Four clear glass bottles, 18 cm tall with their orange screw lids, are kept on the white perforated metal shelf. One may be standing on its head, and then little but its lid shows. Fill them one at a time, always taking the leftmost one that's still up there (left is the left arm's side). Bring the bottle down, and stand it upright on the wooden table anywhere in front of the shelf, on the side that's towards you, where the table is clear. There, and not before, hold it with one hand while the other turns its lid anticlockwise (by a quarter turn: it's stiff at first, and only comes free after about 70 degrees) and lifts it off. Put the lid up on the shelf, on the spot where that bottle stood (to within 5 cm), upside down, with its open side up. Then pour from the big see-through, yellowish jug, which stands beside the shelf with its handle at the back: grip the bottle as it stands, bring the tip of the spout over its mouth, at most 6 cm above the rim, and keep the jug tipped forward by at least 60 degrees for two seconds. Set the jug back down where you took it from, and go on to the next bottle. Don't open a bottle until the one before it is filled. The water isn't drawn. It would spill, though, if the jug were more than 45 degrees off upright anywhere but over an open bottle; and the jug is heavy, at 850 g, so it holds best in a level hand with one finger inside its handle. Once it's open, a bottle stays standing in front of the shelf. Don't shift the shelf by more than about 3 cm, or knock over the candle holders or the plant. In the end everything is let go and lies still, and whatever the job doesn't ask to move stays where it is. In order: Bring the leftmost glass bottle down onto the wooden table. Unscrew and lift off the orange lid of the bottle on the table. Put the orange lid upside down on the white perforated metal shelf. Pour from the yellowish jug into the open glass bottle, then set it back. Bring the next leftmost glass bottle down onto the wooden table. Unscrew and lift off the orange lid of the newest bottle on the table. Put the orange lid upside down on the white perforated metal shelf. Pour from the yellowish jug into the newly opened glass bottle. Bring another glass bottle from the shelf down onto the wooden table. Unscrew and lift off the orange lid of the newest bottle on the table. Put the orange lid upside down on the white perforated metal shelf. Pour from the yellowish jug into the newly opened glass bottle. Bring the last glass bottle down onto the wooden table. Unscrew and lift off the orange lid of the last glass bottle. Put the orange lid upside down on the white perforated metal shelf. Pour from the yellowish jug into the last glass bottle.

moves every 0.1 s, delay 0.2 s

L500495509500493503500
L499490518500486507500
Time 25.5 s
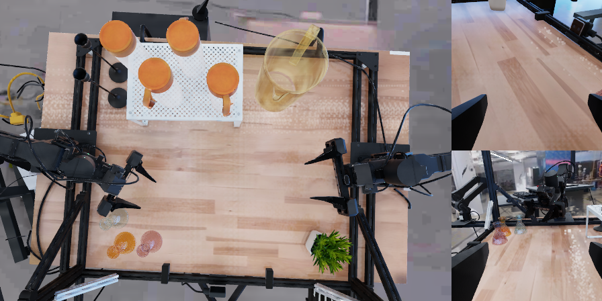C587 R551659240401503489489512599080 L449683227576543452450493414080

L499485524501481508500
L498484525501482508500
L499482528501482508500
L499482529501482508500
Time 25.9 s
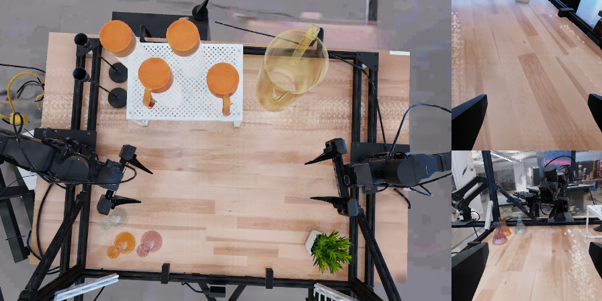C587 R551659240401503489489512599080 L449679234580550467467491406080

L498481530502482508500
L498480531502481507500
L498478533503481507500
L497478534503482507500
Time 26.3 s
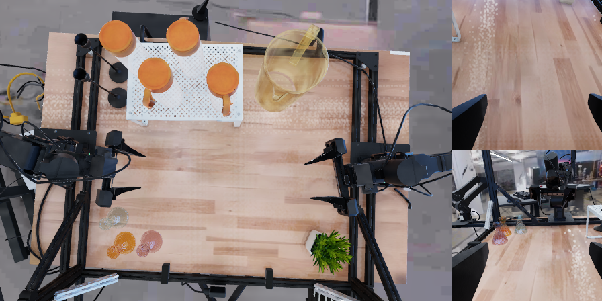C587 R551659240401503489489512599080 L448669248580559491496491400080

L497477536503482507500
L497477537503481507500
L497475538503481506500
L497474538503481505500
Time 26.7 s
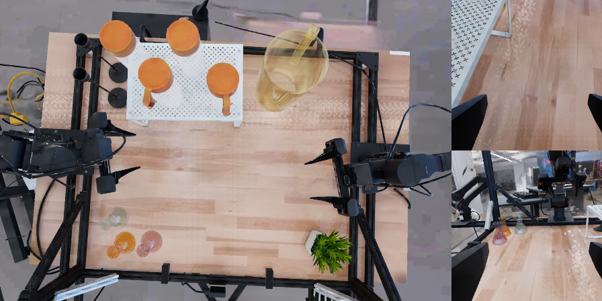C587 R551659240401503489489512599080 L447661260575565511519496402080

L496474538503481504500
L496475538503481504500
L496475538503481503500
L495475538504481502500
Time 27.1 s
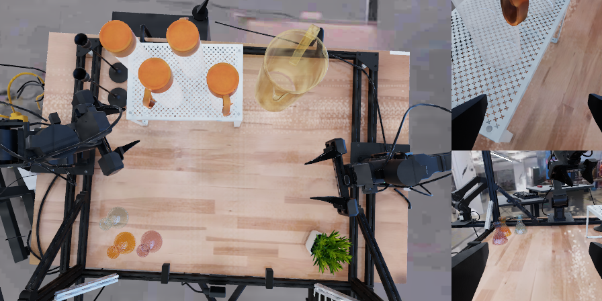C587 R551659240401503489489512599080 L446651278561571535547503412080

L495477537503481500500
L495476536503481498500
L496476537502480496500
L496475537502481495500
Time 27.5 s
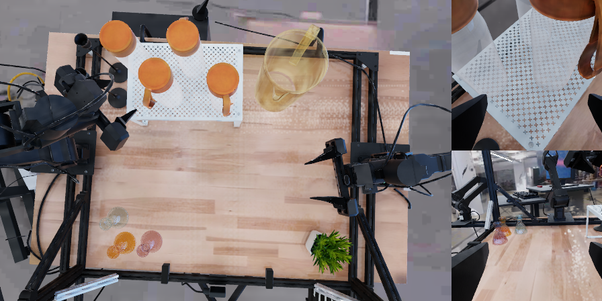C587 R551659240401503489489512599080 L444642291551569551566507425080

L496473539501481494500
L497470540500481493500
L498481524500489496500
L500494508500496499500
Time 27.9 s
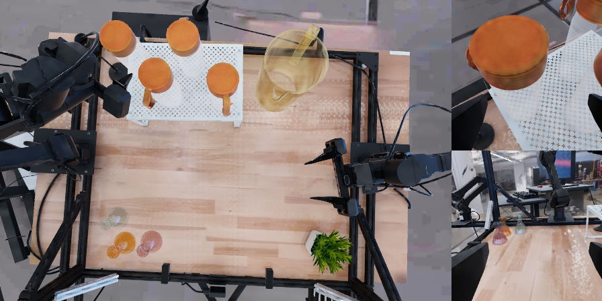C587 R551659240401503489489512599080 L442630308538565566586502449080

hold
hold
hold
hold
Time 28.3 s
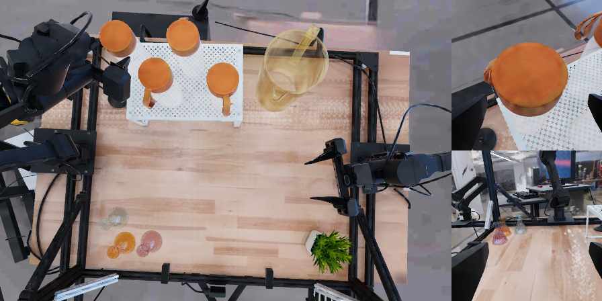C587 R551659240401503489489512599080 L442629310536565567588501452080

L500497502497495501500
L500494503493489502500
L500493502492486503500
L500494502492486504500
L501496502495492502500
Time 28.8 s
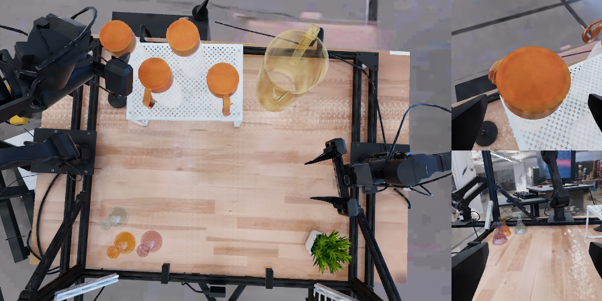C587 R551659240401503489489512599080 L442627311526570566593500463080

L500499501498497501500
hold
hold
hold
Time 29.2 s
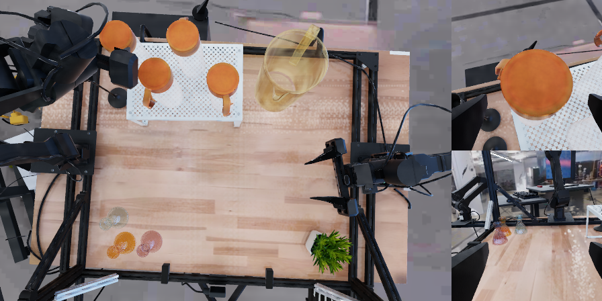C587 R551659240401503489489512599080 L442626311520573565595501470080

hold
L501504504
L502508508
L503510511
L504510511
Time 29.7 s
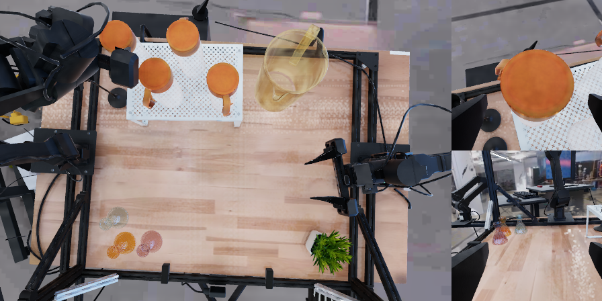C587 R551659240401503489489512599080 L442628312519573565595501470080

L504511511
L503511511
L503511511
L502508507
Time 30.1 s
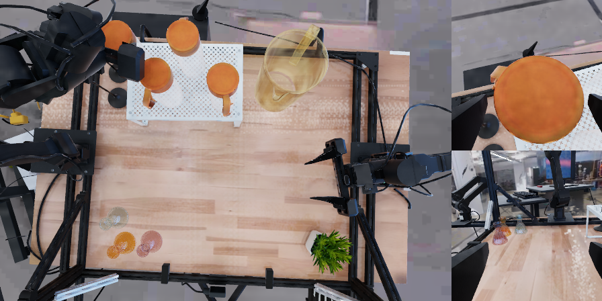C587 R551659240401503489489512599080 L444632317519573565595501470080

L501504503500500500460
L500501501500500500460
L500500500500500500460
L500499500500501500460
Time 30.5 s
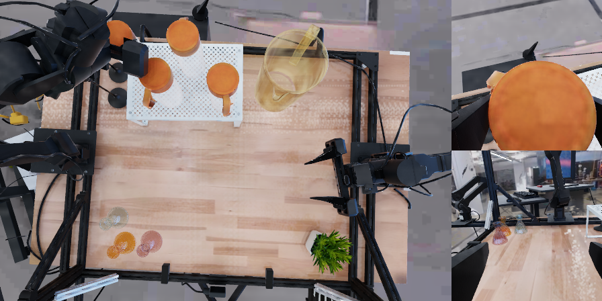C587 R551659240401503489489512599080 L444634319519573565595501470068

L499484497498501499460
L498470494497502499460
L490460480496503498490
L483461469495503498490
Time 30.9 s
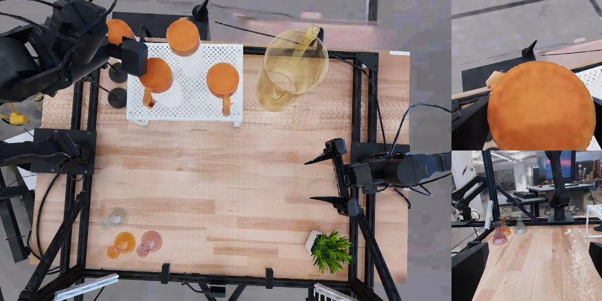C587 R551659240401503489489512599080 L444628318521575563595500469067

L488476477497502499490
L495491492
hold
hold
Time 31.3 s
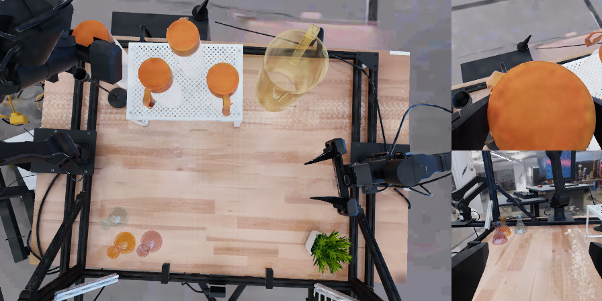C587 R551659240401503489489512599080 L440618310523577559594497466067

hold
L503502488499507501490
L509510459495524504490
L511519425492544507490
L504524407490555508490
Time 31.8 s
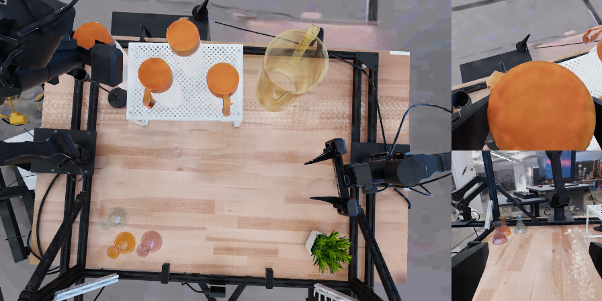C587 R551659240401503489489512599080 L441620304528579554589499455067

L493523414491552506490
L490516442494536504490
L494507475498515502490
L498501495
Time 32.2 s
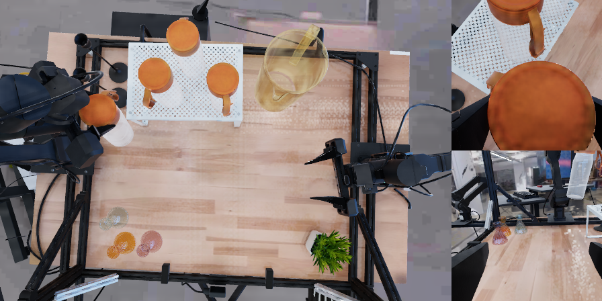C587 R551659240401503489489512599080 L441627274545587520546496412067

hold
hold
hold
hold
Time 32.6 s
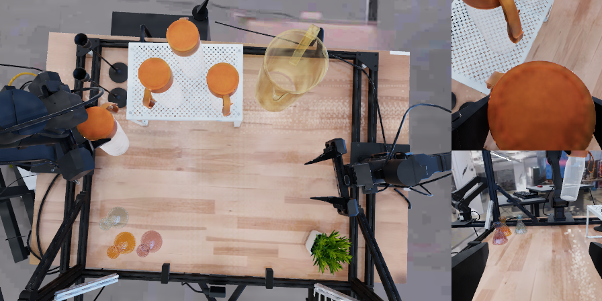C587 R551659240401503489489512599080 L440628270546588516540496408067

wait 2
L505501499500502499490
L518503494500508499490
L536507485499516499490
L552512475499522498490
L562517463499528497490
L567521452499532495490
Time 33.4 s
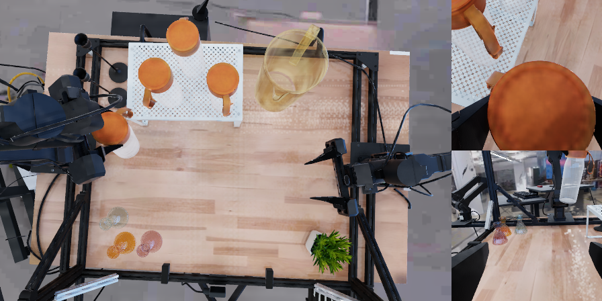C587 R551659240401503489489512599080 L453631265550587506522494403067

L567527440499536495490
L563531430499538494490
L553535424499538493490
L542537421499536492490
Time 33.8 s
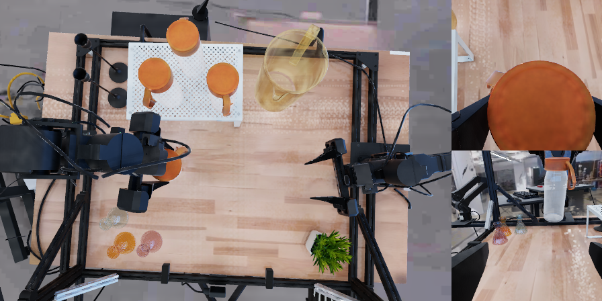C587 R551659240401503489489512599080 L479642241552583479474492404067

L530536423498534492490
L519534429498530493490
L510529440498525493490
L504523454498519495490
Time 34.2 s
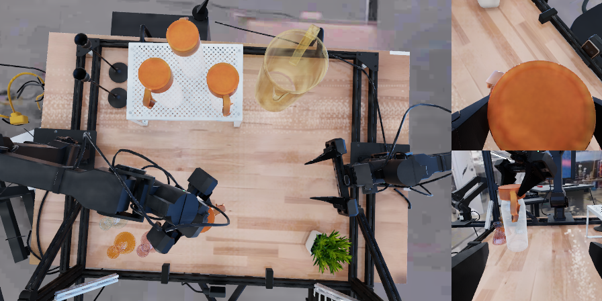C587 R551659240401503489489512599080 L492657209544577453432494427067

L501515473499511497490
L501506490500504499490
L500502498
hold
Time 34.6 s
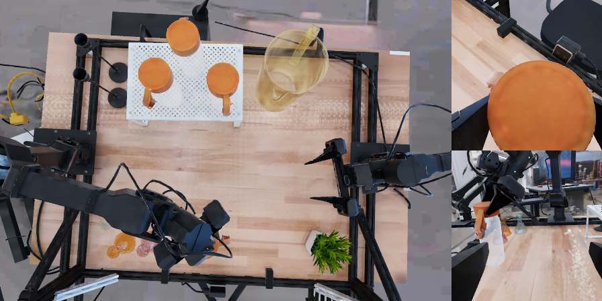C587 R551659240401503489489512599080 L493663196538574444420496440067

hold
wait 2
L500504499
L500508499
L500510500
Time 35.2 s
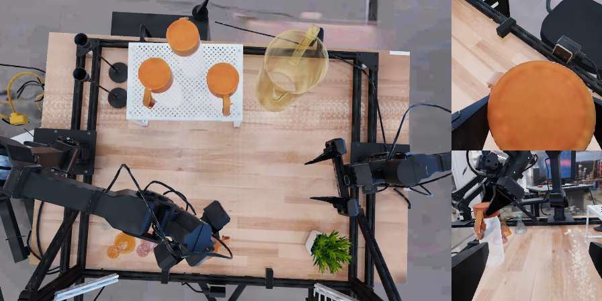C587 R551659240401503489489512599080 L493664196538574444420496440067

L500510501
L500509501
L500511500
L500507499
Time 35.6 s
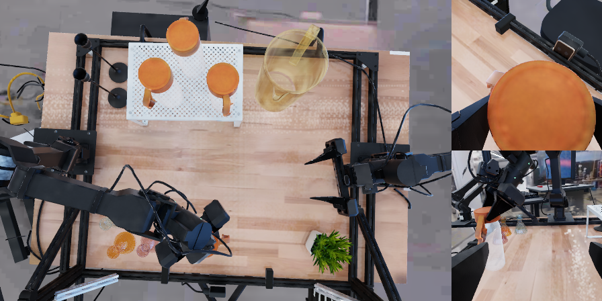C587 R551659240401503489489512599080 L493668196538574444420496440067

L500505500
L499504501500500501514
L499503501500500501514
L498510503496501497512
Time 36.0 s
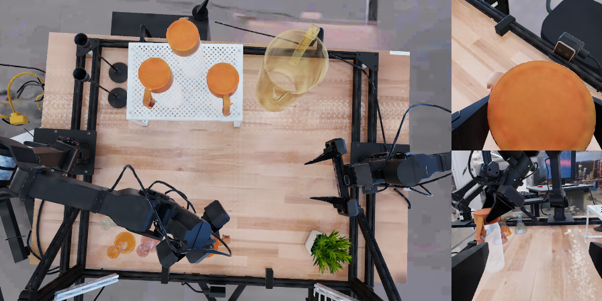C587 R551659240401503489489512599080 L493668196539573443420496441067

L498513502492502492500
L498513502491502491500
L499511501491501492500
L499514501491501492500
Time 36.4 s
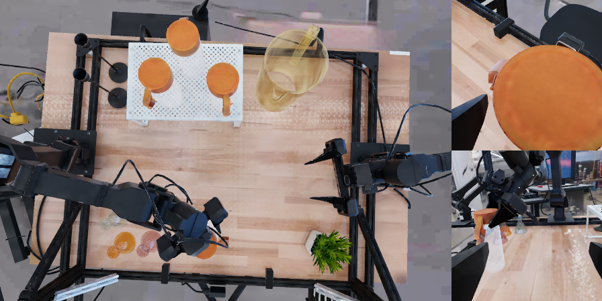C587 R551659240401503489489512599080 L492672196542566438419497442079

L500515501490502492500
L500510501493501495500
L500510500493501495500
L500512500492501494500
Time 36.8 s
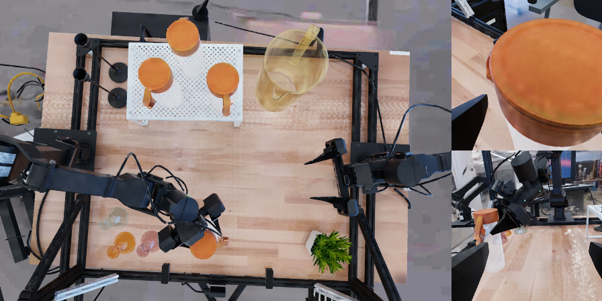C587 R551659240401503489489512599080 L492676197548551429417498444079

L500514500491501493500
L500509500493501495500
L500508499493500496500
L500509499494500496500
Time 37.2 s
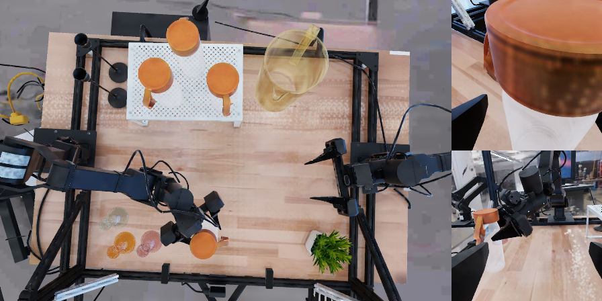C587 R551659240401503489489512599080 L493680196550540424417499444079

L499510500494500496500
L500509500494500497500
L500507500494500497500
L500506499495500498500
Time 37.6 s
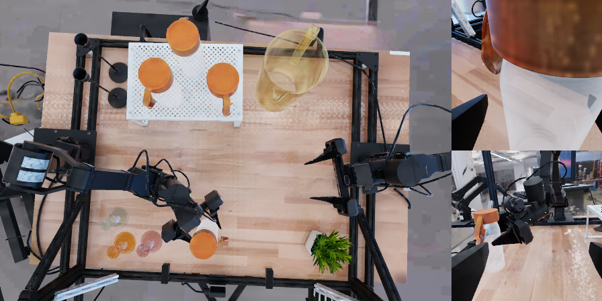C587 R551659240401503489489512599080 L493683196553531421417499444079

L499506500497500499500
L500505500498500499500
L499505499498500499500
L500505499497500499500
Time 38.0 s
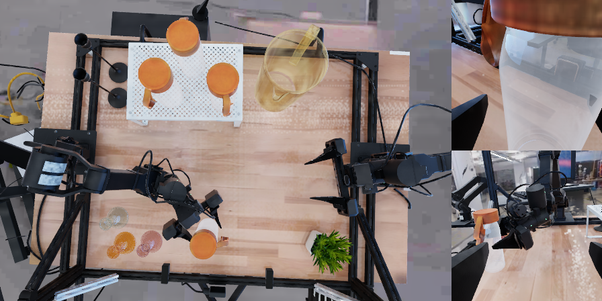C587 R551659240401503489489512599080 L493686196554524419417498444079

L500505500
L500505500498500499500
L499506499498500499500
L499505499498500499500
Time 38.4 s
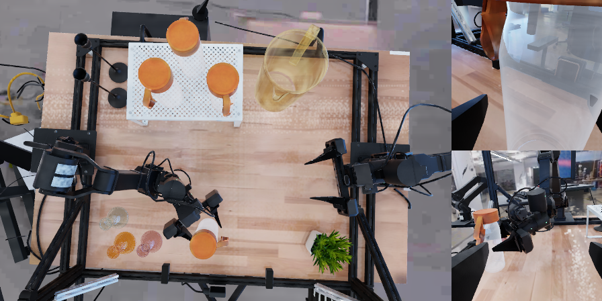C587 R551659240401503489489512599080 L493687196554521419417497444079

L500505500498499499500
L500505500
L500505500498500499500
L500505500497500499500
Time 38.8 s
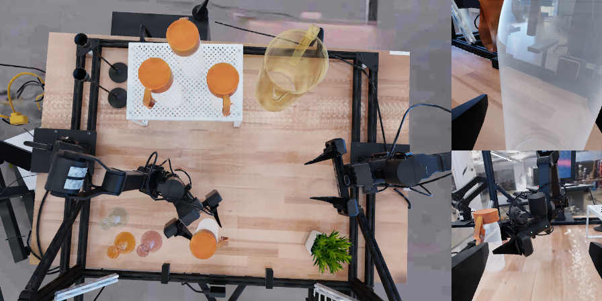C587 R551659240401503489489512599080 L493689195555518419417497444079

L500503500
L500501500499500500460
L500501500500500501460
L500500501500500500460
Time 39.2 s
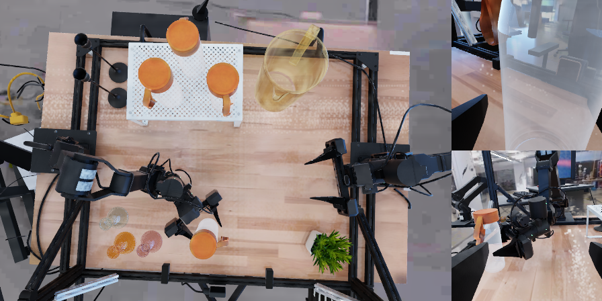C587 R551659240401503489489512599080 L493690195555515418418496444068

L500501500501500500460
L499502500500500501460
L500501501500500500460
L500500500
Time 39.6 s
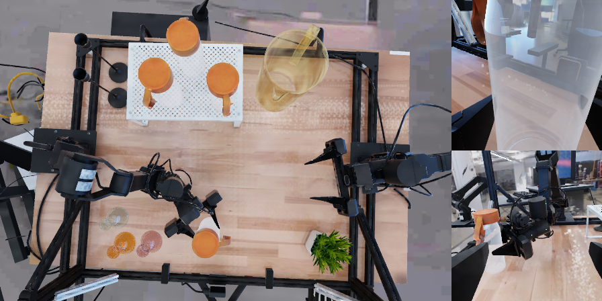C587 R551659240401503489489512599080 L493690195555515418417496444064

hold
hold
R492499492500500497500
R483499484500500493500
R476496479500500491500
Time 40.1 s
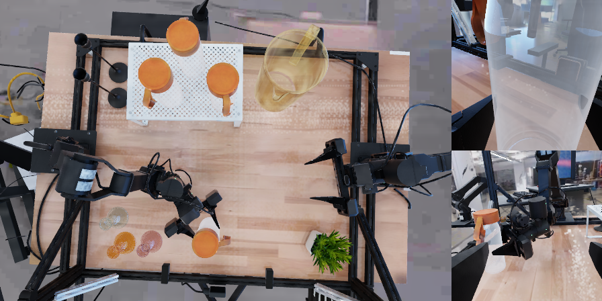C587 R551660240401505488489512599080 L493690195555515418417496444064

R473498478501501489500
R472499476501501489500
R482499485501501494500
R481500486501502493500
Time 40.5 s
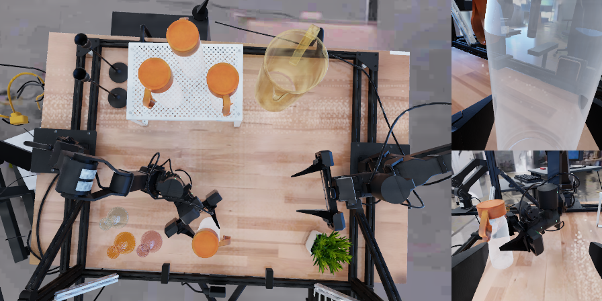C587 R540659230403520489492513599080 L493690195555515418417496444064

R475501482501502490500
R470499478501503489500
R481500487501502493500
R481500486501503492500
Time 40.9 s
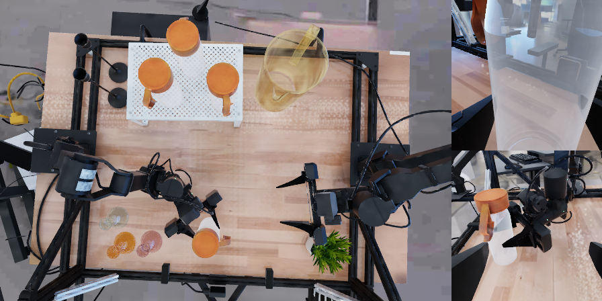C587 R531661224406533492496512599080 L493690195555515418417496444064

R475502483502505489500
R471500479502506488500
R471502479502507488500
R471501478502507488500
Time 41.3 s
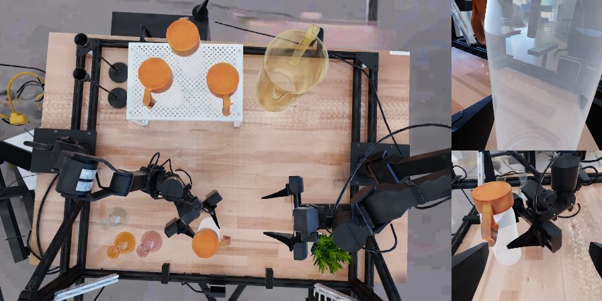C587 R522661217411545498503510599080 L493690195555515418417496444064

R474501481501507489500
R473500481501508490500
R473501481502509490500
R475501482502508491500
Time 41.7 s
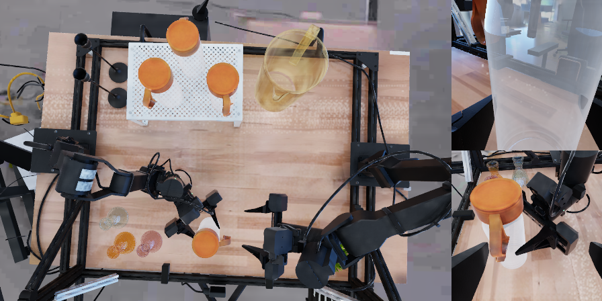C587 R511662210419559508515507599080 L493690195555515418417496444064

R485501489501505494500
R487500491500504496500
R487500491500504496500
R487500490500504496500
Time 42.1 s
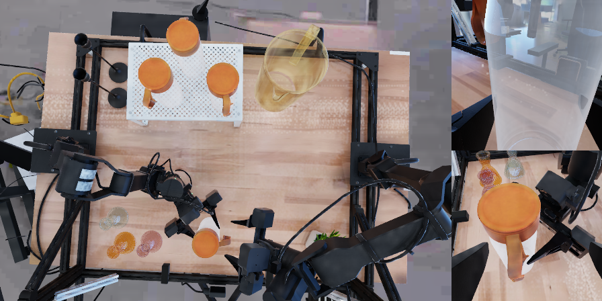C587 R504663205426566516523503597080 L493690195555515418417496444064

R490500492500503496500
R492500495501503497500
R494500496
R495500496500501499500
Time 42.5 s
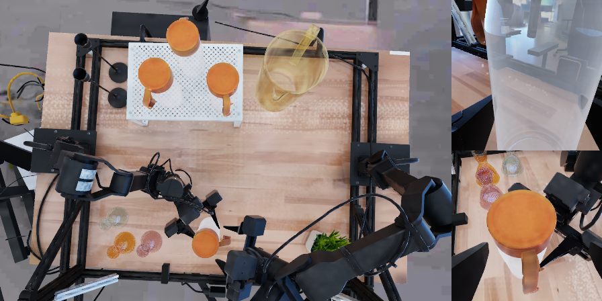C587 R500663202431569519528502596080 L493690195555515418417496444064

R496500496500502498500
R496500497
R496500497
R496500497500501499500
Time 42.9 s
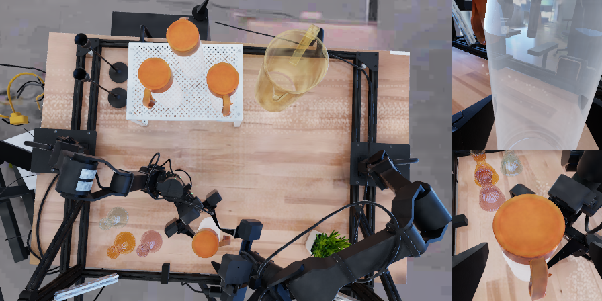C587 R498663200433571521531501595080 L493690195555515418417496444064

R497501498
hold
hold
hold
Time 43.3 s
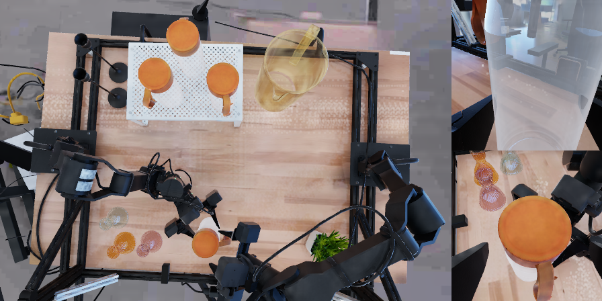C587 R497664199434572522531500595080 L493690195555515418417496444064

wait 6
R492508501
R483514502
R479517503
R481514503
R487511502
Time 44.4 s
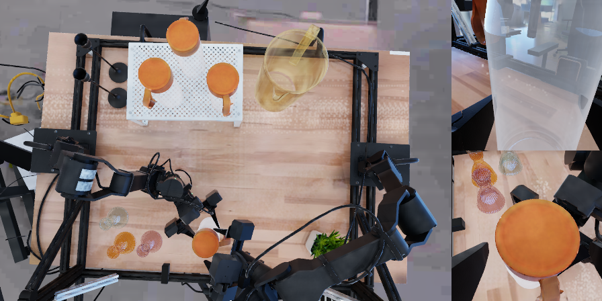C587 R492668201434572522532500595080 L493690195555515418417496444064

R494504500500500500460
R499500499500500500460
R500499500500500500460
R500499499500500500460
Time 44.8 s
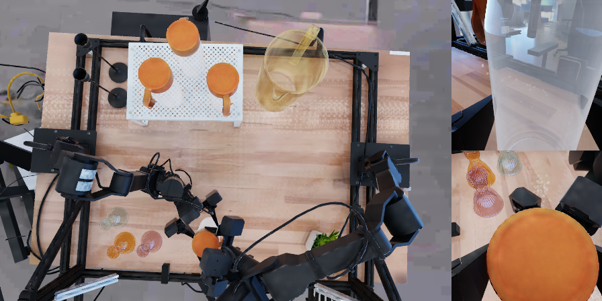C587 R488671201434572522532500595068 L493690195555515418417496444064

R500499499500492500460
R500499498500484500490
R500500499500479500490
R500499498500479500490
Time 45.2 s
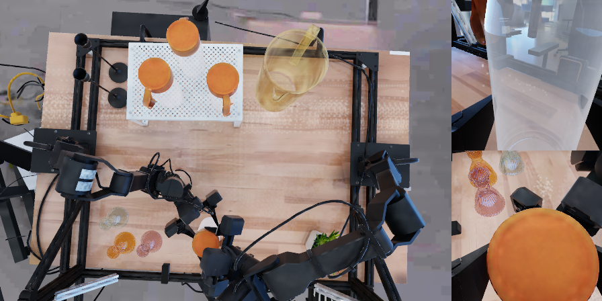C587 R488671201432572516523500597068 L493690195556515418418497443064

R501500498500479500490
R501500498500479500490
R501500498500479500490
R501500498500479500490
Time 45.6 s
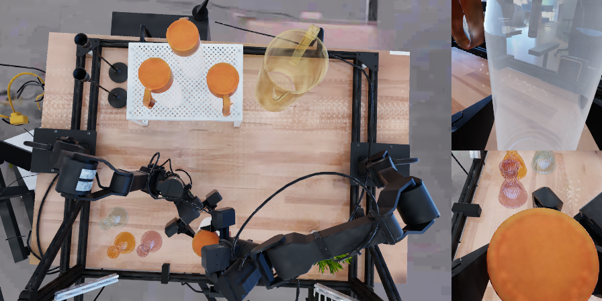C587 R487671201431572495494501600068 L493690196556515418418497443064

R501500499500479500490
R501500499500479500490
R501500499500479500490
R501499499500480500490
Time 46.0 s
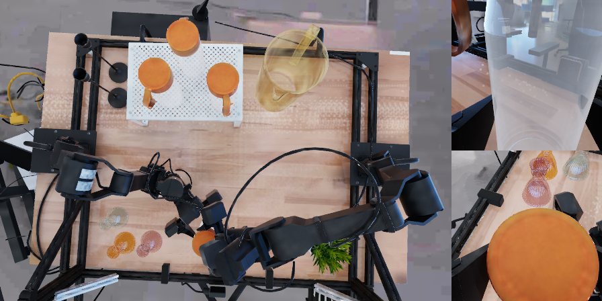C587 R487671200436572475466502594068 L493690196556515418418497443064

R500499499500480500490
R501500499500480500490
R501499500500480500490
R501499500500480500490
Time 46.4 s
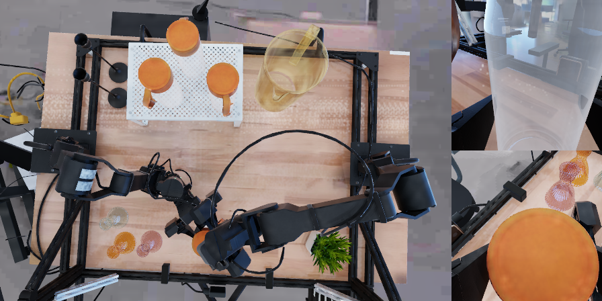C587 R486671199444572459444503583068 L493690195556515418418497443064

R501501500500479500490
R501500500500479500490
R501500500500480500490
R501499500500480500490
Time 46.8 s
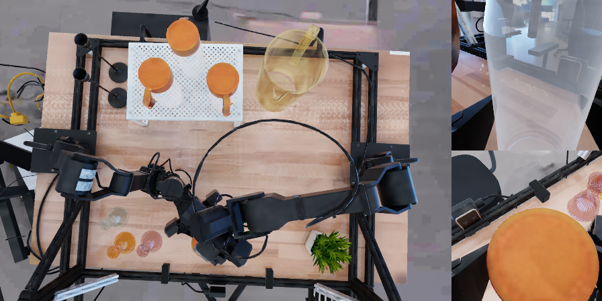C587 R486671198459572444422504563068 L493690195555515418418497444064

R501499500500480500490
R501500501500480501490
R500486501500488500490
R500470502500496500490
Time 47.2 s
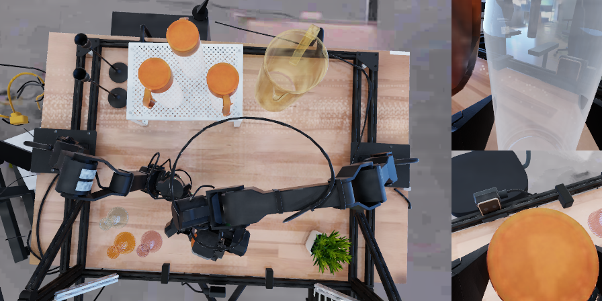C587 R486671197476571434408505539068 L493690195555515418417497444064

R500477501
R499493501
R499502500
hold
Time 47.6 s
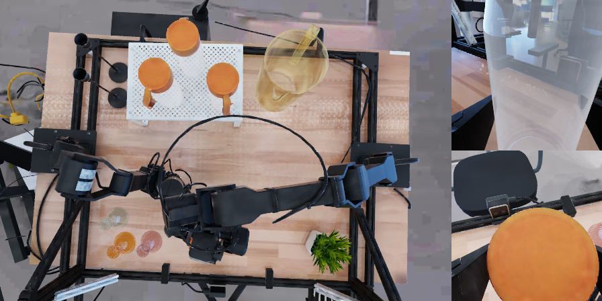C587 R486663198480571433405504532068 L493690195555515418417497444064

hold
hold
R500493500501501504490 L500500501500499500516
R500487500502501508490 L500500500500500500516
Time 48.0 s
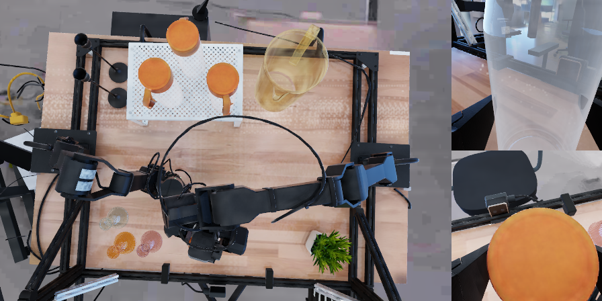C587 R485664198481571433405505532068 L493690195555515418417497444064

R500486501502502510490 L500500500500500500515
R499490502501501507490
R499488502502502509490 L492490511
R499481504503502514490 L484481521
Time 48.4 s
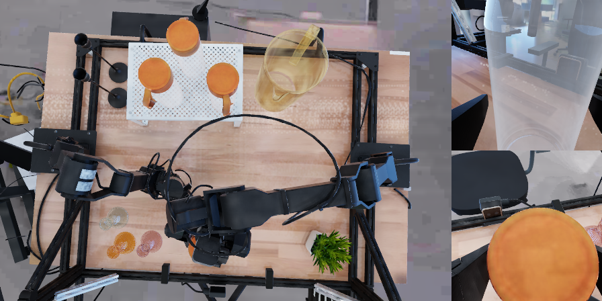C587 R485659198472571435406494534068 L493690195555516418418496443079

R499480505503503517490 L484476524497497501500
R499482508503503517490 L488476522494494502500
R499485510504503516490 L493477518493493501500
R499487511504503516490 L497479516494493500500
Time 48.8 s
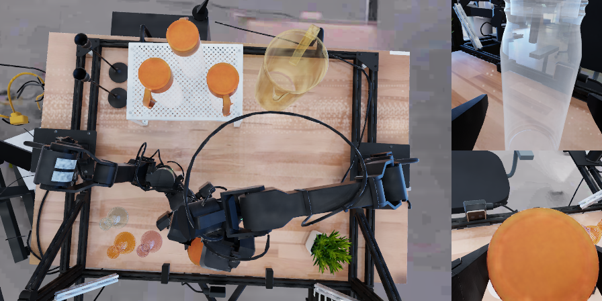C587 R484651200458567439410476536068 L488683203557514419419494441079

R500490511503502515490 L498484511496494500500
R499494512503502513490 L498487509497496500500
R499496512503502511490 L499489508497497500500
R500497512502502510490 L499489508497497500500
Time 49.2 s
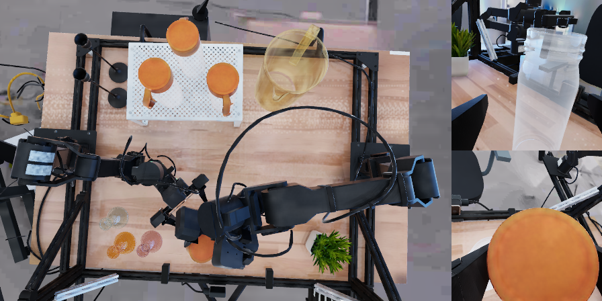C587 R484645205441558444420453537068 L487675209565508425425489434079

R501499511502502509490 L499489507497496500500
R500500511502502509490 L499488507497496500500
R500501512502502508490 L499489507497497500500
R501501511502501508490 L499489508497497500500
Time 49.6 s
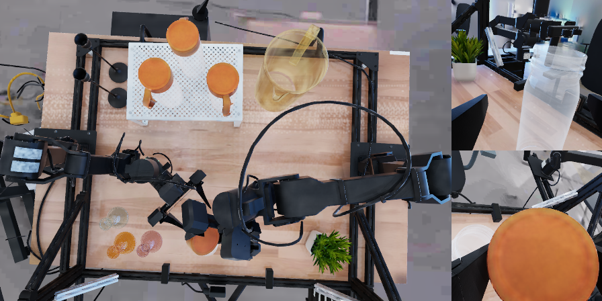C587 R484643209432551448428442537068 L487670212569505428429486431079

R500502512502501507490 L499488508497496499500
R500503512502501507490 L498488508497496499500
R500503512502502507490 L499488508496497499500
R501503511502501506490 L499489508496497500500
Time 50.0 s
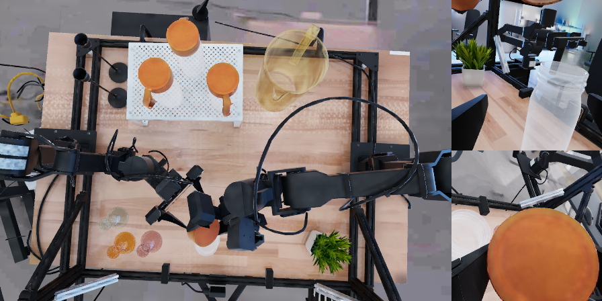C587 R484643213427546450434434536068 L487666215572503430431484429079

R501503511502501506490 L499489507497496500500
R501503510501501506490 L499489507497496499500
R501504511501501506490 L499489507497496499500
R501503512502501506490 L498488508496496499500
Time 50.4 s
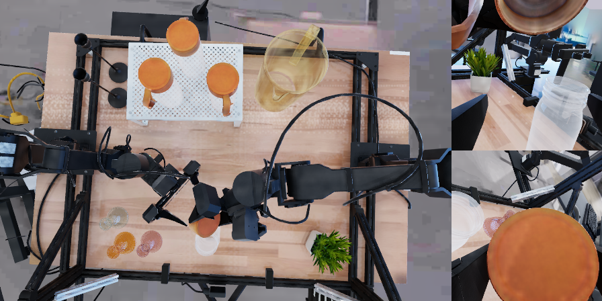C587 R485644218422540452442427535068 L487661218576499435436481426079

R501502512502501506490 L498488509496496499500
R501503511502500506490 L499489507496496499500
R501503510502500506490 L499489507496495499500
R501501510502500506490 L499489508496495499500
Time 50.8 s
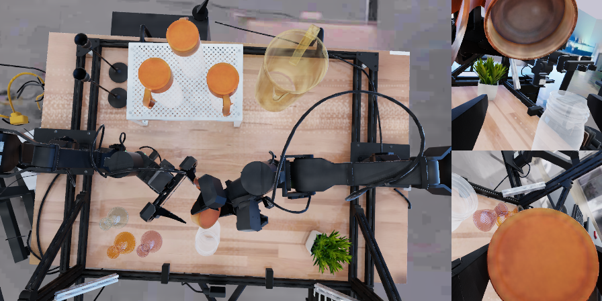C587 R485644223418534454448422534068 L487657221579495439440478423079

R501498511502501507490 L498488508496496498500
R501497511502500508490 L499489508495495499500
R500492513503500510490 L498483512493492498500
R500487515504500513490 L497478515490490496500
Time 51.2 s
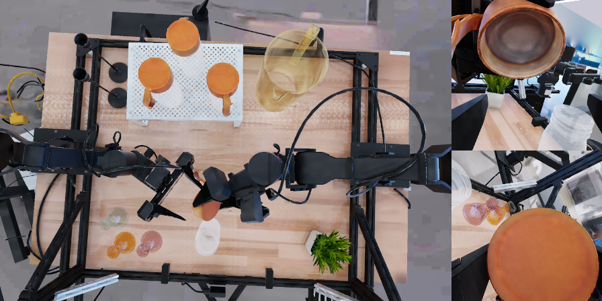C587 R486643227415527456456416532068 L487652225583490445445475421079

R499482514505500515490 L497475517488488495500
R498479514505500516490 L497474518486486495500
R497478515505500516490 L497474519486485495500
R497477516504500517490 L497475519486486494500
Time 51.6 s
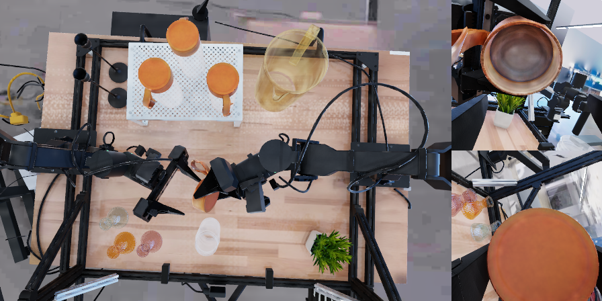C587 R486636233411513457474407526068 L486643231590478462457465417079

R496480515504499516490 L497474519486487493500
R496480517505499516490 L497472519486487493500
R498488511503500510490 L498483512491492496500
R499496504501500503490 L499494505497497499500
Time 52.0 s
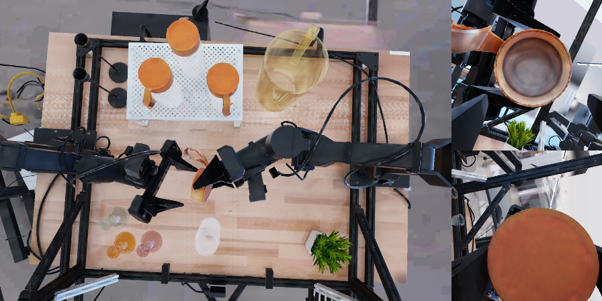C587 R485626239410495456496402520068 L485633239593466486470452417079

hold
hold
hold
hold
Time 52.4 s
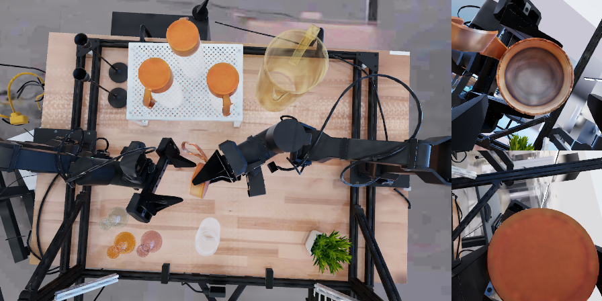C587 R484625240411493456499402518068 L485631240593465489472450418079

R495502501 L504495501
R489505500 L508492504
R486506500 L510490504
R490505500 L507492503
R496503501 L503497501
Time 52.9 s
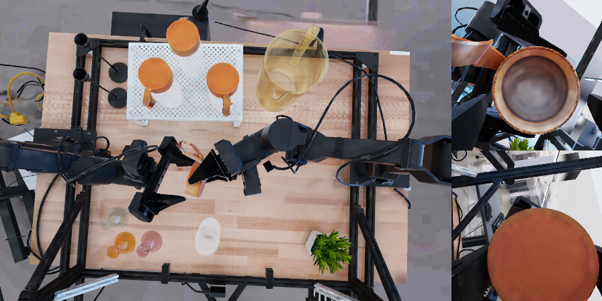C587 R481626240411493456498402518068 L488629242593465490472451418079

hold
L500500500500500500460
L500500500500500500460
L500499500500500500460
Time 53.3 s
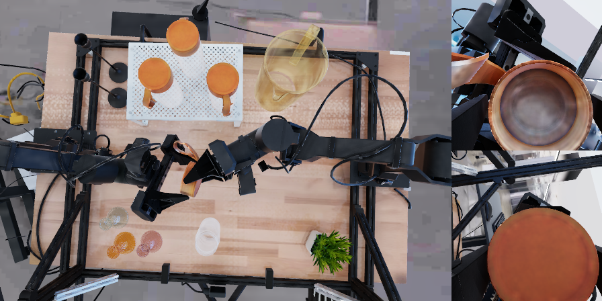C587 R480627241411493456498402518068 L489628242593465490472450418074

L500500500500500500460
R500500499500500500514 L500500500500500500460
R500499499500500500513
R505500503500500500512
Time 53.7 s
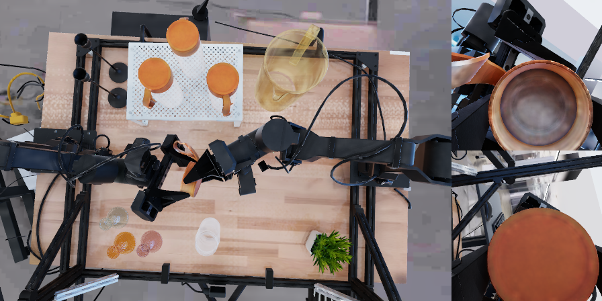C587 R480627241411493456499402518068 L489628242593465490472450418069

R510502507
R513501508
R513501507
R513500507
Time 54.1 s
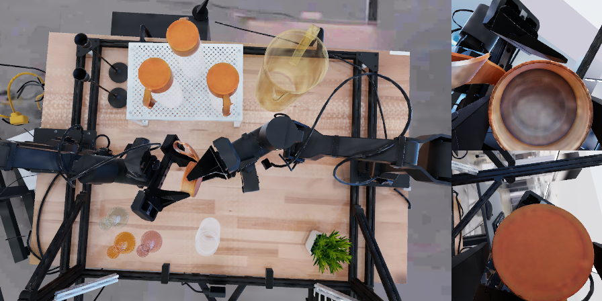C587 R483628243410493456499402518079 L489628242593465490472450418069

R510500506
R510500505 L495501503501498505490
R512501506 L491503507503496510490
R508500504 L493504505502497508490
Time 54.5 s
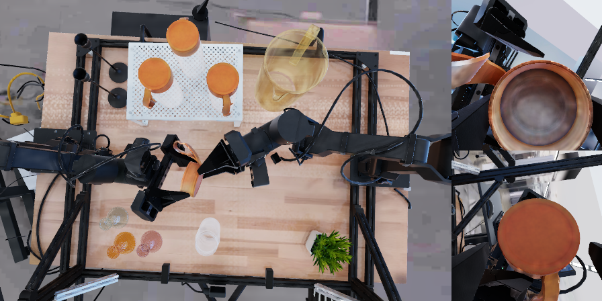C587 R487628245410493456499402518079 L488628242593465490472450418069

R508499504496501499461 L492504505502497507490
R511500506493502497461 L490503506502496509490
R513500508491503496473 L488506508503495512490
R509500506493502497492 L491505506502496510490
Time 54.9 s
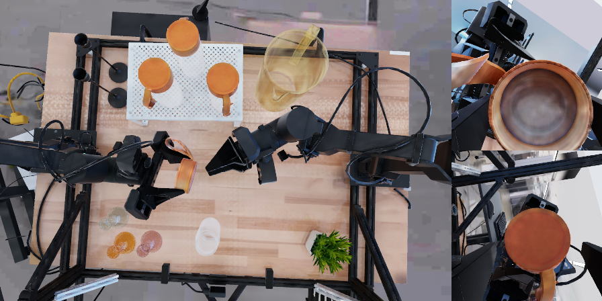C587 R492628247410492457497403523049 L484629245597479493483451415069

R509500506494502498500 L490504506502498508490
R511500508493502497500 L489505507502498509490
R512501508493503497500 L488506508502497510490
R512501508493503497500 L488505506502497510490
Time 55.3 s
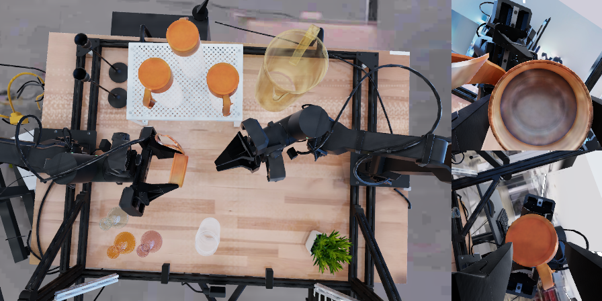C587 R496628250408492461494406533041 L480631248600492497493452413069

R512500508493502497500 L488505508502497510490
R512499509494502497500 L488506508502497510490
R512500508494502497500 L488505508502497509490
R512500508494502498500 L488507508501498509490
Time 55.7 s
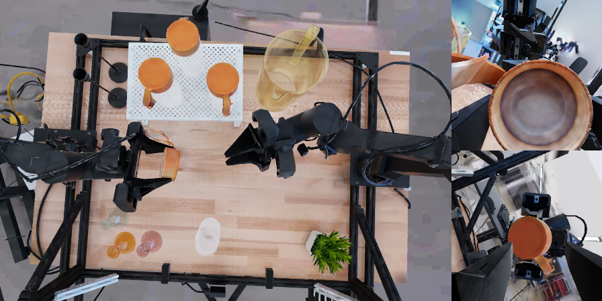C587 R501629254406492466492410542041 L475633251600506501504454411069

R509500506496501499500 L491505506501498507490
R509501506496502498500 L492505507501498507490
R511500508496502498500 L490504506501499508490
R512500509495502498500 L489506509501498509490
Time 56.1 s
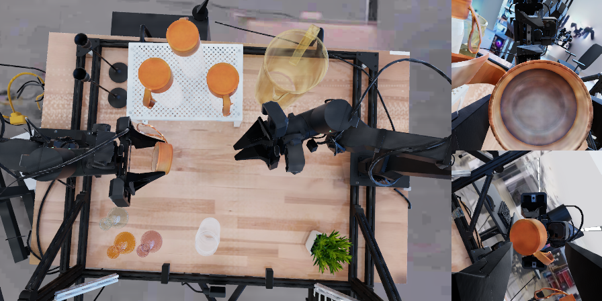C587 R505629257405492469491413548041 L471635254599515504510457410069

R512500508495501498500 L489507508501498509490
R511500506495501498500 L490505508501498507490
R511500507496502498500 L490505508501499507490
R511501508496502497500 L490505509501499508490
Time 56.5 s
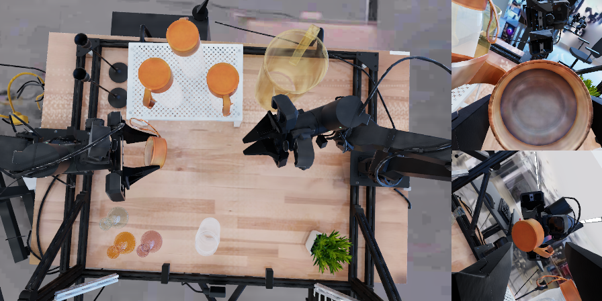C587 R510629261404493472490417554041 L466638257596528507518460410069

R512500509496502498500 L490506509501499509490
R512500509495502498500 L490507509501499509490
R512500509495502498500 L490506510501499508490
R507500505 L494504506500500505490
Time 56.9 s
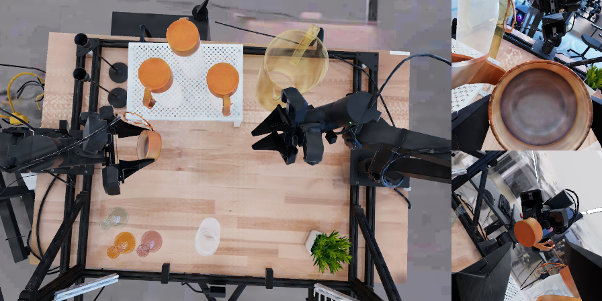C587 R514630264403494475490420559041 L462640261593537509524463410069

R507501504498500499500 L494504506500500505490
R509500507498501499500 L493505508501500506490
R512500509497502499500 L491507511501499508490
R512501509496502498500 L491507511501499508490
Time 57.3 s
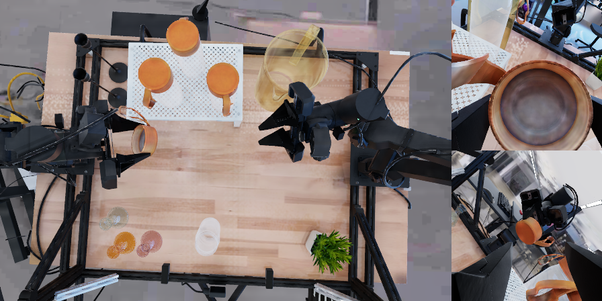C587 R518630267403495477489423563041 L459641264589544510527465410069

R512500509496502498500 L491507511501499508490
R509499506497501499500 L494505508501499506490
R508501507497501499500 L495505508500500506490
R510501508497501499500 L494506510500500507490
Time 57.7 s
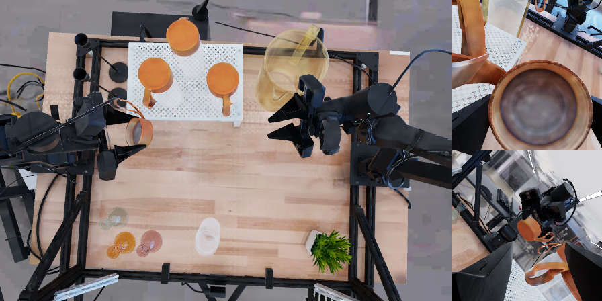C587 R523631271402496481490427568041 L455644269583554511532470410069

R512501509497501498500 L493507512500500508490
R512501508496501498500 L493507512501500508490
R512500509496502498500 L493507512501500507490
R510502508497502498500 L493506511500500507490
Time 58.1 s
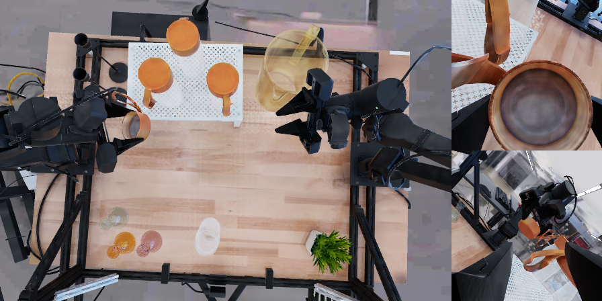C587 R528631274402497482489430571041 L453646273578562512535473411069

R510500508498502499500 L494506511500500507490
R511501509497502499500 L495507512500500507490
R512501509496501499500 L495507512501501506490
R511502510496501499500 L495506513501501506490
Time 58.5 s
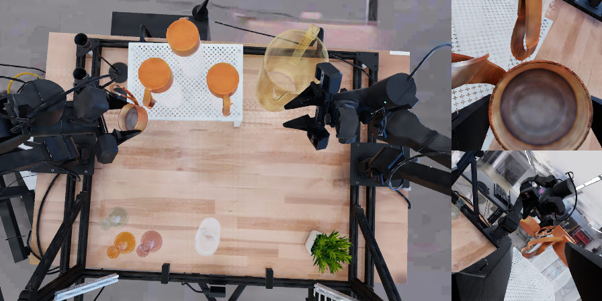C587 R532631277401498485490433574041 L450648277573568512538476411069

R511502510497502498500 L495506513501500507490
R511502510497502498500 L495506513500500507490
R509500507 L496505510500501505490
R509500507498501500500 L497505511500501505490
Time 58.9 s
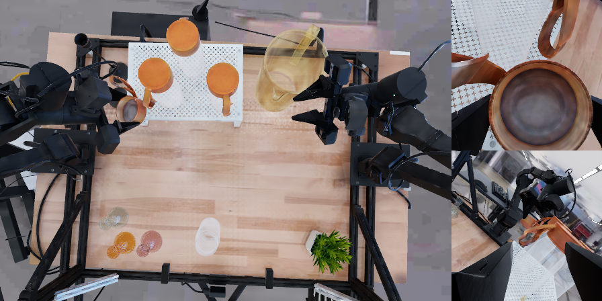C587 R537633282401500488491438578041 L448651283566574512539480410069

R510501508497502499500 L497506512500501506490
R511502510497502499500 L497507514501501506490
R511501510497502499500 L497506513501501506490
R511502509497501499500 L497506513500501506490
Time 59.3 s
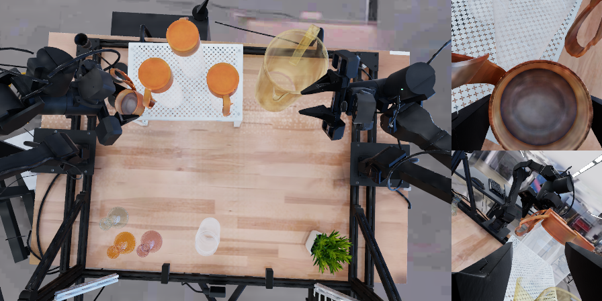C587 R541633285400500491492441580041 L447653288561579512539483410069

R510502510497502499500 L497507513500501506490
R510502510497502499500 L497507514501501506490
R508501507497501499500 L498505511501501504490
R508502508498501499500 L499505510500501504490
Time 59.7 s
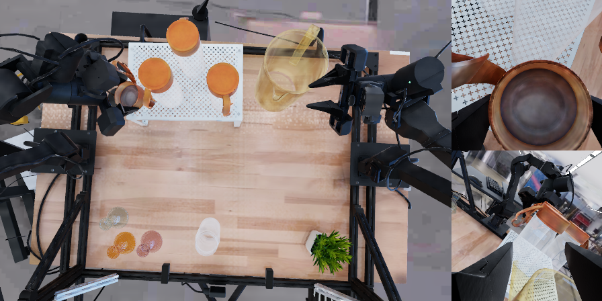C587 R546634289400501493494444583041 L446655293555583511539486409069

R509503509497502499500 L499506512500502504490
R510503511497502499500 L499506513500502504490
R510503511497502499500 L499507514501502505490
R510502510497502499500 L500507513500502505490
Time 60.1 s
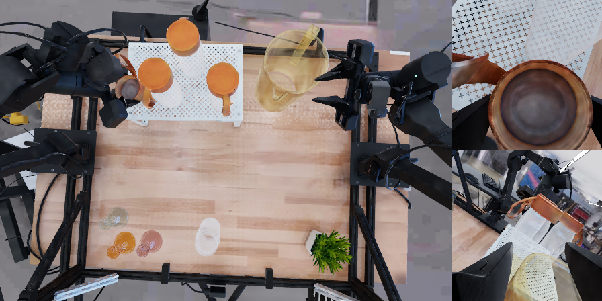C587 R549635292400502495495448585041 L445657297551585511538489408069

R510502511497502499500 L499507514500502505490
R510502511497502499500 L499506515501502504490
R510503510497502499500 L500506513501502504490
R507502507 L500505510500501504490
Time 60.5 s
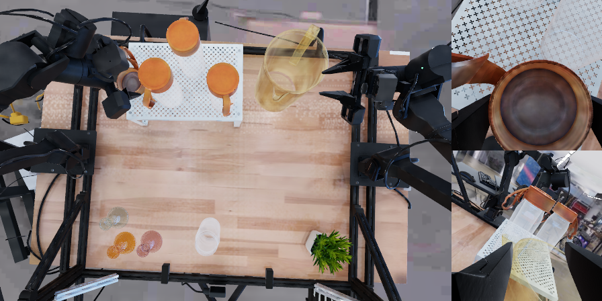C587 R554637297400503499497452588041 L445660303546588510536492407069

R506503508498501500500 L500505509500502503490
R507503510497502500500 L501507510500503502490
R508504511496503500500 L501509512501504502490
R508504511496503499500 L502508513501504502490
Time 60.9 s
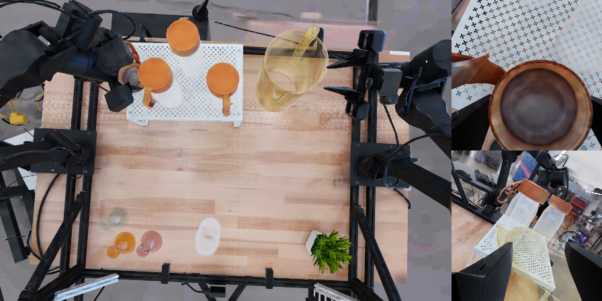C587 R557638301400503501500455589041 L446662307542590509534493406069

R508505511496502499500 L501508512500504503490
R508505511497502500500 L502508512500504503490
R508504511497502500500 L501509513501505502490
R508504512497503500500 L501509513501505502490
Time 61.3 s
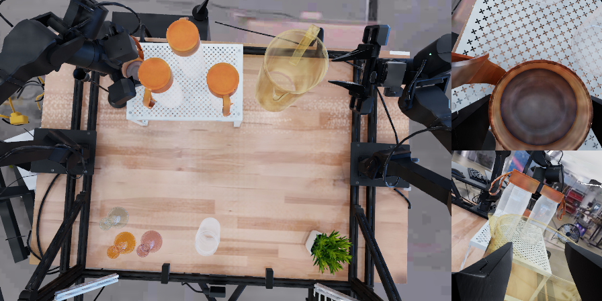C587 R561640305400504505503460592041 L446665312540591507528495404069

R506502508 L501505509500503502490
R505503508498502500500 L501507504500502501490
R505505510496503500500 L500509501
R506507512495503500500 L500511501500502500490
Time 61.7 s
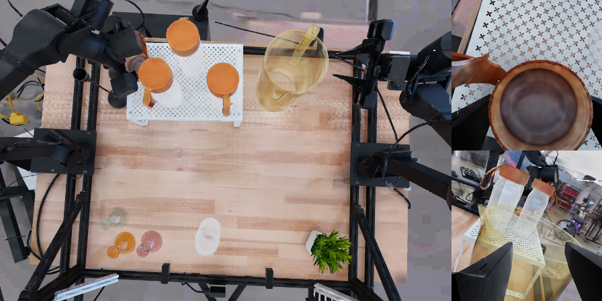C587 R564642309400504508506463593041 L447668315539592505524496403069

R505506513495503500500 L501512501500503499490
R505506513495503500500 L500512501
R503503509498503500500 L500508500
R503504508498503500500 L500504500
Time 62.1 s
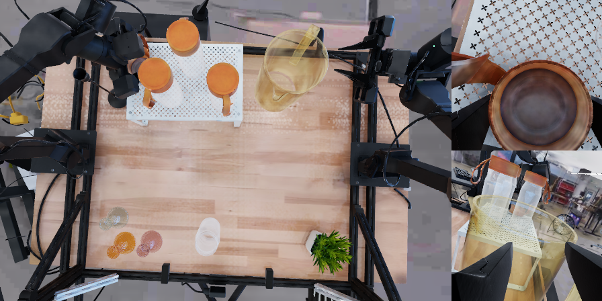C587 R566645314401505512510470595041 L447672316540591505521496402069

R503506510496503500500 L499502500
R503507512495504501500 L499503499499501501514
R502506512495504501500 L499503499499501501512
R500506512495504501500 L497497499499500501511
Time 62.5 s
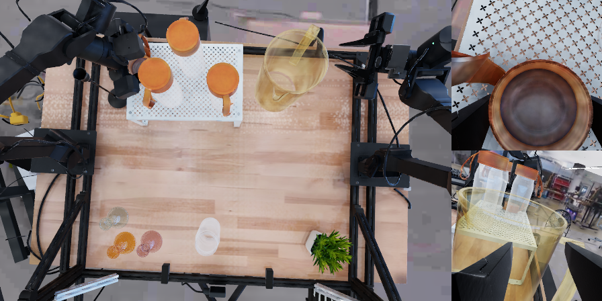C587 R568648317401505516514475596041 L448672316541591505520496402069

R499507513494505501500 L495489499
R499508513494505501500 L494485499
R499507512494505501500 L494487499
R499507510495504501500 L495488498
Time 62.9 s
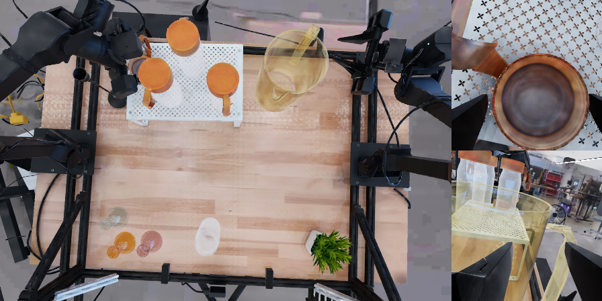C587 R568650322402505521520482596041 L446671315540592504521495402079

R498506509496504501500 L496489499
R498505508496504501500 L497491499503502498500
R498504508495503501500 L498493498504503497500
R498504507496503501500 L498494498505503497500
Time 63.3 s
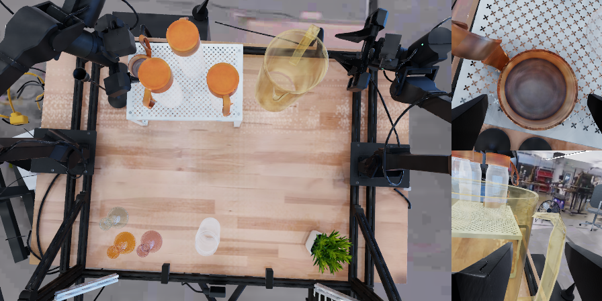C587 R568654326404505527527490596041 L444666315540591504520496402079

R497504507496503501500 L499494498505502497500
R497503506497503501500 L499495498504502498500
R498503505497502501500 L499495499503502498500
R498503504497502501500 L499496499503502498500
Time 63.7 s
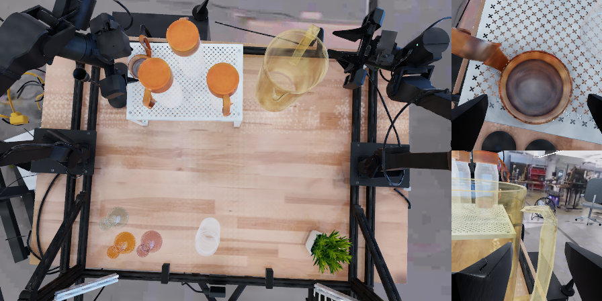C587 R567656328405505531531496595041 L444664314545589509517501401079

R499502504 L499496499503502498500
R499501503 L500497499
R499500503499501501500 L501497498502501498500
R498502503497502501500 L503497497504502497500
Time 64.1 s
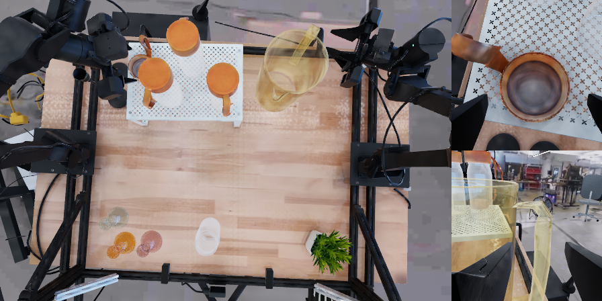C587 R567657330406505533533498595041 L443662314547588511515504401079

R498501504497502501500 L503498496504502497500
R498502505498502500500 L502498497504502498500
R497502504497501501500 L502498496504502498500
R498502505498502501500 L503497496504502497500
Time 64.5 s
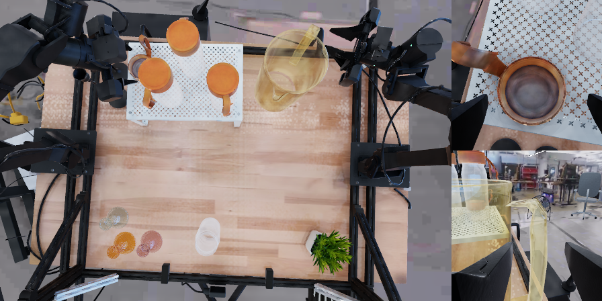C587 R566658331406506534535502594041 L444661313550585514514508401079

R498501505498502501500 L503498497504502497500
R498501504498502501500 L503498497504502497500
R498500503498501500500 L502498497503502498500
R499500502 L501499498
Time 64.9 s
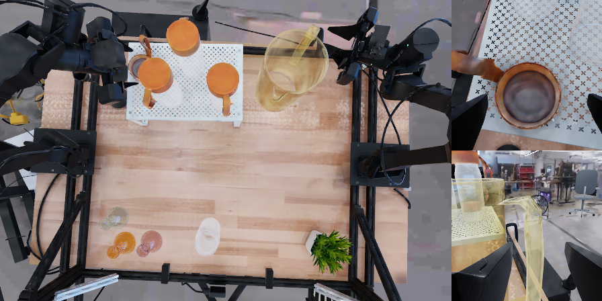C587 R565658332407506537537505593041 L445660312553583517512513402079

hold
hold
hold
hold
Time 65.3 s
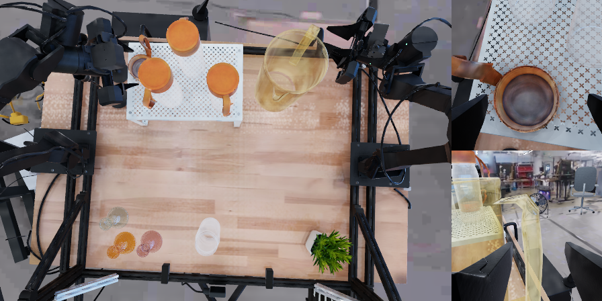C587 R565659333407506537537507592041 L446660312555582518511514402079

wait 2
L502500496
L506502486502501499500
L511505472504503498500
L513506461505505496500
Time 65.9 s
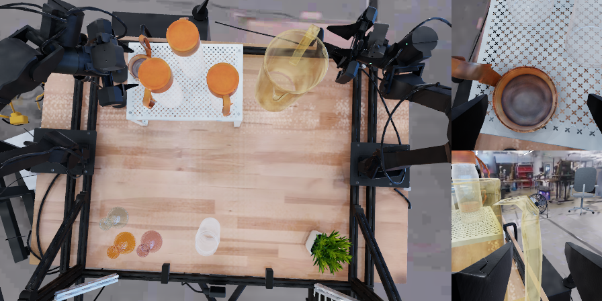C587 R565659333407506537537507592041 L446660309555581518510516402079

L513508454505506494500
L511510450505506491500
L508512449503506489500
L505512451502506488500
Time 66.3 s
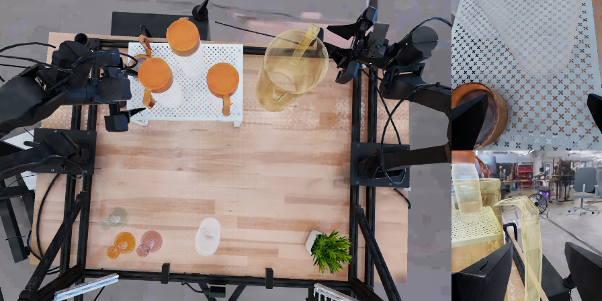C587 R565659333407506537537507592041 L451663291563575520503522403079

L503512457501506488500
L501512465499505489500
L500509475498504491500
L499505485499503494500
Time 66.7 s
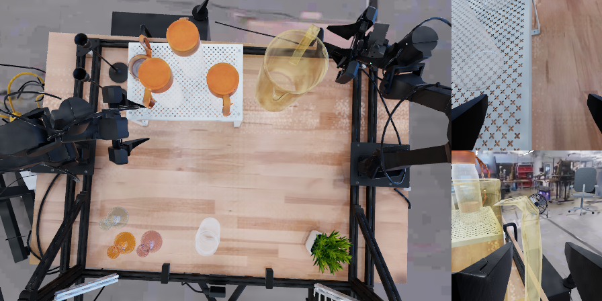C587 R565659333407506537537507592041 L452667276574566516500524403079

L499502494
hold
hold
hold
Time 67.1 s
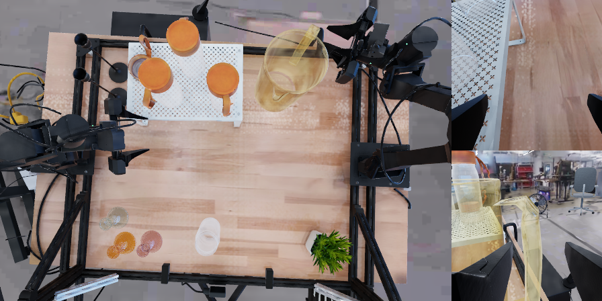C587 R565659333407506537537507592041 L452669270579560512498523403079

hold
L503500498
L510499495499501500500
L520497489499502498500
L528497482498504497500
L535498473497505496500
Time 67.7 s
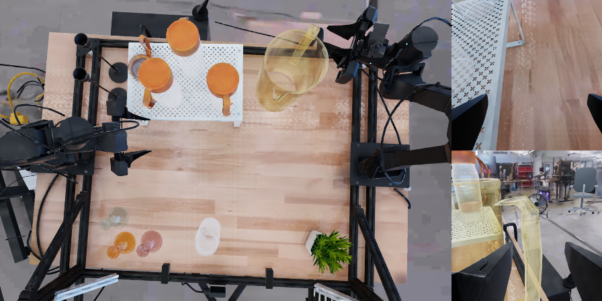C587 R565659333407506537537507592041 L456669268579560511496522403079

L540499464496506496500
L542501453495506495500
L540505444494506494500
L534510435493507495500
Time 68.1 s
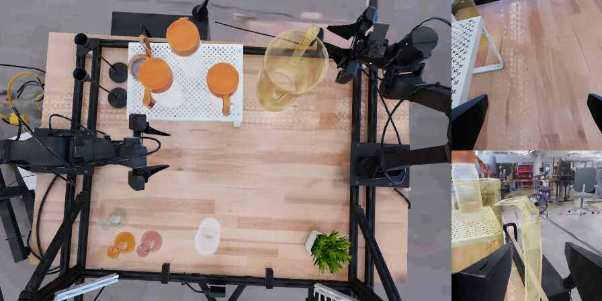C587 R565659333407506537537507592041 L468669256582557503491519402079

L526512430492507495500
L517514428492507495500
L509516431492506495500
L502516437492506496500
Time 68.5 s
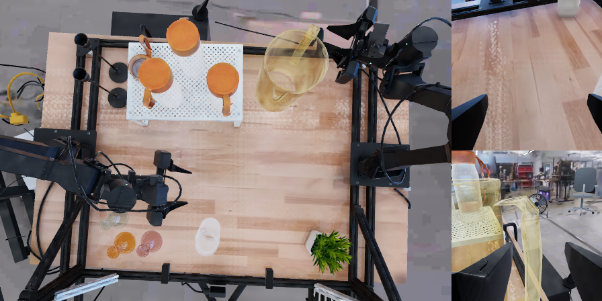C587 R565659333407506537537507592041 L481675226586550489481510402079

L496515446492505497500
L494512460494503498500
L496508477497502499500
L499504491
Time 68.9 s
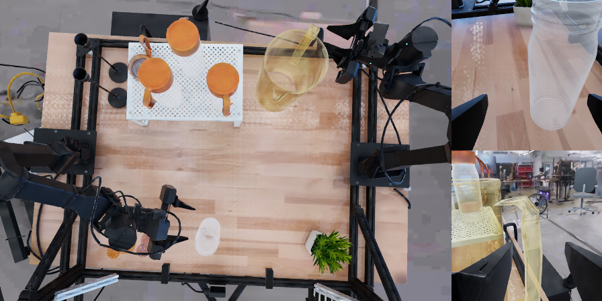C587 R565659333407506537537507592041 L480680206587545479475502403079

L500501498
hold
hold
hold
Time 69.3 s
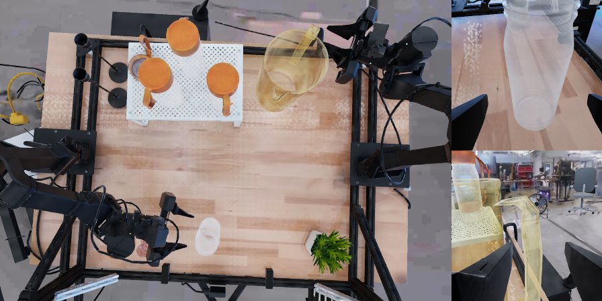C587 R565659333407506537537507592041 L479682202587544477474501403079

R496500501 L505502498
R492502502 L511504497
R489501503 L514504497
R489501503 L514505497
R489501503 L514505496
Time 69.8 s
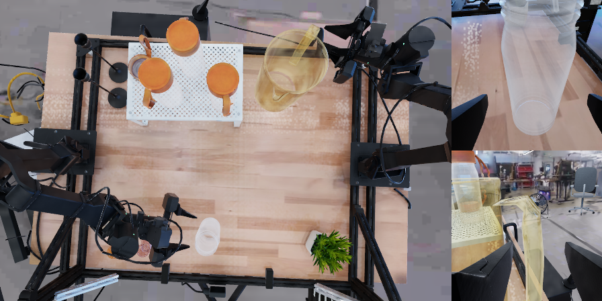C587 R563659334407506537537507593041 L482682201587544477474501403079

R490501502 L513505496
R489501502 L512505496
R490501502 L513505496
R489501502 L514505496
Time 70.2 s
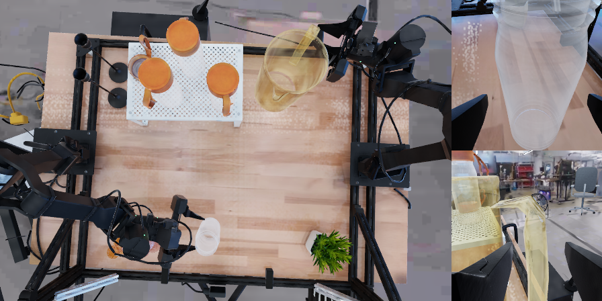C587 R558660335407507537537507593041 L488685200587544477474501403079

R489501503 L514505496
R489501503 L514506496
R490502503 L513505497
R494500502 L507502498
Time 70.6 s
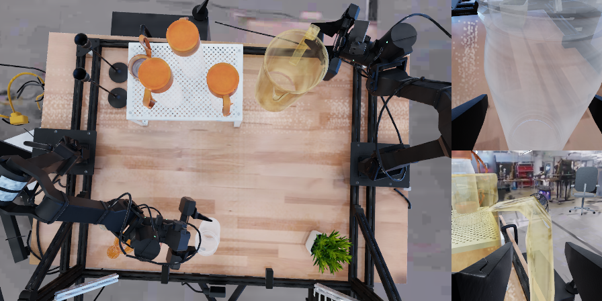C587 R554660336407507537537506593041 L493687198587544477474501403079

R498499500 L501502499
R500499500500499501460 L500501500500500500460
R500500500500499501460 L500502500500500500460
R499500500500500500473 L500501500500500500460
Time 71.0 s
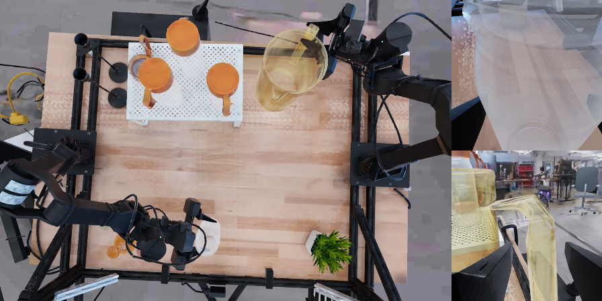C587 R553660336407507537537506593034 L495687197587544477474500403074

R499500500500500500481 L500500501500500500460
R499494500500500500480 L500502501500500501460
R500491499499500500480 L500500500500500500460
R500488500
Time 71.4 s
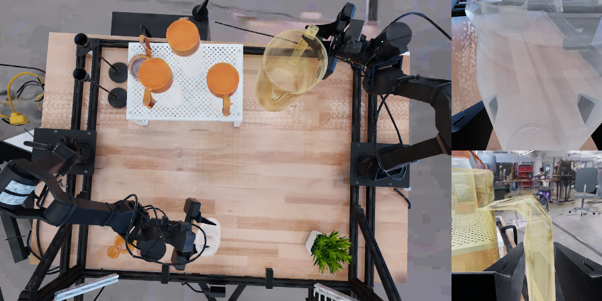C587 R553660337407506537537506593021 L495687197587544477474500403063

R500487500
R500487501 L500501500
R500489501 L499502500
R501489501
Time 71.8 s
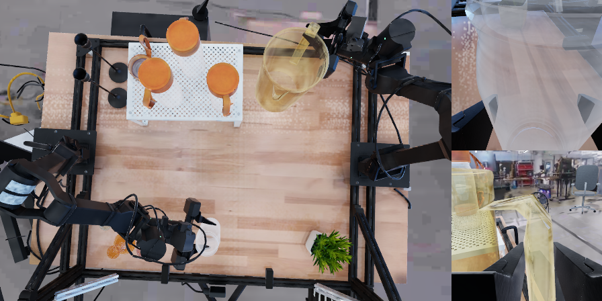C587 R552657336407508537537507592021 L495687197587544477474500403063

R500490501
R500491501
R501491501
R500491500 L500501500
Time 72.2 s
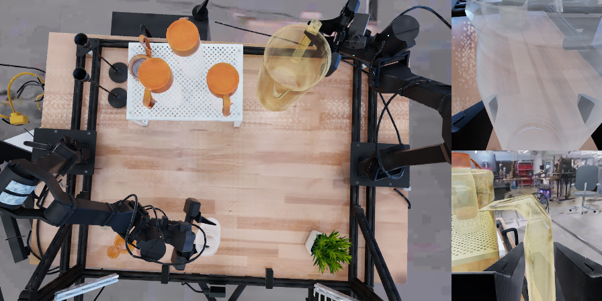C587 R552655337407508537537507592021 L495687197587543477474500403063

R500491501
R501491501
R501491501
R500492501
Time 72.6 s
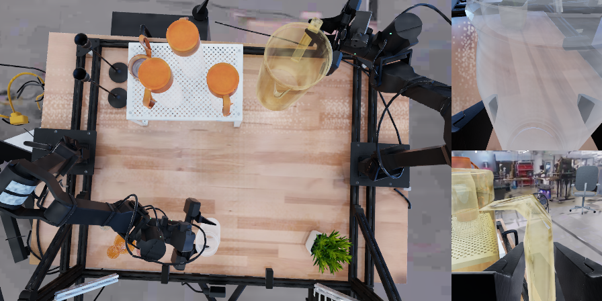C587 R552653337407508537537507592021 L495687197587543477474500403063

R500492501
R501491501
R501490501
R500491500
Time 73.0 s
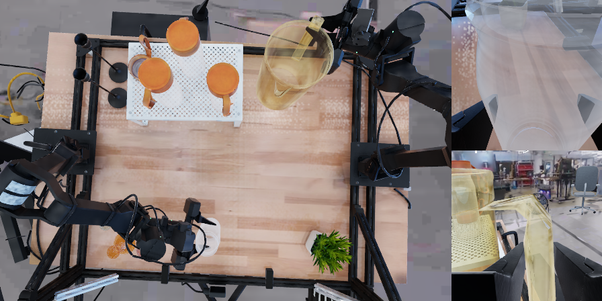C587 R552651337407508537537507592021 L495687197587543477474500403063

R500493500
R501496501
R500496501
R500496500
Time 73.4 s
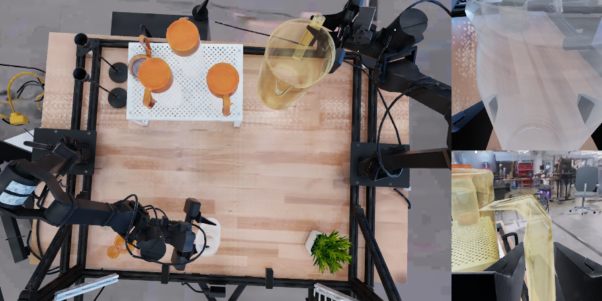C587 R552650337407508537537507592021 L495687197587543477474500403063

R501496501
R500497500
R500498500
hold
hold
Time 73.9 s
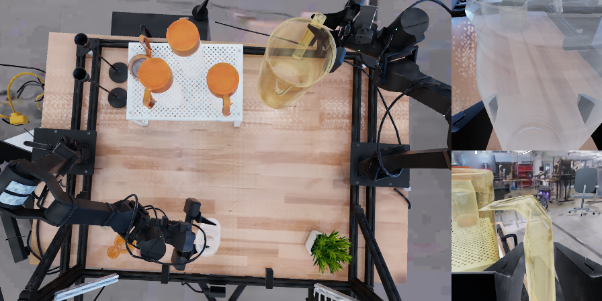C587 R552649337407507537538507592021 L495687197587543477474500403063

hold
R494498486500496499490
R488494472499493498490
R485494465498491498490
R490497475499493499490
R490497475500495499490
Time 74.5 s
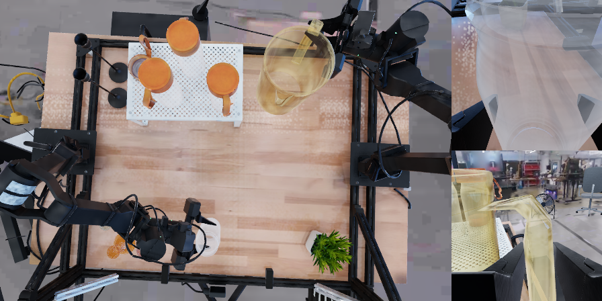C587 R549647330405508531532507595021 L495687197587543477474500403063

R488496471500495498490
R485495465500493498490
R490497475499495499490
R490496476500496499490
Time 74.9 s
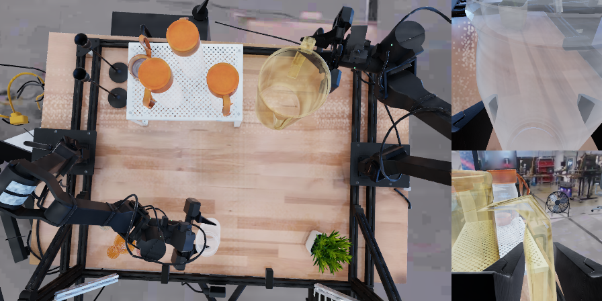C587 R543645317403511521522507597021 L495687197587543477474500403063

R487495472501496499490
R484495466501495499490
R488497475501497499490
R488496477502498499490
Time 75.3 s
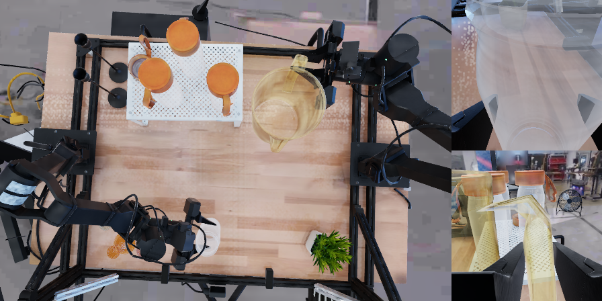C587 R538643307402512517517506598021 L495687197587543477474500403063

R486496473503498499490
R483495467503497499490
R488497477
R487497478503499499490
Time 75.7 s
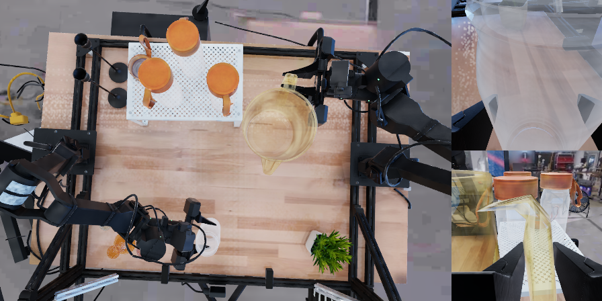C587 R531641295402513512513502599021 L495687197587543477474500403063

R484495474505500499490
R481493469506500499490
R486495478504500500490
R486494479505500500490
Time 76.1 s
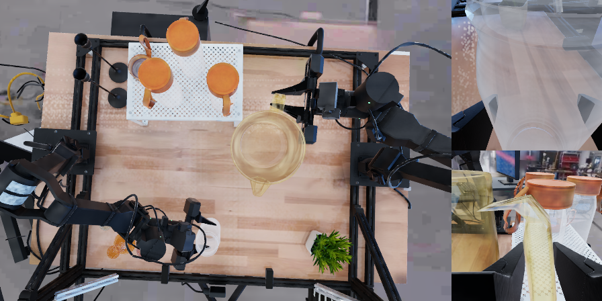C587 R524639284402515512512497599021 L495687197587543477474500403063

R483494475507501499490
R479493470508502499490
R485494479506502500490
R485494480507502500490
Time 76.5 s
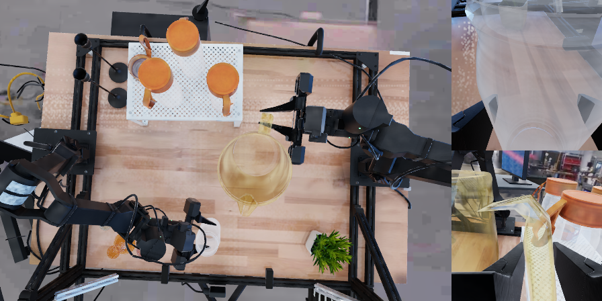C587 R517637274402516513512488599021 L495687197587543477474500403063

R483494475509502499490
R480491470511503499490
R485493479508503499490
R485494480509504499490
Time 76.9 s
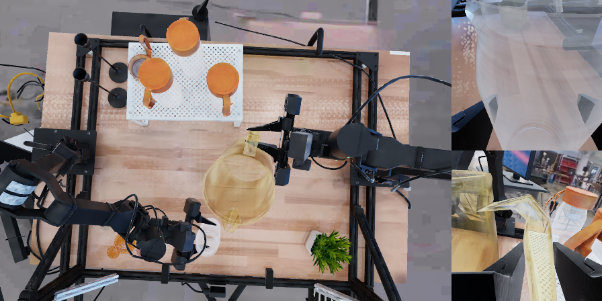C587 R510635264403516517513476596021 L495687197587543477474500403063

R484493475511504498490
R483492471512504498490
R489488481514503497490
R494486489517502495490
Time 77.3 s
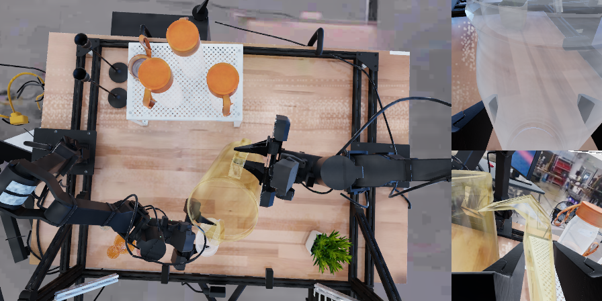C587 R504633254404517524516462591021 L495687197587543477474500403063

R496484490519501494490
R495484488519500494490
R494483485518500494490
R494482484518500495490
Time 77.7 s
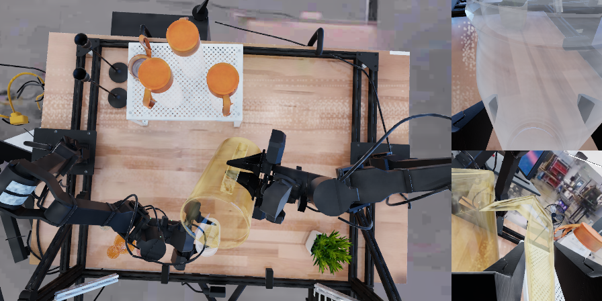C587 R501627249406519528512440579021 L495687197587543477474500403063

R494482482518500495490
R493483481519500494490
R492479479519500494490
R491476479519500494490
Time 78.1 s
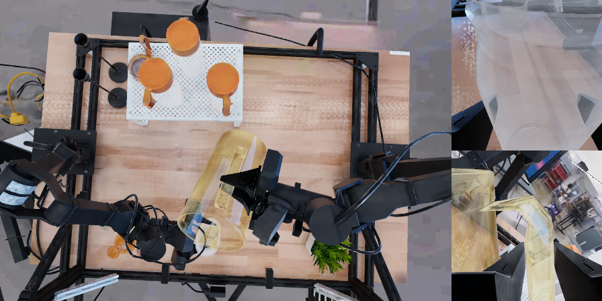C587 R499621243407519531506425566021 L495687197587543477474500403063

R491475477518500494490
R491477476518500493490
R495487485512500496490
R499496496505500499490
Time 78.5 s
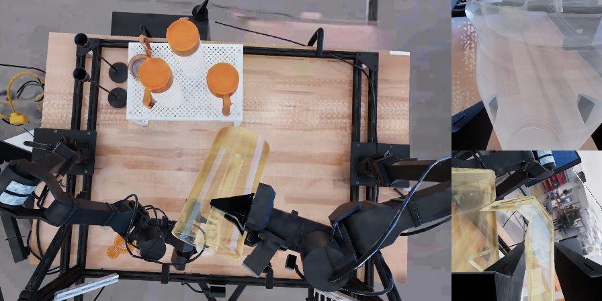C587 R494610232408520534497410543021 L495687197587543477474500403063

hold
hold
hold
hold
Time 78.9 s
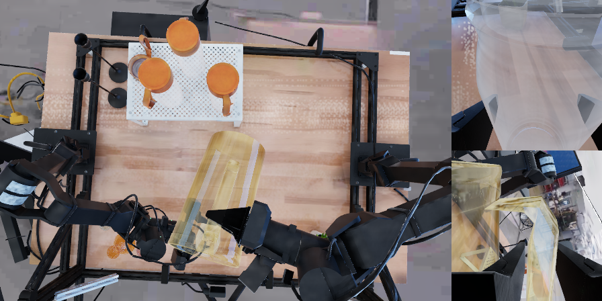C587 R493609230408520535496408540021 L495687197587543477474500403063

hold
hold
hold
hold
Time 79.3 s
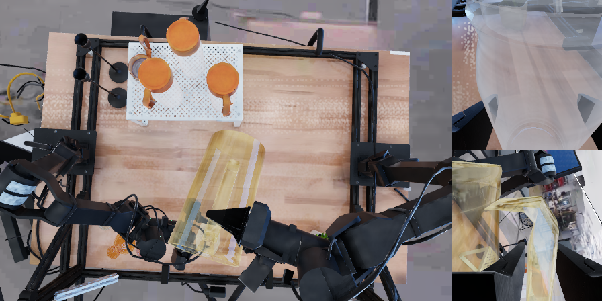C587 R493609230408519535495408539021 L495687197587543477474500403063

hold
hold
hold
hold
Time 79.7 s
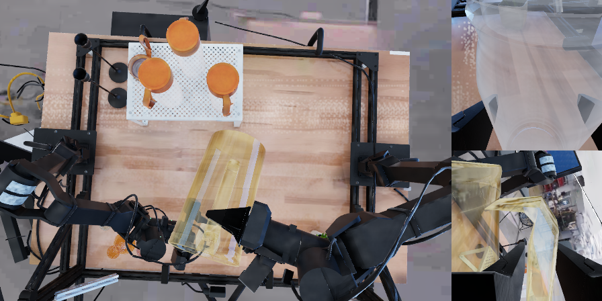C587 R493609230408519535495408539021 L495687197587543477474500403063

hold
hold
hold
hold
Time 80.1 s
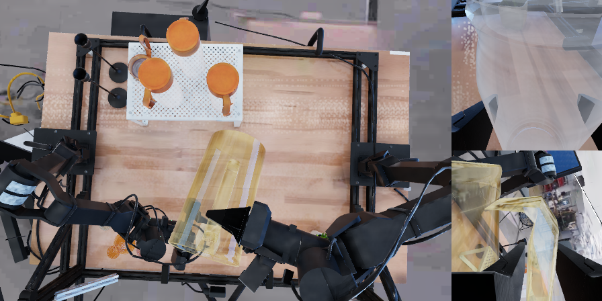C587 R493609230408519535495408539021 L495687197587543477474500403063

hold
hold
hold
hold
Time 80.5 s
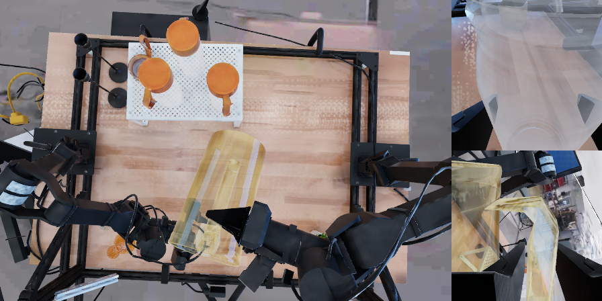C587 R494609230408519535495408539021 L495687197587543477474500403063

hold
hold
hold
hold
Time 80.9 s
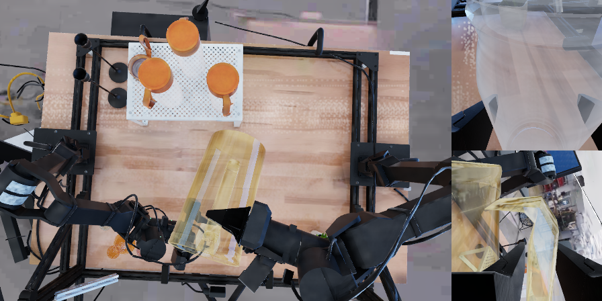C587 R494609230408519535495408539021 L495687197587543477474500403063

R503510511492500502490
R508517522485500505490
R506515517488500504490
R505516514488500504490
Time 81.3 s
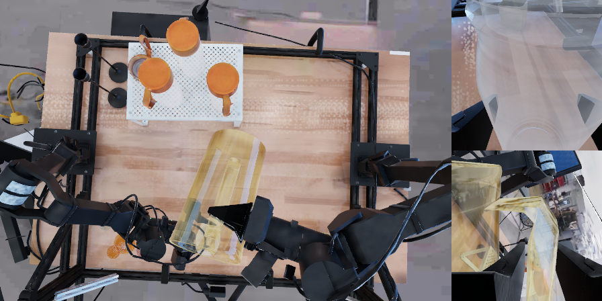C587 R495613235408520534499412547021 L495687197587543477474500403063

R507518519485500506490
R508521524481500507490
R508521522480500507490
R508517518480500507490
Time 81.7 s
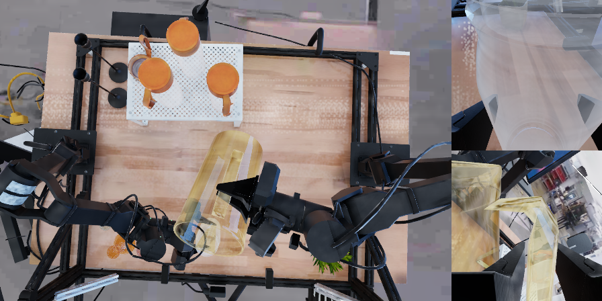C587 R498621243407520531505423564021 L495687197587543477474500403063

R507516517480500507490
R506515516480500507490
R505514515480500508490
R511511520479499507490
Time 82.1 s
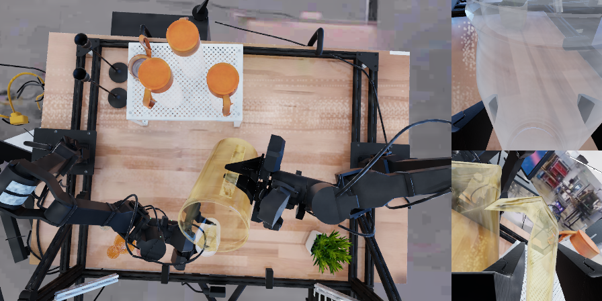C587 R502628250406519528512440579021 L495687197587543477474500403063

R516508526479498505490
R511504518487498503490
R512504517489498503490
R517505522487498503490
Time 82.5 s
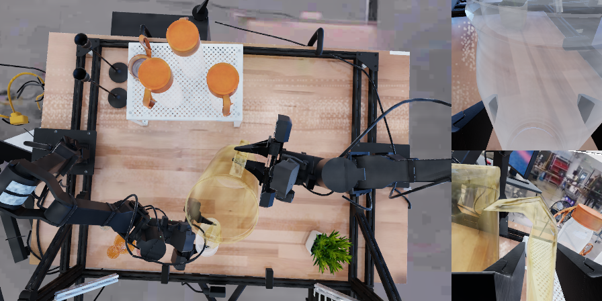C587 R507633259404517523517467593021 L495687197587543477474500403063

R518505524486498503490
R518505523488498503490
R519507526489499502490
R521507530489500502490
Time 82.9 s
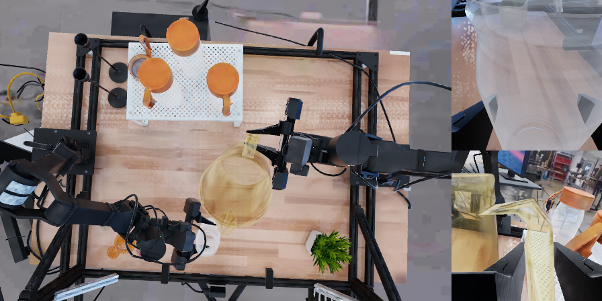C587 R513635267404517520516480597020 L495687197587543477474500403063

R513504517493499501490
R512505516495499501490
R515505523495500501490
R519508531494500501490
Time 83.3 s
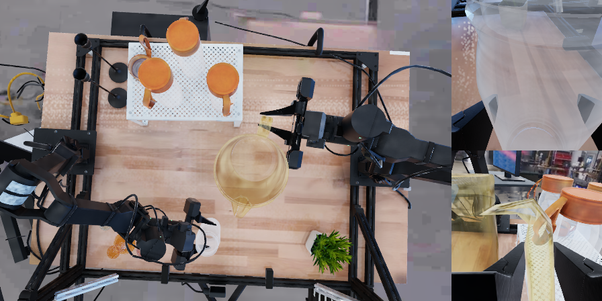C587 R520638276403517518517492598020 L495687197587543477474500403063

R512505520495500501490
R512506519496500501490
R514507525496500501490
R517509532496500501490
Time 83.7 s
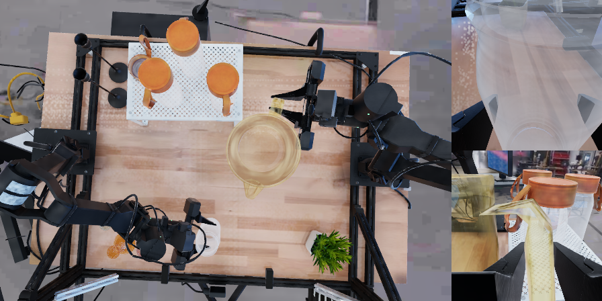C587 R527640286403516518518498598021 L495687197587543477474500403063

R511507520497500501490
R510506520497500501490
R512509525497501500490
R516509532497501501490
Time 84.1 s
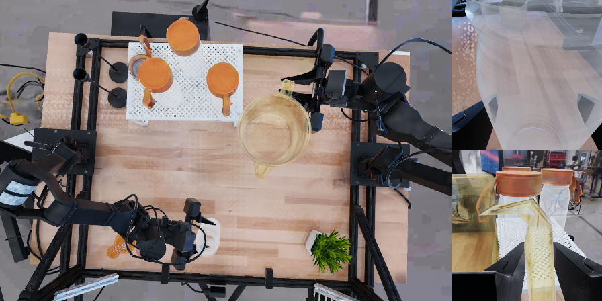C587 R533643297403515519519501598021 L495687197587543477474500403063

R511506521
R510506521498501501490
R511507526497502501490
R515509532497502501490
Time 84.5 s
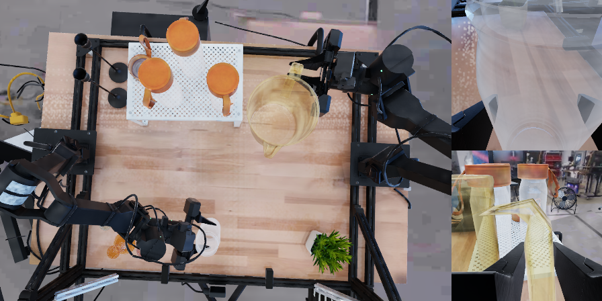C587 R538645307403514521521503598021 L495687197587543477474500403063

R509506521
R509507521498501501490
R511509527499502501490
R515510533499503501490
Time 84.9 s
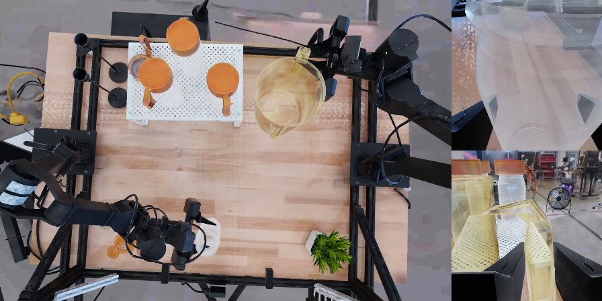C587 R543648317404513523524505597021 L495687197587543477474500403063

R510507522498502501490
R508507521498504502490
R510509527499508504490
R513510534499510505490
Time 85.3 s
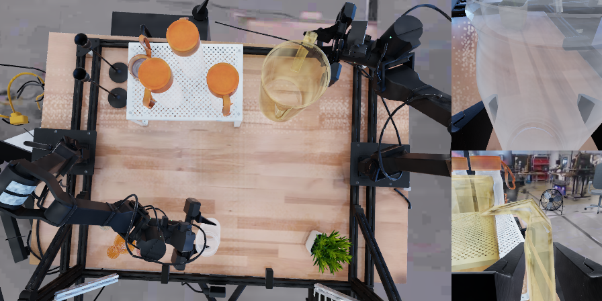C587 R548651328405511528528505596021 L495687197587543477474500403063

R509511520499506503490
R502512505
R499513498
R499513499
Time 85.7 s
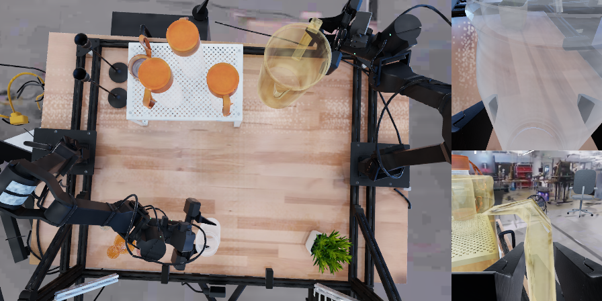C587 R553655337407507537538505593021 L495687197587543477474500403063

R500512499
R500512499
R500509499
R500505499
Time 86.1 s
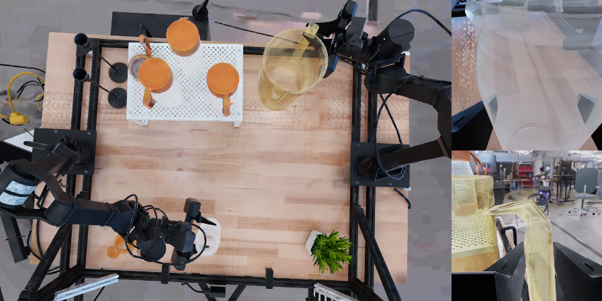C587 R553659337407506537537505593021 L495687197587543477474500403063

R499505499498500500521
R499506498498500500521
R513505494498500500518
R526505490
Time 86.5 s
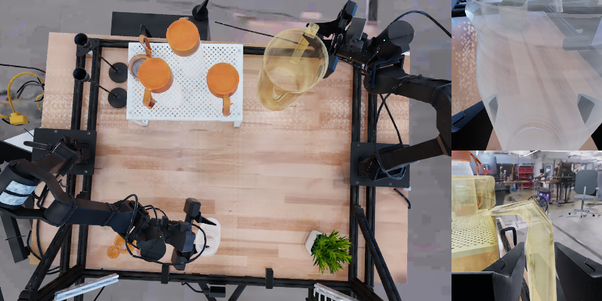C587 R552659337407505537537504593037 L495687197587543477474500403063

R533504488
R532503488
R529493487498500499540
R528483486498501499540
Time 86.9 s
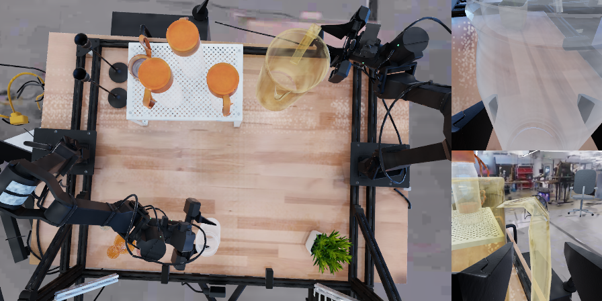C587 R564659333407505537538506593040 L495687197587543477474500403063

R517472477498503500527
R506466468498504500508
R494465463497504499500
R488466463497503499500
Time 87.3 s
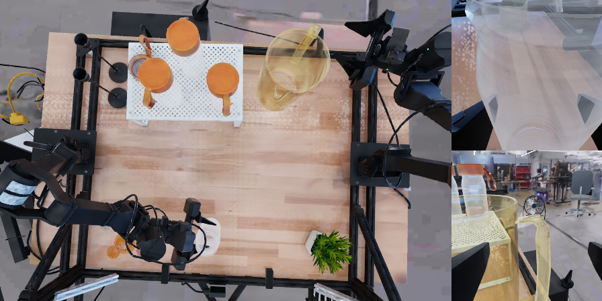C587 R571649325408506539540506592079 L495687197587543477474500403063

R483466463498503499500
R481466463498503500500
R479467462498502500500
R477468463498502500500
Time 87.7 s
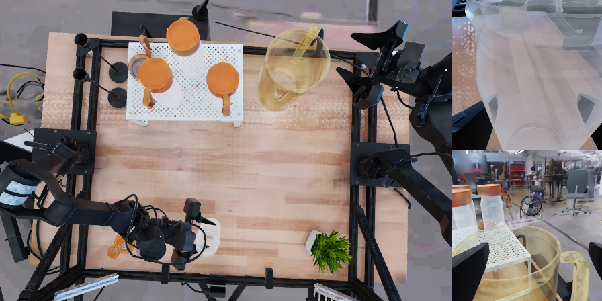C587 R564633309410508544544507589079 L495687197587543477474500403063

R476469464498502499500
R477470465498503499500
R477472467498503499500
R476472468
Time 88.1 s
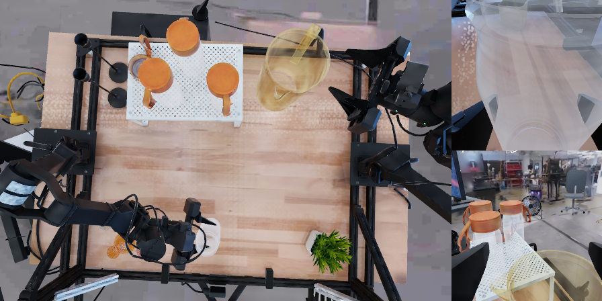C587 R555621296411510545546507589079 L495687197587543477474500403063

R486485482
R495497496
R498504501
R498503500
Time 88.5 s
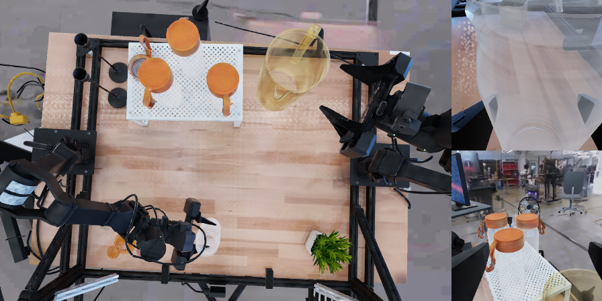C587 R549611286413510548549507587079 L495687197587543477474500403063

R498504500
R499504500
R499503500
hold
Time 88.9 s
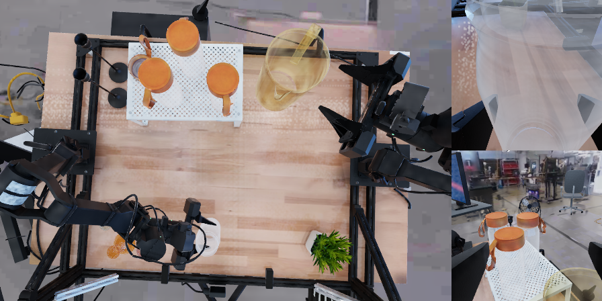C587 R548612286413511547548507587079 L495687197587543477474500403063

hold
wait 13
L500500500501500500518
L500500500500500500518
L484487504500500500516
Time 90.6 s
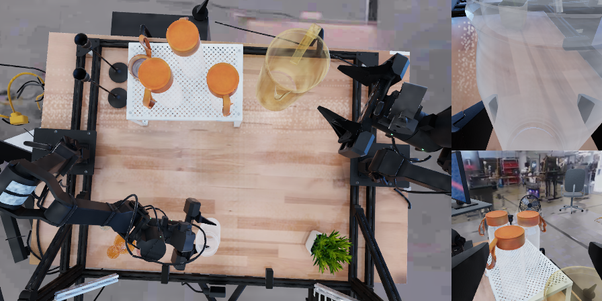C587 R548613286413511547548507587079 L495687197587543477474500403063

L468474507
L463468514498499496500
L467467521497499493500
L472466529497499493500
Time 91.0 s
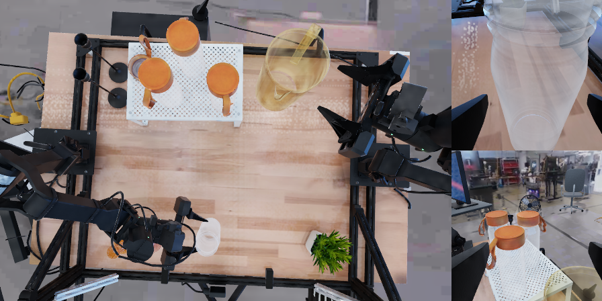C587 R548613286413511547548507587079 L485681200587543477474501404079

L475466532497499493500
L487480520498499496500
L496492507
L500497499
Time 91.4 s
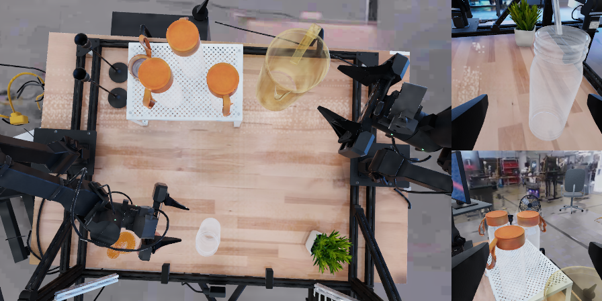C587 R548613286413511547548507587079 L476669211591534477476499403079

L501498499
L500498499
L500497500
L500498500
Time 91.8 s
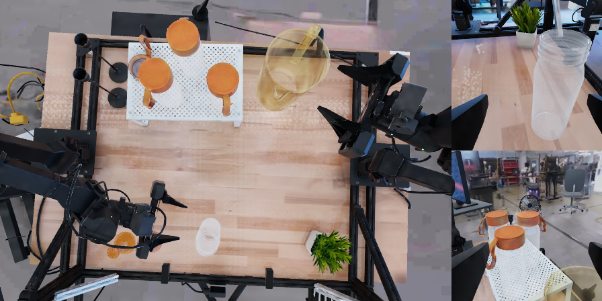C587 R548613286413511547548507587079 L476669211591534476475499403079

hold
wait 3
L502498510500497499500
L505493536501489497500
L505488570501478494500
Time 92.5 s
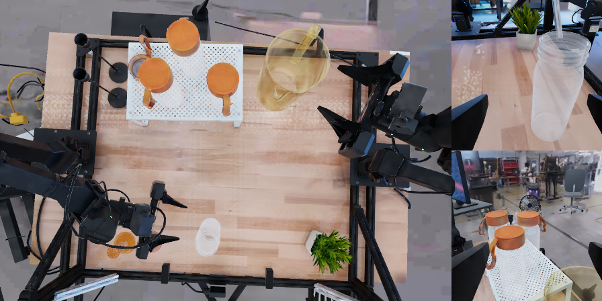C587 R548613286413511547548507587079 L476668211591534477476499403079

L498484597502468492500
L485484613503462491500
L470486615504459491500
L457491605504460492500
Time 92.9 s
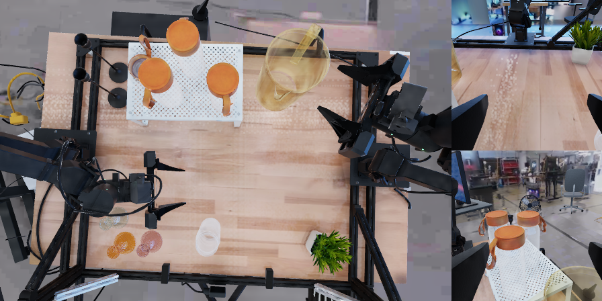C587 R548613286413511547548507587079 L476662247596524516516502401079

L452493587504464493500
L455496564503472494500
L470499537502483497500
L487500515500493498500
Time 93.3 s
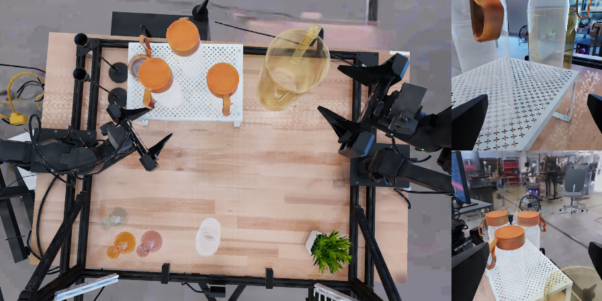C587 R548613286413511547548507587079 L461658281581513558558503419079

L498500502
L500500499
hold
hold
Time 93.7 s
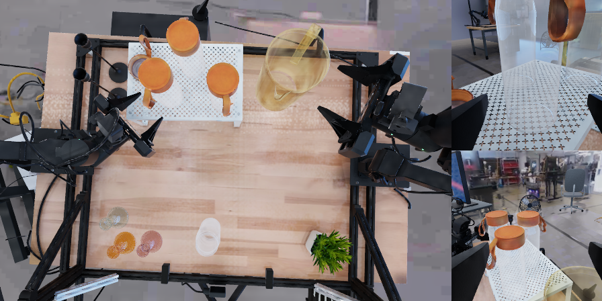C587 R548613286413511547548507587079 L456658287575510566566502425079

hold
L504501505
L508501510
L510500511
L510499511
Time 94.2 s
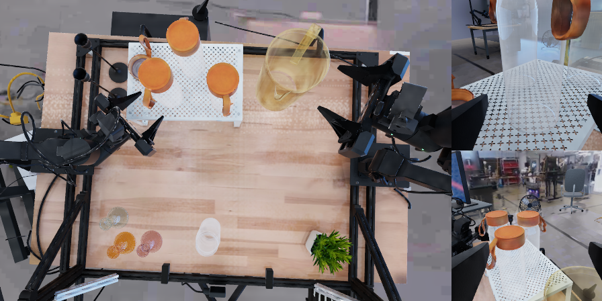C587 R548613286413511547548507587079 L457658290574511566566502425079

L510500511
L507501507
L507500507
L508500509
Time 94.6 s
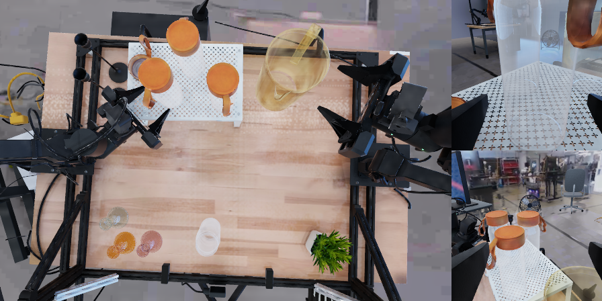C587 R548613286413511547548507587079 L461659293574511566566501425079

L510500510
L511501510
L511501511
L507500508
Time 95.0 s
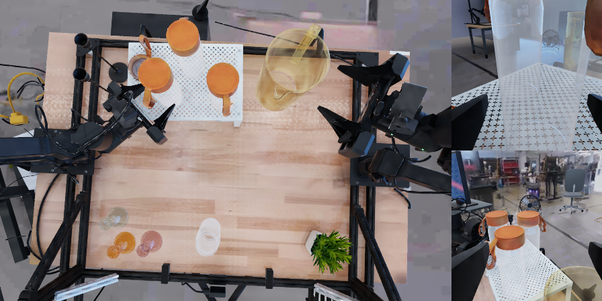C587 R548613286413511547548507587079 L464659297574511566566501425079

L503500503500500500460
L501499500501500500460
L500499500501500500460
L500500499500500501460
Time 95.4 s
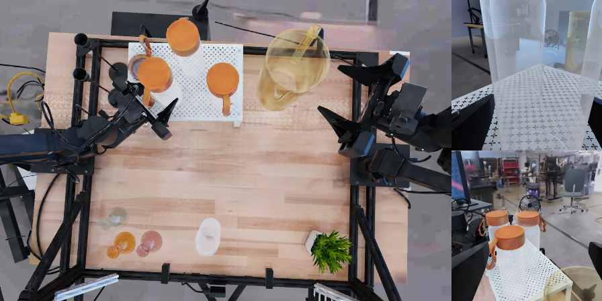C587 R548613286413511547548507587079 L466659299574511566566501425065

L500490498502500498460
L501480497505499496460
L504473486508499493490
L506470475511498491490
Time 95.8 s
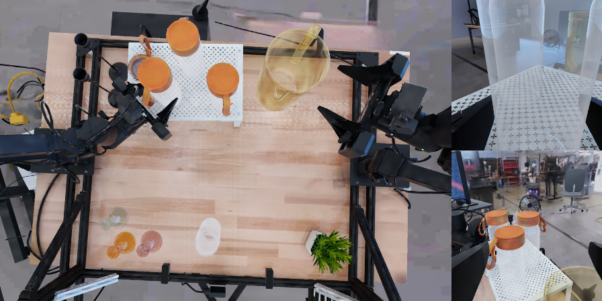C587 R548613286413511547548507587079 L466658298574510566566502425065

L504481482507499493490
L501493494503499497490
hold
hold
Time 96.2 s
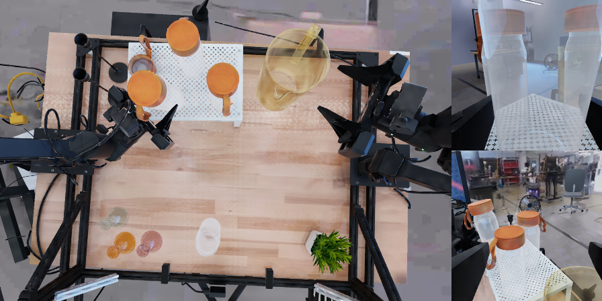C587 R548613286413511547548507587079 L468648292573495568568504427065

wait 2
L504499498500502500490
L515500491500507501490
L531502481501513501490
L546506469501520502490
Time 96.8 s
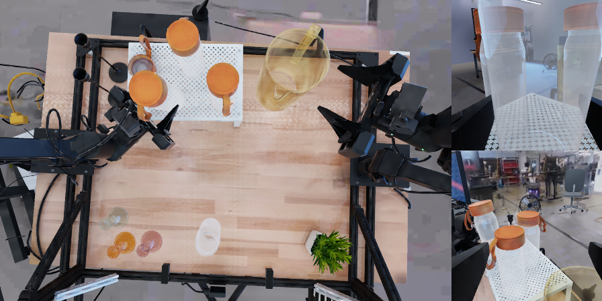C587 R548613286413511547548507587079 L470649291576495565566505425065

L555511459501525503490
L560516448500529504490
L560523438500533504490
L557530431499535504490
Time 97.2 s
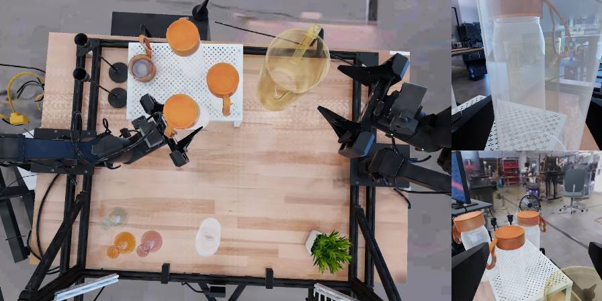C587 R548613286413511547548507587079 L491654275593499537537507407065

L550537426499536504490
L540542424499535504490
L528545425499533505490
L517547430498531505490
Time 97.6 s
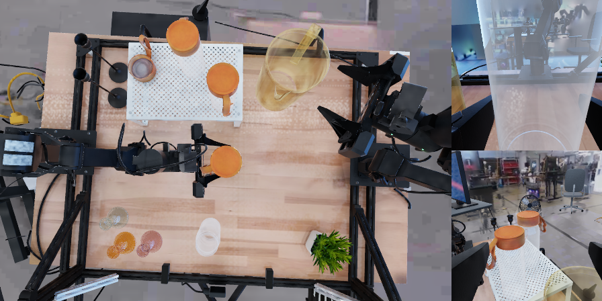C587 R548613286413511547548507587079 L509667249600505495495505400065

L509543439498528504490
L502537451498523503490
L498529463499517503490
L498518478500510502490
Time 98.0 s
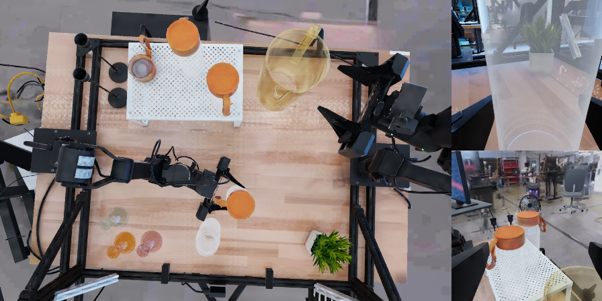C587 R548613286413511547548507587079 L515687219587512452452499413065

L500506492500504500490
hold
hold
hold
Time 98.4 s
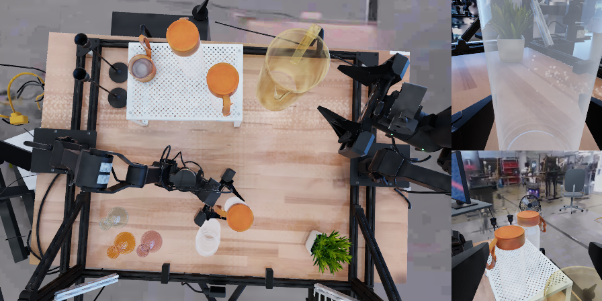C587 R548613286413511547548507587079 L514692214582513444444498417065

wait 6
L500502499
L500503500
L499504500
L500505500
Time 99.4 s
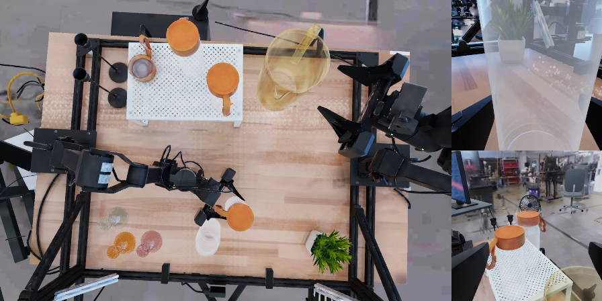C587 R548613286413511547548507587079 L514692214582512445444498417065

L500504499
L500504500
L500504500
L499506500
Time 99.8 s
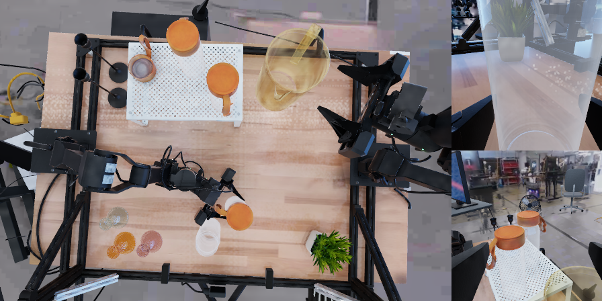C587 R548613286413511547548507587079 L514693214582512445444498417065

L499506499
L500500500
L500500500500500500490
hold
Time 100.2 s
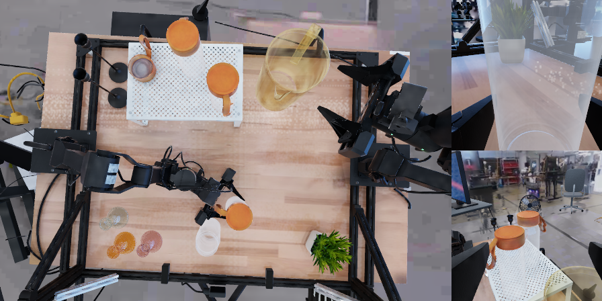C587 R548613286413511547548507587079 L514693214582511444444498417065

L499502500
hold
L499502500
R496502499499499499500
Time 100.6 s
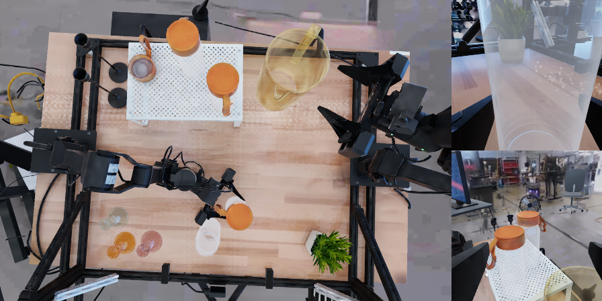C587 R548613286413511547548507587079 L514693214582511444444498417065

R487508494496497497500
R476516486493494493500
R465524476490491489500
R458531466489489486500
R456538455489488482500
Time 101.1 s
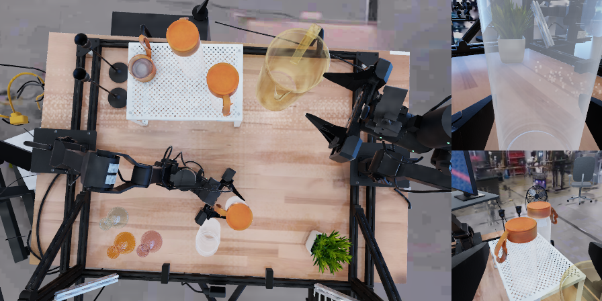C587 R541617282411520541543510590079 L514693214582511444444498417065

R457543443491487480500
R462547434494487479500
R469550427497487478500
R479548425499488478500
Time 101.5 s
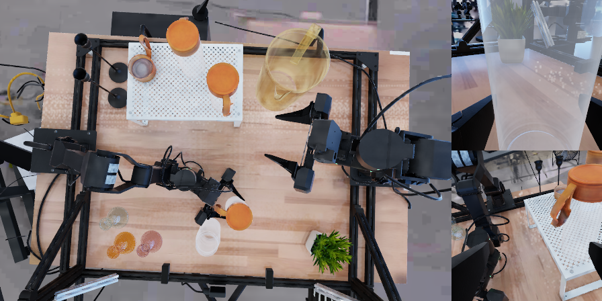C587 R522636258415550518529514595079 L514693214583511445444498417065

R489546426502488480500
R496542434504490484500
R502536445505491487500
R504527458505494491500
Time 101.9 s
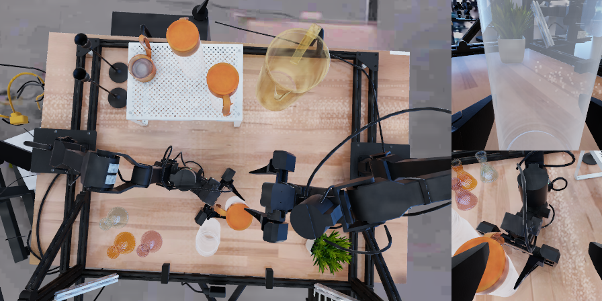C587 R516653232429570507517508598079 L514693214583511445444498417065

R504515475503497495500
R502506490502499498500
hold
hold
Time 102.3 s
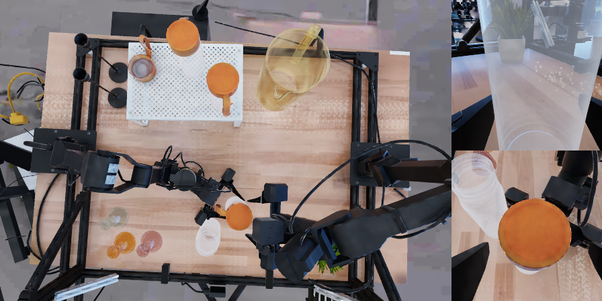C587 R517662218437577506510501599079 L514693214583511445444498417065

hold
hold
R493507500
R485514500
R482519499
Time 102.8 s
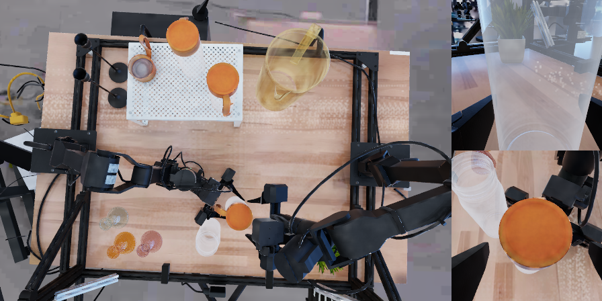C587 R516663218437577506511500599079 L514693214583511445444498417065

R484518499
R490512499
R496505500500499500460
R500500500500499500460
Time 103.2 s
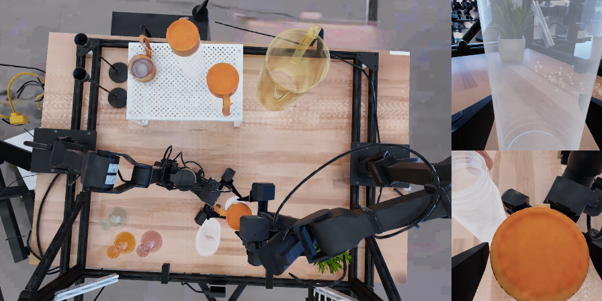C587 R510670218437577506511500599079 L514693214583511445444498417065

R500500499499500500460
R500500500500500500460
R500500499500492500460
R500500499500484500490
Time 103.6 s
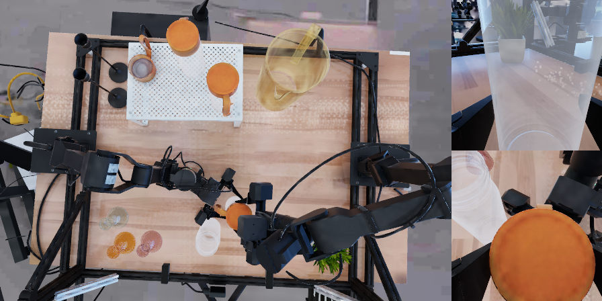C587 R510670218437577506510500600068 L514693214583511445444498417065

R501500499500479500490
R501500498500479500490
R500500499500479500490
R500500499500479500490
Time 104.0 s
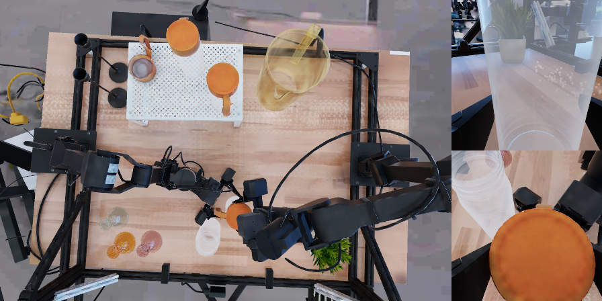C587 R509670218437578492489501599067 L514693214583511445445498417065

R501500499500480500490
R501500499500480499490
R501499499500480500490
R501500499499480500490
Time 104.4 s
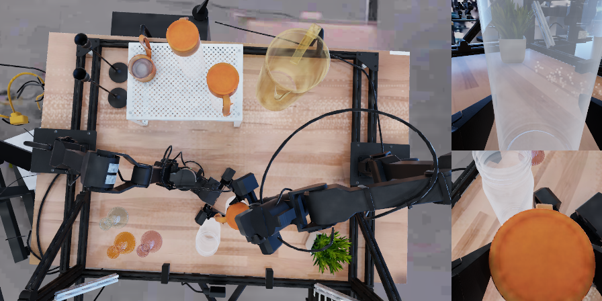C587 R509670217443578474461502592067 L514693214583511445445498417065

R501500499499479500490
R501500499500479500490
R501500499500480500490
R501499499500480500490
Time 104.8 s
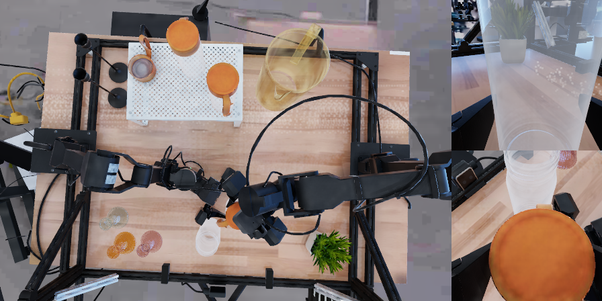C587 R508670216454577456434503575067 L514693214583511445445498417065

R500500500500480500490
R501500500500480500490
R501500500500480500490
R501500500500480500490
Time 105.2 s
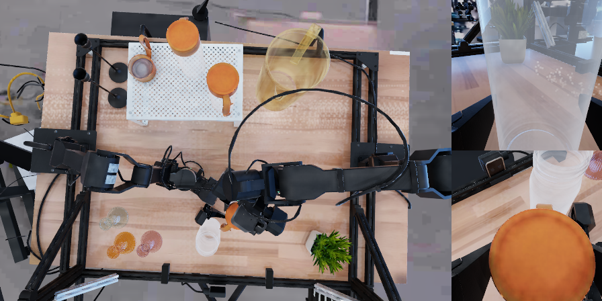C587 R508670216468577445416503553067 L514693214583511445445499417065

R501499500500480500490
R501500500500479500490
R501500501500480500490
R501501500500480500490
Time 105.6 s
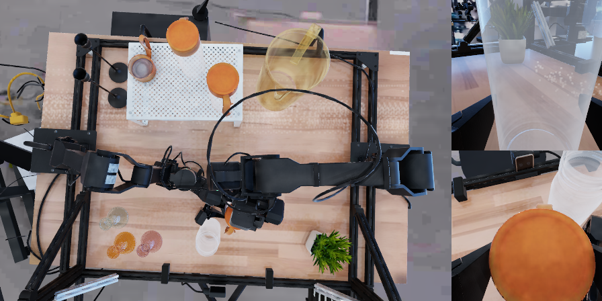C587 R507670215483577438405504531067 L514693214583510445445499417065

R501486501500488500490
R500470501500496500490
R500477500
R500492500
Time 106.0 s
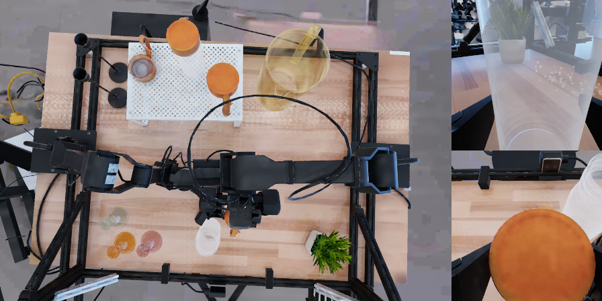C587 R507665214497577436401504509067 L514693214583510445445499417065

hold
hold
hold
hold
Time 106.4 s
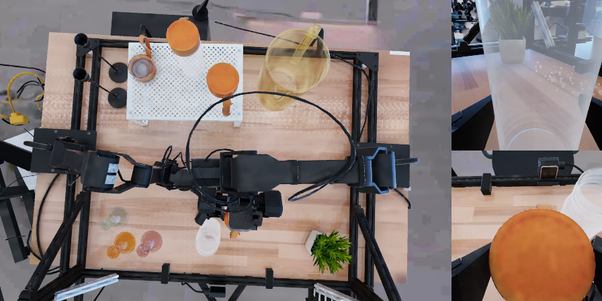C587 R507663214497577436401504510067 L514693214583510445445499417065

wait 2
R500494501500499504490 L500500500500500500516
R500487501499498508490 L500501500500500500516
R500484501499497510490 L501500501500500500514
R500490500499497507490
R499487501499497509490 L489488507
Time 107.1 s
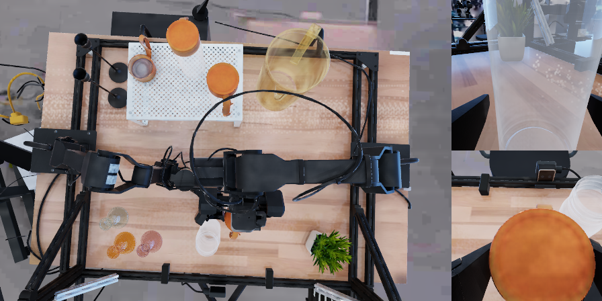C587 R507659215492576435400496508067 L514694214582511445444498417079

R500481502499496513490 L478479514
R500479505499495516490 L477474518505496497500
R500479506499495516490 L481474516510493494500
R500481507499496516490 L490473515514492491500
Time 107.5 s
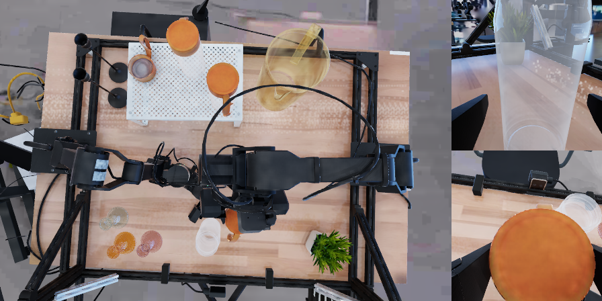C587 R507652216483573434402480502067 L508687218583511446445500416079

R500482507499496516490 L496474514514492490500
R500487507499496516490 L500477512512494491500
R501489508500496516490 L500481510510496493500
R501492509500496517490 L501486508508497495500
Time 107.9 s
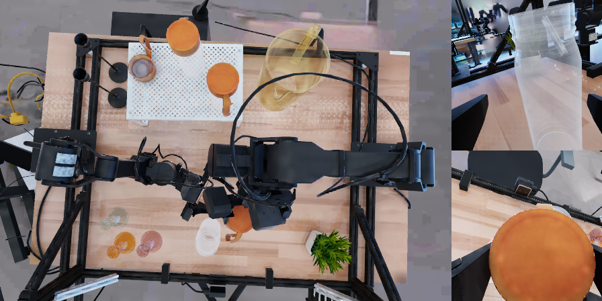C587 R506644218472568432409459497067 L506677224590509457456523413079

R501494509500496516490 L501487506507497495500
R500498508500496516490 L501488506507498495500
R500501508501496516490 L501487506507498495500
R501505508501497516490 L501488506507498495500
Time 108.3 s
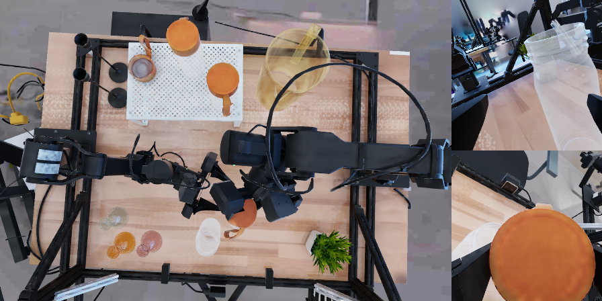C587 R506641221462562431419442493067 L506672226591507460460533415079

R501506508501497516490 L500487506507498494500
R501507508501497515490 L500487507507498494500
R501507507502497514490 L500488507507498495500
R501508506502497513490 L501488506507499494500
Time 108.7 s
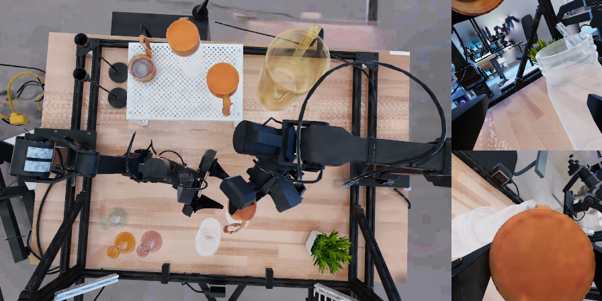C587 R507643224451553430436424488067 L506667229592503462465546418079

R500508506501497513490 L501489506507499494500
R500508506501497513490 L500488505506499494500
R501508506502497514490 L500487506507498494500
R501507507503496515490 L500487507507498494500
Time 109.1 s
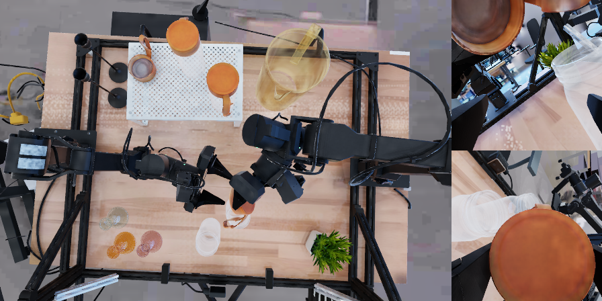C587 R507645227445545429451414483067 L507662231593499464470555422079

R501507508503496515490 L500487506507499493500
R500504508503496516490 L500487506507499493500
R500501508503496516490 L500487505507499493500
R500498508503496516490 L500487505507499493500
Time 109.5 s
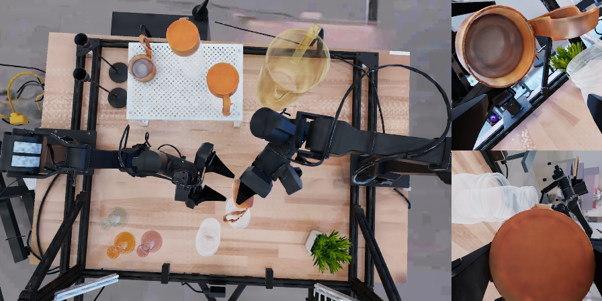C587 R508647229441537428468408478067 L507658233593495465476564427079

R501496508503496516490 L500487506507500493500
R501496504502498510490 L500492503504500496500
R501493505502497510490 L501487506506500494500
R500488507503496513490 L501482507509500490500
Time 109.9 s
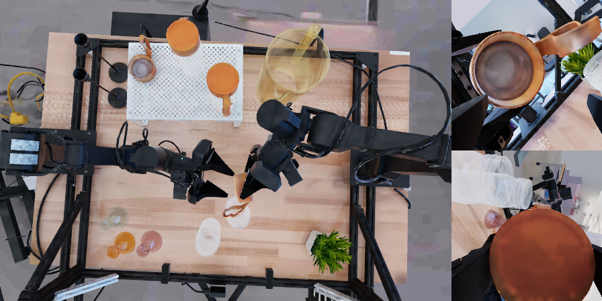C587 R509646232438528427489404473067 L507653235593490465482572433079

R500483510503496516490 L502474511512500486500
R500479510504496516490 L503471511513501485500
R500486506502498510490 L503483507508501491500
R500494502501499504490 L501494502503500496500
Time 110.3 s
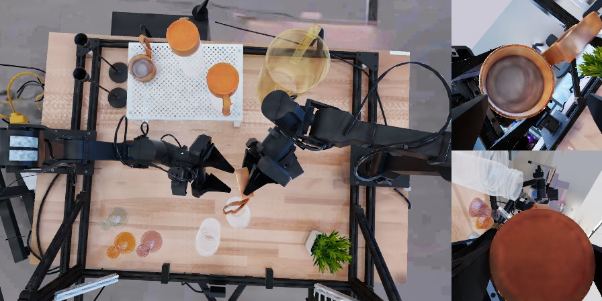C587 R509640235437520425507405469067 L508645238591481462493581442079

hold
hold
hold
hold
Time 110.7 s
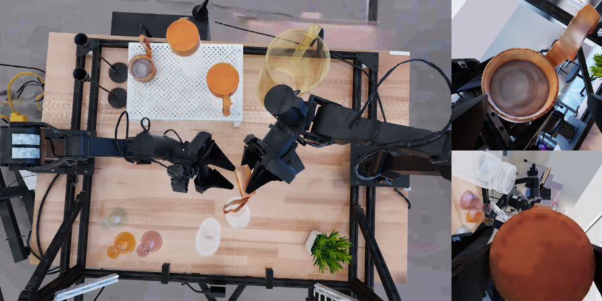C587 R510638236437517424514407467067 L508642239589477461498584446079

R495502502 L504495500
R490503504 L507490501
R487504505 L510486501
R488506507 L508488500
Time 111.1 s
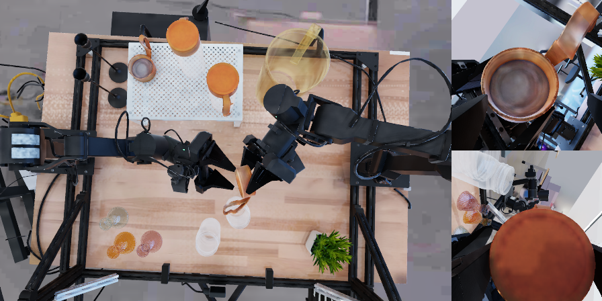C587 R509637235439515422516406469067 L509642240589478461497584446079

R493506505 L504493498
R498502502 L500498499
L500500500500500500460
L500500500500500500460
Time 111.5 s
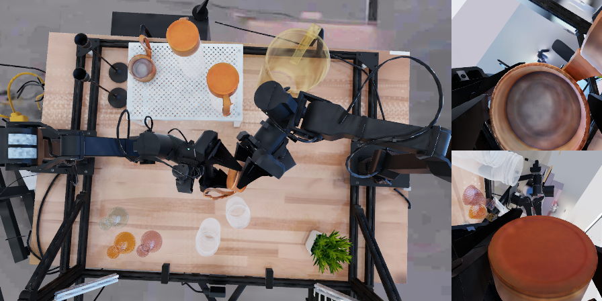C587 R505640238437518424513406467067 L511639239589477461498584446079

L500499500500500500460
L500499500500500500460
R500500501500500500514 L500500500500500500460
R500500500500500500514
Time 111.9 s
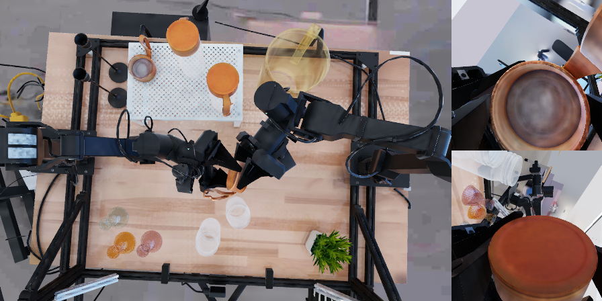C587 R505640238437517424514407467067 L511638240589477461498584446073

R503499505500500500513
R507498509
R509496512
R509497512
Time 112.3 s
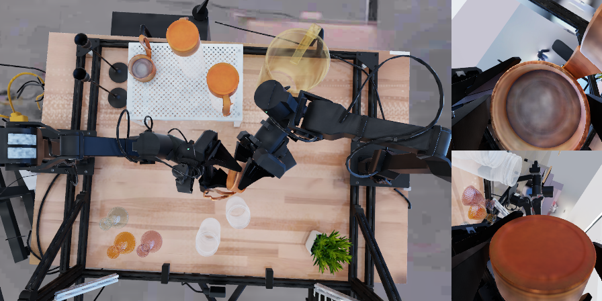C587 R506639239437517424513406467079 L511638240589477461498584446073

R509497512
R507498509
R507498509 L496502505497498502490
R507498510 L493504509495495503490
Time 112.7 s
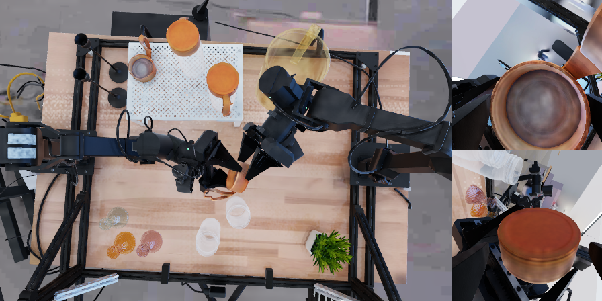C587 R510638244437517424514407467079 L511638240589477461498584446073

R505499508 L495504507496496502490
R505499508496505497461 L495503507495495502490
R507498509493510495461 L493504510493493503490
R506498510493511495473 L493505510493493504490
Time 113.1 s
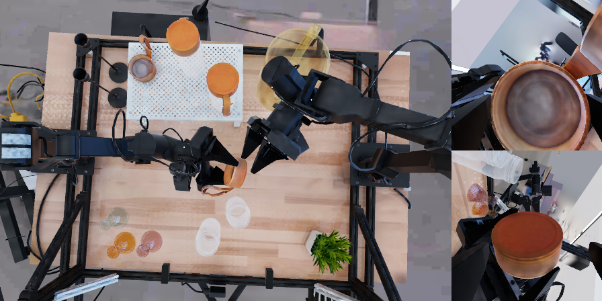C587 R512637247436517425513406468068 L509640242592478467498581441073

R507498510493510496492 L493504509491492504490
R508499511493510496500 L492505511490490505490
R507500509494508497500 L493505510491491504490
R507500509494508497500 L493504510490491505490
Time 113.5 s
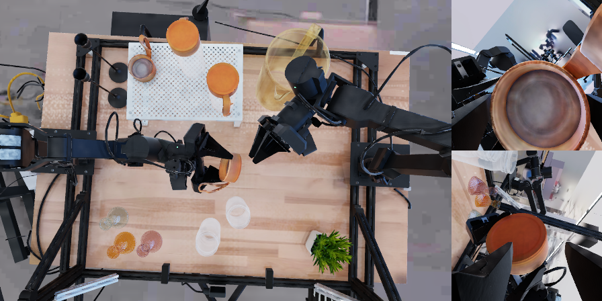C587 R515636252426513434503403477041 L506642247596481482501573432073

R508500511493508497500 L492505510488489506490
R506499508495506497500 L494504508491491504490
R507500508495506498500 L494504509492491504490
R508499509495507499500 L492504511489490505490
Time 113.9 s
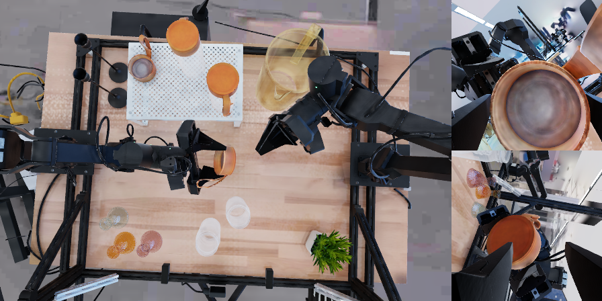C587 R518635256420511441497401486041 L504644251599487498507564424073

R506500508495506498500 L494505509491491504490
R507500507495506498500 L494505509491491504490
R509500510494507499500 L492504509490491505490
R508500509495506499500 L493505510491491505490
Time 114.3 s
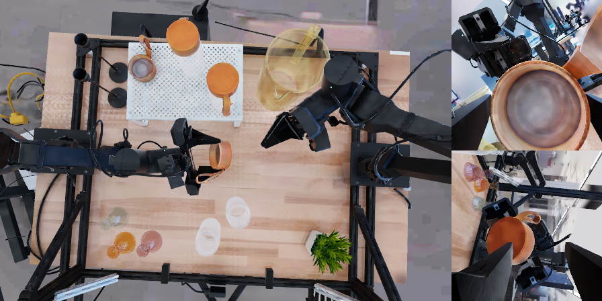C587 R521635259416509447495400491041 L501645255599493511513557419073

R507500509495506499500 L493506510491491504490
R508500510494506499500 L492506510491491504490
R509500510494506499500 L492505510491491504490
R509500510494506499500 L492505511491491504490
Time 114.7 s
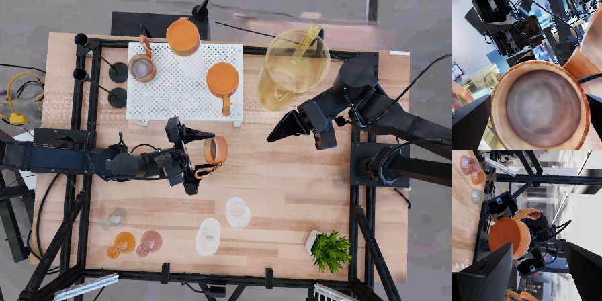C587 R524635263412506453494400499041 L499648259597501523519548415073

R510500510494506499500 L491505511490491505490
R510501511493507499500 L491506511490491505490
R510501511493507499500 L491506511491491504490
R510501511493507499500 L491505511491491503490
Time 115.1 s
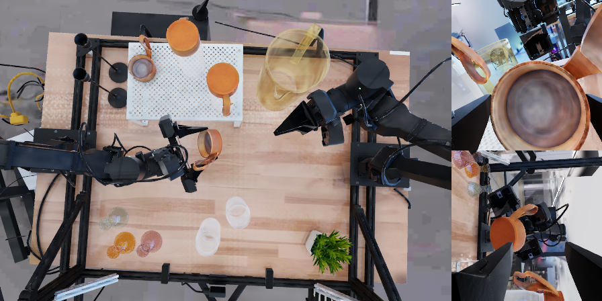C587 R528635268408503461493401509041 L495650264592513536529538412073

R510501512493507499500 L491505512491491504490
R507501508495505499500 L493504508494494503490
R507501508495504500500 L493504508495494503490
R508501509494505500500 L492505509494493503490
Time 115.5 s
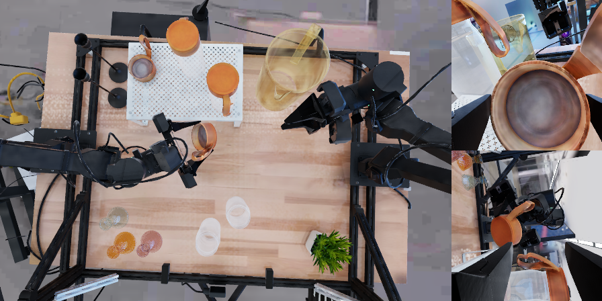C587 R532635273405501470493402519041 L491653268587522545538530412073

R510501511493506500500 L491505511492492503490
R508501509494505500500 L492505509493494503490
R509501510494506500500 L492504509493494503490
R510501510494506500500 L492504510493493503490
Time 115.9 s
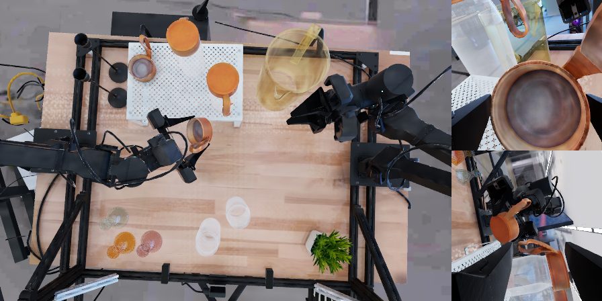C587 R535635276403498475495403526041 L488655272582529550544525414073

R510502511493506500500 L491506511493492503490
R510501511493506500500 L491505511493493503490
R510502511493506501500 L490505511493493503490
R510502511493506501500 L490505511493494503490
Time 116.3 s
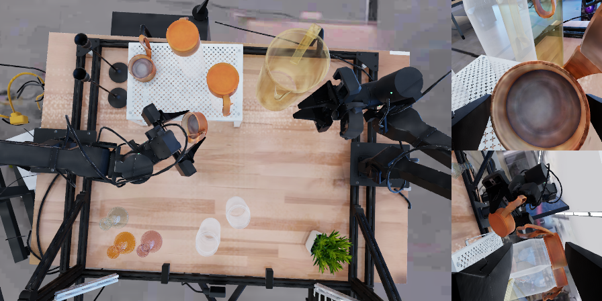C587 R540636281401496485498406535041 L484657276574538555552519417073

R510503512492506500500 L490506511493494503490
R510502512492505500500 L491505511493493503490
R507502508494504501500 L494504507495495502490
R507503507494504501500 L494504507495496502490
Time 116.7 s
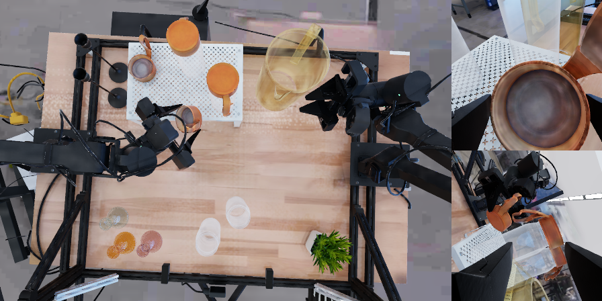C587 R544637286400494493503411545041 L480659281567547558559514421073

R508503509493504500500 L492505509495495502490
R510503512492505500500 L491506511494494503490
R510503512492506501500 L491506511494494503490
R507503508494504501500 L493504508495496502490
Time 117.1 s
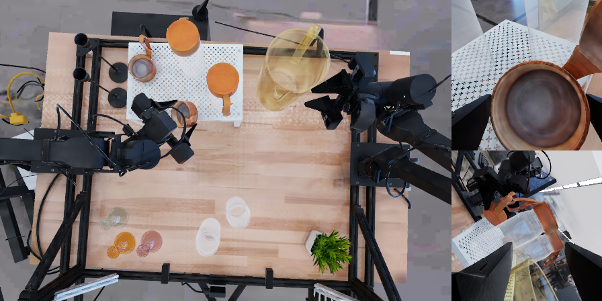C587 R548638290400492500507415552041 L476661284561553559565510425073

R507503508493504501500 L493504507495496502490
R508504510492505501500 L492505509494495502490
R510504512491505501500 L491505511494494503490
R509504512491505501500 L491506511494494503490
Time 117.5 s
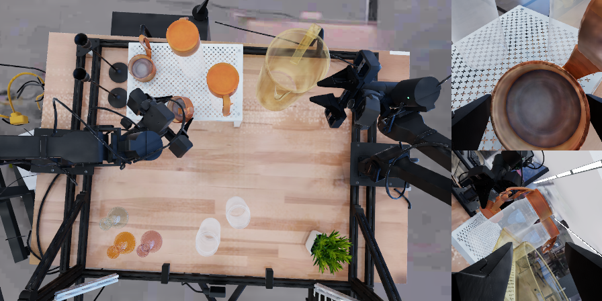C587 R552639294401491507512420559041 L473663288554560559570507429073

R506503508493503500500 L494504507496496502490
R506504508493503501500 L494504507496496501490
R508504510492504501500 L492505508495495502490
R509505512491505501500 L490507511494494503490
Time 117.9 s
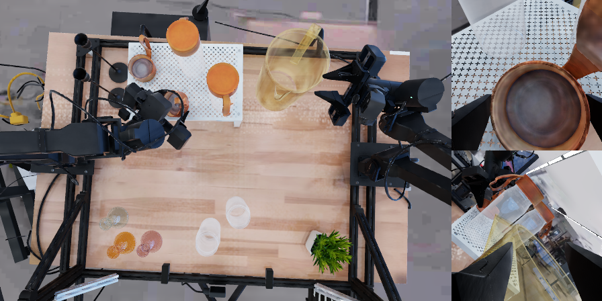C587 R555640298401491514516426566041 L470665291548565559574505433073

R508505512491505501500 L491505511494494503490
R505503508494503501500 L495503506496496502490
R505503508493503501500 L495503505496496501490
R506505510491504501500 L494506506495495502490
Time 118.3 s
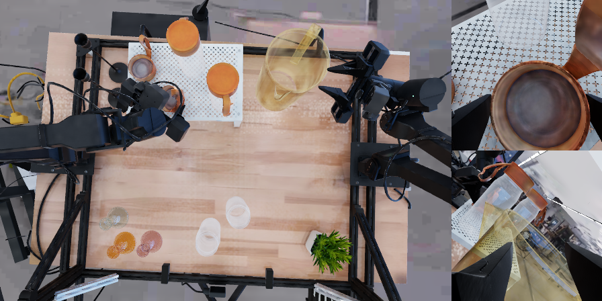C587 R558642302403491521522435573041 L466667295541571557579504439073

R507506512490505502500 L493507508494494503490
R505505509493503501500 L495505505495495502490
R505505509492503501500 L497508502497498501490
R505506511490503501500 L498512500
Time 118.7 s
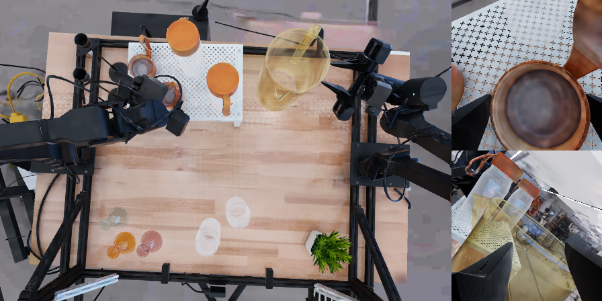C587 R561644306404491527527444578041 L465668298536575555583501445073

R505507513489504502500 L498515500
R504504509493503501500 L498512499
R503504509493502501500 L498509499
R503505511491502501500 L497509498499500503490
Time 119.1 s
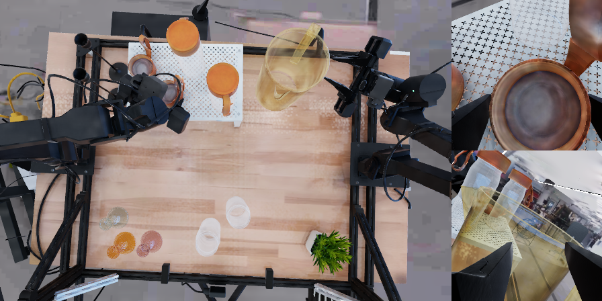C587 R563647309405493531531453583041 L465669298538573557584499445073

R503506512490503502500 L496508498499500503514
R503507513489503502500 L497507498499501503508
R501507513489502501500 L495504494498501503507
R500507513489502501500 L495493493
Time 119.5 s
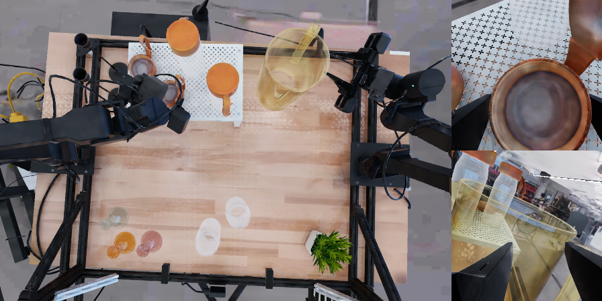C587 R564650314407495535535465587041 L464673297535576554583502445078

R499508513489502501500 L495488492
R499508512489501501500 L495488493
R498507512490500501500 L496489493501501498500
R497506511491500501500 L497490493502503497500
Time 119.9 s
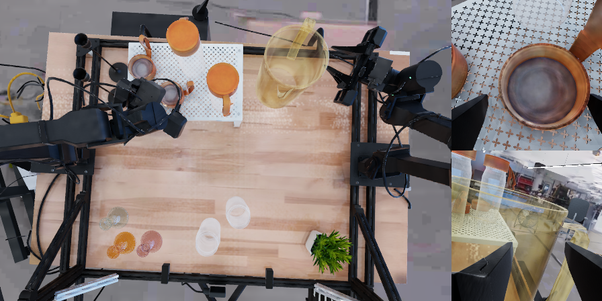C587 R564653319408498538537477590041 L462670295534577554583502444079

R496506510492500501500 L497491493502503497500
R497505509493500501500 L497492494502503498500
R497505508493500501500 L497493495502503498500
R498504507494500501500 L497494495502503498500
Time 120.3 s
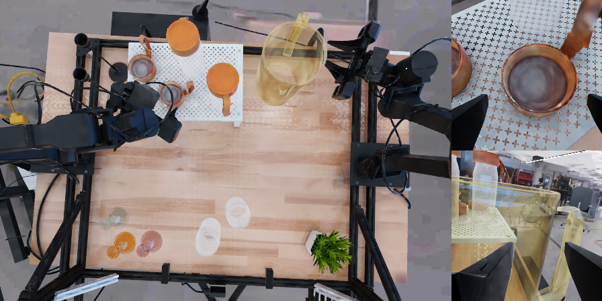C587 R563656323408502538538490592041 L461666292539574555581500442079

R498503504496500500500 L498496497
R498503504497500500500 L500497497502504498500
R497503504496500500500 L501496498503506496500
R497502505496500501500 L502495497504507495500
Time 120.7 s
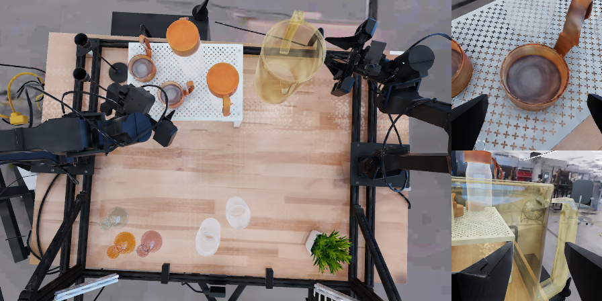C587 R563657325408503539538496592041 L460664291543572555579499439079

R498503505496499501500 L501495497504506495500
R498503503497499500500 L501496498503505496500
R497503503497499500500 L502496498503505497500
R498503503497500500500 L503496498503505497500
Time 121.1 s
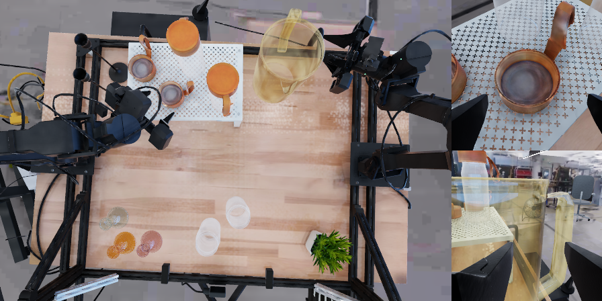C587 R562658327408504538538500592041 L461662290552567553573497432079

R497502503497500500500 L503496497503506496500
R497502503 L503496497503506496500
R497503503497499500500 L503496498503505496500
R497502503497499501500 L503497498503505496500
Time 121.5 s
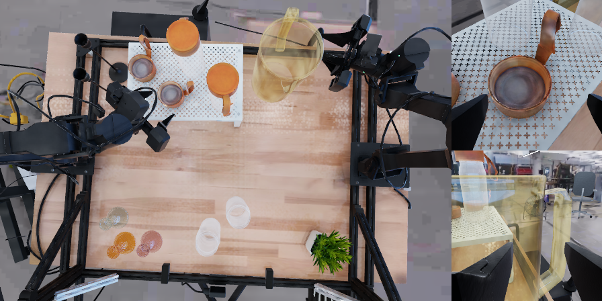C587 R561659329408505538538503592040 L462661289559562552568496427079

R498502502 L502498498501503498500
L502497498501503498500
L502496498502504497500
L503496498503505497500
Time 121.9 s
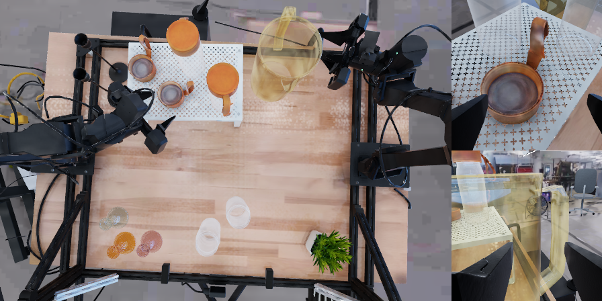C587 R560660330407506537538507592040 L463660288565558549563496423079

L502498498502503498500
hold
hold
hold
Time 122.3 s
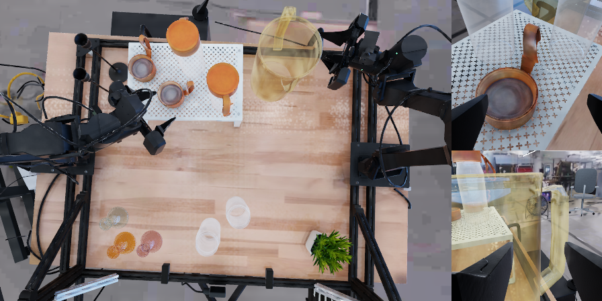C587 R560660330407506537538507592040 L464659287569555548559496420079

hold
L504500498500502500500
L516503490499507501500
L530506480499515500500
L543510470499522500500
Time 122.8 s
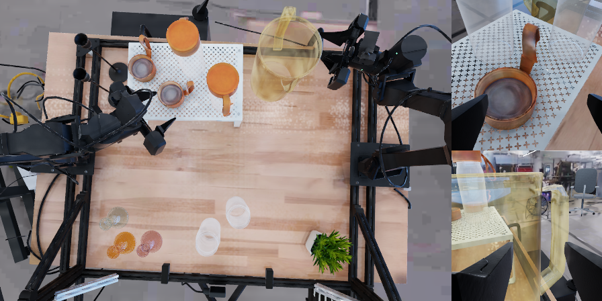C587 R560660330407506537538507592040 L466660287569555547558495419079

L551514459499528500500
L554517450499532499500
L553520441500535497500
L548523435501537496500
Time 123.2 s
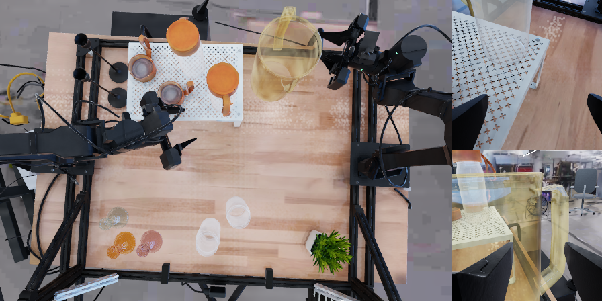C587 R560660330407506537538507592040 L486666270581556516524493403079

L540525432501537494500
L530526432501536493500
L521525436501534493500
L512524443501530493500
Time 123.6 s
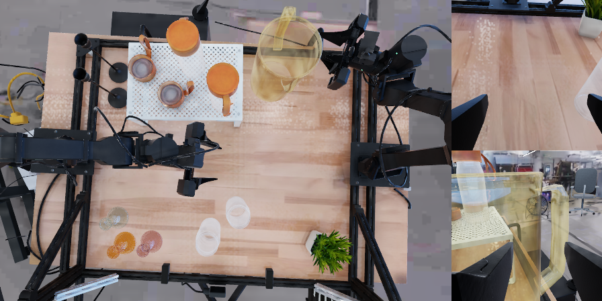C587 R560660330407506537538507592040 L502676243583550473473492404079

L505521453500525493500
L501517466500519494500
L500510479500512497500
L500504492501504499500
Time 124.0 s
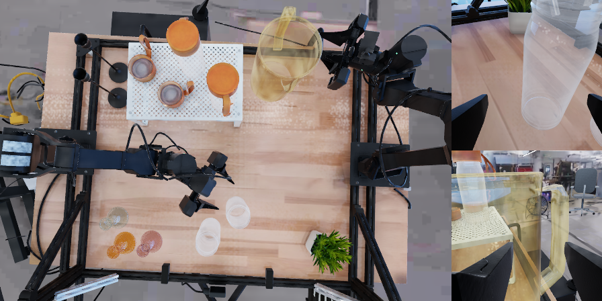C587 R560660330407506537538507592040 L505683224573543447443495418079

L500501498
hold
hold
hold
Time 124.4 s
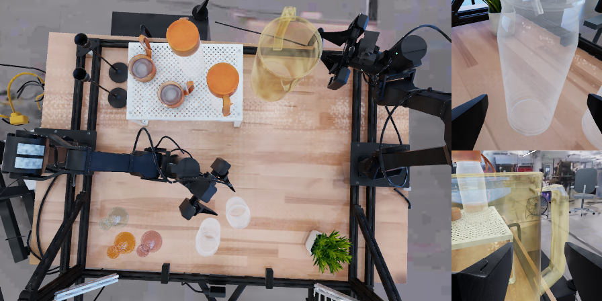C587 R560660330407506537538507592040 L505685220570542442438497422079

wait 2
R501500510500493499500
R501499520500487499500
R497498524500483499500
R492499524501483499500
R488499522500485500500
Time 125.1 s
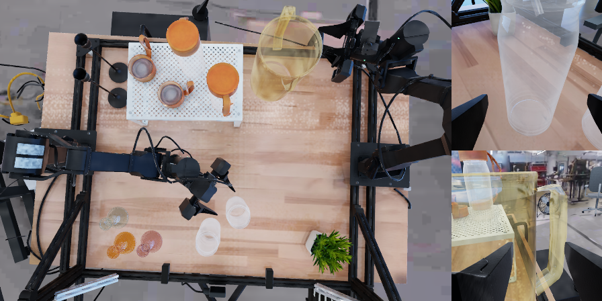C587 R560660335403506523523507597040 L505685220570542442438497422079

R487499518500488501500
R488499514500491501500
R494499508500495500500
R495499507500495500500
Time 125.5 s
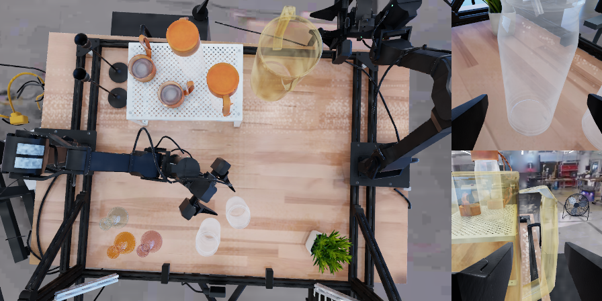C587 R555660342400506507507507599040 L505685220570542442438497422079

R494500507500495500500
R494499507501495500500
R495499505500496500500
R496499505
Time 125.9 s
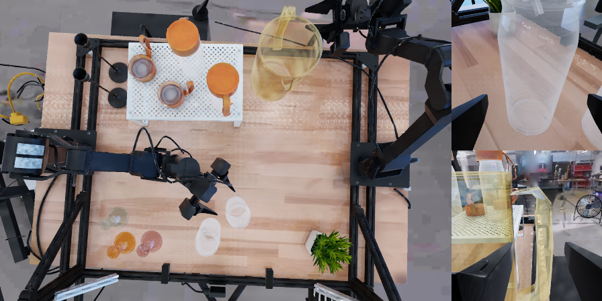C587 R552661345400506499499508600040 L505685220570542442438496422079

R497500504500498501500
R497500504500497500500
R498499505500497500500
R497500504
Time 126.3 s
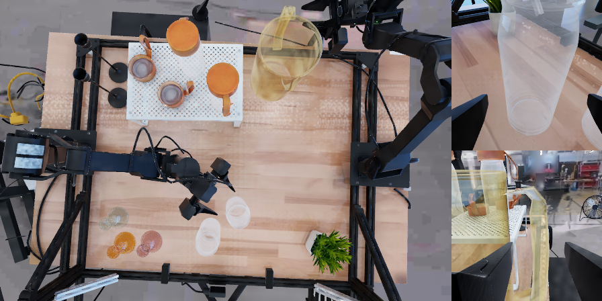C587 R550660347400505495495507600040 L505685220570542442438496422079

R498500503
R500499501
hold
hold
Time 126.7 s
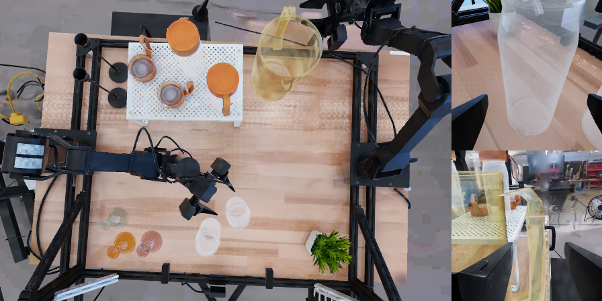C587 R549661348400505493493508599040 L505685220570542442438496422079

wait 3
R496499500 L504503497
R492499500 L509504493
R489499499 L513504491
R489500499 L512504492
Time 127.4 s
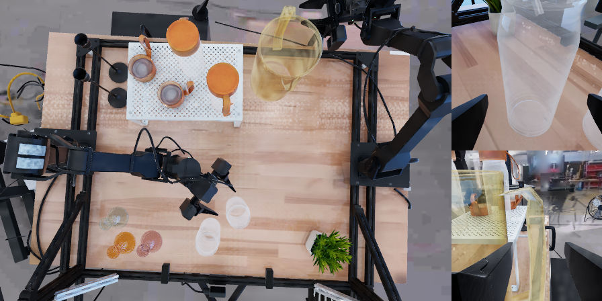C587 R548661348400505493493507600040 L506686219570542442437497422079

R490499499 L511505493
R491499500 L511504493
R490499499 L512504493
R490500499 L512503492
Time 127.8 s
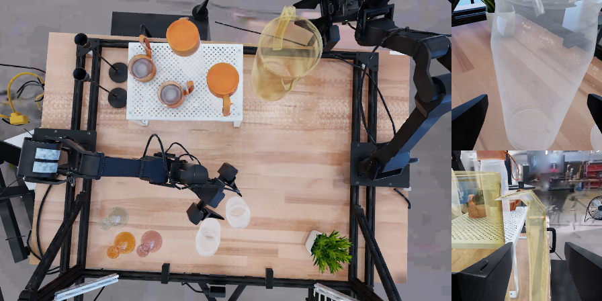C587 R544660347400505493493507600040 L511688216570542442437497422079

R490500499 L512504492
R491500499 L512504493
R494500499 L507503496
R498499500 L502501498
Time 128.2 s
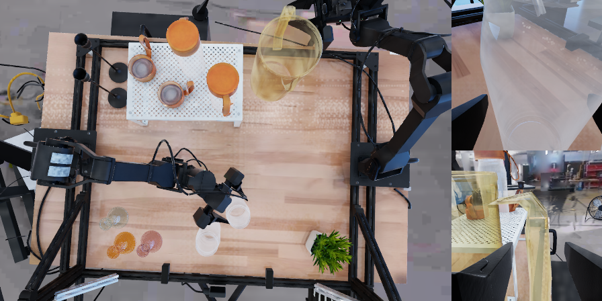C587 R540660347400505493493507600040 L515689213570542442437497422079

R501500501500500500460 L500500500500500500460
R501499501500500500460 L500500501500500500460
R500500500500500500473 L500500500500500500460
R500500501500500500481 L500500500500500500460
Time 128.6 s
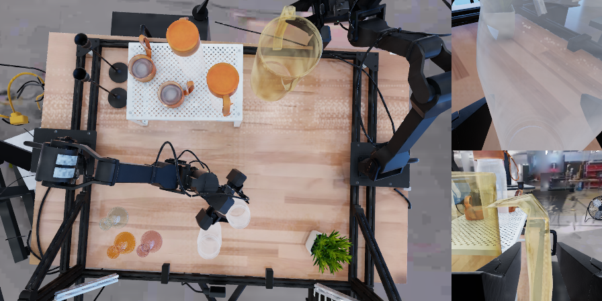C587 R539660347400505493493507600020 L516690212570542442437497422065

R500495500499500500481 L500500500500500500460
R500490500500500500481 L500500500500500500460
R500488500
R500487500
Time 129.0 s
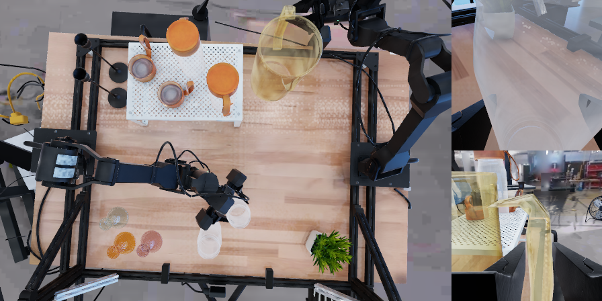C587 R539660347400506493493507599020 L516690212570542442437497422065

R500489500
R500489500
R500490499
R500490500
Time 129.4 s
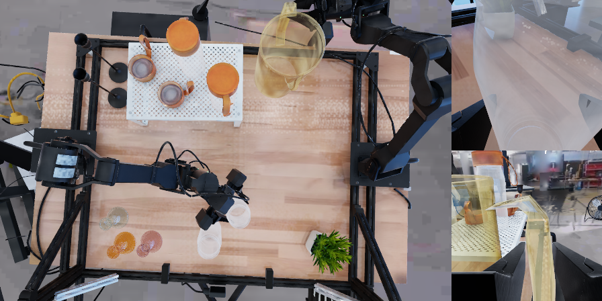C587 R539656347400506493494508600021 L516690212570542442437497422065

R500490499
R500491500
R500492500
R500492499 L500501500
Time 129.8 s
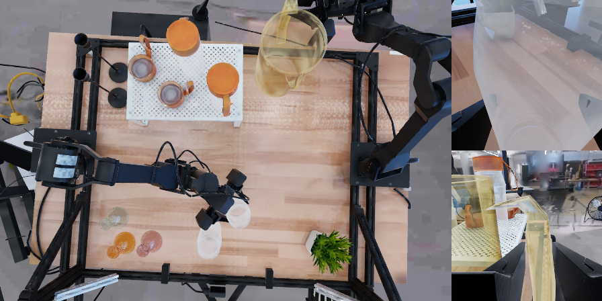C587 R539654347400506493494508600021 L516690212570542442437497422065

R500492499
R500493499
R500492500
R500492500
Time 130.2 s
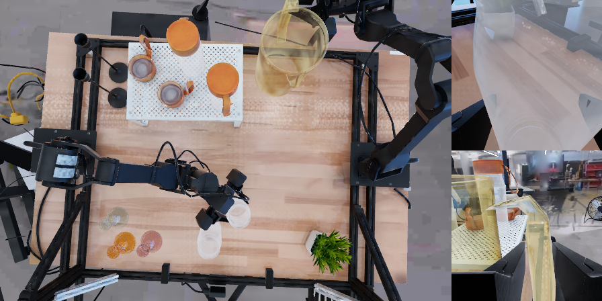C587 R539652347400506493494508600021 L516690212570542442437497422065

R500492500
R500492499
R500492499
R500493499
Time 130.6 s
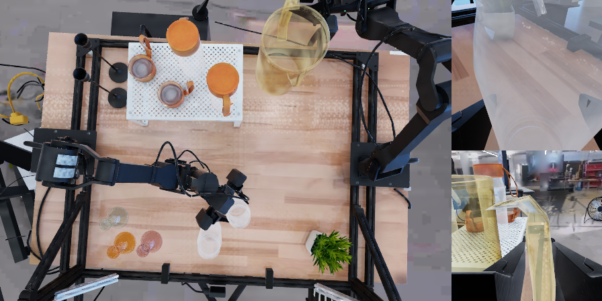C587 R539650348400506493494508600021 L516690212570542442437497422065

R500495499
R500496499
R500497500
R501497500
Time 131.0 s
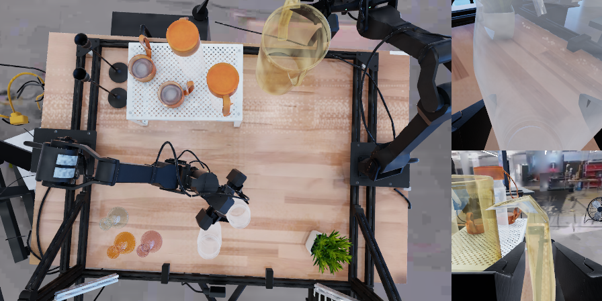C587 R539649348400506493494508600021 L516690212570542442437497422065

R500497499
R500497500
hold
hold
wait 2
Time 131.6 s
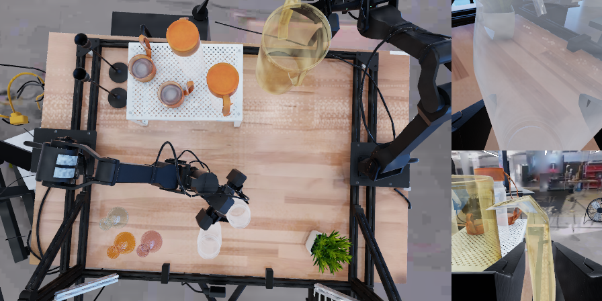C587 R539649348400506493494507600021 L516690212570542442437497422065

R499497485502501500490
R498494471504503499490
R496494463504504499490
R497497477502502499490
R498496477503502499490
R498495471505504499490
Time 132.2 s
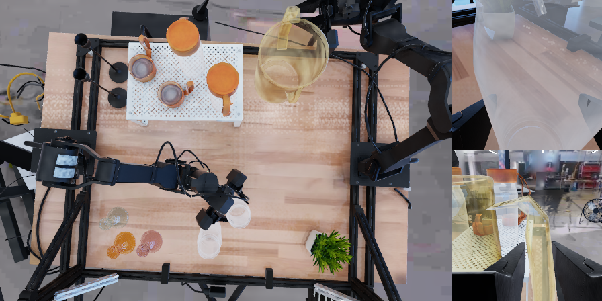C587 R538646336400507497497503600021 L516690212570542442437497422065

R496495463505505499490
R497497477503503499490
R498496478503503499490
R498495471505504499490
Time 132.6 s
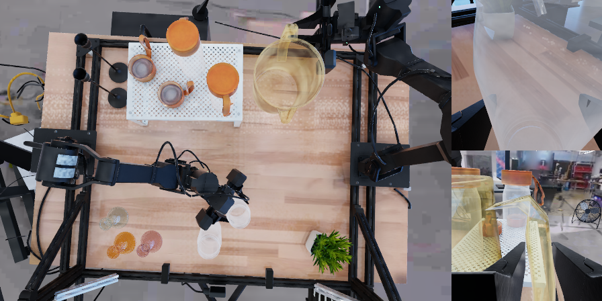C587 R537644326400509502502497600021 L516690212570542442437497422065

R496494463506505498490
R497498476503502499490
R498497478504503499490
R498494471505505499490
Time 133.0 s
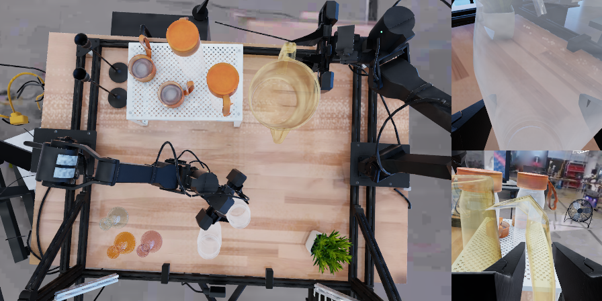C587 R536641315401511508507491599021 L516690212570542442437497422065

R497492463507505498490
R498496477504503499490
R498495477505503499490
R498494471506505499490
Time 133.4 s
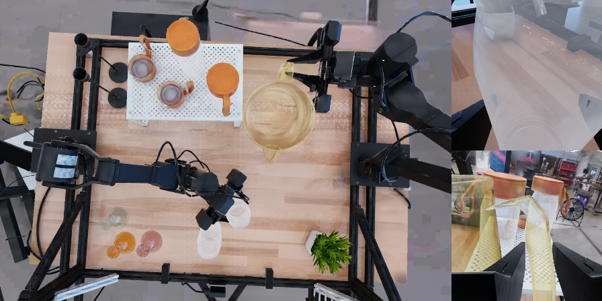C587 R535639303402513514512484598021 L516690212570542442437497422065

R496493464507506498490
R498496478504503499490
R498495479504504499490
R498493471506505499490
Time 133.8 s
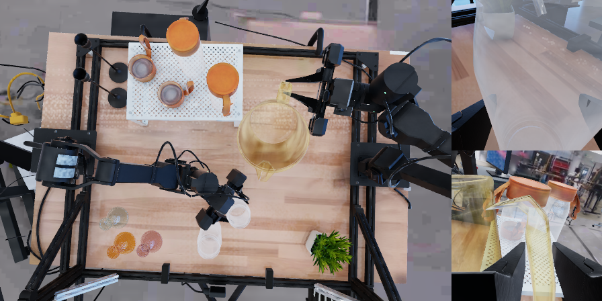C587 R533637292403515521517477596021 L516690212570542442437497422065

R497492464507506499490
R499495478505504499490
R498494479505504499490
R498492472506505499490
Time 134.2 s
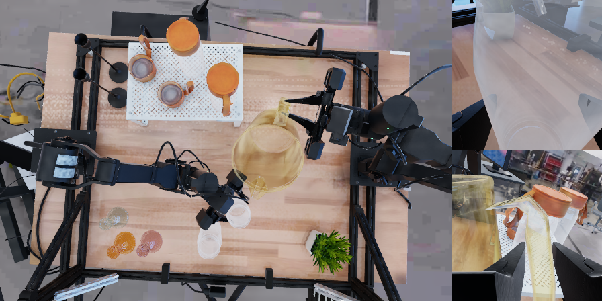C587 R532635281405516528522469593021 L516690212570542442437497422065

R497490464507506499490
R498493478505504499490
R497490489509501497490
R496486493515500494490
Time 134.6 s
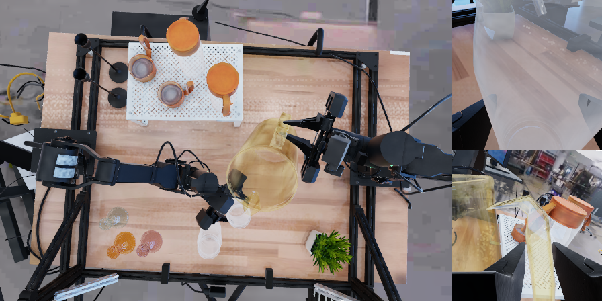C587 R531633271407517534526462589021 L516690212570542442437497422065

R494483488518500493490
R494483487518500493490
R493483485517500493490
R492482484518500493490
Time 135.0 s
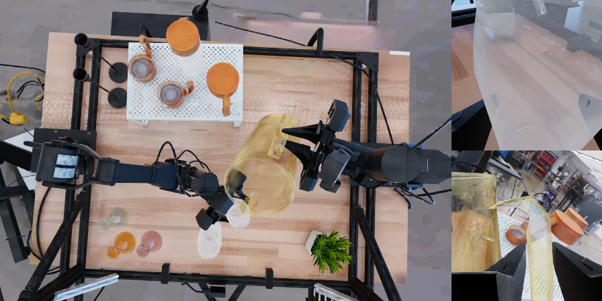C587 R530627266409518537521443580020 L516690212570542442437497422065

R491480483518500493490
R491481482518500492490
R490479480518500492490
R490476479518500492490
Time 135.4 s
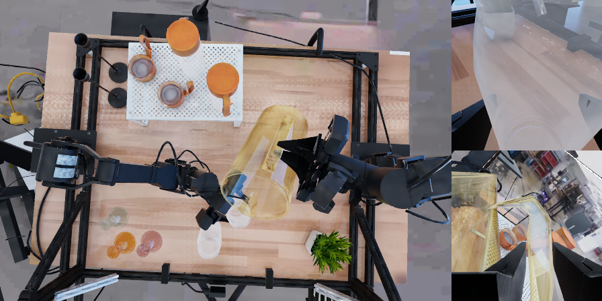C587 R526620259410519540513425565020 L516690212570542442437497422065

R489477477518500492490
R488477476517500492490
R493486486511500495490
R498495496504500499490
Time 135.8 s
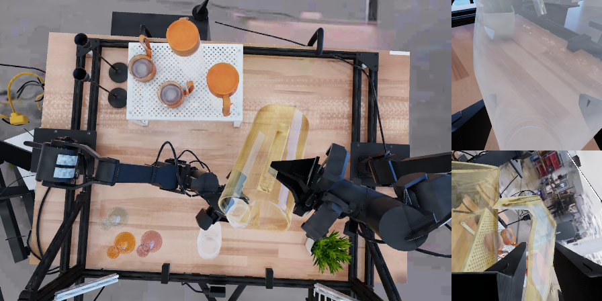C587 R520609248412520543501410543020 L516690212570542442437497422065

hold
hold
hold
hold
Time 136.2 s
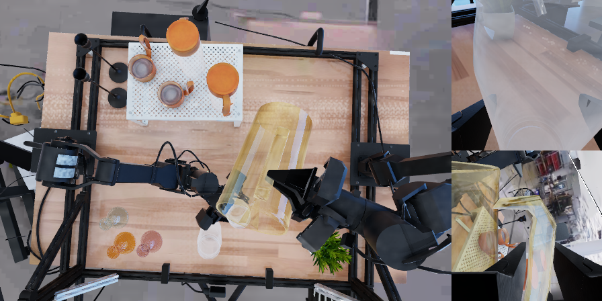C587 R520608247412519544500408540020 L516690212570542442437497422065

hold
hold
hold
hold
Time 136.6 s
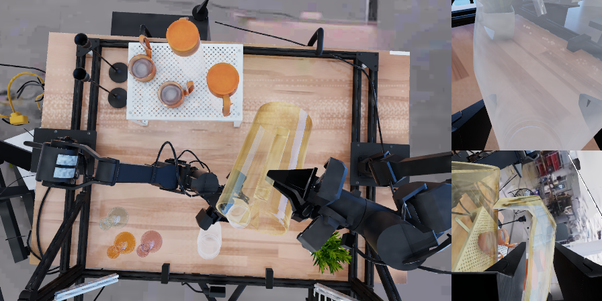C587 R520608247412519544500408539020 L516690212570542442437497422065

hold
hold
hold
hold
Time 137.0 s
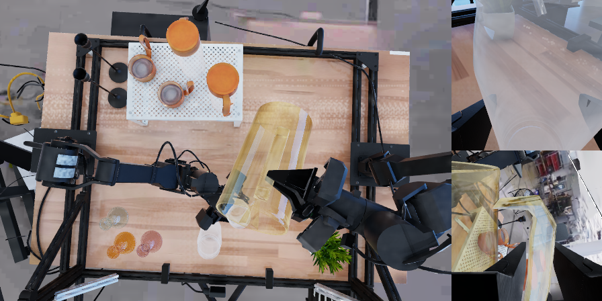C587 R520608247412519544500408539020 L516690212570542442437497422065

hold
hold
hold
hold
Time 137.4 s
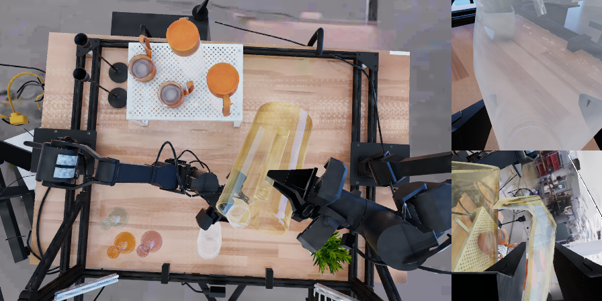C587 R520608247412519544500408539020 L516690212570542442437497422065

hold
hold
hold
hold
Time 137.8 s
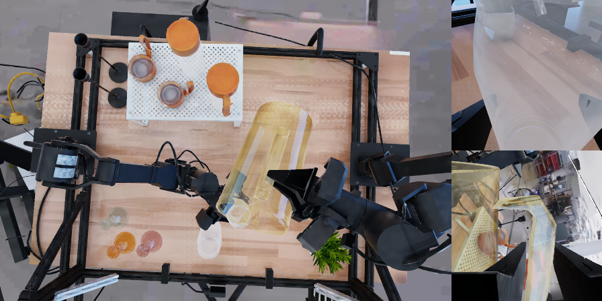C587 R520608247412519544500408539020 L516690212570542442437497422065

R505508511493500503490
R510518521486500507490
R508515517488500505490
R507516515487500506490
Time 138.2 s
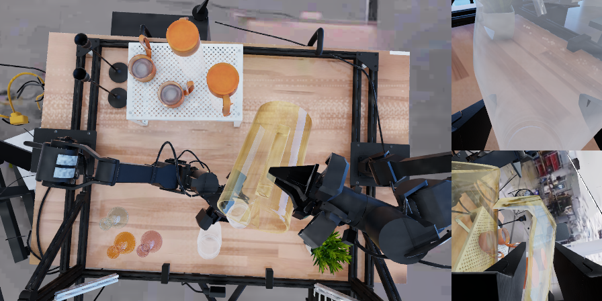C587 R522611252412519543504412547020 L516690212570542442437497422065

R510520519484500508490
R507516515489500506490
R506512512488499505490
R508512516484500508490
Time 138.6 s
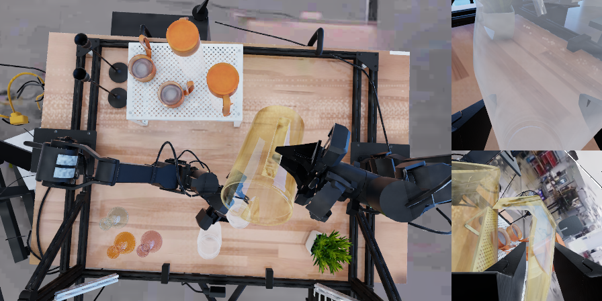C587 R525620259411520540511422562020 L516690212570542442437497422065

R510517520480501509490
R509518516480500509490
R508515518481498509490
R507515522480498509490
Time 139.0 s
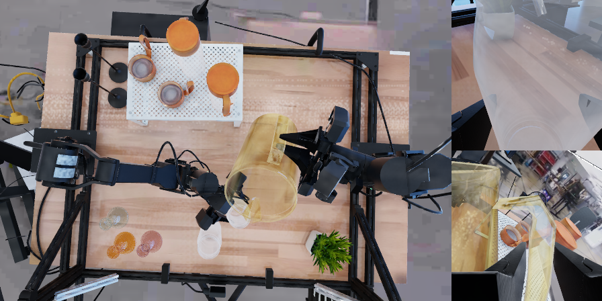C587 R529625265409519538519437575020 L516690212570542442437497422065

R505512527483495507490
R504510531487493505490
R504508533489492505490
R503506523493494503490
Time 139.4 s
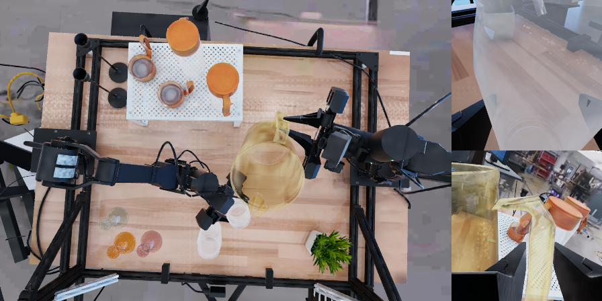C587 R532632275407517531522460589019 L516690212570542442437497422065

R502506524493495503490
R502508528492494503490
R503509534491493503490
R502506523493494502490
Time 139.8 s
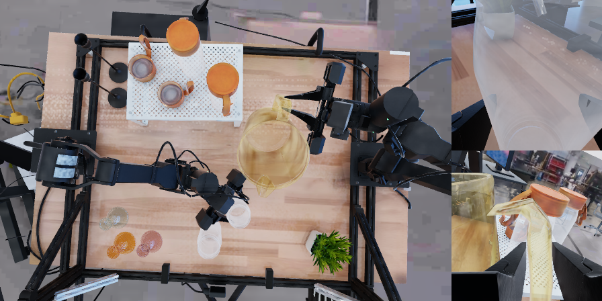C587 R533636287404515523518471594019 L516690212570542442437497422065

R503505524494495502490
R503507529493495502490
R504509534492494502490
R502506524494496502490
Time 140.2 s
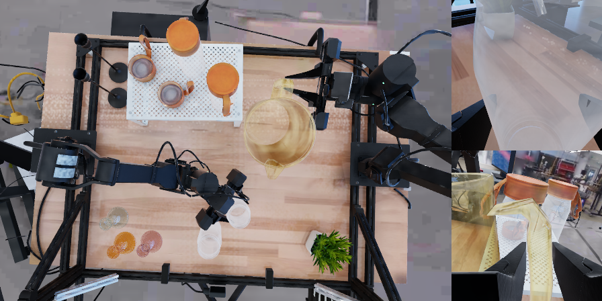C587 R535639300402513514511482598019 L516690212570542442437497422065

R502507523495496502490
R503508528494496501490
R504509535494495501490
R503506525495496501490
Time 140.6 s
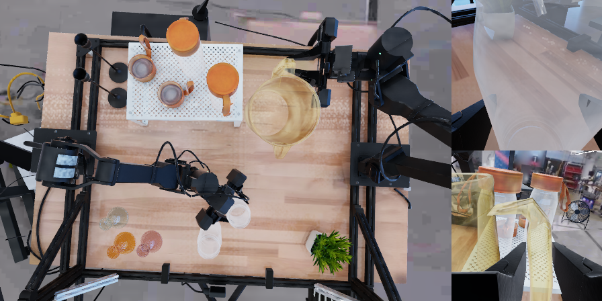C587 R535642310401511509507489599019 L516690212570542442437497422065

R502508524495496501490
R502509528495496501490
R504510534494496501490
R503507524495497501490
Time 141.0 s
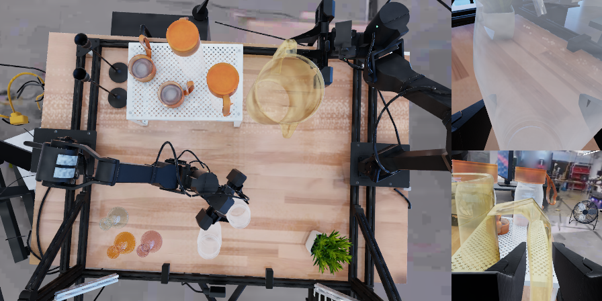C587 R537646323400509502502495600019 L516690212570542442437497422065

R503507524495497501490
R503509529495496501490
R504509535495496501490
R503507525496498500490
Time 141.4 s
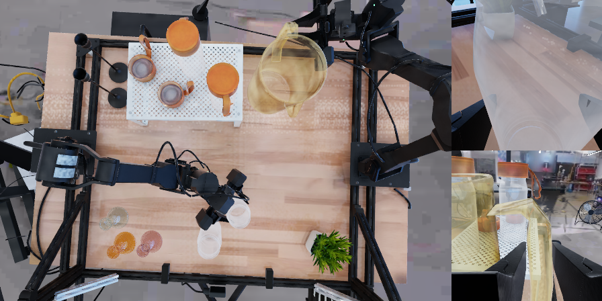C587 R538649333400507499499499600019 L516690212570542442437497422065

R503507523495497500490
R503509527494495500490
R502510518495496500490
R501509505
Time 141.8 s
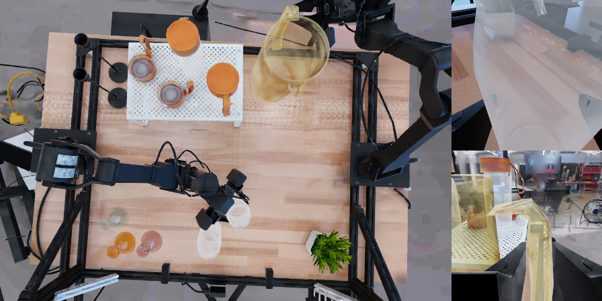C587 R540653346400505494494505600020 L516690212570542442437497422065

R499511498
R501512499
R501512499
R500512498
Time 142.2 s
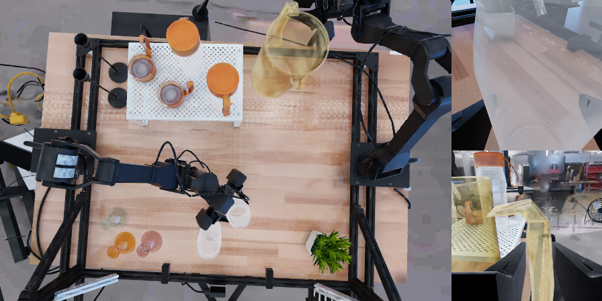C587 R540657348400505493493506600020 L516690212570542442437497422065

R500509498
R500506498
R501506498497499499522
R500505498497499499522
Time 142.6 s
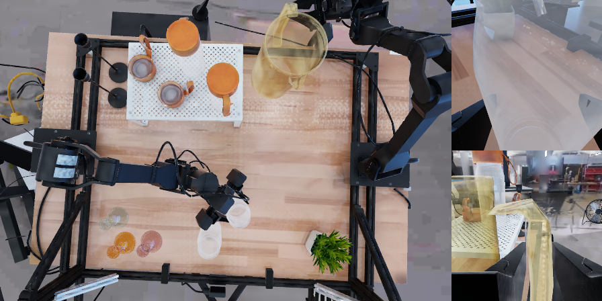C587 R540658348400505494494504600019 L516690212570542442437497422065

R514505500498500499518
R528503502498502500500
R535502504499503500500
R535503504
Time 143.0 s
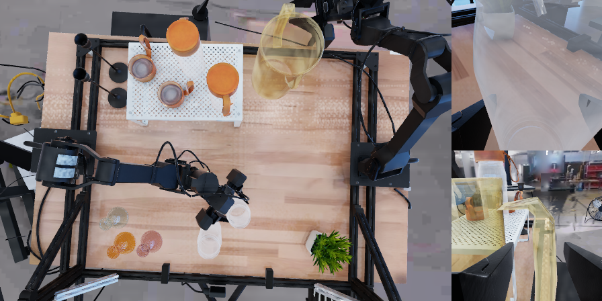C587 R545659348400505494494506600039 L516690212570542442437497422065

R532491502497506499540
R532481501495511498540
R521471492493515498528
R512468483492515497509
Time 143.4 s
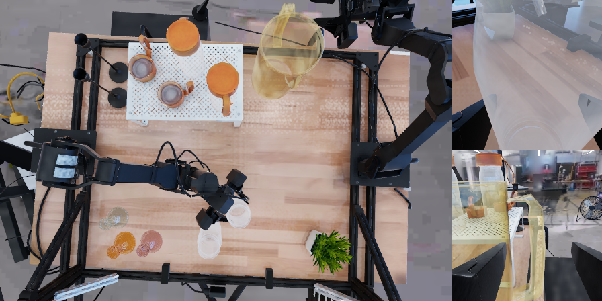C587 R557656349400505500501508600061 L516690212570542442437497422065

R499464472492514497500
R492462467492513497500
R485464464493512498500
R483464463493511499500
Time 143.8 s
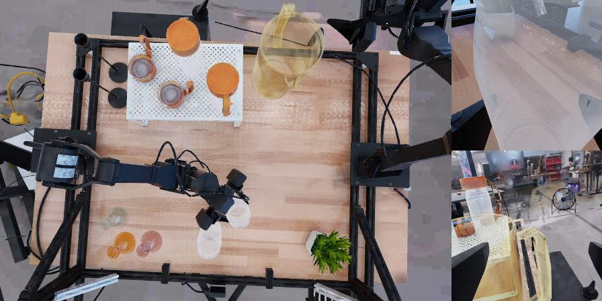C587 R561642341403510520521516596079 L516690212570542442437497422065

R480466462494509498500
R479466462495508498500
R478468462495508498500
R477468461495507499500
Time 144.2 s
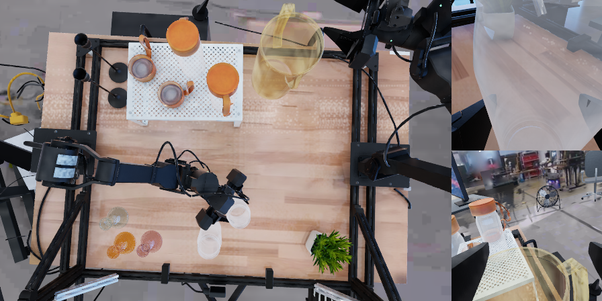C587 R552625325407515533536521591079 L516690212570542442437497422065

R477468462495507499500
R476469462496507498500
R486483478497504499500
R496496493
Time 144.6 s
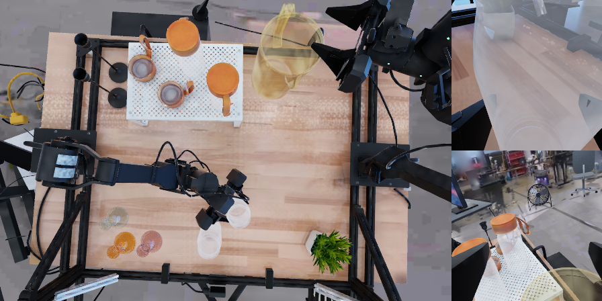C587 R542611309411519542545525586079 L516690212570542442437497422065

R500504501
R499504500
R500504500
R499503500
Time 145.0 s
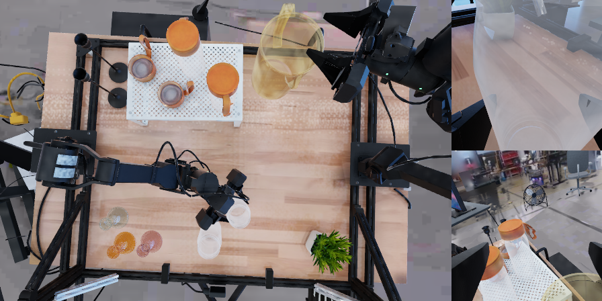C587 R541609308412519543547525585079 L516690212570542442437497422065

R499503500
hold
hold
hold
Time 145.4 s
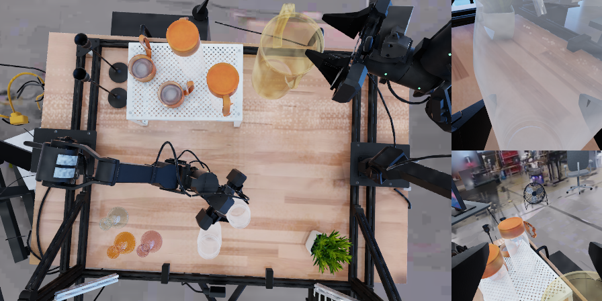C587 R541610308412520543547526585079 L516690212570542442437497422065

L500500500500500500516
L501499500500500500516
L484486513500499500514
L469470524500498500500
L462463532500491504500
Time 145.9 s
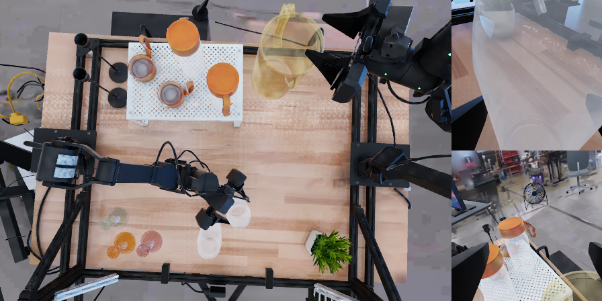C587 R541610308412520543547526585079 L514689214570543442438496422079

L463463531501484507500
L465464533502480508500
L467464535502480508500
L470462537502481508500
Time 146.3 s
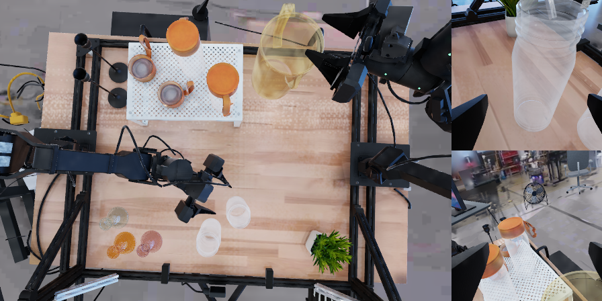C587 R541610308412520543547526585079 L500674227576549457454494412079

L471462538502481509500
L475461539501481509500
L476460540501481508500
L479459542502481508500
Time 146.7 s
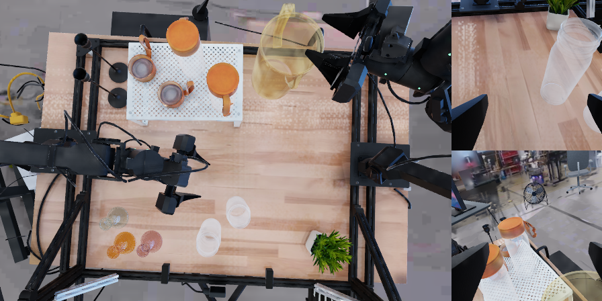C587 R541610308412520543547526585079 L489659243577560479479494402079

L481459543502481508500
L484458544502480508500
L486458545502480508500
L491475527501489505500
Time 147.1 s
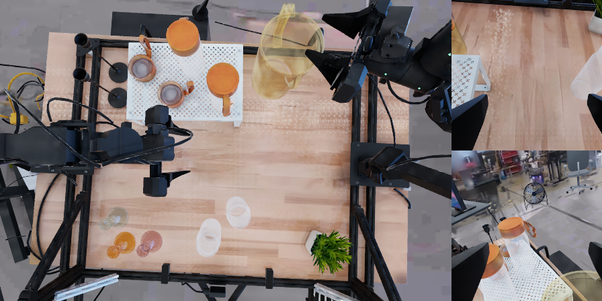C587 R541610308412520543547526585079 L481642261572569502506496400079

L496491509500497502500
hold
hold
hold
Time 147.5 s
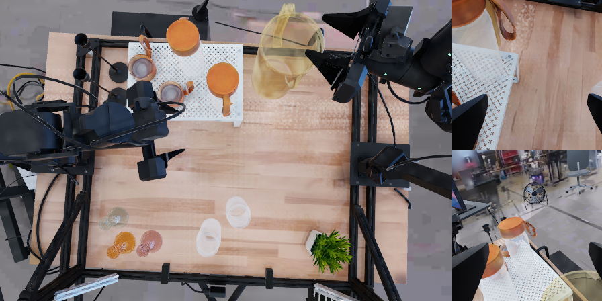C587 R541610308412520543547526585079 L479636267568572509516498401079

L502497512501494499500
L502487544501479498500
L499478578502463498500
L490474597502454497500
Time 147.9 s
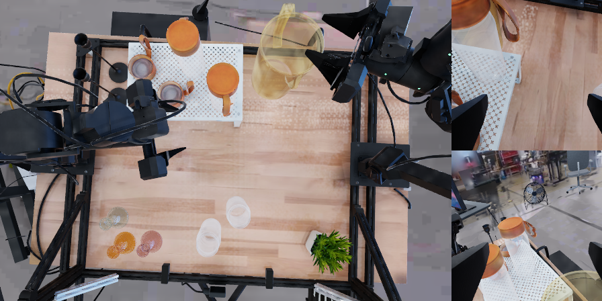C587 R541610308412520543547526585079 L480635271568572514522498402079

L481475590503457496500
L482483562502471497500
L492493526501488499500
L499498505
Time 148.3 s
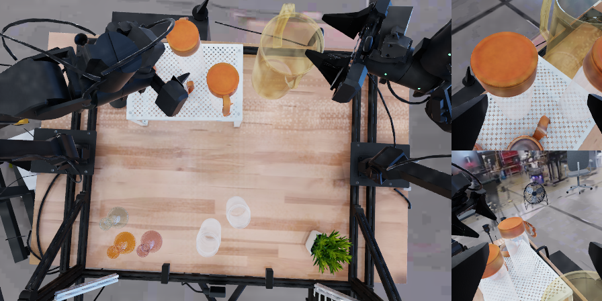C587 R541610308412520543547526585079 L475626306552568552571500429079

hold
hold
hold
hold
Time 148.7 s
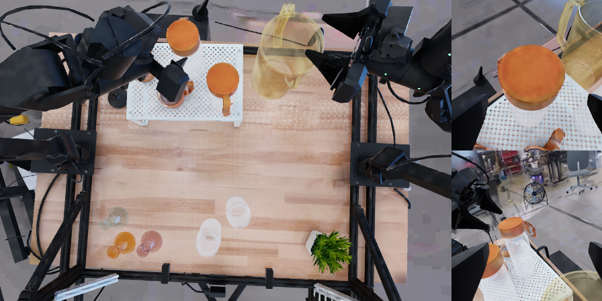C587 R541610308412520543547526585079 L474625310549568555575500434079

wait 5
L502503504
L505507508
L507510510
L508509510
L507509509
L506507508
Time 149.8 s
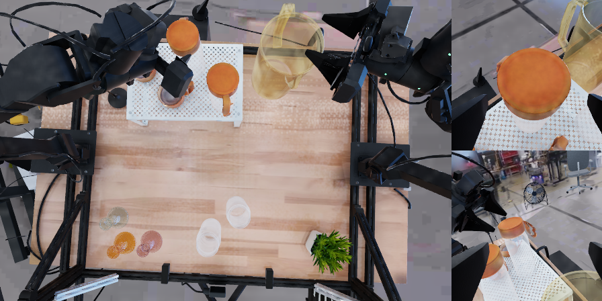C587 R541610308412520543547526585079 L477628313549568555575500434079

L507509509
L507509510
L507509510
L507508508
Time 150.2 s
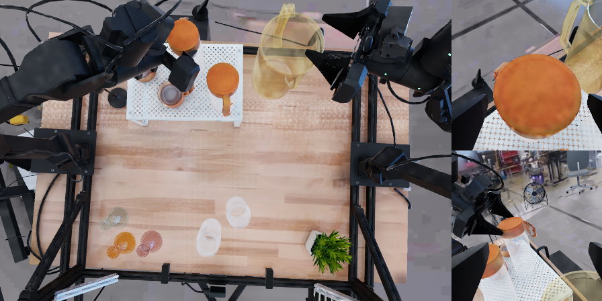C587 R541610308412520543547526585079 L479631317549568555575500434079

L504505504500500500460
L501502501500500500460
L500500500500500500460
L500500500500500500460
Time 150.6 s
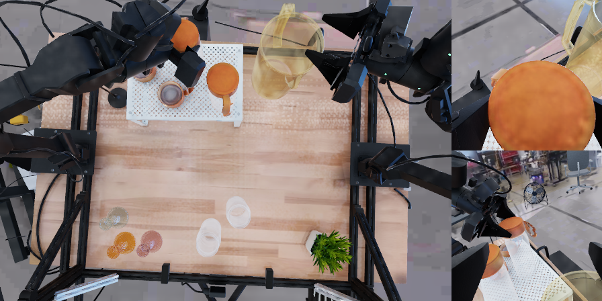C587 R541610308412520543547526585079 L481633319549568555575500434067

L499483499502500498460
L498467498504502497460
L495456495506502495490
L492457494507502494490
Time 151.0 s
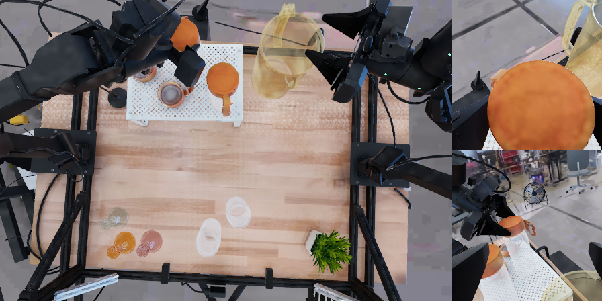C587 R541610308412520543547526585079 L481628319550566556574500433067

L489458492507502494490
L489459491506502495490
L493475494503501497490
L497490498
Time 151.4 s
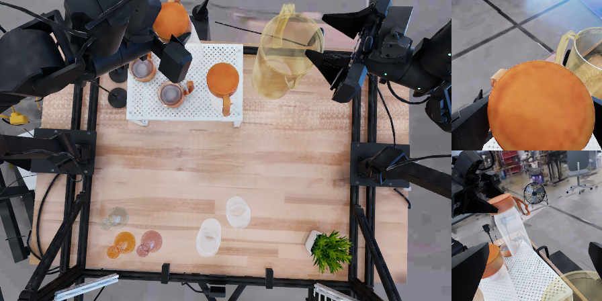C587 R541610308412520543547526585079 L478614317556558559572501431067

hold
hold
hold
hold
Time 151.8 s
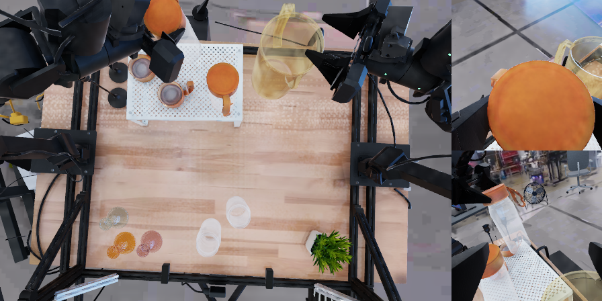C587 R541610308412520543547526585079 L477610316557556560572501431067

L501499485501506501490
L503500448501522503490
L500503408502539505490
L490507388503549505490
L479509397504547503490
L480508432503532502490
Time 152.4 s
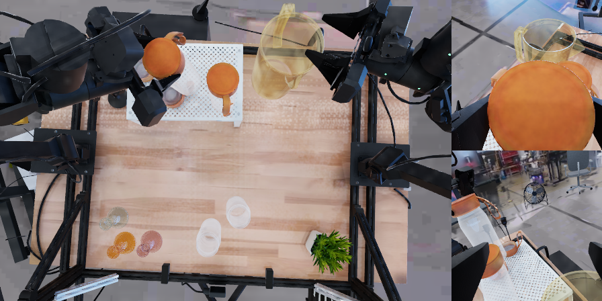C587 R541610308412520543547526585079 L476610285575559530534504406067

L490504472501514501490
L498501495
hold
hold
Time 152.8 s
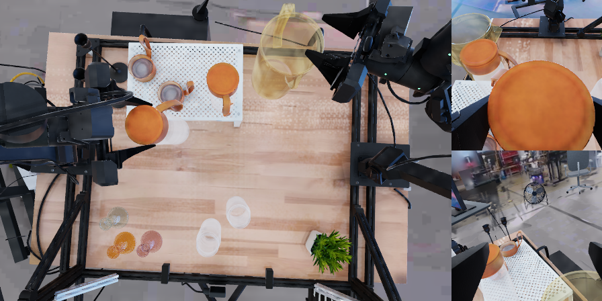C587 R541610308412520543547526585079 L471612267580559508506506400067

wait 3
L507504498
L527516492499505501490
L551533484498511503490
L568550475498516505490
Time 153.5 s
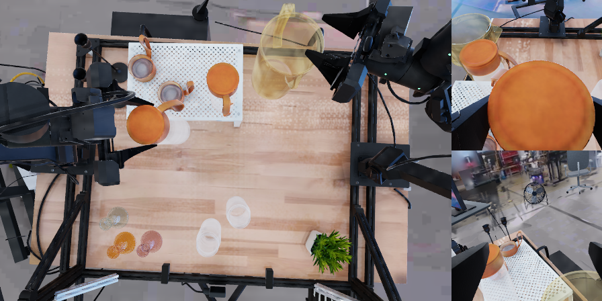C587 R541610308412520543547526585079 L473613267580559508505507400067

L573565466498518505490
L568576459497519505490
L557581457497518505490
L541576459497517505490
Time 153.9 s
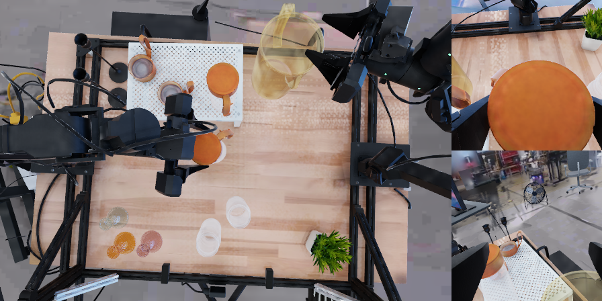C587 R541610308412520543547526585079 L502639253575565486481502402067

L527562466498513504490
L514539479499508502490
L505515491499503500490
L501502498
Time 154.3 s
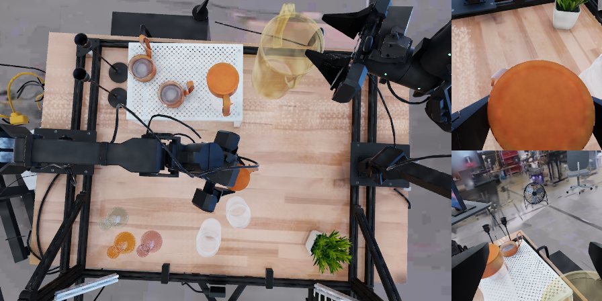C587 R541610308412520543547526585079 L513663239567568471464497407067

hold
hold
hold
hold
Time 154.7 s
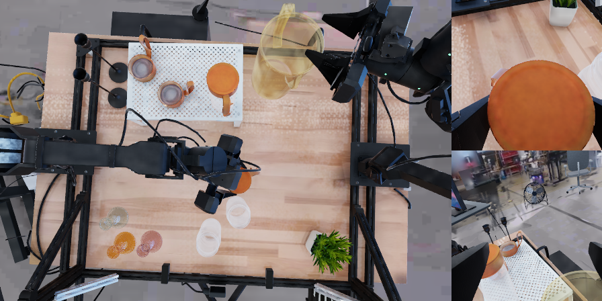C587 R541610308412520543547526585079 L514665238567568470462497407067

L500503500
L500507500
L499510499
L500510500
L500507500
L500504500
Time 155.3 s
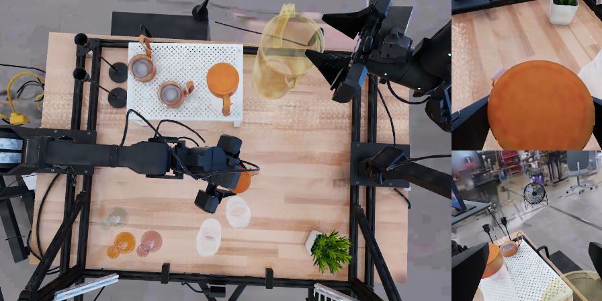C587 R541610308412520543547526585079 L514668238568567470462497408067

L499504500500500501514
L499503501501500501513
L499509501500496497512
L500514501500491492500
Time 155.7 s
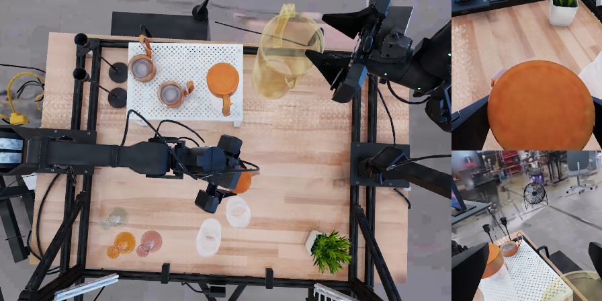C587 R541610308412520543547526585079 L514668238568567470462497408077

L500514500500491492500
L500512501499491491500
L500512501499490490500
L500512501500491492500
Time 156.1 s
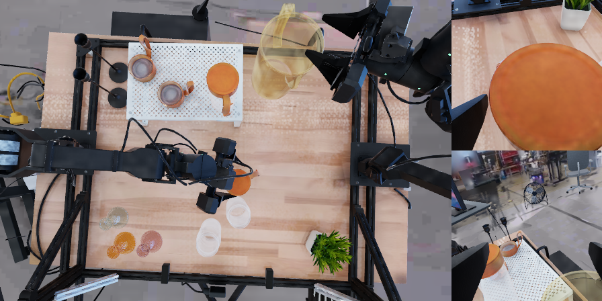C587 R541610308412520543547526585079 L514672238576560477471500404079

L500512501500491492500
L501512501500491491500
L500513501499491492500
L500511502499492492500
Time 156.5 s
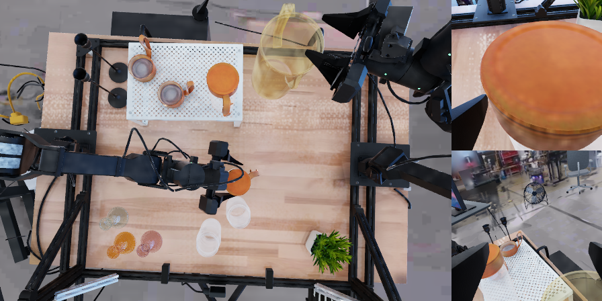C587 R541610308412520543547526585079 L514677239587548489485503401079

L500511502500492493500
L500510501500492493500
L500509500500494494500
L500509501500495495500
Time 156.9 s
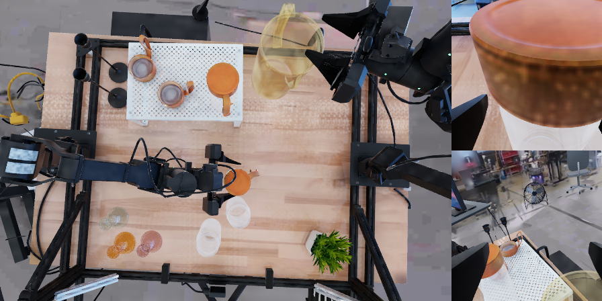C587 R541610308412520543547526585079 L514680239592539497495504400079

L499508501500495496500
L499507501499495496500
L500506501499495496500
L500507500500496496500
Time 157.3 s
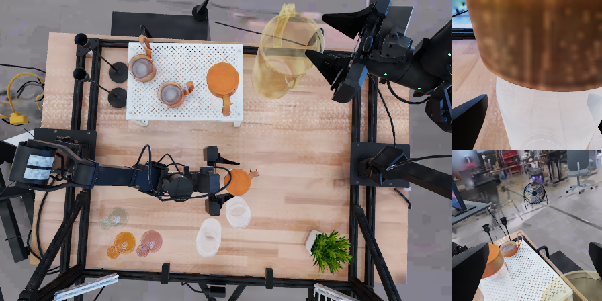C587 R541610308412520543547526585079 L514683240595532504503504400079

L499506500500496496500
L499505500500497498500
L499504500500497498500
L500505500500497497500
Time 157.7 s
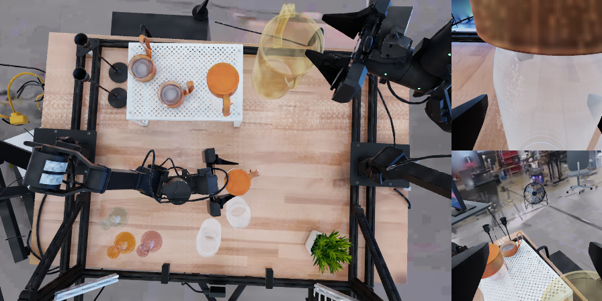C587 R541610308412520543547526585079 L514685240596526510509503400079

L500506501500497497500
L500505501500497497500
L500506500500496497500
L500505500500496497500
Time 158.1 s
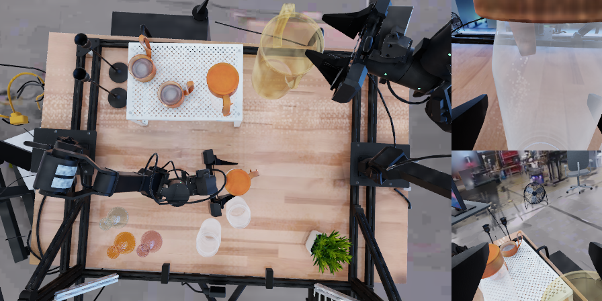C587 R541610308412520543547526585079 L514686240597522513513503401079

L500504500500497496500
L500505501500497497500
L500503500500498498460
L500500500500499500460
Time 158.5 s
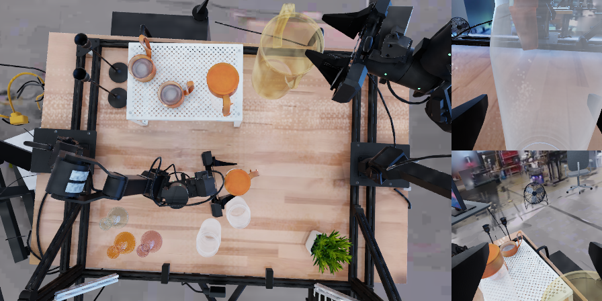C587 R541610308412520543547526585079 L514688240597518518518502402079

L500501500500500500460
L500502501500500500460
L500501501500500500460
L499500501500500501460
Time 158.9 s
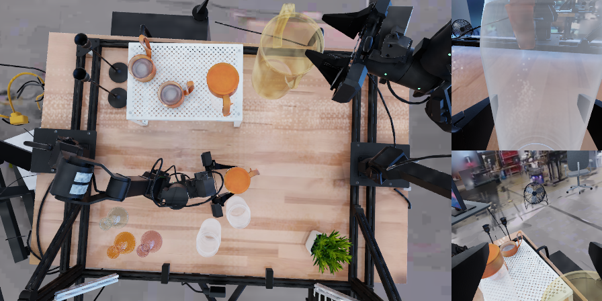C587 R541610308412520543547526585079 L514688240597516519519501402063

L499501500
hold
hold
hold
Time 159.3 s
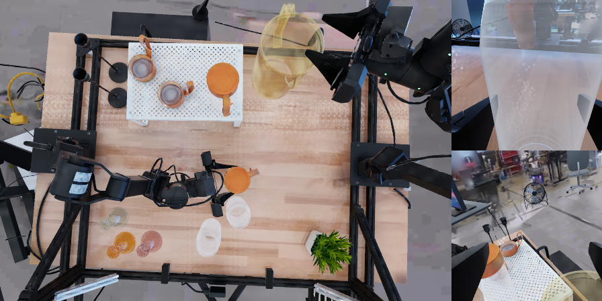C587 R541610308412520543547526585079 L514688240597517519519502402063

R498503499499500499500
R489508494496498497500
R478518487491496493500
R468528479487495489500
R461536469486494485500
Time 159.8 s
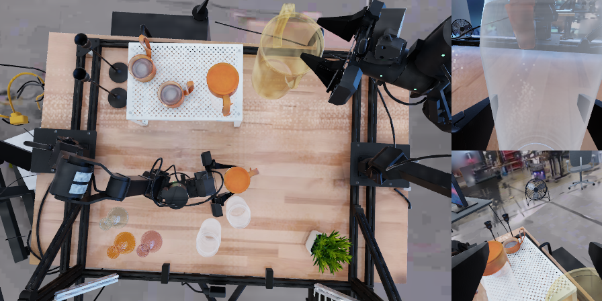C587 R537614305411526539545529584079 L514688240597517518518502402063

R459543459486493481500
R461548448487492477500
R466550439490491474500
R473550432495491473500
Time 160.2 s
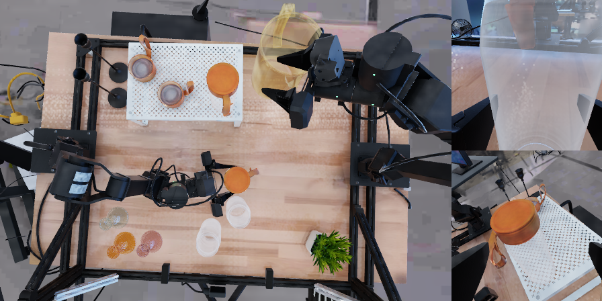C587 R521631289419554522545534582079 L514688240597517518518502402063

R483548430499491473500
R492545430502490475500
R500539436506491477500
R505531444508492480500
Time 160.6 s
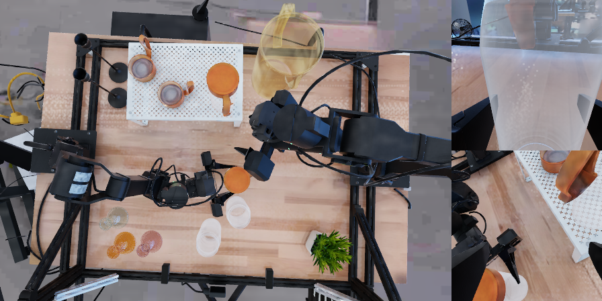C587 R513650261442581510544520587079 L514688240597517518518502402063

R507524454508492484500
R508517468507494489500
R505509481505496494500
R502504492502499498500
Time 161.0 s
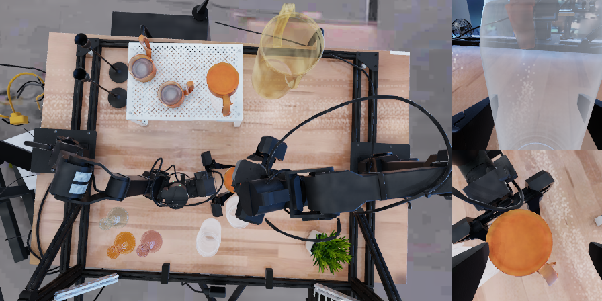C587 R515659243460591513537504593079 L514688240597517518518502402063

hold
hold
hold
hold
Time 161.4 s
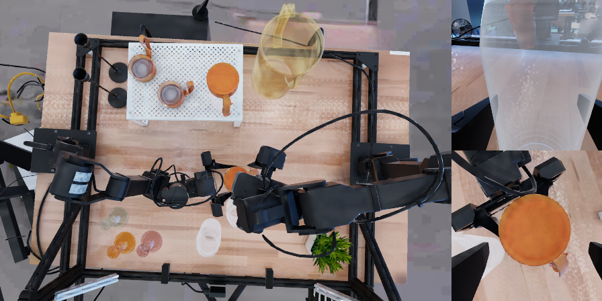C587 R516661240463592515536500593079 L514688240597517518518502402063

hold
R497507501
R493513502
R491516502
R491517501
R491517501
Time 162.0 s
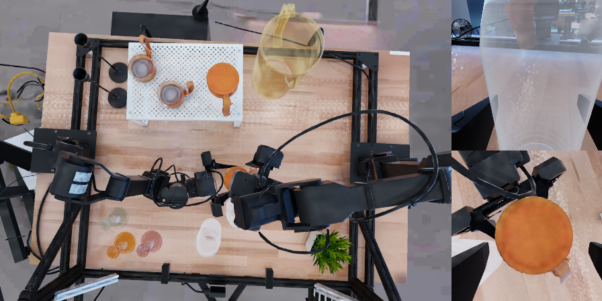C587 R514664240463592515536500593079 L514688240597517518518502402063

R491517501
R495510501500500499460
R499504500500499499460
R500500499500499500460
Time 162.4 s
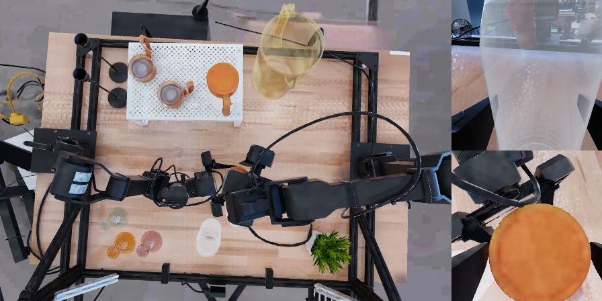C587 R511671241463592515536500593069 L514688240597517519519502402063

R500499499500500500460
R500500500500492500460
R500499499500483500490
R500500499500479500490
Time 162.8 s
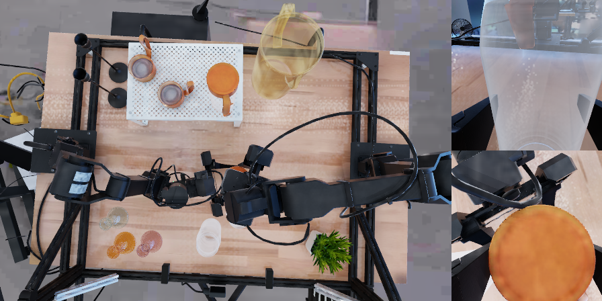C587 R511671241463592514535499594068 L514688240597517519519502402063

R500500499500479500490
R500500499500480500490
R500500499500480500490
R500500499500480500490
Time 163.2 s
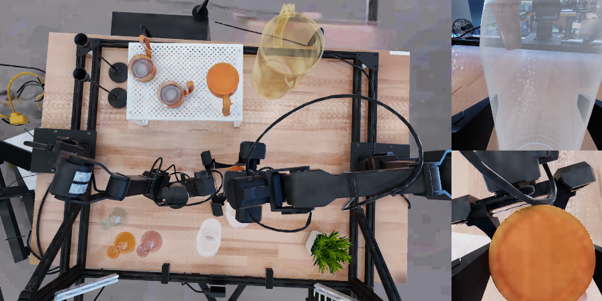C587 R510671242461592502505500600068 L514688241597517519519502402063

R500500499500479500490
R500500499500479500490
R500499499500480500490
R501499499500480500490
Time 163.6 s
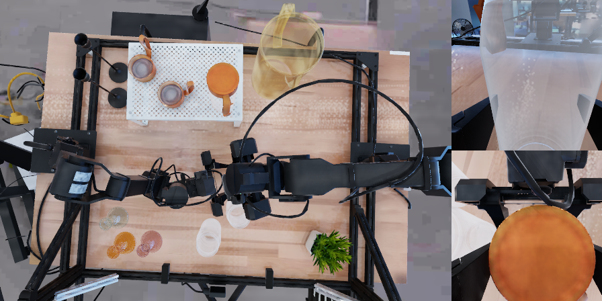C587 R509671241462592490476501597068 L514688241597517519519501402063

R500499499499479500490
R500500498499479500490
R501501499500480500490
R501501499500480500490
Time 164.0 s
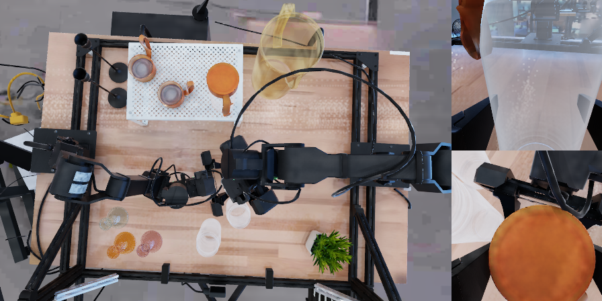C587 R509671241466592480453502588068 L514688241597517519519501402063

R500500500500480500490
R501500500500479500490
R501500499500479500490
R500500499500480500490
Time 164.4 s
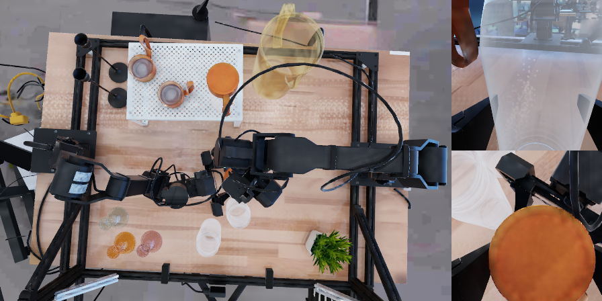C587 R508671241474592470428502569068 L514688241597517519519501402063

R501501500500480500490
R501500499500480500490
R501500500500480500490
R500485500500488500490
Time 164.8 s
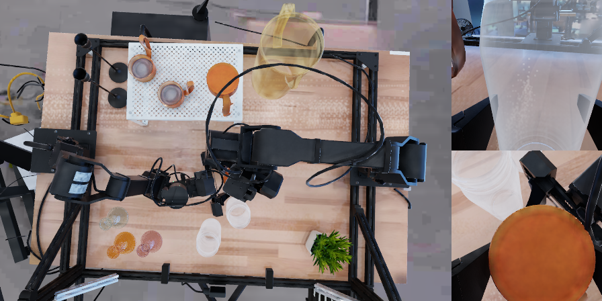C587 R507671240483591463411502546068 L514688240597517519519501402063

R500471500499495500490
R500477499
R500493500
R499502500
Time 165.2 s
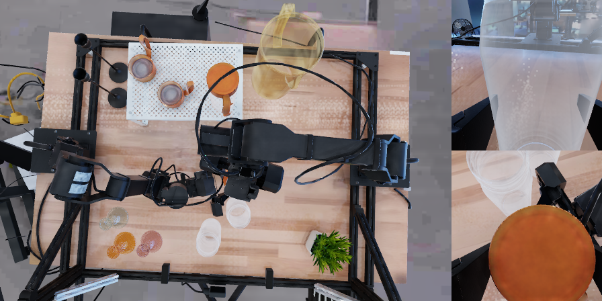C587 R507663240488591461407503536068 L514688241597517519519501402063

hold
hold
hold
hold
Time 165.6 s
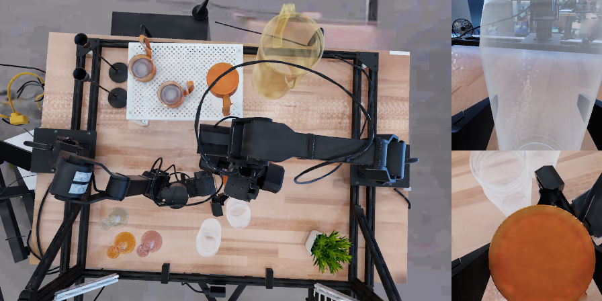C587 R507663240488591461407503536068 L514688240597517519519501402063

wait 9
R500494501501501504490 L501500500500500499518
R500488501501501508490 L500500499500500500518
R500485501500500511490 L500500500500499500516
R500490501500500508490
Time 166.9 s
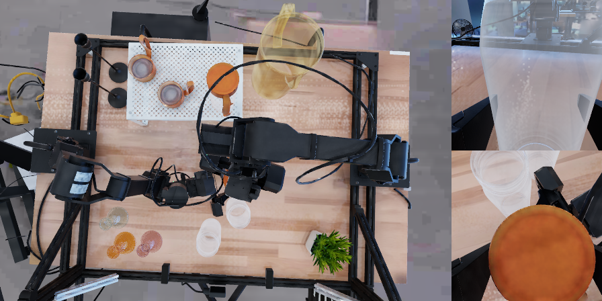C587 R507662240485591461407499536068 L514688240597517519519502402070

R500487502501500510490 L488490497
R500482502501499514490 L475480493
R500480505502499518490 L474477497501504499500
R500482506502500518490 L481478503502507498500
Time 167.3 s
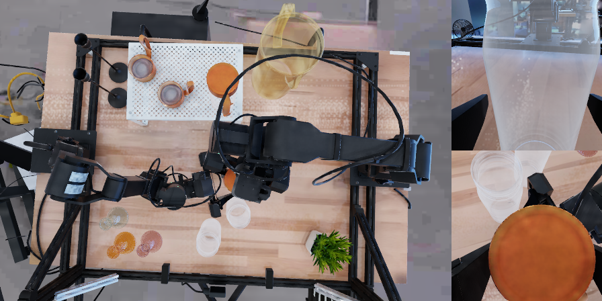C587 R506656241472588462408485536068 L511686239597517519519502402079

R501486507502500518490 L489479508502507498500
R501488507503499518490 L494480508501505497500
R500491507503499518490 L496484507501503498500
R500493507504498517490 L496487506501502498500
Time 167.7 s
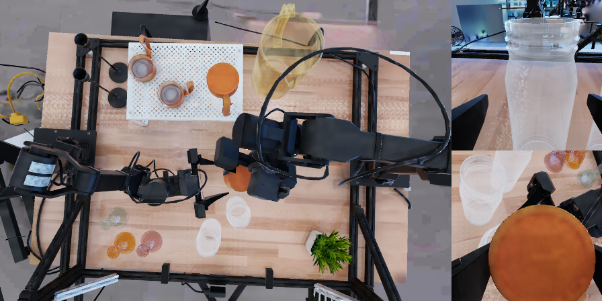C587 R506647244448578466416458534068 L504676241598514511510502401079

R501496507504498517490 L497488505501503498500
R500498508504498517490 L497489506501502498500
R500500508504498518490 L497489506501502498500
R500502507504498518490 L497488506501502497500
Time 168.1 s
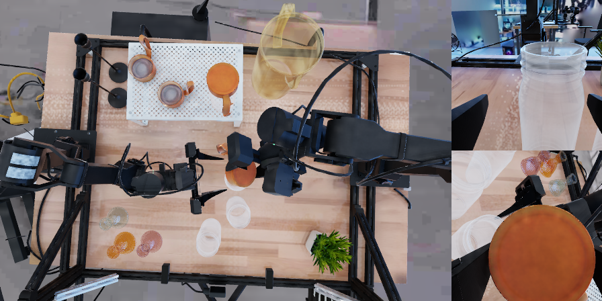C587 R506644246431565468427437528068 L503671244599511507507503400079

R501505507504498517490 L498488506501502497500
R500505507505498517490 L498488506501502497500
R500506507505497517490 L499489506501502497500
R500507507505497517490 L499488506502502496500
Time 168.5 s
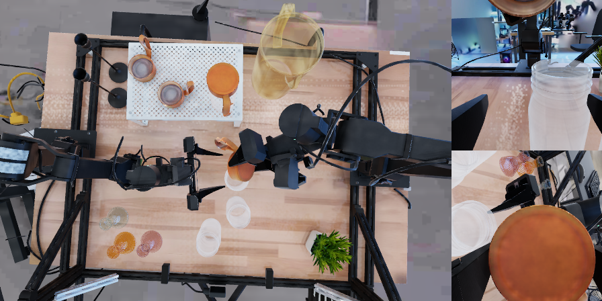C587 R506645249420551470442422523068 L503666246600507505505504400079

R501507506505497517490 L500488507502502495500
R501507507506497517490 L500488508502501495500
R501506507506496517490 L501488507502501495500
R501504507505496517490 L502488507502502495500
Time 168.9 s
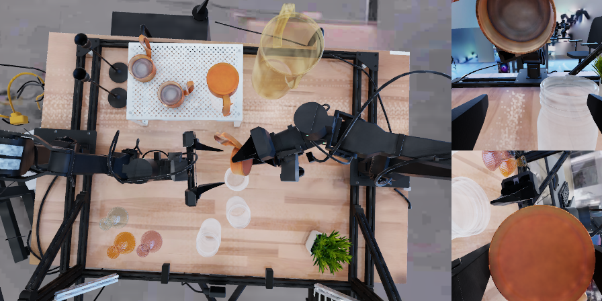C587 R507646252410531469464408514068 L503661249600500502502505400079

R502503507505496516490 L504489507502502494500
R502502507505496516490 L504490507502501494500
R502499508506495516490 L504490507502500495500
R503496508506495516490 L504490508502501496500
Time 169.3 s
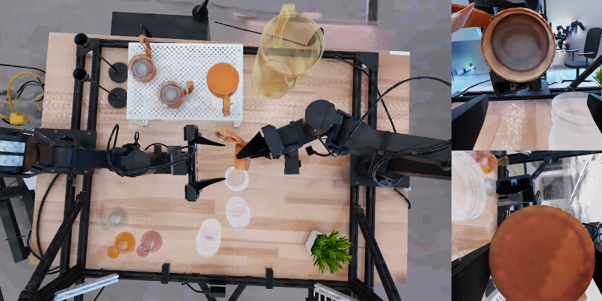C587 R508647255407512466486401504068 L504656251600492499500507400079

R504492508505495516490 L506487510502501495500
R504489508505494516490 L507483511503501493500
R504484509505494516490 L508477517504500492500
R505480510505494516490 L510473521504500491500
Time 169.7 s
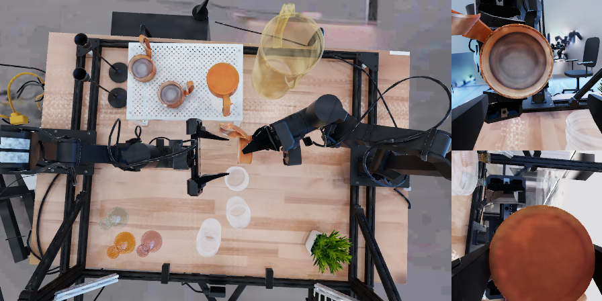C587 R509644257408496460506400496068 L506652255599486498499510400079

R503487506503497510490 L506483513502501495500
R501496502501499503490 L502494504
hold
hold
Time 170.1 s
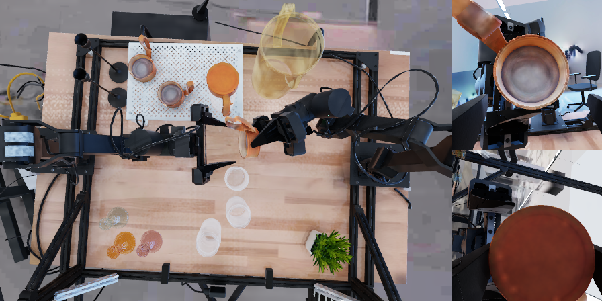C587 R512637260413483454523403492068 L509644261597477497500513401079

hold
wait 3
R495502500 L504496501
R490503500 L508491503
R487504500 L509489504
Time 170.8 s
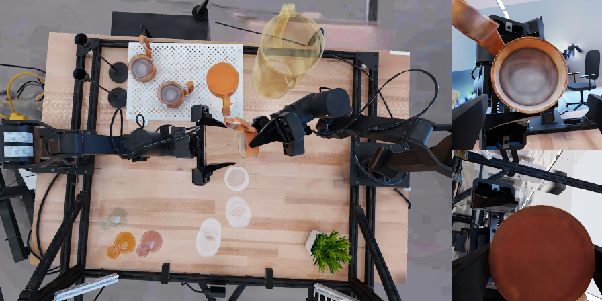C587 R511638260413484454522403492068 L510644260597478496499513401079

R489503500 L507490503
R494502500 L504495501
hold
L500500500500500500460
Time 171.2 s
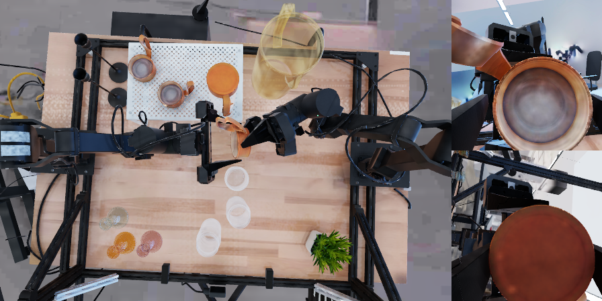C587 R507639260413484454523403492068 L513640262597478497500513401079

L500500500500500500460
L500500501500499500460
L500499500500500499460
R500500499500499500514 L500500500500500500460
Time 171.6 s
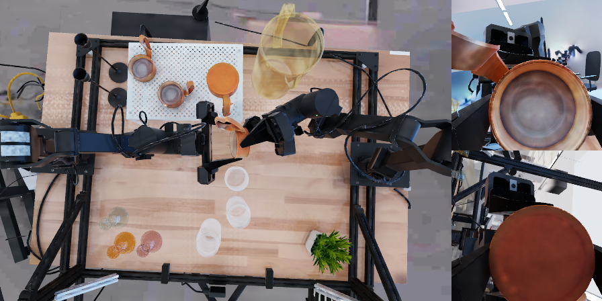C587 R507639260413484454522403492068 L513640261597478496499513401068

R500500500500500500513
R505501504500500500511
R510502507
R513502508
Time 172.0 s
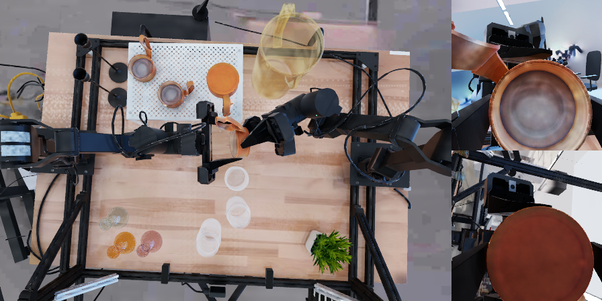C587 R507639260413484454523403492079 L513641262597478497500513401068

R513502508
R513502508
R511502507
R510502506 L495500501500499500490
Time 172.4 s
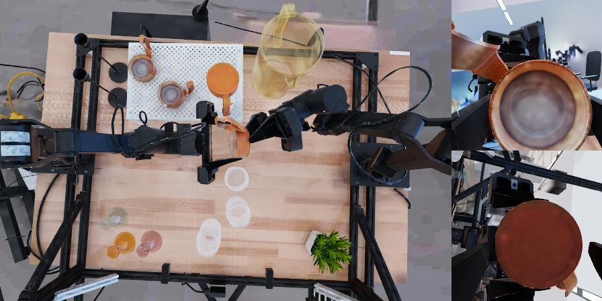C587 R511640263413483454523403492079 L513640262597478497500513401068

R511502507 L489502501499497501490
R508501505 L491501501499497501490
R508501504501506498461 L491502503499498502490
R510502506501512496461 L488502504499497502490
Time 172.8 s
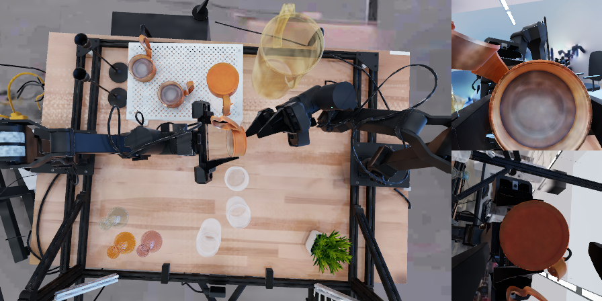C587 R516641266413483454523403492079 L510640262598478500503512401068

R510503508501513495473 L488502505498497502490
R510502508500510496492 L489502506498497502490
R511501507499508497500 L488503508499497503490
R513502509499508498500 L487503509499497503490
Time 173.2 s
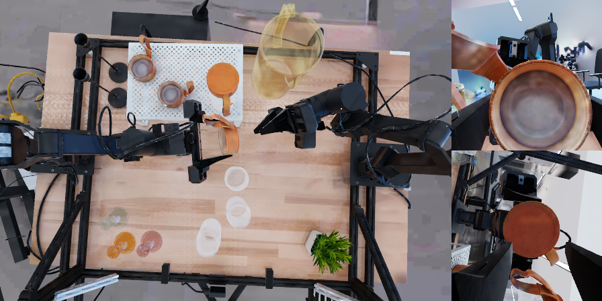C587 R520641268406489467516402488041 L506641264598481504506511401068

R513502508498508498500 L487501508498498502490
R513502509498508497500 L488502509498498502490
R508501506499505498500 L492502506
R508501506499504498500 L493502507499498502490
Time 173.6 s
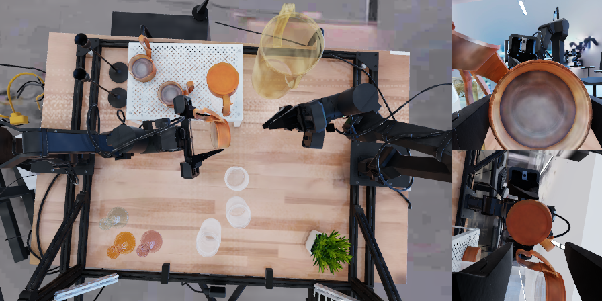C587 R525642272403491478511401489041 L500641268598484508509509401068

R510501508498504499500 L492502509499498503490
R512501510497505499500 L491502512499498504490
R513502509497505498500 L490503511499499504490
R513502509498505498500 L490502511498499503490
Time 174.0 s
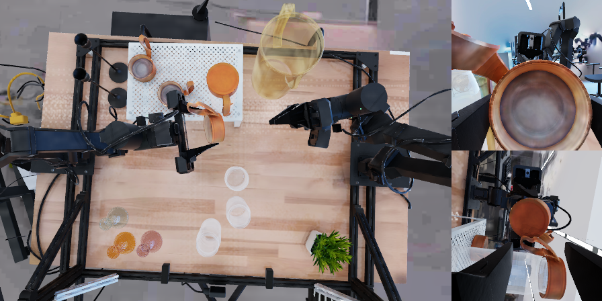C587 R529642275401493485509401490041 L497642272599488511512508401068

R512502509498505499500 L490502511498499503490
R512501509498505499500 L490502512499498503490
R509501506498504499500 L493503508499499503490
R509502507497503499500 L494502509499499503490
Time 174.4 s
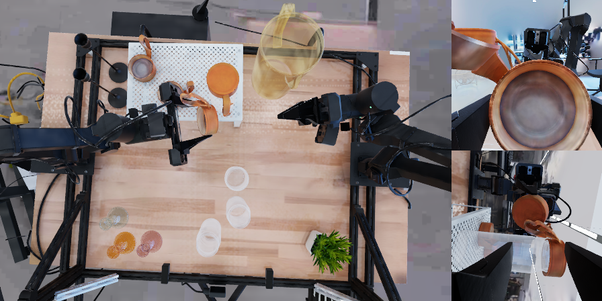C587 R534642279401494492507401492041 L493642276599492513513506401068

R510501509497503499500 L494502511499500504490
R511501510497504499500 L493502513499500504490
R511501509497504500500 L493502513498500504490
R512501510496504500500 L493502513498500504490
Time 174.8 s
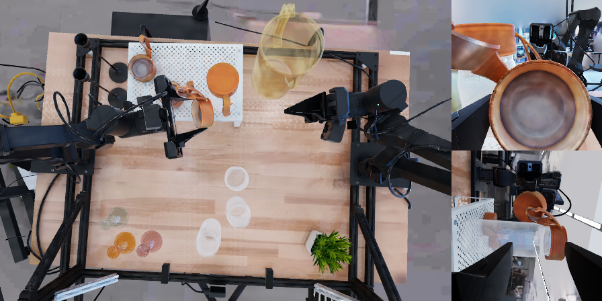C587 R537643282400495496505400495041 L491643280599496513514506401068

R512501510496504499500 L493502513499499504490
R511501509496503499500 L493501512499500504490
R511502510497503499500 L493502513498500504490
R508501507498503500500 L495501509499500503490
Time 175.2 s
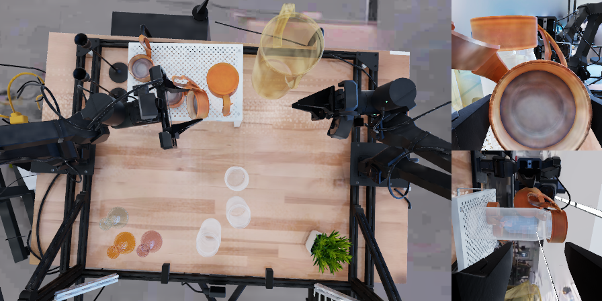C587 R542643286400496502504400500041 L489644285599502514514504401068

R507501507497503500500 L496501509499500503490
R509501508496502500500 L496501511499501504490
R510501511496503500500 L495502514499501506490
R510502511496503500500 L495501514499501506490
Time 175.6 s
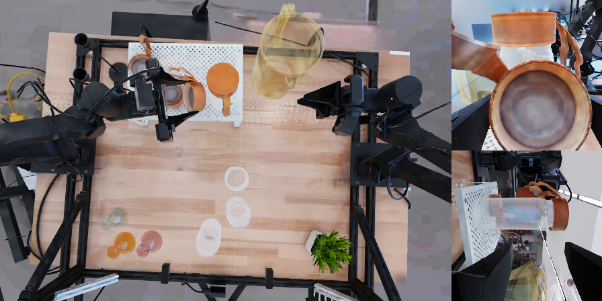C587 R546644290400496507504400504041 L487644290599506514514503401068

R510502511496503500500 L495502514499501506490
R510502511495503500500 L495502514499501505490
R510502511495503500500 L495501514499501505490
R508501508496502500500 L496501511499501504490
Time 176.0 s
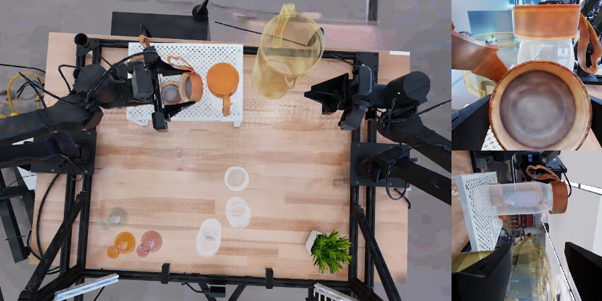C587 R551644295401496512505401510041 L484645296598515512512502401068

R508501509496502500500 L497502511499502506490
R508501511496502501500 L497504513498502507490
R509501513495502501500 L497504514498502508490
R509501512495502500500 L497504514499503508490
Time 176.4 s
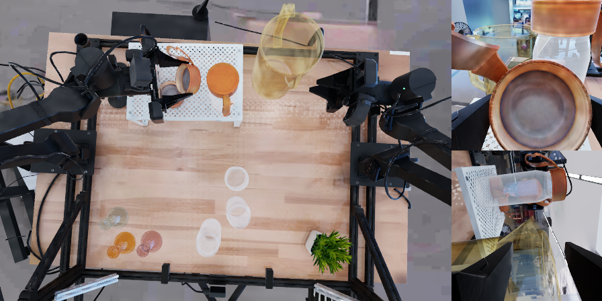C587 R554645299401496516506401516041 L483645301597523510510501400068

R509502512495503500500 L496503514499503508490
R505501508497502500500 L498502509499502505490
R505501508496501501500 L499503509499502507490
R506501511495501501500 L499505512499503509490
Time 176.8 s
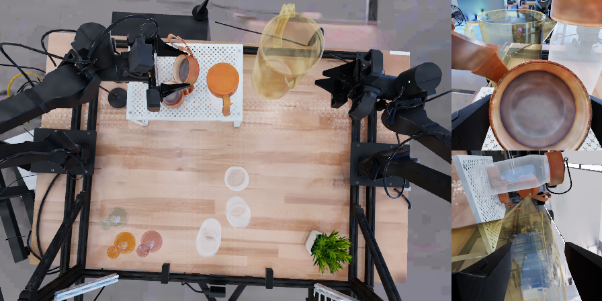C587 R558646304402497519507403522041 L482646306595532506507500400068

R508501513494502501500 L498506514499505511490
R506501510495502501500 L498506512499504509490
R505501510495501501500 L499507510499505511490
R505501512494501501500 L500510511499506513490
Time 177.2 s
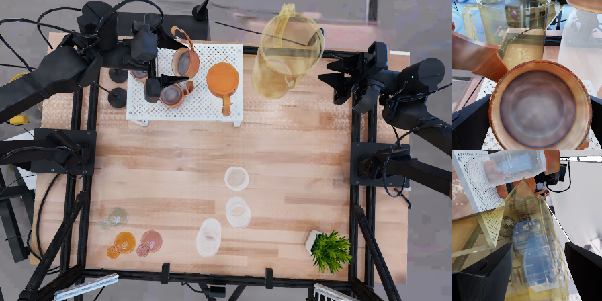C587 R560646308402497521510404528041 L481648311590543500501499400068

R506502512494502500500 L500508509500506512490
R505501512494501501500 L500511508500506513490
R505501513494501501500 L501513507500507514490
R504501511495501501500 L500513506500506512490
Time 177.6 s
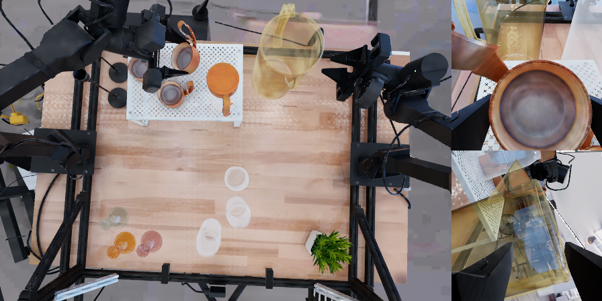C587 R562647312403497523511407534041 L482651314583556494494498400068

R503501511494501501500 L500512504501506511490
R503502513493501501500 L500514504501507512490
R504501514493501501500 L500515503501507513490
R503501514493500501500 L501515501501507511490
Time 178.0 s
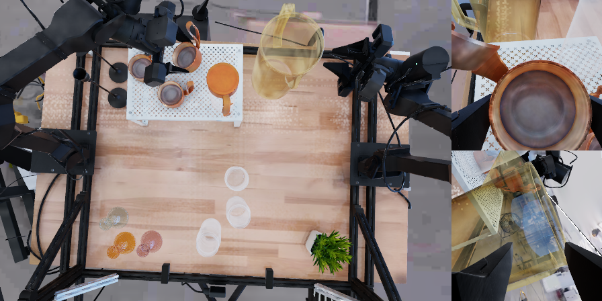C587 R564648318403497525514411543041 L482657316570570486483497401068

R502502514492500502500 L500516501501506511490
R502502515491500502500 L500517501501506511490
R502501512493501501500 L500512501501505508490
R500501511493500501500 L500512501501503506490
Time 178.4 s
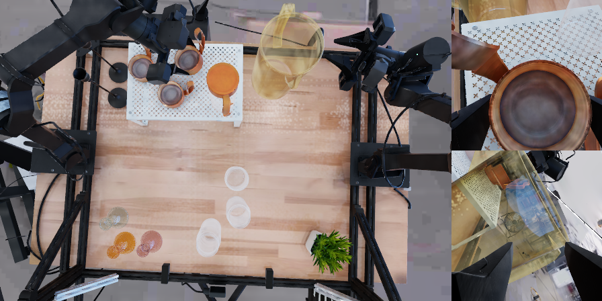C587 R565649324403498526516416552041 L482663316556580481475496403068

R499502513492500501500 L500512500501503505490
R499502515491500501500 L499514500501503506490
R499501515490499502500 L500514500501503506490
R500502511492499501500 L499512500500502505490
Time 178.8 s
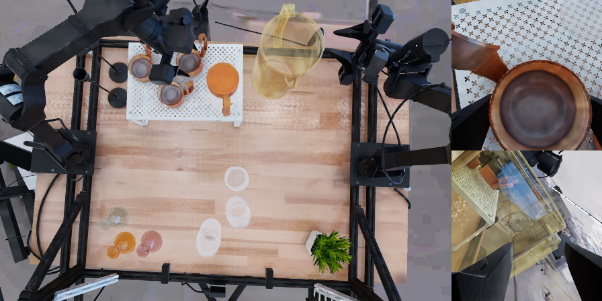C587 R566650329403499526517423561041 L482668316549585480470495405068

R499501511492499501500 L499510500
R497502513492499501500 L500509500
R498501509494499501500 L500506501
R497501508493499501500 L499503500
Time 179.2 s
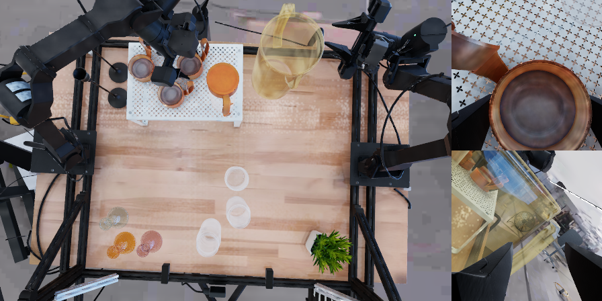C587 R565652334403500525518431570041 L482672316546587480469494405068

R497502510492499501500 L499504500
R495502512490498501500 L500503500500500500514
R495502512489498501500 L499503500500500500512
R493501512489497501500 L496498501500500501511
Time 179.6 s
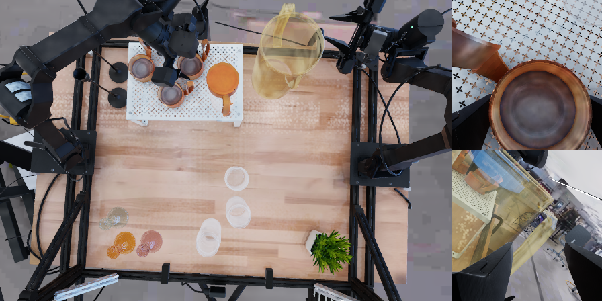C587 R564653338403501524518438576041 L482672316546586480469495405069

R493503512488497501500 L493491502
R493502512488497501500 L492487503
R494501509491497501500 L494490502
R493502508491497501500 L495490501
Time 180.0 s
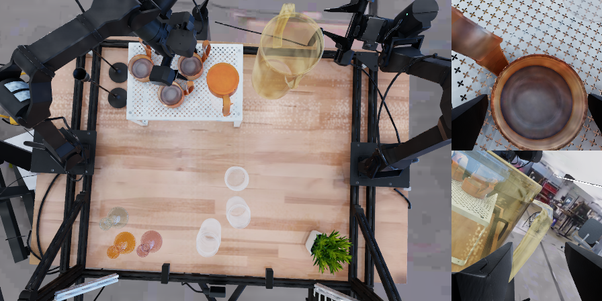C587 R561655343402503520516453587041 L480670317545587480469494405079

R492502508490496501500 L494489502
R492502509488496500500 L494489502
R493502507491496500500 L495491502
R494501506492497500500 L497495501
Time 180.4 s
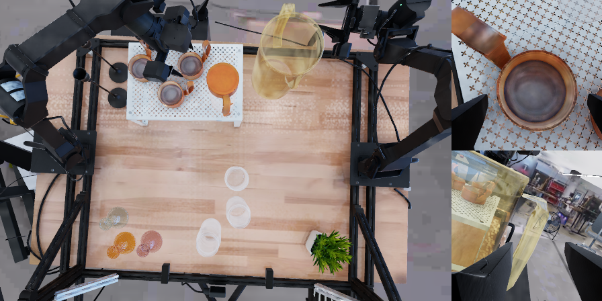C587 R558656346401503515513464592041 L478666317545587480469494405079

R494502505492496500500 L499497500
R494501505491496500500
R494501504492497500500 L500498500
R495501504493497500500 L499498500
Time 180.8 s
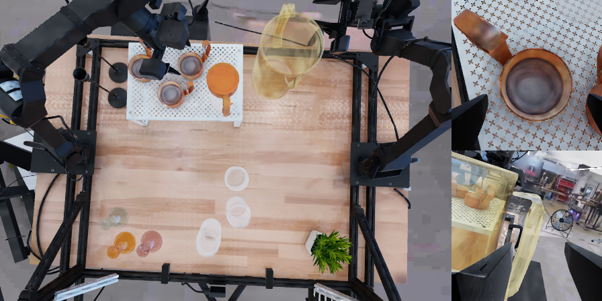C587 R556657349401505510508475597041 L477664318545587480469494405079

R495502503494497500500
R496501503494497500500
R496501502494497500500
R496501502494497500500
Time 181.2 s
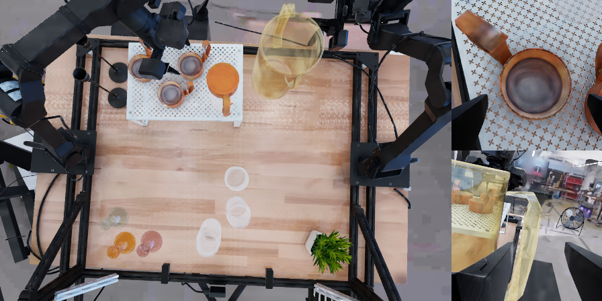C587 R553658350400505505504485599041 L477664318545587480469494405079

R496501502495497500500
R496500502495497500500
R496500502495497499500
R496501501495497499500
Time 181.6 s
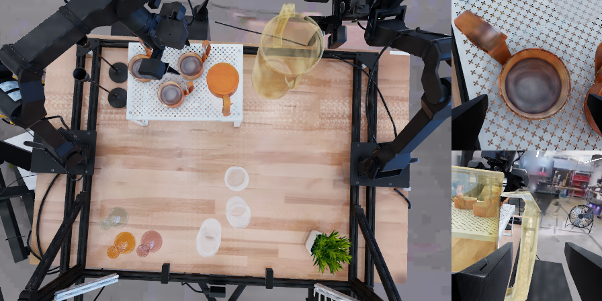C587 R551659351400505500500493600041 L476664318545587480469494405079

R497501501494496500500
R496501501494496500500
R496501501494496499500
R496502501494496499500
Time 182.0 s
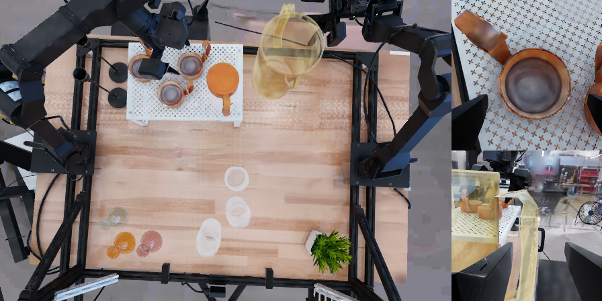C587 R550659351400505495495502600041 L476664318545587480469494405079

R497501501496497500500
hold
hold
hold
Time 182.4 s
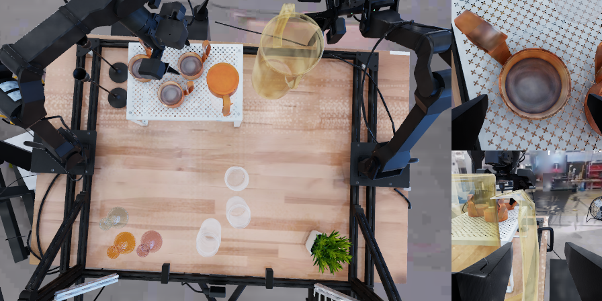C587 R548660351401505491491507599041 L476664318545587480469494405079

hold
L496490496506498497500
L492480491513496495500
L490470478516495494500
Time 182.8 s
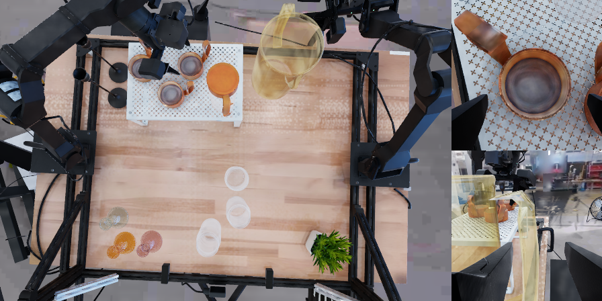C587 R548660351401505491491508599041 L476663317546587481469496405079

L489467468515495494500
L493479478508497496500
L498494493503499499500
hold
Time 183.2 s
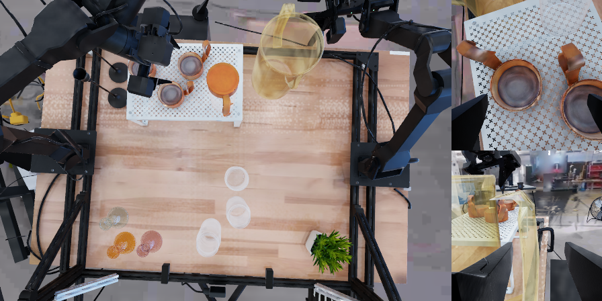C587 R548660351401505491491508599041 L472650308554584502475518405079

hold
hold
hold
hold
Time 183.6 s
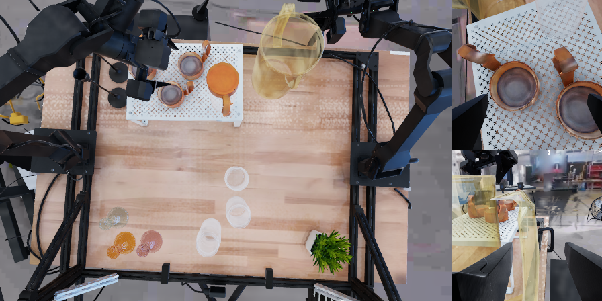C587 R548660351401505491491508599041 L472651308554584502475518405079

L502501496
L509502486502502498500
L516505472505505496500
L521506457507507493500
L523507446508509491500
L520506439507509489500
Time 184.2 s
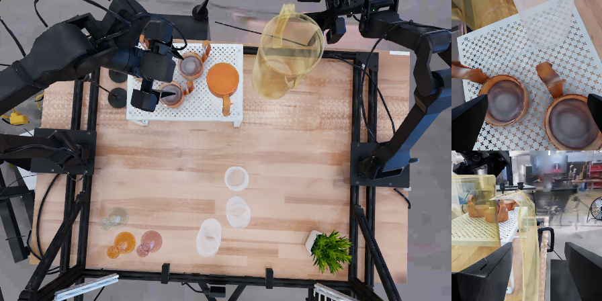C587 R548660351401505491491508599041 L477653298558582503470525408079

L515507435506509487500
L509506435504509486500
L503506440502509486500
L498504448500508488500
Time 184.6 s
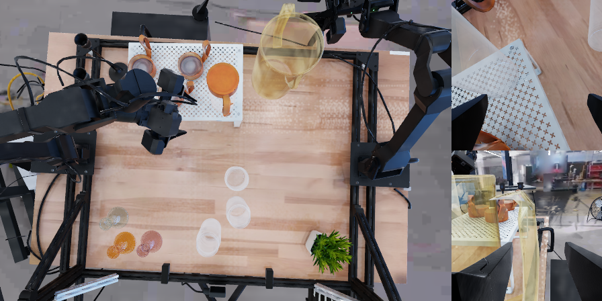C587 R548660351401505491491508599041 L483655272571570502464539415079

L496503461499506490500
L496501477499503494500
L498500491
hold
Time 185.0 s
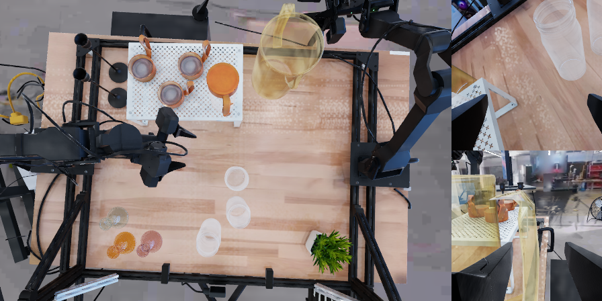C587 R548660351401505491491508599041 L482657255580560495462543418079

hold
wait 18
L503501499499500499500
L511505496495502499500
L521512492490504499500
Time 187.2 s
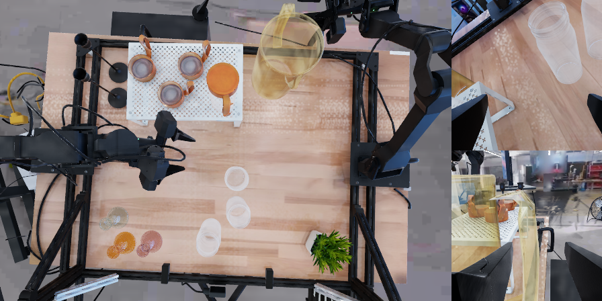C587 R548660351401505491491508599041 L482656255580559494462543418079

L529519488486506499500
L534523485483507498500
L534527484481508499500
L531530486481508499500
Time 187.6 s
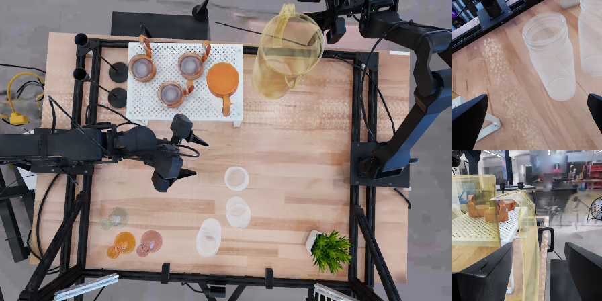C587 R548660351401505491491508599041 L491662251580557482459531415079

L525532487481509500500
L519531488483509500500
L513527490485508501500
L508521493489506501500
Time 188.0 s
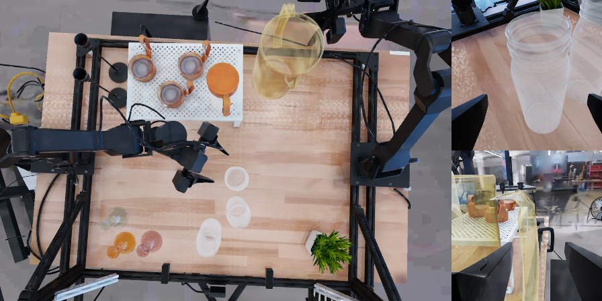C587 R548660351401505491491508599041 L503676245577547457449506414079

L504513496493504500500
L501506498497502500500
hold
hold
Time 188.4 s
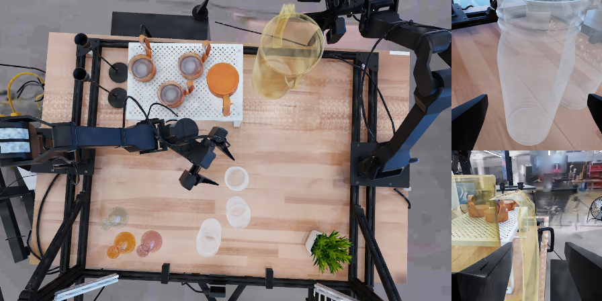C587 R548660351401505491491508599041 L505681243574542448444496417079

hold
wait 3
R495500498 L505503498
R489500496 L510504495
R485501495500499500500 L512504494
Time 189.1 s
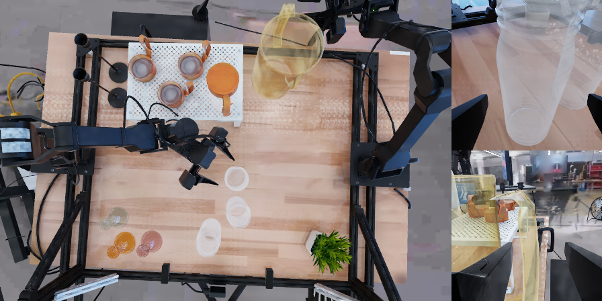C587 R548660351401505490491507599041 L505682243574543448444496417079

R485500496 L512505494
R489500497500499500500 L509504496
R489500497 L510504496
R488500496500499500500 L511504495
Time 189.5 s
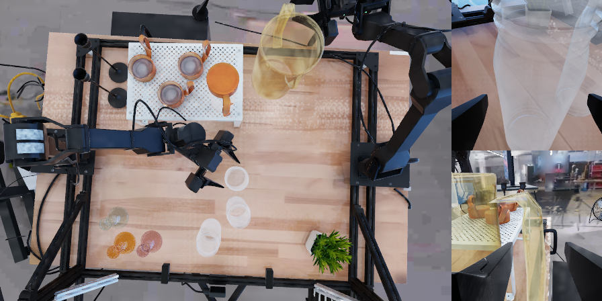C587 R543660349401505489490507599041 L509684240574543447444496418079

R486500496 L512504495
R485501496500498500500 L512505494
R489500497 L509504495
R495499499 L505502498
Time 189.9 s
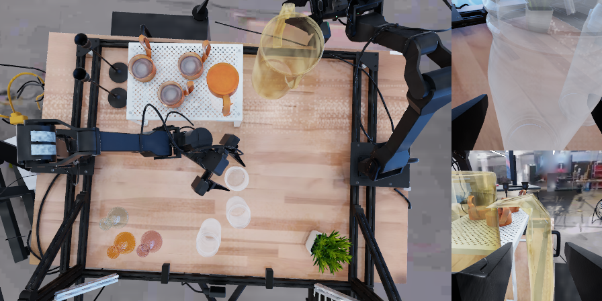C587 R537660348401505488488507599041 L514686238574543447444496418079

hold
R499500500499500500460 L500500501500500500460
R499500500499500500460 L500499500500500500460
R499499500500500500473 L500500500500500500460
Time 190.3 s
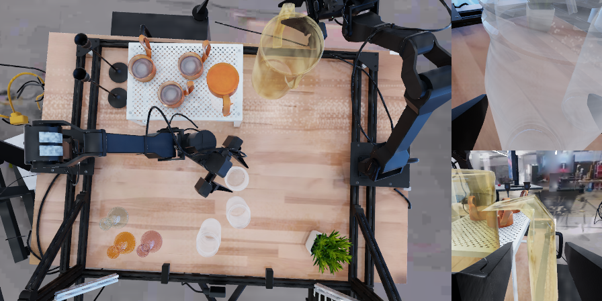C587 R536660348401505487487507599034 L515686237574543448444496417074

R499499499500500500480 L500499500500500500460
R499494499500500500480 L500500500500500500460
R500490500500500500480 L500500500500500500460
R500489500
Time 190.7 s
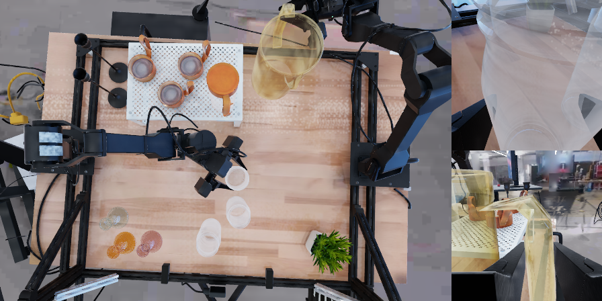C587 R535660348401505487487507599021 L515686237573543447444496418065

R501487501
R501488500
R501490500
R501490501
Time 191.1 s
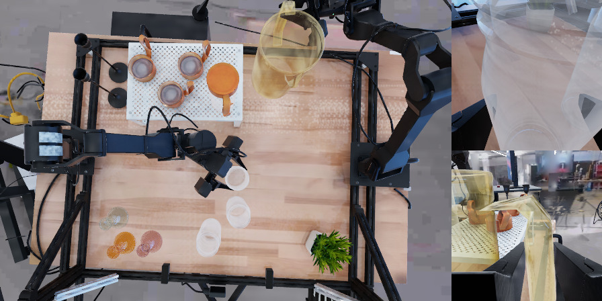C587 R535657348401505487488507599021 L515686237573543447444496418065

R500490501
R500490500
R501491500
R501492500
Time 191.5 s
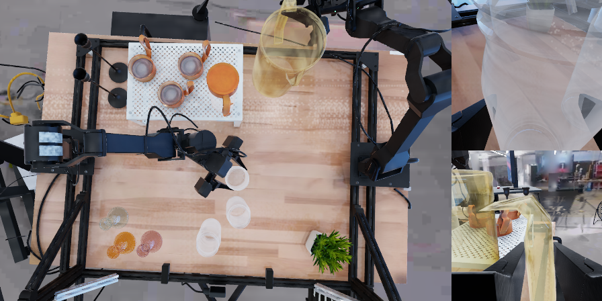C587 R535654348401505487488507599021 L515686237573543447444496418065

R501492500
R501492500
R501492500
R500492500
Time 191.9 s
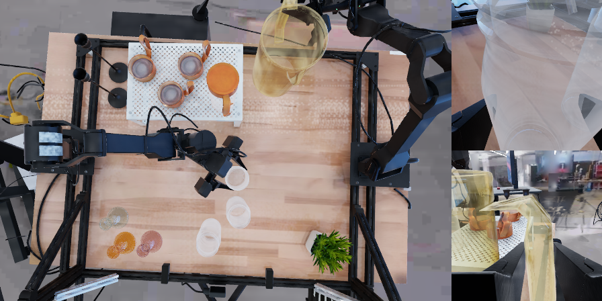C587 R535653348401505487488507599021 L515686237573543447444496418065

R500493500
R501493500
R501493501 L500501500
R501492500
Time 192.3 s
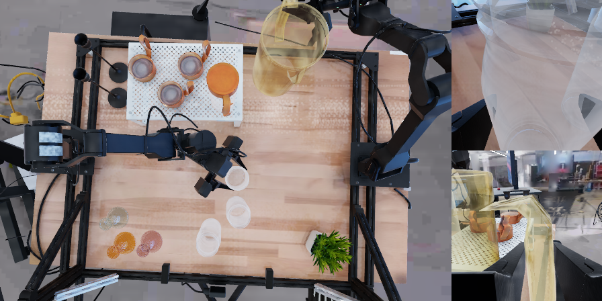C587 R535651348401505487488507599021 L515686237573543447444496418065

R501493500
R501494500
R501496500
R500498500
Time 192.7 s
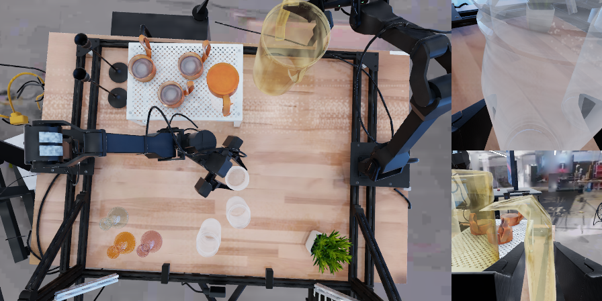C587 R535649348401505487488507599021 L515686237573543447444496418065

R501496500
R500496500
R501498500
hold
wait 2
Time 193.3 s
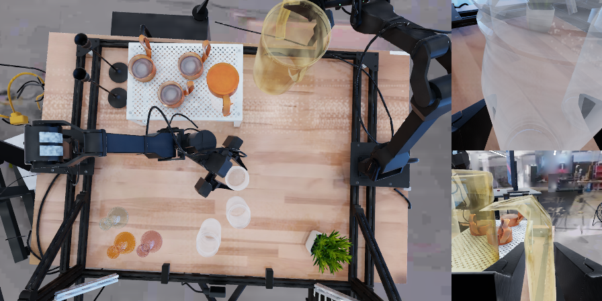C587 R535649348401505487488507599021 L515686237574543447444496418065

R499496485503503499490
R500493472506506499490
R500491464508507498490
R501494475506506499490
R501493475506506499490
R500493470507508498490
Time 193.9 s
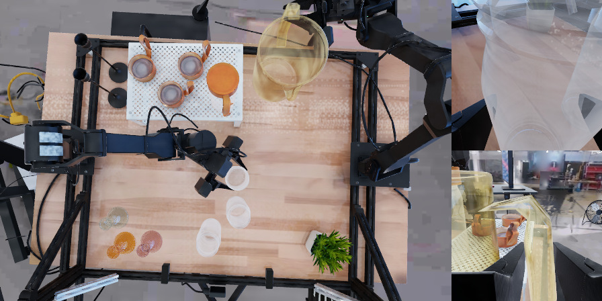C587 R535645337400509496495499600021 L515686237574543447444496418065

R499491464509508498490
R500494475506506499490
R501495476506507499490
R500492470508509498490
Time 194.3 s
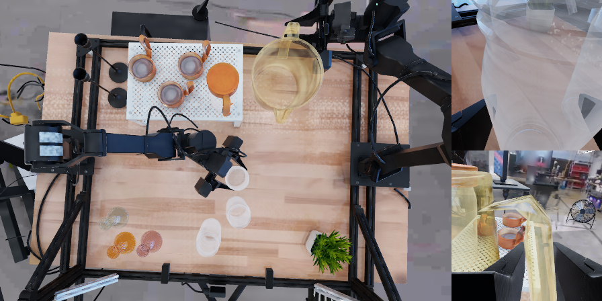C587 R535642327401511505504491599021 L515686237574543447444496418065

R499491464509510497490
R500494479506507498490
R501495479505507499490
R501492472507509498490
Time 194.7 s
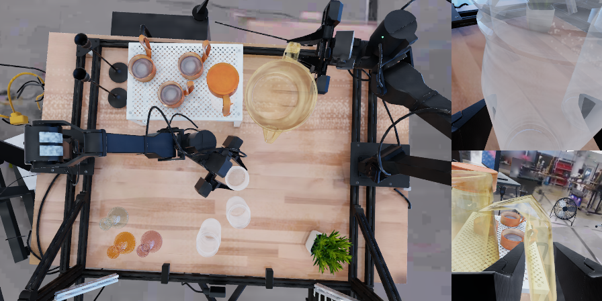C587 R535638314403514518515480597021 L515686237574543447444496418065

R500490466509511498490
R500494479506507499490
R500494480505507499490
R500491473506509498490
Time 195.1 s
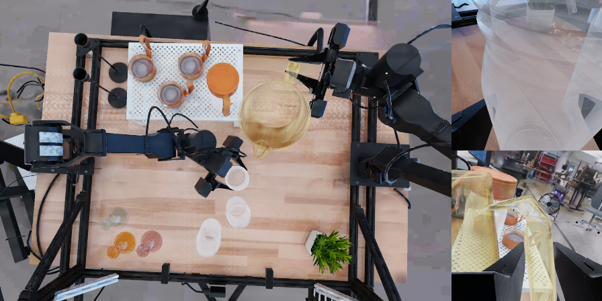C587 R535635304406515531525471592021 L515686237574543447444496418065

R499489465508510497490
R499492477506507498490
R498489488510503496490
R495485491514501493490
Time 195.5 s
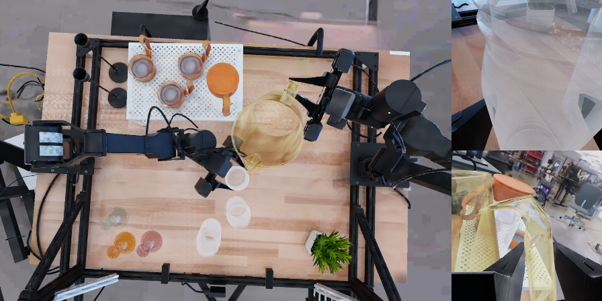C587 R535632292411517542533462586021 L515686237574543447444496418065

R493482489518500492490
R493483489517500491490
R492483487517500491490
R491481484517500491490
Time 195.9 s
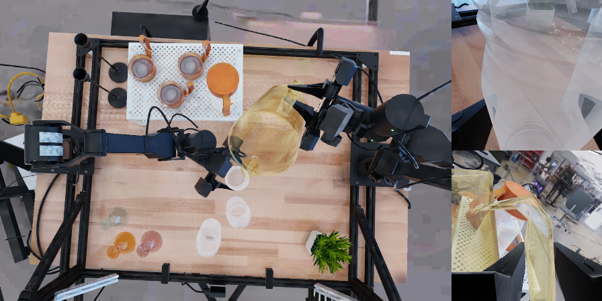C587 R533627289412518544528445578021 L515686237574543447444496418065

R490482484517500491490
R489481484518500491490
R488479482518500491490
R488476481517500491490
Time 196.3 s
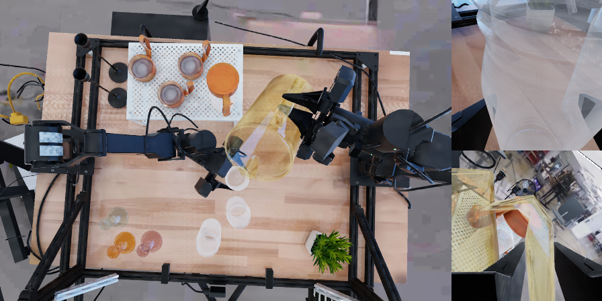C587 R528619281414520547517424562021 L515686237574543447444496418065

R487476479517500490490
R486477477517500490490
R491486486511500494490
R497495496505500498490
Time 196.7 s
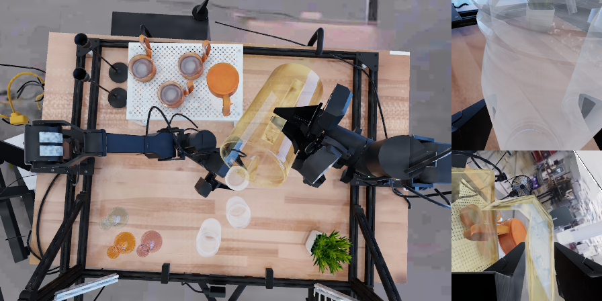C587 R522609272416520551504410544021 L515686237574543447444496418065

hold
hold
hold
hold
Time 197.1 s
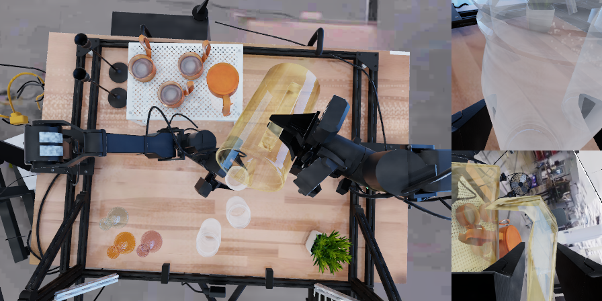C587 R521608271416520551503409541021 L515686237574543447444496418065

hold
hold
hold
hold
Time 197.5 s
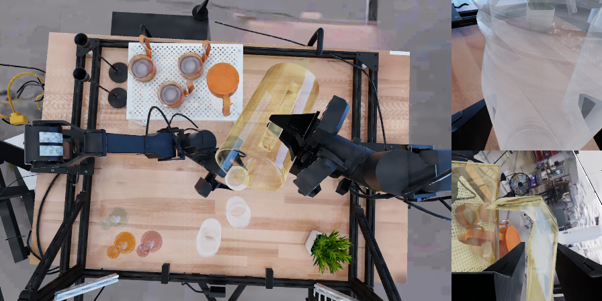C587 R521608271416520551503408540021 L515686237574543447444496418065

hold
hold
hold
hold
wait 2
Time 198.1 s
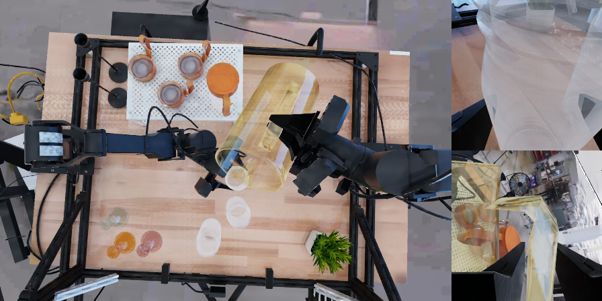C587 R521608271417520551503408540021 L515686237574543447444496418065

hold
hold
hold
hold
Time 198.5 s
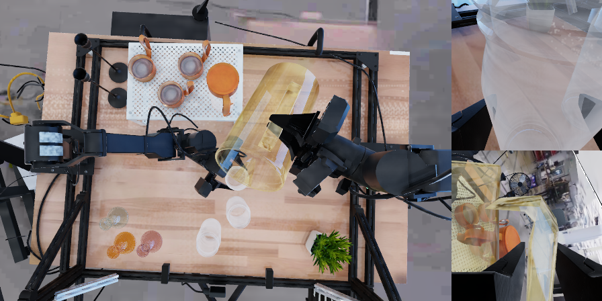C587 R521608271417520551503408540021 L515686237574543447444496418065

hold
hold
hold
hold
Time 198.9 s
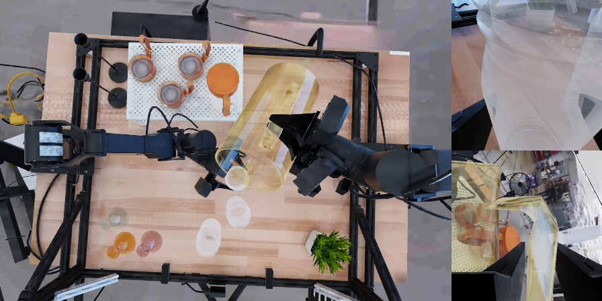C587 R521608271417520551503408540021 L515686237574543447444496418065

hold
hold
hold
hold
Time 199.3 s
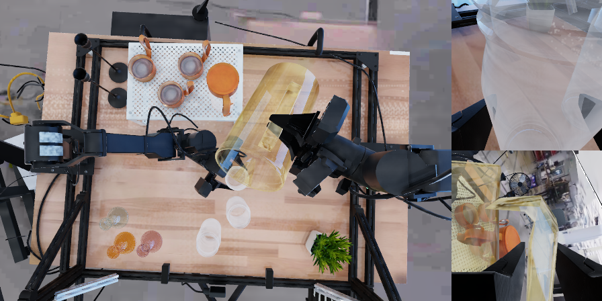C587 R521608271417520551503408540021 L515686237574543447444496418065

R506509510493500504490
R512518521486500508490
R510515517489501507490
R509516514488500507490
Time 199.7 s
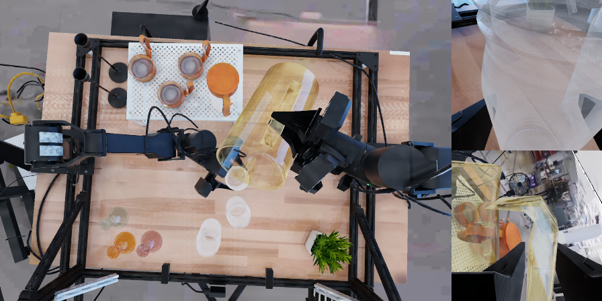C587 R523610274416520551506410544021 L515686237574543447444496418065

R512519518485500510490
R508514514489500507490
R506513510488499506490
R510511515485500509490
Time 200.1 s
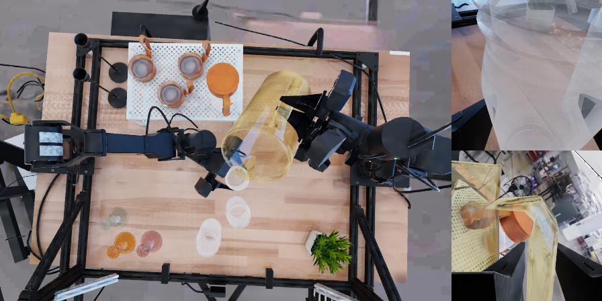C587 R528619282415520549516422560021 L515686237574543447444496418065

R512516520482501511490
R510517516481500511490
R509515517481499512490
R509515520481498512490
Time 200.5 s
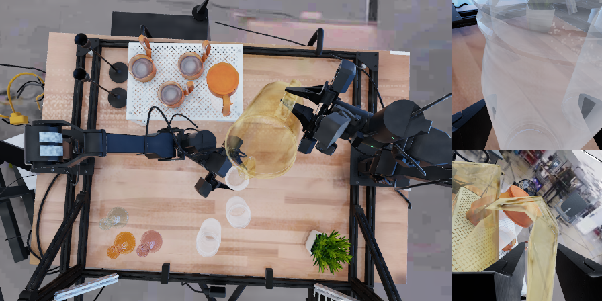C587 R532626289413519545527441576021 L515686237574543447444496418065

R507515526484496509490
R506514530486494506490
R506513531488494505490
R506513531488494506490
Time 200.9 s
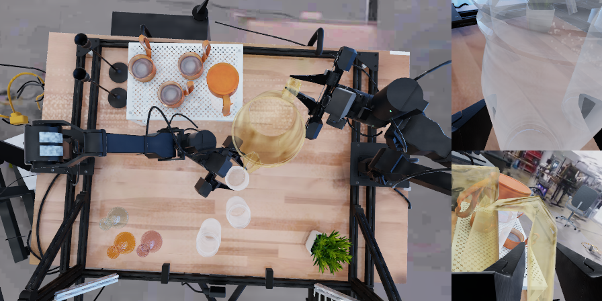C587 R535632297410516540531461587021 L515686237574543447444496418065

R506514531488494506490
R505514531488493505490
R504509522492495504490
R504509522493496504490
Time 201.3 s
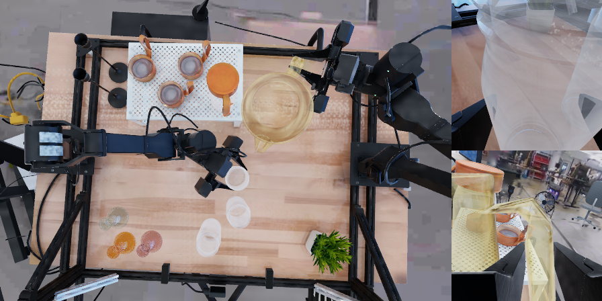C587 R539639312405514530527481594020 L515686237574543447444496418065

R505512527492496504490
R507514533491495504490
R504510523493496503490
R504509522493497502490
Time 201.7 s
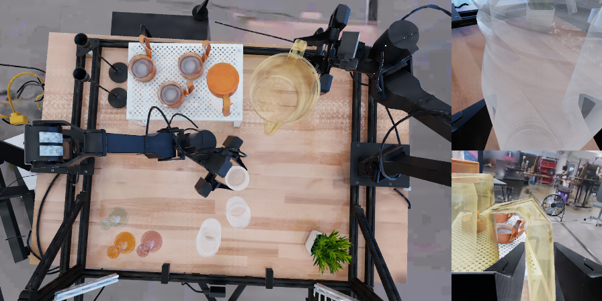C587 R541643321404511525523490597020 L515686237574543447444496418065

R505512528492497502490
R507514534492496503490
R505511523494497503490
R505511522495498502490
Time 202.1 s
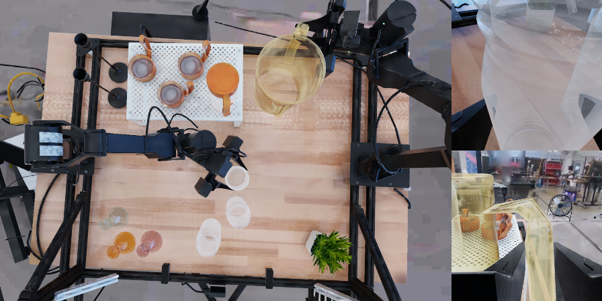C587 R543649334402508519519500598020 L515686237574543447444496418065

R505512527494497502490
R504510521496498501490
R501509508
R499510499
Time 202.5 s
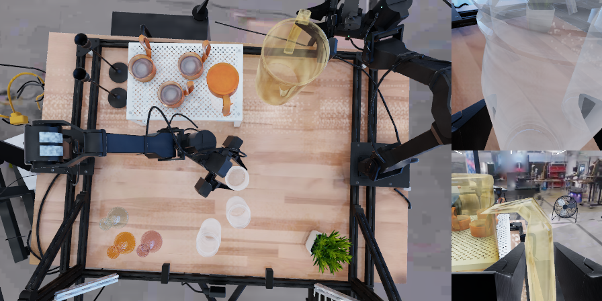C587 R546653343402506517517505598021 L515686237574543447444496418065

R500512499
R500512499
R500512499
R500512499
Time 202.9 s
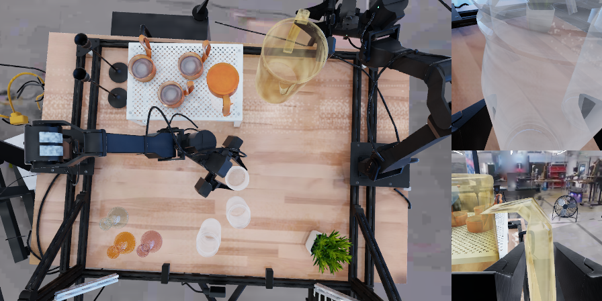C587 R545657343401506516516505599021 L515686237574543447444496418065

R500508499
R500504498
R499503498498499500521
R499503499498500500521
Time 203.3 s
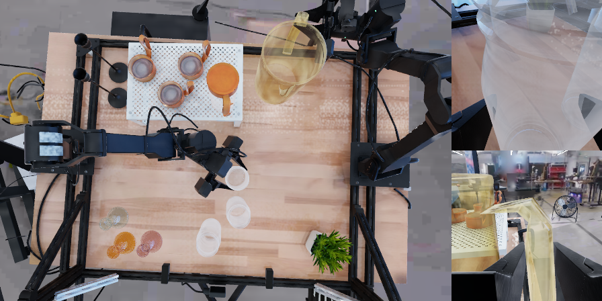C587 R546659343401506516516505599021 L515686237574543447444496418065

R513504497497500500518
R527504496
R534503496
R530502495
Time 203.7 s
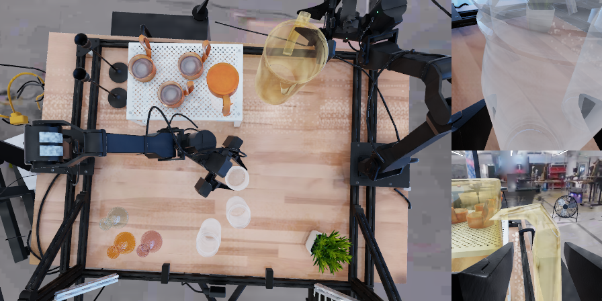C587 R550659342401505516516506598040 L515686237574543447444496418065

R520502496
R524491496499500500540
R532478496499500500540
R523484497499499500527
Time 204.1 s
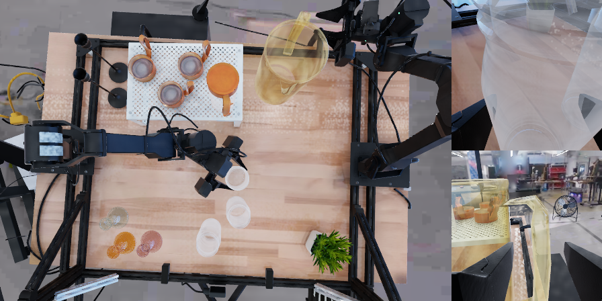C587 R559658341401505516516506598046 L515686237574543447444496418065

R507496498499499500508
hold
R500502500
hold
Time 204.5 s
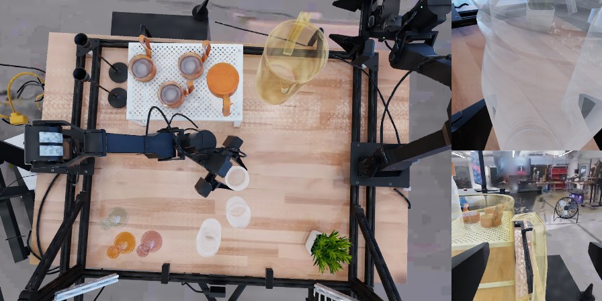C587 R566652340401505515515506599079 L515686237574543447444496418065

R501503500
R501502500
hold
hold
hold
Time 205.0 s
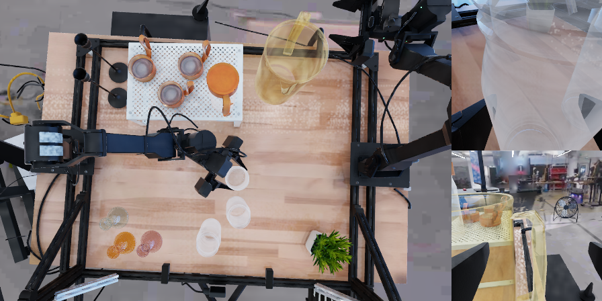C587 R566653340401505515516507599079 L515686237574543447444496418065

L500499500500500500516
L500500500500500500516
L486489510501500500514
L471476518
L465468525501493497500
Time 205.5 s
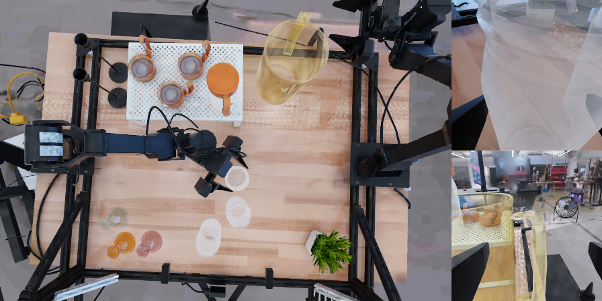C587 R566653340401505515516507599079 L514685238573543448444495417079

L467468525501487495500
L470469528501484495500
L472467531501484495500
L473468532501485495500
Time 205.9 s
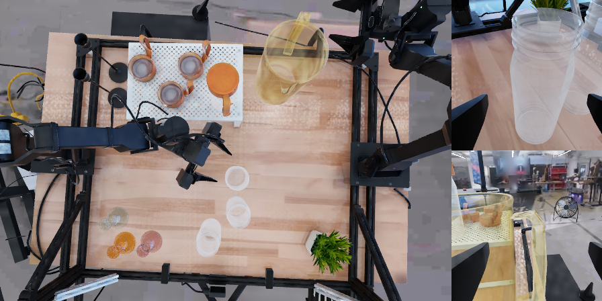C587 R566653340401505515516507599079 L501672249582540459456499410079

L475468533501486495500
L477467535501487495500
L478468536501487495500
L480467537501488496500
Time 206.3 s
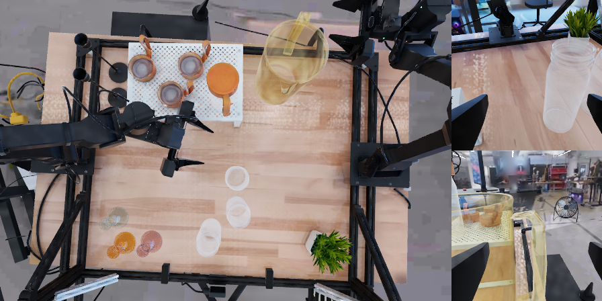C587 R566653340401505515516507599079 L491659263591535477475503403079

L481467537501489496500
L489480522500494498500
L496492507
L500498499
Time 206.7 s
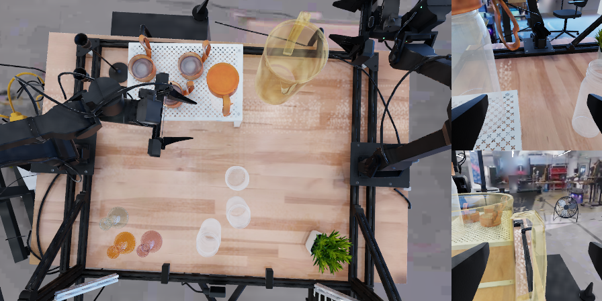C587 R566653340401505515516507599079 L485648278595531492490505401079

hold
hold
L506499515498495499500
L515500546494487500500
L517502556492486500500
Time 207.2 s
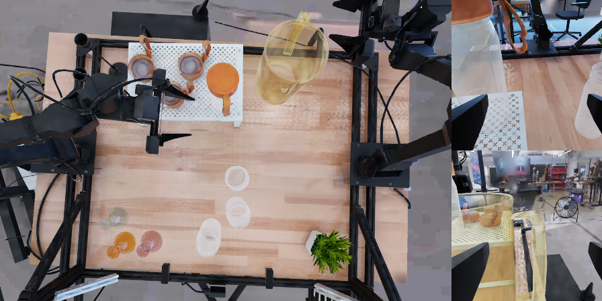C587 R566653340401505515516507599079 L486648279595531492491504401079

L509501533495492500500
L502501507
L501500499
hold
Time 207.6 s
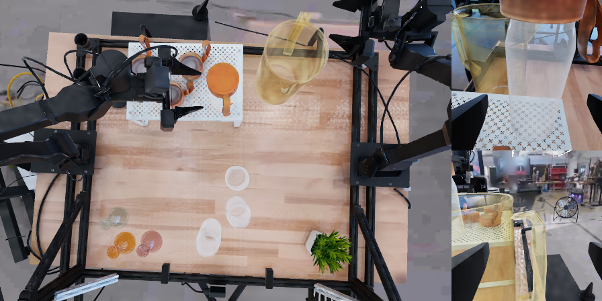C587 R566653340401505515516507599079 L490649293595531503504496400079

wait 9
L505501500
L511503500
L515504501
L515505501
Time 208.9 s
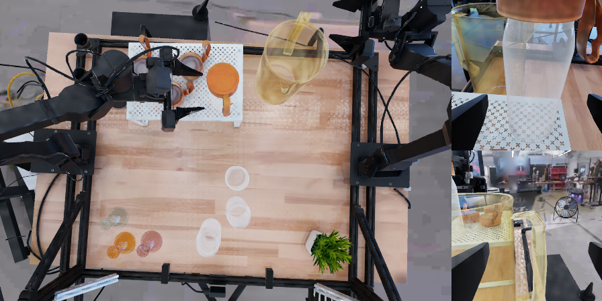C587 R566653340401505515516507599079 L491649293595531503504496400079

L514503502
L509502501
L509502501
L512502501
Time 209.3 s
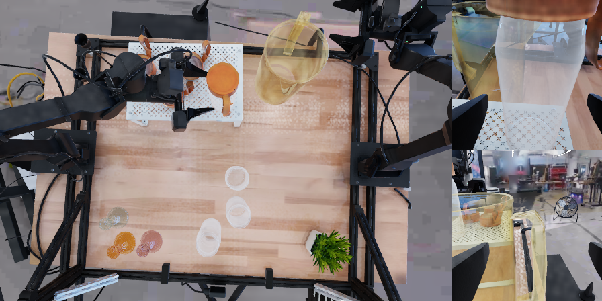C587 R566653340401505515516507599079 L497651293595531503504497400079

L515503501
L515504502
L515503501
L509501501
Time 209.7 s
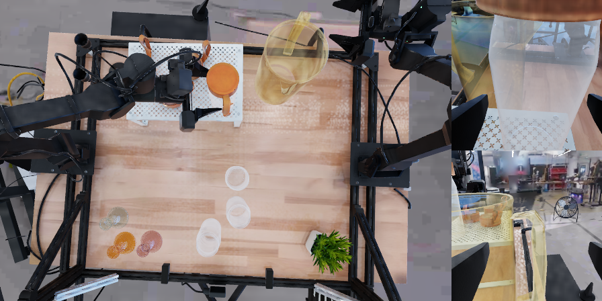C587 R566653340401505515516507599079 L502653293595531503504497400079

L503500500500500500460
L500500500500500500460
L500499500500500500460
L500499500500500500460
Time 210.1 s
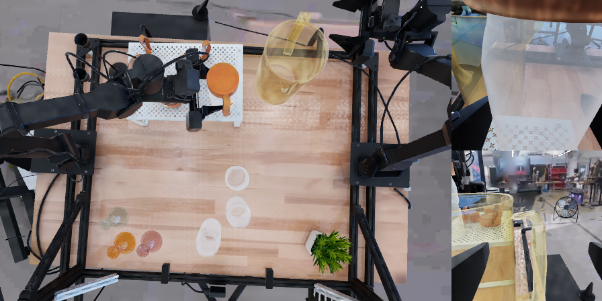C587 R566653340401505515516507599079 L505653294595531503504497400065

L500493498500497500460
L500485497501495500460
L500488492501495500490
L500493488500495499490
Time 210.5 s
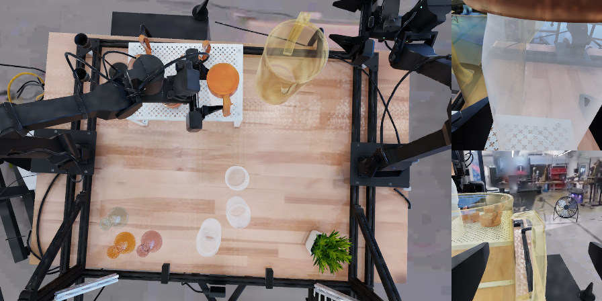C587 R566653340401505515516507599079 L505652293594533506507497400065

L500498486500495499490
L500497486500495499490
L500497487500495499490
L500497486500496499490
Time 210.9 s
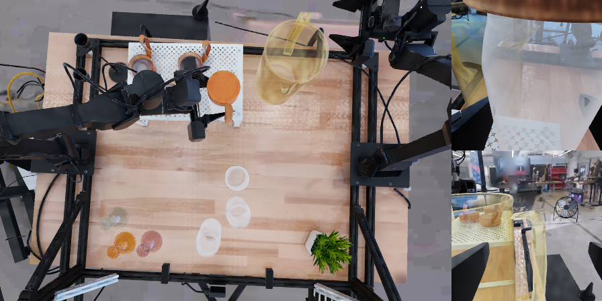C587 R566653340401505515516507599079 L504651288594533511513498401065

L500497486500495500490
L499496486500495500490
L499497492500497499490
L500499491501498499490
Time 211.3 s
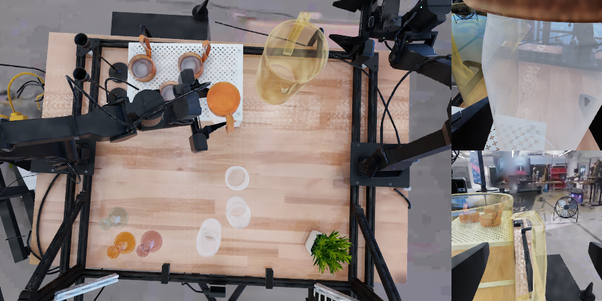C587 R566653340401505515516507599079 L504650282592533518520499402065

L500503489501497500490
L499503486500497500490
L499502486500497499490
L499502487500497499490
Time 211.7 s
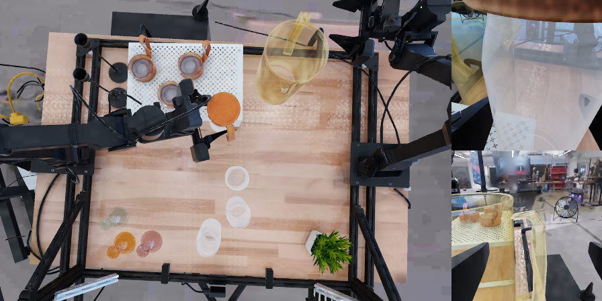C587 R566653340401505515516507599079 L504651278592533521522500402065

L500501486500497499490
L500502487500497499490
L499501492
L499504494500498499490
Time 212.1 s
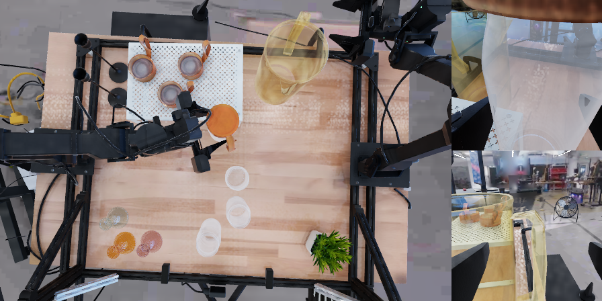C587 R566653340401505515516507599079 L503653273591533524526501403065

L500508495
L500511492500498500490
L500511492500498500490
L499511493500497500490
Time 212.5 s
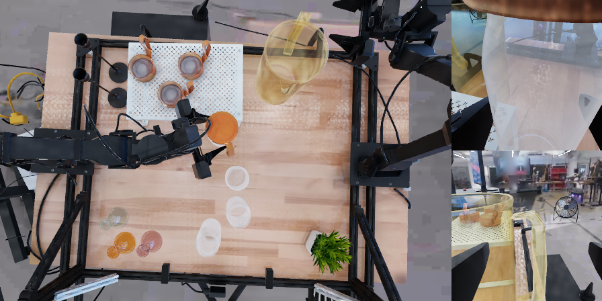C587 R566653340401505515516507599079 L503656269591532527528501404065

L499510493
L500512495500498499490
L500512497
L500513498500498500490
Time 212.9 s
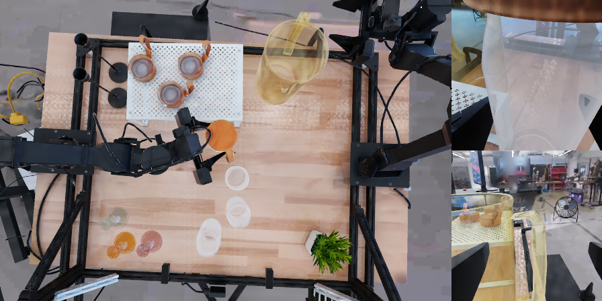C587 R566653340401505515516507599079 L502660267590533529530502405065

L500513498
L499514499500498499490
L499513498500498499490
L500512499
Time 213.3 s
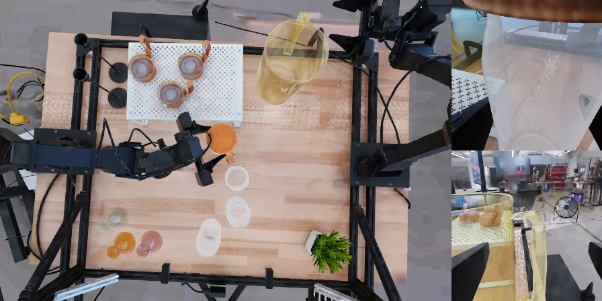C587 R566653340401505515516507599079 L502666266589533531532502405065

L500513499500498500490
L500508499
L500507500
L500508500
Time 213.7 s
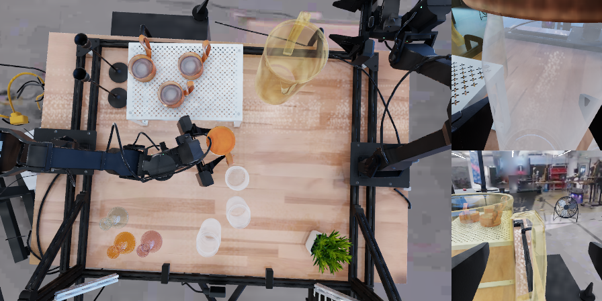C587 R566653340401505515516507599079 L502672265589532533534502406065

L500509499500499499490
L500508499
L500508500
L500507501
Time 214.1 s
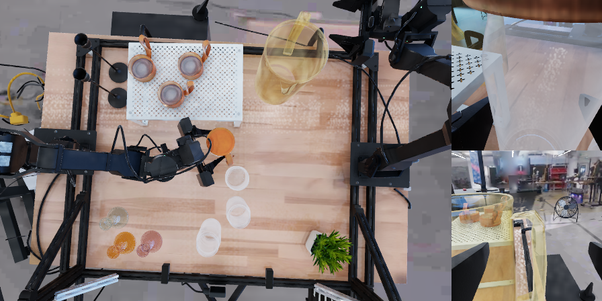C587 R566653340401505515516507599079 L502676265589532534535502406065

L501505501500499500490
L500505500
L501504500
L500504500
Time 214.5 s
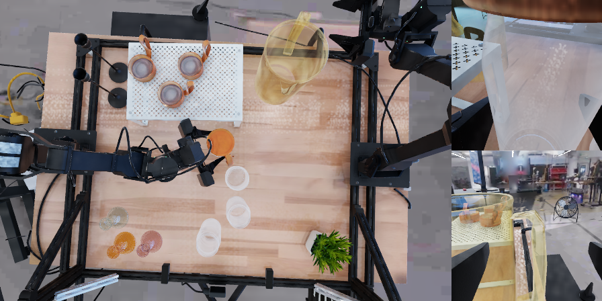C587 R566653340401505515516507599079 L502678265588532534536502407065

L500503500500499499490
L500504500
L500503500
L500504500
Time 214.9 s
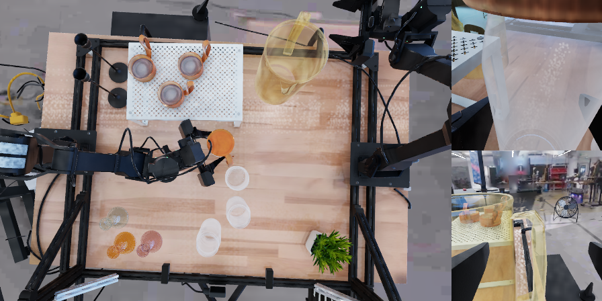C587 R566653340401505515516507599079 L502681265588532535536502407065

L500503500
L501503500
L500503500500499500490
L500504500
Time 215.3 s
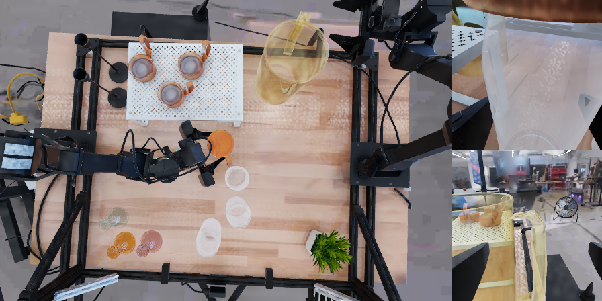C587 R566653340401505515516507599079 L502682265588532535536502407065

L500504501
hold
hold
hold
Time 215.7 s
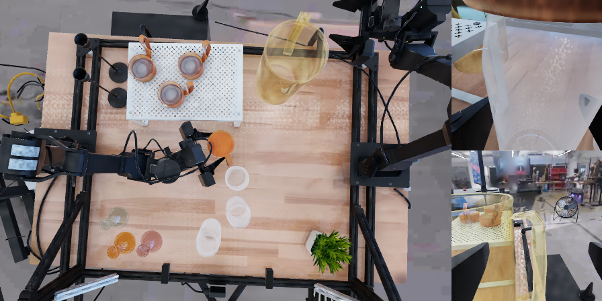C587 R566653340401505515516507599079 L501684265588532536537503407065

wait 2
L501501500
L500503500
L500504500
L500505500
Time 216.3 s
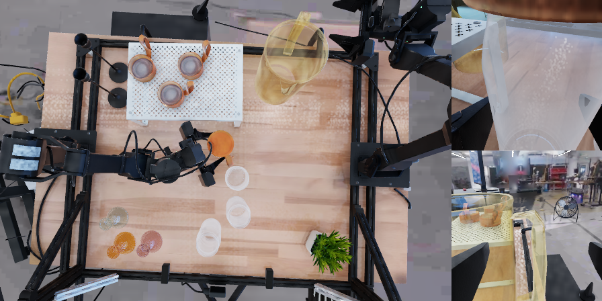C587 R566653340401505515516507599079 L502684265588532536537502407065

L500503500
L500503501
L500505501
L500506500
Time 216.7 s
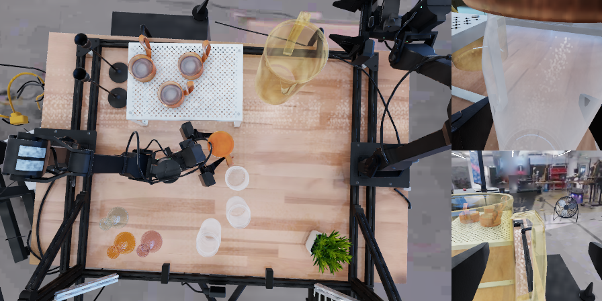C587 R566653340401505515516507599079 L502686265588532536537502407065

L500505499
L500503500
L499505501
L499506501
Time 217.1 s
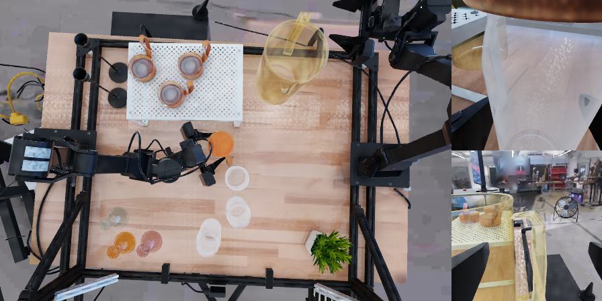C587 R566653340401505515516507599079 L502687265588531536537502407065

L500500500
L500500500500500500490
L499503500
L499503500
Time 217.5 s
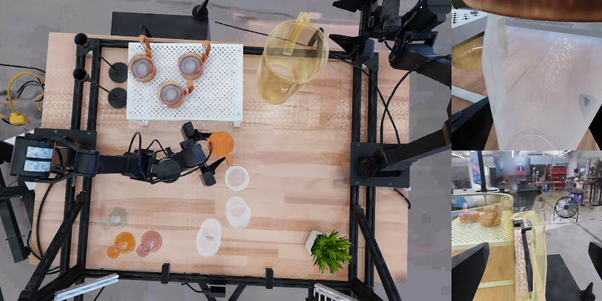C587 R566653340401505515516507599079 L502687265588531536537501407065

hold
L499502501
R505502486499505498500
R510502472498510496500 L499502501
R513504466497512495500
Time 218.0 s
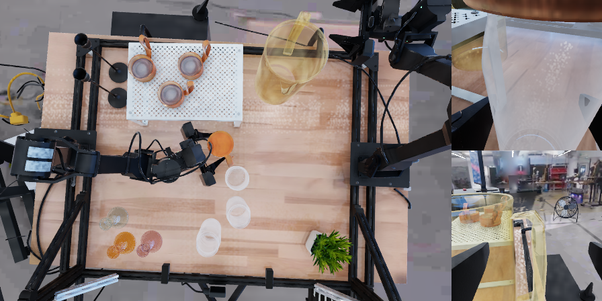C587 R567652338402505517517507598079 L502687265588530536537501407065

R508502480498507497500
R502502479498506497500
R499502470497507496500
R500505464496509495500
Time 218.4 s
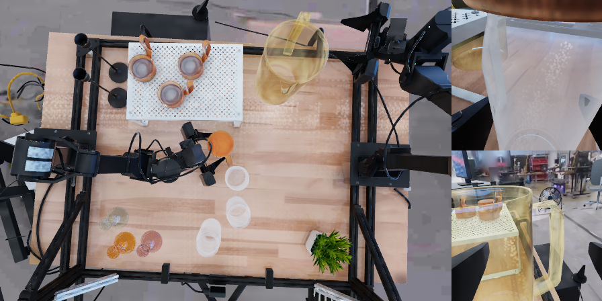C587 R571653327405511529530508595079 L502687265588530536537501407065

R500503478498506497500
R495502478497505496500
R492502472496506495500
R490504465496506494500
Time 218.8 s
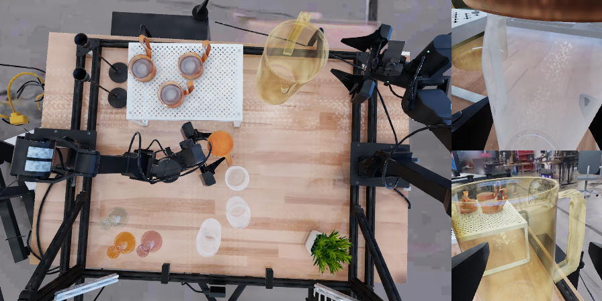C587 R570653316409517537539509592079 L502687265588530536537501407065

R495504479497504496500
R490501480497504496500
R485501474496505494500
R481503468495505493500
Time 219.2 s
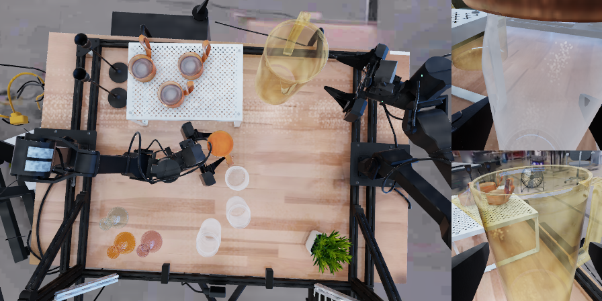C587 R566654305413526541545511589079 L502687265588530536537501407065

R490502481497504496500
R487501483498503496500
R480501479497503494500
R475502474495504492500
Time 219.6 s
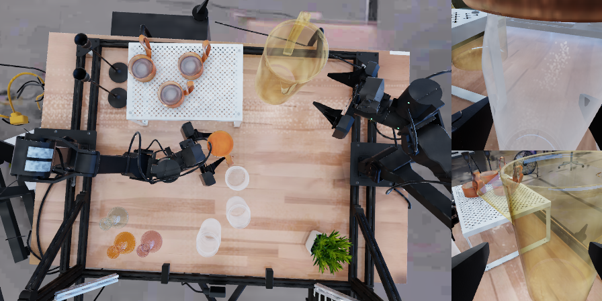C587 R561656297417534544550512585079 L502687265588530536537501407065

R486501484496503495500
R484501486497502495500
R476501483497502493500
R470502478496503491500
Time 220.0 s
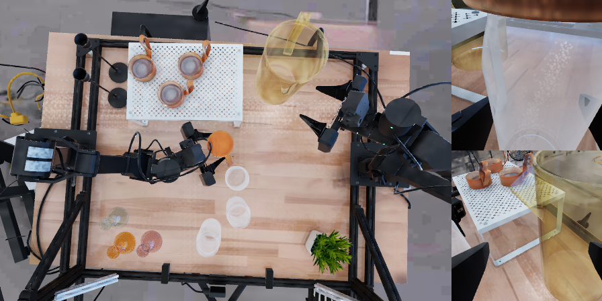C587 R552656288422544545554511583079 L502687265588530536537501407065

R483502487497503495500
R481501488497501495500
R474502485496501492500
R468501481495501491500
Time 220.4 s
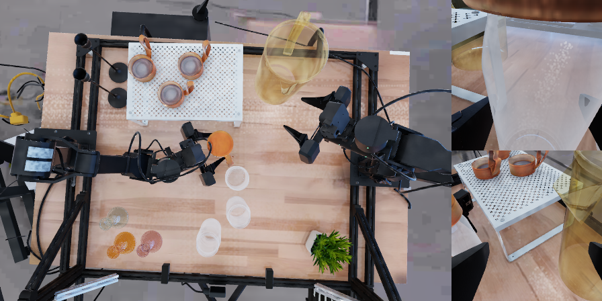C587 R543657281428553545558509581079 L502687265588530536537501407065

R481502489497502495500
R480502490498501495500
R474503487497501492500
R468502483496500491500
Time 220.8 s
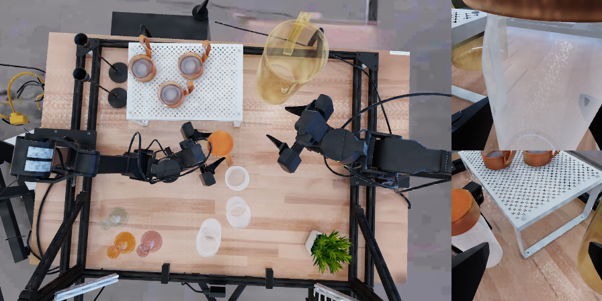C587 R534658276434561543560508580079 L502687265588530536537501407065

R480502490497500494500
R479502490497500495500
R473504487497500492500
R470504484497500491500
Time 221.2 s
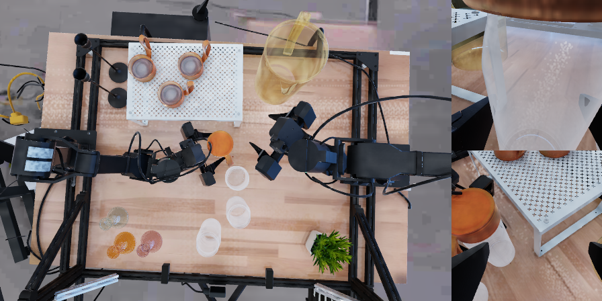C587 R524659271441570541561505579079 L502687265588530536537501407065

R480503490498500494500
R484502491498500495500
R484501493498500496500
R485502492498500496500
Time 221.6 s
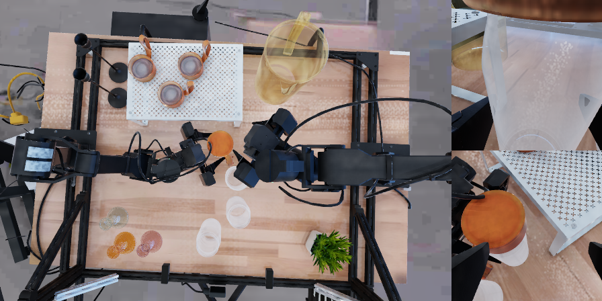C587 R515660267448576538561503579079 L502687265588530536537501407065

R488502493498499496500
R490502495499500497500
R492502495499500498500
R494501496499500498500
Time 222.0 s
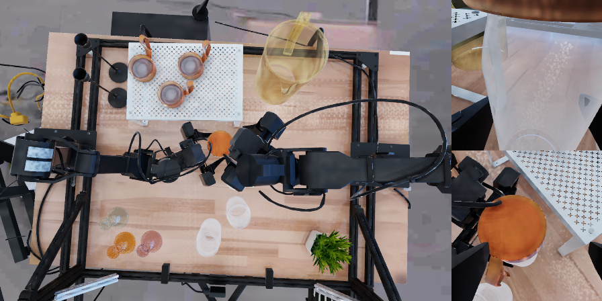C587 R510661264452580536561501579079 L502687265588530536537501407065

R495501497
R495501497500499498500
R496502497
R496501498500500499500
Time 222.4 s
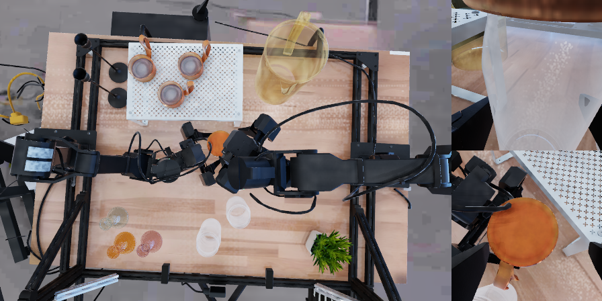C587 R507661263454582535561501579079 L502687265588530536537501407065

R496501497
R498500499
hold
hold
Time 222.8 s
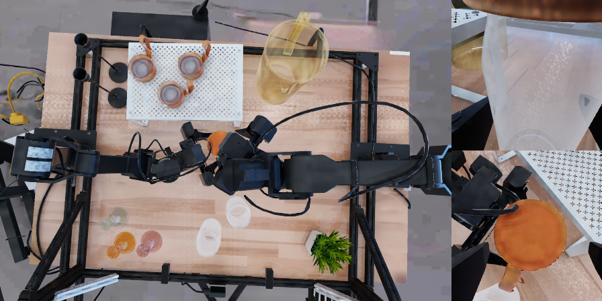C587 R506661262455582535561500579079 L502687265588530536537501407065

hold
R494509502
R489518505
R486522506
R488519505
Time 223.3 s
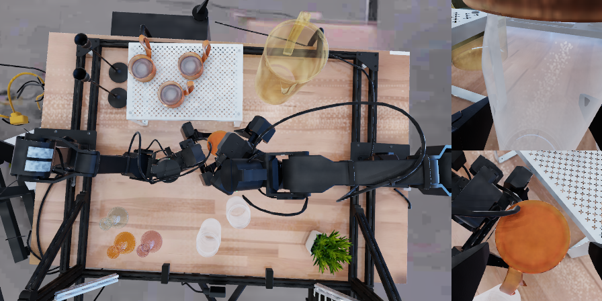C587 R504664263455582535561500579079 L502687265588530536537501407065

R492513503
R497506502499500499460
R499500500500500499460
R500499500500500500460
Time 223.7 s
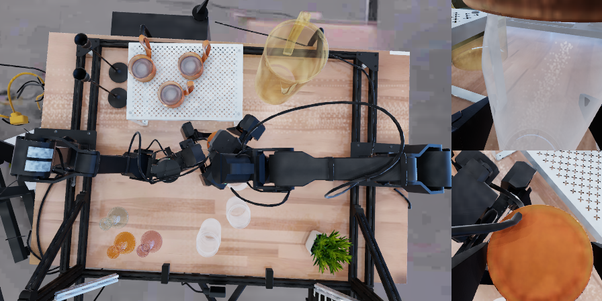C587 R500670265455582535561500579069 L502687265588530536537501407065

R500499500500500500460
R500500500500492500460
R500500499500484500490
R500499499500479500490
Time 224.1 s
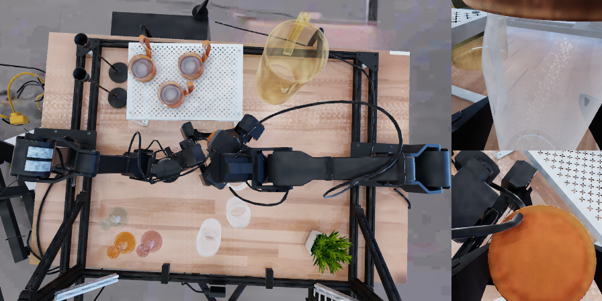C587 R500670265455583534560500580069 L502687265588530536537501407065

R499499498500479500490
R500500499500479500490
R500500498500479500490
R500499498500479500490
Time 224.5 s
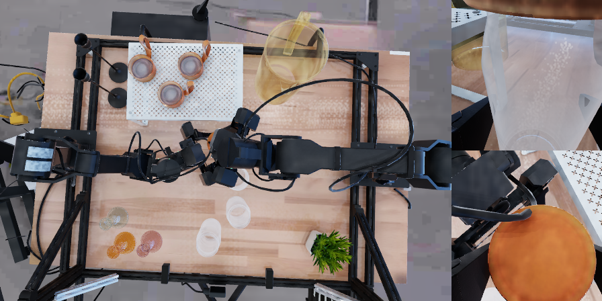C587 R499670265448583519534500594069 L502687265588530536538501407065

R500500499500480500490
R500500499500480500490
R500500499500480500490
R500499499500479501490
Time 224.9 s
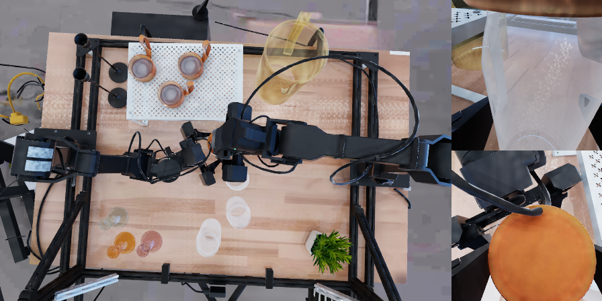C587 R499670265445583502506501600069 L502687265588530536538501407065

R500500499500479501490
R500499499500480500490
R500499499500480500490
R500499499499480500490
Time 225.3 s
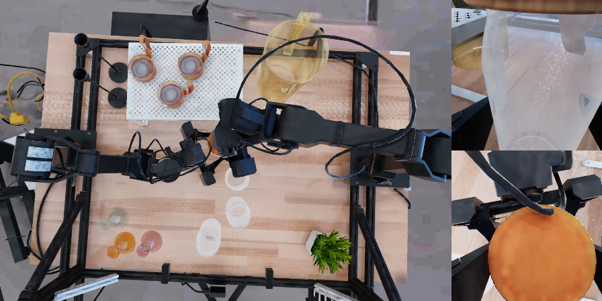C587 R498670265446583486477502597069 L502687265588530536538501407065

R500499498499479500490
R500500498500479500490
R500500498500479501490
R501500498499480500490
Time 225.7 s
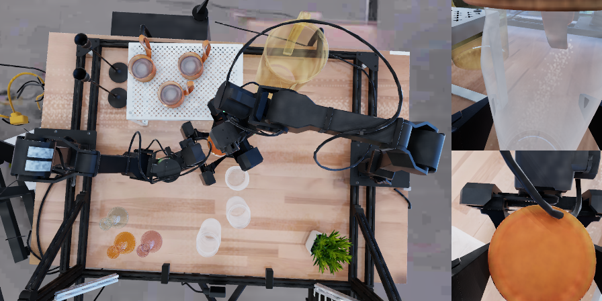C587 R497670265452583472454503589069 L502687265588530536538501407065

R500500499499480500490
R500500499500480500490
R501500499500480500490
R500485499500487500490
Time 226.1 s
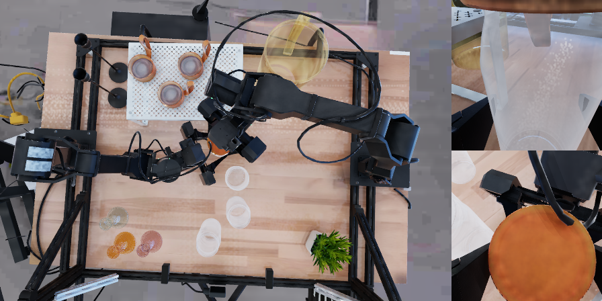C587 R497671264461583459431503572069 L502687265588530536538501407065

R500470499499495500490
R500476500
R500492500
hold
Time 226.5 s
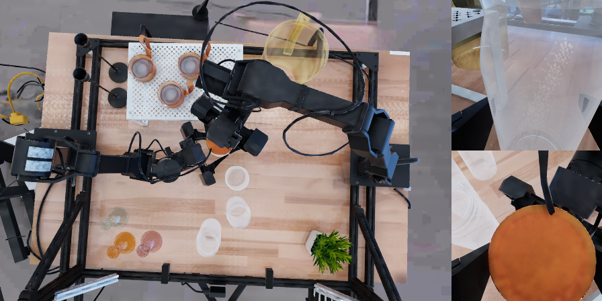C587 R497664263468582453421504561069 L502687265588530536538501407065

hold
hold
hold
R502497502501500504490 L500500500500500500516
R504494505502500507490 L500500500500500500516
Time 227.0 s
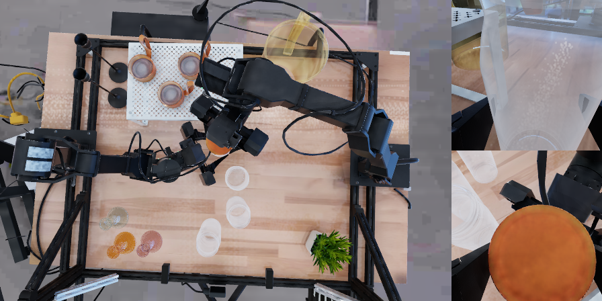C587 R496663263468582453421504561069 L502687265588530536538501407065

R504494505502500506490 L495497498500500500514
R504495504501500505490 L492492495
R504496503501500504490 L490490495
R503496503501500504490 L490489497
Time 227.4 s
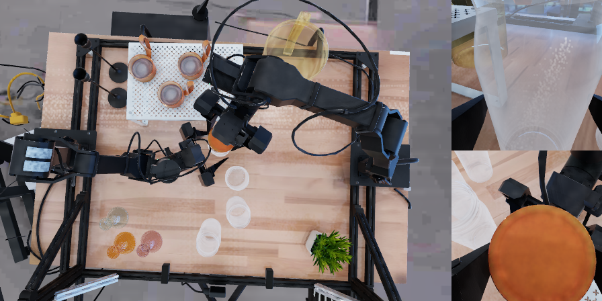C587 R498661265462581455421497561069 L500687264588531536537502407079

R503496503501500504490 L489489497
R503496503501500504490 L489489496
R503496503501500505490 L490489495500501500500
R503496503501500504490 L491489495
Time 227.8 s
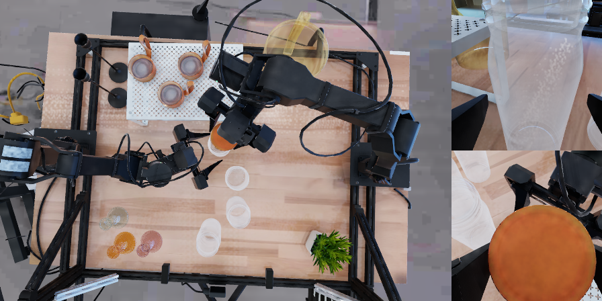C587 R499659266458579456421492561069 L496683262588531536537502407079

R502495503502500504490 L496487498501502499500
R502495503501500504490 L501485501501504499500
R503495504501500505490 L503483503501504499500
R503496504501500504490 L503484502501504499500
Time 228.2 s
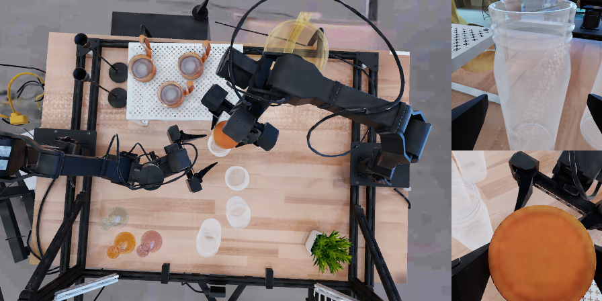C587 R500657267453577457422487561069 L494679261589531534535503406079

R503496503501500504490 L505483502501503498500
R503496503501500504490 L506483503501503497500
R503496503501500505490 L506483504501503497500
R503496503501500504490 L505485504501503498500
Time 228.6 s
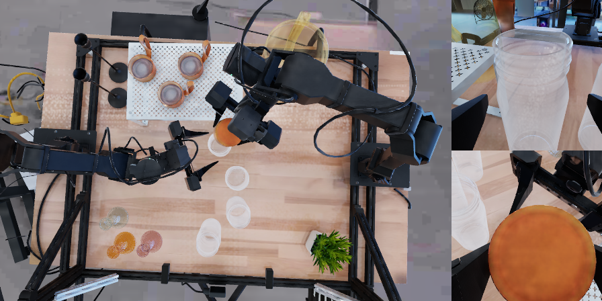C587 R501656269449575459423481561069 L495673262591530529530503405079

R503496502501500504490 L506484504501503498500
R503495503502500505490 L506485504501503498500
R503496503501500505490 L506484504501503497500
R502496503501500504490 L506484504501503497500
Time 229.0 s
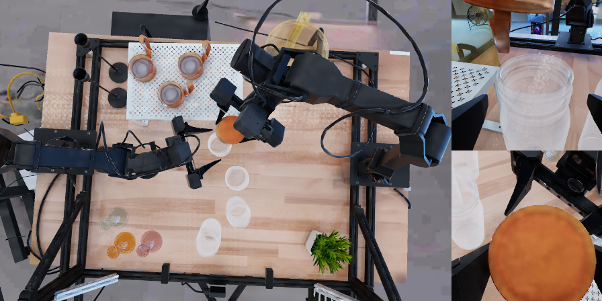C587 R502654270444572460425475561069 L498668263593527525525504403079

R503496503501500504490 L507484504502504497500
R503496503501500504490 L507484505502504497500
R503496503501500504490 L506485506502503497500
R503495503502500504490 L506485505501503497500
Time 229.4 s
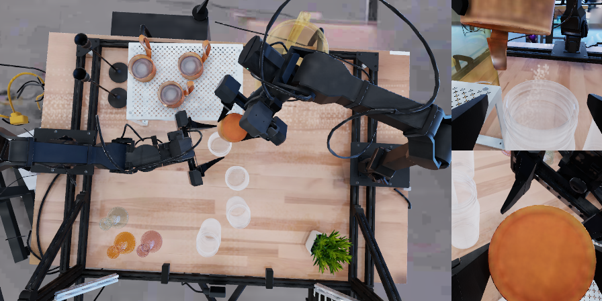C587 R503652271440570461426470560069 L501662265595524521520505402079

R503496503501500504490 L506484506502504496500
R503496503501499505490 L506484506502504495500
R503496503501499505490 L506484507502504495500
R503496503502500504490 L506485507502504495500
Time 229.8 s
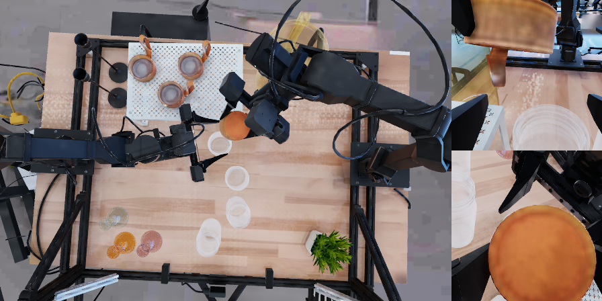C587 R504650272436567462428465560069 L503658267596520517516505401079

R504494504502500505490 L506486507503505495500
R505493505502500507490 L505487506503505495500
R505492506502500508490 L505486507504505494500
R505493506502500509490 L505487508504505494500
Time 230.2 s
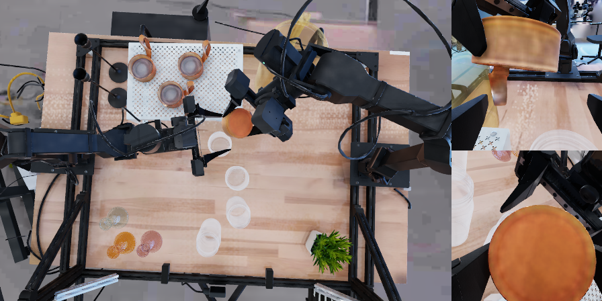C587 R505648274432564464430459559069 L506653269598514511510507401079

R506492506502500509490 L504487509504506493500
R506492506502500508490 L504489509504507493500
R506492506502500508490 L504488510504507492500
R506492505502500508490 L504487509505506492500
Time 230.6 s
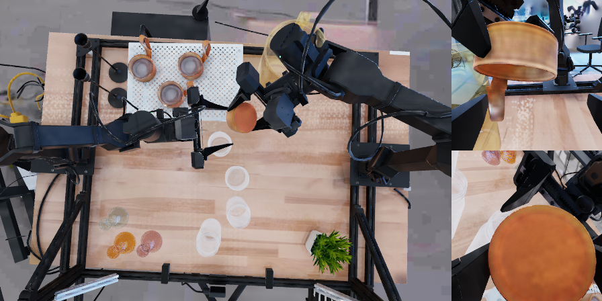C587 R507644277425556466436449558069 L508649273600505504503511401079

R506492506502500508490 L504487510505506491500
R506491506503500509490 L504488510505506491500
R506492506503500508490 L504489510504506492500
R506491506502500508490 L504488510504505492500
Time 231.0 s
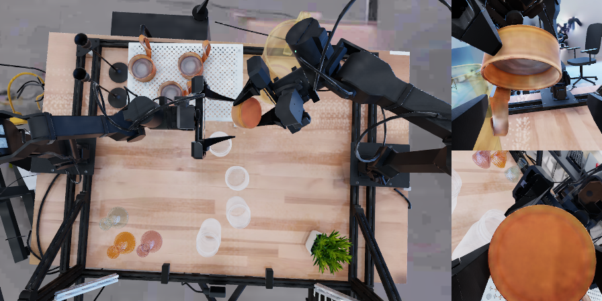C587 R510640279418547468443439556069 L510644277600493493495517402079

R506491506502500509490 L504488509504505493500
R506492506502500509490 L504487509504505493500
R504495504501500505490 L503491505503503496500
R501498501 L501496501
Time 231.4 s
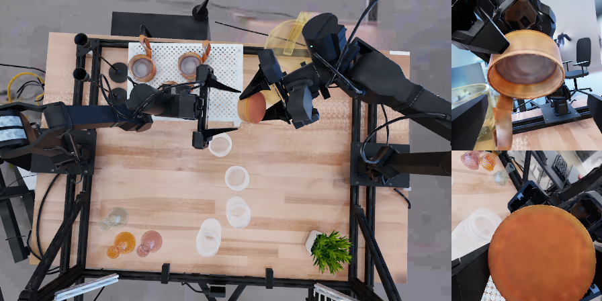C587 R512636282413538470451431553069 L512639280598484486490522403079

hold
hold
L499497501
L500498501
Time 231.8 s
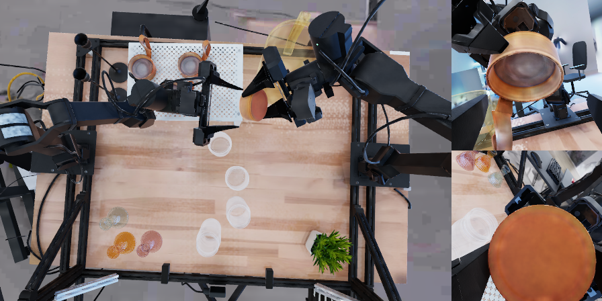C587 R513636282412537469452430553069 L512639281597483484489523403079

hold
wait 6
R495501501 L504496501
R491502501 L508492502
R488503501 L510490502
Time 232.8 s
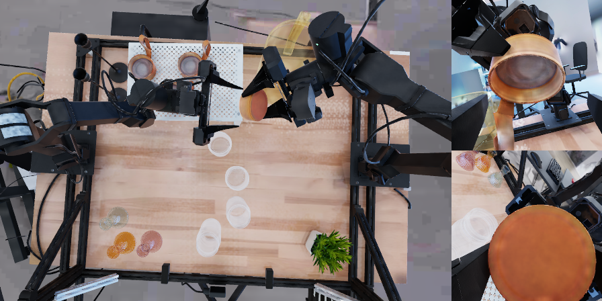C587 R512636282412537469452430553069 L513638281597482484489523403079

R488503501 L510491501
R493502501 L506495501
R498501500 L502499501
L500501500500500500460
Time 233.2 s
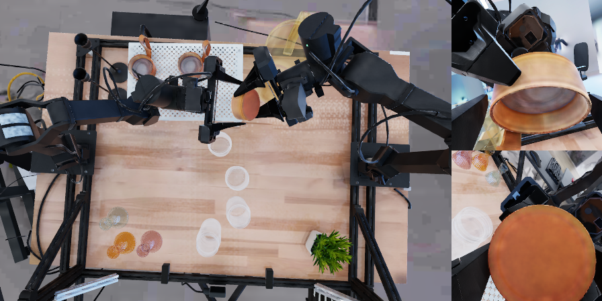C587 R508637283412537469452430553069 L516634281597482484489523403079

L500500500500500500460
L500499500500500500460
L500499499500500500460
R500501500500500500514 L500500500500500500460
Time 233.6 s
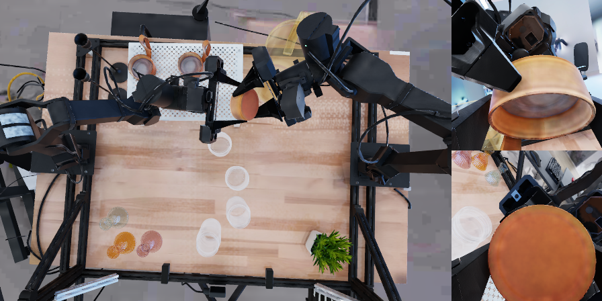C587 R508637283412537469452430553069 L517635282597482485489523403068

R500500501501500500512
R505498502500500499511
R510495504
R513494506
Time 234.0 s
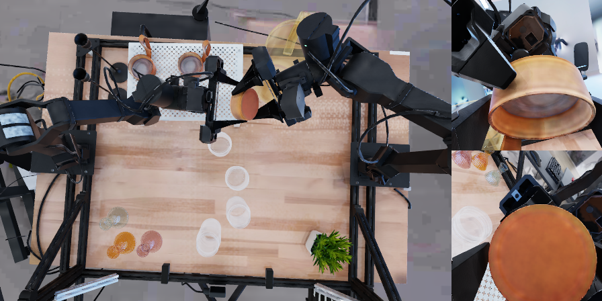C587 R508637283413538469452430553079 L517635282597483485489523403068

R513494506
R513494506
R510495504
R508495503 L499502501503501503490
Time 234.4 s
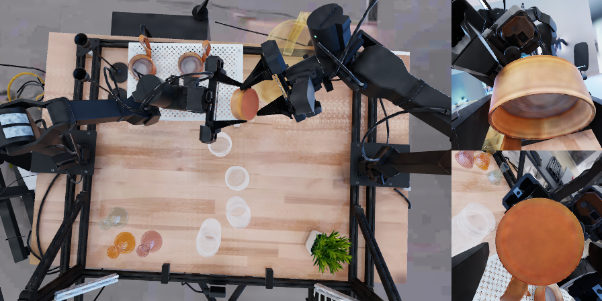C587 R513635285413538469452431553079 L517635282597482485489523403068

R507496502 L498504501506502506490
R506497502 L498506501508503507490
R506496503 L498506501509503507490
R508496505494505502461 L497508501512504510490
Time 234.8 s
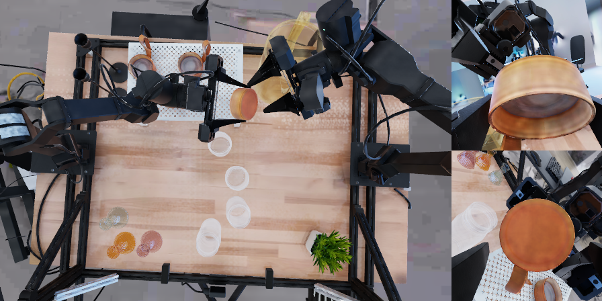C587 R517634286413538469452431554079 L516636282598489481485528405068

R510495506488510502461 L496510502514505512490
R510496508486511502473 L496512502515505514490
R511496508488509502492 L496510501515505514490
R511498509490508502500 L496511503516505513490
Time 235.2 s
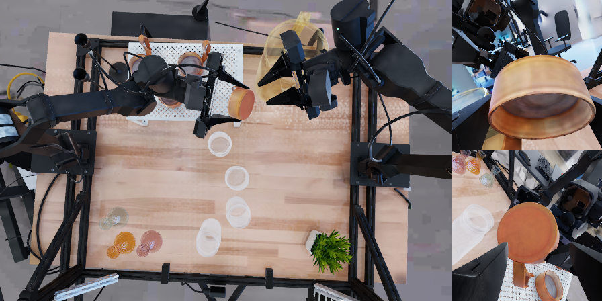C587 R521632289409532475460437567042 L515640282596508474473541413068

R511498509491507502500 L496511503516506513490
R510498510492507501500 L496511502515506514490
R510498509493506501500 L495510502515505514490
R510499509493506501500 L495511502515505513490
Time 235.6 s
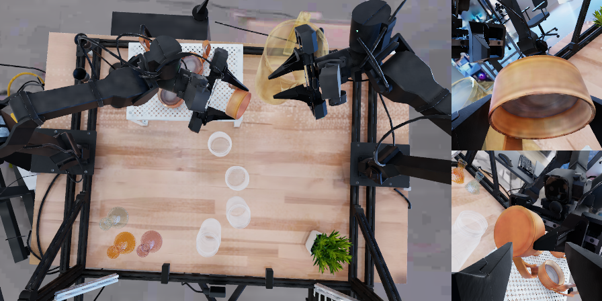C587 R525632292406527480468444577041 L514643283591528470459552425068

R510499510493506501500 L496512503516505513490
R510499510494505501500 L496512504516505514490
R510499509494504502500 L496512503515505514490
R510499509494505502500 L495513504515505514490
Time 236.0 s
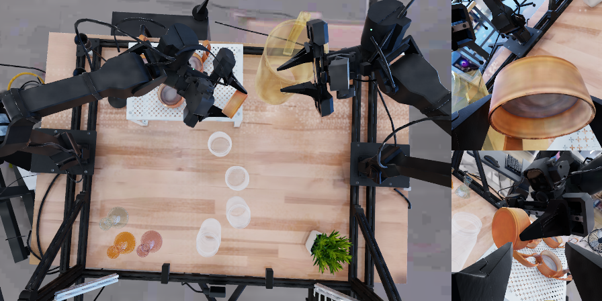C587 R530632297404523486476453585041 L512648283580553472442558443068

R510499509494505501500 L495513505515505514490
R510498510495504501500 L495512504515505514490
R510499509495504501500 L495512504515505514490
R510500510495504501500 L495512504516506514490
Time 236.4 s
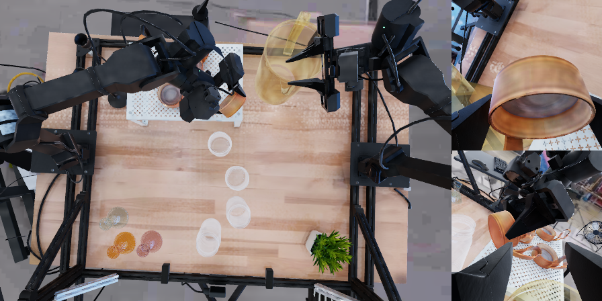C587 R534632301402520491483459590041 L510653285567572479427556461068

R510499510496504501500 L495512504515506514490
R510499510496503501500 L494513505515505514490
R510500509495503501500 L495512505515505514490
R510500509495504501500 L495513505515505514490
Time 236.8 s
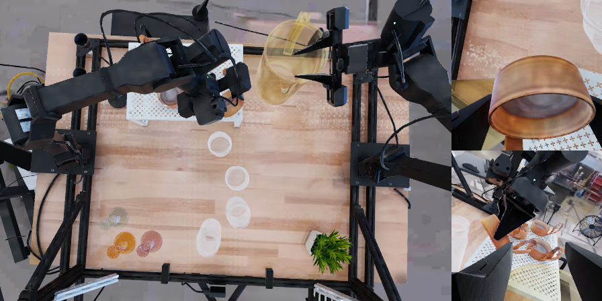C587 R538632304402518495488464593041 L508658286553584489416549478068

R509500510495504501500 L494512505516505514490
R509500511496503501500 L494512505516506514490
R510500510496503501500 L494512505515506514490
R510500510496503501500 L495511505515506514490
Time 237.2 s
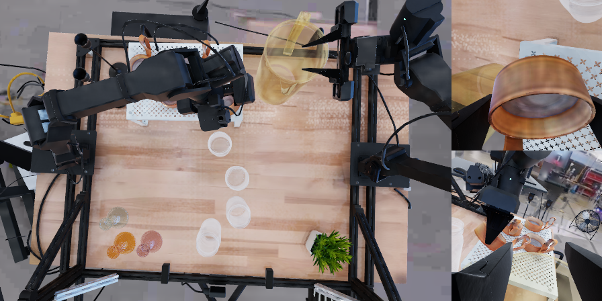C587 R542632309401516499494471596041 L505664288533594507406534496068

R509501510496503501500 L495511505515505514490
R509500510497503501500 L495510505515505514490
R509501510496503501500 L496509504515506514490
R509501510496503501500 L496506504515506514490
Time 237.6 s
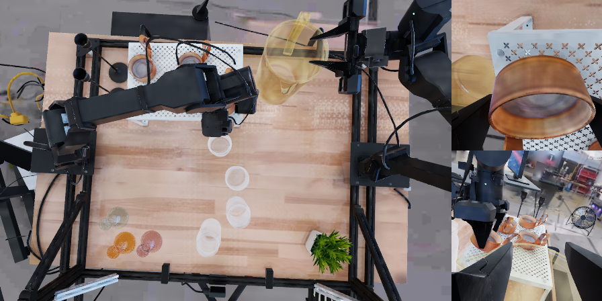C587 R546632313401515502499476597041 L503668289517595524402515510068

R510501510496503501500 L497504503515506514490
R506500506 L498503501509503509490
R505500506498501501500 L499504501504501503490
R505500507498501501500 L500506501
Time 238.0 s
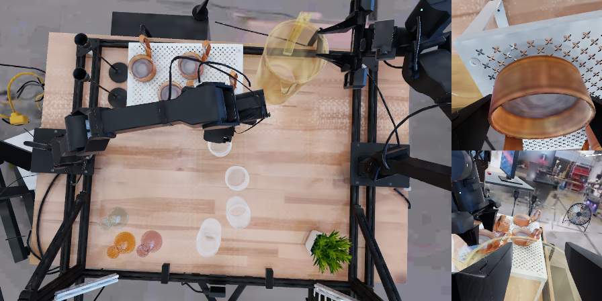C587 R550633316401514506503481598041 L502670290504591542402495520068

R507501507498502501500 L500506501
R506501507498502500500 L499506500
R506501506498502500500 L499505500501500501490
R505500506498501501500 L499504500
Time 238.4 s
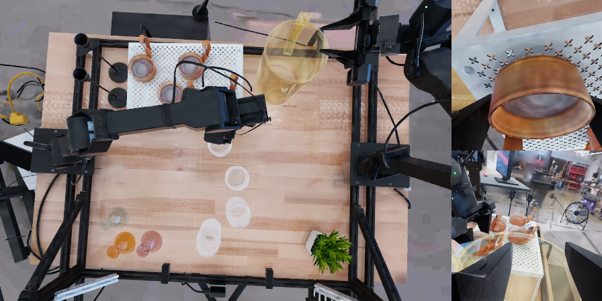C587 R553633319401513507505484599041 L502673291504591542402496520068

R504500505 L499505501
R503500503 L499505500
R503500503499501500500 L499504500
R503500503 L499504500
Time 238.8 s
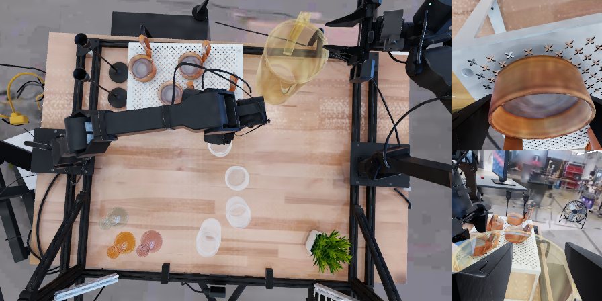C587 R555634321401512508507487599041 L502673291505590543402496520068

R503501504499501500500 L499503500
R503500504 L499503501
R503499504499501501500 L499503501
R503500503 L499503500
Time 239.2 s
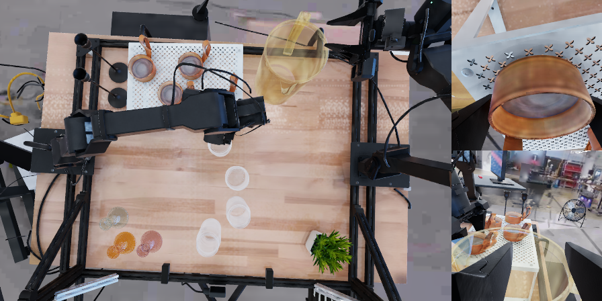C587 R556634322401512509508488599041 L502673291505590543402496520068

R502501503 L499504500500500502514
R503501503499501500500 L499503501500500501512
R503500504 L499503501500500501511
R503500504499501500500
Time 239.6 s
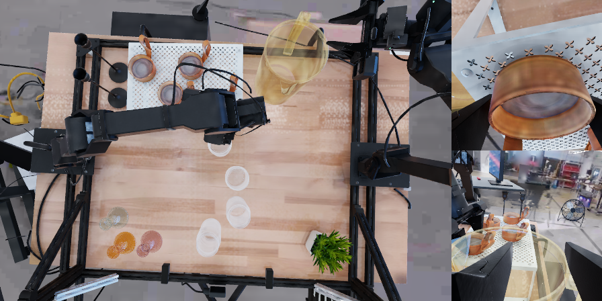C587 R557635323401511510509489599041 L501674291503590543402494520077

R503501504
R503501504499501501500
R502500503
hold
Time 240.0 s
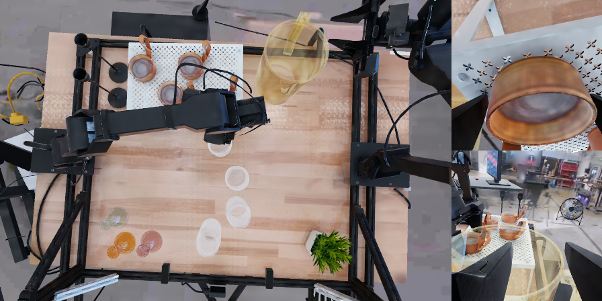C587 R558635324401511511510490599041 L501674291504590543402495520079

hold
hold
hold
hold
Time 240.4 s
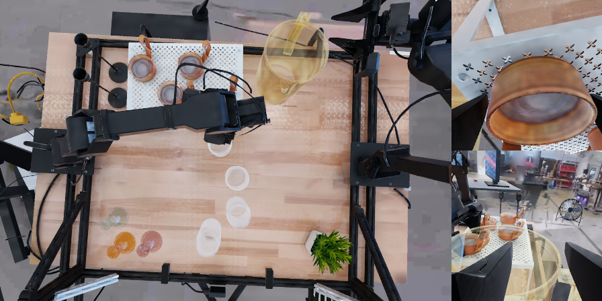C587 R558635325401511511511491599041 L501674291504590543402495520079

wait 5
R503503504498501500500 L499496497499499499500
R506505509497502500500 L499492495498498498500
R507506512497502501500 L500488493498498497500
R507506512497501501500 L499487493499498497500
R507506511497501501500 L499488493499498497500
R507507512496502501500 L499488493499498497500
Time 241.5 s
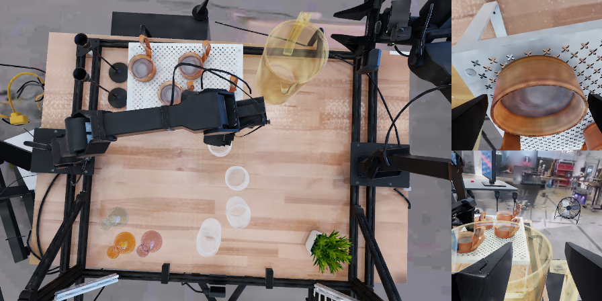C587 R561637329401510513513495599041 L501671289505591541402497517079

R507507512497502502500 L499488493498498497500
R507507512496502502500 L498488494498498497500
R505505508497501501500 L500491495499498497500
R503506506498501500500 L498498494497494493500
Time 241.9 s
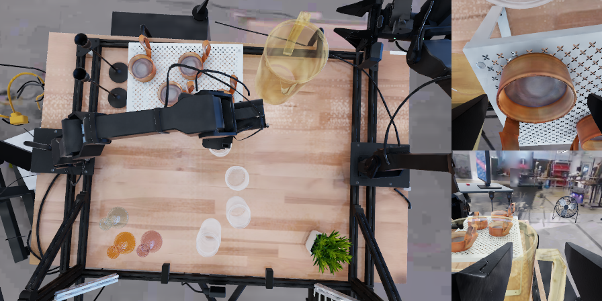C587 R564640333402509515515499599041 L501667287507591540401501515079

R503508508499501501500 L496502493494490488500
R501511509 L495504490491488485500
R501512509498501501500 L495505489490487485500
R499510507498500501500 L495506488490487485500
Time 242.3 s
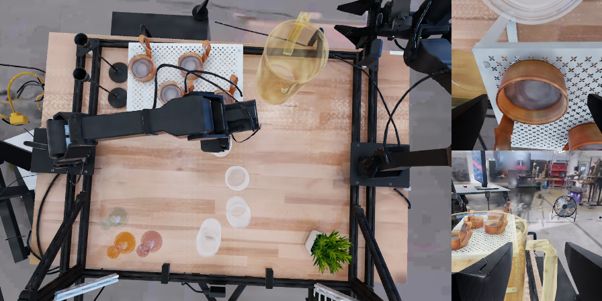C587 R565643336402508516516502599041 L500666284513592536401512504079

R499512507 L495505489491487485500
R498512506 L494505489491488486500
R496512505499500501500 L494506489490488486500
R496512506 L495506488490488486500
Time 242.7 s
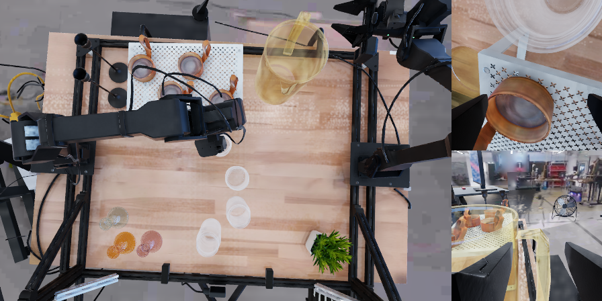C587 R565647339402507516516505599041 L497668280525593528406531483079

R496513505499500501500 L496506489490488486500
R496513505 L496505490490488486500
R495512504499499500500 L496505489489488485500
R494512504 L496506490489487486500
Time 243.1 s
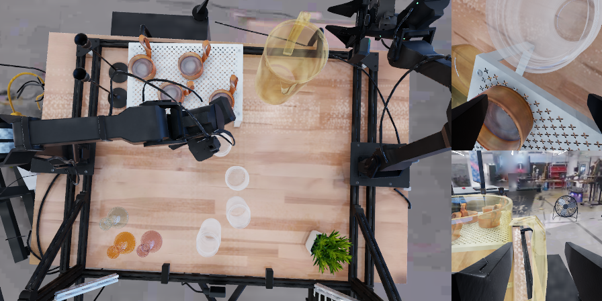C587 R563653341401506515516505599041 L495670276540589521420545460079

R494512503500499501500 L496505490490487486500
R494511503 L497505491490488487500
R495511503 L497505491490489487500
R497507501 L497504492490489487500
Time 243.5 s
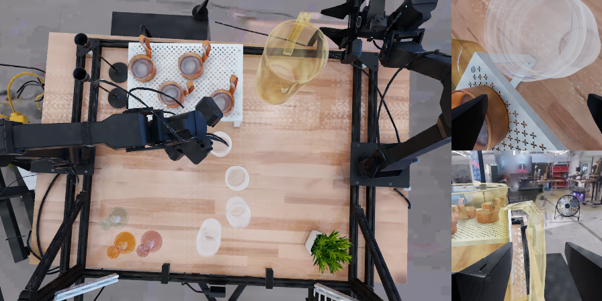C587 R561658342401505514514507599041 L493672272553583517438551440079

R499502501 L498505492490488487500
L498505493490488487500
L498505492490488487500
L498505493490488487500
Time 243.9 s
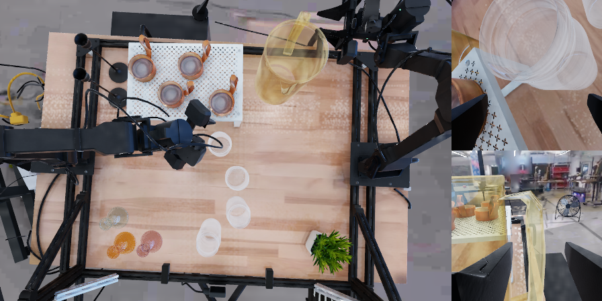C587 R560660342401505514514507599041 L492674269562577516456551426079

L499505494490488487500
L499506494490488488500
L500504493490488487500
L500504494490488487500
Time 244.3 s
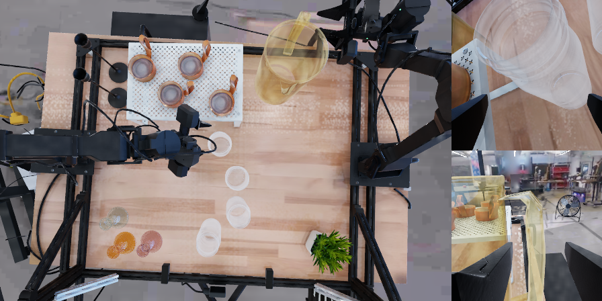C587 R560660342401505514514507599041 L491676267573566518481545413079

L500505494490488488500
L500503496494492493500
L500503497494493493500
L500504496493492492500
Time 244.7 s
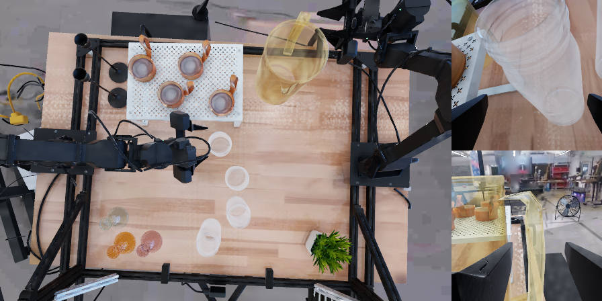C587 R560660342401505514514507599041 L491678265579557523502535406079

L499504497493492493500
L500503497494493493500
L501503496495493493500
L501504496494492493500
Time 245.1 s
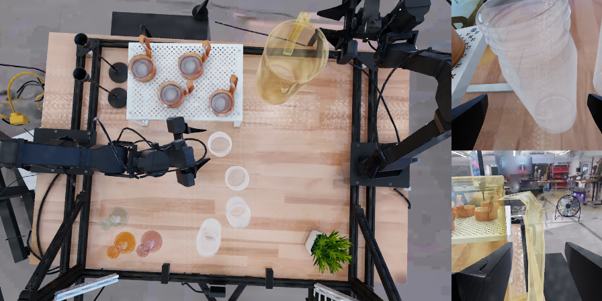C587 R560660342401505514514507599041 L491679264581552526513528405079

L501502498495494495500
L500502497496496495500
L500503497496496495500
L500503497496494495500
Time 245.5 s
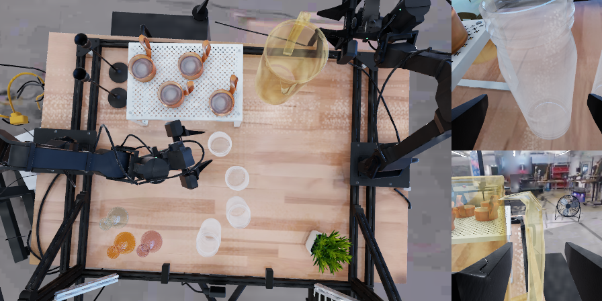C587 R560660342401505514514507599041 L491680263583548531524520405079

L501503498495494495500
L501502498496495496500
L500503497497496496500
L500502497496495496500
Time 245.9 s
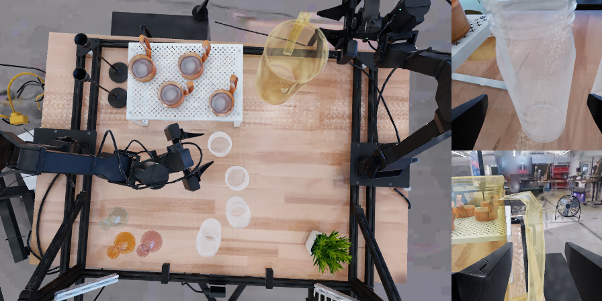C587 R560660342401505514514507599041 L491682262583544534532513406079

L501502497496495495500
L502502497496495495500
L501503497496495495500
L500502498497497497500
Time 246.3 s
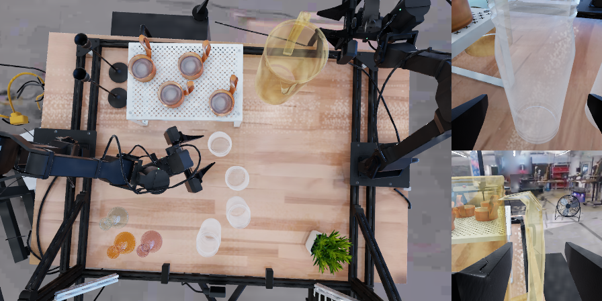C587 R560660342401505514514507599041 L491683261583540538539506408079

hold
hold
hold
hold
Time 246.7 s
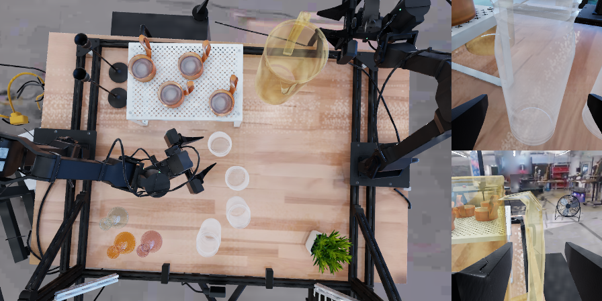C587 R560660342401505514514507599041 L491683260583539539542502409079

R495501500 L504502502
R489501501 L509504504
R485500501 L512503506
R484499501 L512502506
R487500501 L510502505
R488501502 L510502504
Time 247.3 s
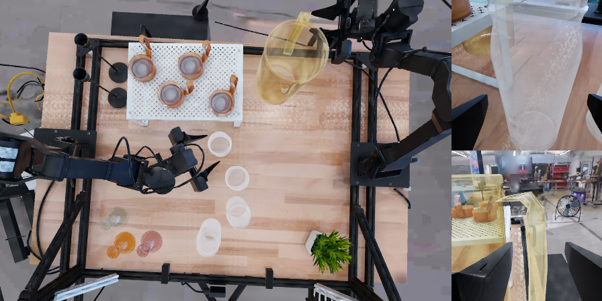C587 R555660343401505514514506599041 L495685262583539539542502409079

R486500502 L511503505
R485500501500499500500 L512503506
R485500501 L512503506
R488500501 L510502505
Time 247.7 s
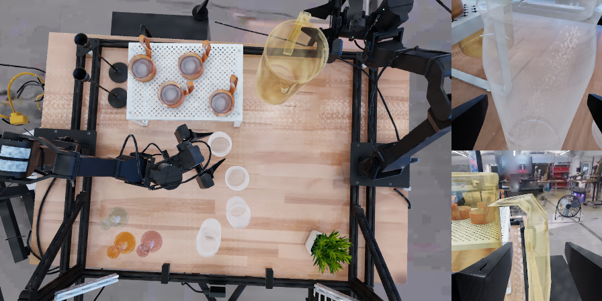C587 R549660344401506514514506599041 L499687264583539539542502409079

R494499501 L506500502
L502500500
R500501500499500500460 L501499500500500500460
R500499500500500500460 L501499500500500500460
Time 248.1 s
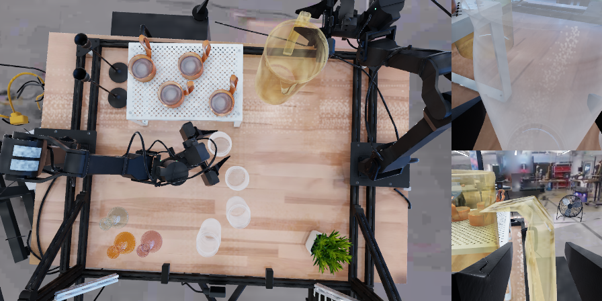C587 R546660344401506513513506599041 L502688265583540539542502409079

R500499500500500500473 L501498500500500500460
R500499500500500500480 L501498500500500500460
R500495500500500500480 L501499500500500500460
R499490499500500500480 L500499501500500499460
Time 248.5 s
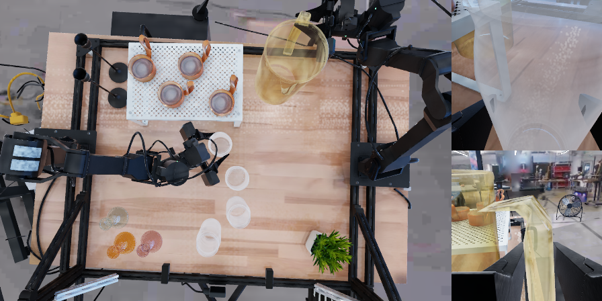C587 R546660344401506513514506599021 L502688265583540539542502409065

R500487500
R500487500
R500489500
R500489500 L500501500
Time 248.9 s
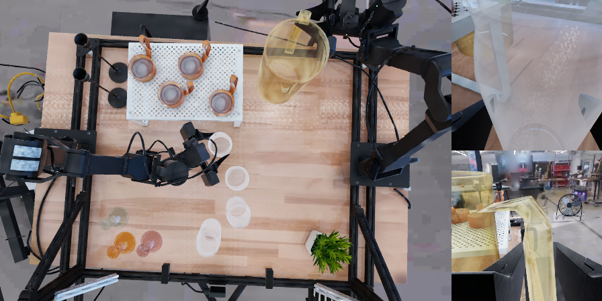C587 R546658344401506514514507599021 L502688265583540539542502409065

R500490500
R500490500
R501492500
R500492500
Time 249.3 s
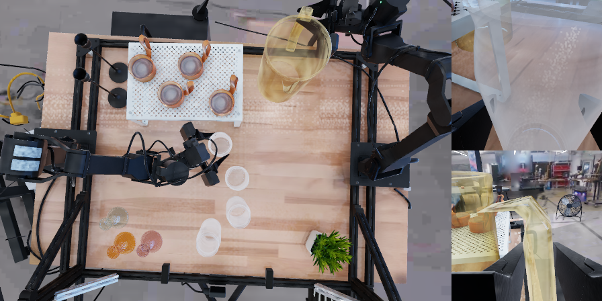C587 R546655344401506514514507599021 L502688265583540539542502409065

R500492501
R499492500
R500492500
R500492499
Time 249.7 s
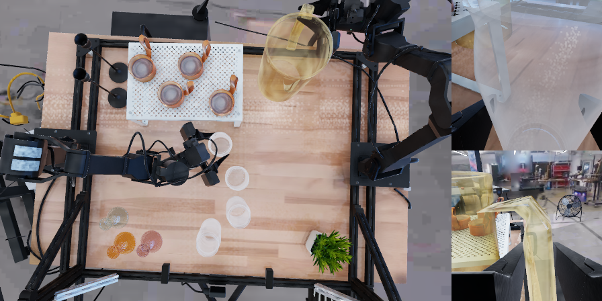C587 R546653344401506514514507599021 L502688265583539539542502409065

R500493500
R500493500
R500492500
R500491500
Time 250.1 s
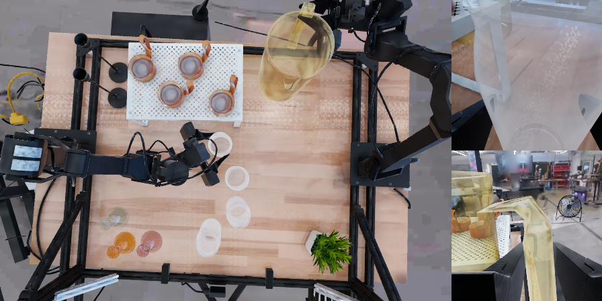C587 R546652344401506514514507599021 L502688265583539539542502409065

R500492500
R500493499
R501495500
R500496500
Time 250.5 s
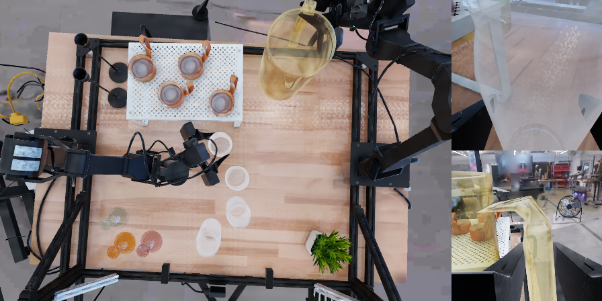C587 R546649344401506514514507599021 L502688265583539539542502409065

R501497500
R500498500
R500498500
R500497500
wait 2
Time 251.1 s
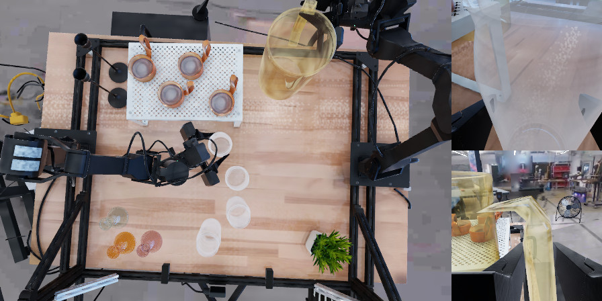C587 R546649345401506514514507599021 L502688265583539539542502409065

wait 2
R500495486503506498490
R500490473507512496490
R500489468509515495490
R500490469510516494490
R501489470510516494490
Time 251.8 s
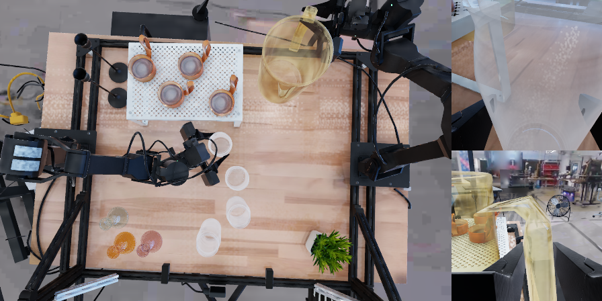C587 R546646338403509524524500597021 L502688265583539539542502409065

R501489470510516494490
R499488469509516494490
R498487468509516494490
R496486469509515494490
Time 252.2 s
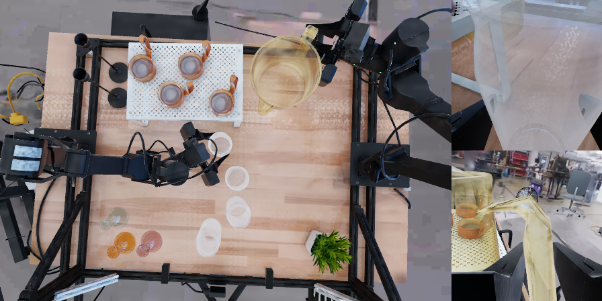C587 R547640324413514548545483587021 L502688265583539539542502409065

R494486468508514494490
R495489476506510496490
R494489476506509496490
R491488472506510495490
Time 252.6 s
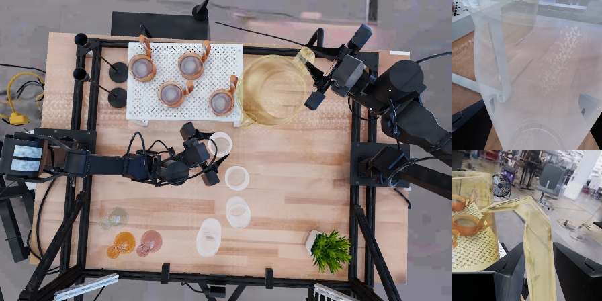C587 R545636313424516563557470577021 L502688265583539539542502409065

R491488473506510496490
R493486485508505493490
R492484492511501488490
R489483492513500485490
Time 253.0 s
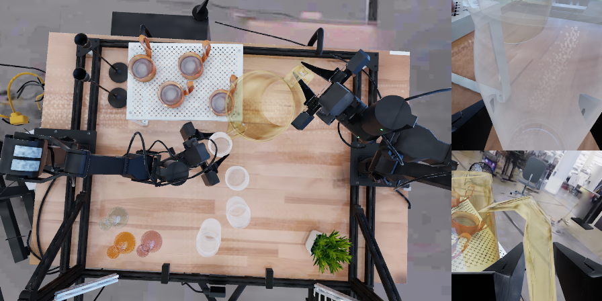C587 R542632303433516572562460567021 L502688265583539539542502409065

R489484492513501485490
R487482491512500486490
R486481489512499486490
R484480488512500486490
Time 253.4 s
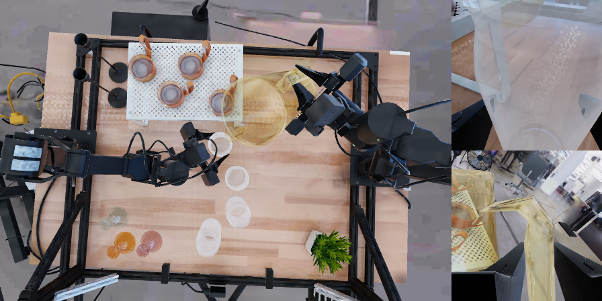C587 R537625299436518574551438559021 L502688265583539539542502409065

R483482488513500485490
R482479487513500485490
R482477486513500485490
R480475485512500485490
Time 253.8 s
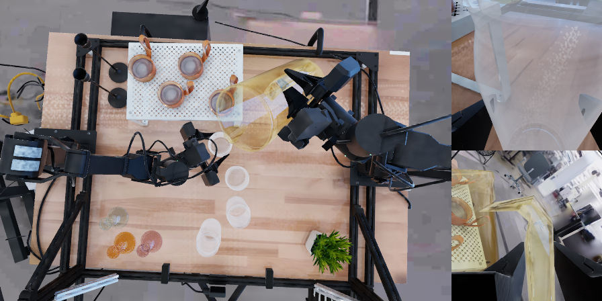C587 R530617295438519576536421549021 L502688265583539539542502409065

R479476484512500485490
R487486490508500491490
R496496497503501497490
hold
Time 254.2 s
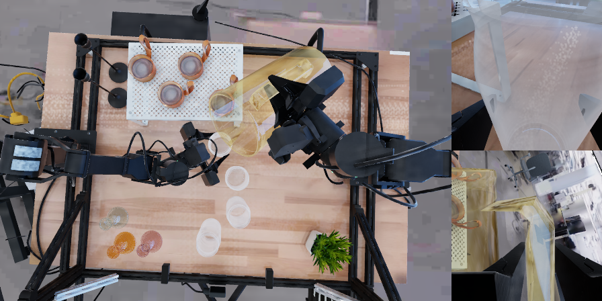C587 R521607288441519578518408535021 L502688265583539539542502409065

hold
hold
hold
hold
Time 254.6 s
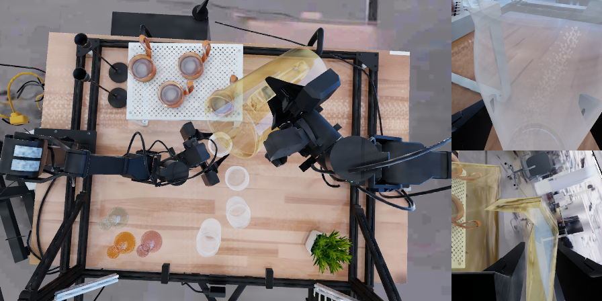C587 R521608288442519579518408536021 L502688265583539539542502409065

hold
hold
hold
hold
hold
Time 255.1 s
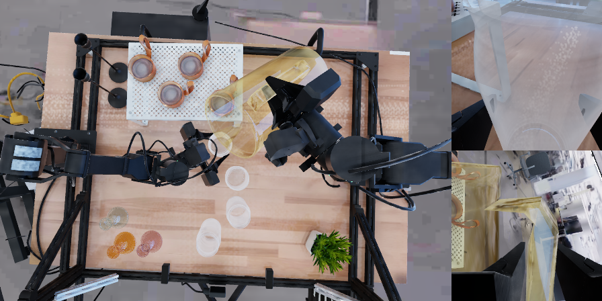C587 R521608288442519579518408535021 L502688265583539539542502409065

hold
hold
hold
hold
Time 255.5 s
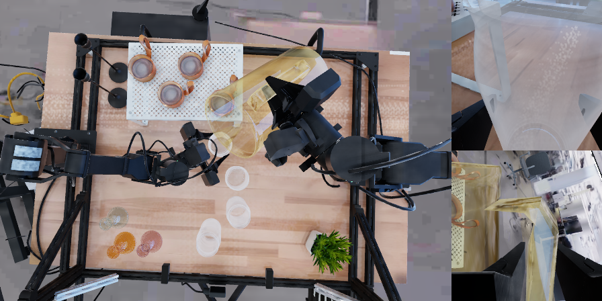C587 R521608288442519579518408535021 L502688265583539539542502409065

hold
hold
hold
hold
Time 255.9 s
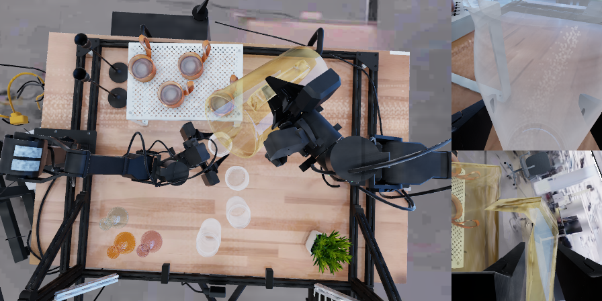C587 R521608288442519579518408535021 L502688265583539539542502409065

hold
hold
hold
hold
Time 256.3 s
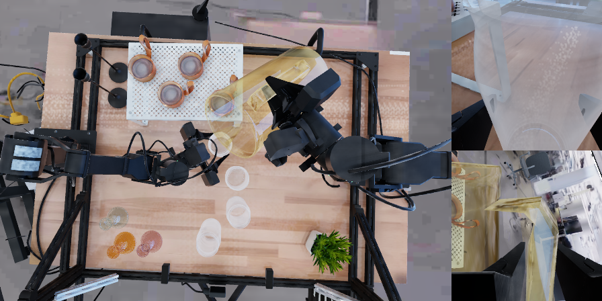C587 R521608288442519579518408535021 L502688265583539539542502409065

hold
hold
R509509507495500506490
R518518514491500512490
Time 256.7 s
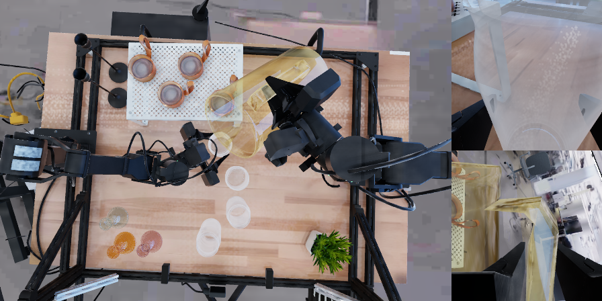C587 R521608288442519579518408535021 L502688265583539539542502409065

R515515512492500510490
R514515511491500511490
R518519512489499514490
R513515510492500510490
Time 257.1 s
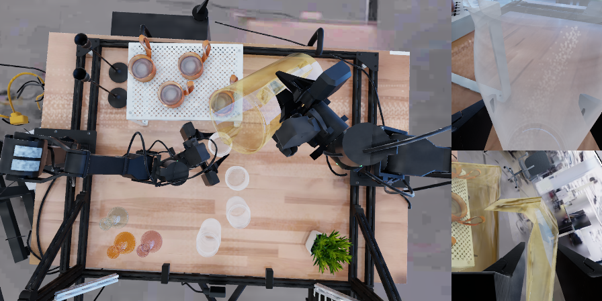C587 R528614293440519577529415544021 L502688265583539539542502409065

R511512508492500511490
R515511511490500515490
R517516513487500518490
R514517511486500518490
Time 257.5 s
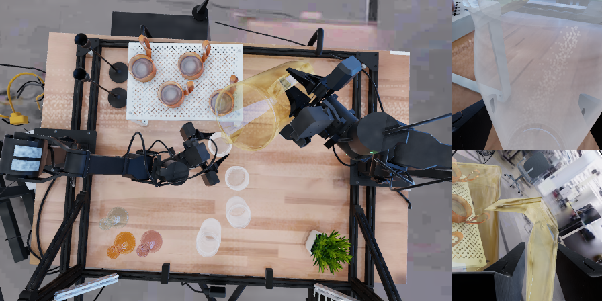C587 R534621297438519576542426552021 L502688265583539539542502409065

R513515511486499518490
R513514513486498518490
R512516519487494516490
R511518525487490514490
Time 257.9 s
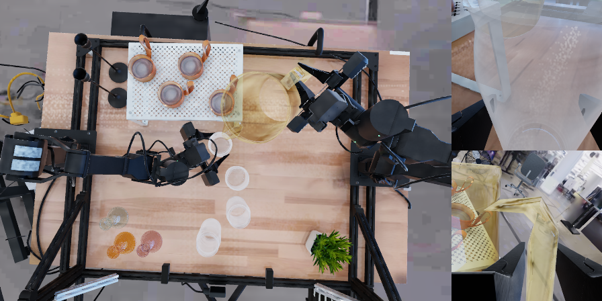C587 R541630303434517573559452565021 L502688265583539539542502409065

R506509516492492509490
R506508515492492509490
R507513521490490512490
R510518528488488513490
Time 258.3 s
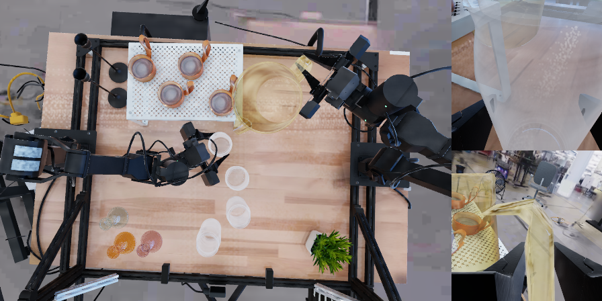C587 R544637311425516564558470575020 L502688265583539539542502409065

R508517526489488513490
R506511518492492509490
R506511518493493506490
R507514523493492506490
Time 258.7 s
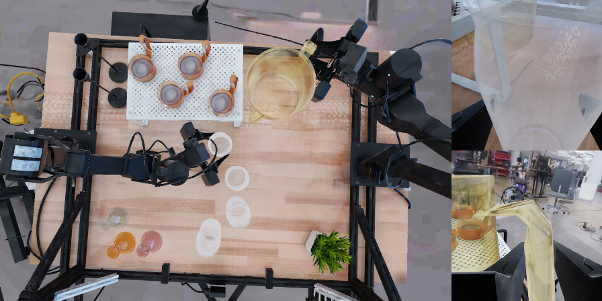C587 R547643320415511552551490585020 L502688265583539539542502409065

R509518529493492507490
R506512521495494505490
R505511518496494502490
R506514521495493501490
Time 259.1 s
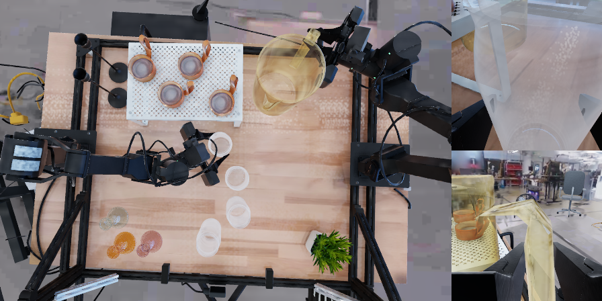C587 R551650331410507543544502590020 L502688265583539539542502409065

R504514514496495501490
R501511504
R499510498
R500511499
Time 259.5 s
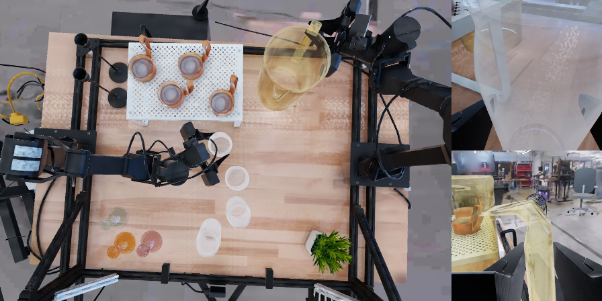C587 R553655336408507538538505592021 L502688265583539539542502409065

R499511499
R499511499
R500507499
R500504499
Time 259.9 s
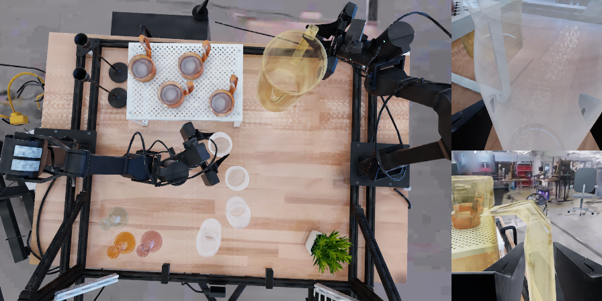C587 R552659336408506538538505592021 L502688265583539539542502409065

R500503498499499500521
R500503499498500500521
R512504494498500500518
R525504489
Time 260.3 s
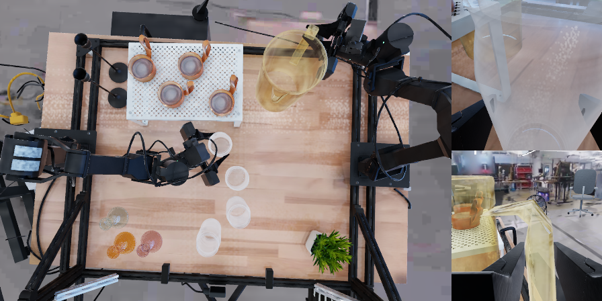C587 R553659336408506538538505592029 L502688265583539539542502409065

R532503489
R529501489
R519501492
R522490491499499500540
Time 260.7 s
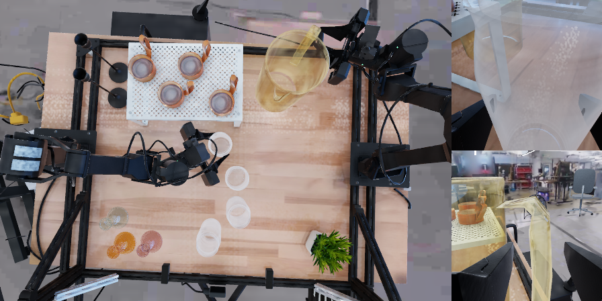C587 R563659332408506538538506592040 L502688265583539539542502409065

R529478488499499500540
R521485492499500500527
R506495497499500500508
hold
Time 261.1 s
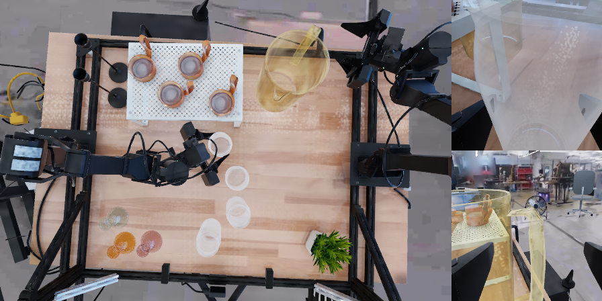C587 R572653328407505537537506593078 L502688265583539539542502409065

hold
hold
hold
L500500500500500500516
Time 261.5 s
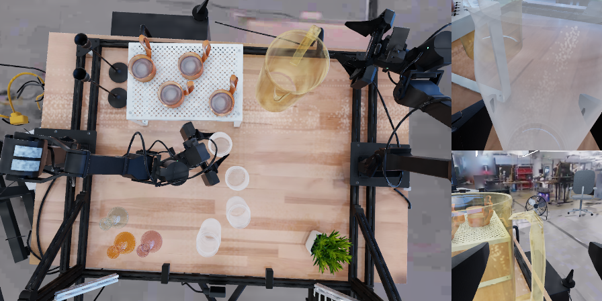C587 R572653328407506537538506592079 L502688265583539539542502409065

L500500501500499500516
L484488492500500500514
L468476483
L460471479
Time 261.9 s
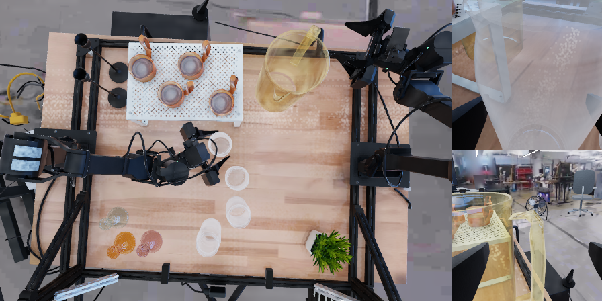C587 R572653328407506537538506592079 L501686265583539540542502409078

L460470479
L476482488
L492495496
hold
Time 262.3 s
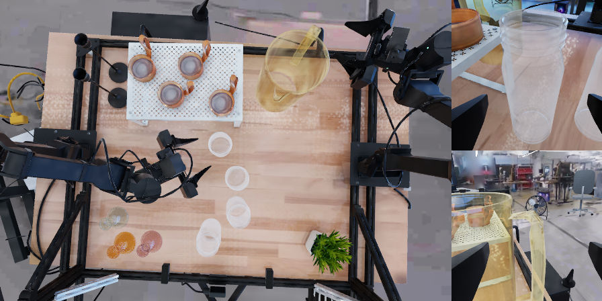C587 R572653328407506537538507592079 L487675258583538539542502409079

hold
hold
hold
hold
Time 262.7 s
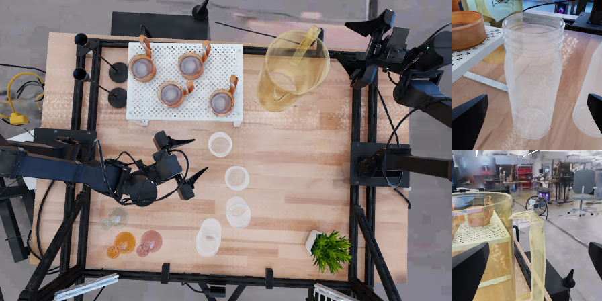C587 R572653328407506537538507592079 L486674257583539540542502409079

hold
hold
hold
hold
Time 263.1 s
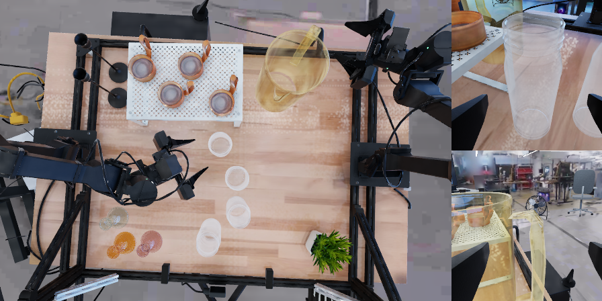C587 R572653328407506537538507592079 L486674258583539540542502409079

hold
hold
hold
hold
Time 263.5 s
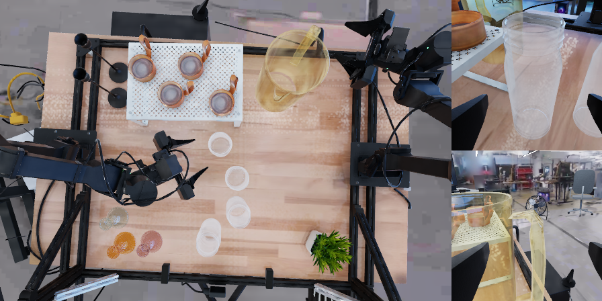C587 R572653328407506537538507592079 L486674258583539540542502409079

hold
hold
hold
hold
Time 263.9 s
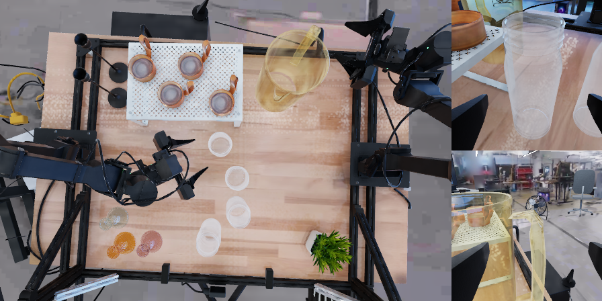C587 R572653328407506537538507592079 L486674258583539540542502409079

done
